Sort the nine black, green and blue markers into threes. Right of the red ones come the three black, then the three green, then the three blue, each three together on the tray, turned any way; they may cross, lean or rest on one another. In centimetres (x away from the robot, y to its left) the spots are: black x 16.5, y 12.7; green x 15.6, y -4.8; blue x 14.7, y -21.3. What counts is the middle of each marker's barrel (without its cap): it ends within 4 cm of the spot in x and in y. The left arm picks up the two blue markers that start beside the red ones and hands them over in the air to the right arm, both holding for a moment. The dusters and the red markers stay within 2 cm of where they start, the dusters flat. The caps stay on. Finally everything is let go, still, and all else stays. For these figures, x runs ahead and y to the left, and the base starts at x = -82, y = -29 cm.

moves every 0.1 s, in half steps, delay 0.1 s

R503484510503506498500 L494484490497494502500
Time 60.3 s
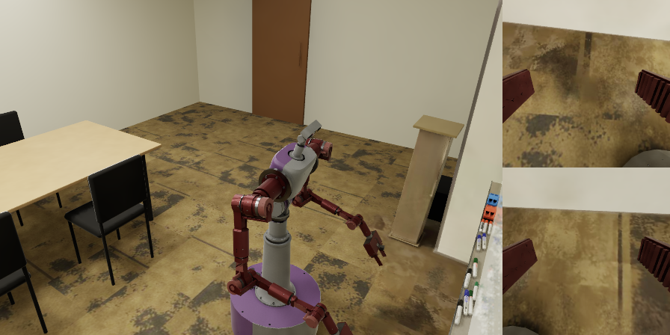C527 R612892526549582470449500414092e494824591 L700896708551581469452497412092e584823778 E500538

R505470525507510496500 L485470474493490504500
R511454535510516494495 L480454461490484506495
R511446540514520492495 L475444457487480510495
R515436545515522489494 L472432447484478509494
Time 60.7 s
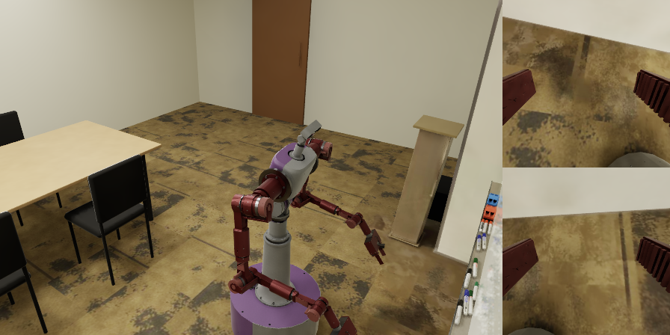C527 R616881531550581470438510422088e497825596 L696885700551580469464488408086e579823771 E500538

R514430548515524489495 L470426444483476510495
R516428551517524490494 L469424442483474510494e487498459
R518428550517526490495 L470424441483474510495e498500469
R517426548516526488493 L471424443484476509494
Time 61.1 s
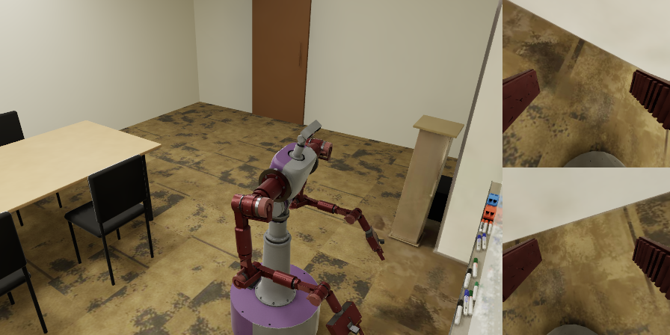C527 R618868540550581471427522436082e502824606 L691871691551580469482475405080e575823762 E500538

R517426548516526488495 L470424441483476510500
R517426548517526490494 L469422439483476510494e503498457
R517426548517524490495 L470422441483476510500e516498468
R517424548516526488494 L472422444484476509494
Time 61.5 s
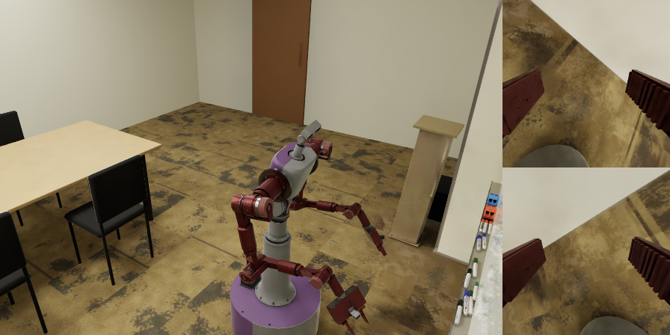C527 R621852549551581471418535455075e510823616 L686855679551580469502463407072e575822751 E500538

R517424548516526488495 L472424444483474510500
R517424548517526490493e529494513 L469422439483474510495e516492449
R516424547517526490494e525498495 L470422441483476510500e530496460
R515424542515524489494 L472422444484478509494
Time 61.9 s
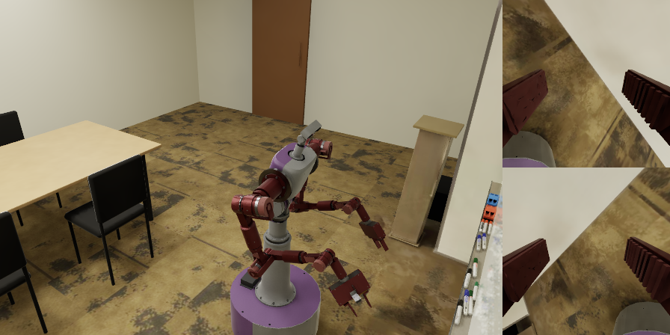C527 R625835558552581471414548480066e520820623 L679837666552580469525451417064e578820739 E500538

R517424546515524489495 L472422444483474510495
R517424548515526489494e539488507 L470420441483474510494e558496461
R517424548516526488495e539492491 L472420444484476509495e575496466
R515424542515524489500 L474420443484478509500
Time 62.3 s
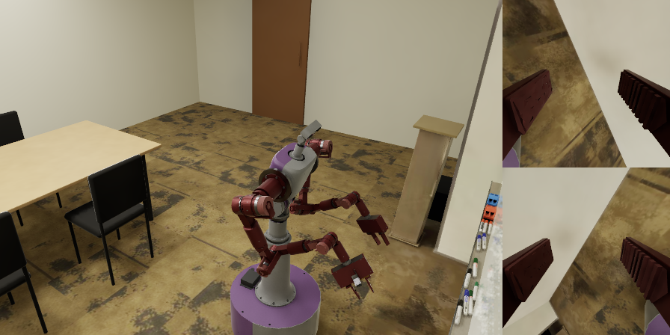C527 R628819567552580470417556503060e529817625 L674820654552579469545443431058e588817729 E500538

R516422544516526488500 L473420442484476509500
R517422546516526488500e554480501 L471420443484476509500e586478452
R518422547517524490500e554482485 L474420443483476507500e595472452
R514430540513522490500 L478426450485478506500
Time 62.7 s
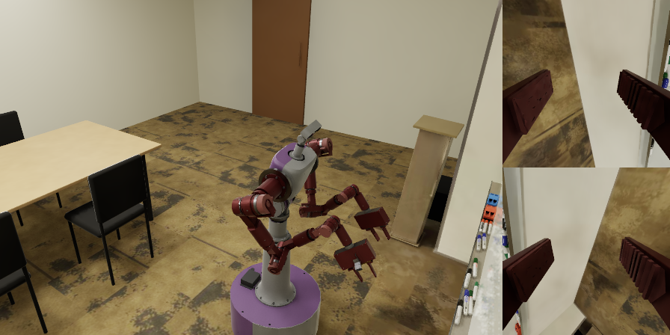C527 R631805575552580469423560524059e538813626 L669805643553579469559439447057e601813720 E500538

R513434539513520490500 L477432453488482507500
R509448532512516493500e541484483 L480444461490484506500e570462461
R509456527510514494500e533494462 L484454468493488504500e564466470
R504476511502508496500 L493476483497494502500
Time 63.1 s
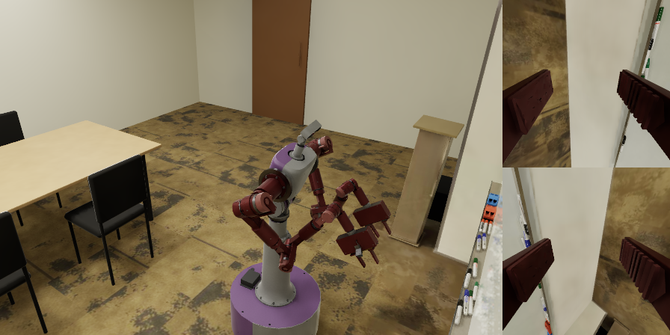C527 R634792581553579469432562540059e547809624 L665792635553579469568438461057e614807713 E500538

R501492506 L497492495
R498502504
R499502503
R500500504
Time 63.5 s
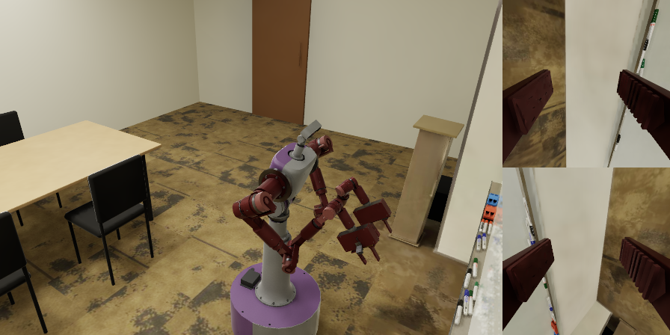C527 R634792582553578468433562540059e549809622 L665792634553578469568438461057e617805711 E500538

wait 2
B503504500
B507507500
B510511499
B513514499
B514515499
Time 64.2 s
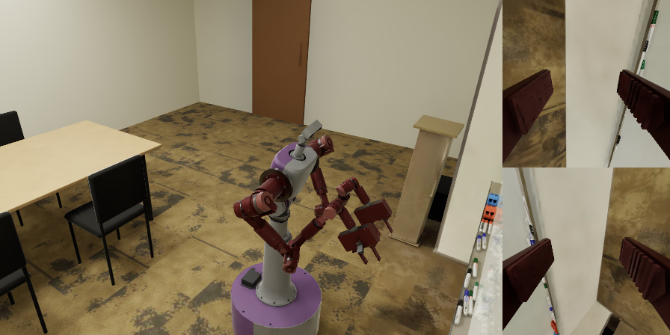C527 R637792583553578468433562540059e551809623 L668792635553579469568438461057e620805712 E500538

B514515499
B514515499
B514514499
B514514499
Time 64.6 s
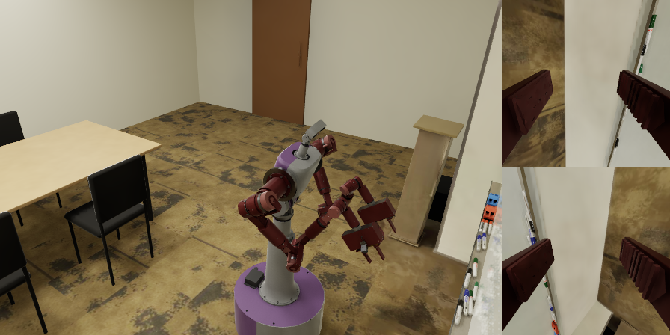C527 R641792584553578468433562540059e556809625 L672792637553579469568438461057e624805713 E500538

B514514498
B514514498
B514515498
B514515499
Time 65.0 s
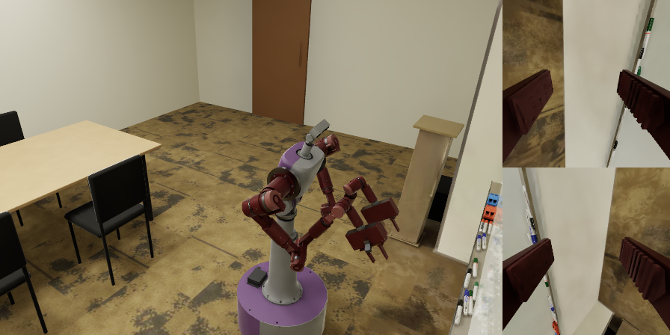C527 R646792585553578468433562540059e560809626 L676792637553579468568438461057e628805715 E500538

B514515499
B514515499
B514515498
B514515498
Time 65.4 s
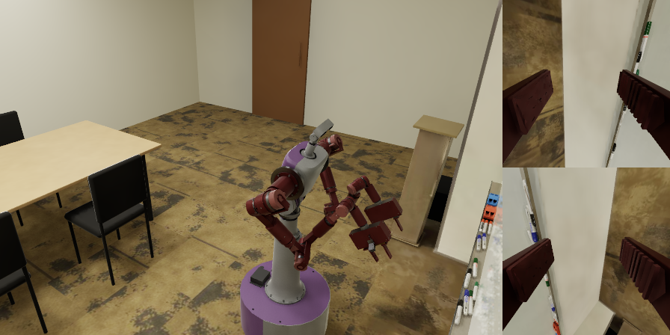C527 R651792587553578468433562540059e565809627 L682792639553579468568438461057e634805716 E500538

B514514498
B513514499
B513514499
B513515498
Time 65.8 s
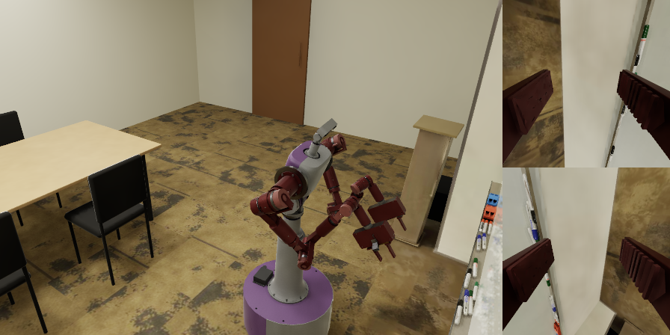C527 R655792588553578468433562540059e570809629 L686792640553579468568438461057e639805717 E500538

B514515498
B514515498
B514515499
B514514499
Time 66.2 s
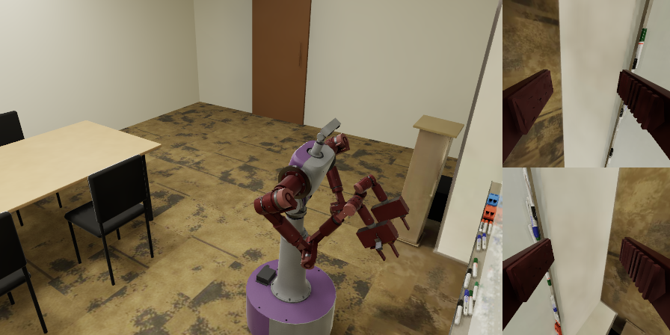C527 R659792589553578468433562541059e574809630 L690792641553579468568438461057e643805718 E500538

B514514499
B514514499
B514515498
B514515498
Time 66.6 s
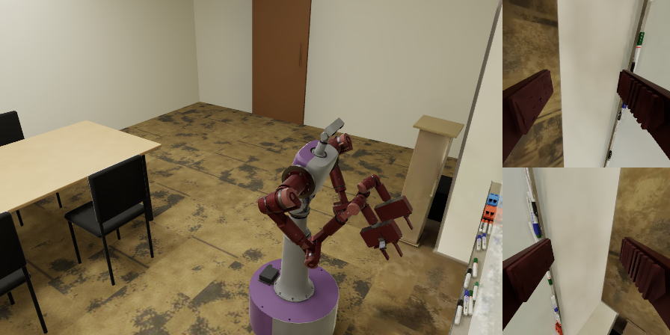C527 R664792590553578468433562541059e579809632 L695792642553579468568438460057e648805720 E500538

B514515498
B514515498
B514515499
B514514499
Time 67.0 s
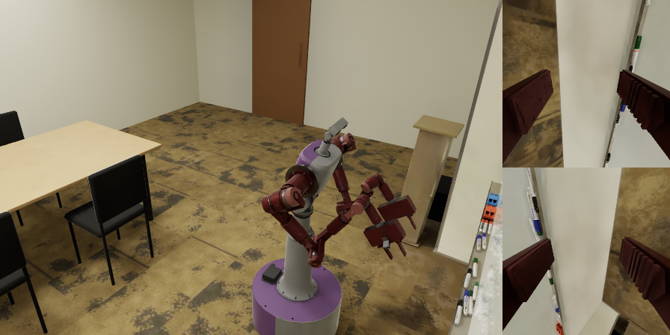C527 R668792591553578468433562541059e583809633 L699792643553579468568438460057e652805721 E500538

B514514499
B514514498
B514515498
B514515498
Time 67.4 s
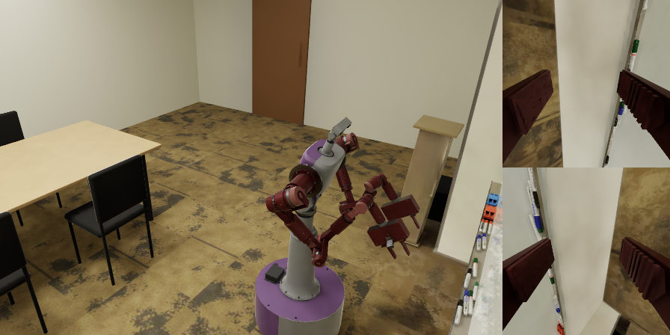C527 R672792592553578467433562541059e587809634 L704792644553579468568438460057e657805722 E500538

B514515499
B514515499
B514515498
B514514498
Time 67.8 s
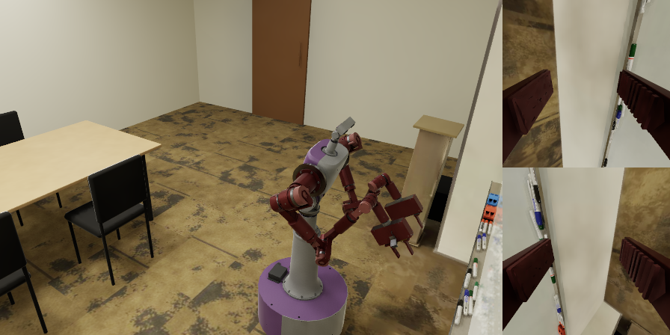C527 R677792593553578467433562541059e592809635 L708792645553579468568438460057e662805723 E500538

B514514498
B514514499
B513515499
B513515499
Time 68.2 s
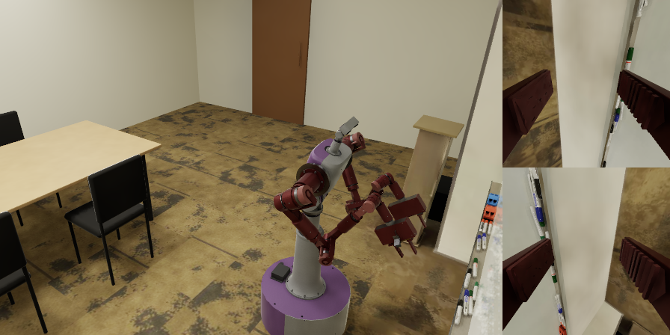C527 R681792594553578467433562541059e597809637 L713792646553579467567438460057e667805724 E500538

B513515498
B514515498
B514515498
B514515499
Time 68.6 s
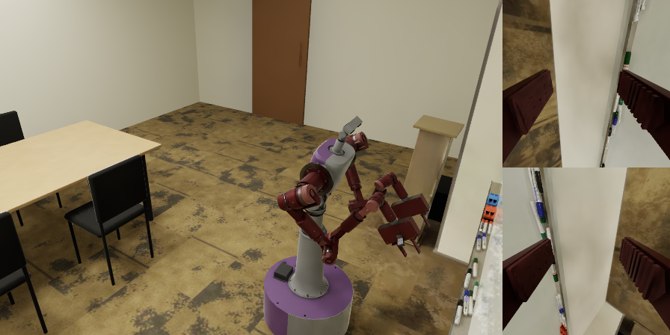C527 R686792596553578467434562542059e602809638 L718792647553579467567438460057e672805725 E500538

B514514499
B514514499
B514514498
B514515498
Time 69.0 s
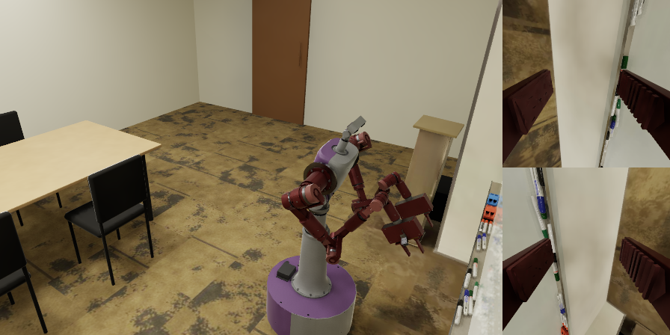C527 R691792597553578467434562542059e606809640 L723792648552579467567438459057e677805726 E500538

B514515498
B514515499
B514515499
B514514499
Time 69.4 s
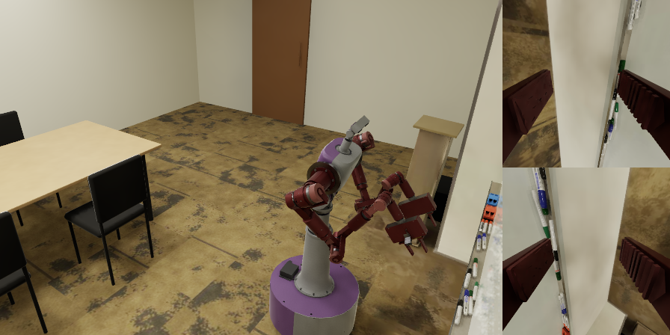C527 R695792598552578467434562542059e610809641 L727792649552579467567438459057e681805727 E500538

B514514498
B514514498
B514515498
B514515499
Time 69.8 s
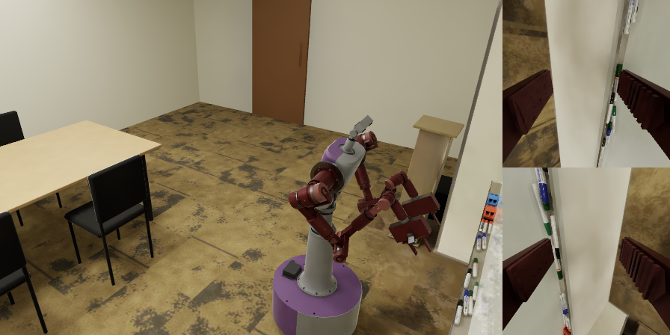C527 R700792599552578467434562542059e615809642 L732792650552579467567438459057e686805729 E500538

B514515499
B514515498
B514515498
B514515498
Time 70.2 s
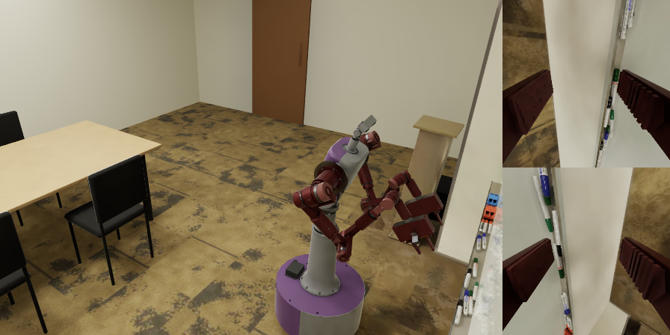C527 R704792600552578467434562542059e620809643 L736792651552579467567438459057e691805730 E500538

B514515499
B514514499
B513514499
B513514498
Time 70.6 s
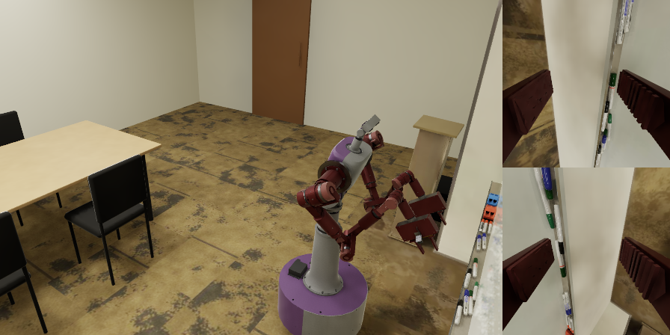C527 R708792601552578466434562542059e624809644 L741792652552579467567438459057e695805731 E500538

B513514498
B514515498
B514515499
B514515499
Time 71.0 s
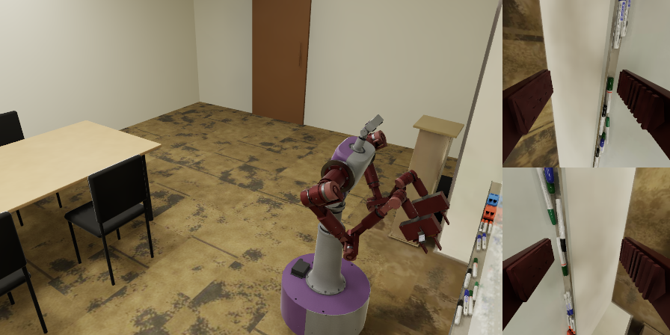C527 R713792602552578466434562543059e629809646 L746792653552579467567438459057e701805732 E500538

B514515499
B514515498
B514515498
B514515498
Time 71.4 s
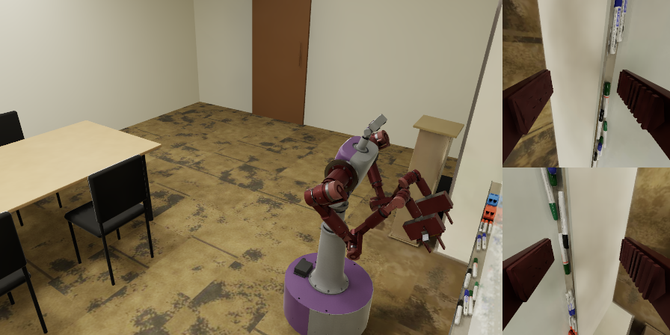C527 R717792603552578466434562543059e633809647 L750792654552579466567438458057e705805733 E500538

B514514499
B514514499
B514514499
B514515498
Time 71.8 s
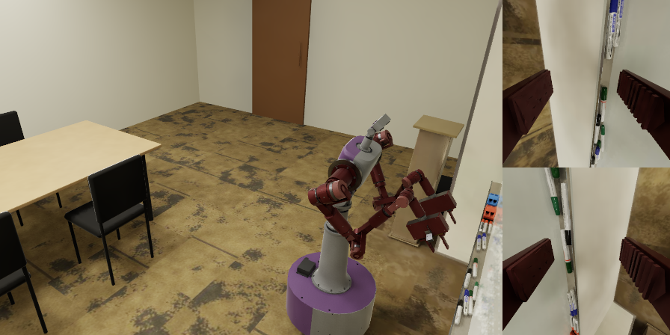C527 R722792604552578466434562543059e638809648 L754792655552579466567438458057e710805734 E500538

B514515498
B514515498
B514515498
B514514498
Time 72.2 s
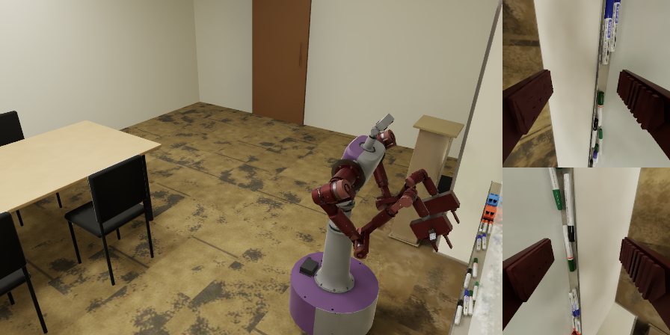C527 R726792605552578466434562543059e642809649 L759792656552579466566438458057e715805735 E500538

B514514499
B514514499
B513515499
B513515498
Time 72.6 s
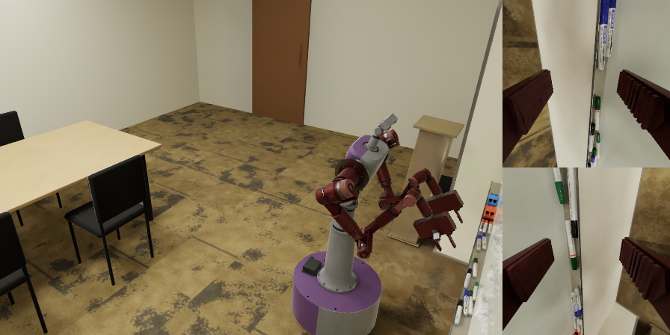C527 R731792606552578466435562543059e648809650 L764792657552579466566438458057e720805736 E500538

B513515498
B514515499
B514515499
B514515498
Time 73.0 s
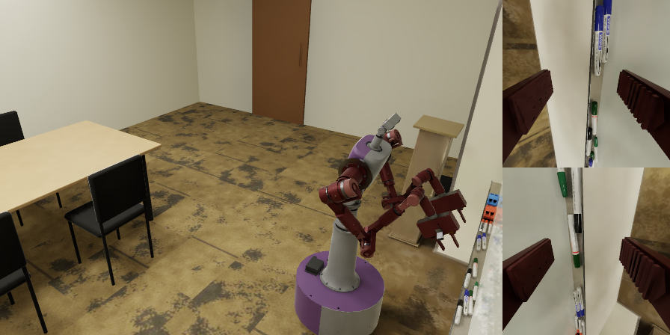C527 R735792607552578466435562543059e652809652 L768792658552579466566438458057e724805737 E500538

B514515498
B514514498
B514514499
B514514499
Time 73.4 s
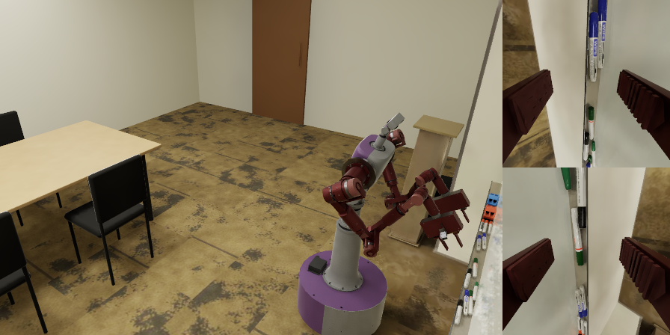C527 R740792608552578465435562544059e657809653 L773792658552579466566438458057e730805738 E500538

B514515499
B514515498
B514515498
B514515498
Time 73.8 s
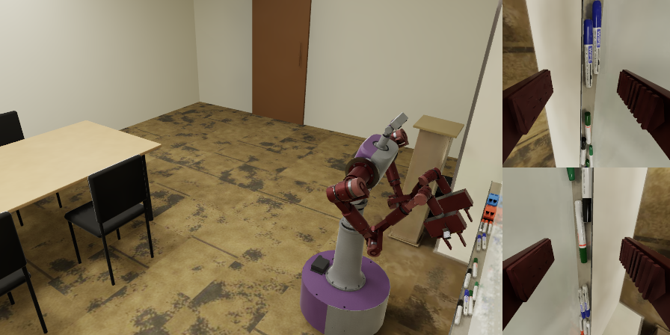C527 R744792609552578465435562544059e661809654 L778792659551579466566438457057e734805739 E500538

B514515499
B514515499
B514514499
B514514498
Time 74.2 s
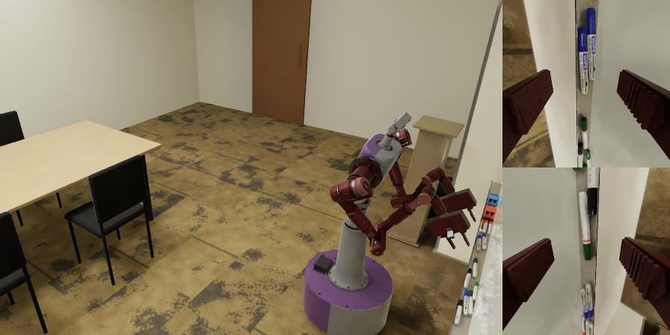C527 R749792610551578465435562544059e666809655 L783792660551579466566438457057e739805740 E500538

B514514498
B513515498
B513515499
B513515499
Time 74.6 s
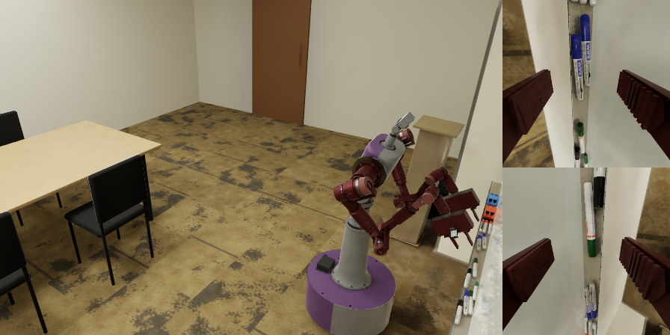C527 R753792610551578465435562544059e670809656 L787792661551579465566438457057e744805740 E500538

B514515499
B511511499
B507507499
B504504499
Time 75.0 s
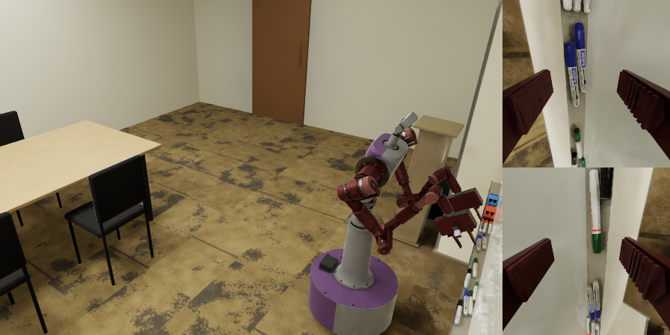C527 R757792611551578465435562544059e674809657 L791792662551579465566438457057e747805741 E500538

hold
hold
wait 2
R500512493501498502464 L501510494499500498465
R503522486502496503464 L501520487497498495465
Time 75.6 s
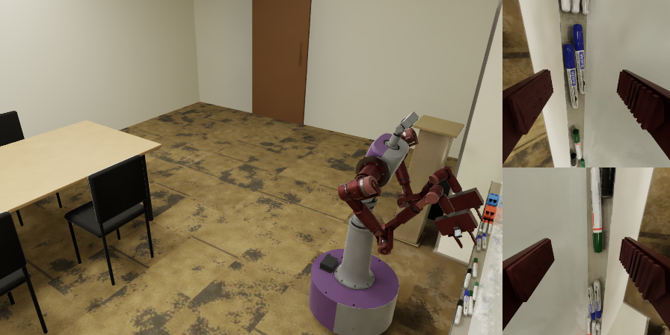C527 R758792611551578465435562544039e674810655 L791793661551579465565438457037e749806742 E500538

R504524485502496503485e491516443 L500524486497496495485e533506524
R504520488e491518429 L499520488499496496500e548500521
R504520485499496503500 L506520491498498494500
R507522488 L505524489497498495500
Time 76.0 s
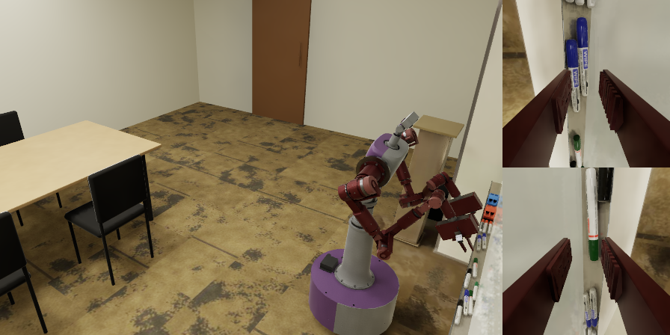C527 R759798608550580468432560543025e672813646 L791798658555575464564434460023e755807747 E500538

R505522489502496503500e489510452 L505526489e535500520
R505522489e489510440 L503522491499498496500e543494517
R502512489 L507510496
R503510493501498502500 L504510495498498497500
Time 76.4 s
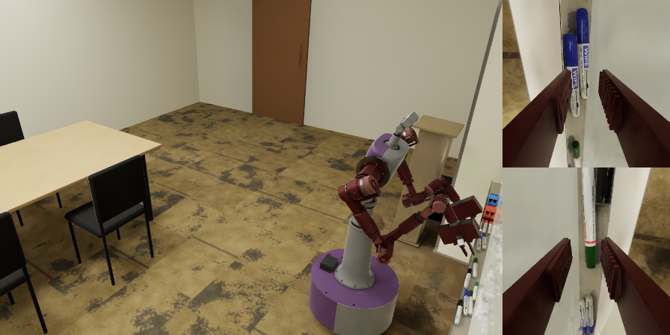C527 R759802606549582470430558542025e670814639 L792801656558574465563432462023e759807750 E500538

R506514494e494504470 L504514492
R506516494501498502500e492504462 L504516495498498497500e517500510
R504514492499496503500 L504514495e518498509
R503512493 L504514495499498496500
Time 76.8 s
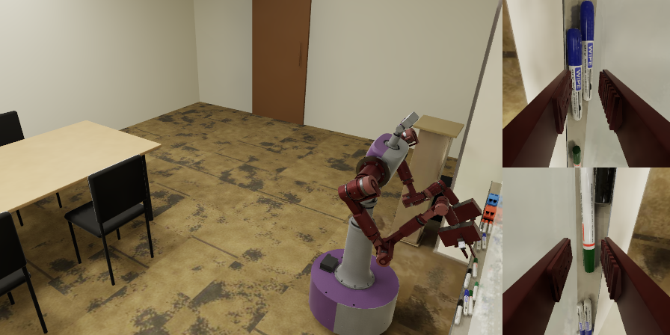C527 R760805605549582471429557541025e669815635 L793805655560572465562431464023e760807751 E500538

R503512493501498502500 L504510495
R502510496e498500479 L502508496
R502508496e499500477 L502508496499498498500
R502508496501498502500 L503508498
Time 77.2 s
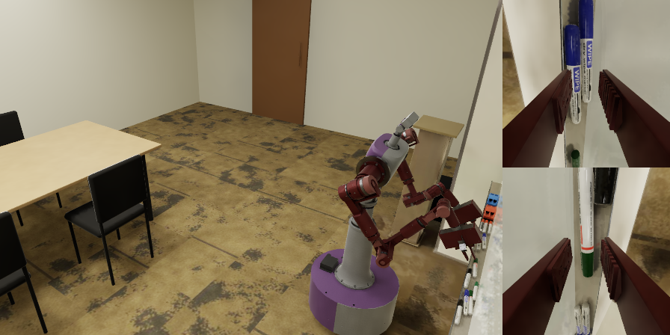C527 R761807604549583473428556541025e668815633 L793806654561571465561429465023e760808752 E500538

R503508498 L503508498
R503506498 L505506497499500498500
R502506496 L503506498
R503506498 L503506498
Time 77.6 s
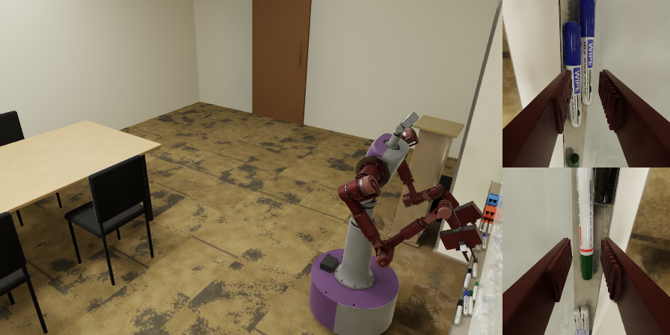C527 R762808604549583473428556541025e668815631 L794807654562570464561428465023e760808753 E500538

R502506499e500500486 L502504496
R502504499501498502500e499500484 L502504499499498498500
R502504496 L502504499e488504501
R502504496 L502506499
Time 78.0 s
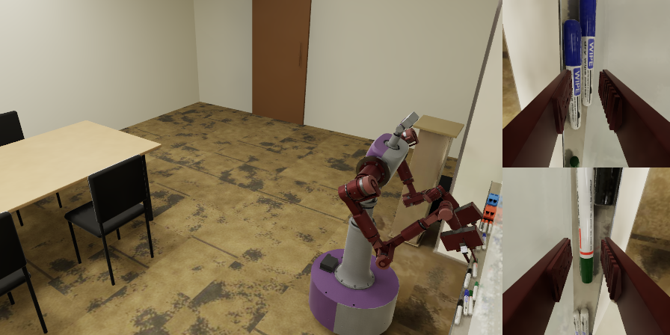C527 R762809603548584474427555541025e667815630 L795808654563569465560428466023e760808753 E500538

R502504499 L502506499
R502504499 L501504497
R501504497 L503504498
R501504497 L503504498
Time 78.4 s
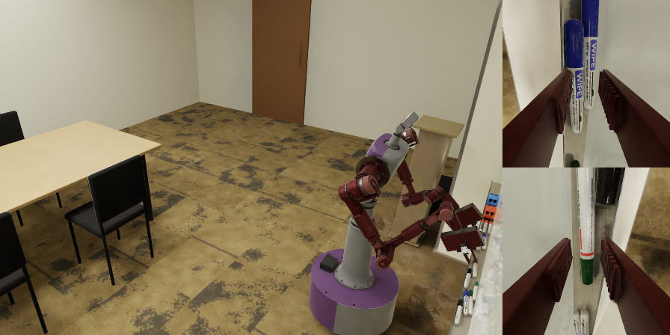C527 R763809603548584474427555541025e667815630 L795809653563569465560428466023e759809753 E500538

R502506499 L502504499499500498500
R502506499 L501504497
R502504499501498502500 L501504497
hold
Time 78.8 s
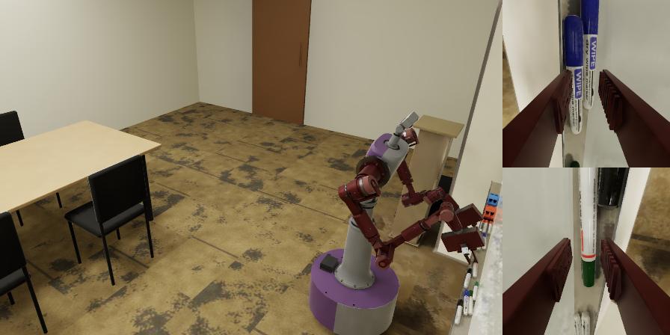C527 R763810603548584474427555540025e667815629 L795810652563569464560427467023e759809754 E500538

Le489502498
Le489502498
hold
hold
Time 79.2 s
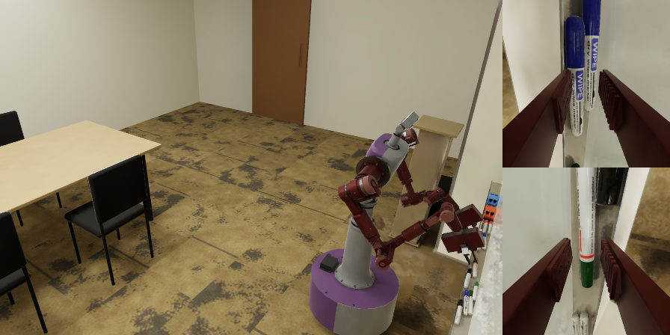C527 R763810603548584475426555540025e667815629 L795810653564568465560427467023e758809753 E500538

hold
L502500499502500503500
L503500498504500507500
L502502496506500508500
L504500495506500508500
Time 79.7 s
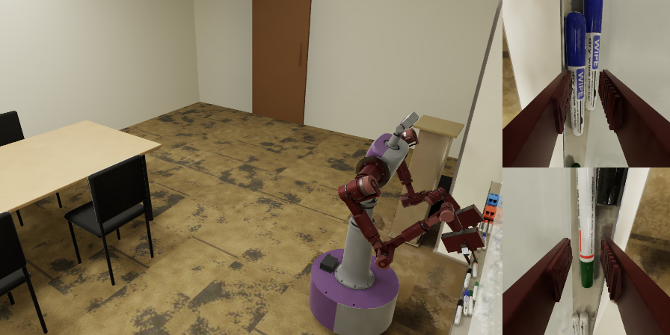C527 R763810603548584475426555540025e667815629 L796811652560572466563431465023e758808751 E500538

L502498496506500508500
L502498499503500508500
L503500498503500508500
L503500498504500507500e520484487
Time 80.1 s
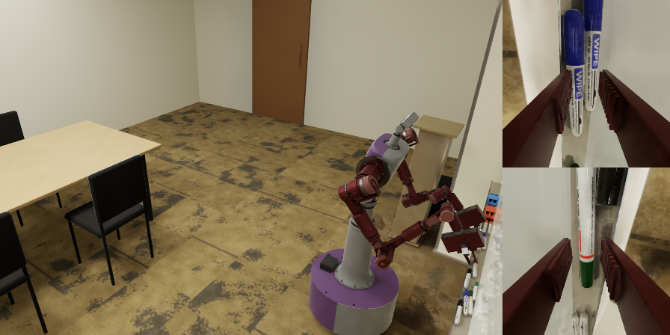C527 R763810603548584475426554540025e667815629 L796811651557576468566435463023e759806749 E500538

L502500496506500508500e524482486
L504498495506500508500
L504498495506500508500
L502498496502500506500
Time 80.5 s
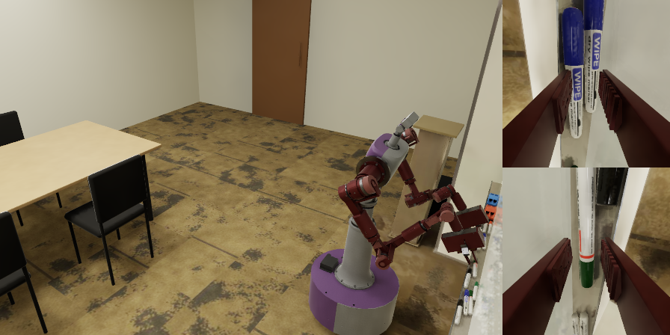C527 R763810603548584475426554540025e667815629 L797811651552580471570440461023e762804747 E500538

L502500499e519492499
L502504499e521492503
L506504498
L503502498
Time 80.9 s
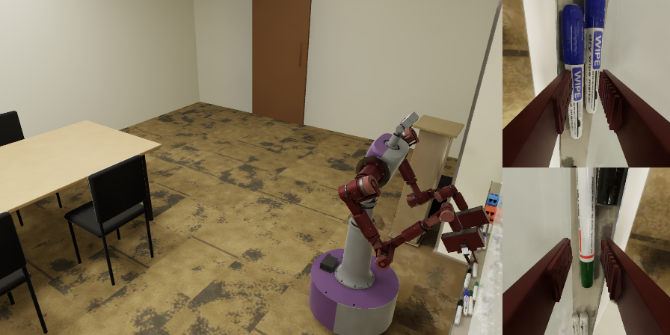C527 R763810603548584475426554540025e667815629 L797811651551581471571441461023e764803746 E500538

L502502499
L502504499
L503504498
L503504498
L503504498
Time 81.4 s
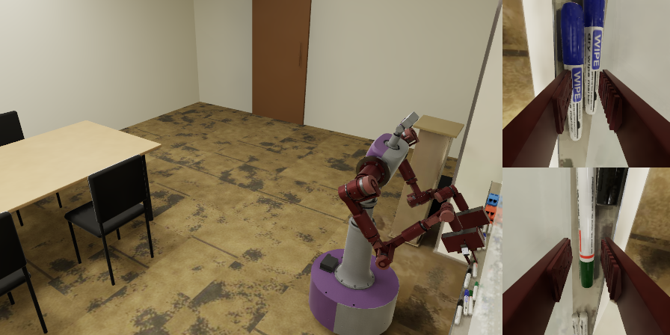C527 R763810603548584475426554540025e667815629 L797812650551581471571441461023e765803746 E500538

L503504501e510494501
L502502499e512494499
L503502498
hold
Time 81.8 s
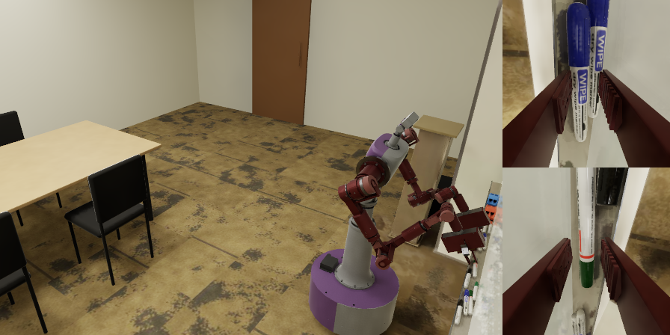C527 R763810603548584475426554540025e667815629 L798813650551581471571441461023e766802747 E500538

L503502501
L502504499
L502504499
L502504499
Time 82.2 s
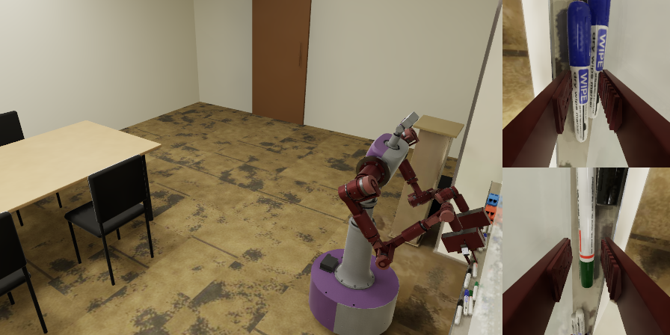C527 R763810603548584475426554540025e667815629 L798813650551581471571441461023e766802747 E500538

L502504499
L503504498
L503504498
L502502499
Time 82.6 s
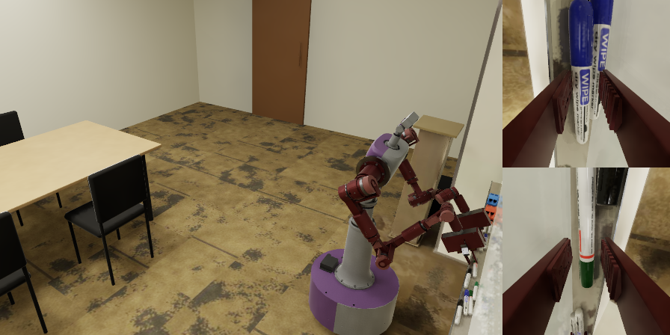C527 R763810603548584475426554540025e667815629 L799814649552581471570441461023e766802747 E500538

L503502501
L503502501
L500504500
L500504500
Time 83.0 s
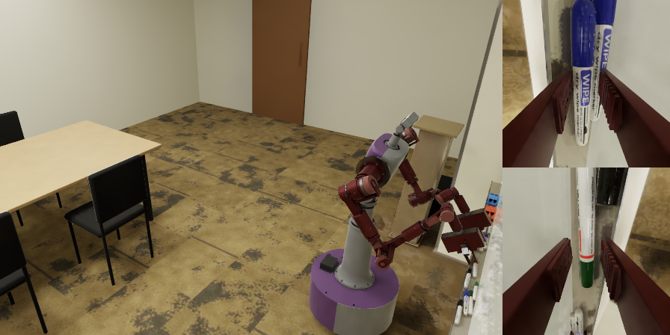C527 R763810603548584475426554540025e667815629 L799814649552581471570441461023e766802747 E500538

L500504500
L500504500
L500500500
hold
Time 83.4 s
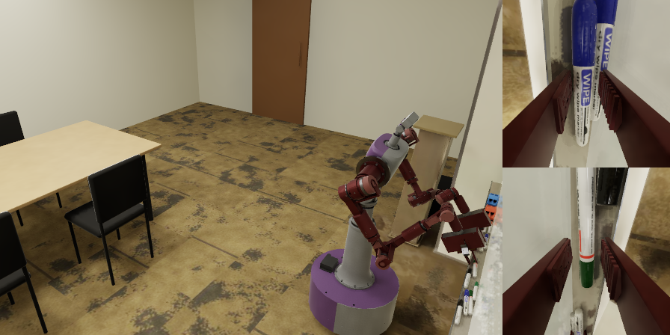C527 R763810603548584475426554540025e667815629 L799814649552580471570440461022e766803747 E500538

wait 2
L500504500500500500495
L500506500501500502495
L500506500
L500504500
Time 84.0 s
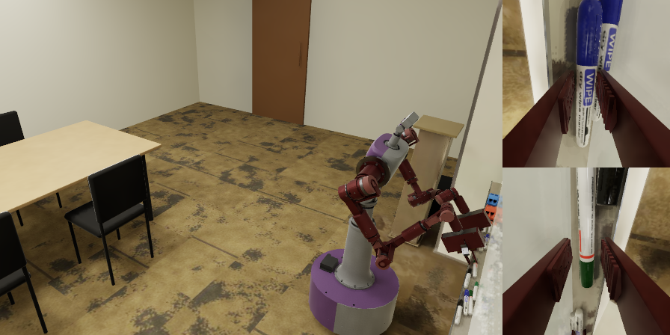C527 R763810603548584475426554540025e667815629 L799815649552580471570440461018e766803747 E500538

L500502500500500500495
L500502500500500500495
L500502500501500502492
L500502500501498502495
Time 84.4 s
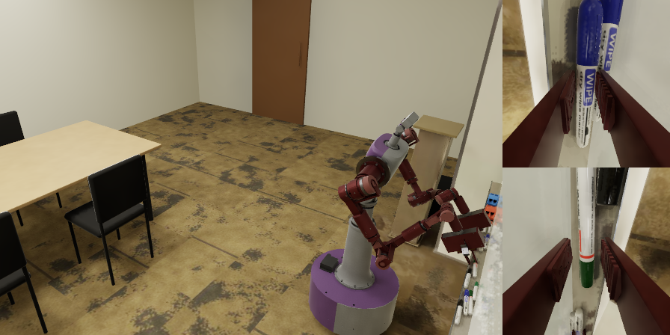C527 R763810603548584475426554540025e667815629 L799815649552580471570440461016e766803747 E500538

L500502500501498502495
L497492502498500501506
L495482503
L493472504
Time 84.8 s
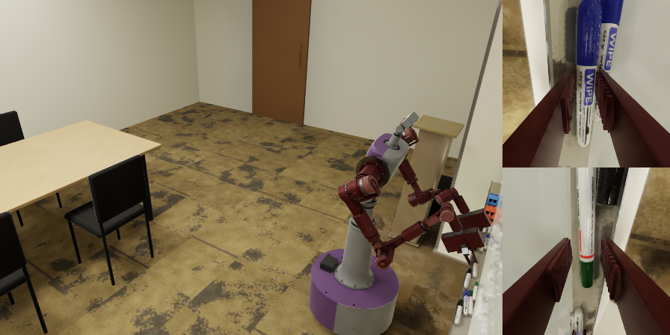C527 R763810603548584475426554540025e667815629 L798814649552581471570441461016e766802747 E500538

L492464506
L495476503
L497492499
hold
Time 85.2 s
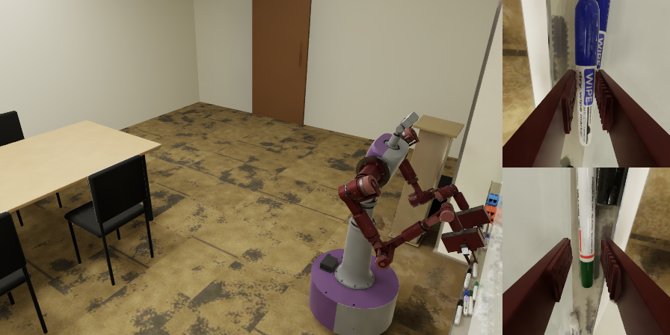C527 R763810603548584475426554540025e667815629 L798810650552581471571441461015e766801746 E500538

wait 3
R502502499
R503504498
R503504498
R503504498
R503504498
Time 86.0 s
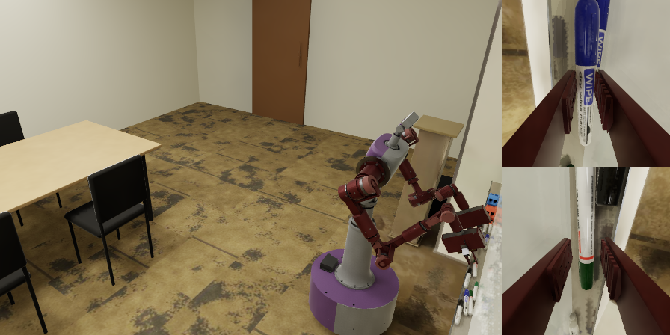C527 R763811602548584475426554540025e667815629 L797810650551581471571441461015e766801746 E500538

hold
R502502499
R502504499
R502504499
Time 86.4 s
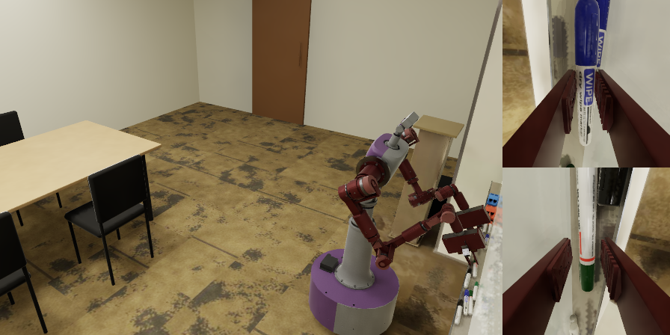C527 R764811602548584475426554540025e667815629 L797810650551581471571441461015e766801746 E500538

R503504498
R503504498
R503506498
R502506499
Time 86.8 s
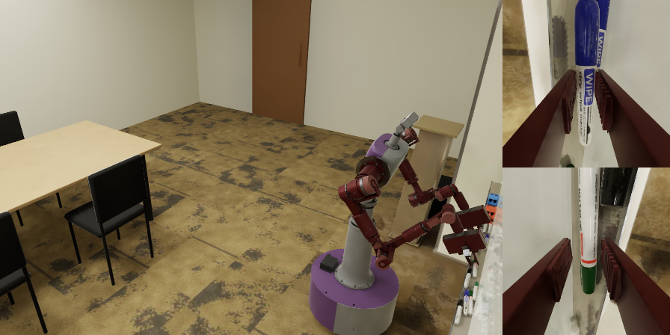C527 R765812602548584474426554540025e667815629 L797810650551581471571441461015e766801746 E500538

R502504499
R503504498
R503506498
R502506499
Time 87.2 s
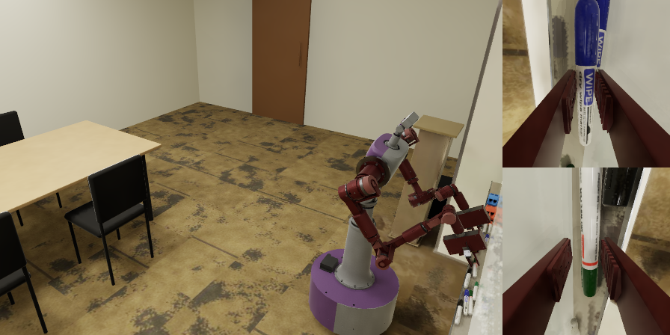C527 R765813601548584474426555540025e667815629 L797810650551581471571441461015e766801746 E500538

R502504499
R503504498
R503504498
R502506499
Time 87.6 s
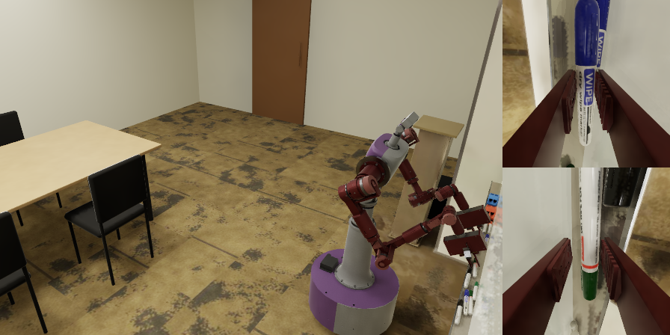C527 R766813601548584474426555540025e667815629 L797810650551581471571441461015e766801746 E500538

R502506499
R502506499
R502504499
R502506499
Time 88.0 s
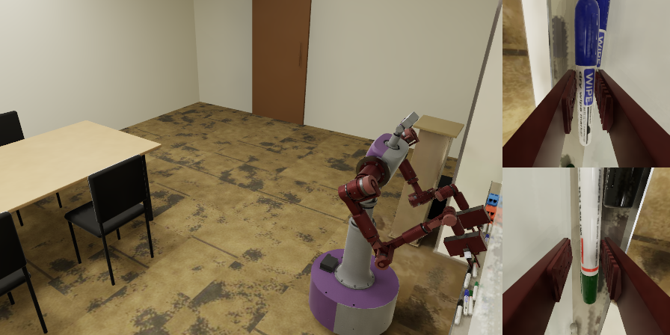C527 R766814600548584474426555540025e666815629 L797810650551581471571441461015e766801746 E500538

R500506500
R500504500
R500500500
hold
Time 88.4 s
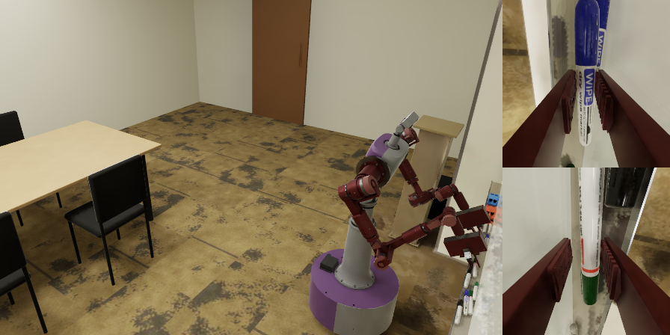C527 R766814600549583474427555540025e666816629 L797810650551581471571441461015e766801745 E500538

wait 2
R500502500500500500495
R500506500498500501495
R500504500
hold
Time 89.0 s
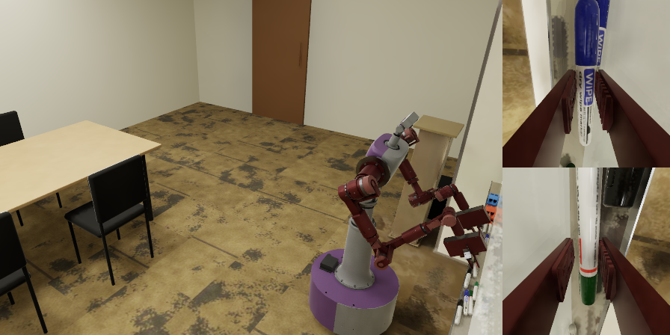C527 R766815601549583474427555539021e665816629 L797810649551581471570441461015e766801745 E500538

R499502498500500500495
R499502498500502500495
R500502500500502500492
R502500499500500500493
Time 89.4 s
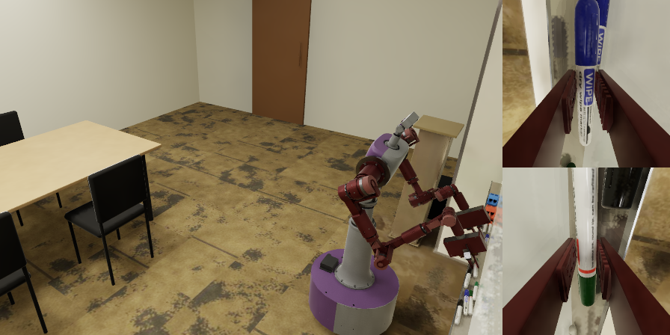C527 R766815600549583474427555540017e665816629 L797810649551581471570441461015e766801745 E500538

R500500500500500500493
R500502500500500500495
R500502500500500500506
R497490502
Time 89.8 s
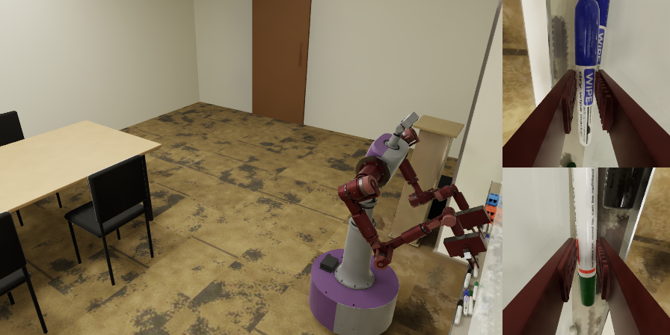C527 R766815600549583474427555540017e665816629 L797810649551581471570441461015e766801745 E500538

R495480503
R493470504
R492464506
R495476503
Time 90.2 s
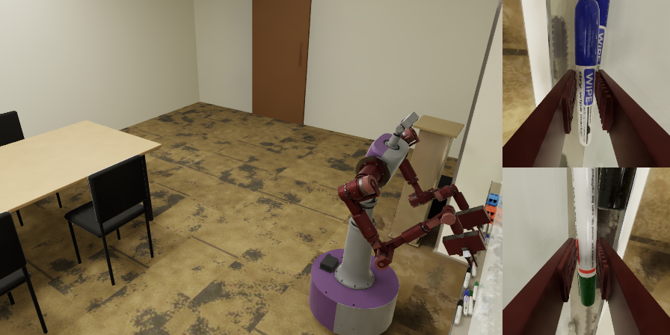C527 R764811601547584474426554540017e666815629 L797810649551581471570441461015e766801745 E500538

R500492500
hold
hold
hold
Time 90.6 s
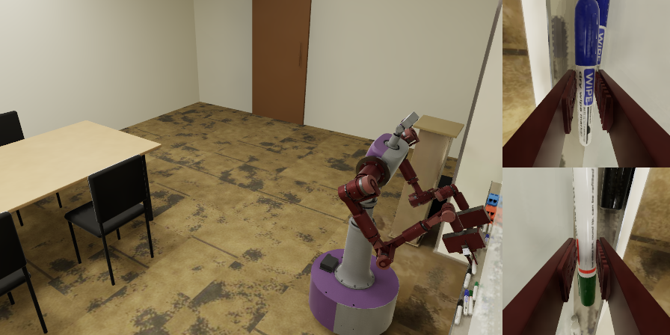C527 R764810602547584473427555541017e669814630 L797810649551581471570441461015e766801745 E500538

R519478524497504495500
R535458549496506491500
R535474544496506491500
R525498526495506493500
R517508515497506495500
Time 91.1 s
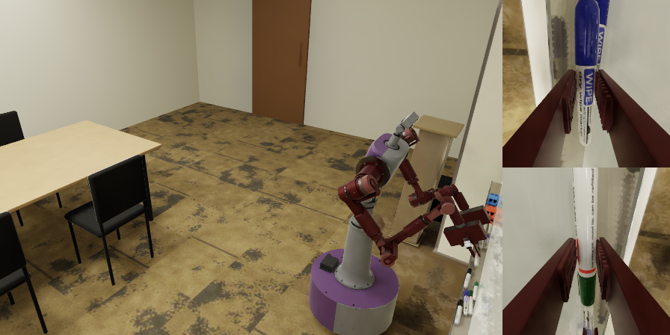C527 R770805609551579468433561542017e671813633 L797810649551581471570441461015e766801745 E500538

R517512510495506493500
R518514509494508492500e485510496
R519518506497504495500e489506488
R520520501
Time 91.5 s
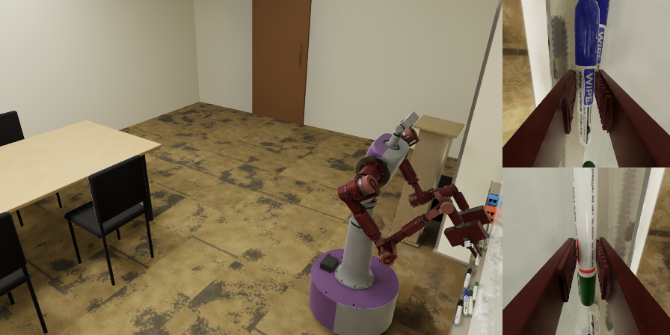C527 R774808611553576464437564543017e669814634 L797810649551581471570441461015e766801745 E500538

R513522498
R508522497
R503512498
R503510498
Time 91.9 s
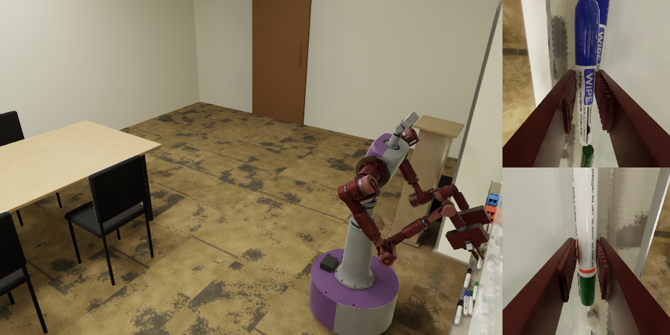C527 R776811610553576464437565543017e668815633 L797810649551581471570441461015e766801745 E500538

R503512498e496502483
R503512498e496502483
R503508498
R502506499
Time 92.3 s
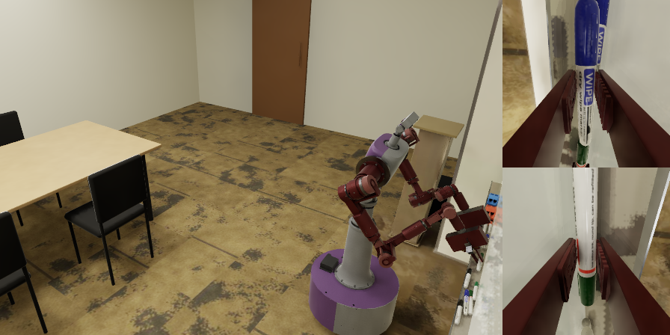C527 R776814610553577464437564543017e667815632 L797810649551581471570441461015e766801745 E500538

R502504499
R498502501500500500514
R497498502500500500507
hold
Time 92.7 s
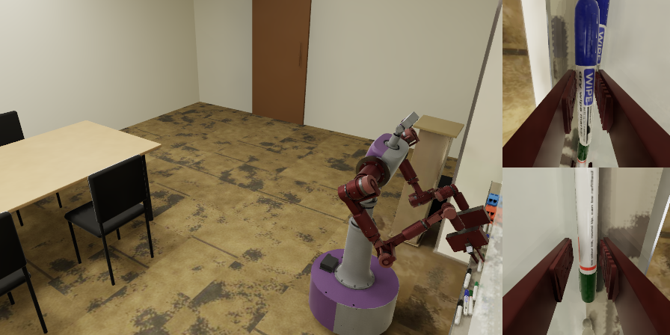C527 R776814610553576464437565543026e667815632 L797810649551581471570441461015e766801745 E500538

hold
R495492503
R490486507
R487470509
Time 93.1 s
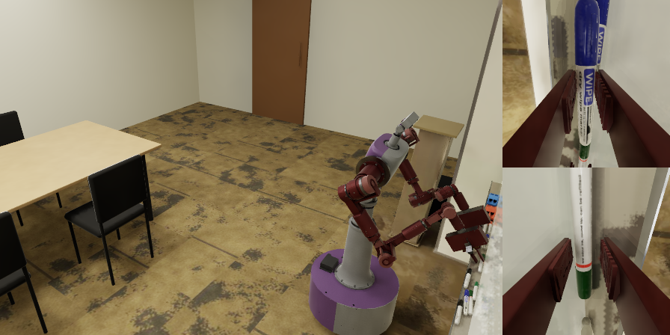C527 R774812611553577464437564543024e668815631 L797810649551581471570441461015e766801745 E500538

R485458510e519490492
R493472507e513492491
R500492500
hold
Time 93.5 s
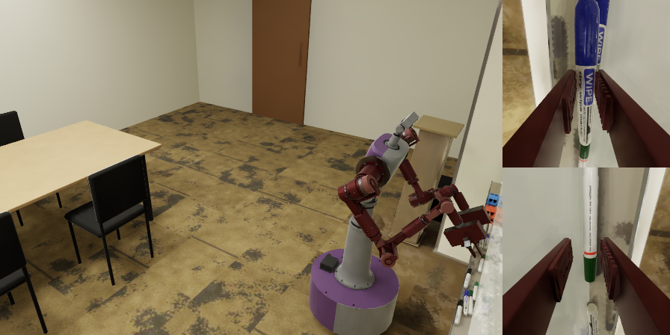C527 R773807612553576464437565543024e669814630 L797810649551581471570441461015e766801745 E500538

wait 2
R488486486
R475474474501500502500
R462462455502502503500
R456454446
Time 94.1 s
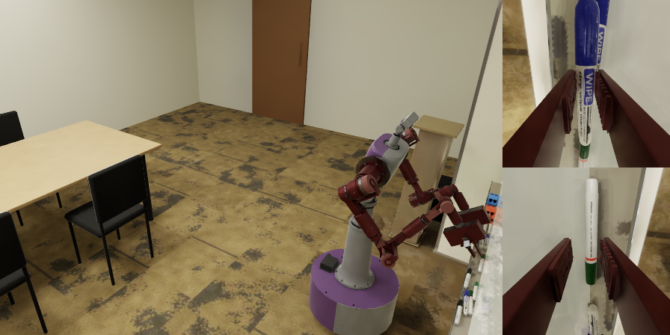C527 R768803607552578465436563544024e670813628 L797810649551581471570441461015e766801745 E500538

R453448442502500503500
R452450443e518484480
R457452447501500502500e518484488
R459456450502502503500
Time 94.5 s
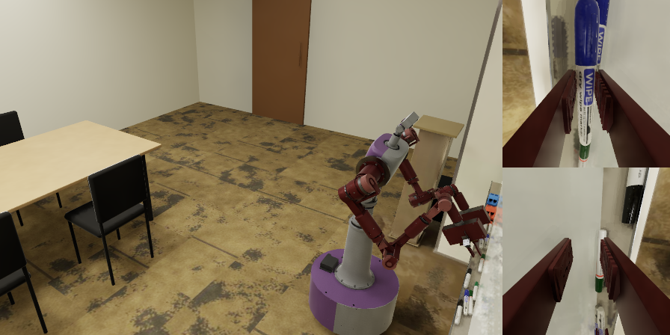C527 R758793595550580466434561545024e673810622 L797810649551581471570441461015e766801745 E500538

R465462459
R471470464503500501500
R481486476504500502500e516490506
R490496485e515494519
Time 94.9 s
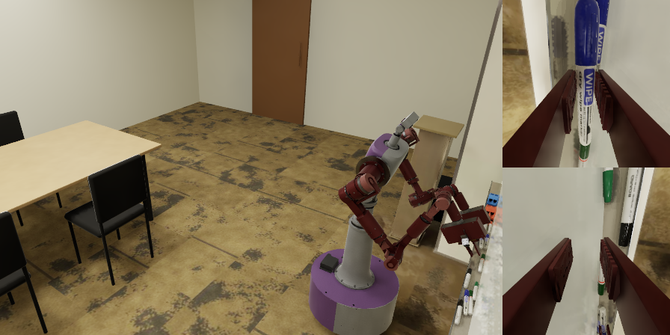C527 R752787587549581467434559546024e676807618 L797810649551581470570441461015e766801745 E500538

R489504488502500503500
R485508481
R483510478
R482510481e495506513
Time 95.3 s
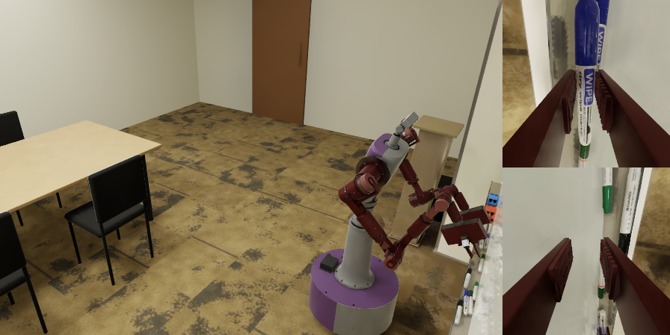C527 R749788584548582467432558546024e676807619 L797810649551581470570441461015e766801745 E500538

R482512481501500502500e497506517
R483514482
R483514482502502503500
R483514482
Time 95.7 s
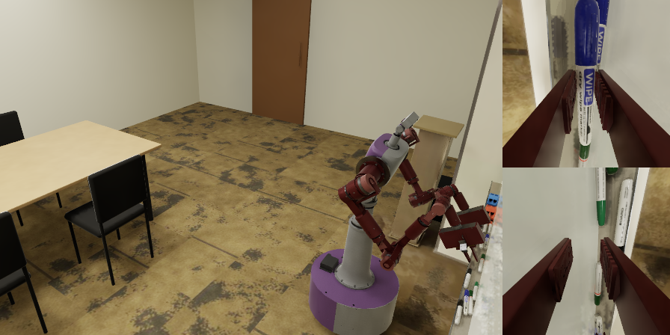C527 R746790580547582468432557547024e674809620 L797810649551581470570441461015e766801745 E500538

R483516482
R483518482e488510511
R483518482501500502500e491508511
R484516484
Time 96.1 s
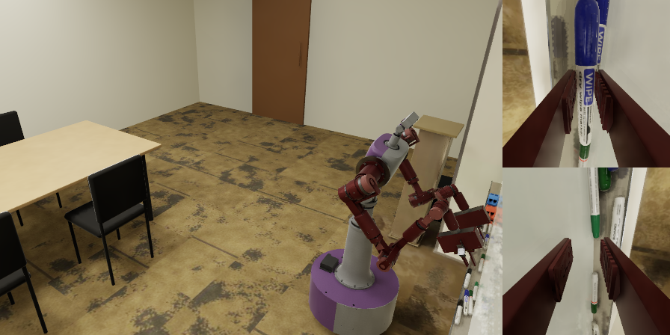C527 R743793577546583469431555547024e671810620 L797810649551581470570441461015e766801745 E500538

R484516484501500502500
R484518484
R483518482501500502500
R484518484
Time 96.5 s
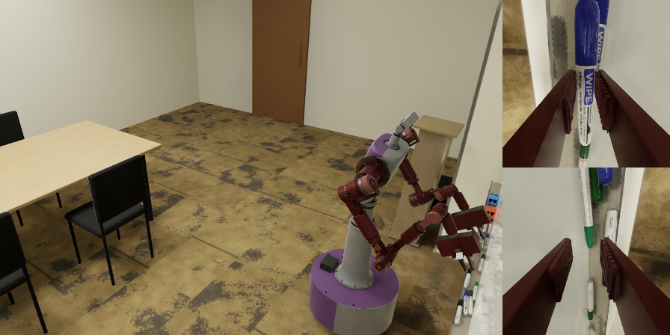C527 R739797573545584469431554548024e667812620 L797810649551581470570441461015e766801745 E500538

R484518484501500502500
R484520484
R485518486502500503500
R487518487e493504505
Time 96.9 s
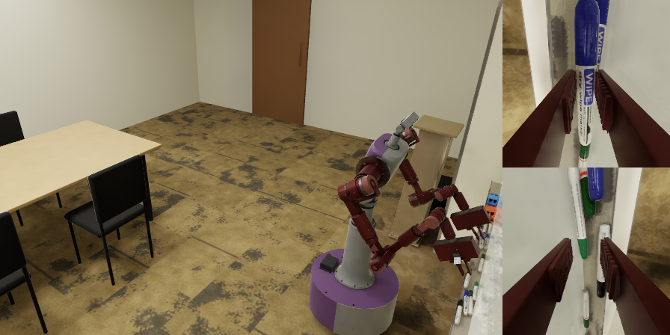C527 R736800570544585470430553548024e665814620 L797810649551581470570441461015e766801745 E500538

R492510491
R492512491
R493512490
R492514491
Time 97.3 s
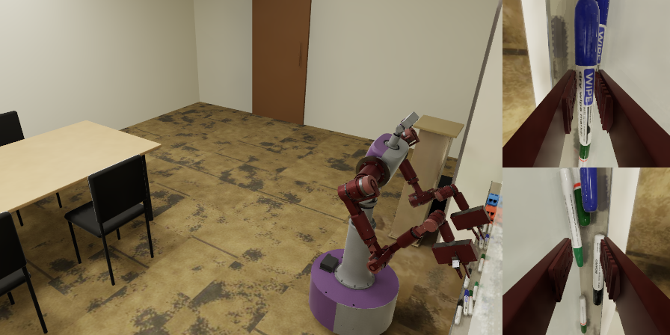C527 R734803568544585470430553548024e663815621 L797810649551581470570441461015e766801745 E500538

R493512493501500502500
R494510492
R495506493
R497508495
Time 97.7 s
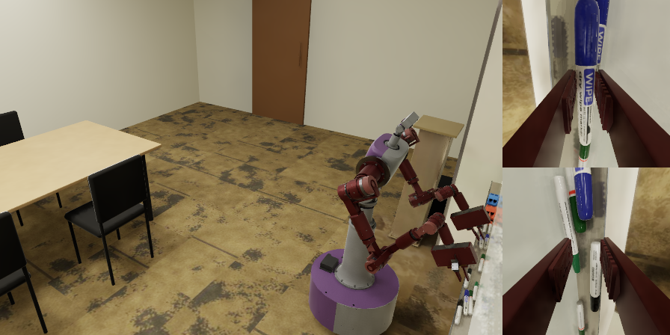C527 R733805567543585471430552549024e661815621 L797810649551581470570441461015e766801745 E500538

R497508495501500502500
R497508495
R497508495
R498506497
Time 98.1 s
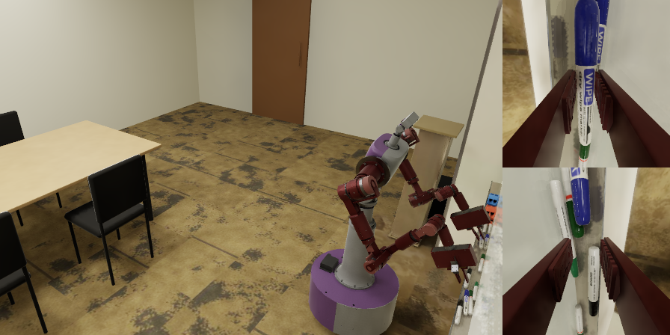C527 R733806566542586471429551549024e661815620 L797810649551581470570441461015e766801745 E500538

R498506497501500502500
R498504497
R498504497
R499504498
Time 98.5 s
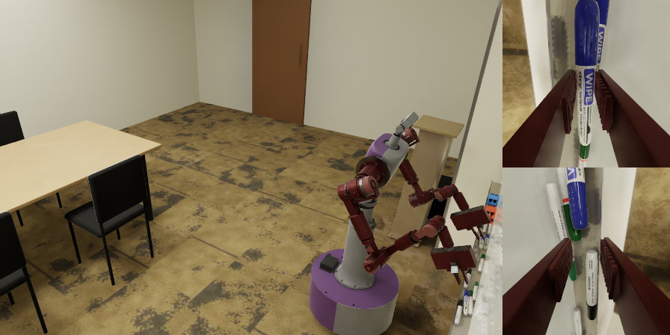C527 R732807565542586471429551549024e660816620 L797810649551581470570441461015e766801745 E500538

R501504497
R501506497e490502490
R499506498e490502490
R498506497
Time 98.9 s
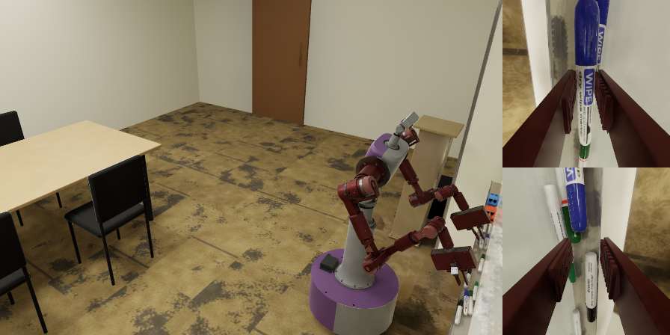C527 R732808564542586471429551549024e659816620 L797810649551581470570441461015e766801745 E500538

R501504497
R501504497
R499504498
R499506498
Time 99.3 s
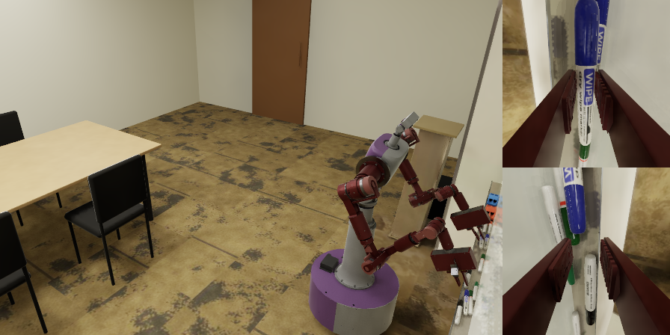C527 R732809564542586471429551549024e658816619 L797810649551581470570441461015e766801745 E500538

R501506497
hold
hold
hold
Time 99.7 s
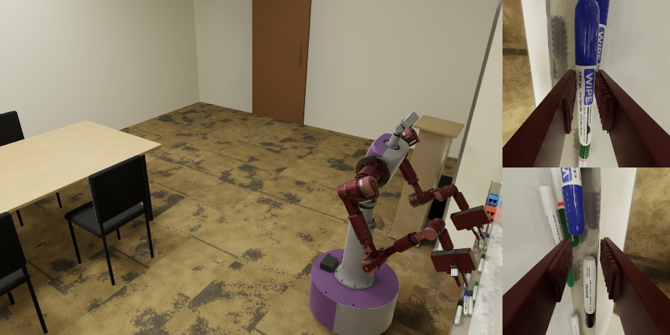C527 R732810564542586471429551549024e657817620 L797810649551581470570441461015e766801745 E500538

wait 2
R501502502500500500495
R501502502500500500495
R502504503500500500492
R502504503500500500492
R504504502500500500493
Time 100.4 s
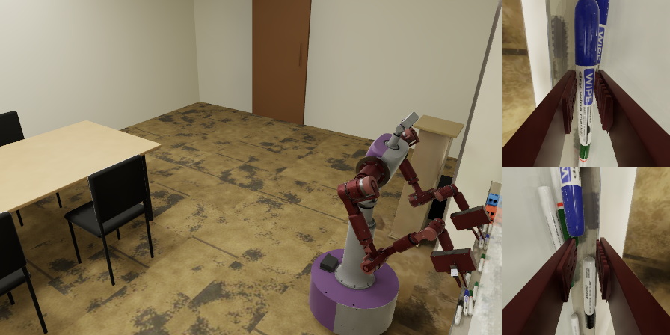C527 R732810564542586471429551549013e657817620 L797810649551581470570441461015e766801745 E500538

R504504502500500500494
R503504505500500500495
R502504503500500500495
R503504501500500500495
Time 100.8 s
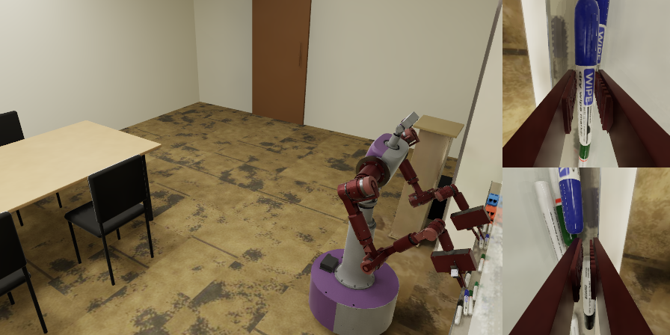C527 R733811564542586471429551548001e657817620 L797810649551581470570441461015e766801745 E500538

R502504499
R502504499
R503506501e493502490
R503506501500500500506e492502491
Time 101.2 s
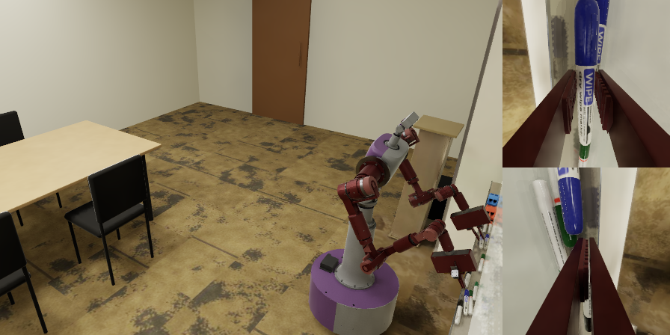C527 R733812564542586471429551549000e656817620 L797810649551581470570441461015e766801745 E500538

hold
R502502499
R502504499
R502506499
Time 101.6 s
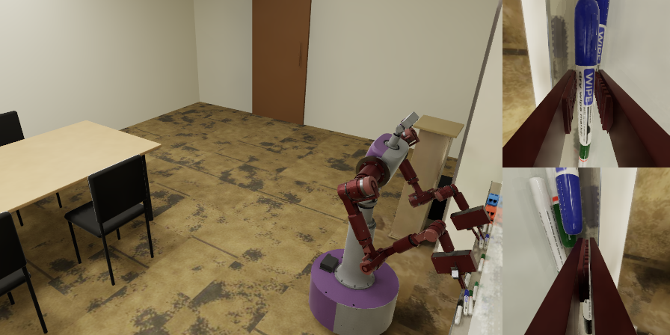C527 R734812564542586471429551549000e656817620 L797810649551581470570441461015e766801745 E500538

R503506501
R503506501
R502504499
R502504499
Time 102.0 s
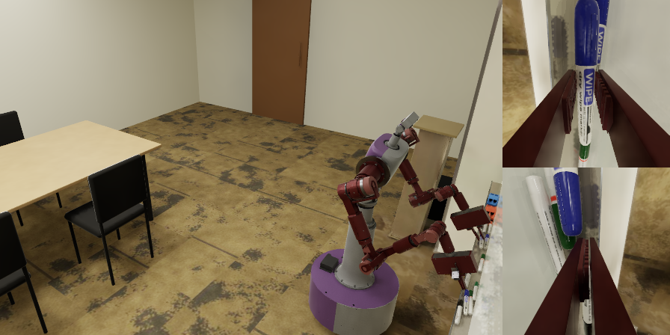C527 R734813564542586471429551549000e655817620 L797810649551581470570441461015e766801745 E500538

R503504501
R503506501
R503506498
R502506499e494500492
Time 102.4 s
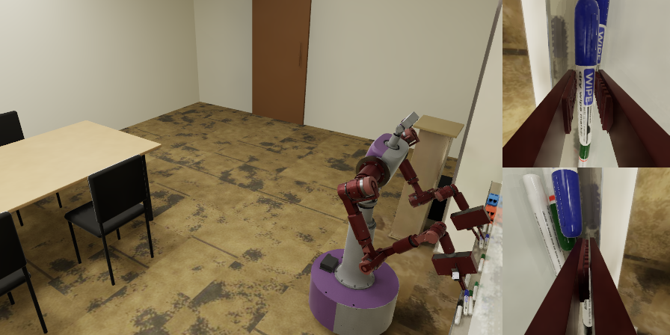C527 R734814563542586471429551549000e655818620 L797810649551581470570441461015e766801745 E500538

R503504501e494500492
R502504499
hold
hold
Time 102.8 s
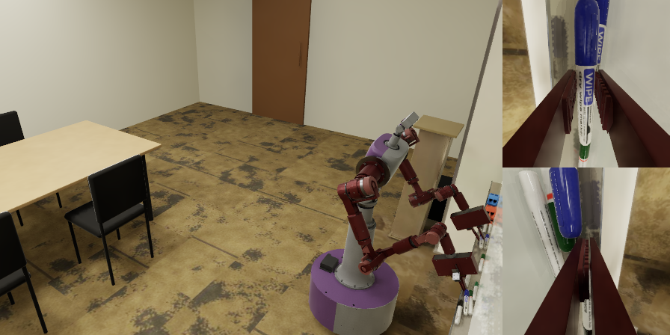C527 R735815563542586471429551549000e654818619 L797810649551581470570441461015e766801745 E500538

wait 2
R507502510
R512500518
R514500520
R515500521
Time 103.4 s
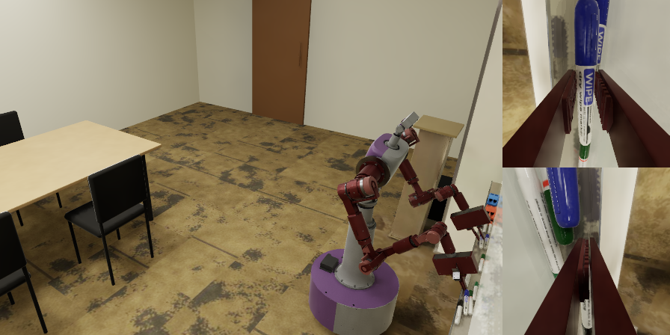C527 R737815567542586471429551549000e655818621 L797810649551581470570441461015e766801745 E500538

R515500521
R514500520
R509500513
R501498504
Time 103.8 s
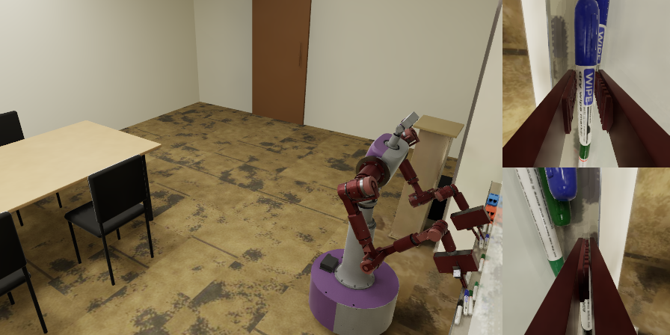C527 R739815569542586471429551549000e656818622 L797810649551581470570441461015e766801745 E500538

R496498498
R491488501
R488478508
R483466511501500502523
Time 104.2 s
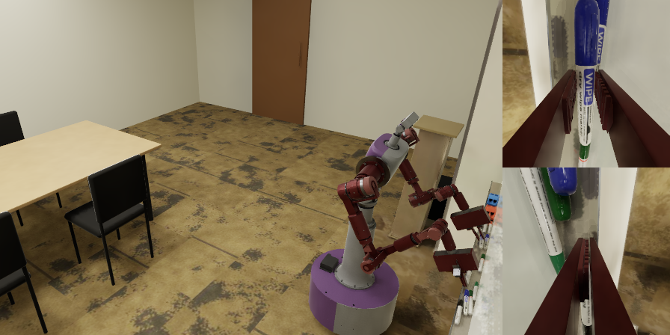C527 R737812571541587472428550549008e657817622 L797810649551581471570441461015e766801745 E500538

R480458514500500500523
R490474507499500498508
R498494501
hold
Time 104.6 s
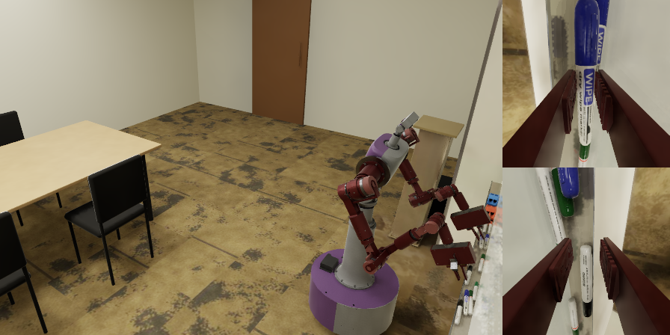C527 R735808573542586472429550549024e658817621 L797810649551581471570441461015e766801745 E500538

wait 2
R501500497493500493500
R503498493485500486500
R501502494484500484500
R500502493484500484500
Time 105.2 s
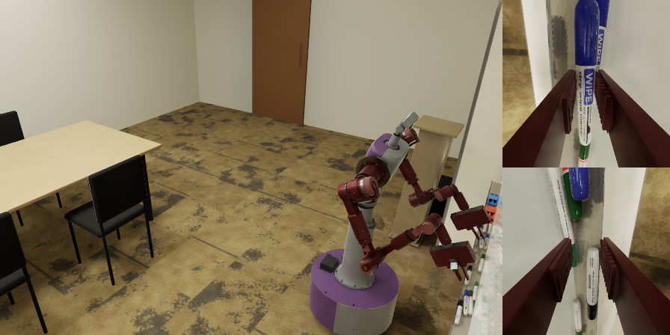C527 R736807571549580464433560544024e653819624 L797810649551581471571441461015e766801745 E500538

R500504493487498487500
R500502493489498491500
R500502493490500492500
R501502494493500493500
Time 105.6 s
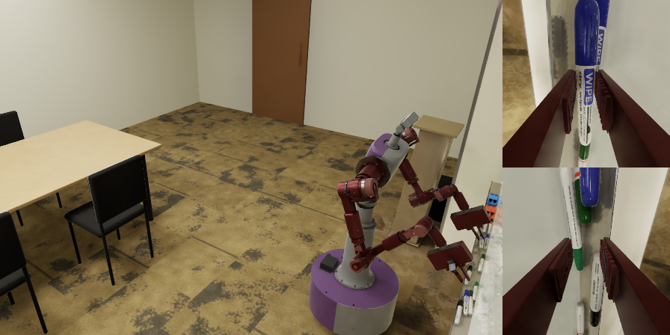C527 R737807569555572458438569538024e643822628 L797810649551581471571441461015e766801745 E500538

R502502496492500491500
R503502498489500488500
R502504499489498491500e449508510
R502504499489498491500e450506508
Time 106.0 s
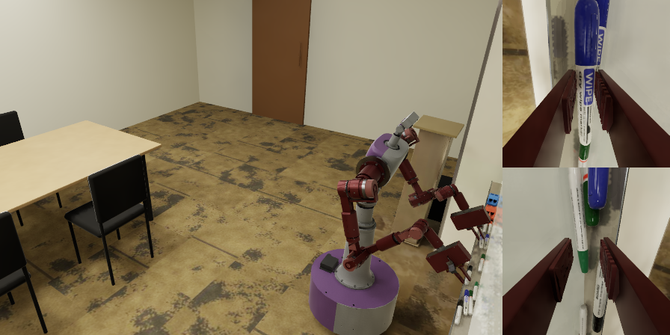C527 R738807568561564453444576532024e635824632 L797810649551581471571441461015e766801745 E500538

R502504496488498489500
R502506499490500490500
R502504499490500490500
R503502498488498489500
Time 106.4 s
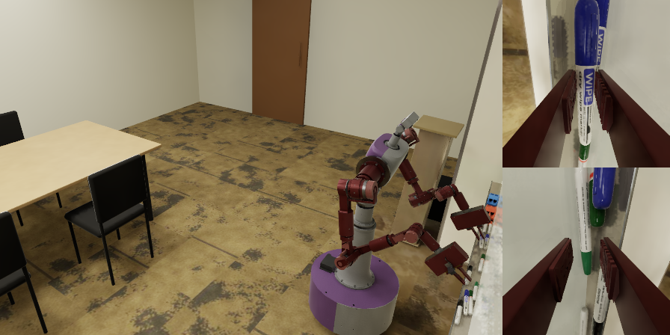C527 R739807568567554448451584524024e624825635 L797810649551581471571441461015e766801745 E500538

R502504499489498491500
R502506499495500496500
R503506498
R503502498
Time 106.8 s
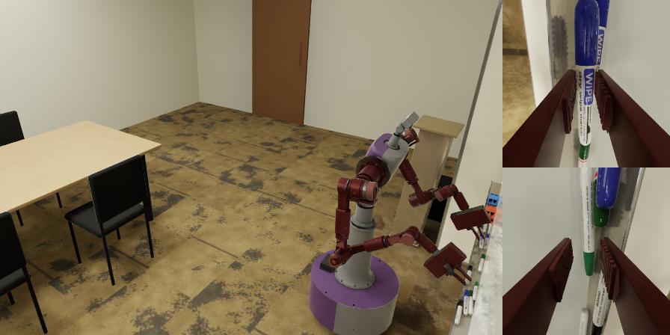C527 R739808568568550447453586520024e619825636 L797810649551581471571441461015e766801745 E500538

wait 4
R502500499
R502502496499498498500
R504500495
R502502496
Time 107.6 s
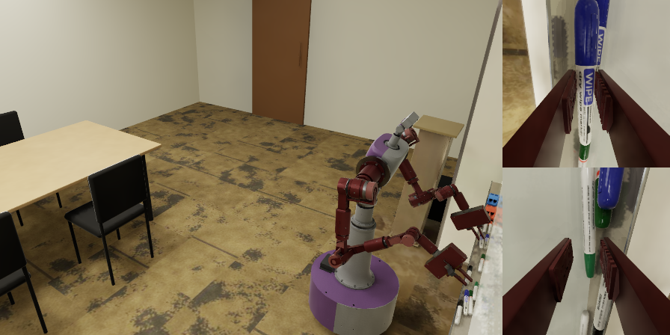C527 R740808567569549447454587520024e619825636 L797810649551581471571441461015e766801745 E500538

R502502496497500499500
R505502497
hold
hold
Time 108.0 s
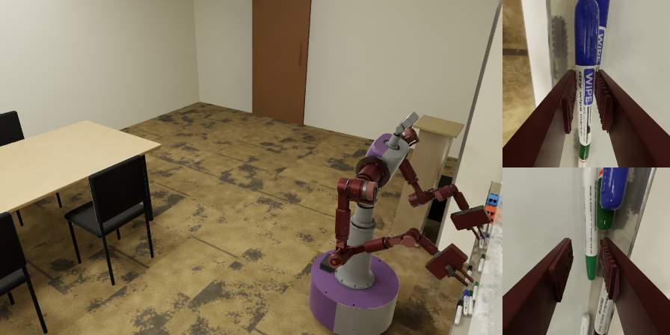C527 R740808566570548447454587519024e618825636 L797810649551581471571441461015e766801745 E500538

R503502498
R503504498
R503502498
R503502498
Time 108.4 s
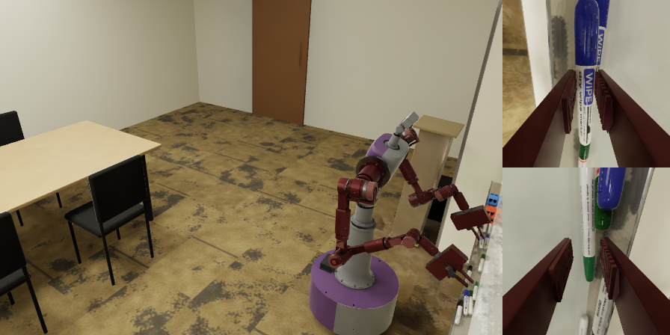C527 R740809566569548447454587519024e619825636 L797810649551581471571441461015e766801745 E500538

R503502498
R505502497e507500510
R505502497e507500510
R503504498
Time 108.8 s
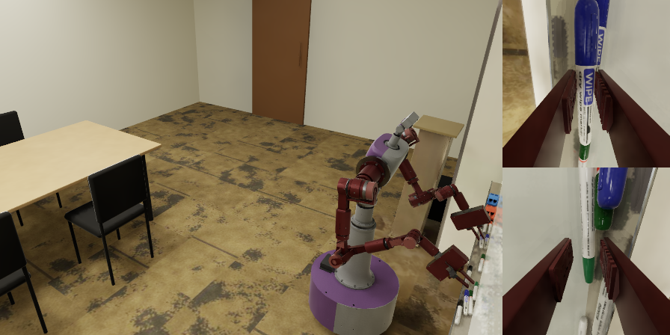C527 R741810566569548447454587519024e619825636 L797810649551581471571441461015e766801745 E500538

R503504498
R503502498
R503502498
R505502497
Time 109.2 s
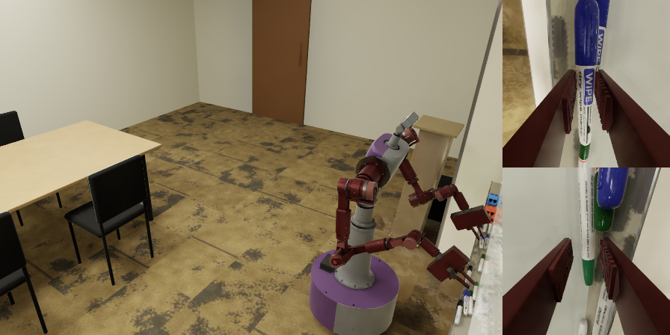C527 R742811565569548447454587519024e620825636 L797810649551581471571441461015e766801745 E500538

R504502495
R503502498
R503502498
R503502498
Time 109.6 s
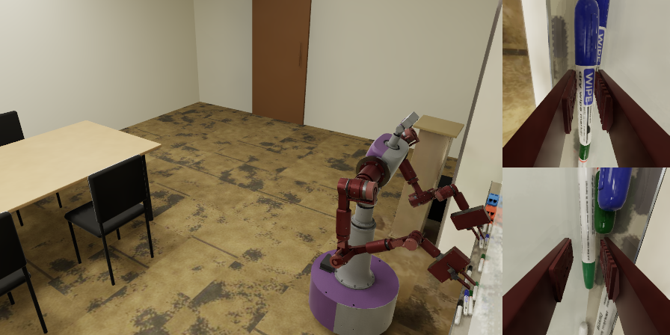C527 R743811564569548447454587519024e620825636 L797810649551581471571441461015e766801745 E500538

R503502498
R505502497
R505502497
R503502498
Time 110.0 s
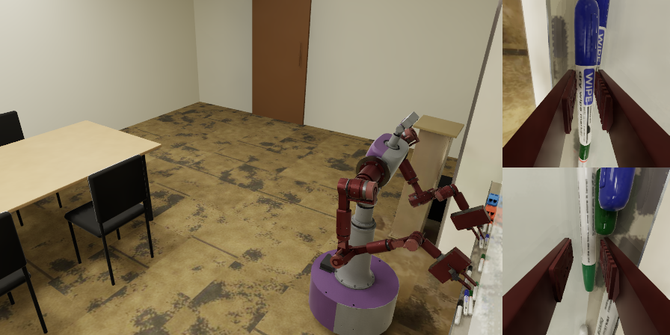C527 R743811563569548447454587519024e621825636 L797810649551581471571441461015e766801745 E500538

R503502498
R503502498
hold
R503502498
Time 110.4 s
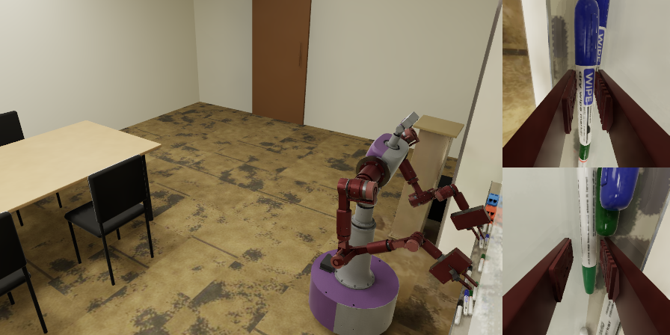C527 R744812563569548447454587519024e622825636 L797810649551581471571441461015e766801745 E500538

R505502497e507500510
R503502498e507500510
R503504498
R503504498
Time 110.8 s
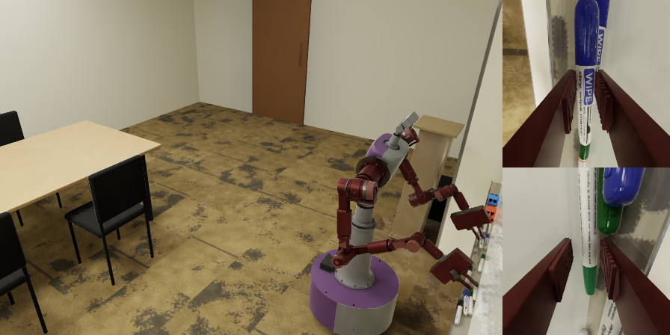C527 R745812563569548447454587519024e623825636 L797810649551581471571441461015e766801745 E500538

R503502498
R503502498
R503502498
R503502498
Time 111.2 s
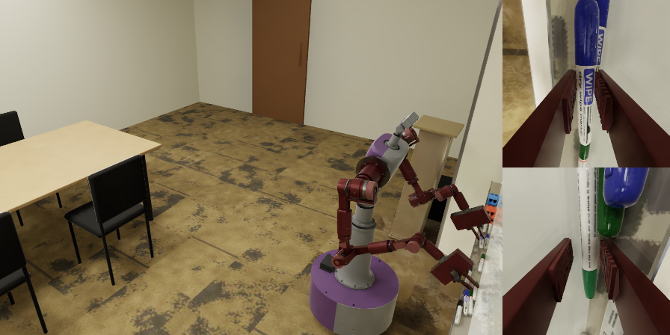C527 R746813562569548446454587519024e623825636 L797810649551581471571441461015e766801745 E500538

R505502497
R500500500
R500500500
hold
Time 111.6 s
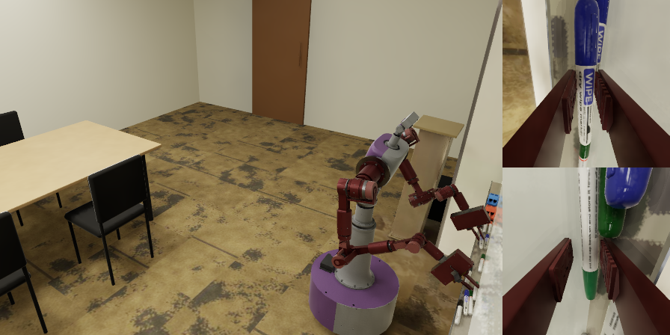C527 R746813562569548446454587519022e623825636 L797810649551581470570441461015e766801745 E500538

hold
R502502499500500500495
R503504498500500500495
R503506498500500500495
R502504499
hold
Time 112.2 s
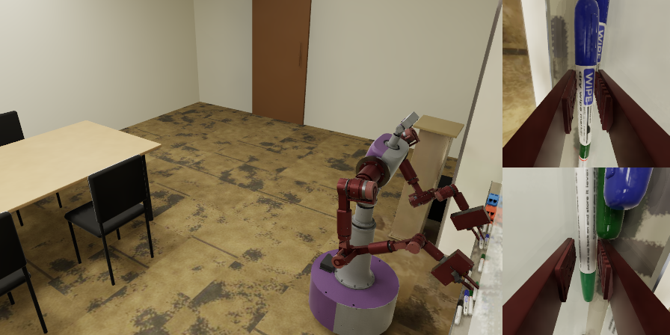C527 R746813562569548446455587519018e623825636 L797810649551581470570441461015e766801745 E500538

hold
R502502499500500500495
R502502499500500500495
R498492501500500500493
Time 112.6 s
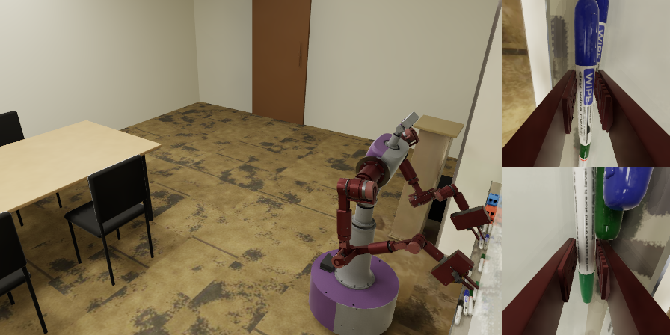C527 R746813562569548446454587519016e623825636 L797810649551581470570441461015e766801745 E500538

R495482503500500500495
R493470505500500500495
R493464507500500500506
R498476504e515500507
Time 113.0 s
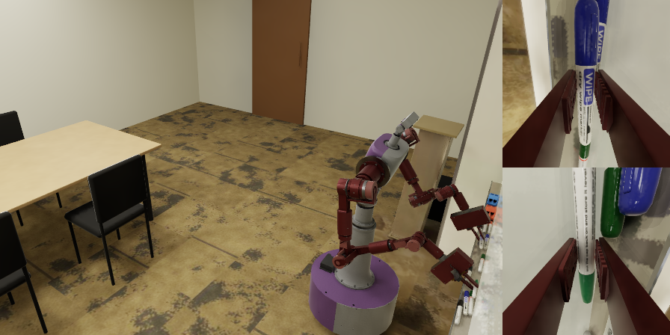C527 R744808562569548446454587519015e625825636 L797810649551581470570441461015e766801745 E500538

R501492502e508500509
hold
hold
hold
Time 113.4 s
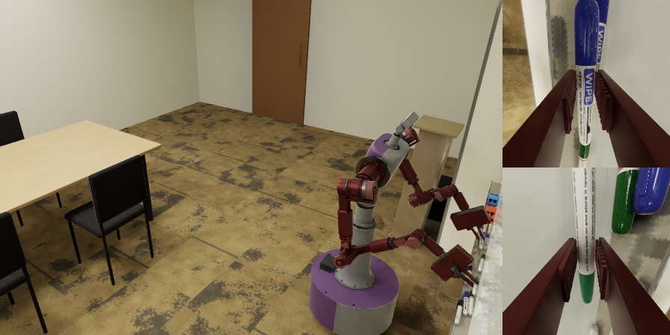C527 R745807563569548446455587519016e629825637 L797810649551581470570441461015e766801745 E500538

R509484523502500503500
R517466546507502507500
R527450568509502506500
R530442576509500506500
R527448568509500506500
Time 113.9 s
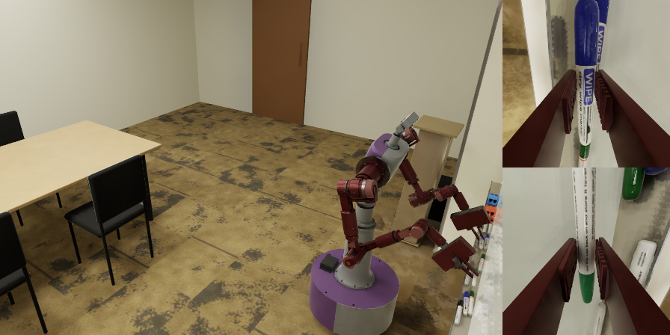C527 R749798576565556449449582525016e643823640 L797810649551581470570441461015e766801745 E500538

R524454556509500506500
R521476541508500509500
R518492529507502507500
R517502525506502505500
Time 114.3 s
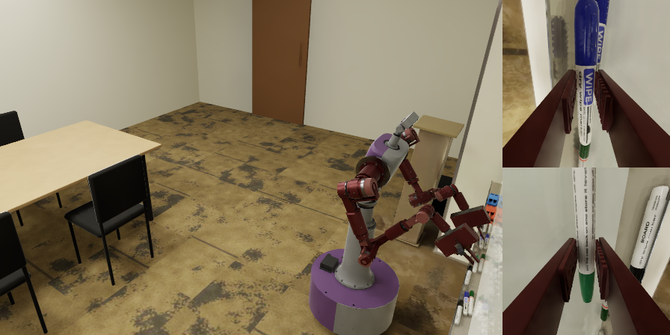C527 R753794584561562451445578530016e655820641 L797810649551581470570441461015e766801745 E500538

R517504525505500504500e518494483
R517504525505500504500e515496475
R514506520503500505500
R515506521505500504500
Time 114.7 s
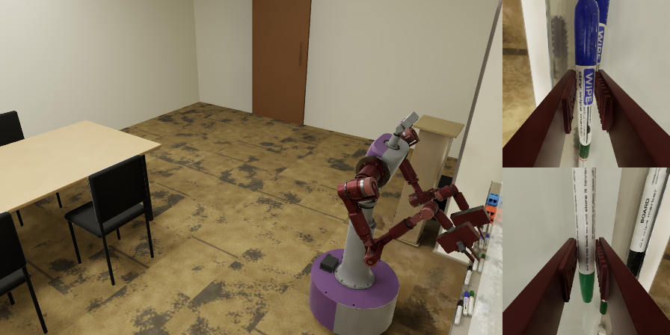C527 R756795589559566454443575533016e660818640 L797810649551581470570441461015e766801745 E500538

R516508523505500504500
R517508525505500504500e512496482
R516508523e510496476
R514508520502498503500
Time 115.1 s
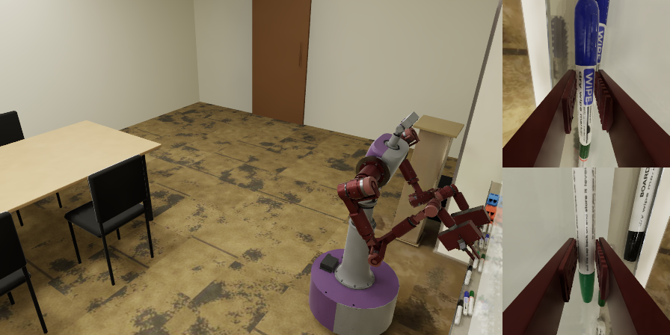C527 R759797594558569455441573536016e663817640 L797810649551581470570441461015e766801745 E500538

R515510521505500504500
R516508523505500504500
R516508523503500505500e515494483
R515510521505500504500e514494474
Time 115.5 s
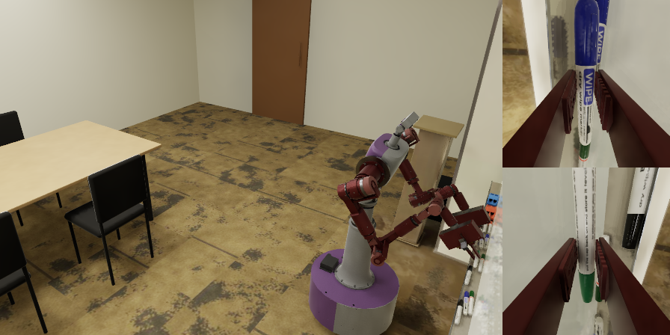C527 R762799599555572458439569539016e665816639 L797810649551581470570441461015e766801745 E500538

R514510520503500505500
R515512521503500505500
R515510521505500504500
R513510523505500504500e511494485
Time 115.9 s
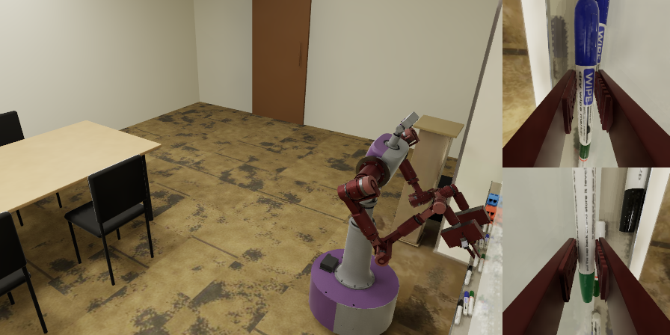C527 R765801602553575460437566540016e667815637 L797810649551581470570441461015e766801745 E500538

R516512523505500504500e510494479
R515514519503498505500
R514512520505498504500
R513512523505500504500
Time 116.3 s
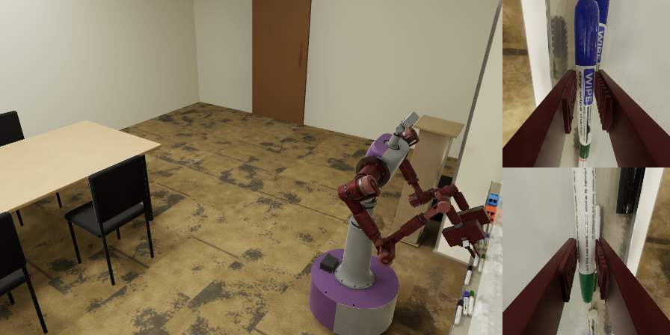C527 R767804606551578463435563543016e670814636 L797810649551581470570441461015e766801745 E500538

R515514521505500504500
R515512521506500505500e514492485
R514514520507500507500e518490480
R514514517507500507500
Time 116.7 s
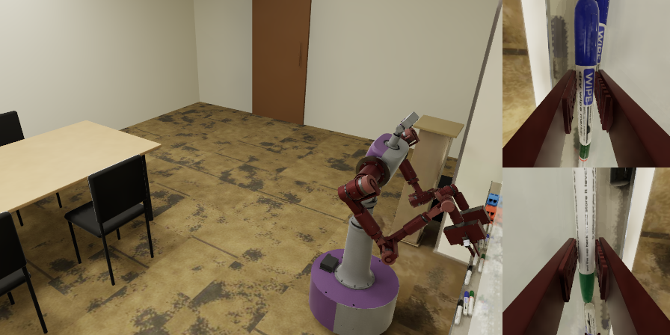C527 R771807611547582467432558546016e673812636 L797810649551581470570441461015e766801745 E500538

R515518514505500504500
R515520514
R509522506
R507522500e490506482
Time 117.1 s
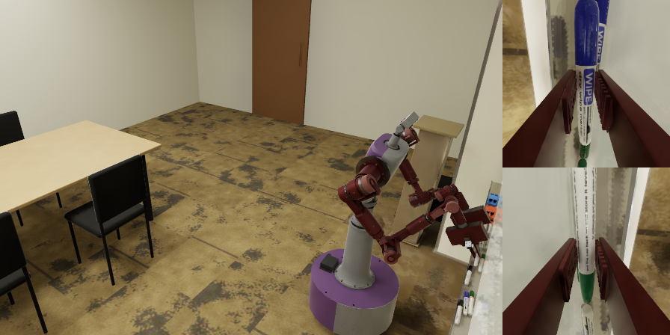C527 R773811613546583468432556547016e674812635 L797810649551581470570441461015e766801745 E500538

R503514498e494502477
R502510496
R503512498
R503510501
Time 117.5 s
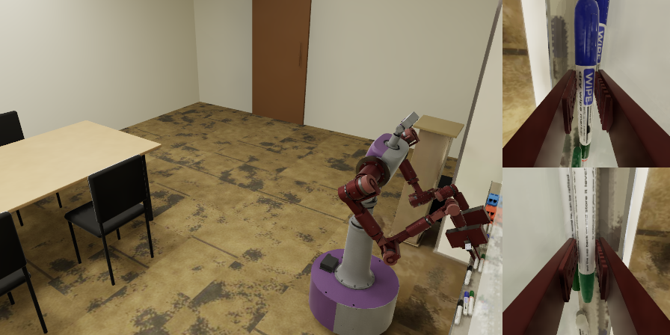C527 R774813612546583468432556547016e673812633 L797810649551581470570441461015e766801745 E500538

R503508501
R502506499
R502504499
R499502503500500500514e498500487
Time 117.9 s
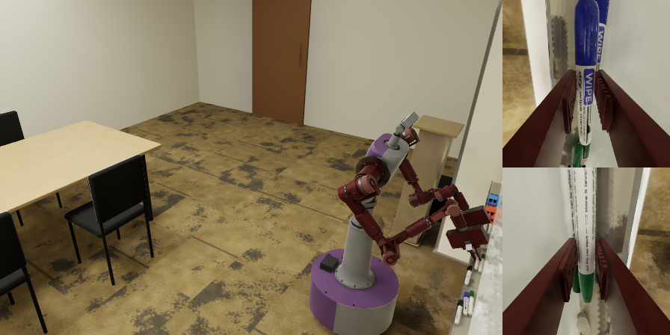C527 R774814612546582468432557547016e672813633 L797810649551581470570441461015e766801745 E500538

R498500504500500500508e498500487
hold
R498498501
R495492503
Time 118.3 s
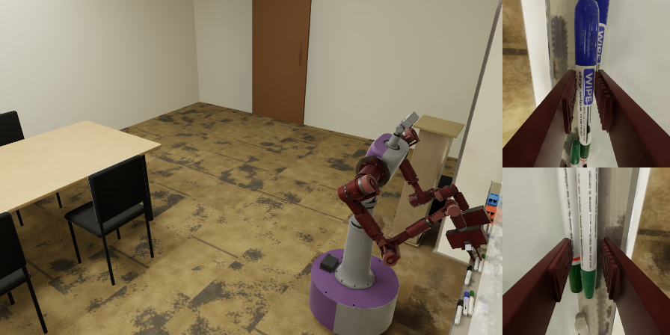C527 R774814612546583468432556547024e672813632 L797810649551581470570441461015e766801745 E500538

R490484507
R490468510
R490456510
R495472506
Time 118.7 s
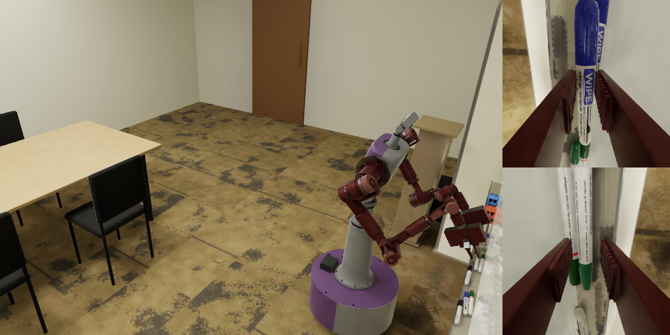C527 R771808614546583468432556547024e673812632 L797810649551581470570441461015e766801745 E500538

R499492503
hold
hold
R495482503500500500512 L495488493498502494500
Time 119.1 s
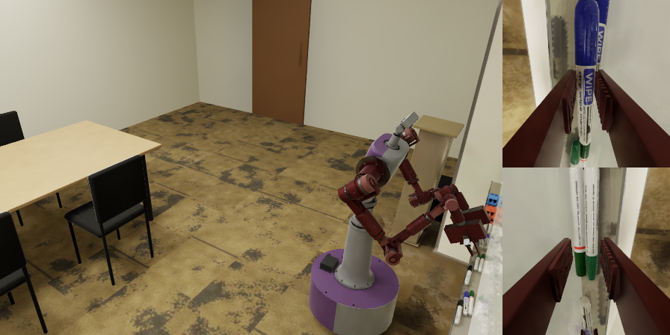C527 R771807614546583468432556547024e675811632 L797810649551581470570441461015e766801745 E500538

R488464508499500498512 L490474485495504489500
R490464510 L489478483492506488500
R492470506498500497500 L489488483493506490500
R493474505497500495500 L490494485495504489500
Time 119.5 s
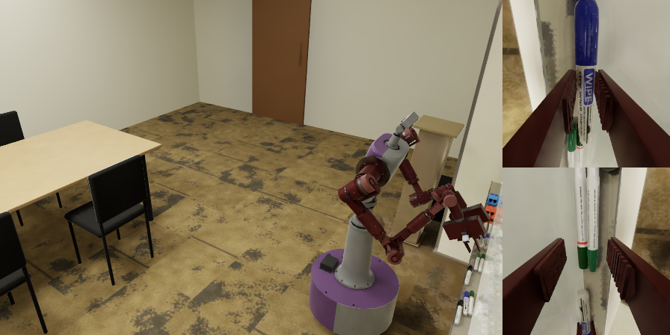C527 R769801616547582467433558547036e678809632 L795805645557574465563433461015e766800743 E500538

R496462505 L476476465494504492500
R499450503 L463454446495504493500
R501440502 L455440434494504492500
R501440502 L454438432494504492500
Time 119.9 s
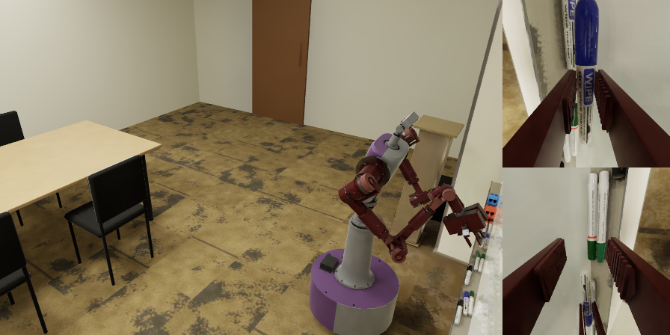C527 R769790616548581467433559546036e683805631 L787797635560570461558428462015e763796737 E500538

R501448502 L461446442495504493500
R501458502e528476517 L467456452497502495500
R503478501e515488519 L483478475
R501494502 L493492493
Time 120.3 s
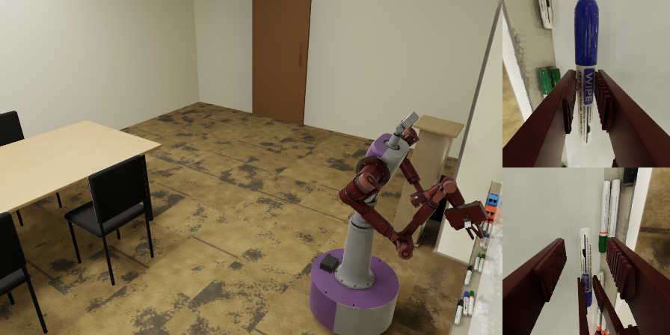C527 R769783617549581467434559546036e688801632 L781789626561567458555426462015e761791729 E500538

hold
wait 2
R505504497
R510508493
R510510493
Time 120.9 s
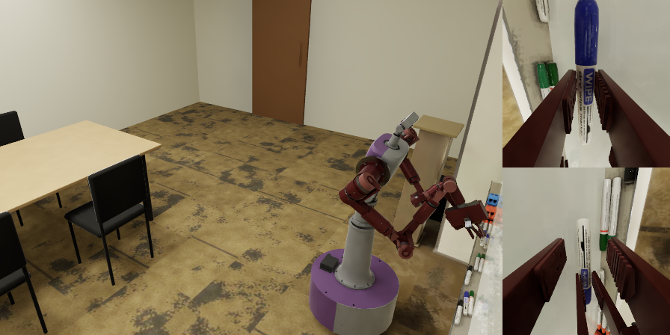C527 R770783616549581466434559546036e688801633 L781789626561567458555426462015e760790728 E500538

R508508494
R507508495
R505508497
R505508497e496504512
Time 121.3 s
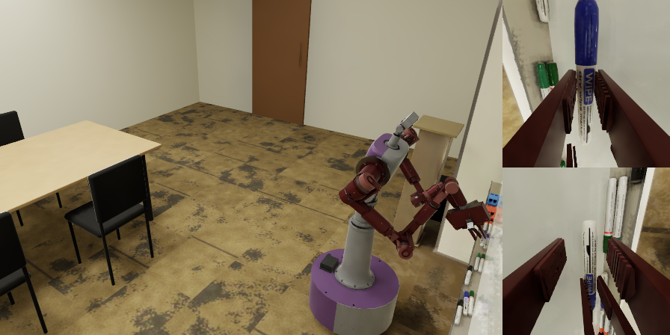C527 R771784615549580466434560546036e688801633 L782789626561567458555426462015e760790728 E500538

R505508497e496504512
R504508499
R502506499
R502506499
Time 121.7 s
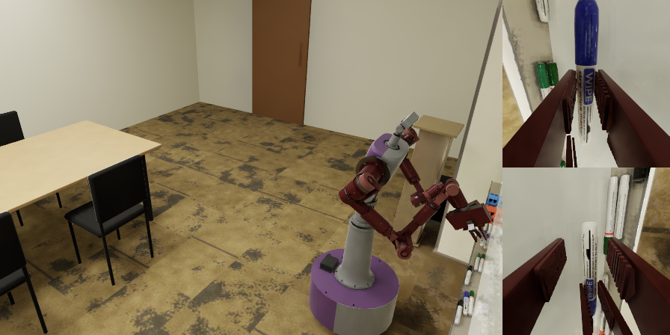C527 R772786614549580466434559546036e687802634 L781789626561567458555426462015e760790728 E500538

R503506498
R503506498
R503504498
R502504499
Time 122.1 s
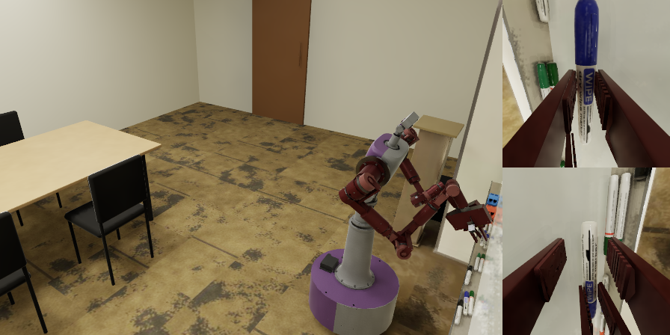C527 R773787614549580466434559546036e687802634 L782789626561567458555426462015e760790728 E500538

R502504499
R502506499
R503504498500500500495
R503504498500500500495
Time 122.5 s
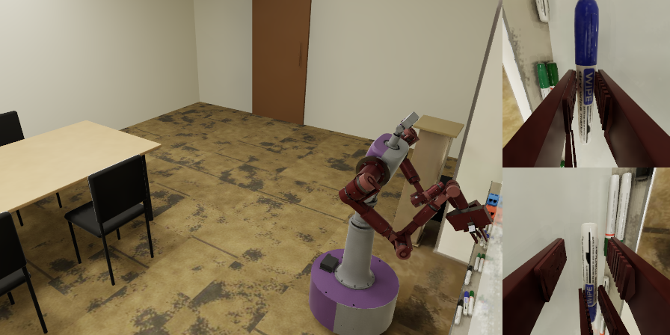C527 R773788613549580466434559546033e687802634 L782789626561567458555426462015e760790728 E500538

R503504501500500500495
R502506499
R502504499
R502502499500500500495
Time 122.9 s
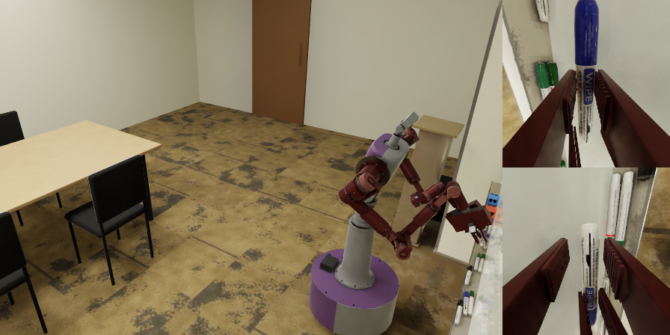C527 R774788613549580466434559546030e686803634 L782789626561567458555426462015e760790728 E500538

R502504499500500500495
R502502499500500500492
R500500500500500500492
R500500500500500500492
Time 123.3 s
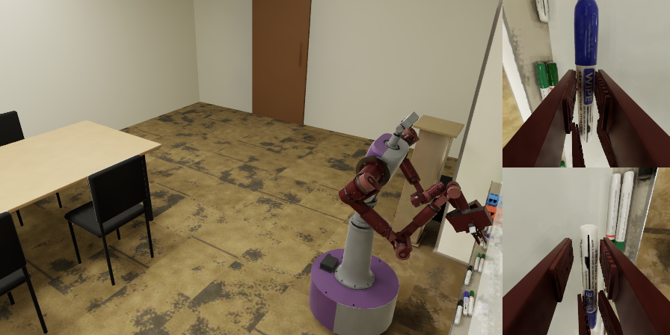C527 R774789613549581466434559546021e686803634 L782789626561567458556426463015e760790728 E500538

R501502502500500500492
R501500502500500500492
R500500500500500500495 L500502500500500500506
R500500500500500500495 L500500500
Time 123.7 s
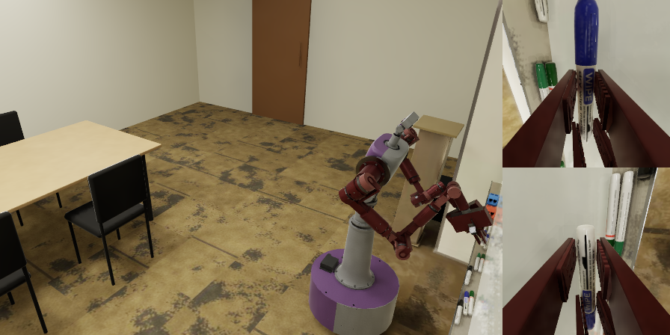C527 R774789613549581466434559546017e686803634 L782788626561567458556425463014e760790728 E500538

R500500500500500500506
hold
hold
hold
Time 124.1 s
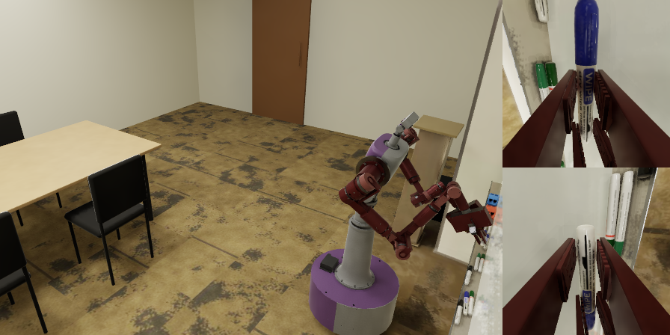C527 R774789613549581466434559546017e686803634 L782788626561567458556425463014e760790728 E500538

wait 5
L500500500500500500514
L500500500500500500508
L498500501
L498498501
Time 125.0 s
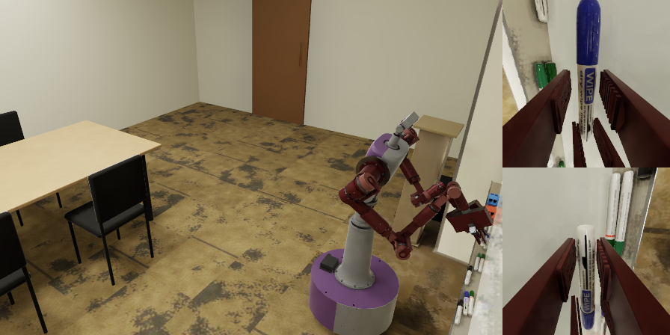C527 R774789613549581466434559546017e686803634 L782788626561567458556426463023e761790728 E500538

L492492506
L486484512
R495502493 L492492510
R490502485499500498500 L501500509
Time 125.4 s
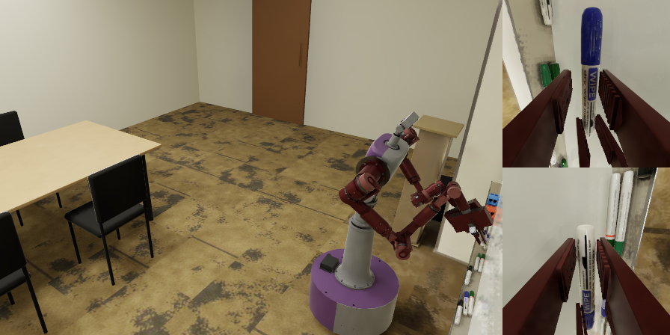C527 R774789613549581466434559546017e686803633 L780787628561567458556426462023e761790728 E500538

R486504480 L504504509
R484506477 L504504509
R484508477 L504506509501500502500
R484506477499500498500 L504506509
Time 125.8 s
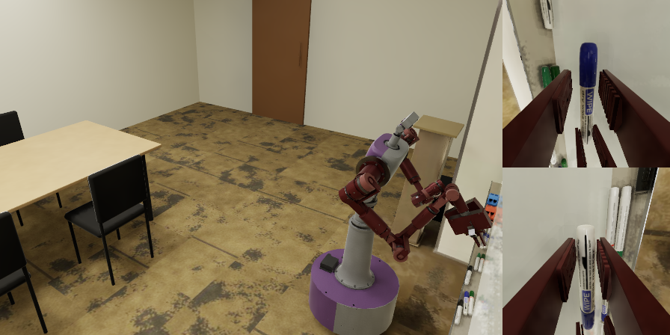C527 R770790608549580466434560545017e683805631 L781788630561567458556426463023e762790730 E500538

R485506479 L504504509
R484508477 L506504508
R486508476 L506504508501500502500
R487508477499500498500 L504504509
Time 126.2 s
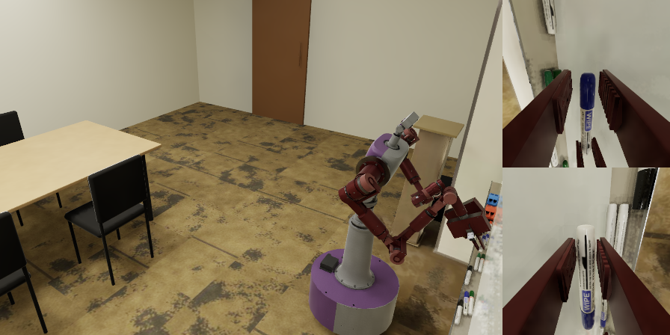C527 R767791603550579465435561545017e680807629 L782788632561568458556426462023e763791731 E500538

R485508479 L504504509
R484510477 L504504509
R484510477 L504506509501500502500
R485510479499500498500 L504506509
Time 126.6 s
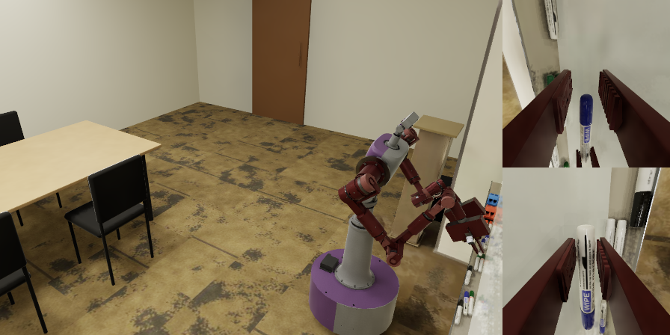C527 R764793598551579465435562545017e676809626 L783789633560568459557427462023e763792732 E500538

R485508479 L504504509
R484510477 L504504509
R486510476 L504504509501500502500
R487510477499500498500 L504504509
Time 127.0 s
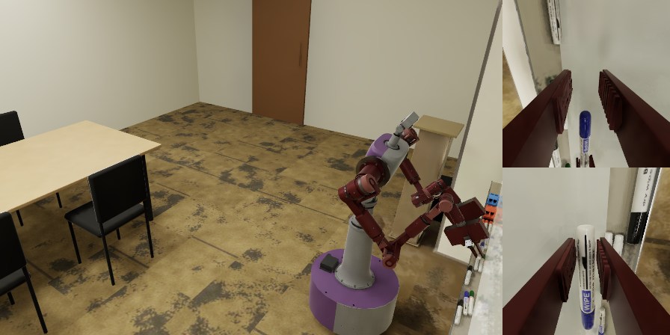C527 R761795593551578465436562544017e672811625 L784790635560569459557427462023e764793734 E500538

R485510479e482512505 L506504508
R484510477e483510507 L506504508
R485510479 L504504509501500502500
R486510480499500498500 L504504509
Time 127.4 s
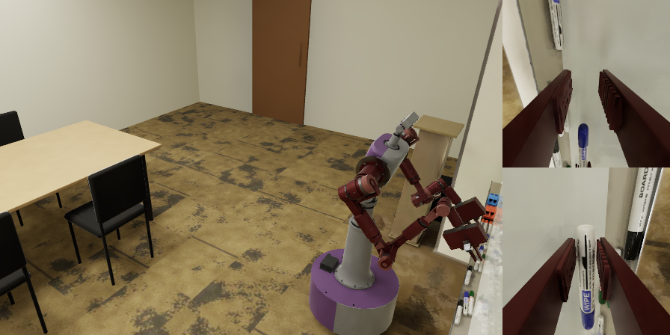C527 R759796589552578464436563544017e669813625 L785791637559569459558428461023e765794735 E500538

R485510479 L504504509
R484512477 L504506509
R486512476 L504506509501500502500
R487510477499500498500 L504504509
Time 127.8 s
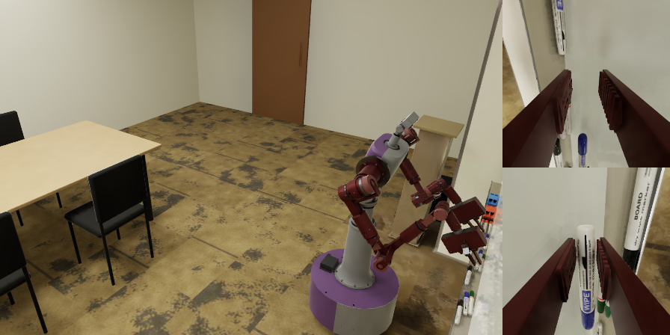C527 R756799584553577464437564544017e665815623 L786792639559570460558429461023e765795737 E500538

R485510479 L504504509
R485512479 L504504509
R487512477 L506504508501500502500
R485510479499500498500 L506504508
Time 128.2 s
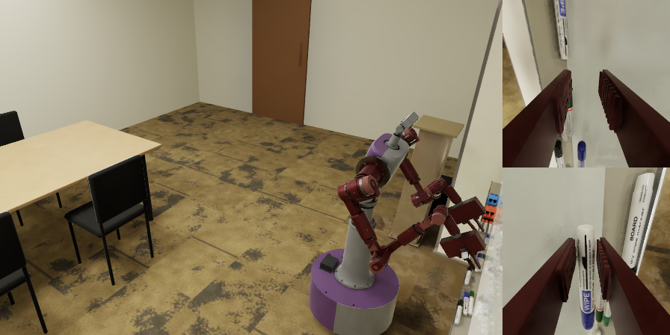C527 R753801580553577464437564543017e661816622 L787792640558571460559429461023e766796738 E500538

R485510479 L504504509
R485512479 L504504509
R487512477 L504504509501500502500
R487512477499500498500 L504504509
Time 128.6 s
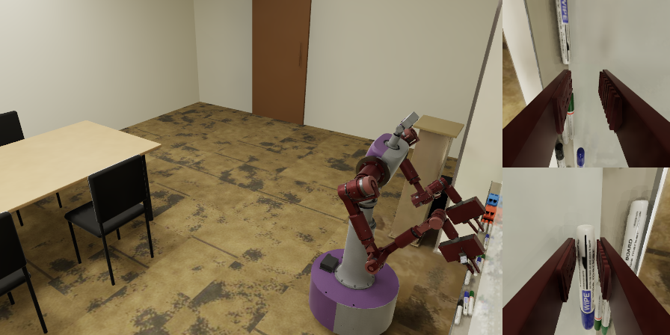C527 R750803576554576463438565543017e657817621 L788793642558571460559430460023e766797739 E500538

R487512477 L504504509
R485512479 L504506509
R488512479499500498500 L503504508501500502500
R488512479 L504504509
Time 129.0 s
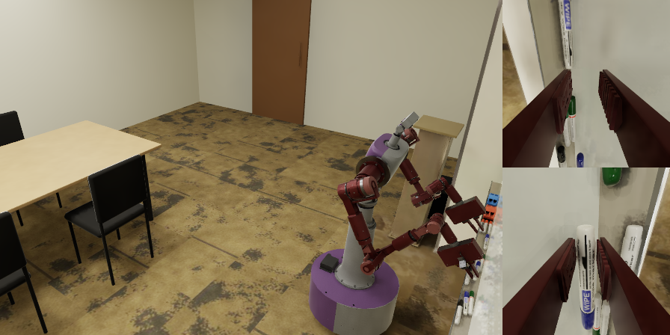C527 R748805571555575463438566542017e653819620 L789794644558572461560430460023e767798741 E500538

R488514479499500498500 L504504509
R490514478 L506504508
R490516478 L506504508501500502500
R497518485 L504506509
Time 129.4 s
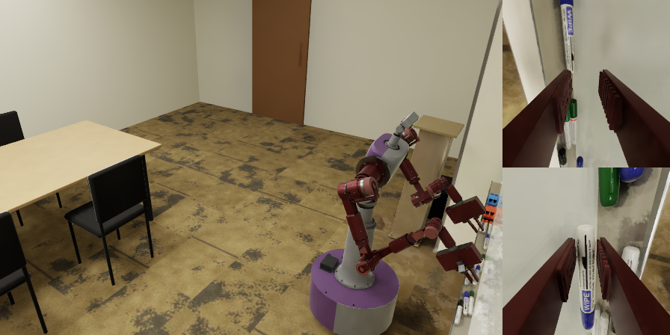C527 R745808566556574462439568542017e648820620 L790795646557572461560431460023e767798742 E500538

R504522492 L504506509
R507520495 L504504509
R505516497 L504504509501500502500
R504512499 L504504509
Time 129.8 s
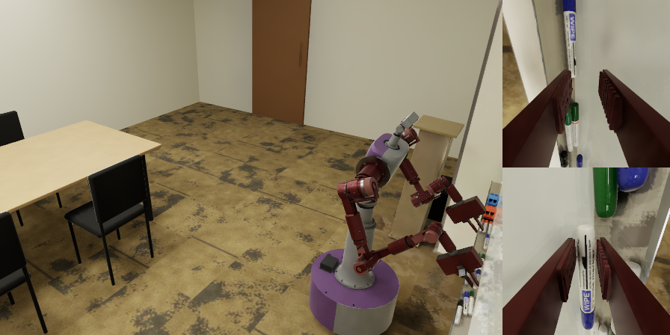C527 R746811565556574462439568542017e647820620 L790796647557573461561431460023e768799743 E500538

R502508499 L505504511
R502506499 L504504509
R502504499 L504504509501500502500
R498502501500500500514 L504504509
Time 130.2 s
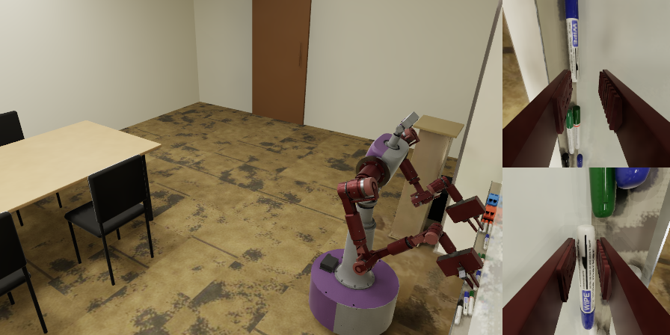C527 R747812565556574462439568542017e646821620 L791797649556573461561432459023e768800745 E500538

R497500502500500500506 L504504509
L504506509
L504504509501500502500
R495492503 L509494513
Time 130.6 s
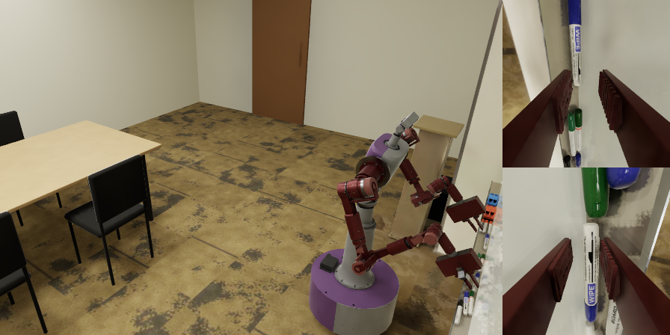C527 R746813565556574462439567542024e645821621 L792797651555574462562433459023e770801746 E500538

R490486510 L512486518
R487470509 L521470531
R485458510 L529456543
R492472506 L519472528
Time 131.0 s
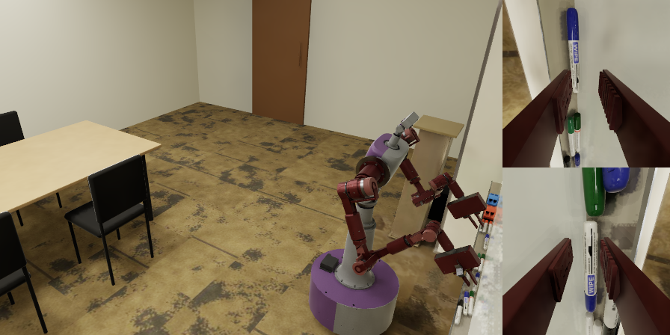C527 R743807567555574462439567542024e646820620 L797791658555574462562433459023e771800747 E500538

R498492501 L506492508
hold
hold
R505500511499500498500 L502510499501500502506
R509500523498500497500 L503522498501500502506
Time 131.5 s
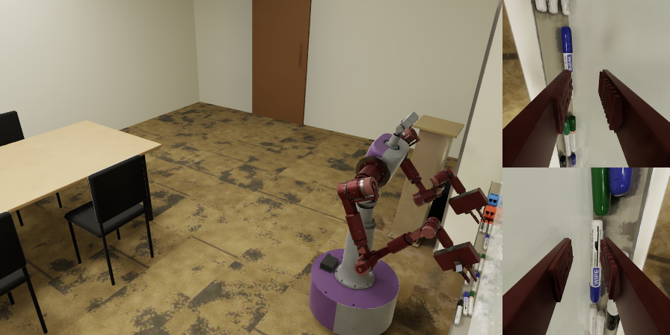C527 R743806567556574462439567542024e647820620 L797791659555575462562433459026e773800748 E500538

R511500526498500497500 L505526497
R509498523498500497500 L505522497
R507500524 L503522498501498502500
R506502527499500498500 L506524498
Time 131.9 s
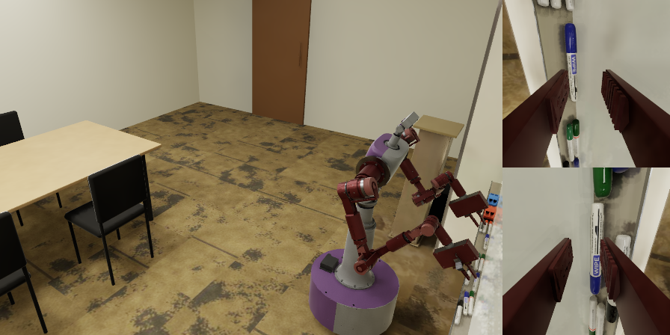C527 R745805573557572461441570541024e647821623 L798796658554575463563434458028e772801750 E500538

R506500527 L506524498
R507500524499498498500 L505522497501498502500
R505502514 L503514498
R502504513 L503512498
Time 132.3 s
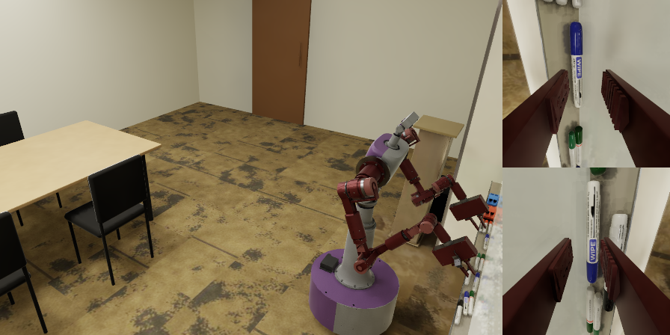C527 R746806577559571461441570539024e646821625 L800800657554576464563435458028e772803752 E500538

R502502518499500498500 L503514498
R504502519 L504516499
R504502517499500498500 L506514498501500502500
R505502514 L503512498
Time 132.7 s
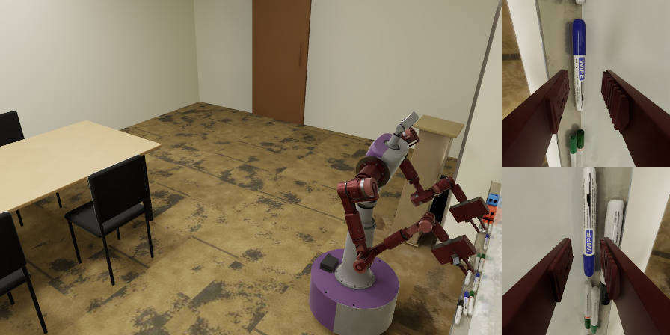C527 R747806581559570460442572539024e645822628 L800803657554576464564435458028e772803753 E500538

R502502513 L503512498
R503502512499500498500 L503510498
R504504509 L504510499
R503506508 L502508499501498502500
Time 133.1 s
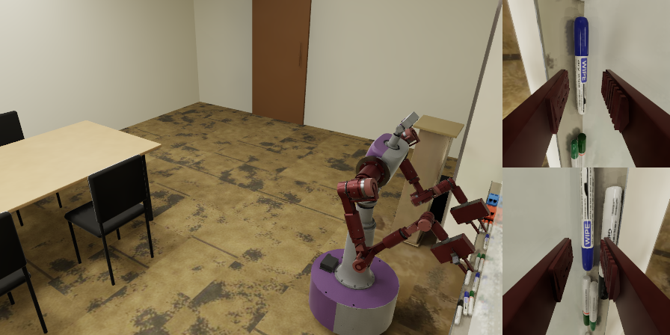C527 R748806583560569460442572538024e645822629 L801805656554576464564435458028e772804753 E500538

R505506507 L502508499
R505506507 L503506498
R503504505 L503506498
R503504505 L502506499
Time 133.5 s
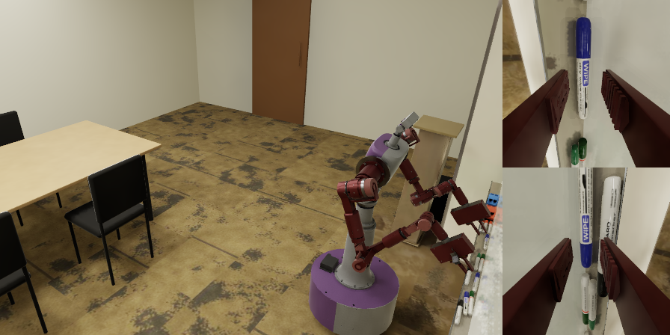C527 R749807584560569459443573538024e644823630 L802807656554577465564436458028e771804753 E500538

R503504505499500498500 L502504499
R503502505 L502504499
R502504503 L502504499
R502502503 L502504499
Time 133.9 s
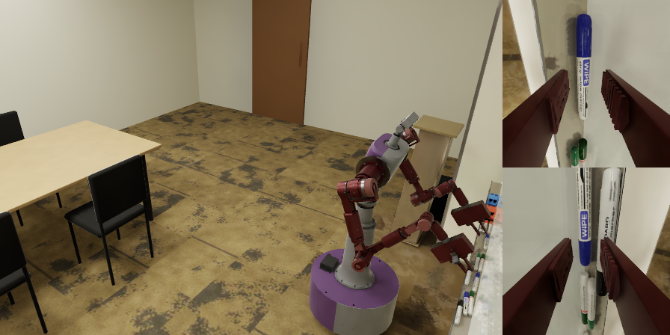C527 R749807585561568459443573538024e643823631 L802807656554577465565436458028e771804754 E500538

R502502503 L503504501
R502504503 L503504501
R502504503 L502504499
R502504503 L502504499
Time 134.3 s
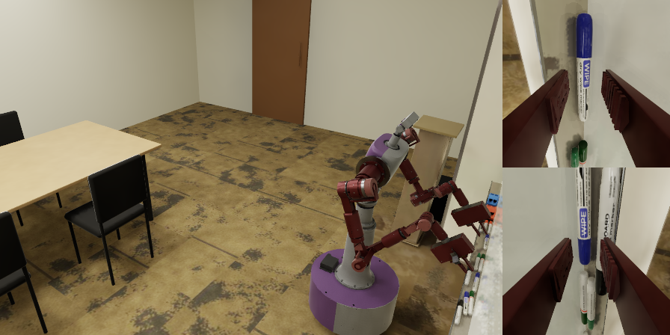C527 R750808586561568459443573538024e643823631 L802808655554577465565436458028e771804754 E500538

R502502503 L502504499
R502502503 L500504500
R503504505 L502504499
R502502503e493502493
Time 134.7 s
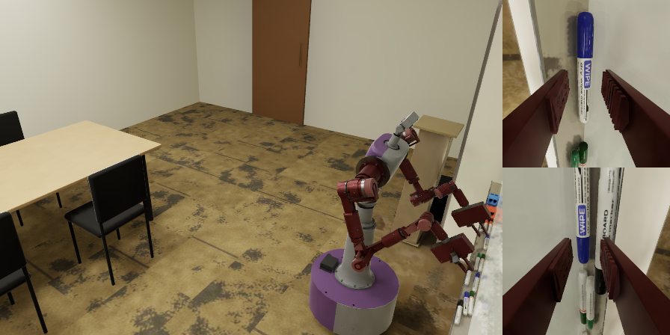C527 R750809587561568459443573538024e643823631 L803809655553577465565436458028e771804754 E500538

Re493502493
hold
hold
hold
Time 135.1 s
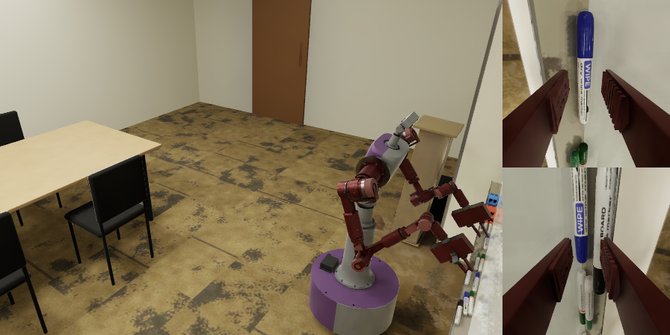C527 R750809587561568459443573538024e643823631 L803809655554577465565436458028e771804754 E500538

L501502502
L502504503
L504504502
L504504502501502502500
L504504502
L504502502
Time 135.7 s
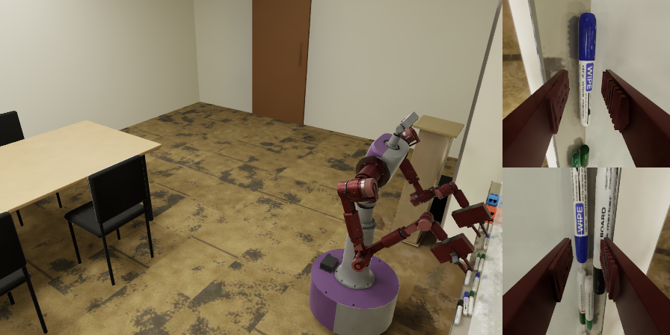C527 R750809587561568459443573538024e643823631 L803810655553577465565437458028e772804755 E500538

L504504502
L503504501
hold
L500502500500502500495
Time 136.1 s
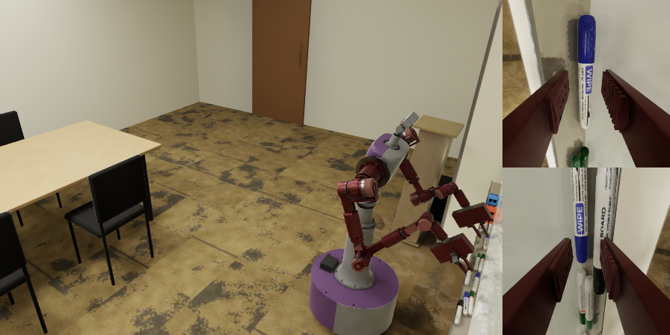C527 R750809587561568459443573538024e643823631 L804810656553577465565437458027e772805756 E500538

L502504499500502500495
L504504499500500500492
L503504501500500500492
L502504499500500500494
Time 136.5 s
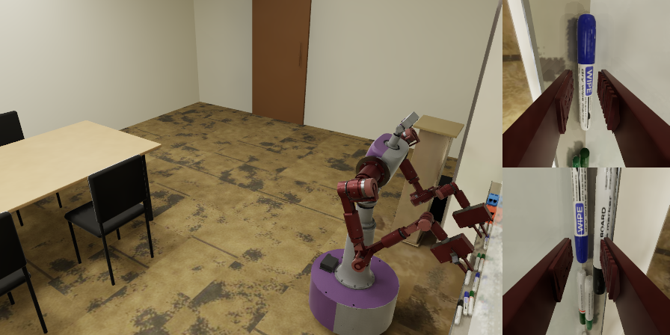C527 R750809587561568459443573538024e643823631 L804811655553577465565437458017e772805756 E500538

L503504498
L503504498
L502504499
L502506499
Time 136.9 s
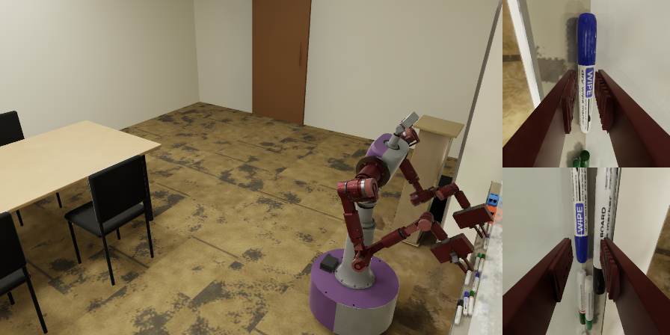C527 R750809587561568459443573538024e643823631 L805812655553577465565437458015e772805756 E500538

L502504499
L502504499
L503504498
L503504498
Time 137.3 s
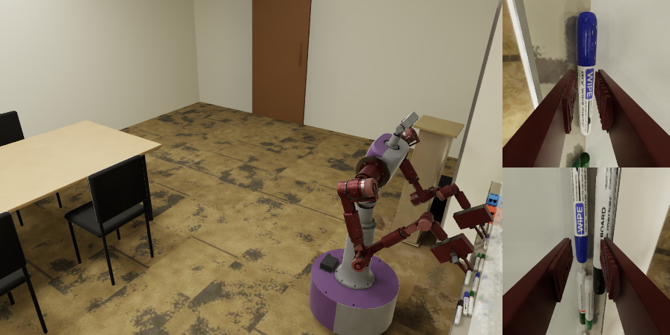C527 R750809587561568459443573538024e643823631 L805812655553577465565437457015e772805756 E500538

L502504499
L502504499
L502504499
L502504499e492504498
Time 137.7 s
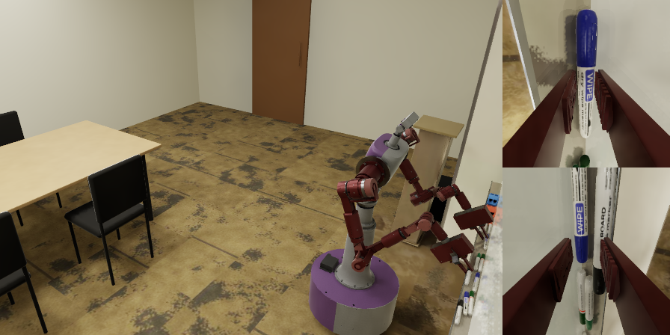C527 R750809587561568459443573538024e643823631 L806813654553577465565437457015e772805756 E500538

L503504498
L503506498
L502504499
L502504499
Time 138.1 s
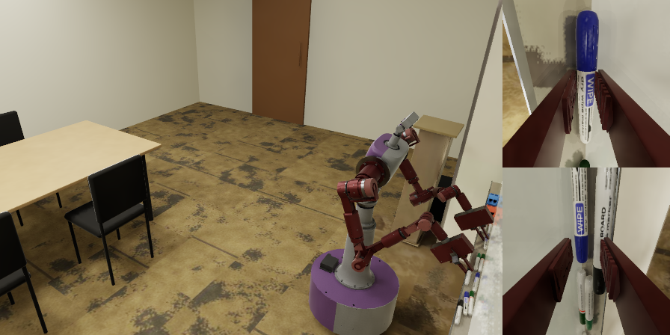C527 R750809587561568459443573538024e643823631 L807814654553577465565437458015e772805757 E500538

L503504498
L503504498
L502504499
L502504499
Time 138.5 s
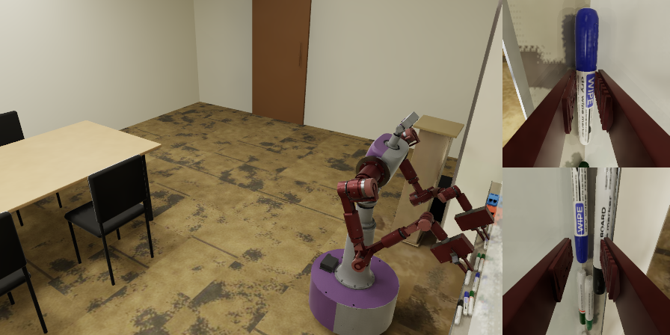C527 R750809587561568459443573538024e643823631 L807814654553577465565436458015e772805757 E500538

L502504499
L500500500
hold
hold
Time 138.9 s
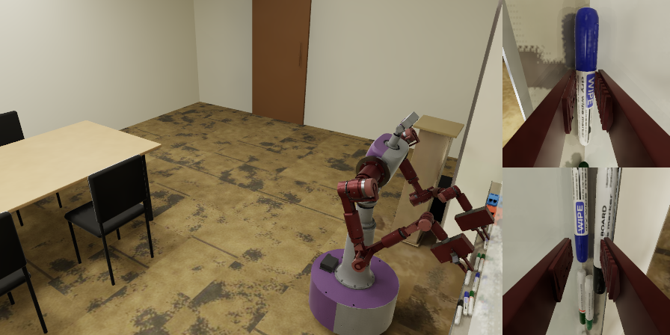C527 R750809587561568459443573538024e643823631 L807814654553577465564436458015e771806757 E500538

hold
L498506501
L495510503
L490506507
L488504508
L489502505
L493502504
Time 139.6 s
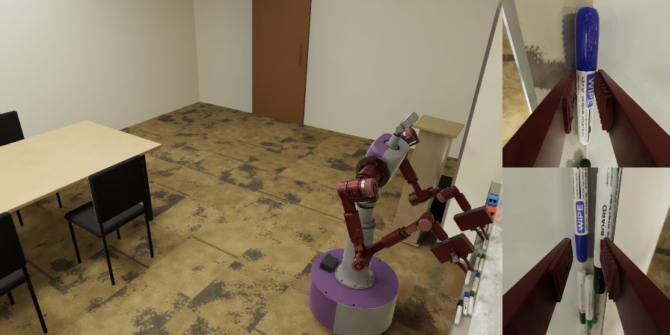C527 R750809587561568459443573538024e643823631 L806814654553576464564436458015e771806758 E500538

L497498502500500500505
L498494501500500500505
L503494498502500503500
L507496496503500505500
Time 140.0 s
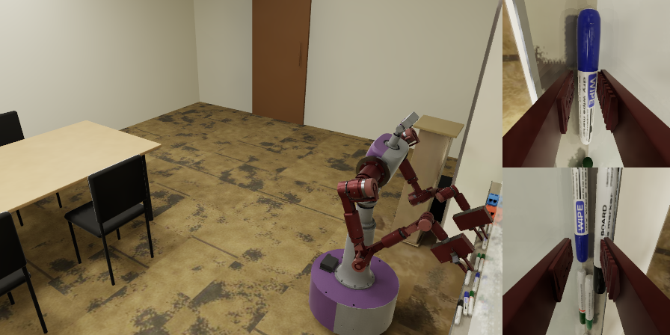C527 R750809587561568459443573538024e643823631 L806814655552578465565437457019e771806757 E500538

L507502496
L503506498
L502506499
L500506500
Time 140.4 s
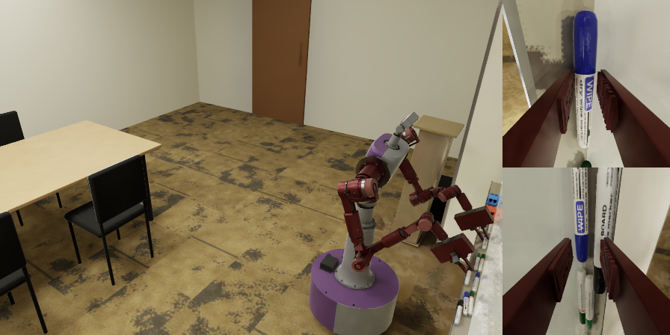C527 R750809587561568459443573538024e643823631 L807814654552578466565438457019e771805756 E500538

L498504501500500500495
L498504501500500500495
L497494502501500502492
L495484503501500502495
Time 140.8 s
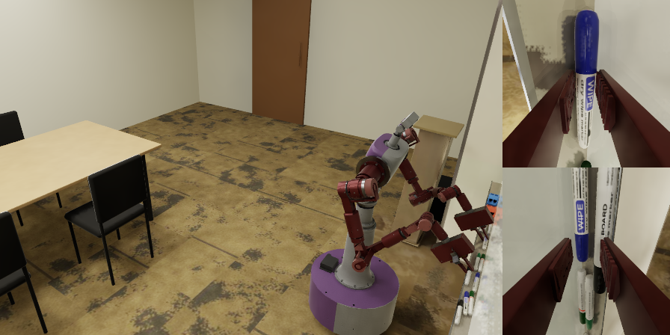C527 R751809587561568459443573538024e643823631 L807815654551578465565438457017e771805756 E500538

L493472504500500500495
L492462506500500500506
L495474503
L497492499
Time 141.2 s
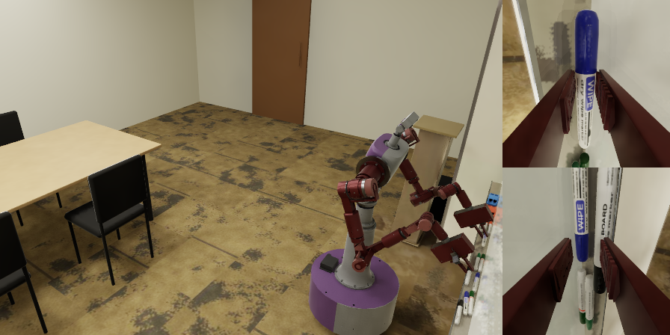C527 R751809587561568459443573538024e643823631 L806810656551579466566439457017e772804755 E500538

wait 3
R501502502
R504502502
R504502502
R504504502
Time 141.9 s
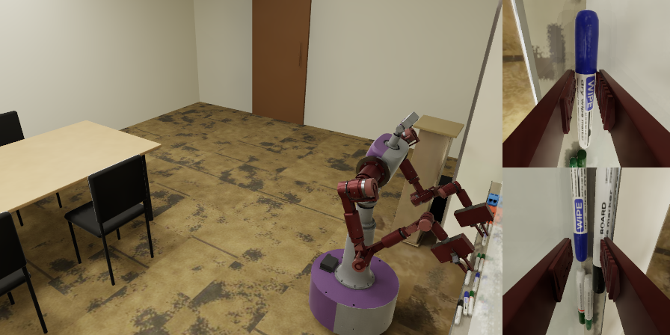C527 R751810587561569460443573538024e643823631 L806810656551579466566439457017e772804754 E500538

R504504502
R504504502499500498500
R505502504
R503502505
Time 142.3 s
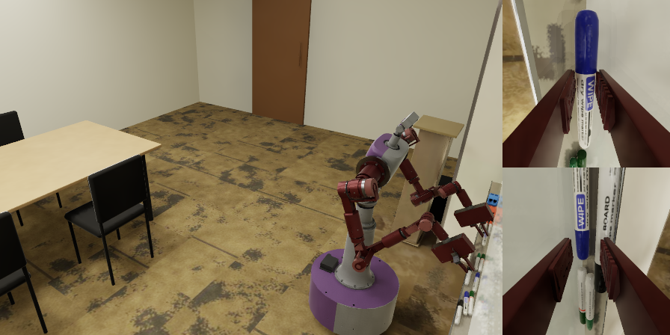C527 R752809588561567459444574537024e643823631 L806810656551579466566439457017e772804754 E500538

R504502502
R503504501
R503504498
R503504498
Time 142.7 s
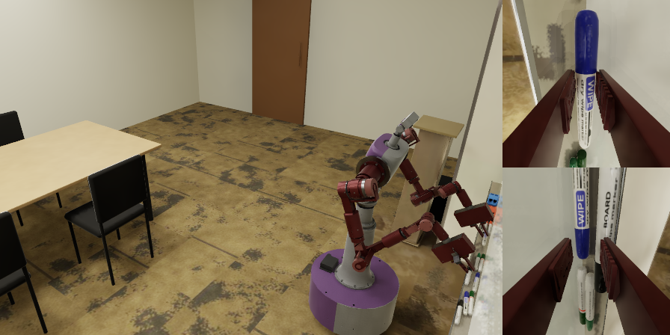C527 R753810588561568459444574537024e643823631 L806810656551579466566439457017e772804754 E500538

R503504498
R503504498
R504504499
R504504499
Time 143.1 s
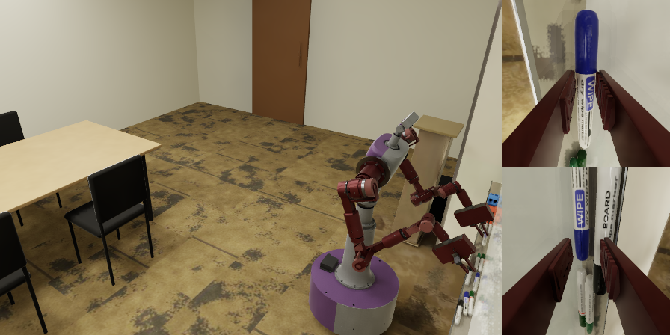C527 R753811587561568459444574537024e643823631 L805810656551579466566439457017e772804754 E500538

R503504498
R502504499
R502504499
R503504498
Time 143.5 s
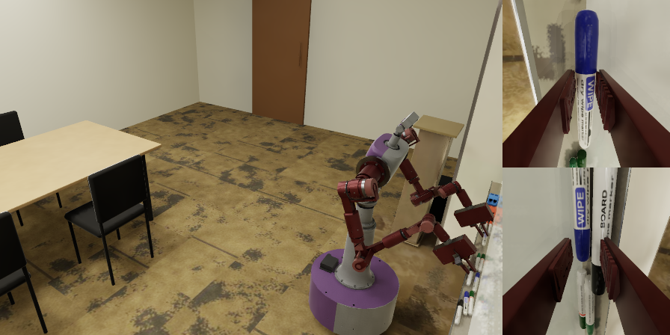C527 R754811587562567459444574537024e643823631 L805810656551579466566439457017e772804754 E500538

R503504498
R503504498
R504504499
R502504499
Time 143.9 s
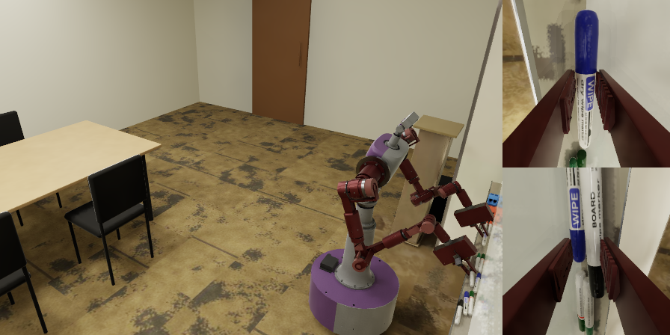C527 R754812587561568459444574537024e644823631 L805810655551579466566439457017e772804754 E500538

R502506499503498505500
R502506499507498510500
R500500500500500500500
R500500500500500500500
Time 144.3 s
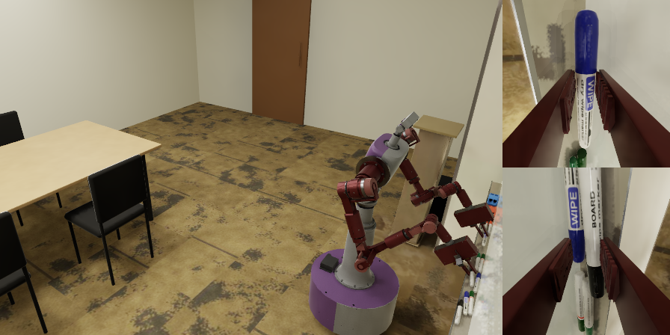C527 R755812587560570461442572538024e646822630 L805810655551579466566439457017e772804754 E500538

R497506499
hold
R502502499502500503500
R504502499506500508500
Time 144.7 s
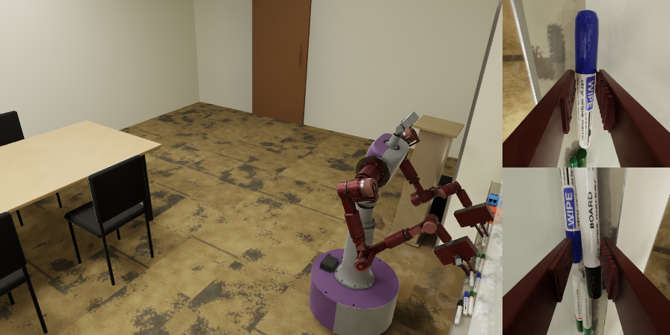C527 R754813587558572462440569540023e647822630 L805810655551579466566439457017e772804754 E500538

R504504499507500510500
R504502499506502508500
R503504498505500507500
R502506499503500505500
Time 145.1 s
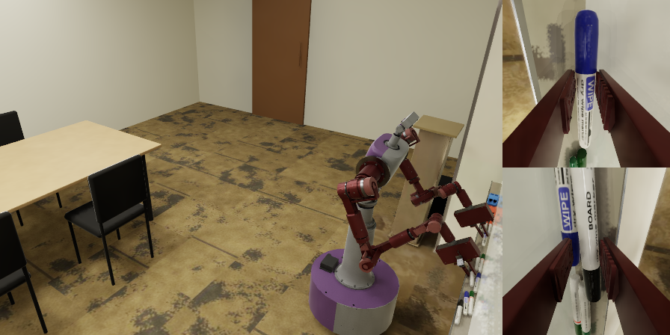C527 R755814586553577465436564543023e652820629 L805810655551579466566439457017e772804754 E500538

R502506499503500505500
R502506499503500505500
R502504499503500505500
R500504500
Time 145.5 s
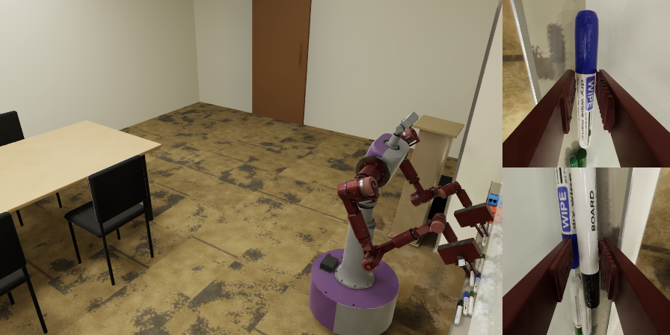C527 R755814586551579466434561544023e654820628 L805810655551579466566439457017e772804754 E500538

R500504500
R500500500
hold
hold
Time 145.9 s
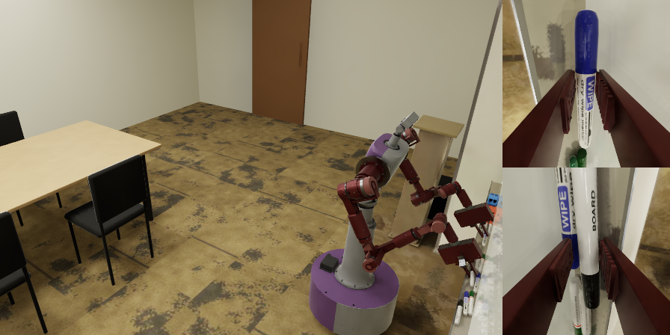C527 R755814586551579466434561544023e655819628 L805810655551579466566439457017e772804754 E500538

hold
R500506500500500500495
R498508501500500500495
R498504501
R498508504
R499500503500500500495
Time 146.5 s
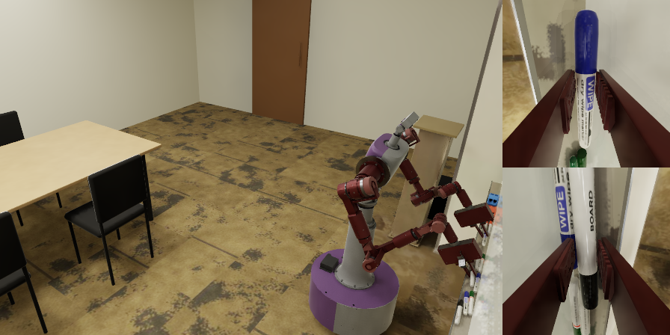C527 R755814586551579466434561543019e655819628 L805810655551579466566439457017e772804754 E500538

R498502501500500500495
R500502500500500500493
R500500500500500500495
R501500502500500500495
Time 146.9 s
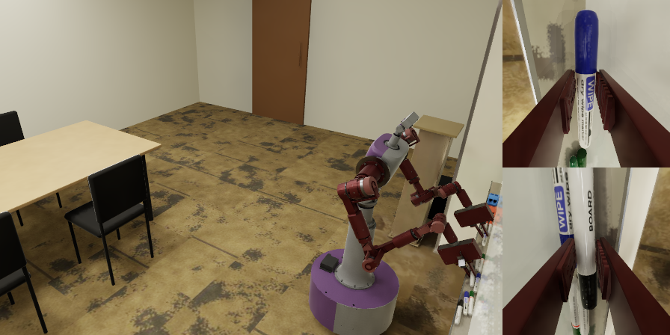C527 R755815586551579466434561543017e654820628 L805810655551579466566439457017e772804754 E500538

R499490503500500500506
R495480503
R493470505
R493464507
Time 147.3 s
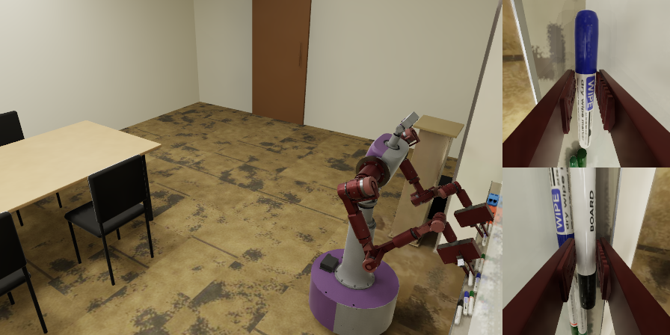C527 R753813587550580467433560544017e655819627 L805810655551579466566439457017e772804754 E500538

R498476504
R500492500
hold
hold
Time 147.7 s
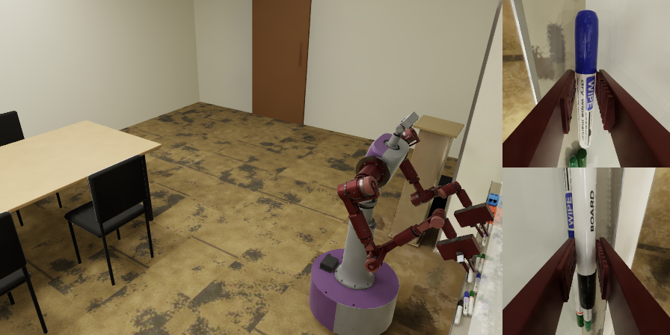C527 R753809587550580467434560544017e658818627 L805810655551579466566439457017e772804754 E500538

hold
R508498509 L503500505
R515498519 L504498509
R517496525 L503496512
R517494525 L503498512
R517496525 L505498511
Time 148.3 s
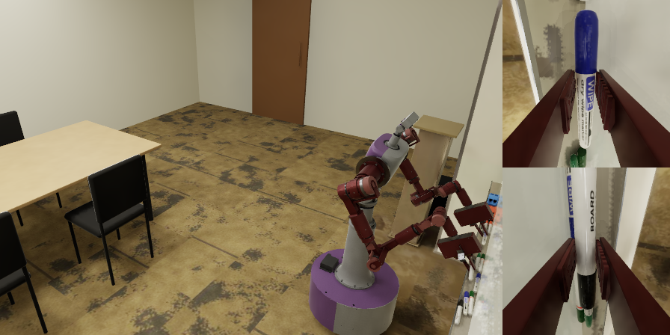C527 R756809591550580466433561544017e660818628 L805809657551579466566438457017e772804755 E500538

R517498522 L505496511
R517498522 L505496511
R519496524 L505498511
R517496525499502498500 L505498511
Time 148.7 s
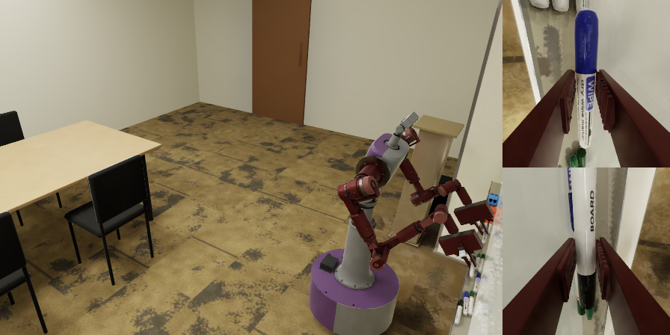C527 R759808596550580467433560544017e662817631 L806808659551579466566438457017e773804756 E500538

R517498525 L503498512
R519498524 L503498512
R519498524 L505498511
R516498520 L504498509e512498511
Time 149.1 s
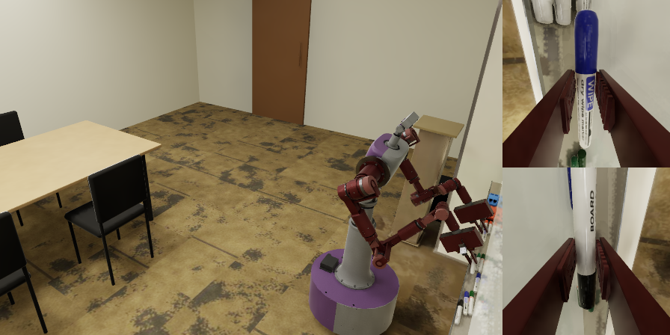C527 R763808601550579466434561544017e665816633 L807808661551579466566439456017e774805758 E500538

R516498520 L504498509e512498511
R517498522e509496492 L505498511
R519498524e509496489 L505498511
R517498522 L505500511
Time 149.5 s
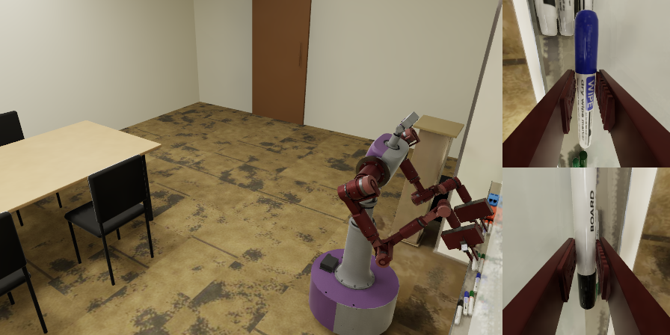C527 R766808605551579466434561544017e667815634 L808807663551579466566439456017e775805759 E500538

R519498524 L507498510
R519498524 L505498511
R519498524 L505498511
R515498521e507496493 L505500511
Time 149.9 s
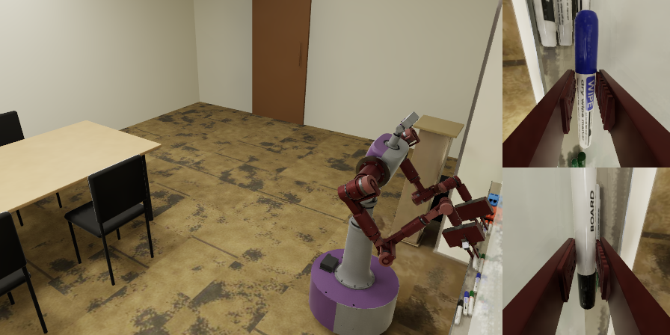C527 R770807611550579466434561544017e670814634 L809806665551579466566438457017e776805761 E500538

R515498521e508496490 L505500511
R517498522499500498500 L505500511
R519500524 L507498510
R519500524 L507500510
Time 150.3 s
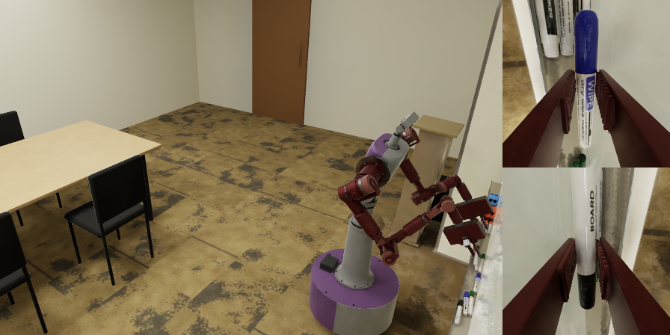C527 R773808615551579465435561544017e672813635 L810806667551579466566439457017e776805762 E500538

R519498524 L505500511
R519498524e511494495 L505500511
R517498522e512494492 L507500510
R515498519 L506498508
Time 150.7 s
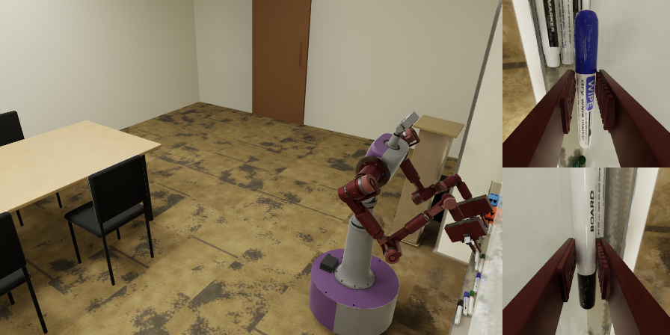C527 R777807620551579466435562544017e674811636 L812806669551579466566439457017e777806764 E500538

R516500520 L504500509
R519500524 L505500511
R519498524499500498500 L507500510
R519500524 L507500510
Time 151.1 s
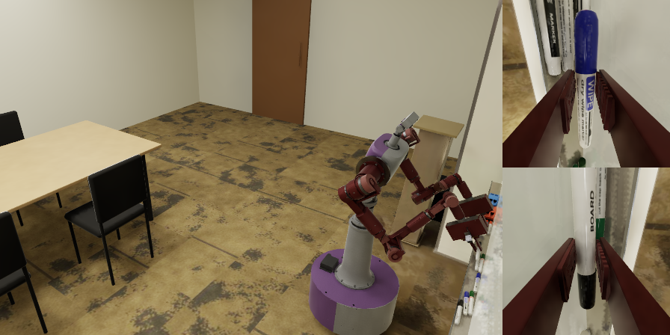C527 R781807624551579465435562544017e677810637 L813806671551579466566439457017e777806766 E500538

R519500524e512494497 L505500511
R519500524e513492494 L505500511
R517498522 L507500510
R515500521 L507500510e492508506
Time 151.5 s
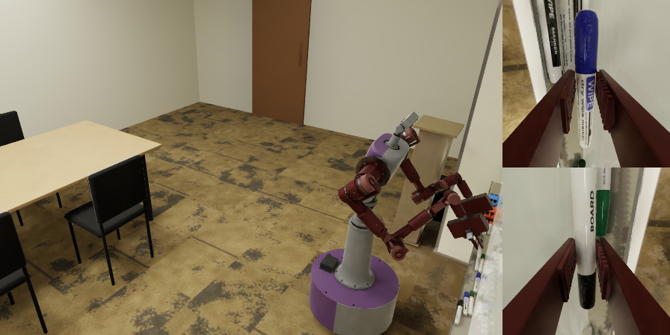C527 R784808629551579465435562544017e680808638 L814806674551579466566439456017e777807767 E500538

R516500520 L507500510e490508507
R517500522 L507500510
R519500524499500498500 L507500510
R519500524 L505500511
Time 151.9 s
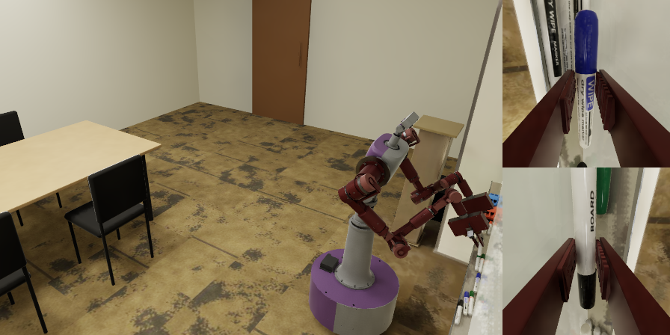C527 R787808633551578465436562544017e682807640 L815806675551579466566439457017e777807768 E500538

R519500524 L505500511500502500500
R517500522e513490498 L507500510
R517500522e512490497 L507502510
R519500521 L507502510
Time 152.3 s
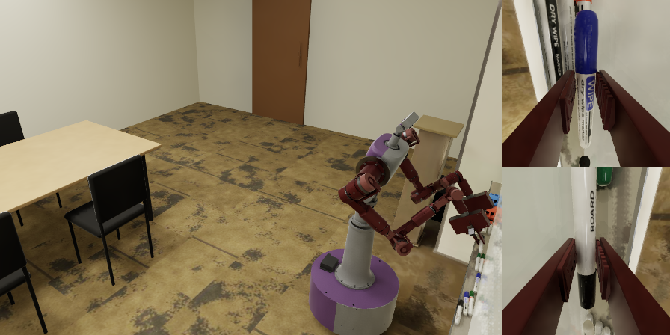C527 R791808637551578464436563544017e684805642 L817806678551579466566439456017e777808770 E500538

R517500522499500498500 L507500510e491508504
R517500522 L506500508e489508502
R516502520 L506500508
R519502521 L507500510
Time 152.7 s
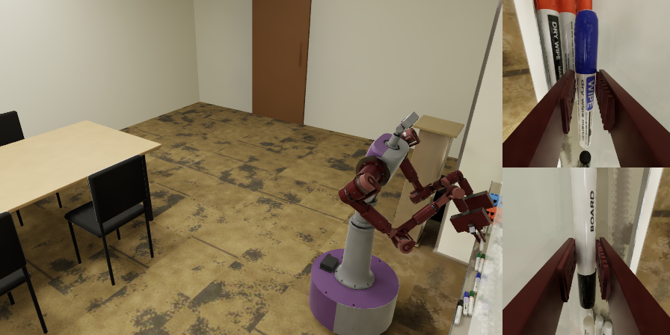C527 R795808642552578464436563544017e686803644 L818806680551579466566439456017e777808772 E500538

R519502521499500498500 L507500510
R518504519 L507500510
R518508519 L507500510
R514514510 L503500505
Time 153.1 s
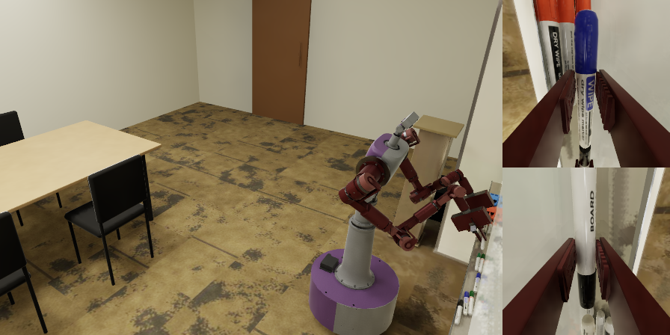C527 R799810646553577464437564544017e688802646 L819806682551579466566439456017e776809773 E500538

R509520499 Le489506498
R504514495 Le488506496
R503510498
R503510498
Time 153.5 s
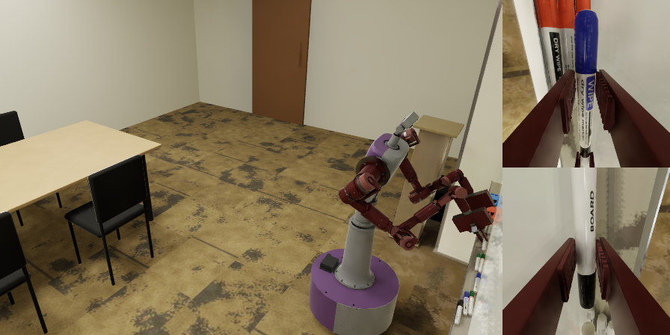C527 R800811646553576464437564543017e688802646 L819806682551579466566439456017e776809773 E500538

R503510498e501502487
R503510498e501500487
R502506499
R502504499
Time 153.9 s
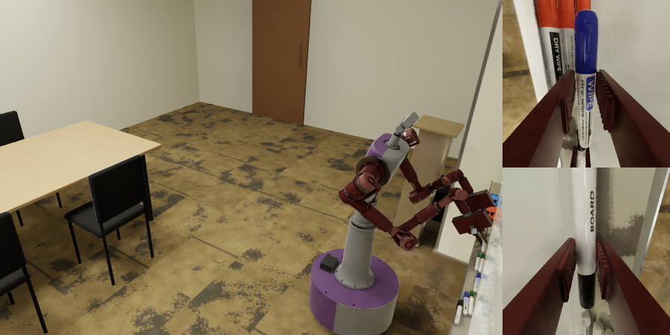C527 R800814646553577464437564544017e688802645 L819806682551579466566439456017e776809773 E500538

R498502501500500500514
R497498502500500500507
Le488506496
Le488506496
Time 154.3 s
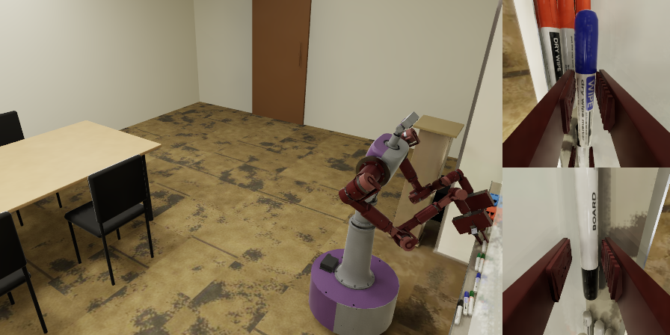C527 R801814646553577464437564544024e688802644 L820806682551579466565439456017e776809772 E500538

R495492503 L498494501
R490486507 L501486502
R488470511 L500468500
R485458510 L500456500
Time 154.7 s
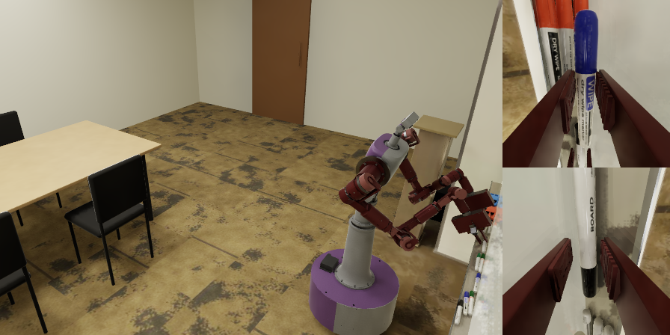C527 R798812647552577464437564544024e688802645 L819803682551579466566439456017e775809771 E500538

R493472507 L502470499
R498492501 L502490499e489502488
Le487506495
hold
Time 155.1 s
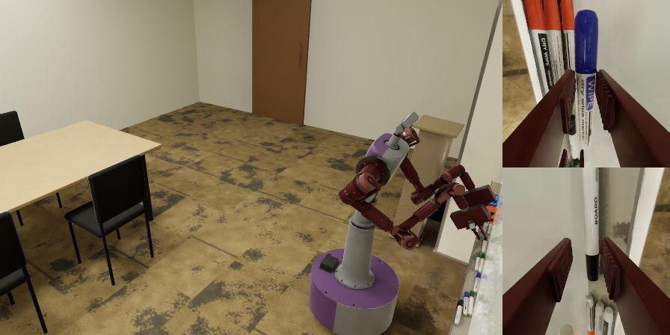C527 R797807648553577464437564544024e689801645 L820798682551579465565438456017e776807767 E500538

hold
hold
R496494498500500500512 L493502490
R492488496500500500512 L485502481499500498500
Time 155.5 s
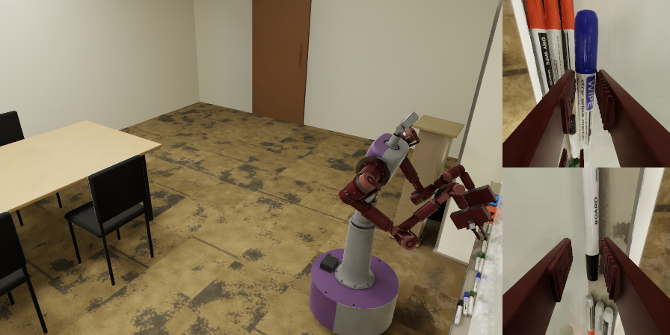C527 R797807648553577464437564544032e689801645 L819798681551579465565438456017e775808766 E500538

R489484495 L483500478
R488486493 L484500477
R490486492 L484500477499500498500
R491486494 L484500477
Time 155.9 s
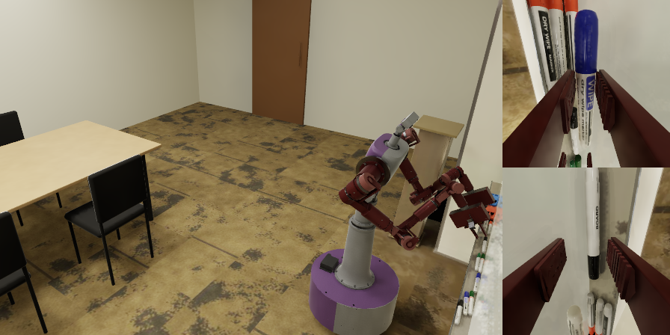C527 R795804647553577464437564544036e689801645 L816799677551578465565438456017e774808764 E500538

R489486495 L484500477
R489486495501500502500 L484502477499500498500
R490488492 L484500477
R489488491 L484500477
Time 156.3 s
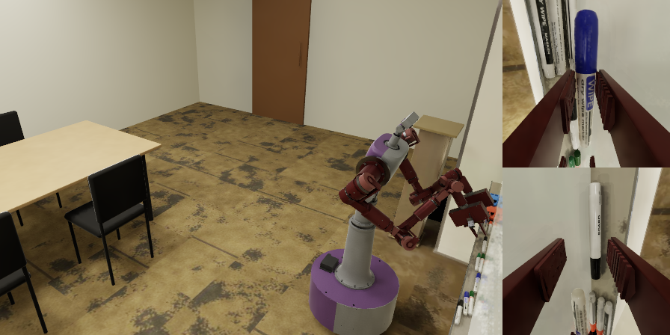C527 R792801645552577464436563544036e689801644 L812800672552578465564437457017e772807760 E500538

R489488491 L483500475499500498500
R490488492 L484500477
R489488491 L484500477
R487490492501500502500 L484500477499500498500e510490490
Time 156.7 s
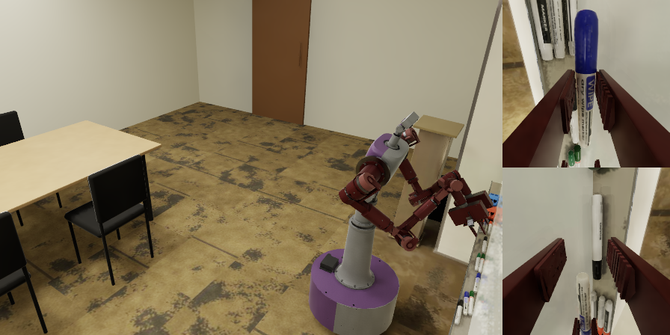C527 R790799643552578464436563544036e689801643 L808800667553577464564436457017e771806757 E500538

R489490491 L484500477e513488494
R489490491 L485500479
R488490489 L484498477499500498500
R488490489501500502500 L483498475
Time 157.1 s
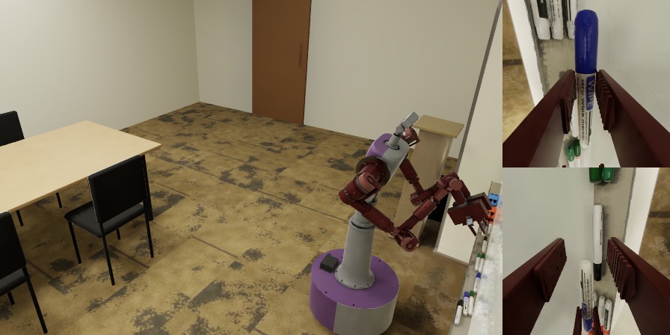C527 R788797641552578464436563544036e689801642 L806800663554576464563436457017e772804755 E500538

R488492489 L484500477e508490490
R489492488 L484500477499500498500e510488490
R489494488 L483498475
R489494488501500502500 L484500477
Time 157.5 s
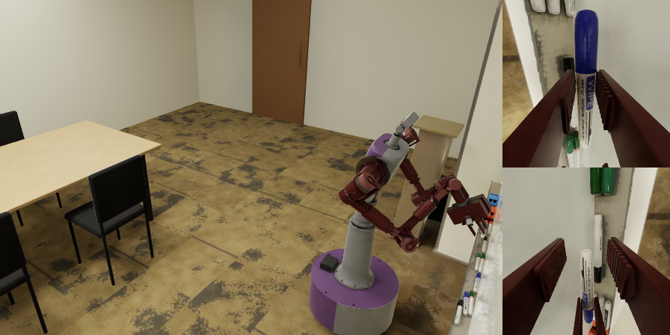C527 R785795639551579465435562545036e689801640 L802800657554576464563435458017e772802752 E500538

R488494486 L484498477499500498500
R488496486 L484498477
R488496486 L484500477499502498500
R488498486501500502500 L484500477
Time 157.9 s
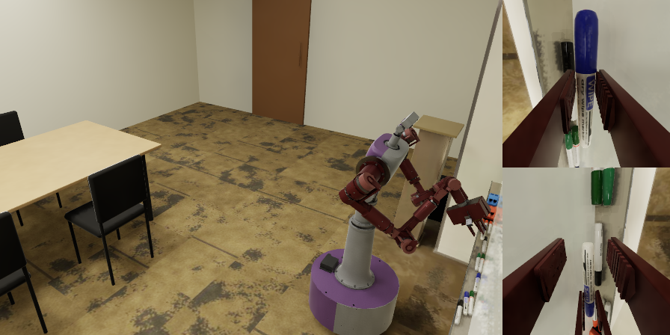C527 R783793636550579465435561545036e689801639 L799800652555575463562434458017e770801748 E500538

R488498486 L484500477499500498500
R490496485 L484500477
R490498485 L483500475
R490500485501500502500 L483498475499500498500
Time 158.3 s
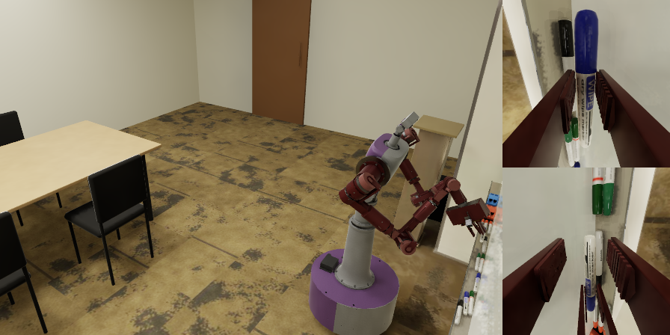C527 R781792633550579465435561545036e688801637 L796800648555574463562433458017e769800746 E500538

R489498483 L483498475
R490498485 L484500477499500498500
R490500485501500502500e496504505 L484500477
R489500483e495504506 L484498477499500498500
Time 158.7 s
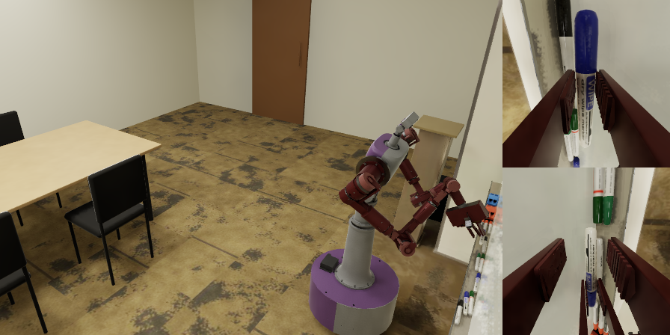C527 R779792630549580466434560545036e688802635 L793800643556573462561432459017e767799742 E500538

R487500485 L484498477
R490500485 L484500477
R484488477 L480484470498500497500
R477472467 L475468464495500493500
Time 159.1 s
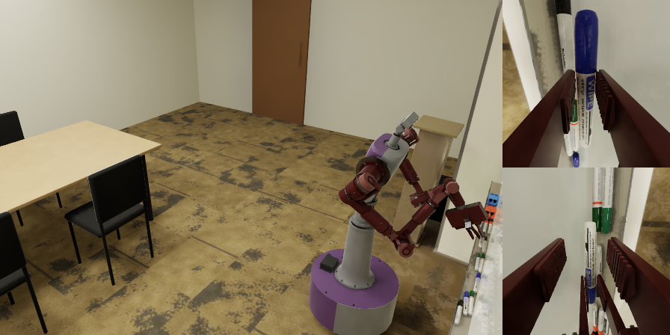C527 R776791626549580466434559545036e687802634 L789799638557572462560431460016e764797738 E500538

R474464462 L471462457495500493500
R475462459 L470460455495500493500
R478468464e510490500 L474464462497500495500
R483474471e508492509 L480472470497500495500
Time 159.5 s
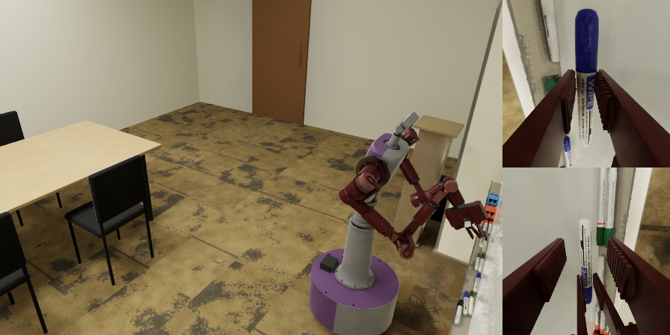C527 R770783618549580466434560545036e688801631 L783791629561568459557427462016e762792731 E500538

R490488490 L490486485
R498496497 L497496495
hold
hold
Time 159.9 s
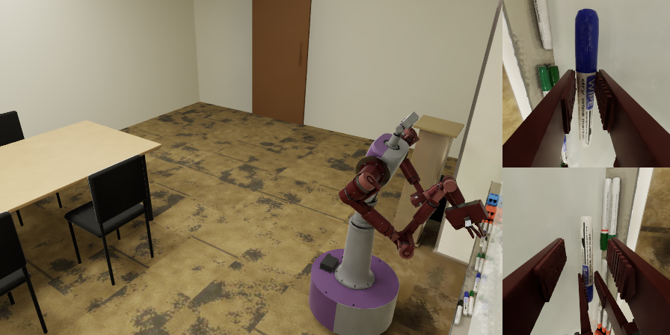C527 R769782617549580466434560545036e689800632 L782789627562567459556426462016e761790729 E500538

R503508498
R507512495
R508512494
R507512493501500502500
R505508494
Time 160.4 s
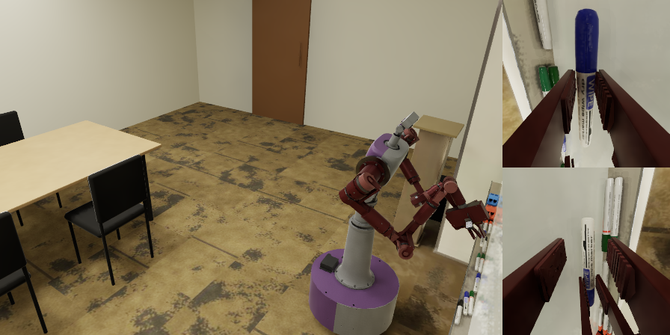C527 R770784616549580466434559546036e688801632 L782789627562567459556426463016e761790729 E500538

R505506497e497504514
R505508497e496506515
R506510498
R505508497
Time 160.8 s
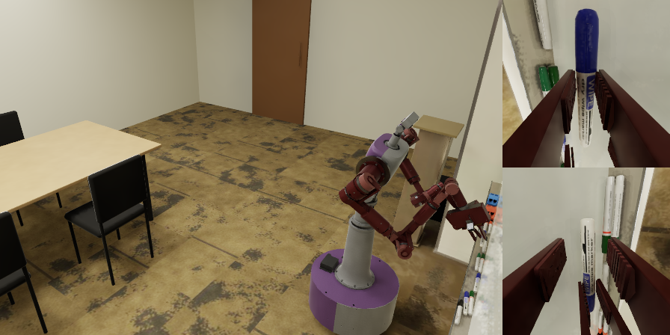C527 R772786615549581467433559546036e687802633 L782789627562567459556426463016e761790729 E500538

R503508498
R503506498
R503506498
R503504498
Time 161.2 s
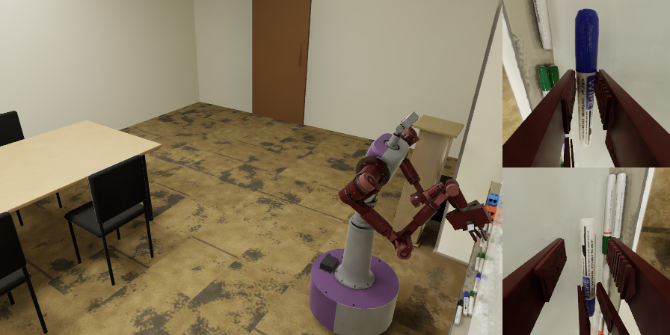C527 R772787615549581467433559546036e687802633 L782789627562567459556426463016e761790729 E500538

R502504499
R502504499
R503506498
R503506498
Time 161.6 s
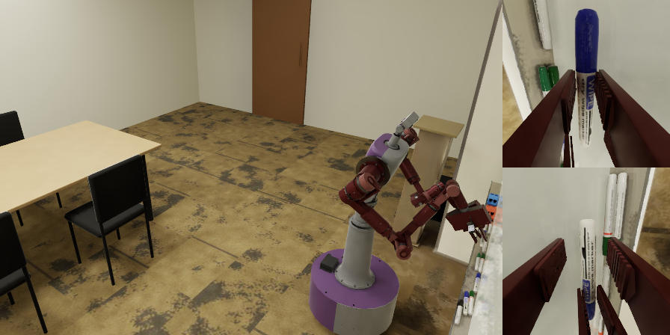C527 R773788614549581466433559545036e687802633 L782789627562567459556426463016e761790729 E500538

R503504498
R502504499500500500495
R501504497500500500495
R502504496500500500495
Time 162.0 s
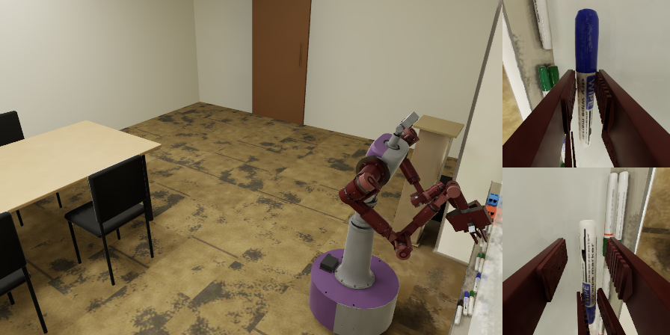C527 R773789614549581466433559545033e686803633 L782789627562567459556426463016e761790729 E500538

R503504498
R502504499
R502504499500500500495
R502504499500500500495
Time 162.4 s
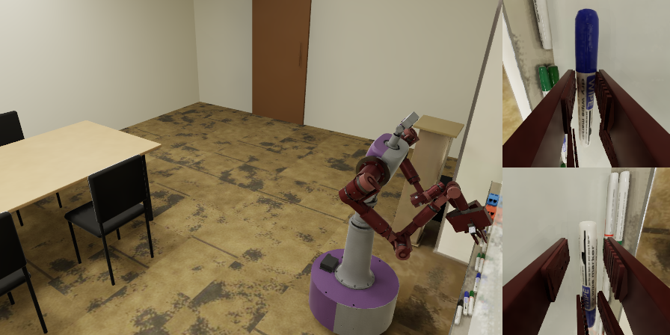C527 R774789613549581466433559545028e686803633 L782789627562567459556426463016e761790729 E500538

R502502499500500500492
R500500500500500500492
R500500500500500500492
R500500500500500500492
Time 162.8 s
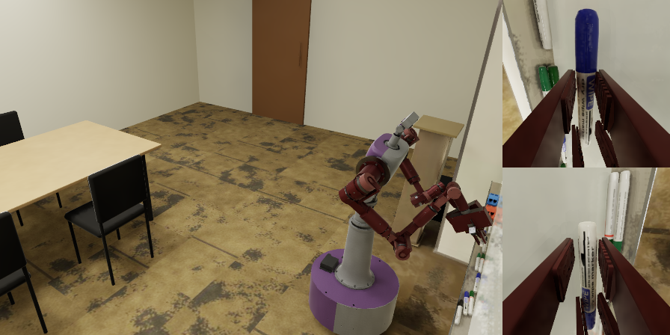C527 R774790613549581466433559545018e686803633 L782789627562567459556426463016e761790729 E500538

R500500500500500500492
R500500500500500500493
R500500500500500500495
R500500500500500500506
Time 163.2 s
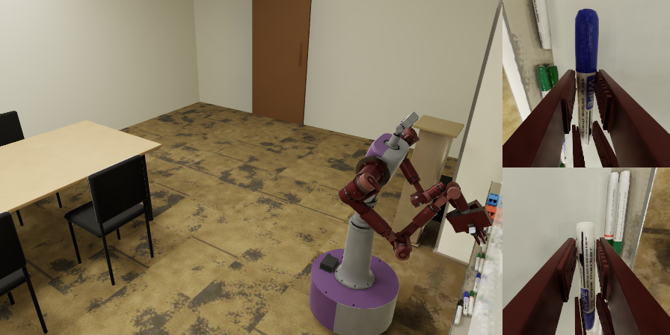C527 R774790613549581466433559545017e686803633 L782789627562567459556426463016e761790729 E500538

hold
hold
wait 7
L500500500500500500514
L498500501500500500507
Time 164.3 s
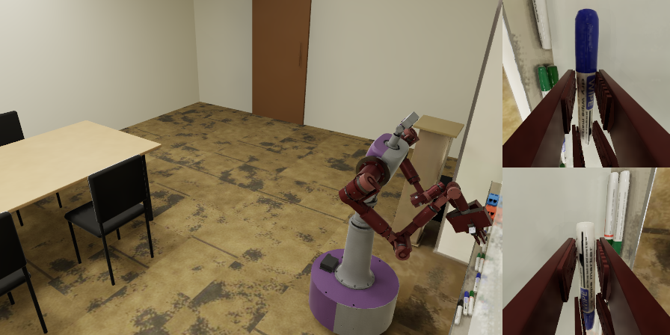C527 R774790613549581466433559545017e686803633 L782789627562567459556426463025e761790729 E500538

L498498501
L498498501
L492492506
L485484510
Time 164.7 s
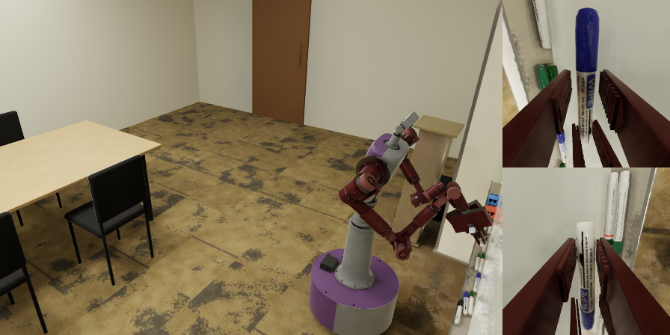C527 R774790613549581466433559545017e685803633 L781788628562567459556426463023e761790729 E500538

R494502492 L495488513
R490502485 L506496515
R486504480 L510502518501500502500
R484506477 L511502519
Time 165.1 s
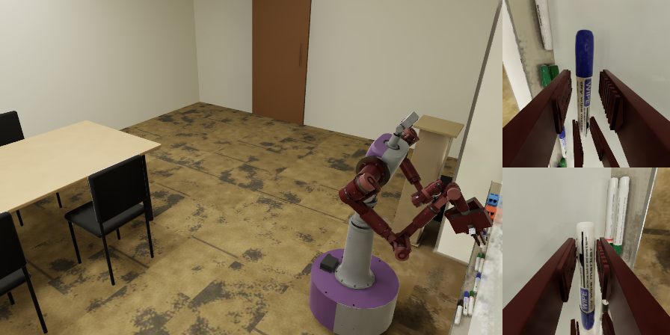C527 R772790611549581466433559545017e684804632 L781786630562567458556426463023e762790729 E500538

R483506475 L511502519
R484506480 L510502518
R484508480 L511502517501500502500
R484508477501500502500 L511502517
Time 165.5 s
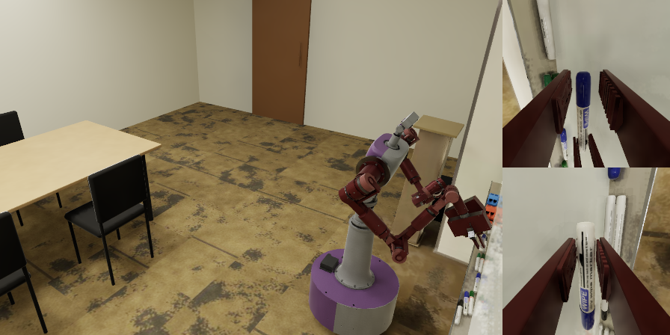C527 R769792605549581466433559545017e682806629 L784787634561568459556426462023e764792732 E500538

R484508477 L510502518
R484508480 L510502518
R484508480 L510502518
R484508477 L511502517501500502500
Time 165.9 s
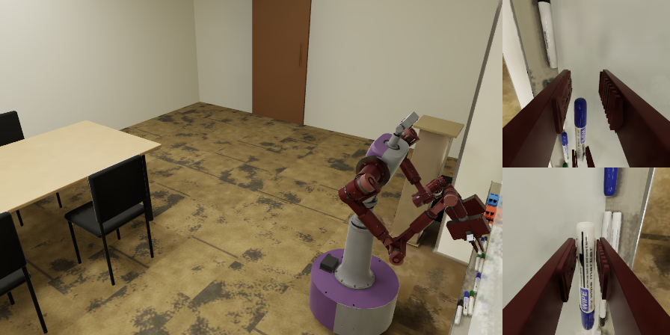C527 R766793602548581467433559546017e679807627 L785787637561568459556426462023e765793734 E500538

R484510477 L511502517
R484510480 L510500518
R484510480e491506504 L510502518
R485508479e492506506 L510502518501500502500
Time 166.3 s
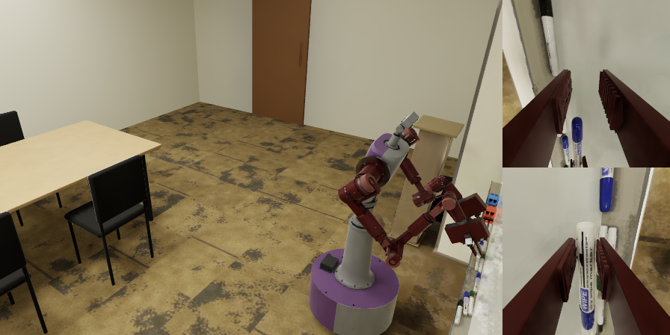C527 R762795597548581467433558546017e676809625 L788787641560568459557427462023e767794737 E500538

R484510480501500502500 L510502518
R484510480 L510502518
R485510479 L511502517
R484510477 L511502517501500502500
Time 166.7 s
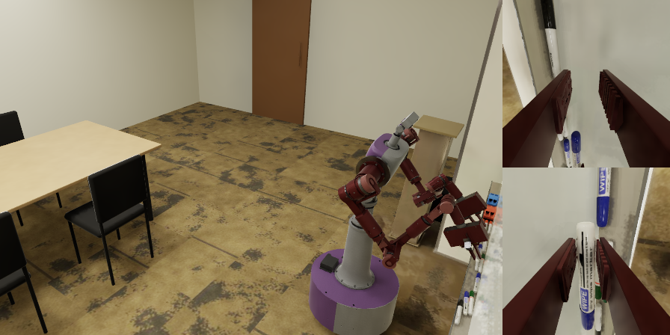C527 R759797593547582467432558546017e674810625 L790787644560569459557428462023e768795739 E500538

R484510477 L511502519
R484510480 L510502518
R484510480501502502500e490506507 L510502518
R485510479e491506508 L510500518
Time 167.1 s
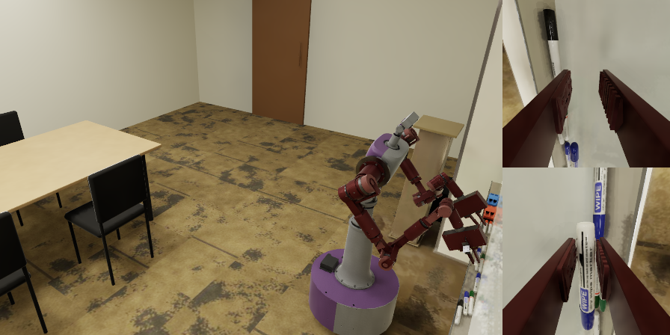C527 R756799588547582467432557546017e671812624 L792788648559569459558428461023e770796741 E500538

R486510480 L510500518501500502500e515500511
R485510481 L511502517
R484512480 L511504517
R485512479 L510502518
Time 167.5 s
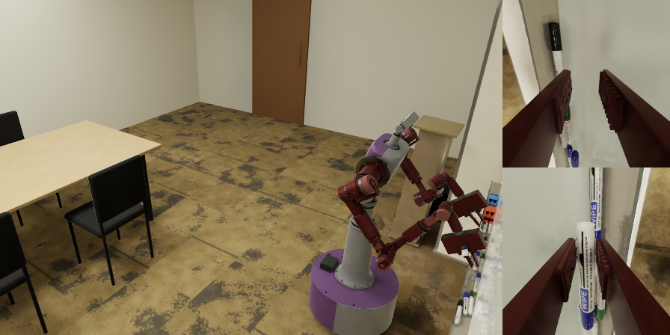C527 R753801584547582467432557547017e668813624 L794788651559570460558429461023e772797744 E500538

R484512477 L511500519501500502500
R484510480 L510500518
R484512480 L510502518
R485512479 L510502518
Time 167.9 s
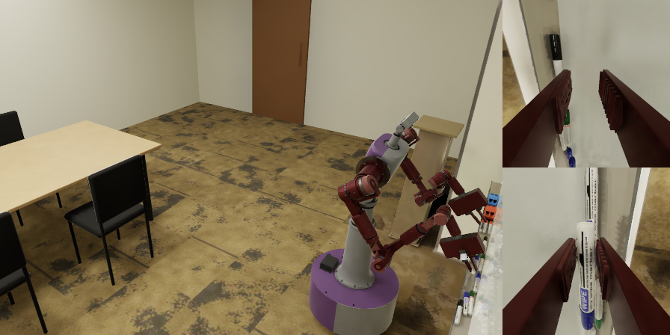C527 R750803580547582467432557547017e665814622 L796788655558571460559429461023e773798746 E500538

R485512479 L512502518501500502500
R486510480 L511502517
R485512479503500501500 L510502518
R485512479 L510502518
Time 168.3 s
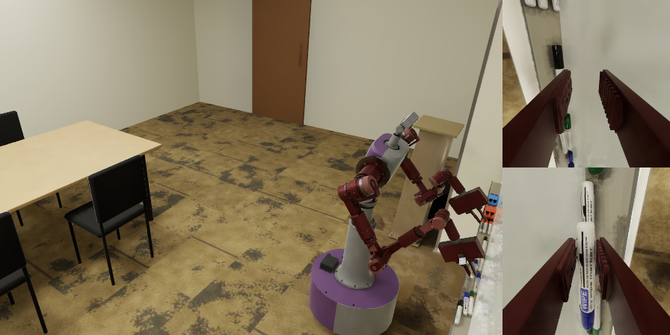C527 R746805575547582468432557547017e661816620 L798788659558571460559430460023e775799749 E500538

R485512479 L510502518501500502500
R486512480 L510502518
R486514480 L510500518
R488516479 L510500518
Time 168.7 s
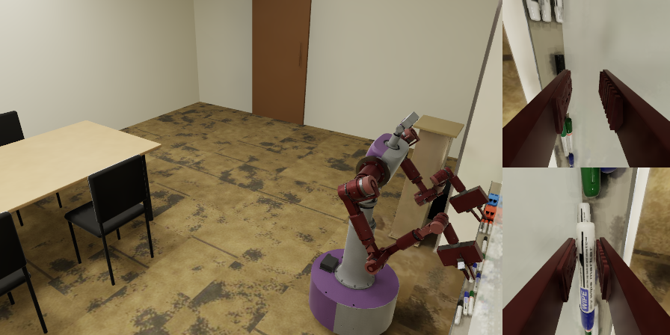C527 R743808570547582468432557547017e658817619 L801788662557572460560430460023e776800751 E500538

R489516481 L510502518501500502500
R495518486 L512502518
R503522493 L512502518
R505520497 L510502518
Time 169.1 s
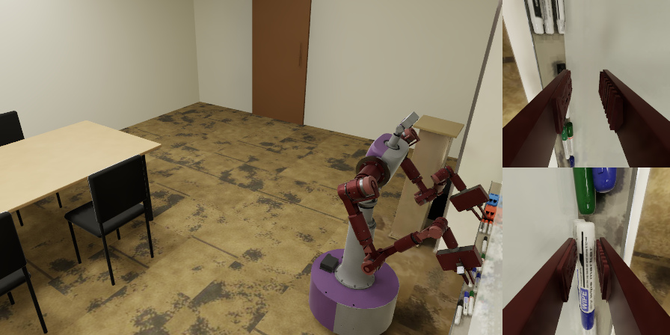C527 R743811568547582468433557547017e655818619 L803789666557572461560431460023e777801754 E500538

R503516498 L510502518503500501500
R502512499 L510502518
R502510499 L510502518
R502506499 L511502519
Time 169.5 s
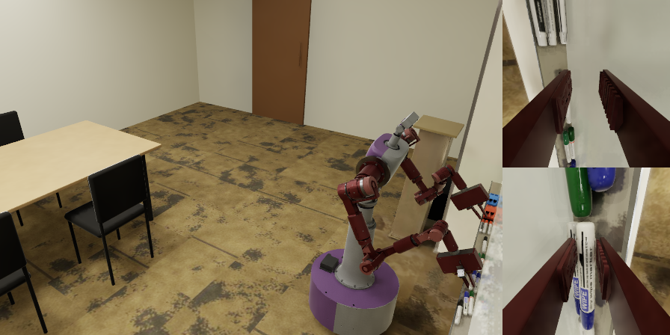C527 R743814567547582468433557547017e654818620 L805789669557573462560432459023e778801756 E500538

R500504500 L511502519501500502500
R499502503501500502514 L510502518
R497500502501500502507 L510500518
L510500518
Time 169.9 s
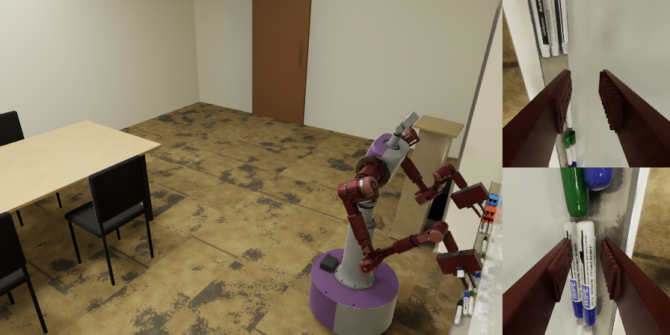C527 R743814567547583468432556547025e654818620 L807789673556573462561432459023e779802759 E500538

R500500500 L511502517501500502500
R496492505 L512494518
R490484507 L514484520
R488468508 L520468533e503498498
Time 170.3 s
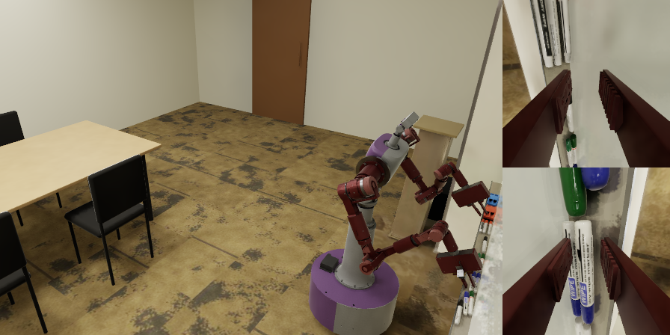C527 R742813568546583469431555547025e655818620 L809788676555574462562433458023e780802761 E500538

R488456508 L529456543e508494497
R495472503 L518474526
R500492500 L505492507
hold
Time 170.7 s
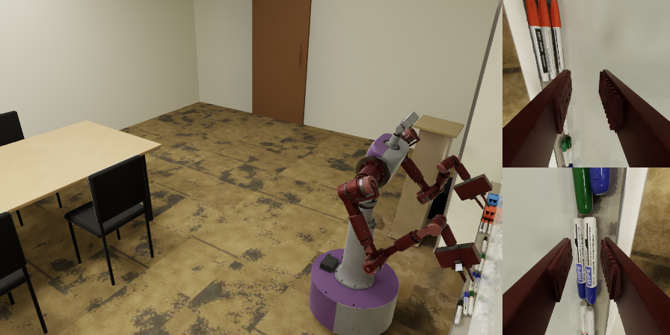C527 R741807569546583469432556547025e657816617 L813783682556574463561433458023e782801760 E500538

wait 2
R485484481499498498500
R470466463
R467462455499496498500
R470462455
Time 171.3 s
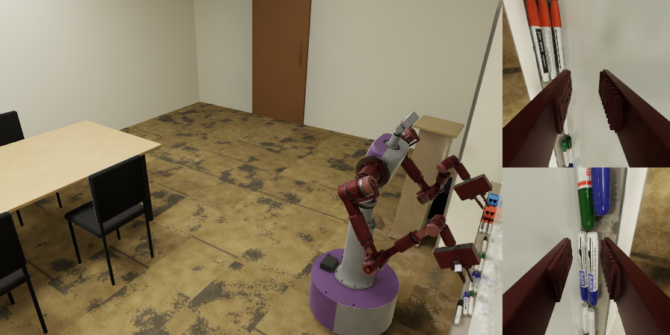C527 R735802562547583469431556546025e656815613 L813783682556574463562433458023e782801761 E500538

R476480468498496497500
R485496481
R484510484
R483512482500498500500
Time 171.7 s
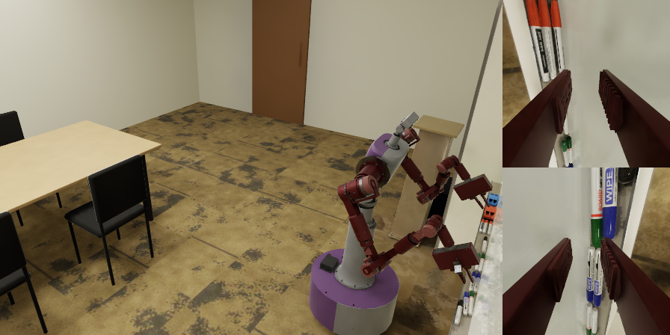C527 R732800558549581469431558544025e655815610 L813783682556574463562433458023e782801761 E500538

R482512484
R483512485499498498500
R489508491
R492510491
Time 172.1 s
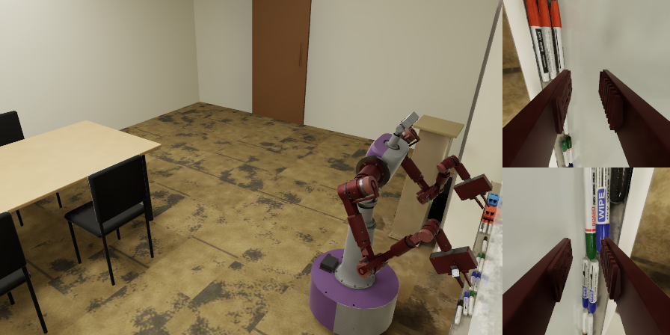C527 R729802555550581469431559542025e650816609 L813783682556574463561433458023e782801761 E500538

R490510490500498500500e477504491
R490510490e474504491
R492510491500498500500
R493510493
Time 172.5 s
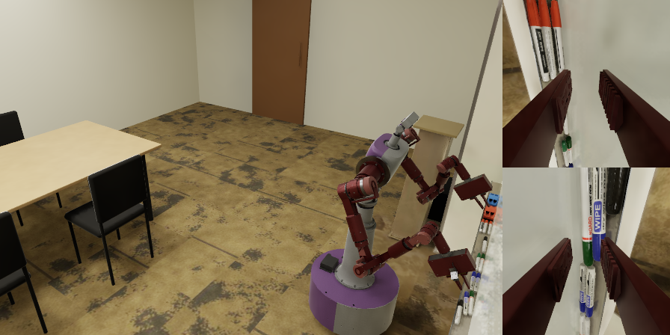C527 R727803553551580470431559541025e647817608 L813783682556574463561433458023e782801761 E500538

R494508495
R495506496499498498500
R497508495
R497510495
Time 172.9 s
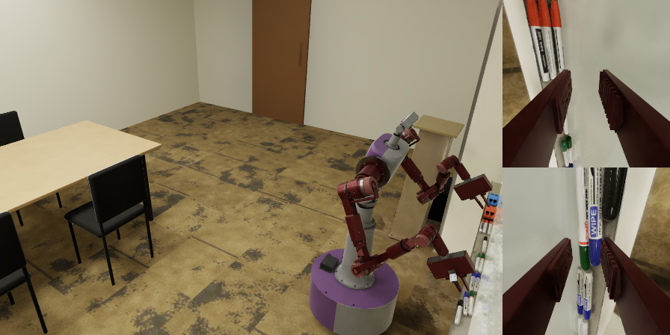C527 R726805552552580470431560540025e645817609 L813783682556574463561433458023e782801761 E500538

R497508495
R498506497500498500500
R498506497
R498506497e486502493
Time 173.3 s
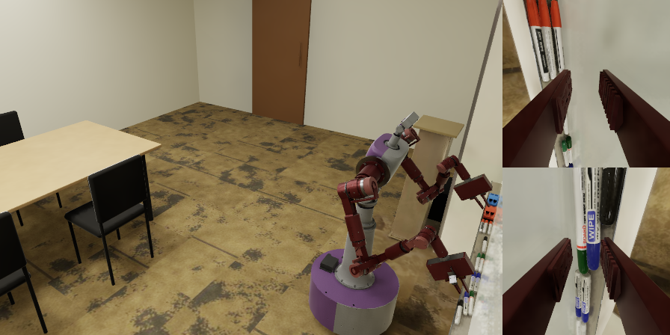C527 R726806551552580470431560540025e643818609 L813783682556574463561433458023e782801761 E500538

R499504498e486500493
R501504497
R501506497
R501506497
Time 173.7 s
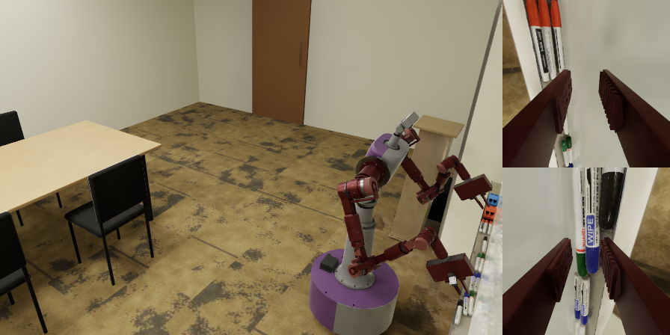C527 R725807550552580470431560539025e642818608 L813783682556574463561433458023e782801761 E500538

R501504497
R502504499
R502506499
R501506497
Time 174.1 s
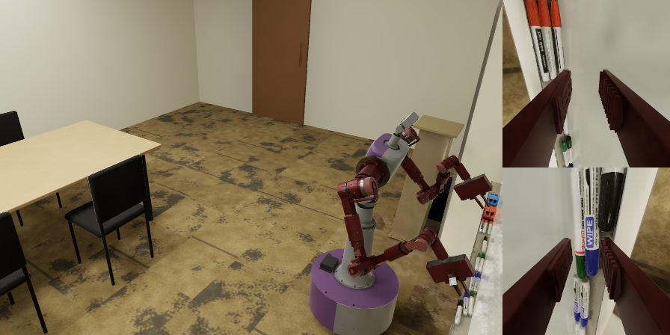C527 R726808550552580470431560540025e641818608 L813783682556574463561433458023e782801761 E500538

R501504497
R502504499
R500506500e487500495
R500504500e487500495
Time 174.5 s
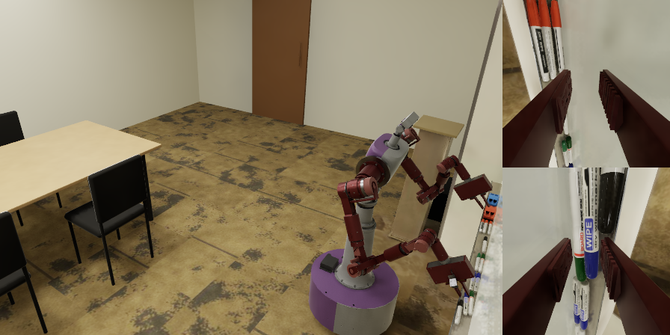C527 R726809549552580470431560539025e641818608 L813783682556574463561433458023e782801761 E500538

hold
hold
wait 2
R503502501501500502500
R504504502
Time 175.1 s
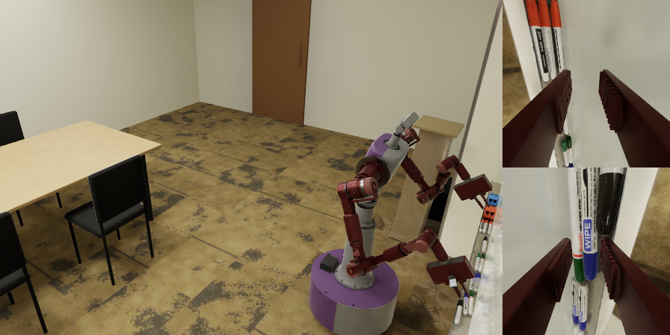C527 R726810550552580471430560540025e640818607 L813783682556574463561433458023e782801761 E500538

R504504502502500503500
R504502502
R506502501502500503500
R504502502
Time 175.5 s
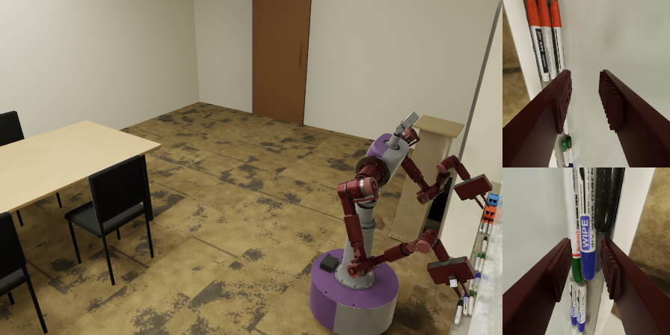C527 R727810550550582472429558540025e641817607 L813783682556574463561433458023e782801761 E500538

R504502502501500504500
R504504502
R504504499
R503504498
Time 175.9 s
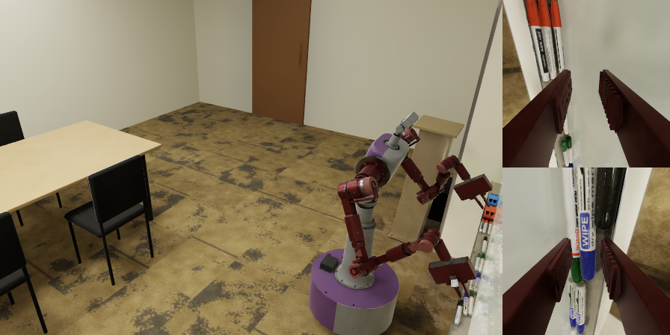C527 R727811550549583472428556540025e642817606 L813783682556574463561433458023e782801761 E500538

R502504499
R502504499
R503506498e493498493
R503506498e492498491
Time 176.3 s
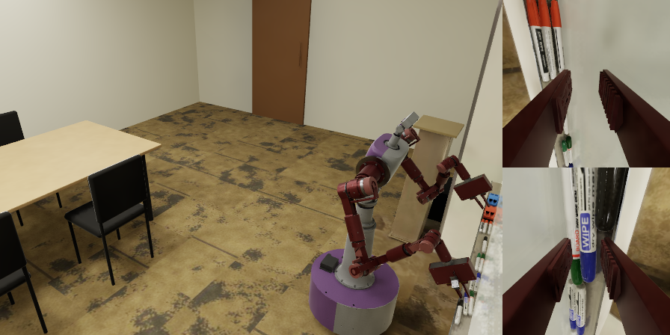C527 R728812550549583472428556541025e642817606 L813783682556574463561433458023e782801761 E500538

R501504497
R502504499
R502506499
R502504499
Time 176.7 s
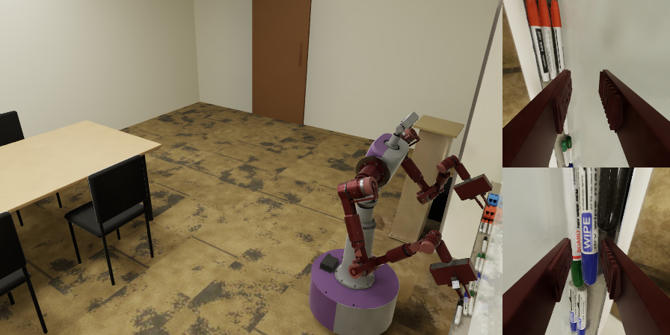C527 R729812549549582472428557540025e641817605 L813783682556574463561433458023e782801761 E500538

R502504499
R503504498
R503506498
R502506499
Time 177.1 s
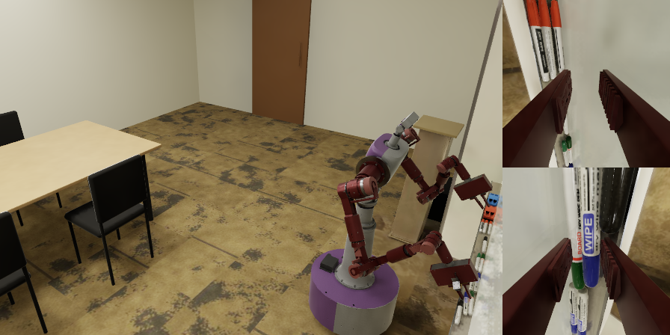C527 R729813549549582472428557541025e641817605 L813783682556574463561433458023e782801761 E500538

R502506499
R502504499
R502506499
R502506499
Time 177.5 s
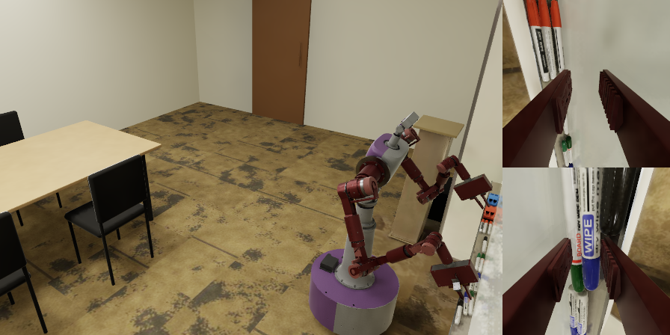C527 R729814549549582472428557541025e641817606 L813783682556574463561433458023e782801761 E500538

R502504499
R500504500
R500506500
R500506500
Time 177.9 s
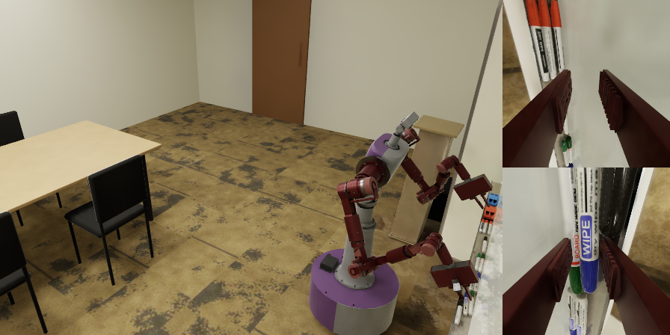C527 R729814548549582472428557541025e640817606 L813783682556574463561433458023e782801760 E500538

R500504500
R500500500
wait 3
R500502500500500500495
R501504502500500500495
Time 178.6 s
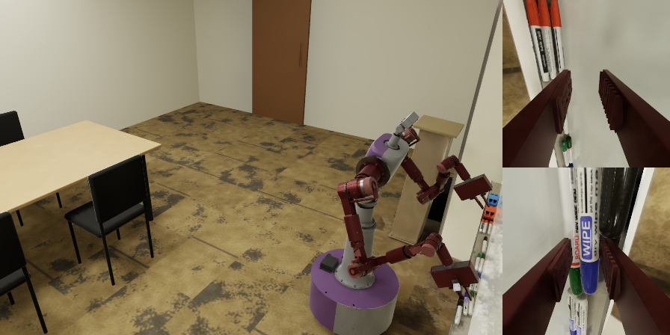C527 R729814548549582472429557541022e640817606 L813783682556574463561433458023e782801760 E500538

R501504502
hold
R500502500500500500495
R500502500500500500495
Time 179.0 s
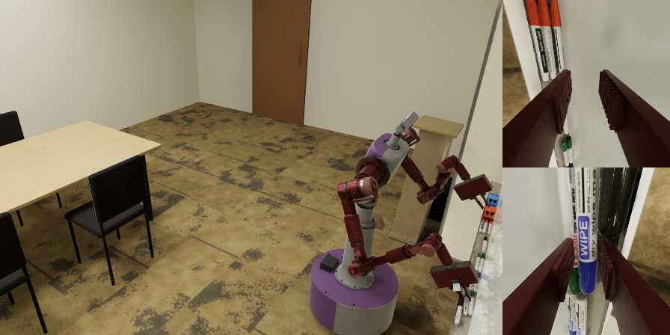C527 R729815548549582472429557541018e640817606 L813783682556574463561433458023e782801760 E500538

R500500500500500500492
R500500500500500500495
R500502500500500500495
R498492501500500500506
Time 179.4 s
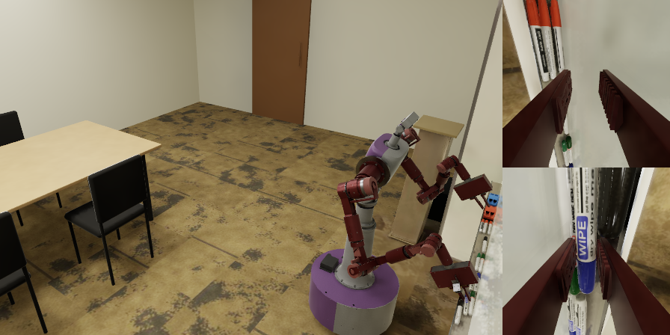C527 R729815548549582471429557541018e640817606 L813783682556574463561433458023e782801760 E500538

R497482502
R493470505
R492462506
R495476503
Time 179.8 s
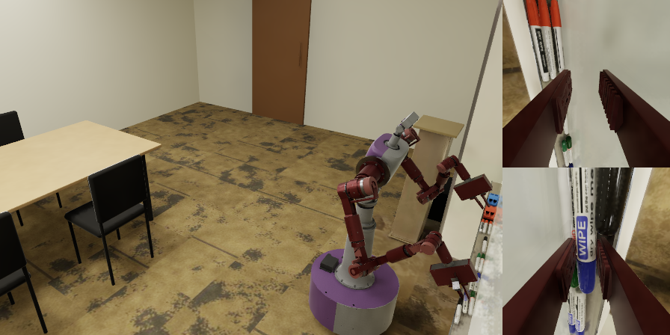C527 R728811550548583472428556541018e641817605 L813783682556574463561433458023e782801760 E500538

R498492501
hold
hold
hold
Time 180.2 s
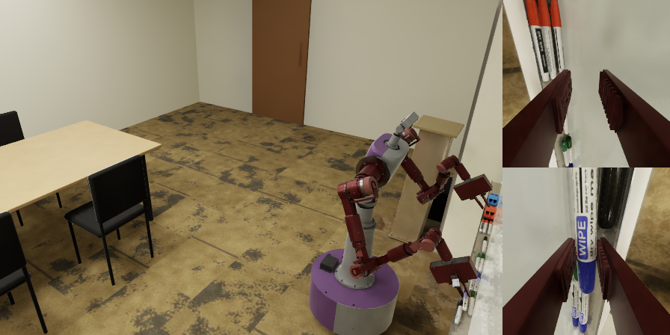C527 R728810550549583472428556541018e642816604 L813783682556574463561433458023e782801760 E500538

hold
hold
hold
R512488514
R523476530502502503500
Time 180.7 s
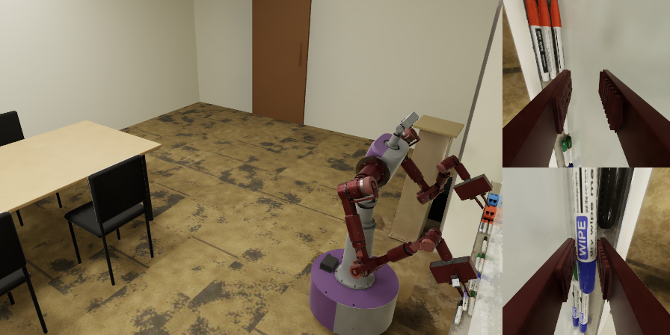C527 R729808552548583472428555542018e646815604 L813783682556574463561433458023e782801760 E500538

R534460547
R543450556501502502500
R543452556501502502500
R541454552501502502500
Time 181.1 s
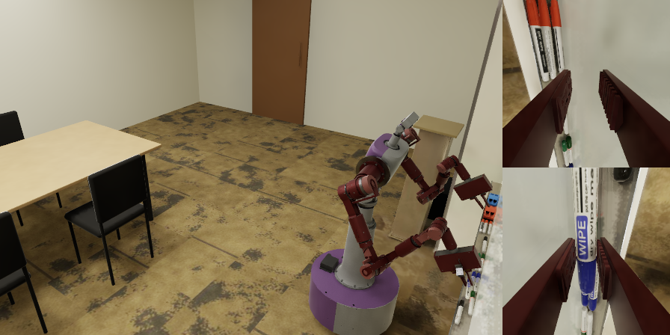C527 R736800561546584473428554543018e655812603 L813783682556574463561433458023e782801760 E500538

R532462543502502503500
R526468535
R517482522499502503500
R510496515501502504500
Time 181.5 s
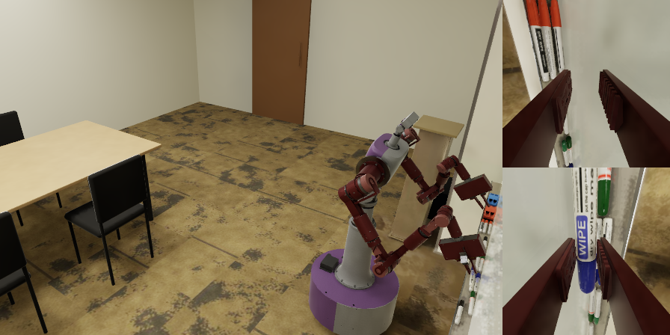C527 R742794569544586472427552545018e666808604 L813782682556574463561433458023e782801760 E500538

R510506518
R510512522501502502500e509506528
R511514524e510508532
R511512524
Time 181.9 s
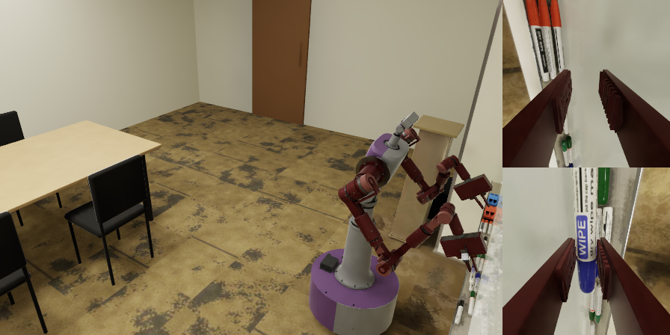C527 R744795573543586472427551547018e668808607 L813782682556574463561433458023e782801760 E500538

R510514522501500502500
R510516522
R509518523501502502500
R507518522
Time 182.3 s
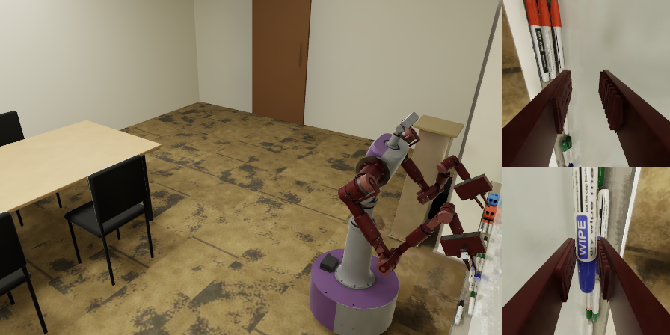C527 R746798578542587472427550547018e669810612 L813782682556574463561433458023e782801760 E500538

R509518520e504508531
R509520520501502502500e505508535
R507520522
R507518517502502503500
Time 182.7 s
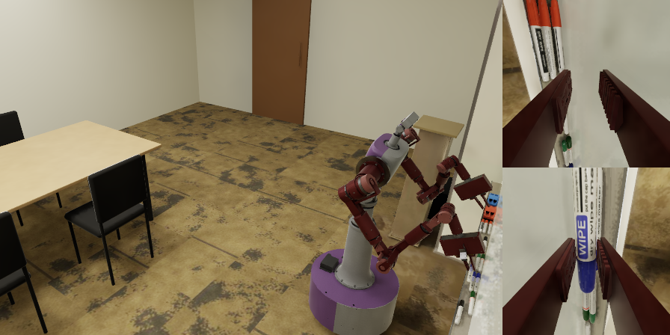C527 R747802581541587472428549548018e669811616 L813782682556574463561433458023e782801760 E500538

R508520519
R509522516
R509524513
R506524505e496508527
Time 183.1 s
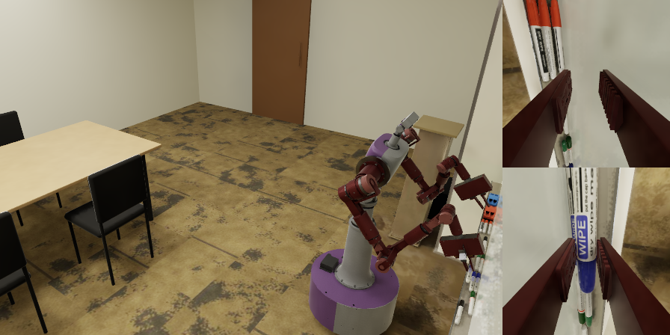C527 R749806584540588473427548549018e668812620 L813782682556574463561433458023e782801760 E500538

R504524499e494508523
R502516499
R502510499
R503512498
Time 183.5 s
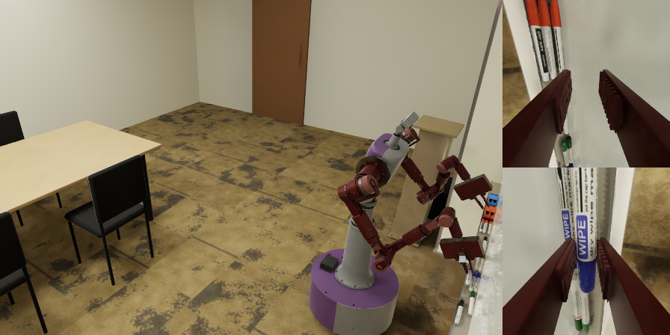C527 R750809585540588473427548549018e666814623 L813782682556574463561433458023e782801760 E500538

R503512498
R502510499
R500508500
R500506500
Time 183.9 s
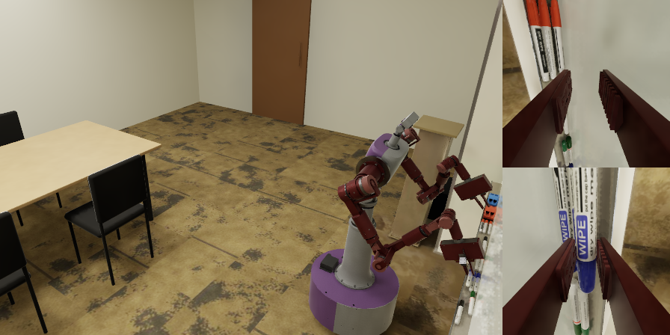C527 R750811584540588473427548549018e666814623 L813782682556574463561433458023e782801760 E500538

R498502501500502500514
R497498502500502500506
hold
hold
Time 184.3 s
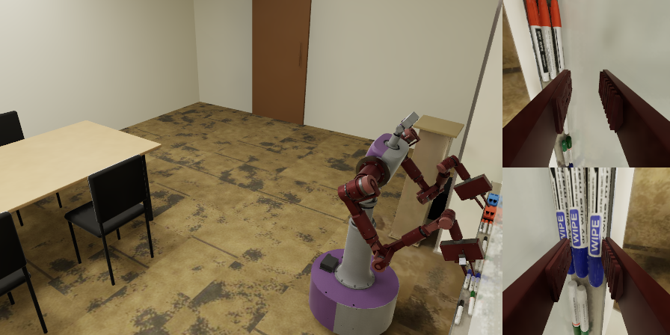C527 R750811584539588473428548550025e665814623 L813782682556574463561433458023e782801760 E500538

R497492502
R492484506
R490468507
R490456507
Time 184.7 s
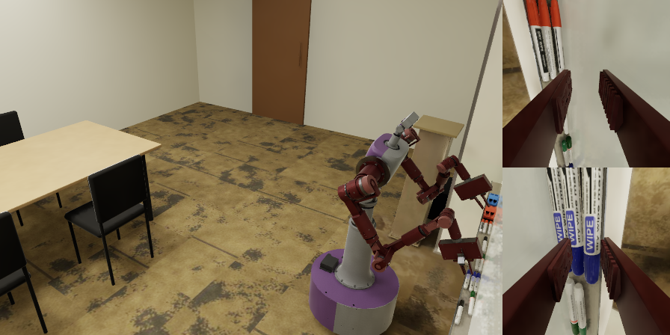C527 R748808586538588473427547550025e667814623 L813782682556574463561433458023e782801760 E500538

R497470502e522488504
R500490500e511496509
hold
hold
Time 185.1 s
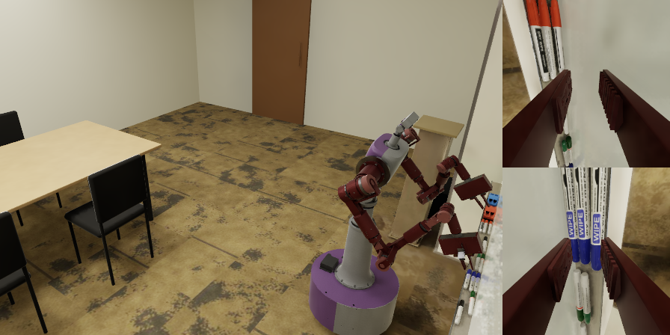C527 R748804586539588473428548550025e670812622 L813782682556574463561433458023e782801760 E500538

hold
R491486480499498498505
R480470460498498497505
R471460443497500495500
R468450435497500495500
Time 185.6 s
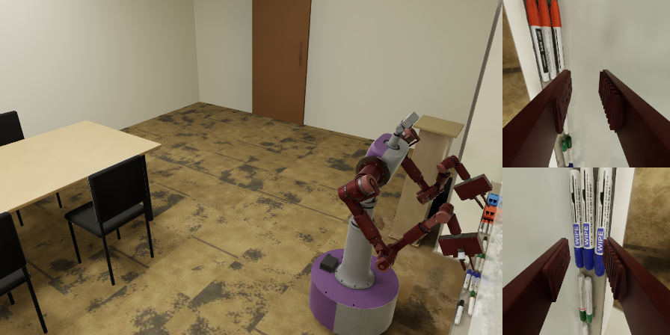C527 R743798577541587472428550549029e670810618 L813782682556574463561433458023e782801760 E500538

R471454443497500495500e513484469
R476462451497500495500e510486479
R483482468498500494500
R487498477497498495500
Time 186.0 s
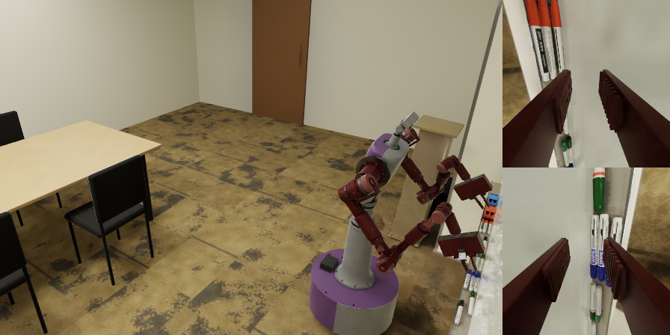C527 R739791568544584470430554547029e670809613 L813782682556574463561433458023e782801760 E500538

R486506480
R485512479498500497500
R485512479
R485512481
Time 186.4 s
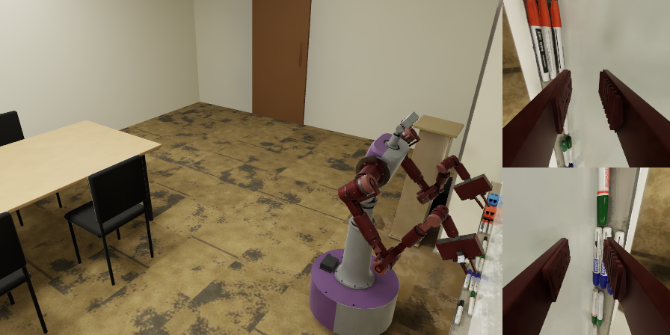C527 R736793564547583469431556546029e666811612 L813782682556574463561433458023e782801761 E500538

R486514480499500498500
R486516480498500497500
R486516480
R488516482498498497500
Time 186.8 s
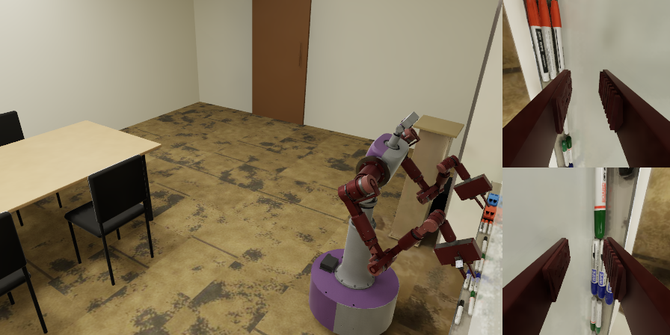C527 R734796560549581468432558545029e661813613 L813782682556574463561433458023e782801761 E500538

R488518482
R488520482
R488518482499500498500
R489516483
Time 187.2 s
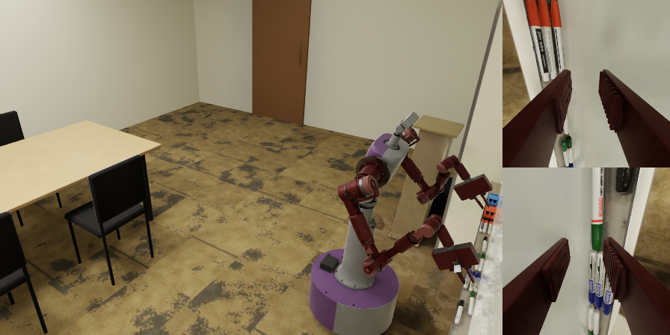C527 R731800556550580467433560544029e657815613 L813782682556574463561433458023e782801761 E500538

R493512490
R496510491499500498500
R495512489
R493514490498500497500
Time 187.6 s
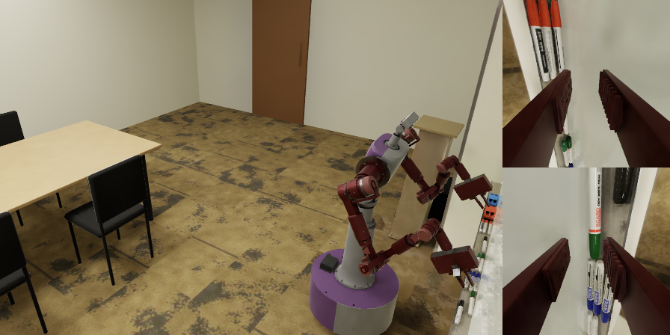C527 R730801554551579467433561543029e654816614 L813782682556574463561433458023e782801761 E500538

R496512491
R494512492e478506496
R497506495e482504491
R498506494499500498500
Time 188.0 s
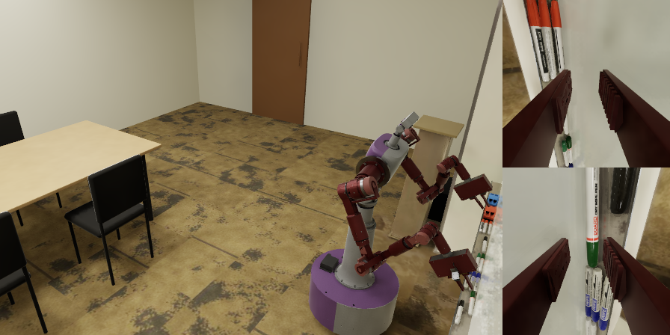C527 R729803552552578466434562542029e651817615 L813782682556574463561433458023e782801761 E500538

R498508494
R497510495499498498500
R498508494
R499506496
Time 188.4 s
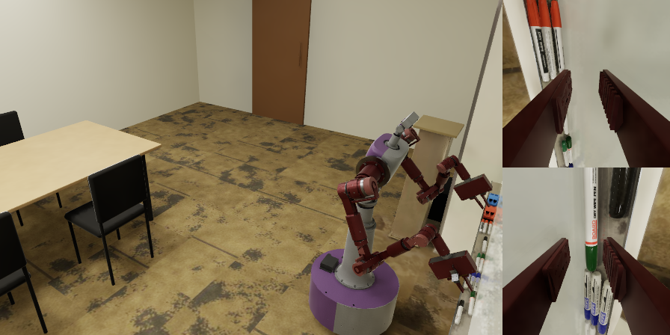C527 R729805551553577466435563542029e648818615 L813782682556574463561433458023e782801761 E500538

R499506496499500498500
R499504498
R499506498
R501506497
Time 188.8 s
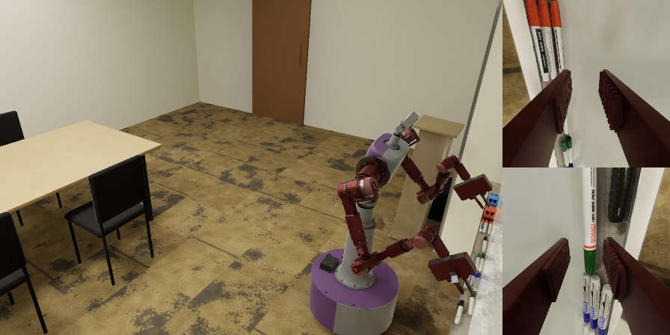C527 R729806550554577465435564541029e647819615 L813782682556574463561433458023e782801761 E500538

R501504497e489500491
R501504497e489500491
R501506497
R502506499
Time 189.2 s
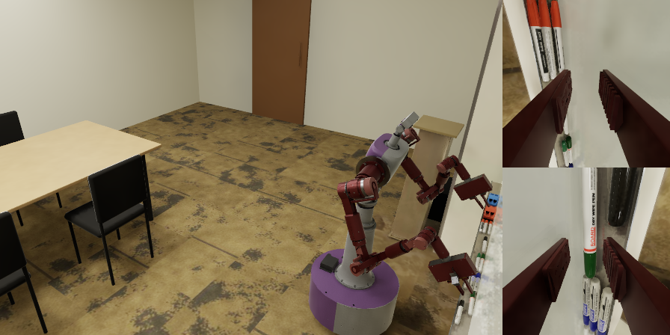C527 R729807549554577465435564541029e645819614 L813782682556574463561433458023e782801761 E500538

R502504499
R501504497
R501504497
R501504497
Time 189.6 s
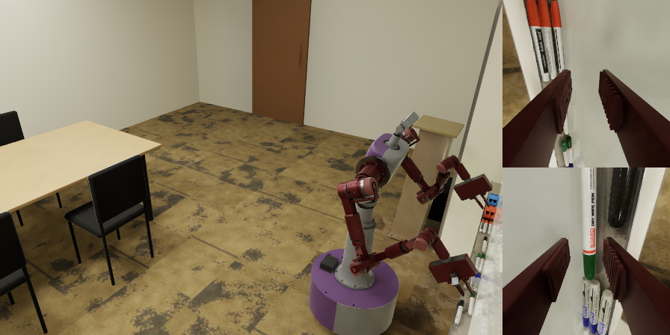C527 R729807549554577465435564541029e645819615 L813782682556574463561433458023e782801761 E500538

R501506497
R502504499
Re493500493
Re493500493
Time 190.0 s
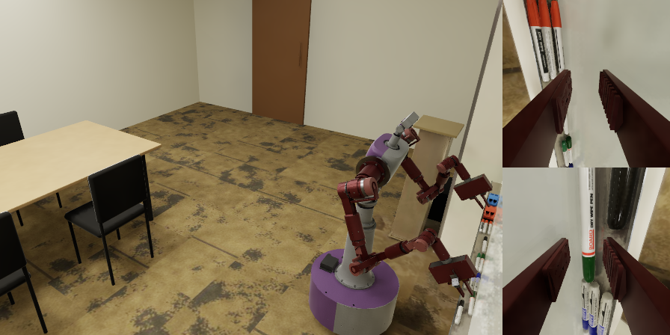C527 R729808549554577465435564541029e644819614 L813782682556574463561433458023e782801761 E500538

hold
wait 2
R500502500
R502504499
R502506499
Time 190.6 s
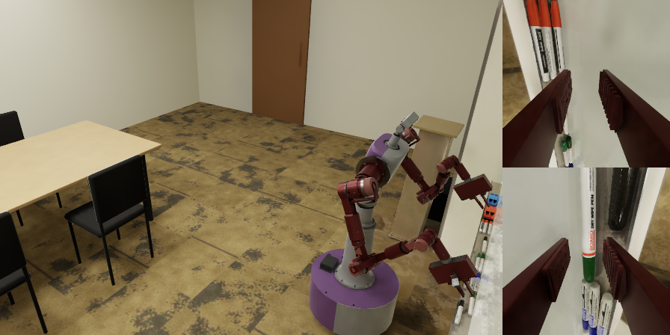C527 R729808548554577465435564541029e644819614 L813782682556574463561433458023e782801761 E500538

R502506499
R502506499
R502504499
R502504499500500500495
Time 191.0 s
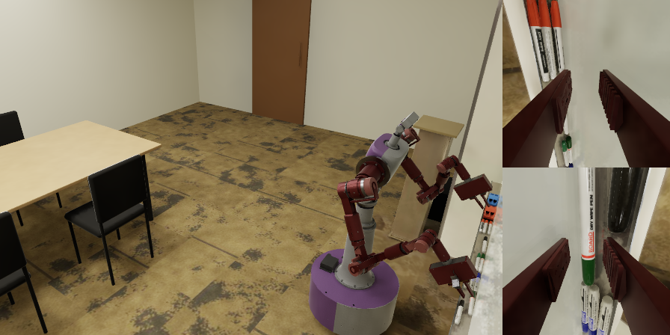C527 R730809548554577465435564541029e644819614 L813782682556574463561433458023e782801761 E500538

R503504498500500500495
R503506498500500500492
R503506501500500500492
R502504499500500500494
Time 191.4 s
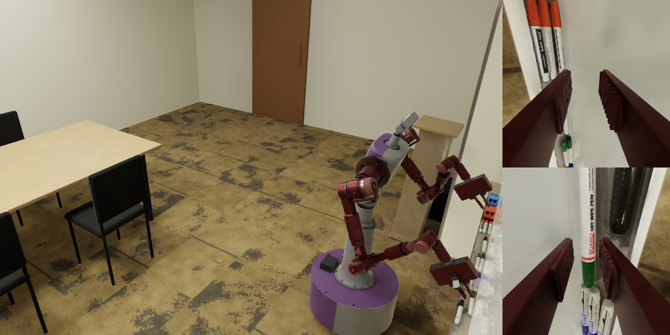C527 R730810548554577465435564541020e643819614 L813782682556574463561433458023e782801761 E500538

R503504498e492500491
R503504498e492500491
R502504499
R502506499
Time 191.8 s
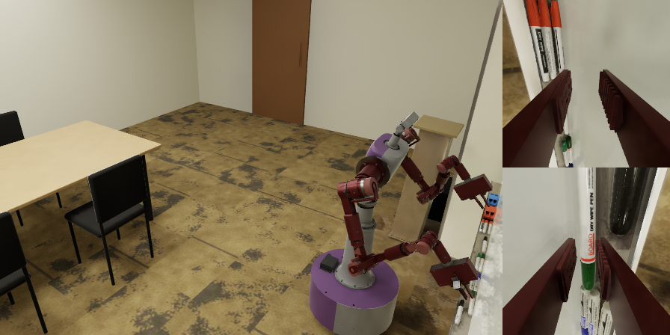C527 R731811547554577465435564541017e642819614 L813782682556574463562433458023e782801761 E500538

R503506498
R503504498
R502504499
R502504499
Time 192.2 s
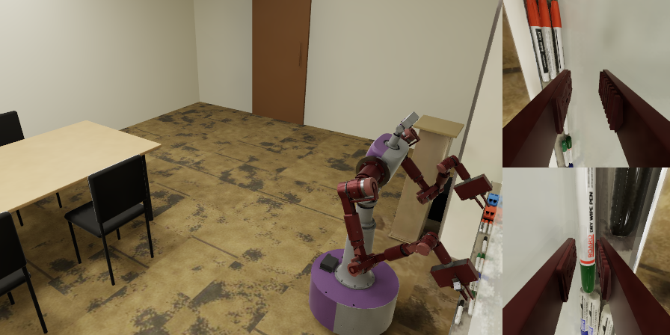C527 R731812547554577465435564541017e642819614 L813782682556574463562433458023e782801761 E500538

R503504498
R504504499
R503504498
R503504498
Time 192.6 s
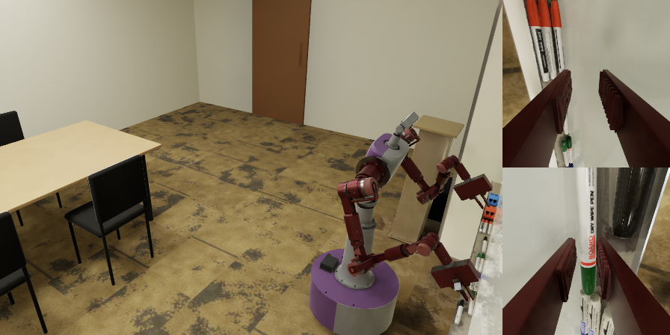C527 R732812547554577465435564541017e642819614 L813782682556574463562433458023e782801761 E500538

R502504499
R502504499
R503504498
R504506499
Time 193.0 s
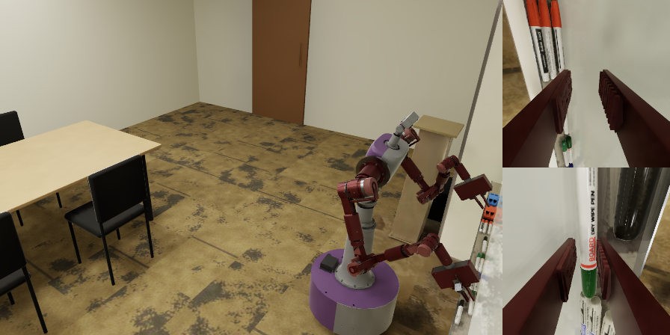C527 R733813546554577465435564541017e642819613 L813782682556574463562433458023e782801761 E500538

R503506498e492500491
R503504498e492500491
R503504498
hold
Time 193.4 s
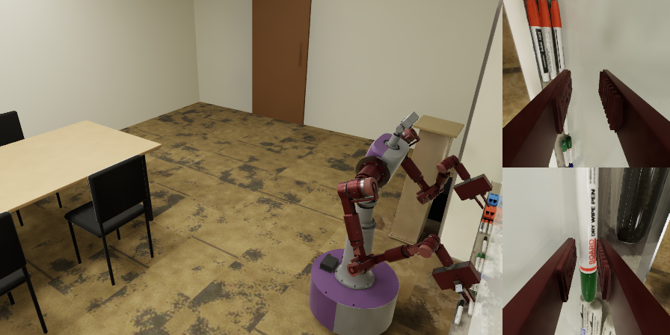C527 R733814546554577465435564541017e641819613 L813782682556574463562433458023e782801761 E500538

R500504500
R500506500
R502506499
R500504500
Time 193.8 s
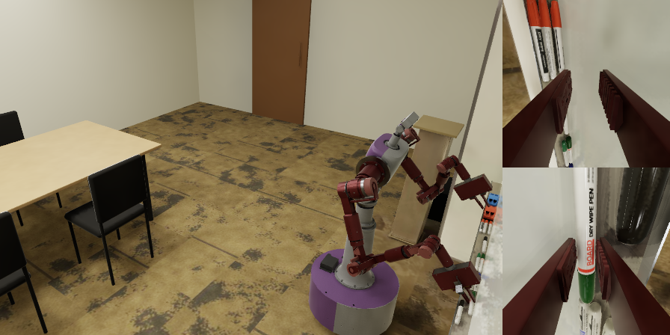C527 R733814546554576465435564541017e641819613 L813782682556574463561433458023e782801761 E500538

R500500500
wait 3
R497502502
R495504503
R493502505
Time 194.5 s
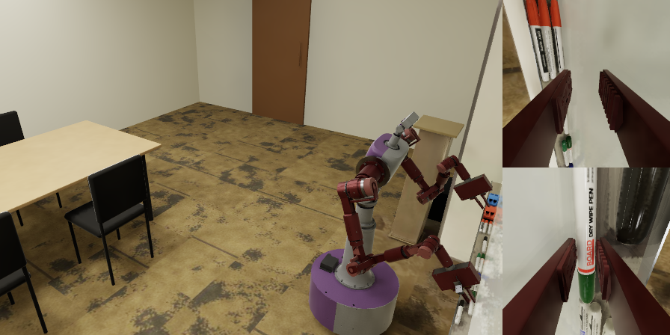C527 R733814546554576465436565541017e640820614 L813782682556574463561433458023e782801760 E500538

R492500506
R493500505
R495502503
R498496501500500500505
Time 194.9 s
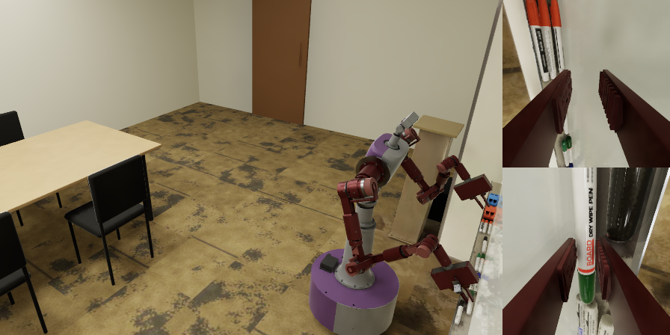C527 R732814547554576465436565541018e640820614 L813782682556574463561433458023e782801760 E500538

R500490500500500500505
R502494499502500503500
R503498498503500505500
R503504498
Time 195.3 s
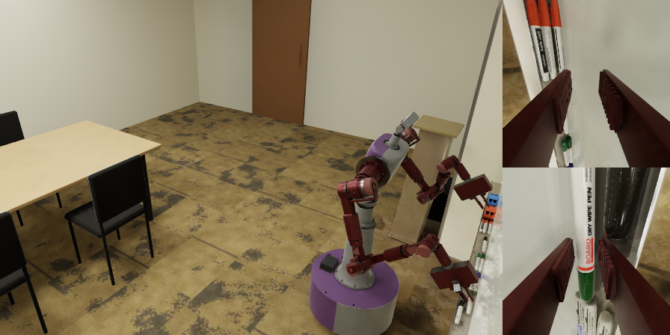C527 R732814547553578466434562542021e641819613 L813782682556574463561433458023e782801760 E500538

R503506498
R502506499
R501506502
R500504500501500502495
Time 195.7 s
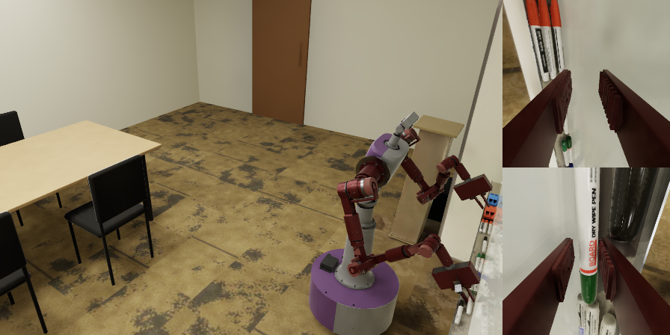C527 R732814546553578466435563542021e642819612 L813782682556574463561433458023e782801760 E500538

R498502501501500502495
R497492502500500500492
R496482505500500500492
R493470505500500500493
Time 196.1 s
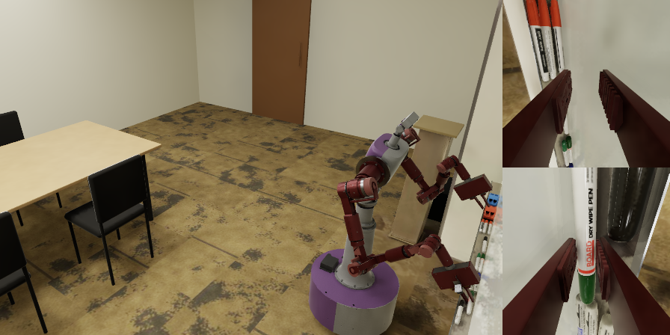C527 R731814547552579467433561542016e642819611 L813782682556574463561433458023e782801760 E500538

R492464506500500500495
R495476503500500500495
R498494501500500500506
hold
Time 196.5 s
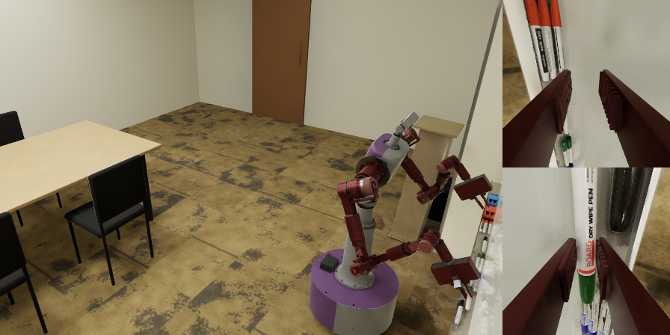C527 R730810548552579467433561542016e644818610 L813782682556574463561433458023e782801760 E500538

hold
R509486516
R518474534501500502500
R529460550
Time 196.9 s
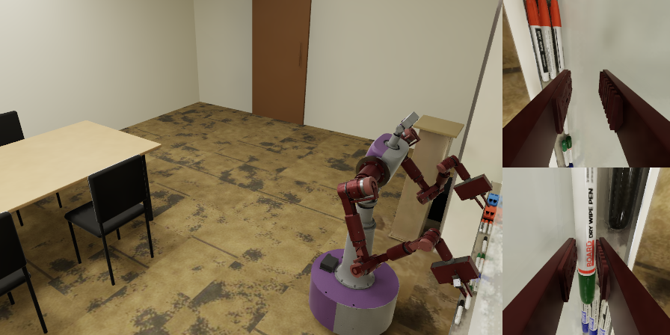C527 R732807551551579467433561543016e647817610 L813782682556574463561433458023e782801760 E500538

R535452561502500503500
R535452561
R533452555501500502500
R527462547
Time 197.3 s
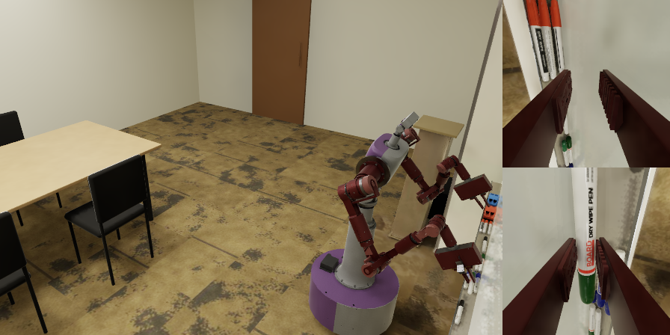C527 R739797564549581468432559544016e659813609 L813782682556574463561433458023e782801760 E500538

R522468539501500502500
R514482524502500503500
R508494512
R510502515501502502500
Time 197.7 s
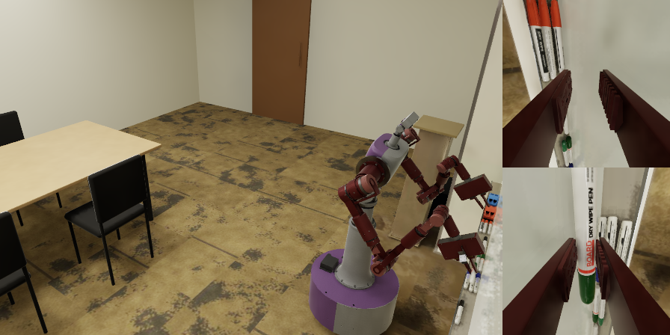C527 R741793568548582469431558544016e665811610 L813782682556574463561433458023e782801760 E500538

R515504521
R515502526501500502500
R513502523
R516504523
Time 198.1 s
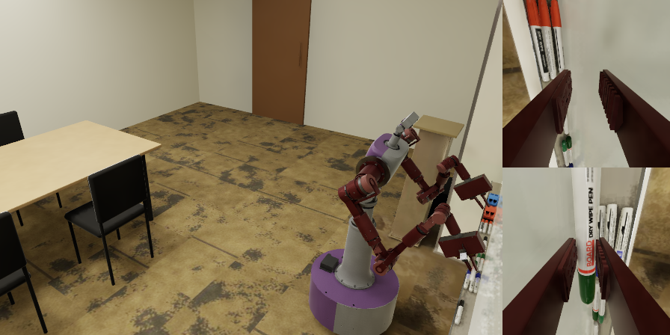C527 R745794574547583469431556545016e667810613 L813782682556574463561433458023e782801760 E500538

R514506524501500502500
R515506526e518498526
R514504524e518498529
R514506524502500503500
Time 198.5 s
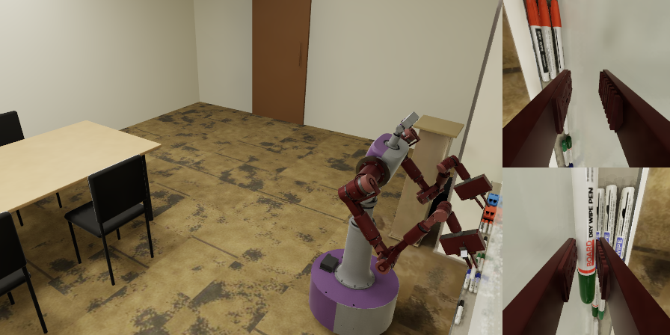C527 R748795579546583469431555546016e670810616 L813782682556574463561433458023e782801760 E500538

R514506524
R514506524
R513506523
R514506524e513500530
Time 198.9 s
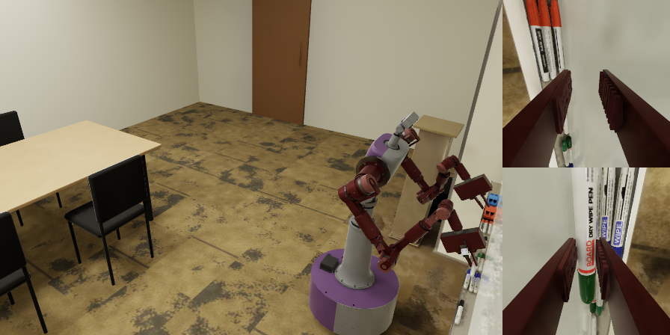C527 R750796583545584470430555546016e672810620 L813782682556574463561433458023e782801760 E500538

R514506524501500502500e515498533
R515506526
R514506524
R513506523501500502500
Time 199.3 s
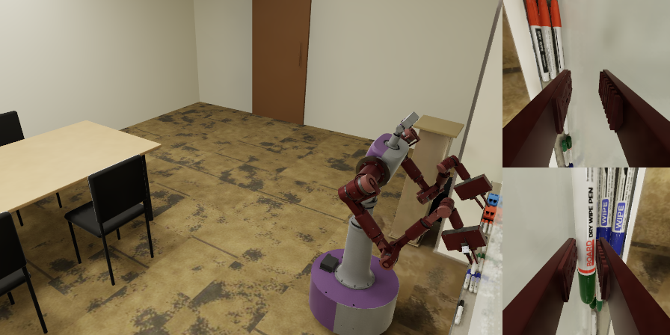C527 R753796587545584470430554547016e674810624 L813782682556574463561433458023e782801760 E500538

R514506524
R514508524
R511508524501500502500
R513506523e511496519
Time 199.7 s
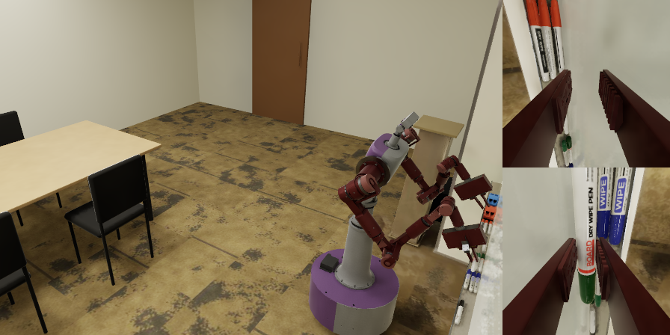C527 R756798592544585470430553547016e675810627 L813782682556574463561433458023e782801760 E500538

R514506524501500502500
R515508526
R514506524501500502500
R513506523
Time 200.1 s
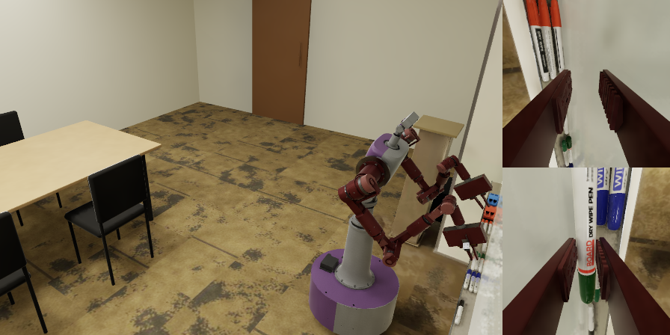C527 R759800597543586471429552548016e676809631 L813782682556574463561433458023e782801760 E500538

R514508524
R514508524501500502500
R513508523
R513508523501500502500
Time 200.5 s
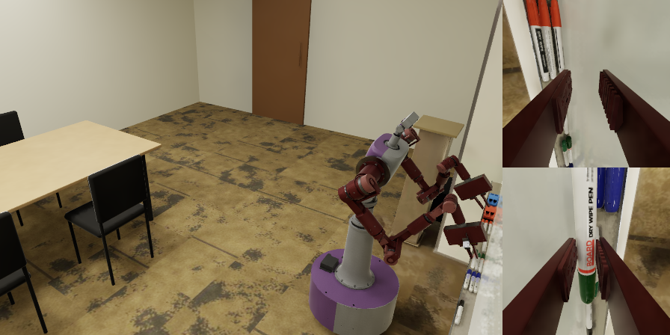C527 R762801602542586471429551548016e677809633 L813782682556574463561433458023e782801760 E500538

R514508524e505496497
R514508524501500502500e505498494
R512508521
R513508523501500502500
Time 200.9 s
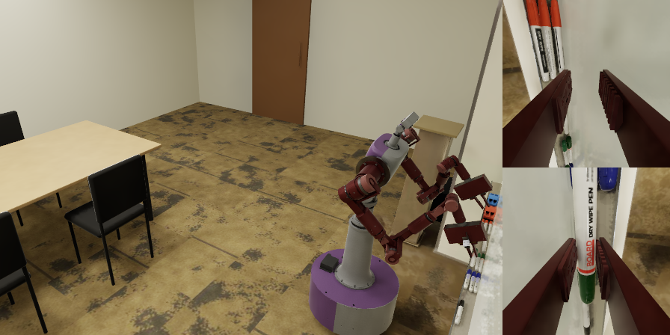C527 R764804607540587472428549549016e678809635 L813782682556574463561433458023e782801760 E500538

R514508524
R514508524501500502500
R513508523502500503500e508494497
R513510523e509494492
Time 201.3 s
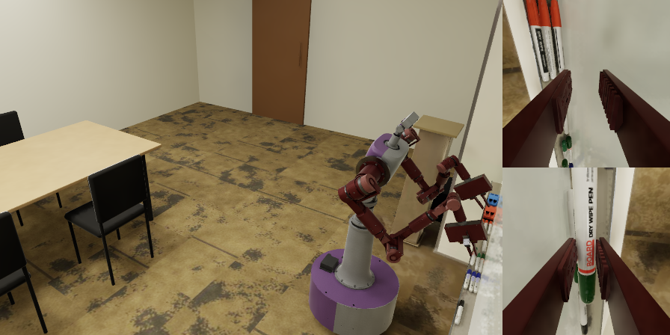C527 R767805612539588473427548550016e679808636 L813782682556574463561433458023e782801760 E500538

R515510521
R515514519
R511518509
R504522499
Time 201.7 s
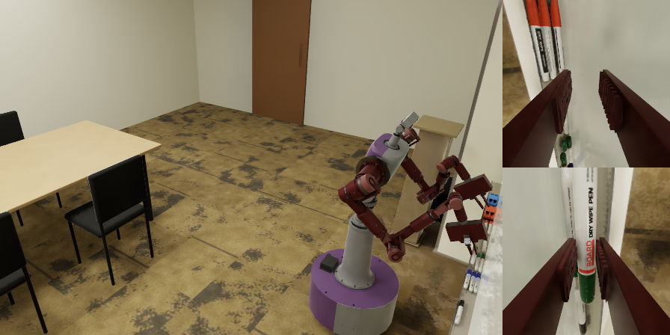C527 R770807615540588473427548549016e679808635 L813782682556574463561433458023e782801760 E500538

R501512497e496504483
R502510499e496502481
R503512498
R502512499
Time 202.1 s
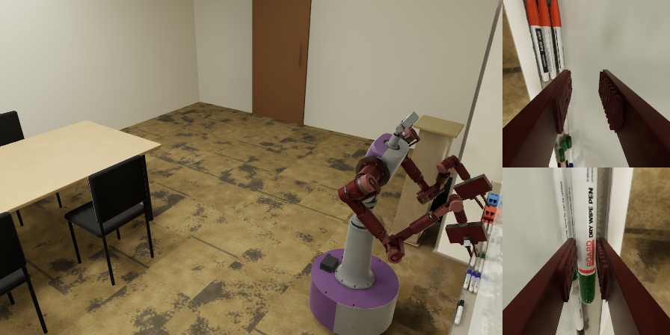C527 R770810615539588473427548550016e678809634 L813782682556574463561433458023e782801760 E500538

R502510499
R502508499
R500506500
R498502501501500502514e500500486
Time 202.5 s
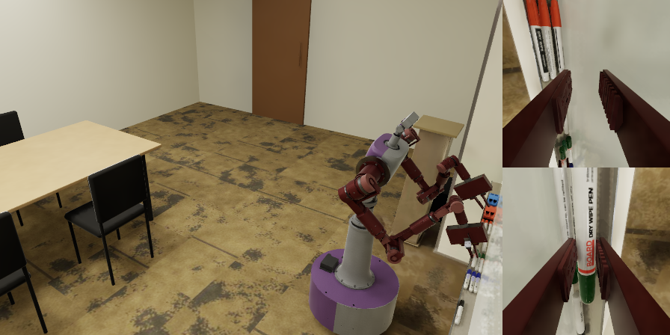C527 R771811614539588473427548549016e678809633 L813782682556574463561433458023e782801760 E500538

R497500502501500502508e501498484
R498498501
hold
R495492503
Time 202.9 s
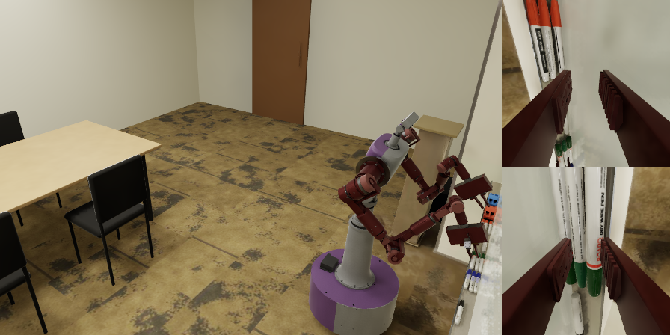C527 R771811614539588473427547550025e678809632 L813782682556574463561433458023e782801760 E500538

R492484506
R490468507
R490456507
R495472503
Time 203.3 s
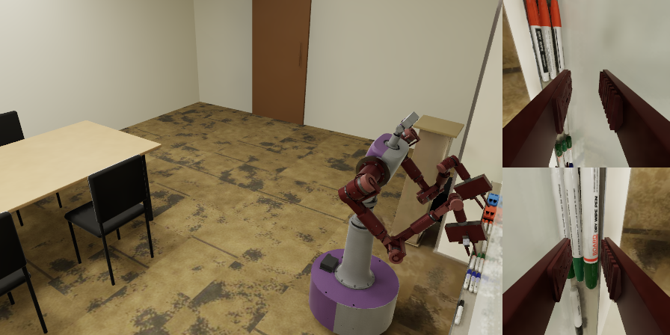C527 R768806616538589474427546550025e679808632 L813782682556574463561433458023e782801760 E500538

R500492500
hold
hold
R490486482498500497500
R481472465497500495500
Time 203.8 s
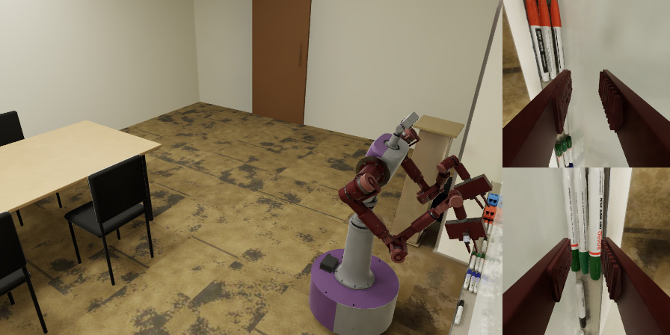C527 R767803614540588473428548549025e680807629 L813782682556574463561433458023e782801760 E500538

R469458444497500495500
R461448432495500493500
R459442429495500493500e504492473
R460444428497500495500e508488480
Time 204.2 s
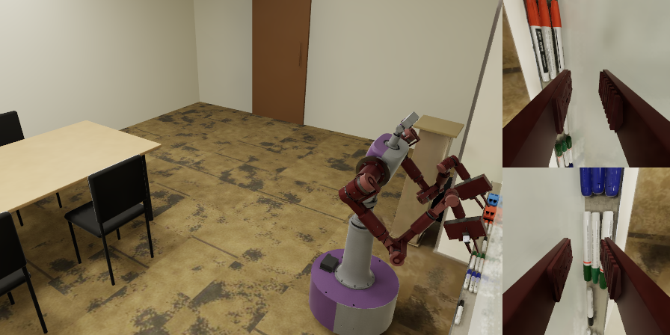C527 R760794602543585471429552547025e680806624 L813782682556574463561433458023e782801761 E500538

R465448434498502494500
R464450437497502492500
R469458448495500493500
R475466456497500495500e506494498
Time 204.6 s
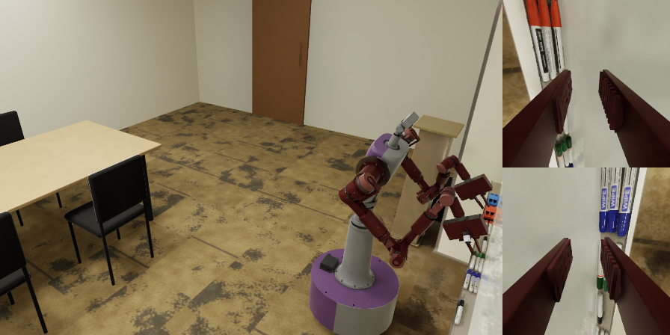C527 R752782588547582468432557546025e681804619 L813782682556574463561433458023e782801761 E500538

R482484466497500495500e501502516
R484500477
R483506478498500497500
R486504480
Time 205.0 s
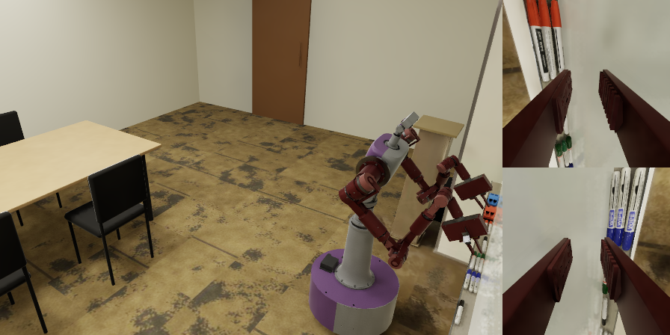C527 R749781583549580467434560545025e681804619 L813782682556574463561433458023e782801761 E500538

R488506482e493508515
R485508481e494510519
R484510480501500497500
R483510478
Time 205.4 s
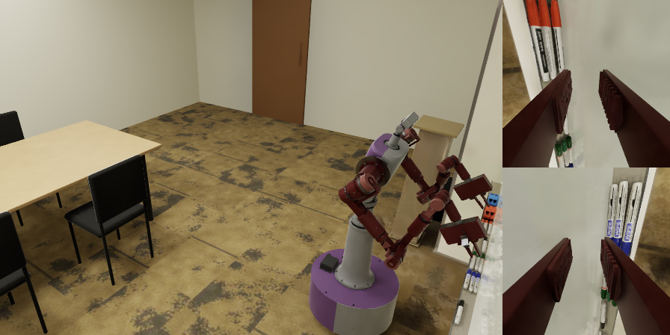C527 R746782578550580466434561545025e678806619 L813782682556574463561433458023e782801761 E500538

R483510478
R484510480499500498500
R484510480e487510509
R485508481e491508511
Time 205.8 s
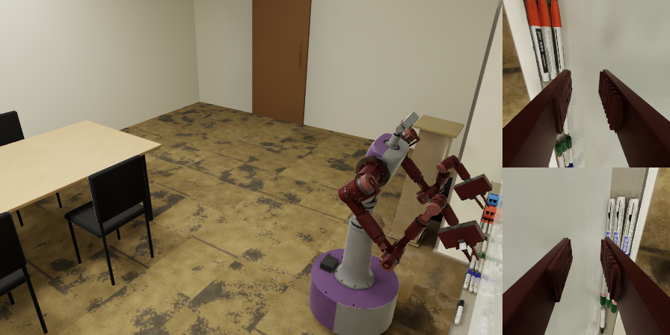C527 R743784574551579466434562544025e675808619 L813782682556574463561433458023e782801761 E500538

R485510481499500498500
R484510480
R483512478
R483510478499500498500
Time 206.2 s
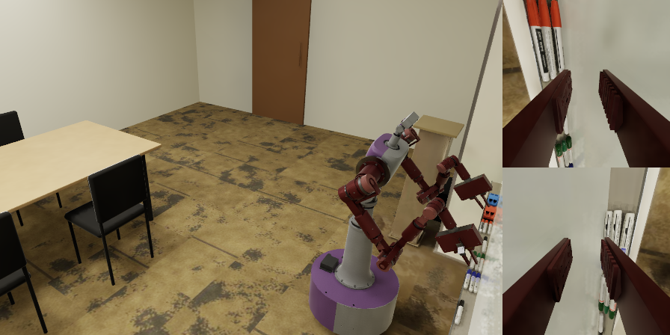C527 R739786570552578465435562543025e672810619 L813782682556574463561433458023e782801761 E500538

R484510480
R484512480
R484512480499500498500
R485510481
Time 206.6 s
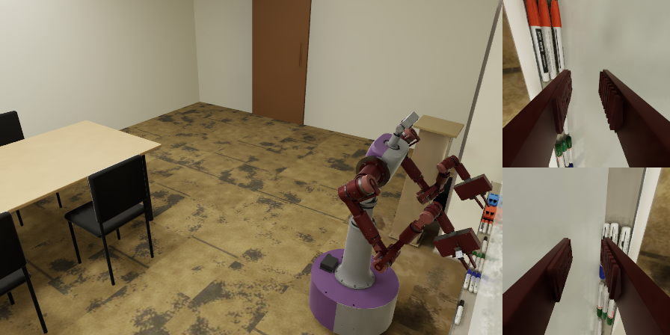C527 R736788566553577465436564543025e668811619 L813782682556574463561433458023e782801761 E500538

R485510481
R485512479499500498500
R484512477
R484512480
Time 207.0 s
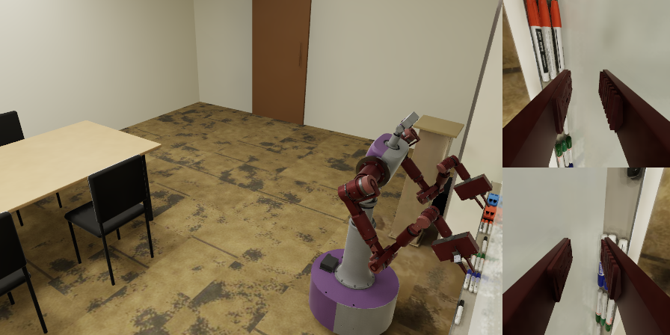C527 R732790561554577464436564542025e664813618 L813782682556574463561433458023e782801761 E500538

R484512480499500498500
R484512480
R484512480
R484512480499500498500e472510490
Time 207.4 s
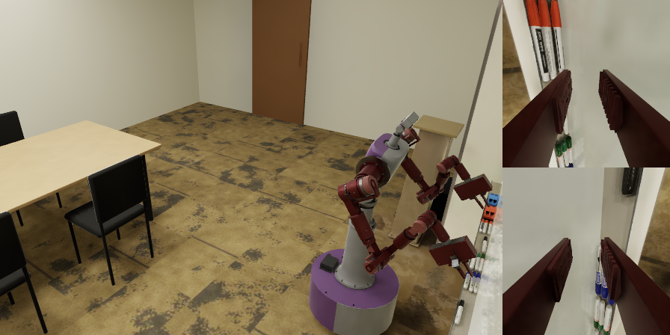C527 R729792557554576464437565542025e661814618 L813782682556574463561433458023e782801761 E500538

R484512480e469510490
R484512480
R484512480499500498500
R484514480
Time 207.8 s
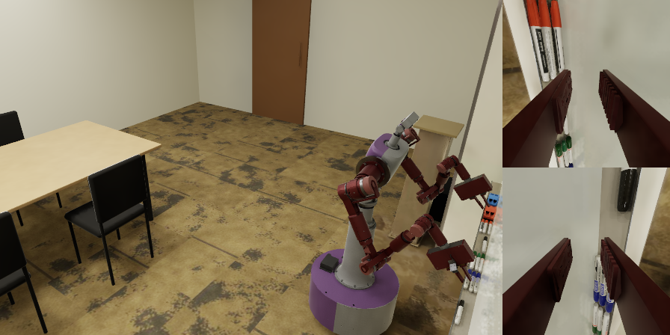C527 R726794553556574463438567541025e656816616 L813782682556574463561433458023e782801761 E500538

R484514480
R484512480499500498500
R484512480e468508493
R485512481e470508491
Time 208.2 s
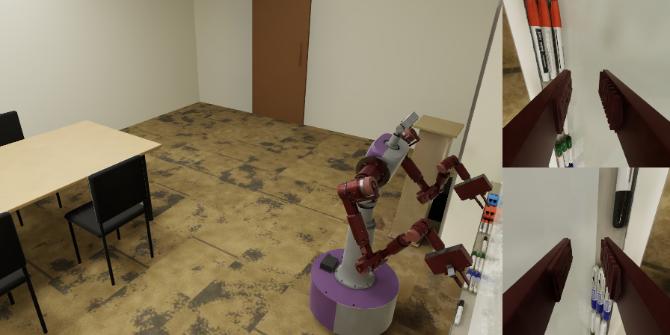C527 R722797548556574463438568540025e651817616 L813782682556574463561433458023e782801761 E500538

R486512480499500498500
R486514480
R484516480499500498500
R484514480
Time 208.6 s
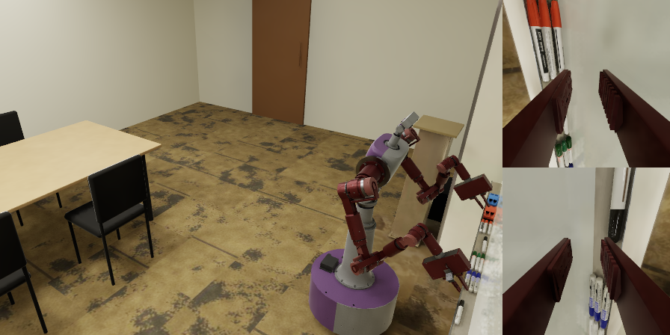C527 R720799545557573462439569540025e647818615 L813782682556574463561433458023e782801761 E500538

R485514479499500498500
R486512480e469506497
R486514483499500496500e466506496
R488512482
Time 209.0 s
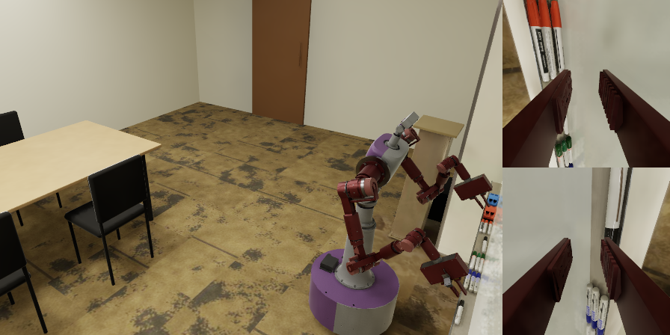C527 R717801540559571461440570539025e642819615 L813782682556574463562433458023e782801761 E500538

R489512483
R491510487499500498500
R492510488
R493508490
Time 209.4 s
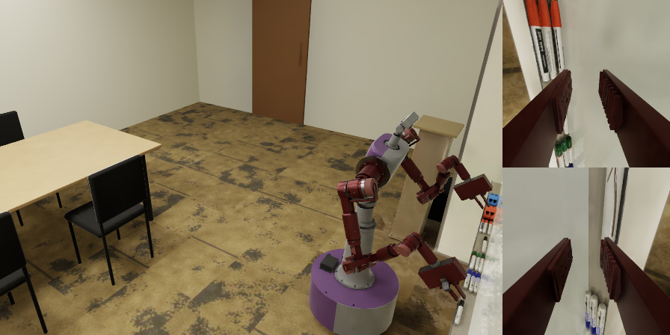C527 R715803538560570461441571539025e638820616 L813782682556574463561433458023e782801761 E500538

R494508492499500498500
R494508492e477504501
R496508491499500498500e477502499
R496506491
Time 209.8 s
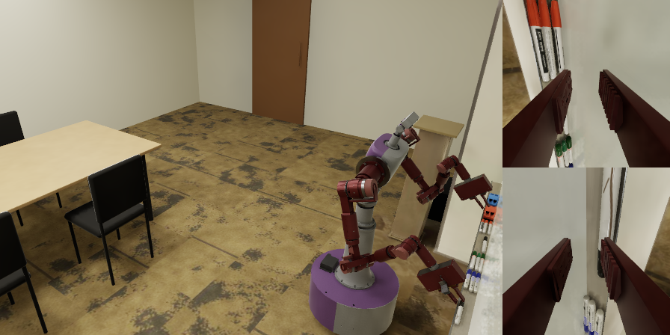C527 R714805535560569460442572538025e636821616 L813782682556574463561433458023e782801761 E500538

R497506495
R495506493499500498500
R495506493
R497506495
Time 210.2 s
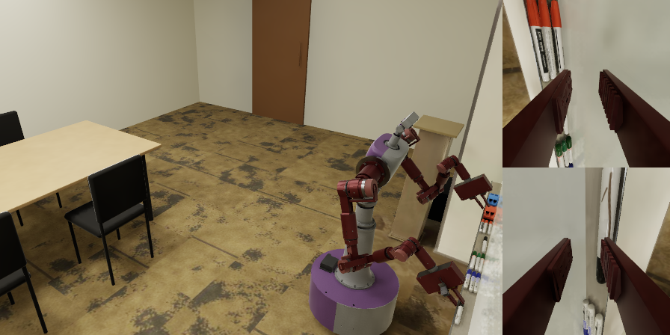C527 R713806534561568460443573537025e634821616 L813782682556574463561433458023e782801761 E500538

R498504497
R499504496e483500497
R501504497e482500495
R501504497
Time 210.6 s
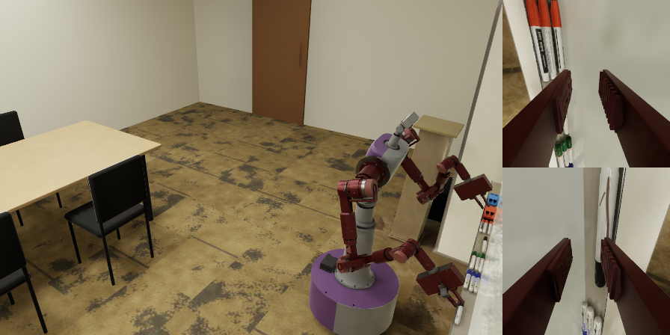C527 R713806533561568460443573537025e632821616 L813782682556574463561433458023e782801761 E500538

R501504497
R499504496
R498504497
R499504498
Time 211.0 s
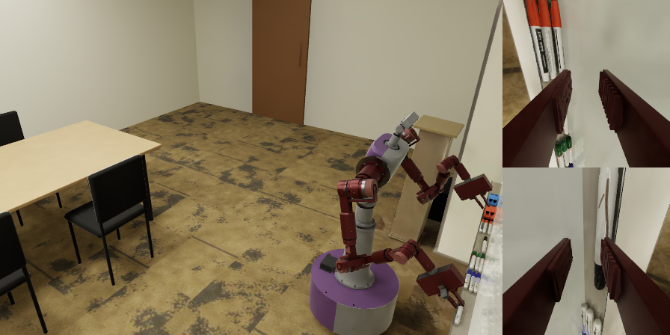C527 R713807533561568460443573537025e631821616 L813782682556574463561433458023e782801761 E500538

R501506497
R501506497
R501504497e484500499
R501504497e483500497
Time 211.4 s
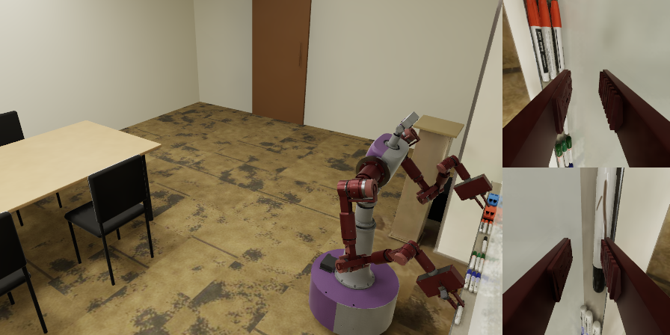C527 R713808532561568460443573537025e631821616 L813782682556574463561433458023e782801761 E500538

hold
hold
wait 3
R503504501
R503504501
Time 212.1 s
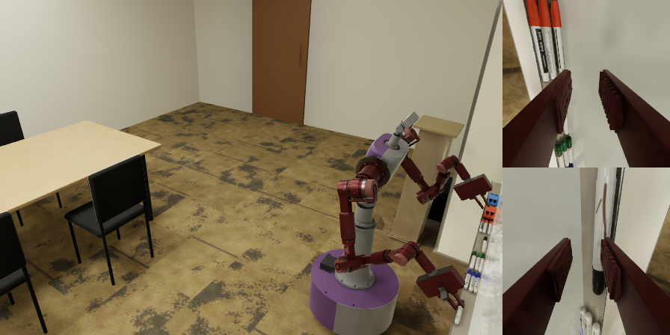C527 R713809532561568460443573537025e629821615 L813782682556574463561433458023e782801761 E500538

R503504501499502498500
R503504501
R504506502
R503504501
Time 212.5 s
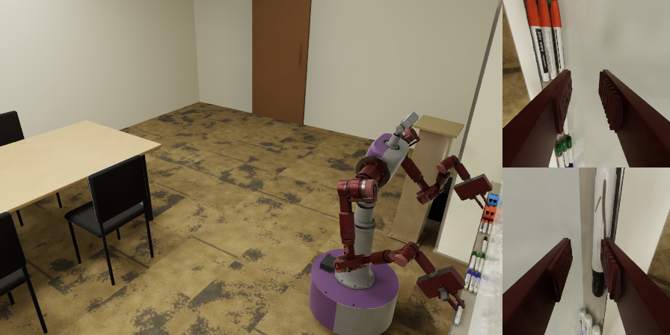C527 R713809532561568459443574537025e629821616 L813782682556574463561433458023e782801761 E500538

R504504499
R503504498e490498492
R503504498e489498491
R502504496
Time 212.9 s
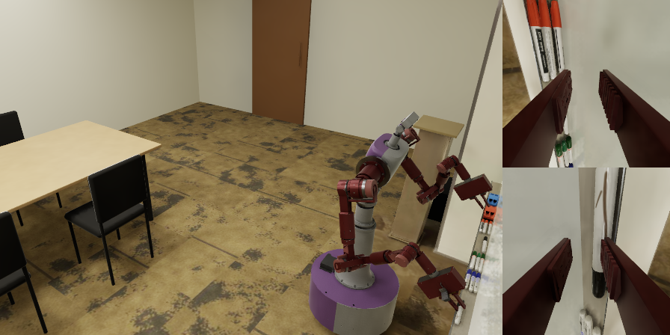C527 R714810531561568459444574537025e628821616 L813782682556574463561433458023e782801761 E500538

R503504498
R502504499
R503504498
R503504498
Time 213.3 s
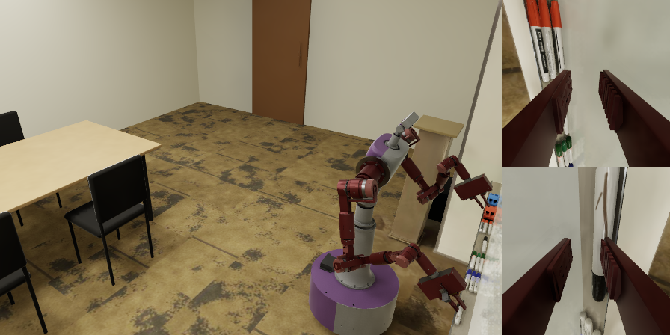C527 R715811531561568459444574537025e628821616 L813782682556574463561433458023e782801761 E500538

R503504498
R503504498
R503504498
R503504498
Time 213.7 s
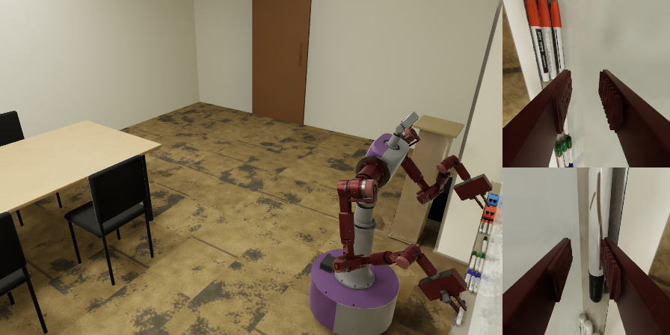C527 R715812531561568459444574538025e628821616 L813782682556574463562433458023e782801761 E500538

R502504499
R502504499e491498494
R503504498e492498491
hold
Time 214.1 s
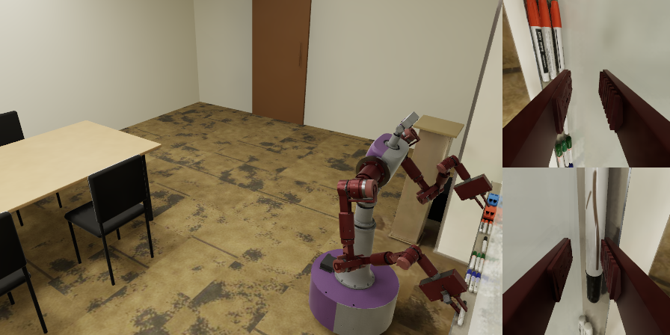C527 R716812530561568459443574537025e628821614 L813782682556574463562433458023e782801761 E500538

R502502499503500505500
R502504499507500510500
R502506499508500512500
R502504499507500510500
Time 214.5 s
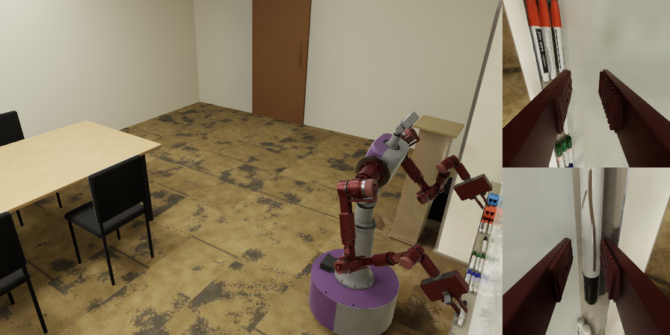C527 R716814530557573462439568541024e630820611 L813782682556574463561433458023e782801761 E500538

R502504499507500510500
R500504500505500507500
R500504500503500505500
R502504499503500505500
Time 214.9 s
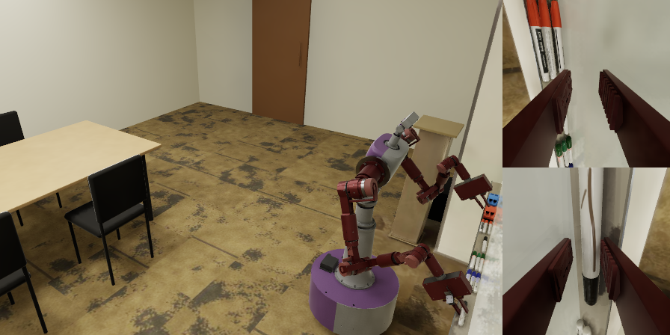C527 R716814530554577465436564542024e633818607 L813782682556574463561433458023e782801761 E500538

R502506499503500505500
R502506499503500505500
R500504500
R500506500
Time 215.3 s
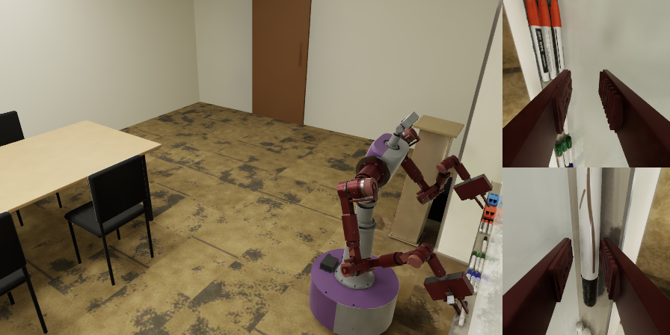C527 R717814530552578466435562544024e634817605 L813782682556574463561433458023e782801760 E500538

R500508500
R500500500
R500500500500500500500
R502488499
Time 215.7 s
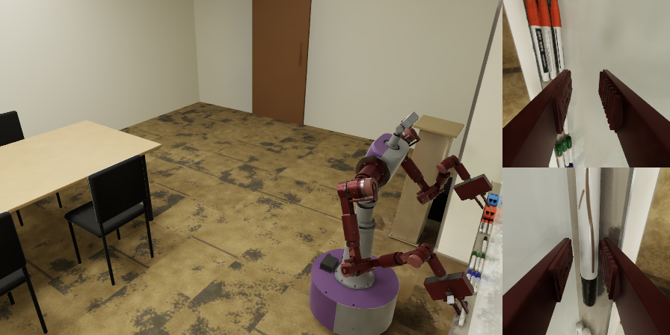C527 R717814530552579466435562544024e634817605 L813782682556574463561433458023e782801760 E500538

R502494499
R500502500
R498504501499500498500
R497504502498500497500
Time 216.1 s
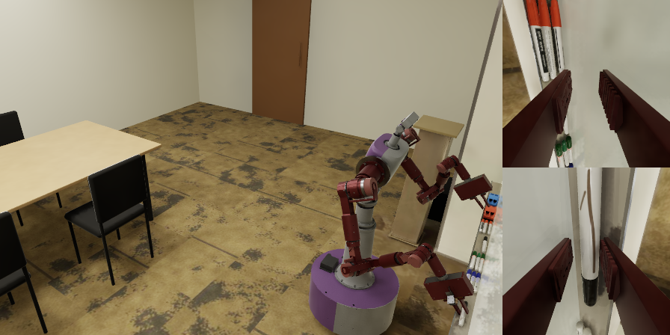C527 R717813529552578465436563544024e634818605 L813782682556574463561433458023e782801760 E500538

R497506502
R498506501497500499500
R498504501
R498504501
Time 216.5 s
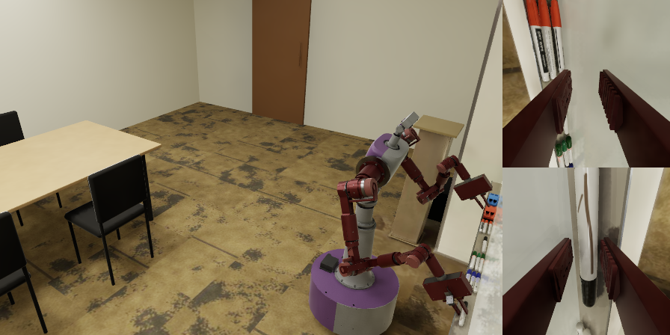C527 R716814530553577464437564543024e633818606 L813782682556574463561433458023e782801760 E500538

R500504500502500503500
R503506501503500505500
R503508501505500507500
R500506500503500505500
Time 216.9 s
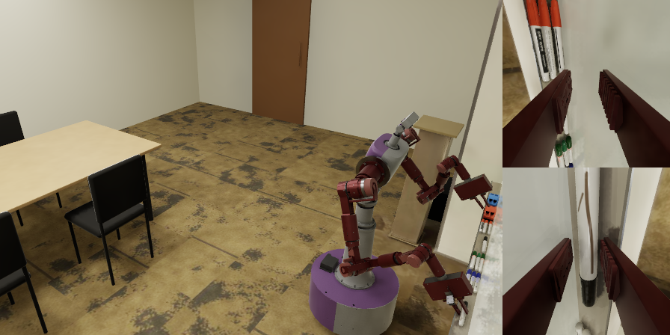C527 R717814529551578465435562544024e633818605 L813782682556574463561433458023e782801760 E500538

R500504500
R500500500
hold
hold
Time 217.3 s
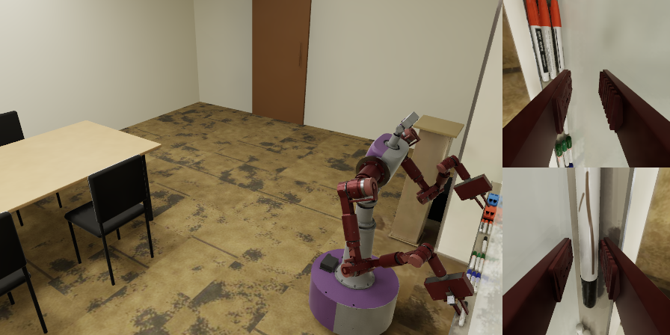C527 R717814529550579466434561545023e635817603 L813782682556574463561433458023e782801760 E500538

hold
R500506500503500505495
R500508500507500510495
R502504499505498507500
R502502499502500503500
R500504500501500502495
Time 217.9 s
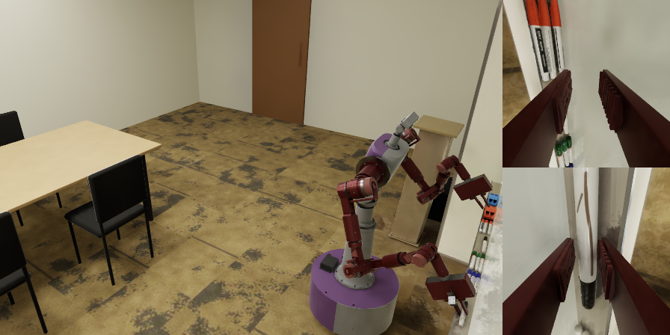C527 R717815529547582468432557546019e636816601 L813782682556574463561433458023e782801760 E500538

R500502500501500502495
R499508503501500502493
R501502502500500500495
R498502501500500500495
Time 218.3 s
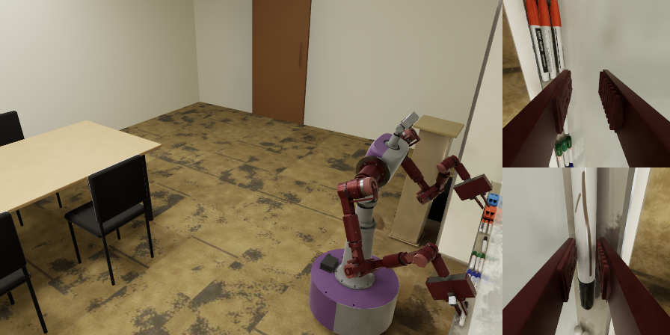C527 R717815529547582468432557546017e637816601 L813782682556574463561433458023e782801760 E500538

R497492502500500500506
R495482503
R493470505
R492462506
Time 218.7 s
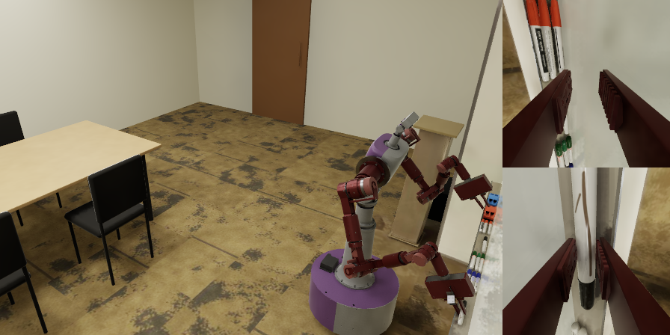C527 R715814531546584470431555547017e637815600 L813782682556574463561433458023e782801760 E500538

R497476502
R500494500
hold
hold
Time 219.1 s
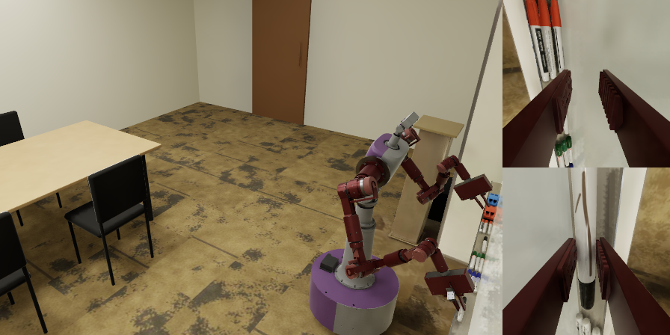C527 R715810531546583469431555546017e639814599 L813782682556574463561433458023e782801760 E500538

R513486515
R523474530
R534460547
R542452558501500502500
R544450557
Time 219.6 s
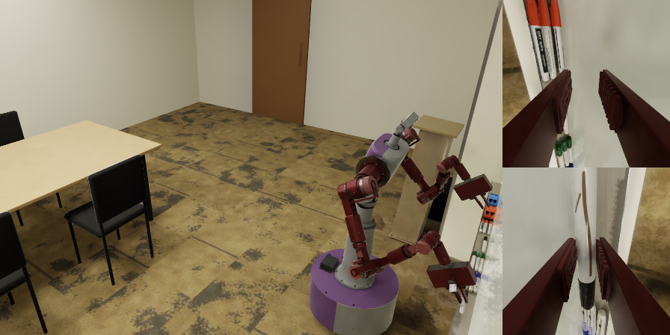C527 R721803540545584470431554547017e645812598 L813782682556574463561433458023e782801760 E500538

R542452551
R534462542
R528468537
R523482530
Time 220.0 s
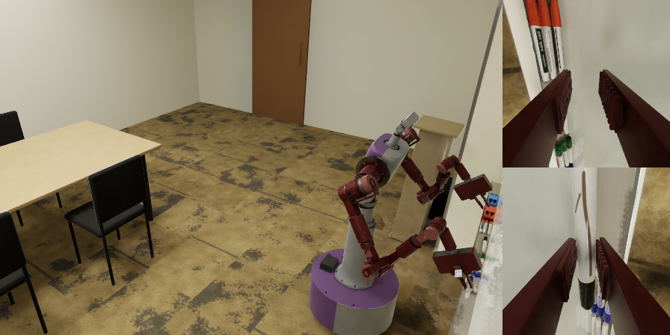C527 R728794550545584470431554547017e655809598 L813782682556574463561433458023e782801760 E500538

R520496525501500502500
R515502521
R515502521
R516502523
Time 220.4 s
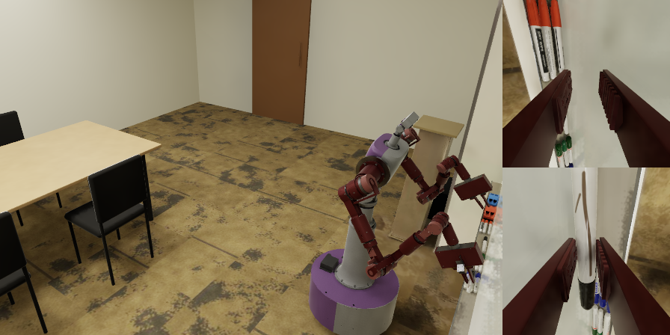C527 R732794555544584470430553548017e659809599 L813782682556574463561433458023e782801760 E500538

R516502523
R516502523
R517504525
R517504525
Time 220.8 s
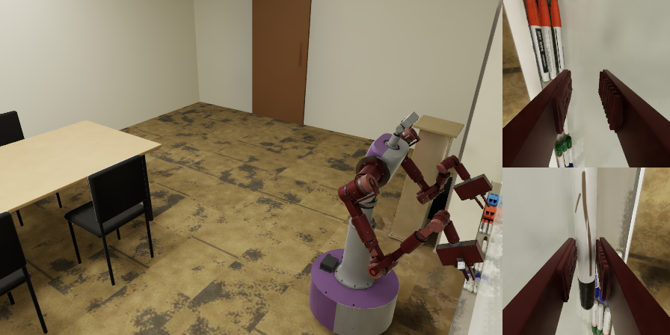C527 R735795560544585470430553548017e661809602 L813782682556574463561433458023e782801760 E500538

R517502525
R515502521
R515502521
R516504523
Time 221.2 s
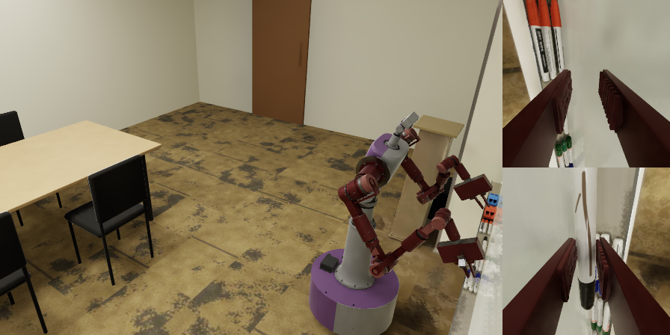C527 R738795564544585470430553548017e662810604 L813782682556574463561433458023e782801760 E500538

R517504525
R517502525
R516502523
R516504523
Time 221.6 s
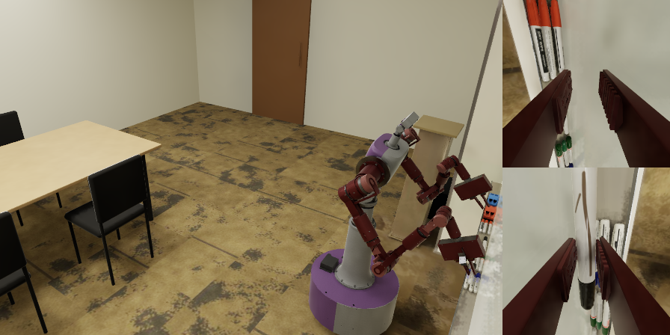C527 R741796570544585470430553548017e665810607 L813782682556574463561433458023e782801760 E500538

R516504523
R515502521
R515502521
R516504523501500502500
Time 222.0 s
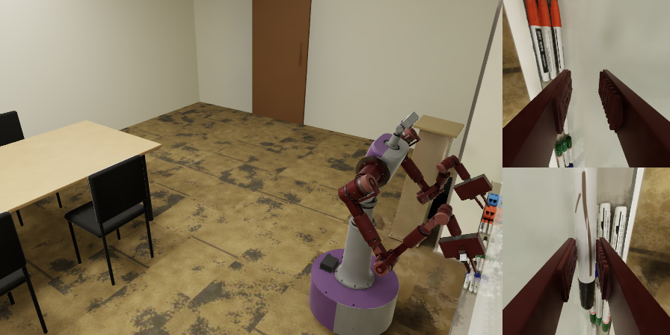C527 R744796574544585470430553548017e667810610 L813782682556574463561433458023e782801760 E500538

R517504525e519500528
R517502525e519500531
R516502528
R517504525
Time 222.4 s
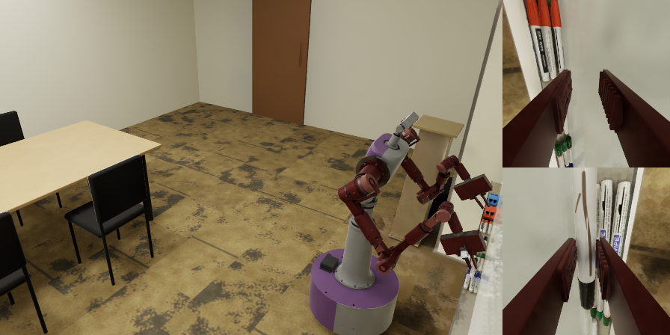C527 R747796579544585470430553548017e670810614 L813782682556574463561433458023e782801760 E500538

R516504523
R515504521
R515504521e513500530
R516502523e515500533
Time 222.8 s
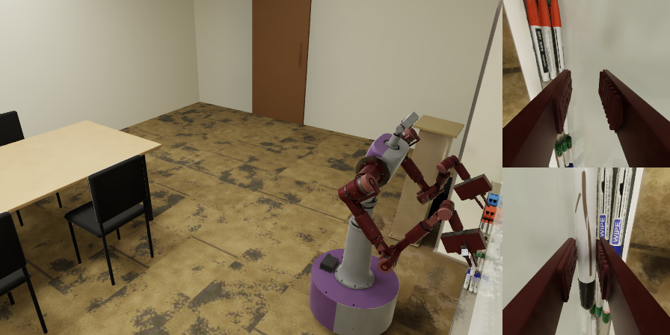C527 R751797583544585470430553548017e671810617 L813782682556574463561433458023e782801760 E500538

R516504528
R516504523
R516504523
R516504523
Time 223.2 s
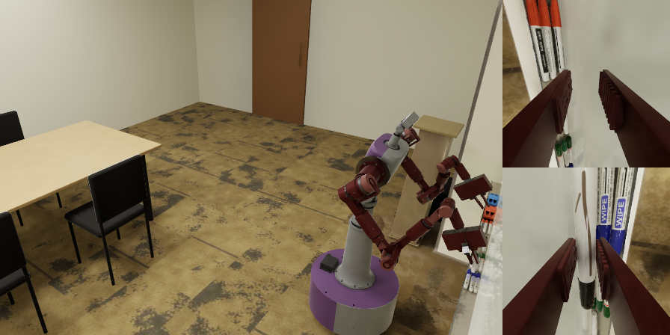C527 R754797589544585470430553548017e674810623 L813782682556574463561433458023e782801760 E500538

R517504525e513498530
R515502521e513496530
R514502524
R516504523
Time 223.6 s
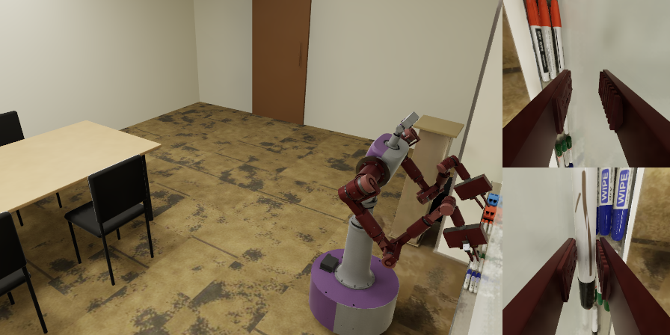C527 R757798592544585470430553548017e676809627 L813782682556574463561433458023e782801760 E500538

R517504525
R516504523
R516504523501500502500
R516504523
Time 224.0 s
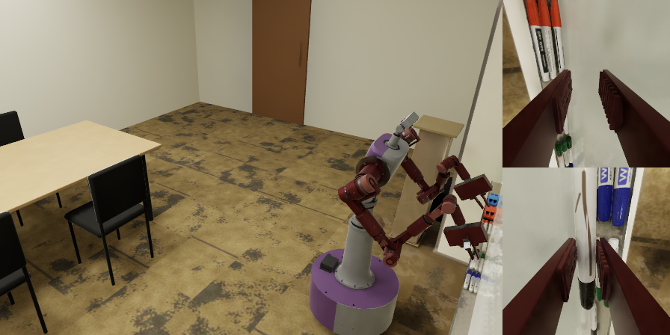C527 R761799598543585471430552548017e677809630 L813782682556574463561433458023e782801760 E500538

R515502526
R513502523
R515504521
R516504523
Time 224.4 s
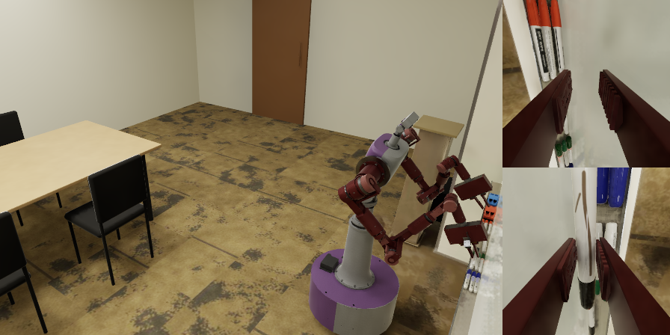C527 R763800603543585471430552548017e678809633 L813782682556574463561433458023e782801760 E500538

R516504523
R516504523e508496497
R517504525e507496495
R517502525
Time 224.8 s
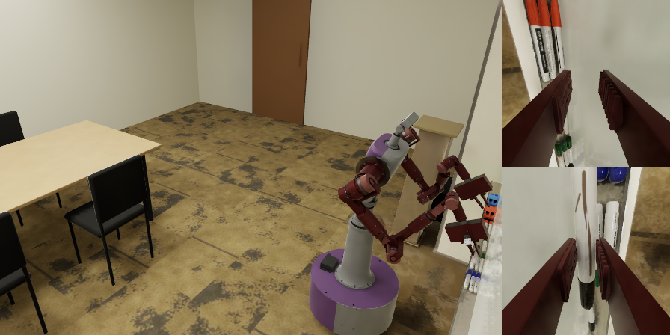C527 R767801608543585471430552548017e679808634 L813782682556574463561433458023e782801760 E500538

R516502523
R515502521
R515504521
R516504523e508494497
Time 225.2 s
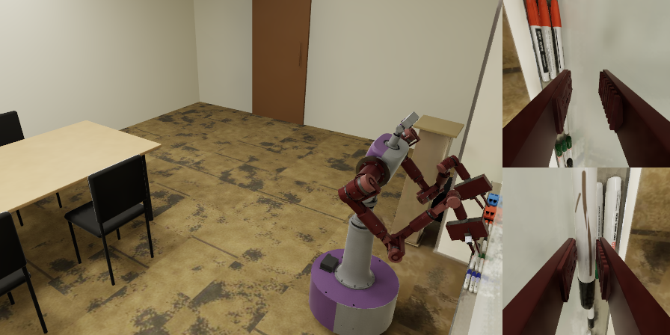C527 R770802613543585471430552548017e680807635 L813782682556574463561433458023e782801760 E500538

R516504523e508494494
R517502525
R516504523
R517504525
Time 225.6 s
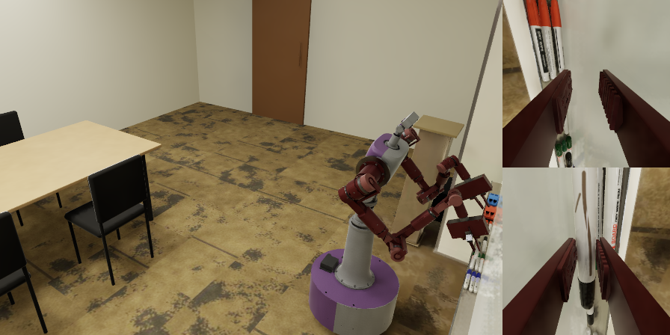C527 R773802617543585471430552548017e682806636 L813782682556574463561433458023e782801760 E500538

R514504524
R513502523501500502500e511492495
R515502521e512492492
R516502520
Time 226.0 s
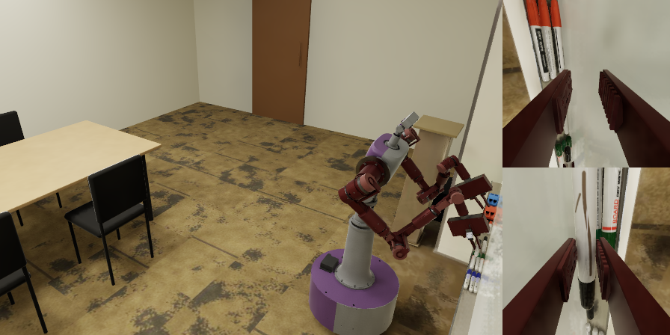C527 R776803622542586471429551549017e684805638 L813782682556574463561433458023e782801760 E500538

R516504523
R517504525
R517504525
R516504523
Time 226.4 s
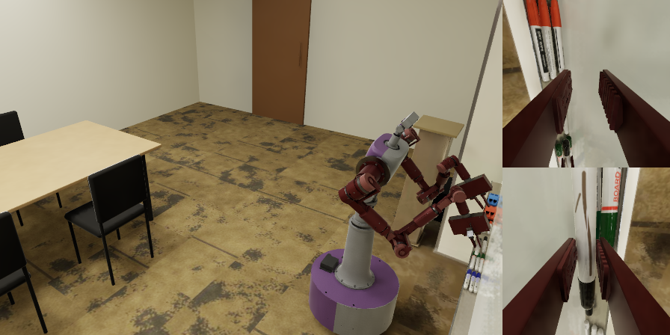C527 R779804626542586471429551549017e685804639 L813782682556574463561433458023e782801760 E500538

R516504523e511492498
R515502521e510492493
R515502521
R516504523
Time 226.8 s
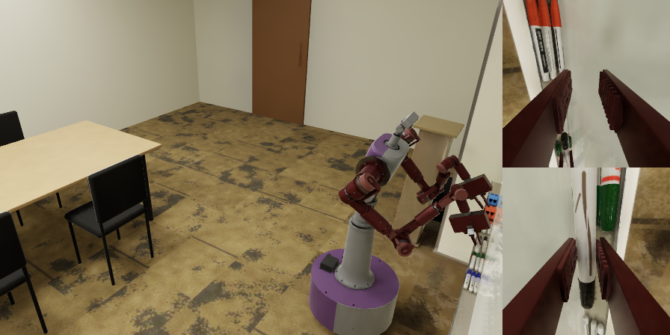C527 R782804631542586471429551549017e687802640 L813782682556574463561433458023e782801760 E500538

R517504525
R516504523
R516504523
R515504521
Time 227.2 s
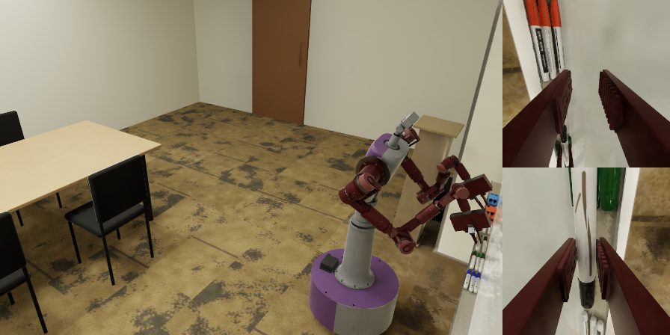C527 R786805636542586471429551549017e689801642 L813782682556574463561433458023e782801760 E500538

R516504523e513488498
R516504523501500502500e513488498
R516504523
R516504523
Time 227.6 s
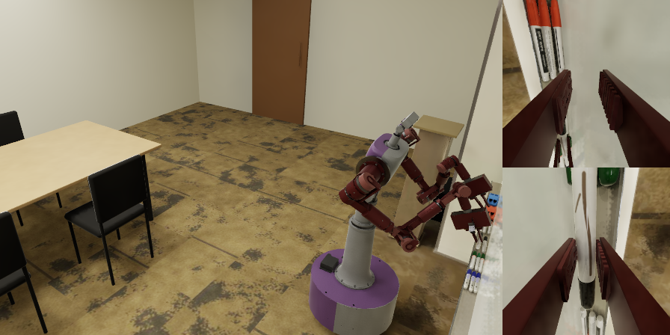C527 R789806641542586472429550549017e691799643 L813782682556574463561433458023e782801760 E500538

R516504523
R516504523
R516504523
R516506520
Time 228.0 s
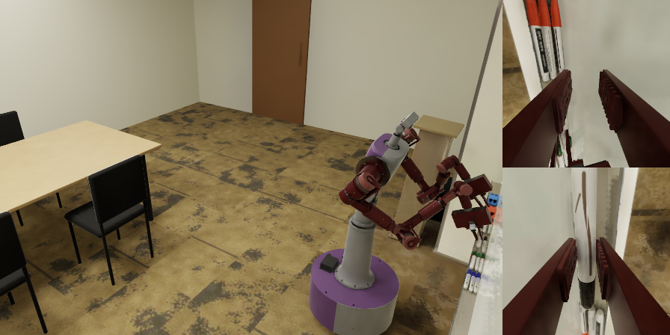C527 R793807646542586472429550549017e692797646 L813782682556574463561433458023e782801760 E500538

R516508520
R511514509e507496495
R507520500e499502488
R502512496
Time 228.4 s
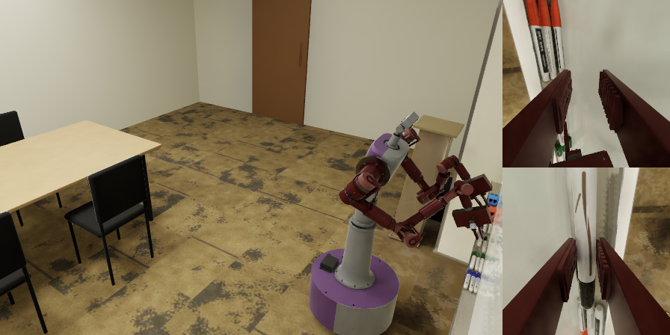C527 R795810647542586471429551549017e693797646 L813782682556574463561433458023e782801760 E500538

R502510499
R503512498
R502512499
R502510499
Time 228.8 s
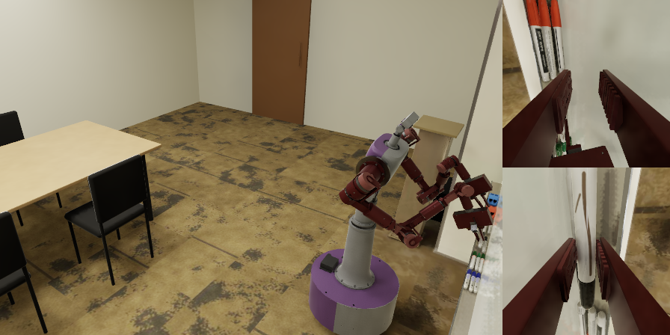C527 R796811647542586471429551549017e693797645 L813782682556574463561433458023e782801760 E500538

R502508499
R500506500
R498502501501500502514
R497498502501500502507
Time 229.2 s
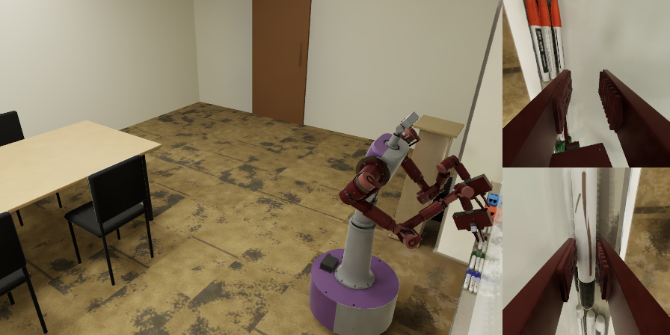C527 R796812647542586471429551549025e692797645 L813782682556574463561433458023e782801760 E500538

hold
hold
R497492502
R492484506
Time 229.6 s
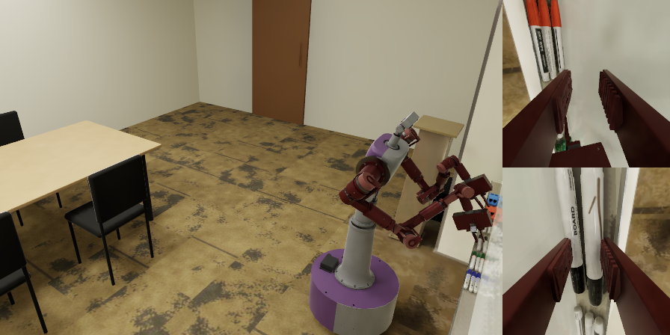C527 R795812647541587472429550549025e693797645 L813782682556574463561433458023e782801760 E500538

R491468508
R490456507e515484494
R493472505
R498492501
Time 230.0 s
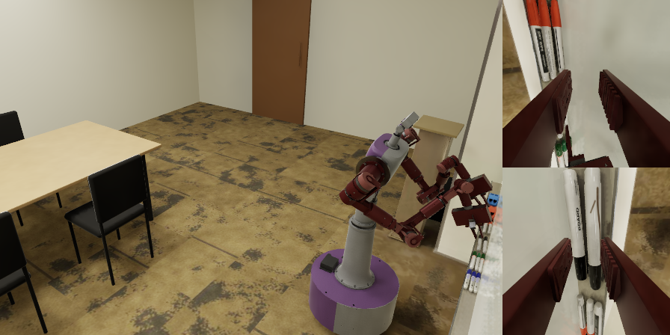C527 R794805648542586472429550549025e694795645 L813782682556574463561433458023e782801760 E500538

hold
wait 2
R489486483
R476472465
R464456444
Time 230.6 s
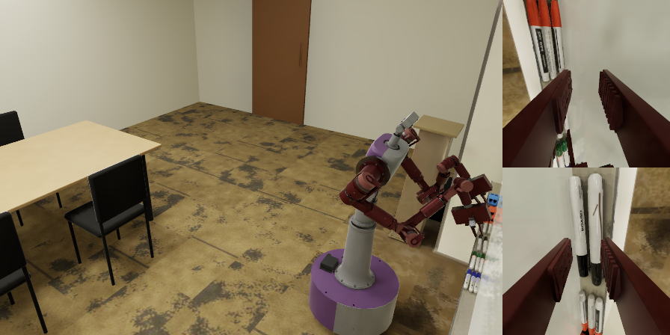C527 R791803646541587472429550549025e695795642 L813782682556574463561433458023e782801761 E500538

R455446431
R454442425
R453442428
R453442428e503494476
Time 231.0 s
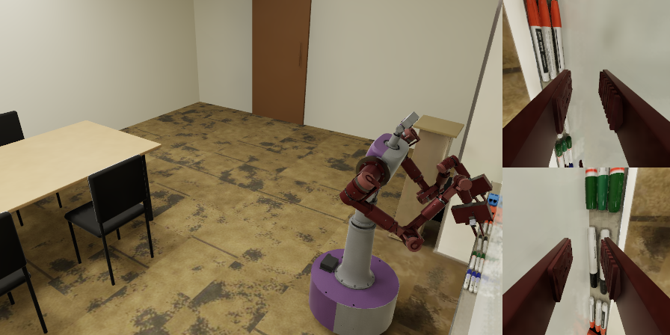C527 R781791631541587472429550549025e695794635 L813782682556574463561433458023e782801761 E500538

R455442427e504492481
R454444429
R453442428
R457446433
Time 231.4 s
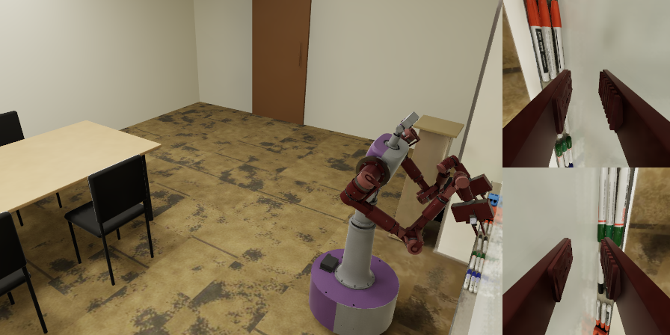C527 R771779615541587472428550549025e697791632 L813782682556574463561433458023e782801761 E500538

R459450441
R466458450
R473466460501500497500
R480484475e507490524
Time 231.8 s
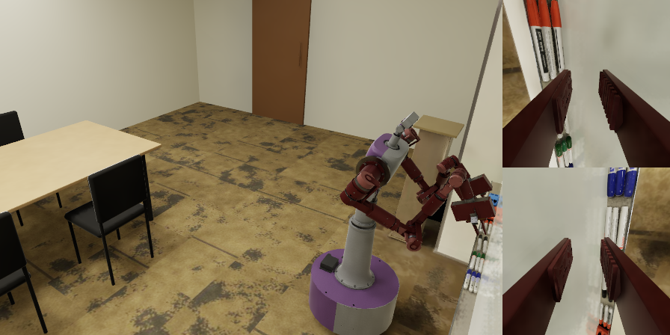C527 R764769605541587472428550548025e700788638 L813782682556574463561433458023e782801761 E500538

R487498485
R488504482
R485504479
R484504477
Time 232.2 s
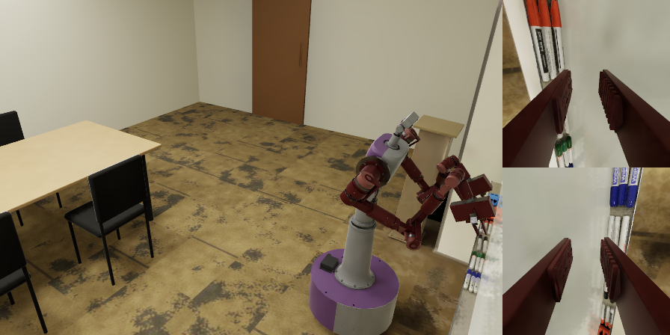C527 R761768600543586471429551548025e700788637 L813782682556574463561433458023e782801761 E500538

R484506477e494508470
R483506475e493508468
R483506475
R483504475
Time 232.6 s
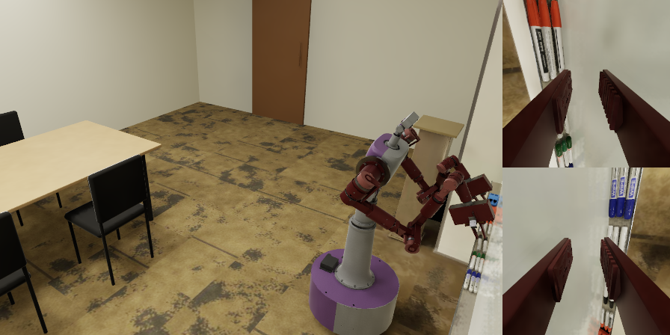C527 R757769595543586471429551548025e699789633 L813782682556574463561433458023e782801761 E500538

R485504479
R485506479
R484506477
R484506477
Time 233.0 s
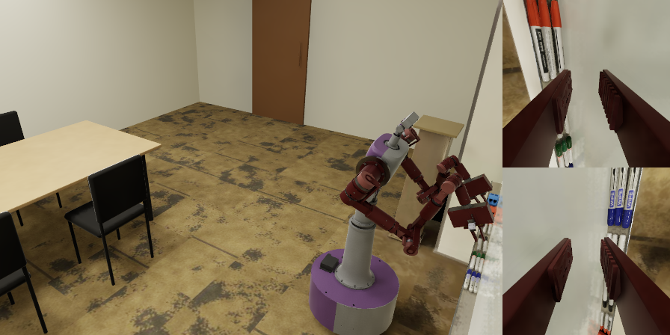C527 R754770591543586471429551548025e697790630 L813782682556574463561433458023e782801761 E500538

R484506477
R484506477
R484506477
R483506475
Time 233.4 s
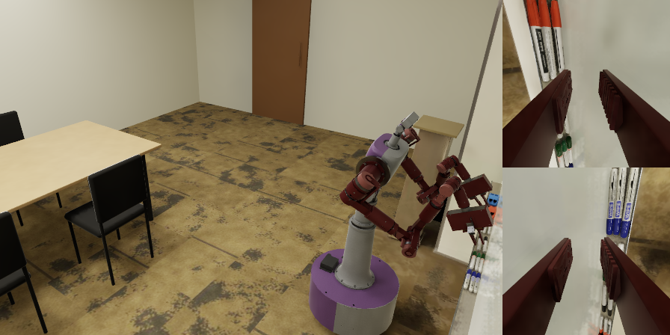C527 R751771587543586471429551548025e696791628 L813782682556574463561433458023e782801761 E500538

R485506479
R485506479
R484506477
R484506477
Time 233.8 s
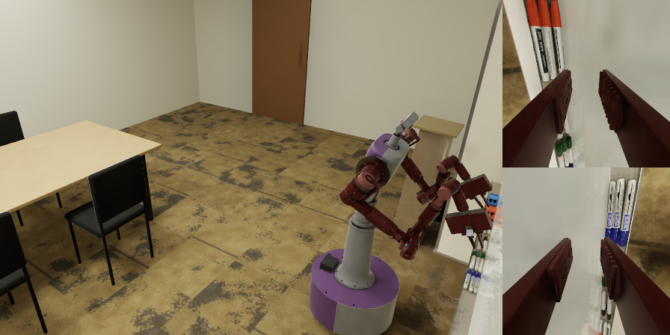C527 R748772582543586471429551548024e695792625 L813782682556574463561433458023e782801761 E500538

R484506477
R484508477
R484508477
R481506476
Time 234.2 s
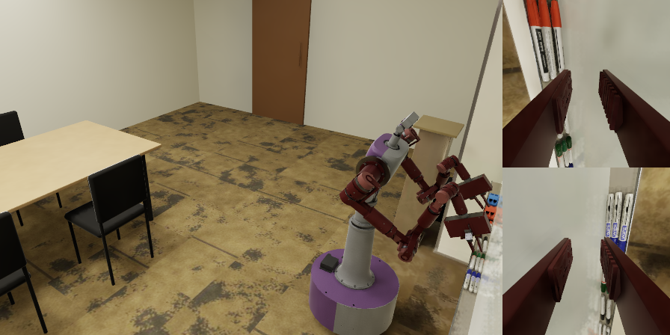C527 R745773577543586472429551548024e693793622 L813782682556574463561433458023e782801761 E500538

R484506480
R485506479
R485506479e497502499
R484506477e497502499
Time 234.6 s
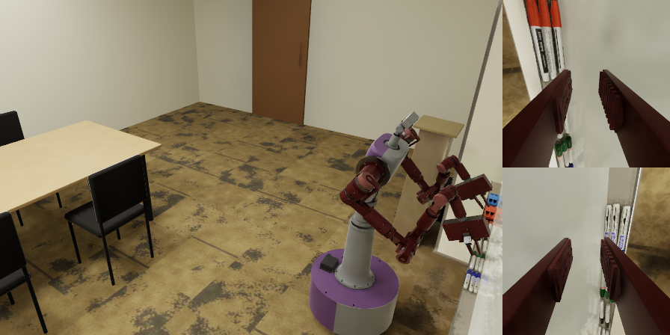C527 R741774572543586472429551548024e691794620 L813782682556574463561433458023e782801761 E500538

R484506477
R484508477
R484508477
R484506477
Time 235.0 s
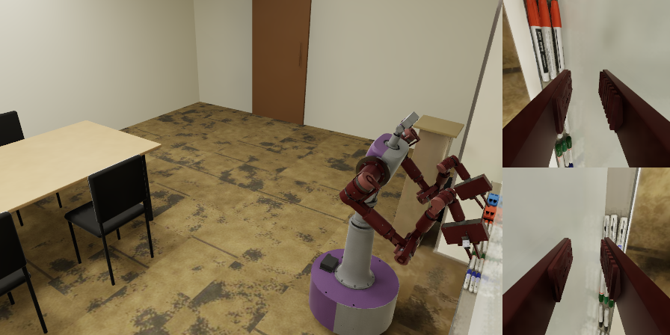C527 R738776568542586472429551549024e690795618 L813782682556574463561433458023e782801761 E500538

R485506479
R484506477
R484506477
R484506477
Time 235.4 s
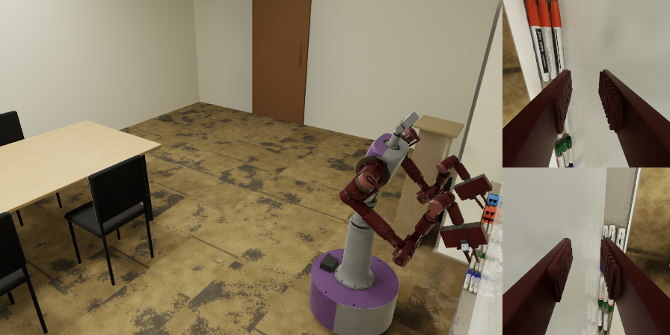C527 R734777563542586472429551549024e689795616 L813782682556574463561433458023e782801761 E500538

R484508477e497502499
R483508475e497502499
R483506478
R483506478
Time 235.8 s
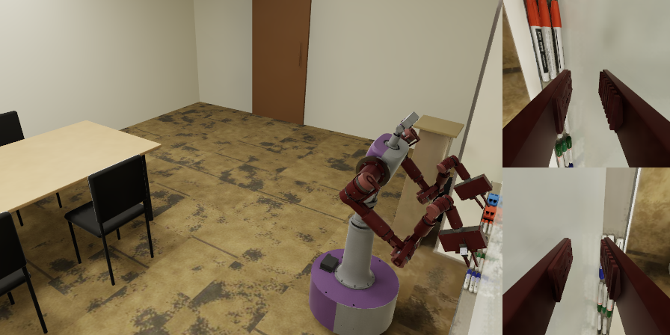C527 R731778558542586472429551549024e687796614 L813782682556574463561433458023e782801761 E500538

R486506480
R486506480
R484506477
R483506475
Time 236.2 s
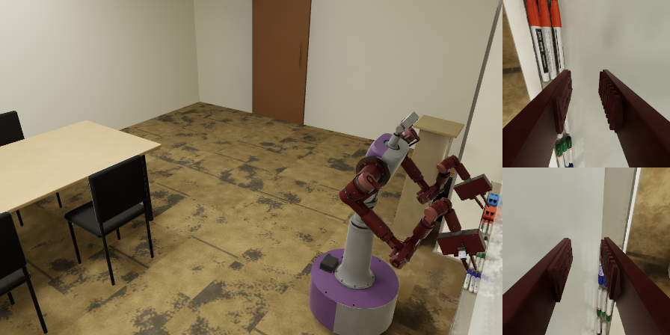C527 R728779554543586472429551549024e686796612 L813782682556574463561433458023e782801761 E500538

R484508477
R484508477
R484506477
R484506477
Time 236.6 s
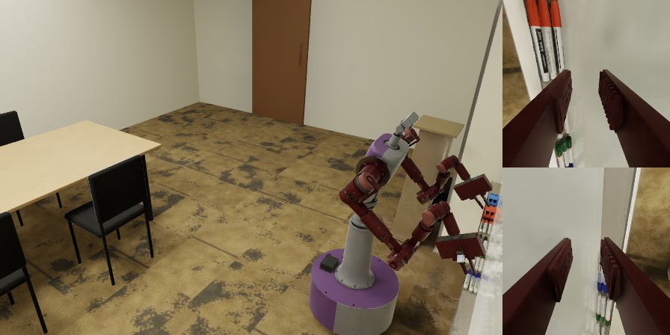C527 R724780549543586472429551549024e684797609 L813782682556574463561433458023e782801761 E500538

R485506479
R485506479
R484508477
R483508475
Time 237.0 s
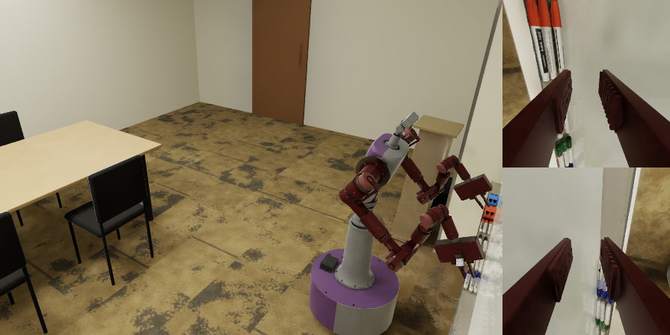C527 R722781545543586472429551549024e682797606 L813782682556574463561433458023e782801761 E500538

R481508476
R483506478
R484506477
R484506477
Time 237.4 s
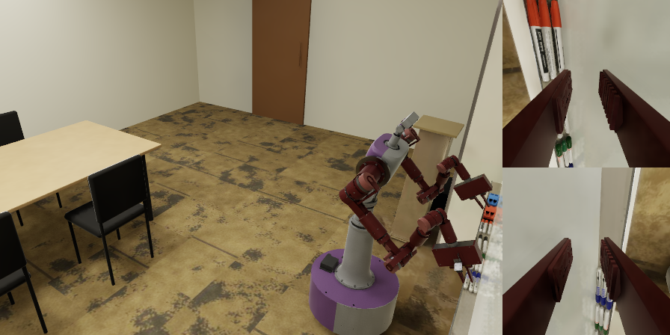C527 R718783540543586472429551549024e680797603 L813782682556574463561433458023e782801761 E500538

R485508479
R485508479
R484506477
R484506477e475506478
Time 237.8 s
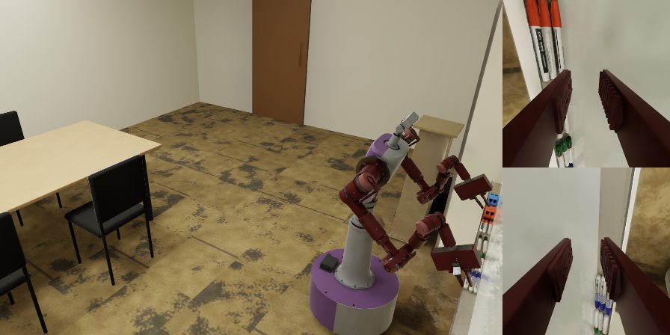C527 R715784536543586472429551549024e678798601 L813782682556574463561433458023e782801761 E500538

R484508477e473508478
R481508476
R484508477
R483506475
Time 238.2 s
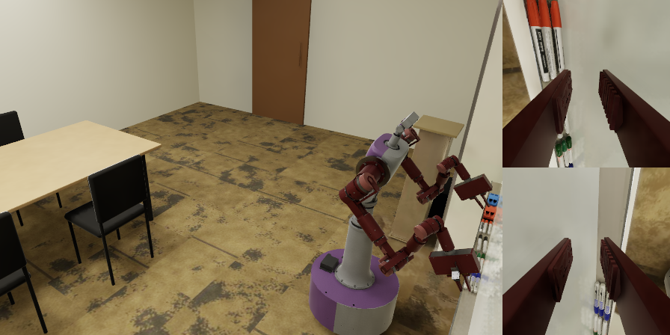C527 R712785531543586472429551549024e674798597 L813782682556574463562433458023e782801761 E500538

R485506479
R485506479e475506481
R484508477e468508478
R481508476
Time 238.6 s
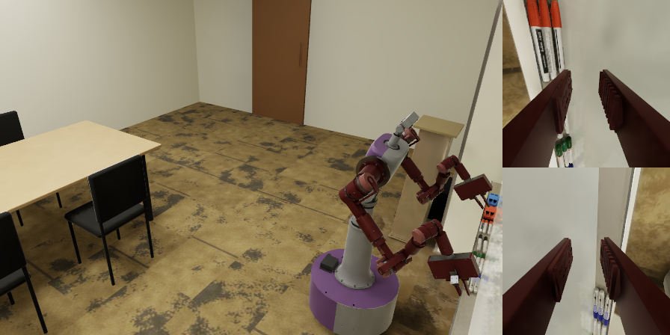C527 R708787525543586472429551548024e670799594 L813782682556574463562433458023e782801761 E500538

R481508476
R484508477
R484506477
R484506477e470504481
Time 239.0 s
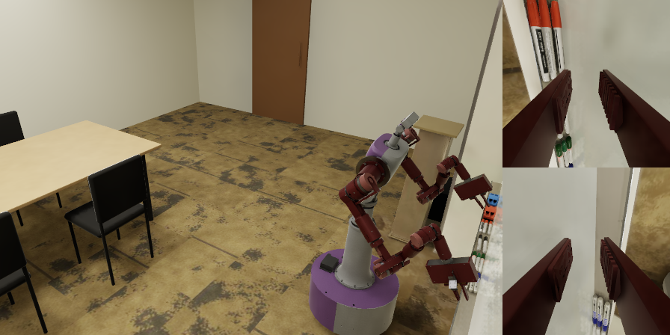C527 R706788521543586472429551548024e666799591 L813782682556574463562433458023e782801761 E500538

R484508477e467506479
R483508478
R483506478
R484508477
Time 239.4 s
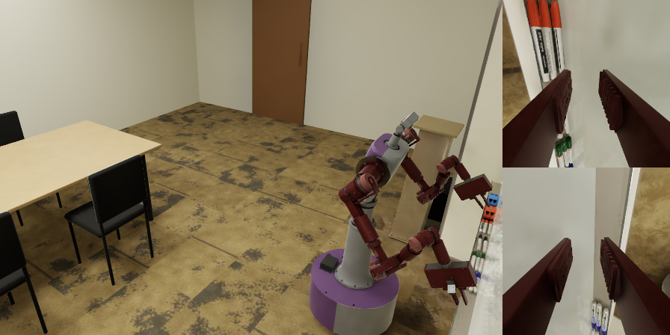C527 R702789516543586472429551548024e661800587 L813782682556574463562433458023e782801761 E500538

R484508477
R484508477e466504482
R483506475e462504480
R481508476
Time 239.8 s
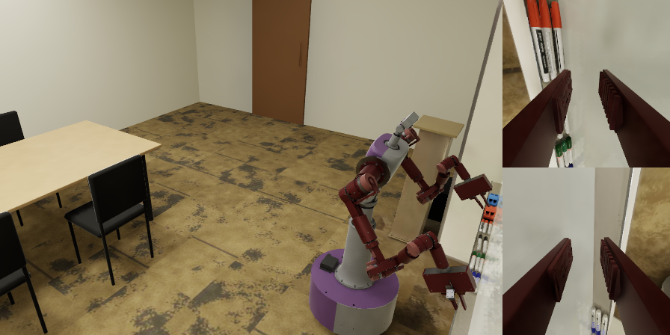C527 R699791511543586472429551548024e657799584 L813782682556574463562433458023e782801761 E500538

R484508480
R485508478
R484508477e468500485
R484508477e464502483
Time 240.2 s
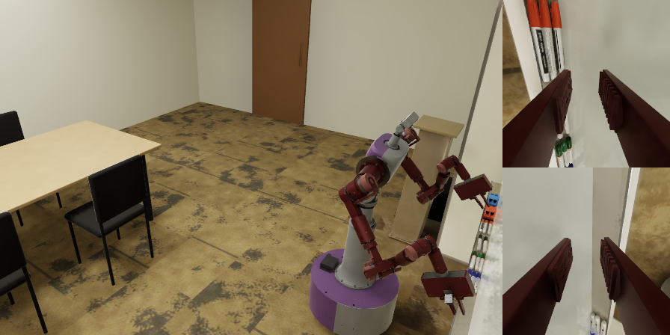C527 R696792507543586472429551548024e653799582 L813782683556574463562433459023e782801761 E500538

R481508476
R483506475
R484508477
R484508477e471500489
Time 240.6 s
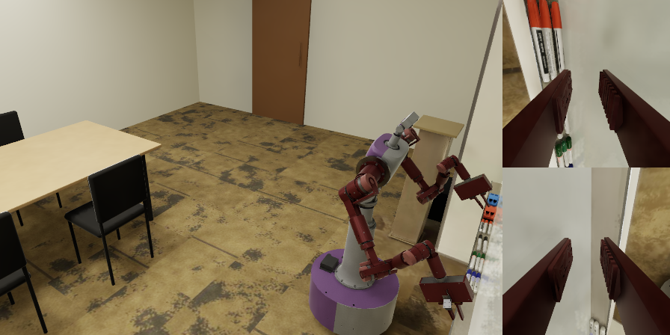C527 R693794502543586472429551548024e648799579 L813782683556574463562433459023e782801761 E500538

R485506478e468500488
R484508480
R484508480
R484508477
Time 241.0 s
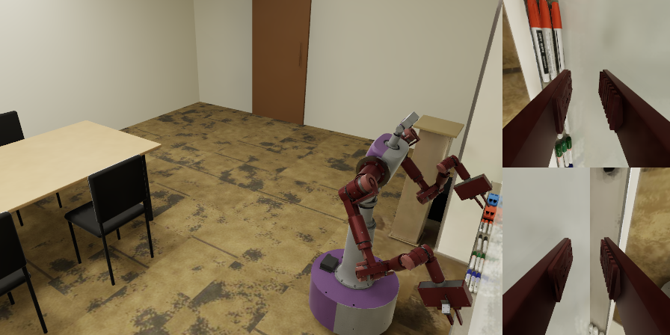C527 R690795497543586472429551548024e644798577 L813782683556574463562433459023e782801761 E500538

R484508477
R484508477e471498489
R484508477e468498488
R482508476
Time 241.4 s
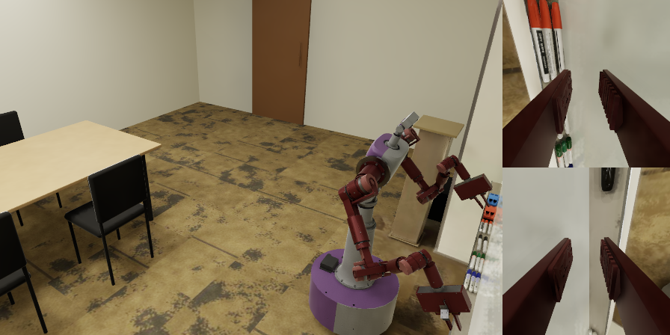C527 R686796493543586472429551548024e640797575 L813782683556574463562433459023e782801761 E500538

R485508478
R485508478499498498500
R484508477
R484508477
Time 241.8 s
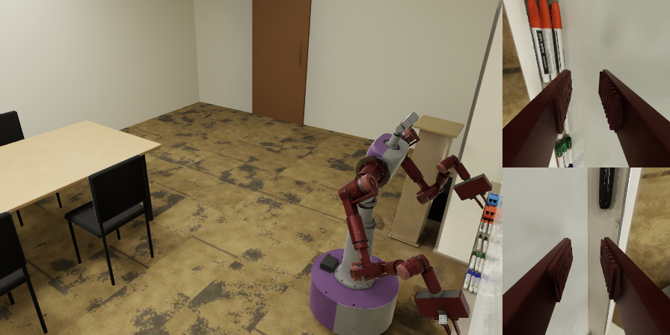C527 R683798488544585472429552547024e637796573 L813782683556574463562433459023e782801761 E500538

R484508477
R484508477e473494489
R484508477e471494489
R483510478
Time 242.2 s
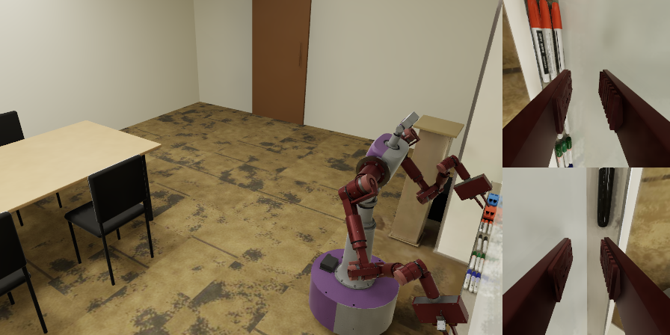C527 R681799484544585472429552547024e634795572 L813782683556574463562433459023e782801761 E500538

R484510480
R485508478
R485508478
R484510477
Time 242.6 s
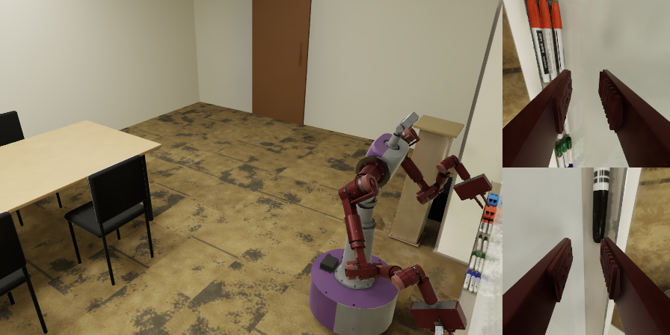C527 R677802480543586472429552547024e631794570 L813782683556574463562433459023e782801761 E500538

R484510477
R484508477e476490490
R485508478e473490489
R487510480
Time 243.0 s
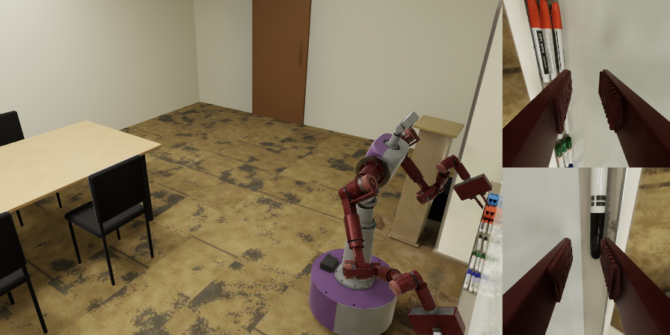C527 R674803474544585472429552547024e628792568 L813782683556574463562433459023e782801761 E500538

R488510482
R489508483
R490506482
R492506484
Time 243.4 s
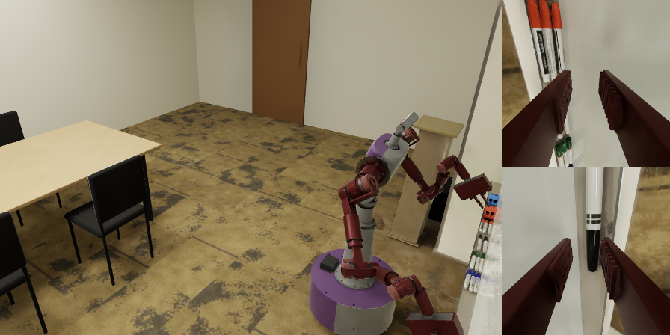C527 R672806471543586472429551547024e626791567 L813782683556574463562433459023e782801761 E500538

R492506488
R494506492e481496496
R493506490e479496495
R493506490
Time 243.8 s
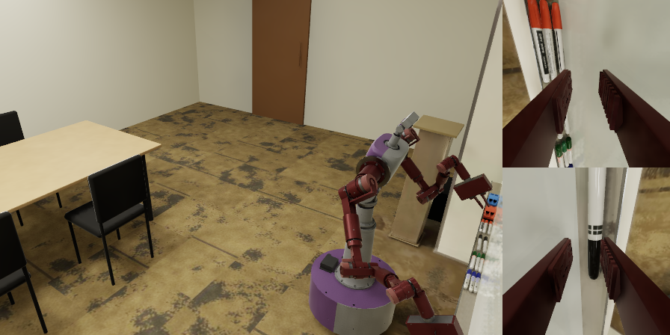C527 R671806468544585472429552547024e624790566 L814782683556574463562433459023e782801761 E500538

R494506492
R496506493
R496504493
R496504493
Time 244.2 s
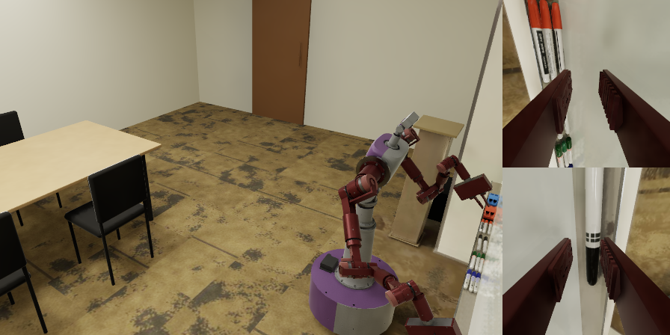C527 R670807467544585472429552547024e623789565 L814782683556574463562433459023e782801761 E500538

R497504495
R497504495
R498504497e483496497
R498504497e482498498
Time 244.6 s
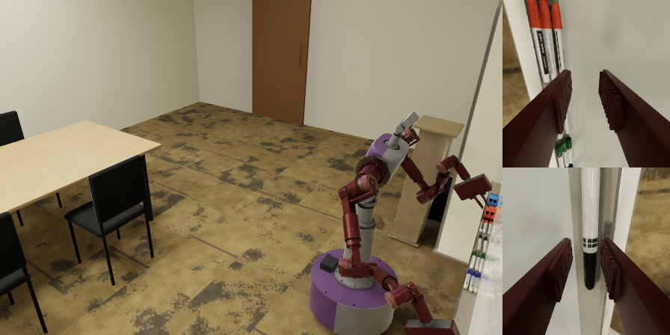C527 R670808466544585472429552547024e622789565 L814782683556574463562433459023e782801761 E500538

R498504497
R498504497
R498506497
R499506496
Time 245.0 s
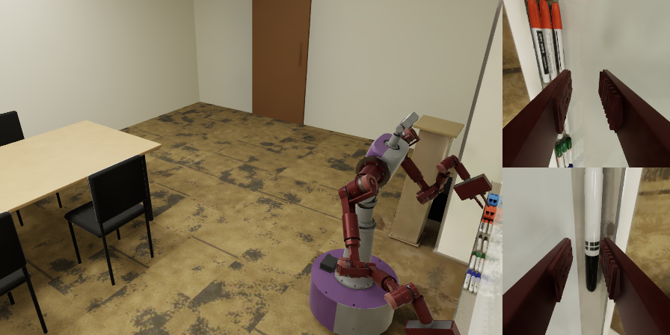C527 R670808466544585472429552547024e621788565 L814782683556574463562433459023e782801761 E500538

R501504497
R498504497
R498504497
R499504496
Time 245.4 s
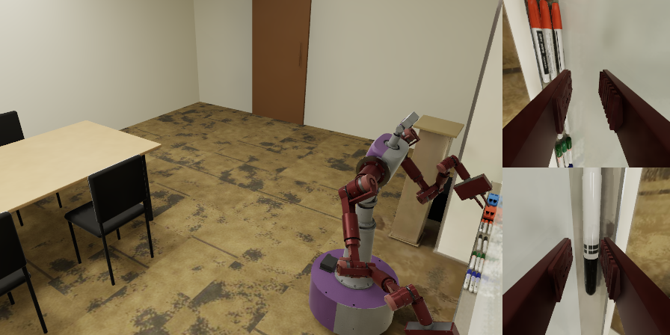C527 R669810465544585472429552547024e620788565 L814782683556574463562433459023e782801761 E500538

R501504497e486498497
Re486498500
hold
hold
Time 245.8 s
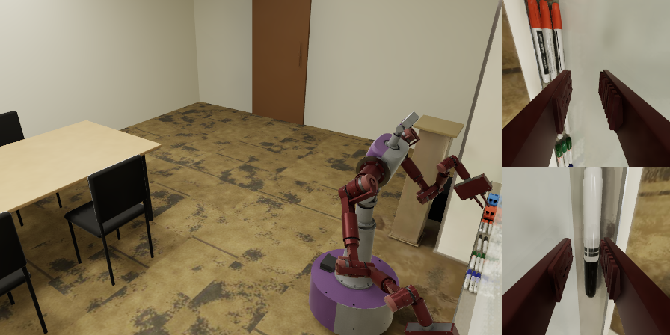C527 R669809464544585472429552547024e619788564 L814782683556574463562433459023e782801761 E500538

hold
R497504499
R497506499
R499504498
R499504498
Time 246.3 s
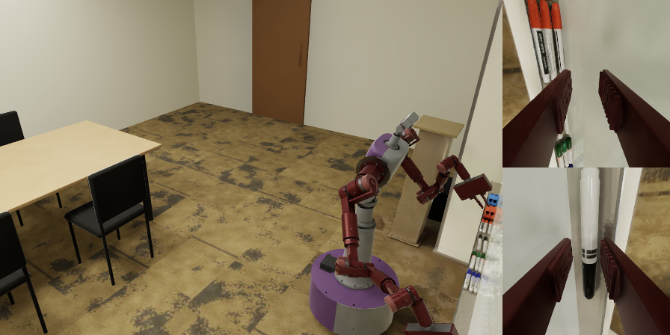C527 R669810464544585472429552547024e619788564 L814782683556574463562433459023e782801761 E500538

R499506498
R499506498500502500500
R499504498
R502504499
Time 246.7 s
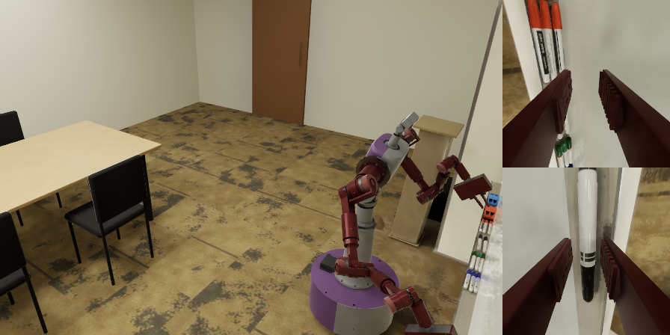C527 R669811464543585471429552547024e619788565 L814782683556574463562433459023e782801761 E500538

R502504499
R502506499e489498498
R502506499e487498499
R502506499
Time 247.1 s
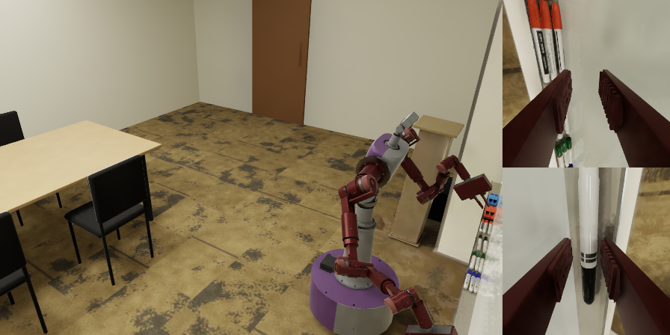C527 R669812464544585471429552547024e618788565 L814782683556574463562433459023e782801761 E500538

R502504499
R501504497
R502504499
R502504499
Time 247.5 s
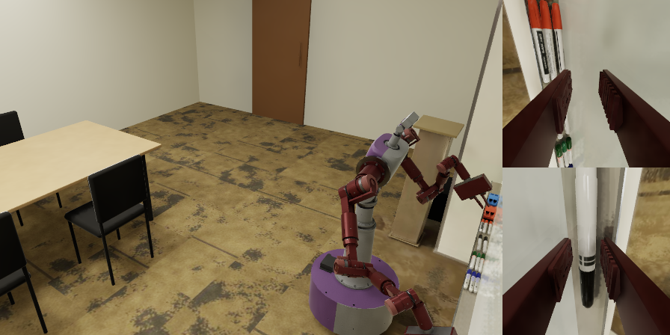C527 R669813463543585471429552548024e618788565 L814782683556574463562433459023e782801761 E500538

R502506499
R502506499
R502506499
R502506499
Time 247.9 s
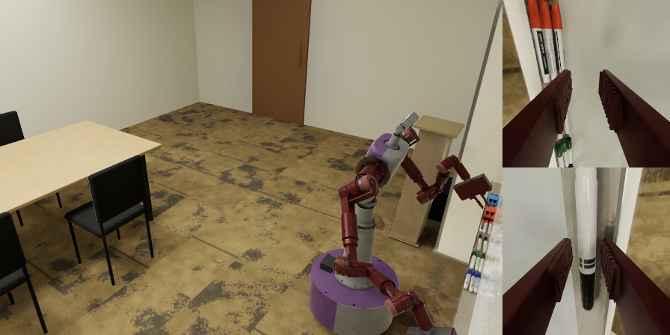C527 R670814463544585471429552548024e618788565 L814782683556574463562433459023e782801761 E500538

R502506499
R502504499
R502504499
R500504500e487498499
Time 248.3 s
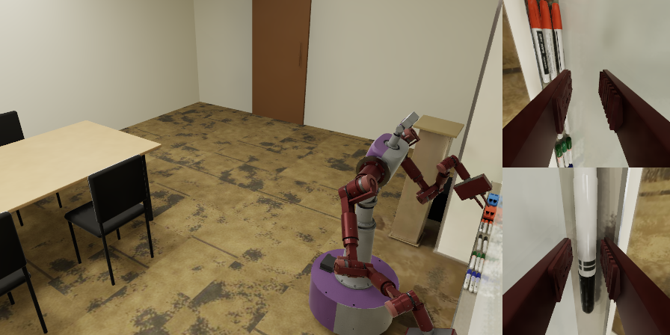C527 R670814463544585471429552548024e617788565 L814782683556574463562433459023e782801761 E500538

R500504500e487498499
R500506500
R500504500
R500506500
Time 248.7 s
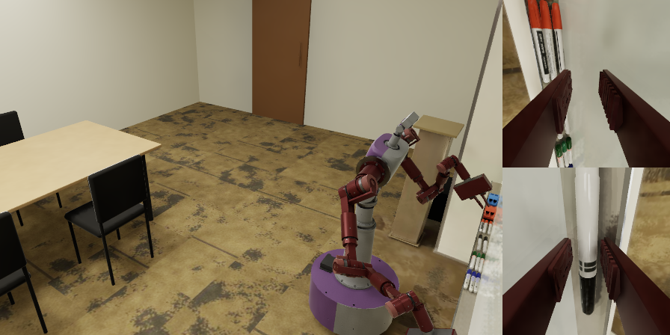C527 R670814463544585471430553548024e616788565 L814782683556574463562433459023e782801761 E500538

R500500500
R500500500
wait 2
R500504500500500500495
R500506500498500501495
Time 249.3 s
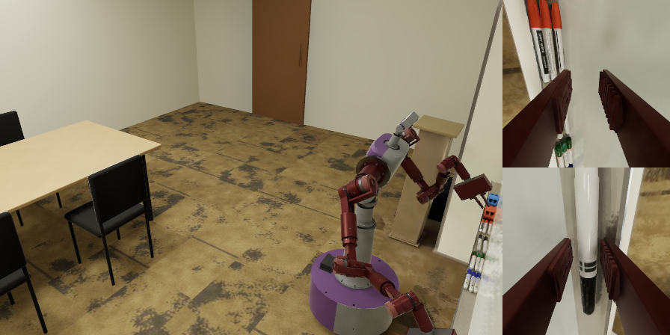C527 R670815462544585471430553548022e616788565 L813782683556574463562433459023e782801761 E500538

R500504500
R498504501
R498504501501500502495
R500502500501500502495
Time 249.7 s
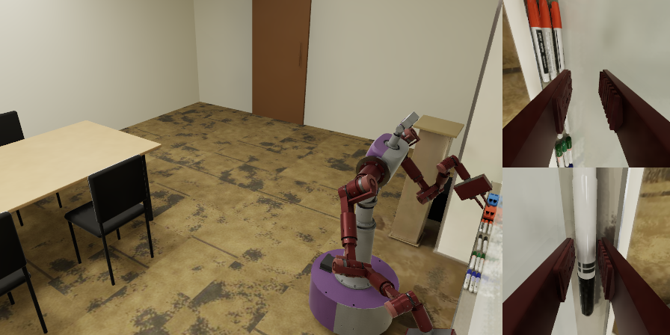C527 R670815463544585470430553548018e616788565 L813782682556574463562433458023e782801761 E500538

R500502500500500500493
R500502500500500500495
R498502501500500500495
R497492502500500500506
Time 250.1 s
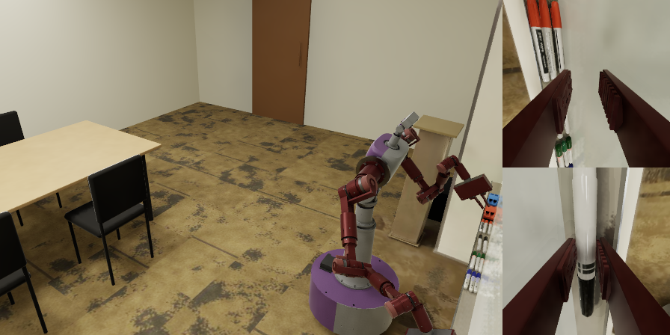C527 R670815463544585470430553548017e616788565 L813782682556574463562433458023e782801761 E500538

R495484503
R493472504
R489464505
R494478502
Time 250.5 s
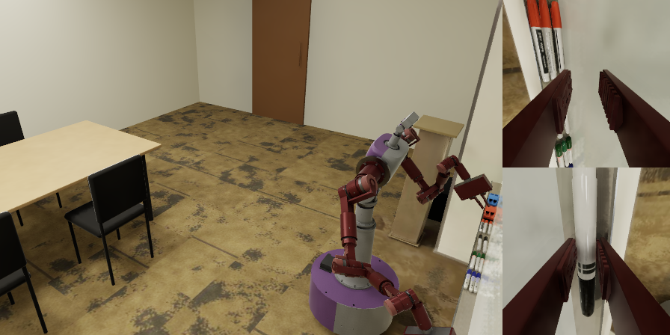C527 R668812464543586471429552548017e615788565 L813782682556574463562433458023e782801761 E500538

R498494501
hold
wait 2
R512488514
R523474530
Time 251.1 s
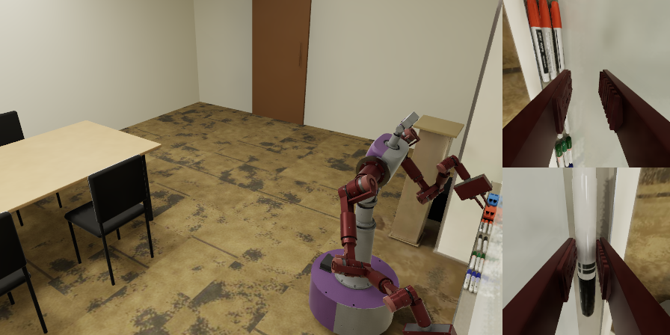C527 R669808466543585471429552548017e616788565 L813782682556574463562433458023e782801761 E500538

R534462547
R544454557
R543452556
R540456552
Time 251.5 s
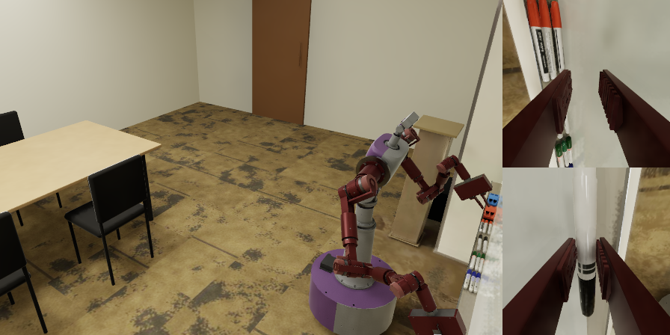C527 R677799477543586471429552548017e618789566 L813782682556574463562433458023e782801761 E500538

R532464544
R528470537
R521484527
R515498519499500498500
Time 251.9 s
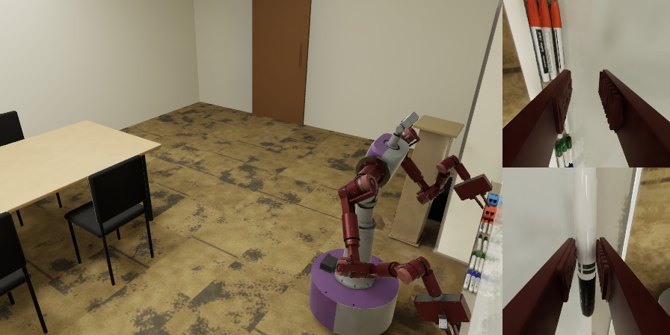C527 R682794484543585471429552548017e621791566 L813782682556574463562433458023e782801761 E500538

R514502520e491510508
R516502523e493508507
R516502523
R517502525
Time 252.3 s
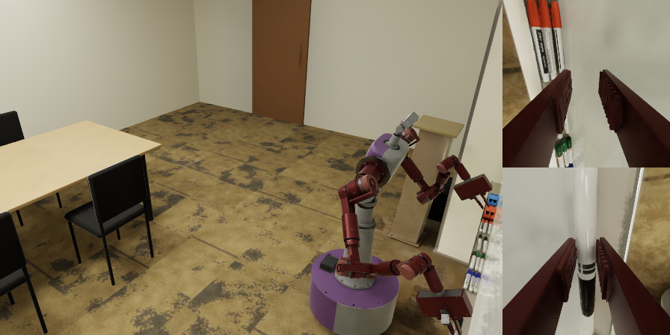C527 R686793488544585470430553548017e621792568 L813782682556574463562433458023e782801761 E500538

R517504525
R516504523
R516502523
R516502523
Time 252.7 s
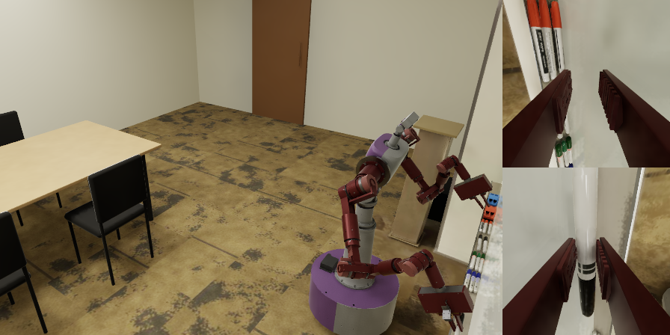C527 R689794492544585470430553548017e622794569 L813782682556574463562433458023e782801761 E500538

R516502523
R516502523
R517504525
R517504525
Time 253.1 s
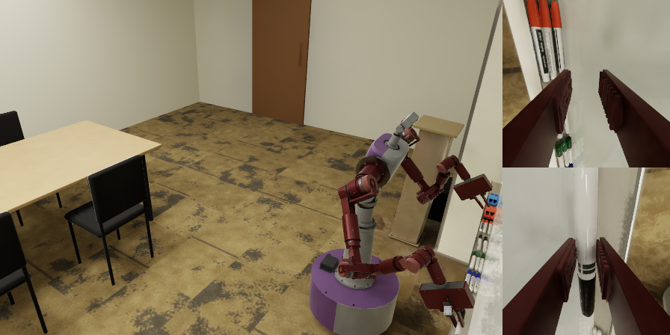C527 R692794497544585470430553548017e624796571 L813782682556574463562433458023e782801761 E500538

R516502523
R516502523
R517502525
R516502523
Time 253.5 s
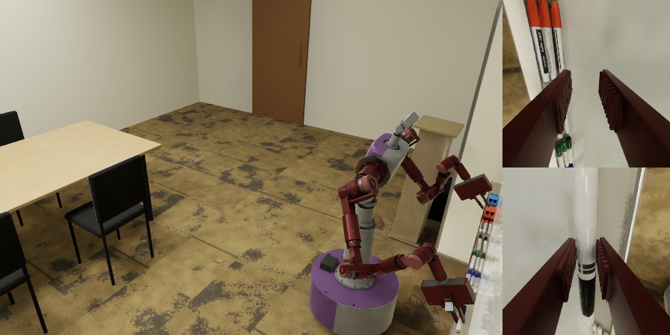C527 R696794502544585470430553548017e626797573 L813782682556574463562433458023e782801761 E500538

R515504521
R516504523
R516502523
R517502525
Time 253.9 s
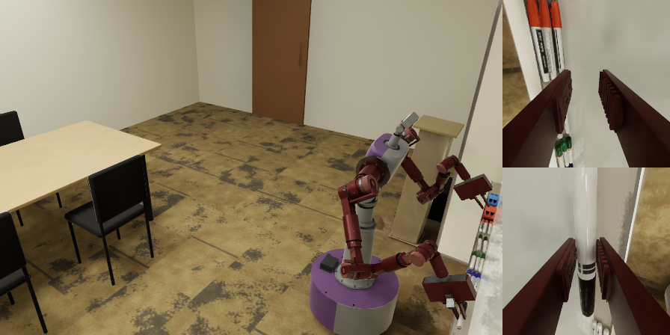C527 R699794507544585470430553548017e627799574 L813782682556574463562433458023e782801761 E500538

R517502525
R516502523
R516502523
R516504523
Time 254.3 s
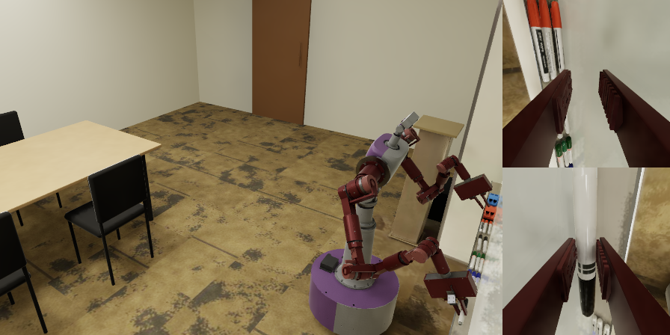C527 R703795512544585470430553548017e629800576 L813782682556574463562433458023e782801761 E500538

R516504523
R516502523
R516502523
R516502523
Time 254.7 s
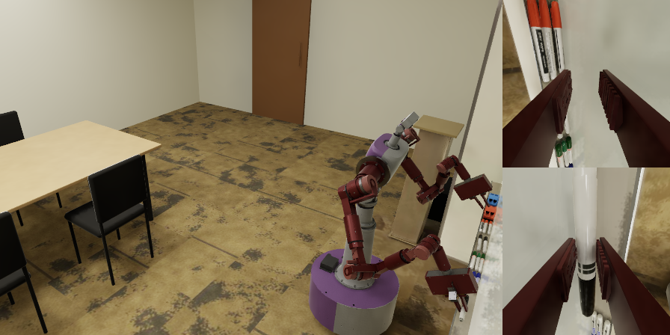C527 R706795517544585470430553548017e631802578 L813782682556574463562433458023e782801761 E500538

R517502525
R517502525
R516502523499500498500
R516502520
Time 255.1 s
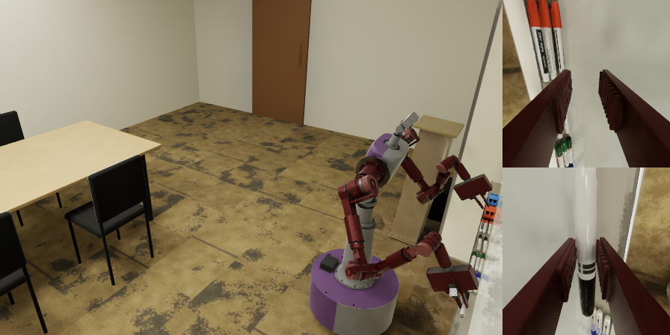C527 R709795522544585470430553548017e633803579 L813782682556574463562433458023e782801761 E500538

R516504523
R516504523
R516502523
R517502525
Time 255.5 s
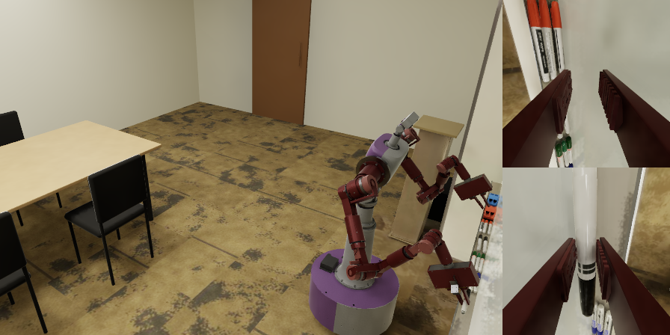C527 R713796527544584470430554548017e635805582 L813782682556574463562433458023e782801761 E500538

R517502525
R517502525
R516502523
R515504521
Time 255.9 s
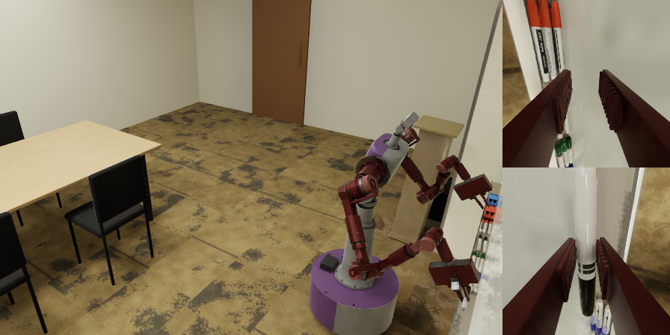C527 R716797532544585470430553548017e637806583 L813782682556574463562433458023e782801761 E500538

R516504523
R517502525
R516502523
R516502523e502502503
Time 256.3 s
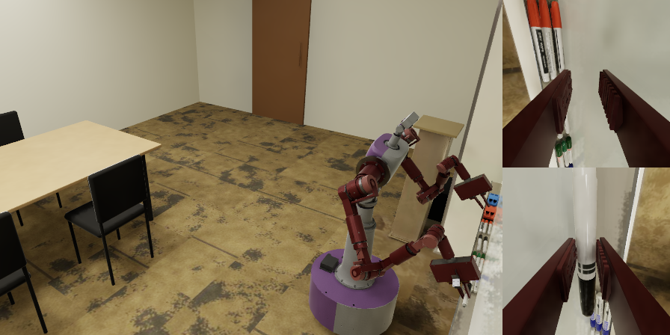C527 R719797537544585470430553548017e639806585 L813782682556574463562433458023e782801761 E500538

R517502525
R516502523
R516502523
R515502521
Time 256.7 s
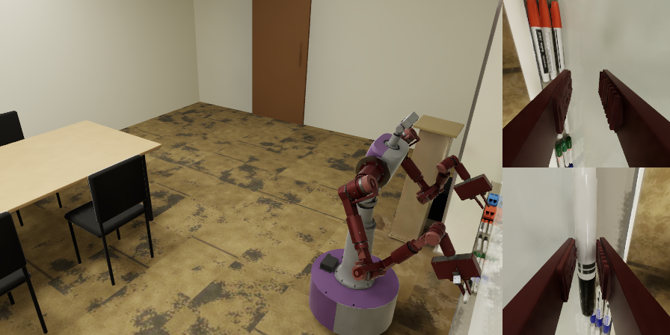C527 R723798542544585470430553548017e641807586 L813782682556574463562433458023e782801761 E500538

R515502521
R516502523
R517502525
R517502525
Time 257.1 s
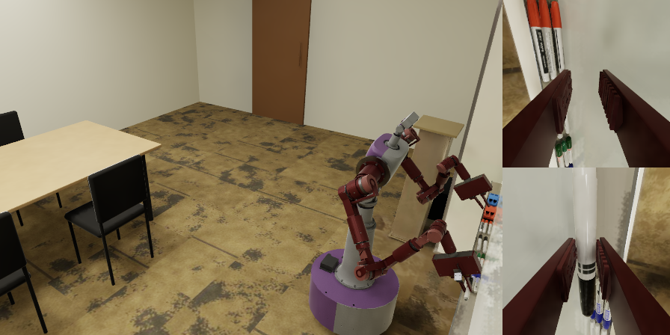C527 R726798546544585470430553548017e643808588 L813782682556574463562433458023e782801761 E500538

R516502523
R516502523
R517504525
R516502523
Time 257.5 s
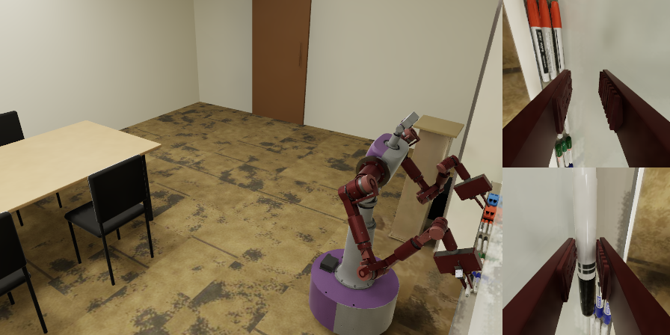C527 R729798551544585470430553548017e646808590 L813782682556574463562433458023e782801761 E500538

R515502521
R516502523
R517502525
R517502525
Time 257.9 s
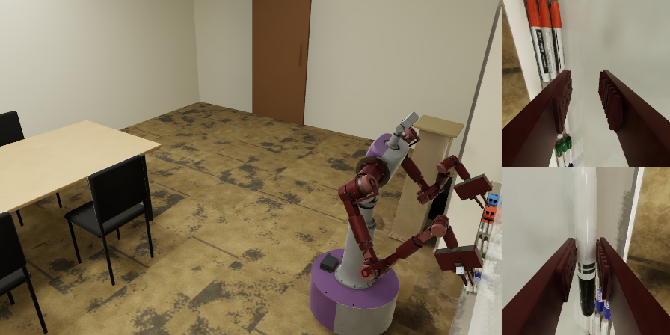C527 R733799556544585470430553548017e649809592 L813782682556574463562433458023e782801761 E500538

R516502523
R516502523
R516502523
R516502523499500498500
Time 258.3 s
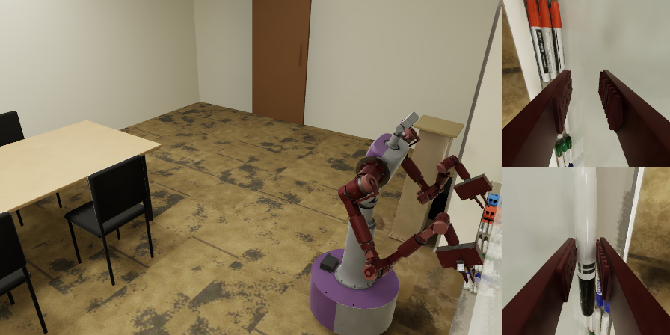C527 R736799560544585470430553548017e652809593 L813782682556574463562433458023e782801761 E500538

R516502523
R516504523
R516504523
R516502523
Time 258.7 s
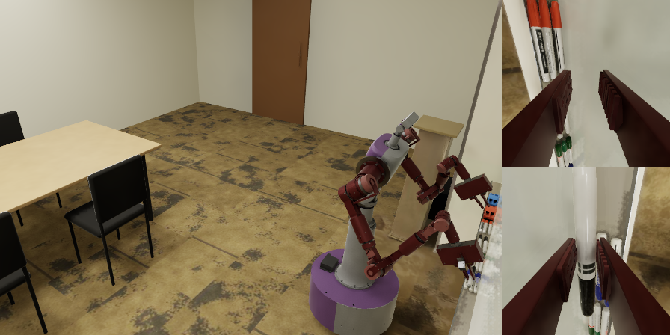C527 R739799565544584470430554548017e654810596 L813782682556574463562433458023e782801761 E500538

R517502525
R517502525
R516502523
R514502520e517504522
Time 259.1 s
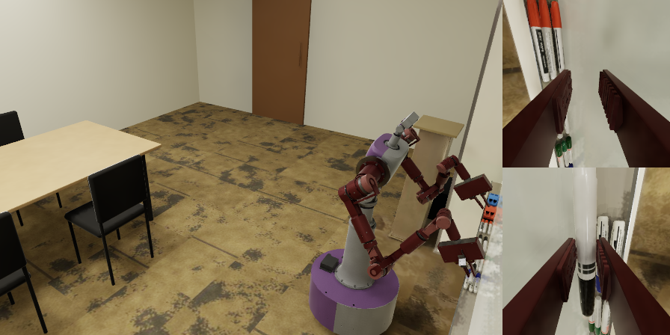C527 R742800570544584470430554548017e657810599 L813782682556574463562433458023e782801761 E500538

R515502521e518504526
R517502525
R517502525
R516502523
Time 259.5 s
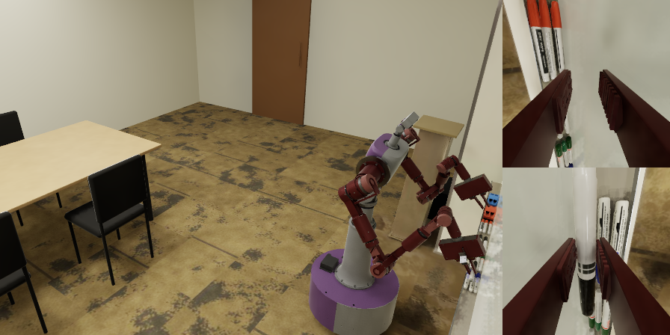C527 R746800575545584469431554547017e660810602 L813782682556574463562433458023e782801761 E500538

R516502523
R517502525
R517502525e516504530
R515502521e516506530
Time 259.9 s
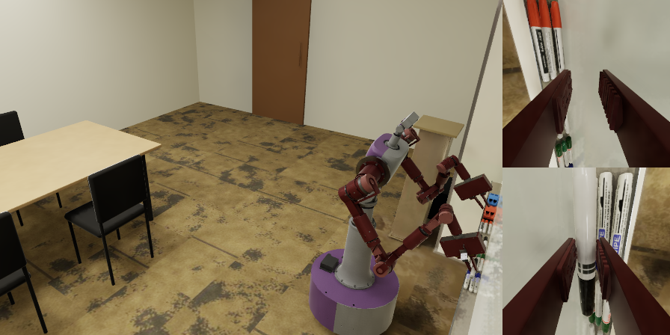C527 R749799579545584469431554547017e663810605 L813782682556574463562433458023e782801761 E500538

R514504524
R516504523
R516502523
R516502523
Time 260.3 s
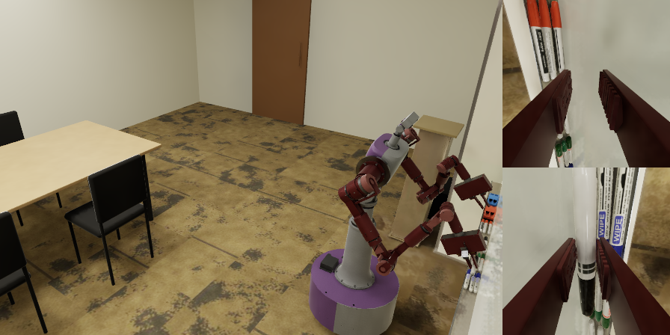C527 R752800585544584469430554547017e667810611 L813782682556574463562433458023e782801761 E500538

R517502525e514504534
R517502525e514504539
R515504526
R514502520
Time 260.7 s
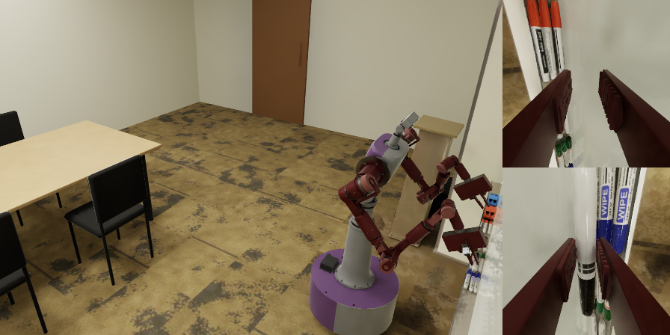C527 R756800589545584469431555547017e670810615 L813782682556574463562433458023e782801761 E500538

R515502521
R516502523e510502532
R517504525e510504537
R515504526
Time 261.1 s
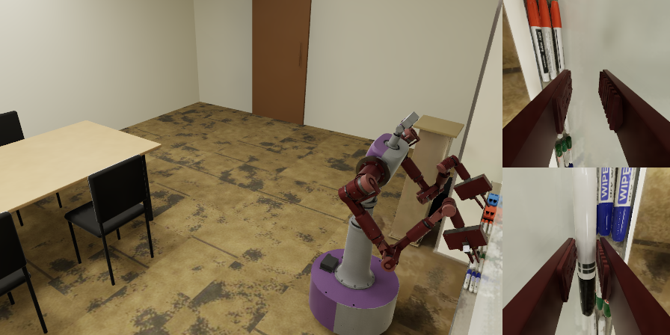C527 R759800594545584469431555547017e672810620 L813782682556574463562433458023e782801761 E500538

R516502523
R517502525
R517502525e509502530
R515502521e507502532
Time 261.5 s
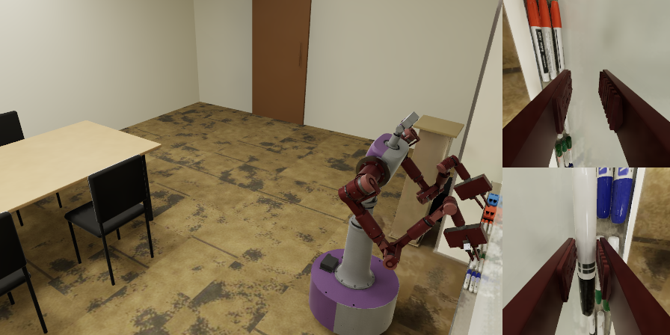C527 R762801599545584469431554548017e674810624 L813782682556574463562433458023e782801761 E500538

R514504524
R516502523499500498500
R517502525
R516504523
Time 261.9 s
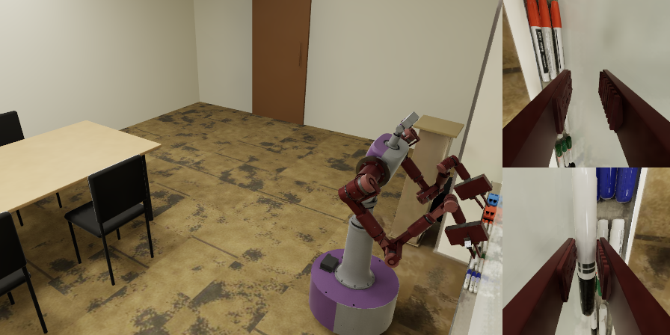C527 R765801603546583469431555547017e676810628 L813782682556574463562433458023e782801761 E500538

R516504523
R517502525
R517502525
R512502521
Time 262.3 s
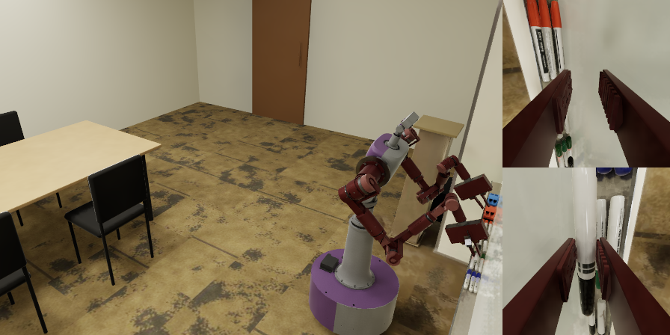C527 R768802608545584469431555547017e677809631 L813782682556574463562433458023e782801761 E500538

R514502520
R516502523
R517502525
R516502523
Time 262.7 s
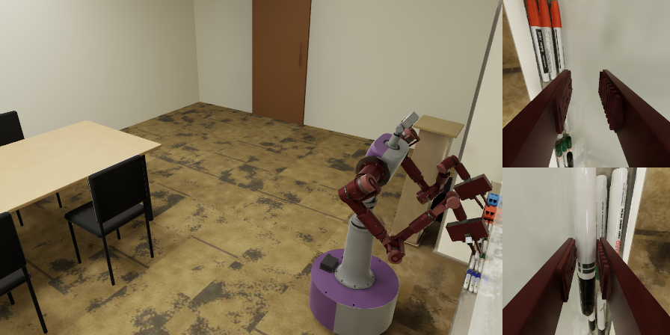C527 R772803613545584469431555547017e679808634 L813782682556574463562433458023e782801761 E500538

R516502523
R517504525
R517502525e507496500
R514502520e507496495
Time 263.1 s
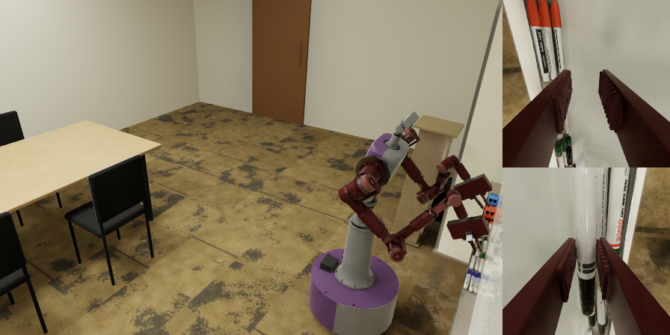C527 R775803617545584469431555548017e681807636 L813782682556574463562433458023e782801761 E500538

R514502520
R516502523
R517502525
R516502523
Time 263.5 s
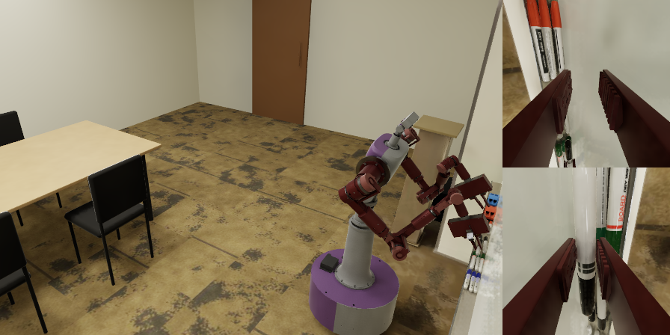C527 R778803622545584469431555547017e682806637 L813782682556574463562433458023e782801761 E500538

R517502525
R517502525
R516502523e508494497
R515502521e507494493
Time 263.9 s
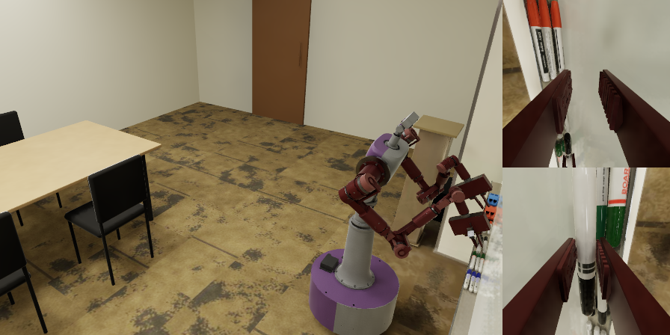C527 R782804627545584469431555547017e685804639 L813782682556574463562433458023e782801761 E500538

R515502521
R515502521
R516502523
R517502525
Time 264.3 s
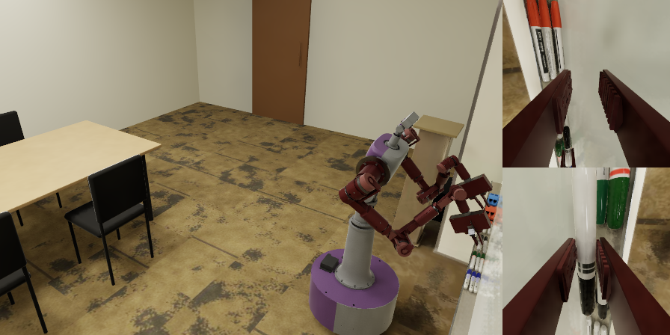C527 R785804632545584469431555547017e687803640 L813782682556574463562433458023e782801761 E500538

R517504525
R515504521
R515502521
R516502523499500498500e509494499
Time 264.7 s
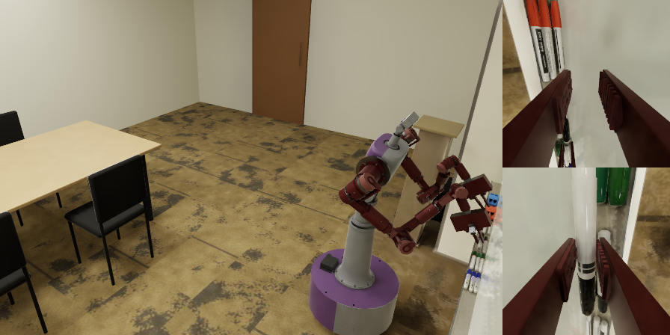C527 R788805637545584469431555547017e688801642 L813782682556574463562433458023e782801761 E500538

R517502525e509492499
R517502522
R516504523
R516504523
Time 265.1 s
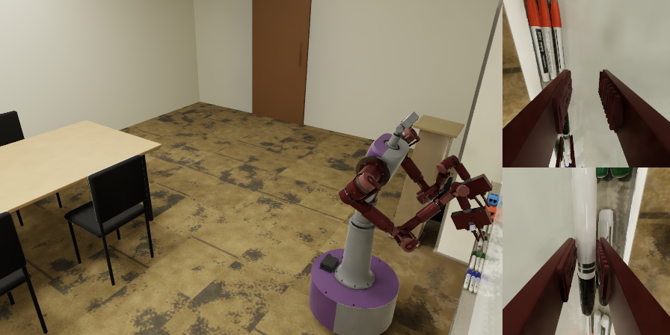C527 R791805641545583469431555547017e690800643 L813782682556574463562433458023e782801761 E500538

R515502521
R516502520
R517504522
R512512511
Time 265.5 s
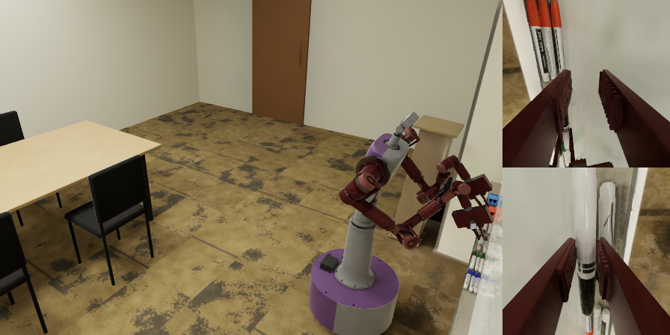C527 R795806645546583469431555547017e692798645 L813782682556574463562433458023e782801761 E500538

R507522500
R503514498
R501510497
R502512499e498504487
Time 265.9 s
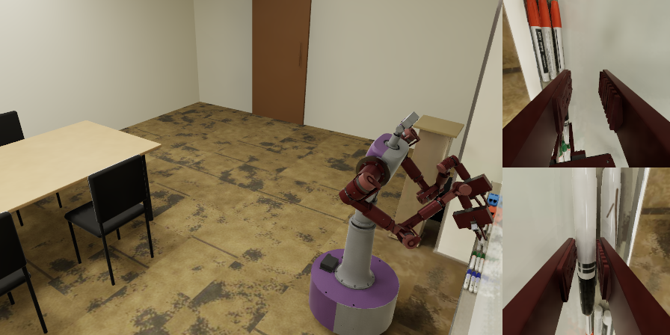C527 R796808645546583468432556547017e692798645 L813782682556574463562433458023e782801761 E500538

R503514498e498504487
R502510496
R502506499
R500506500
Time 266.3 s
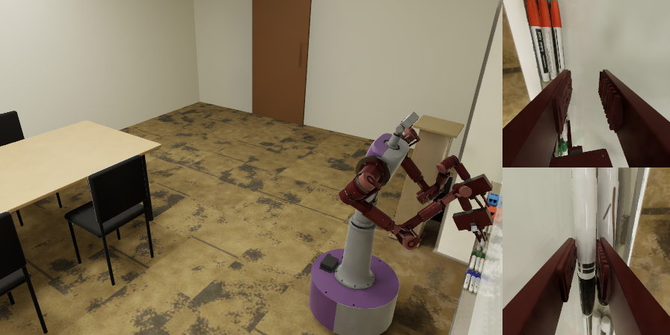C527 R796810645546583468432556547017e691799644 L813782682556574463562433458023e782801761 E500538

R498502501500500500514
R497500502500500500507
hold
R498500501
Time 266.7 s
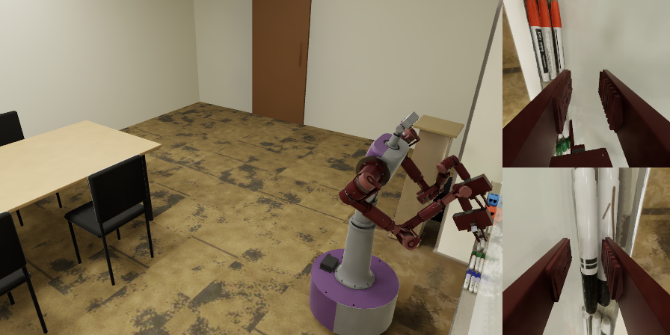C527 R797810645546583468432556547025e691799644 L813782682556574463562433458023e782801761 E500538

R495492503
R490484507
R488470508
R488458508
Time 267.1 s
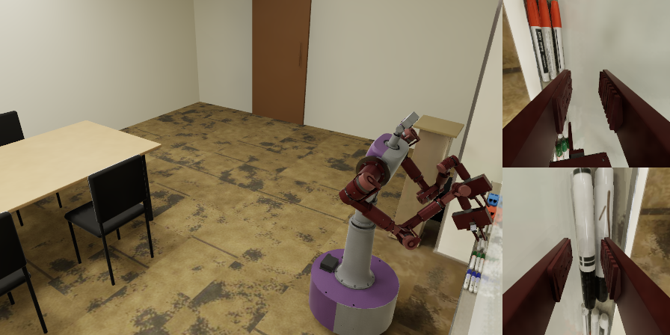C527 R794808646545583468431555547025e691798645 L813782682556574463562433458023e782801761 E500538

R493472505
R498492501
hold
hold
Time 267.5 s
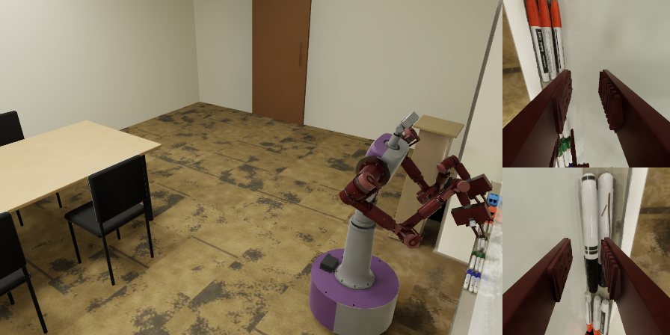C527 R793803647546583468432556547026e693797645 L813782682556574463562433458023e782801761 E500538

R489486502499500498504
R479470502
R472458502498500497510
R470450501497500495509
R467448501497500495511
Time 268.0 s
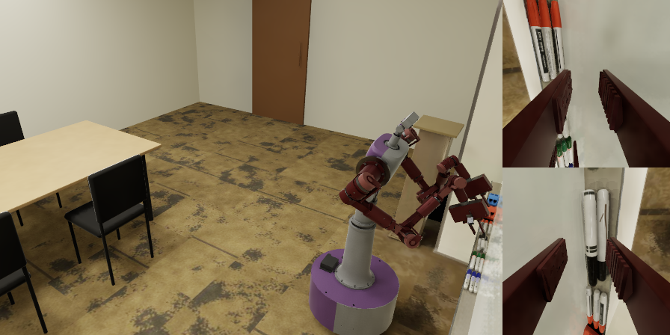C527 R787794647548581467433558546039e693797645 L813782682556574463562433458023e782801761 E500538

R465448502497500495508
R471456503497500495508
R475464502498500497506
R487480502
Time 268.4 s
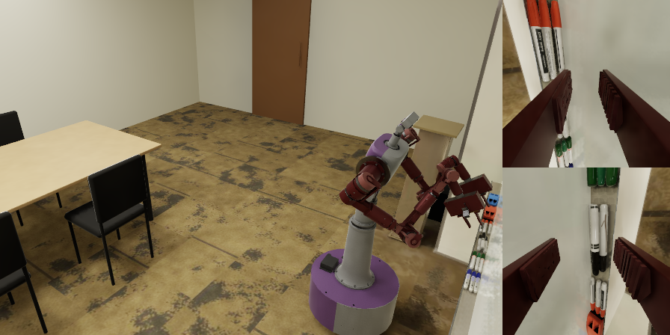C527 R782786647550579465435561545050e694796645 L813782682556574463562433458023e782801761 E500538

R497494499e498502511
Re495504511
hold
hold
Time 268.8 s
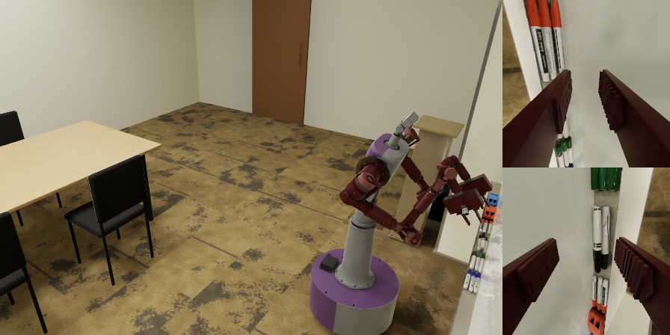C527 R782784647551579465435562545050e694796645 L813782682556574463562433458023e782801761 E500538

hold
hold
hold
hold
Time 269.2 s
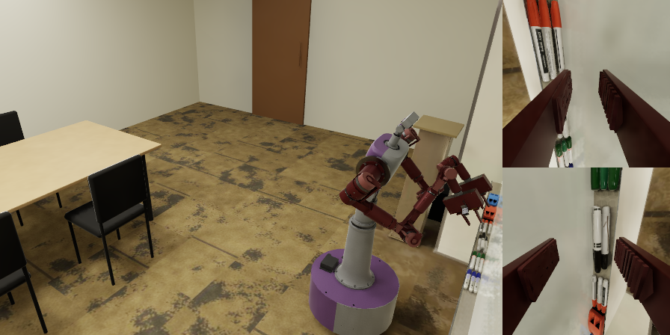C527 R782784647551579465435562545050e694796645 L813782682556574463562433458023e782801761 E500538

hold
hold
hold
hold
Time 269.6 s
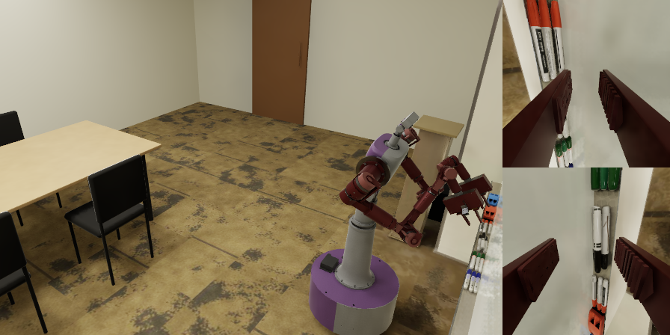C527 R782784647551579465435562545050e694796645 L813782682556574463562433458023e782801761 E500538

hold
hold
hold
hold
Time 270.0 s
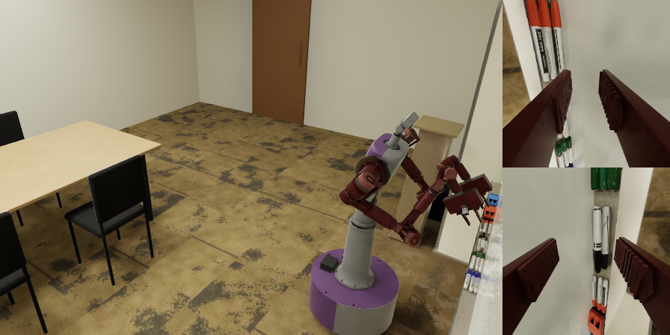C527 R782784647551579465435562545050e694796646 L813782682556574463562433458023e782801761 E500538

done
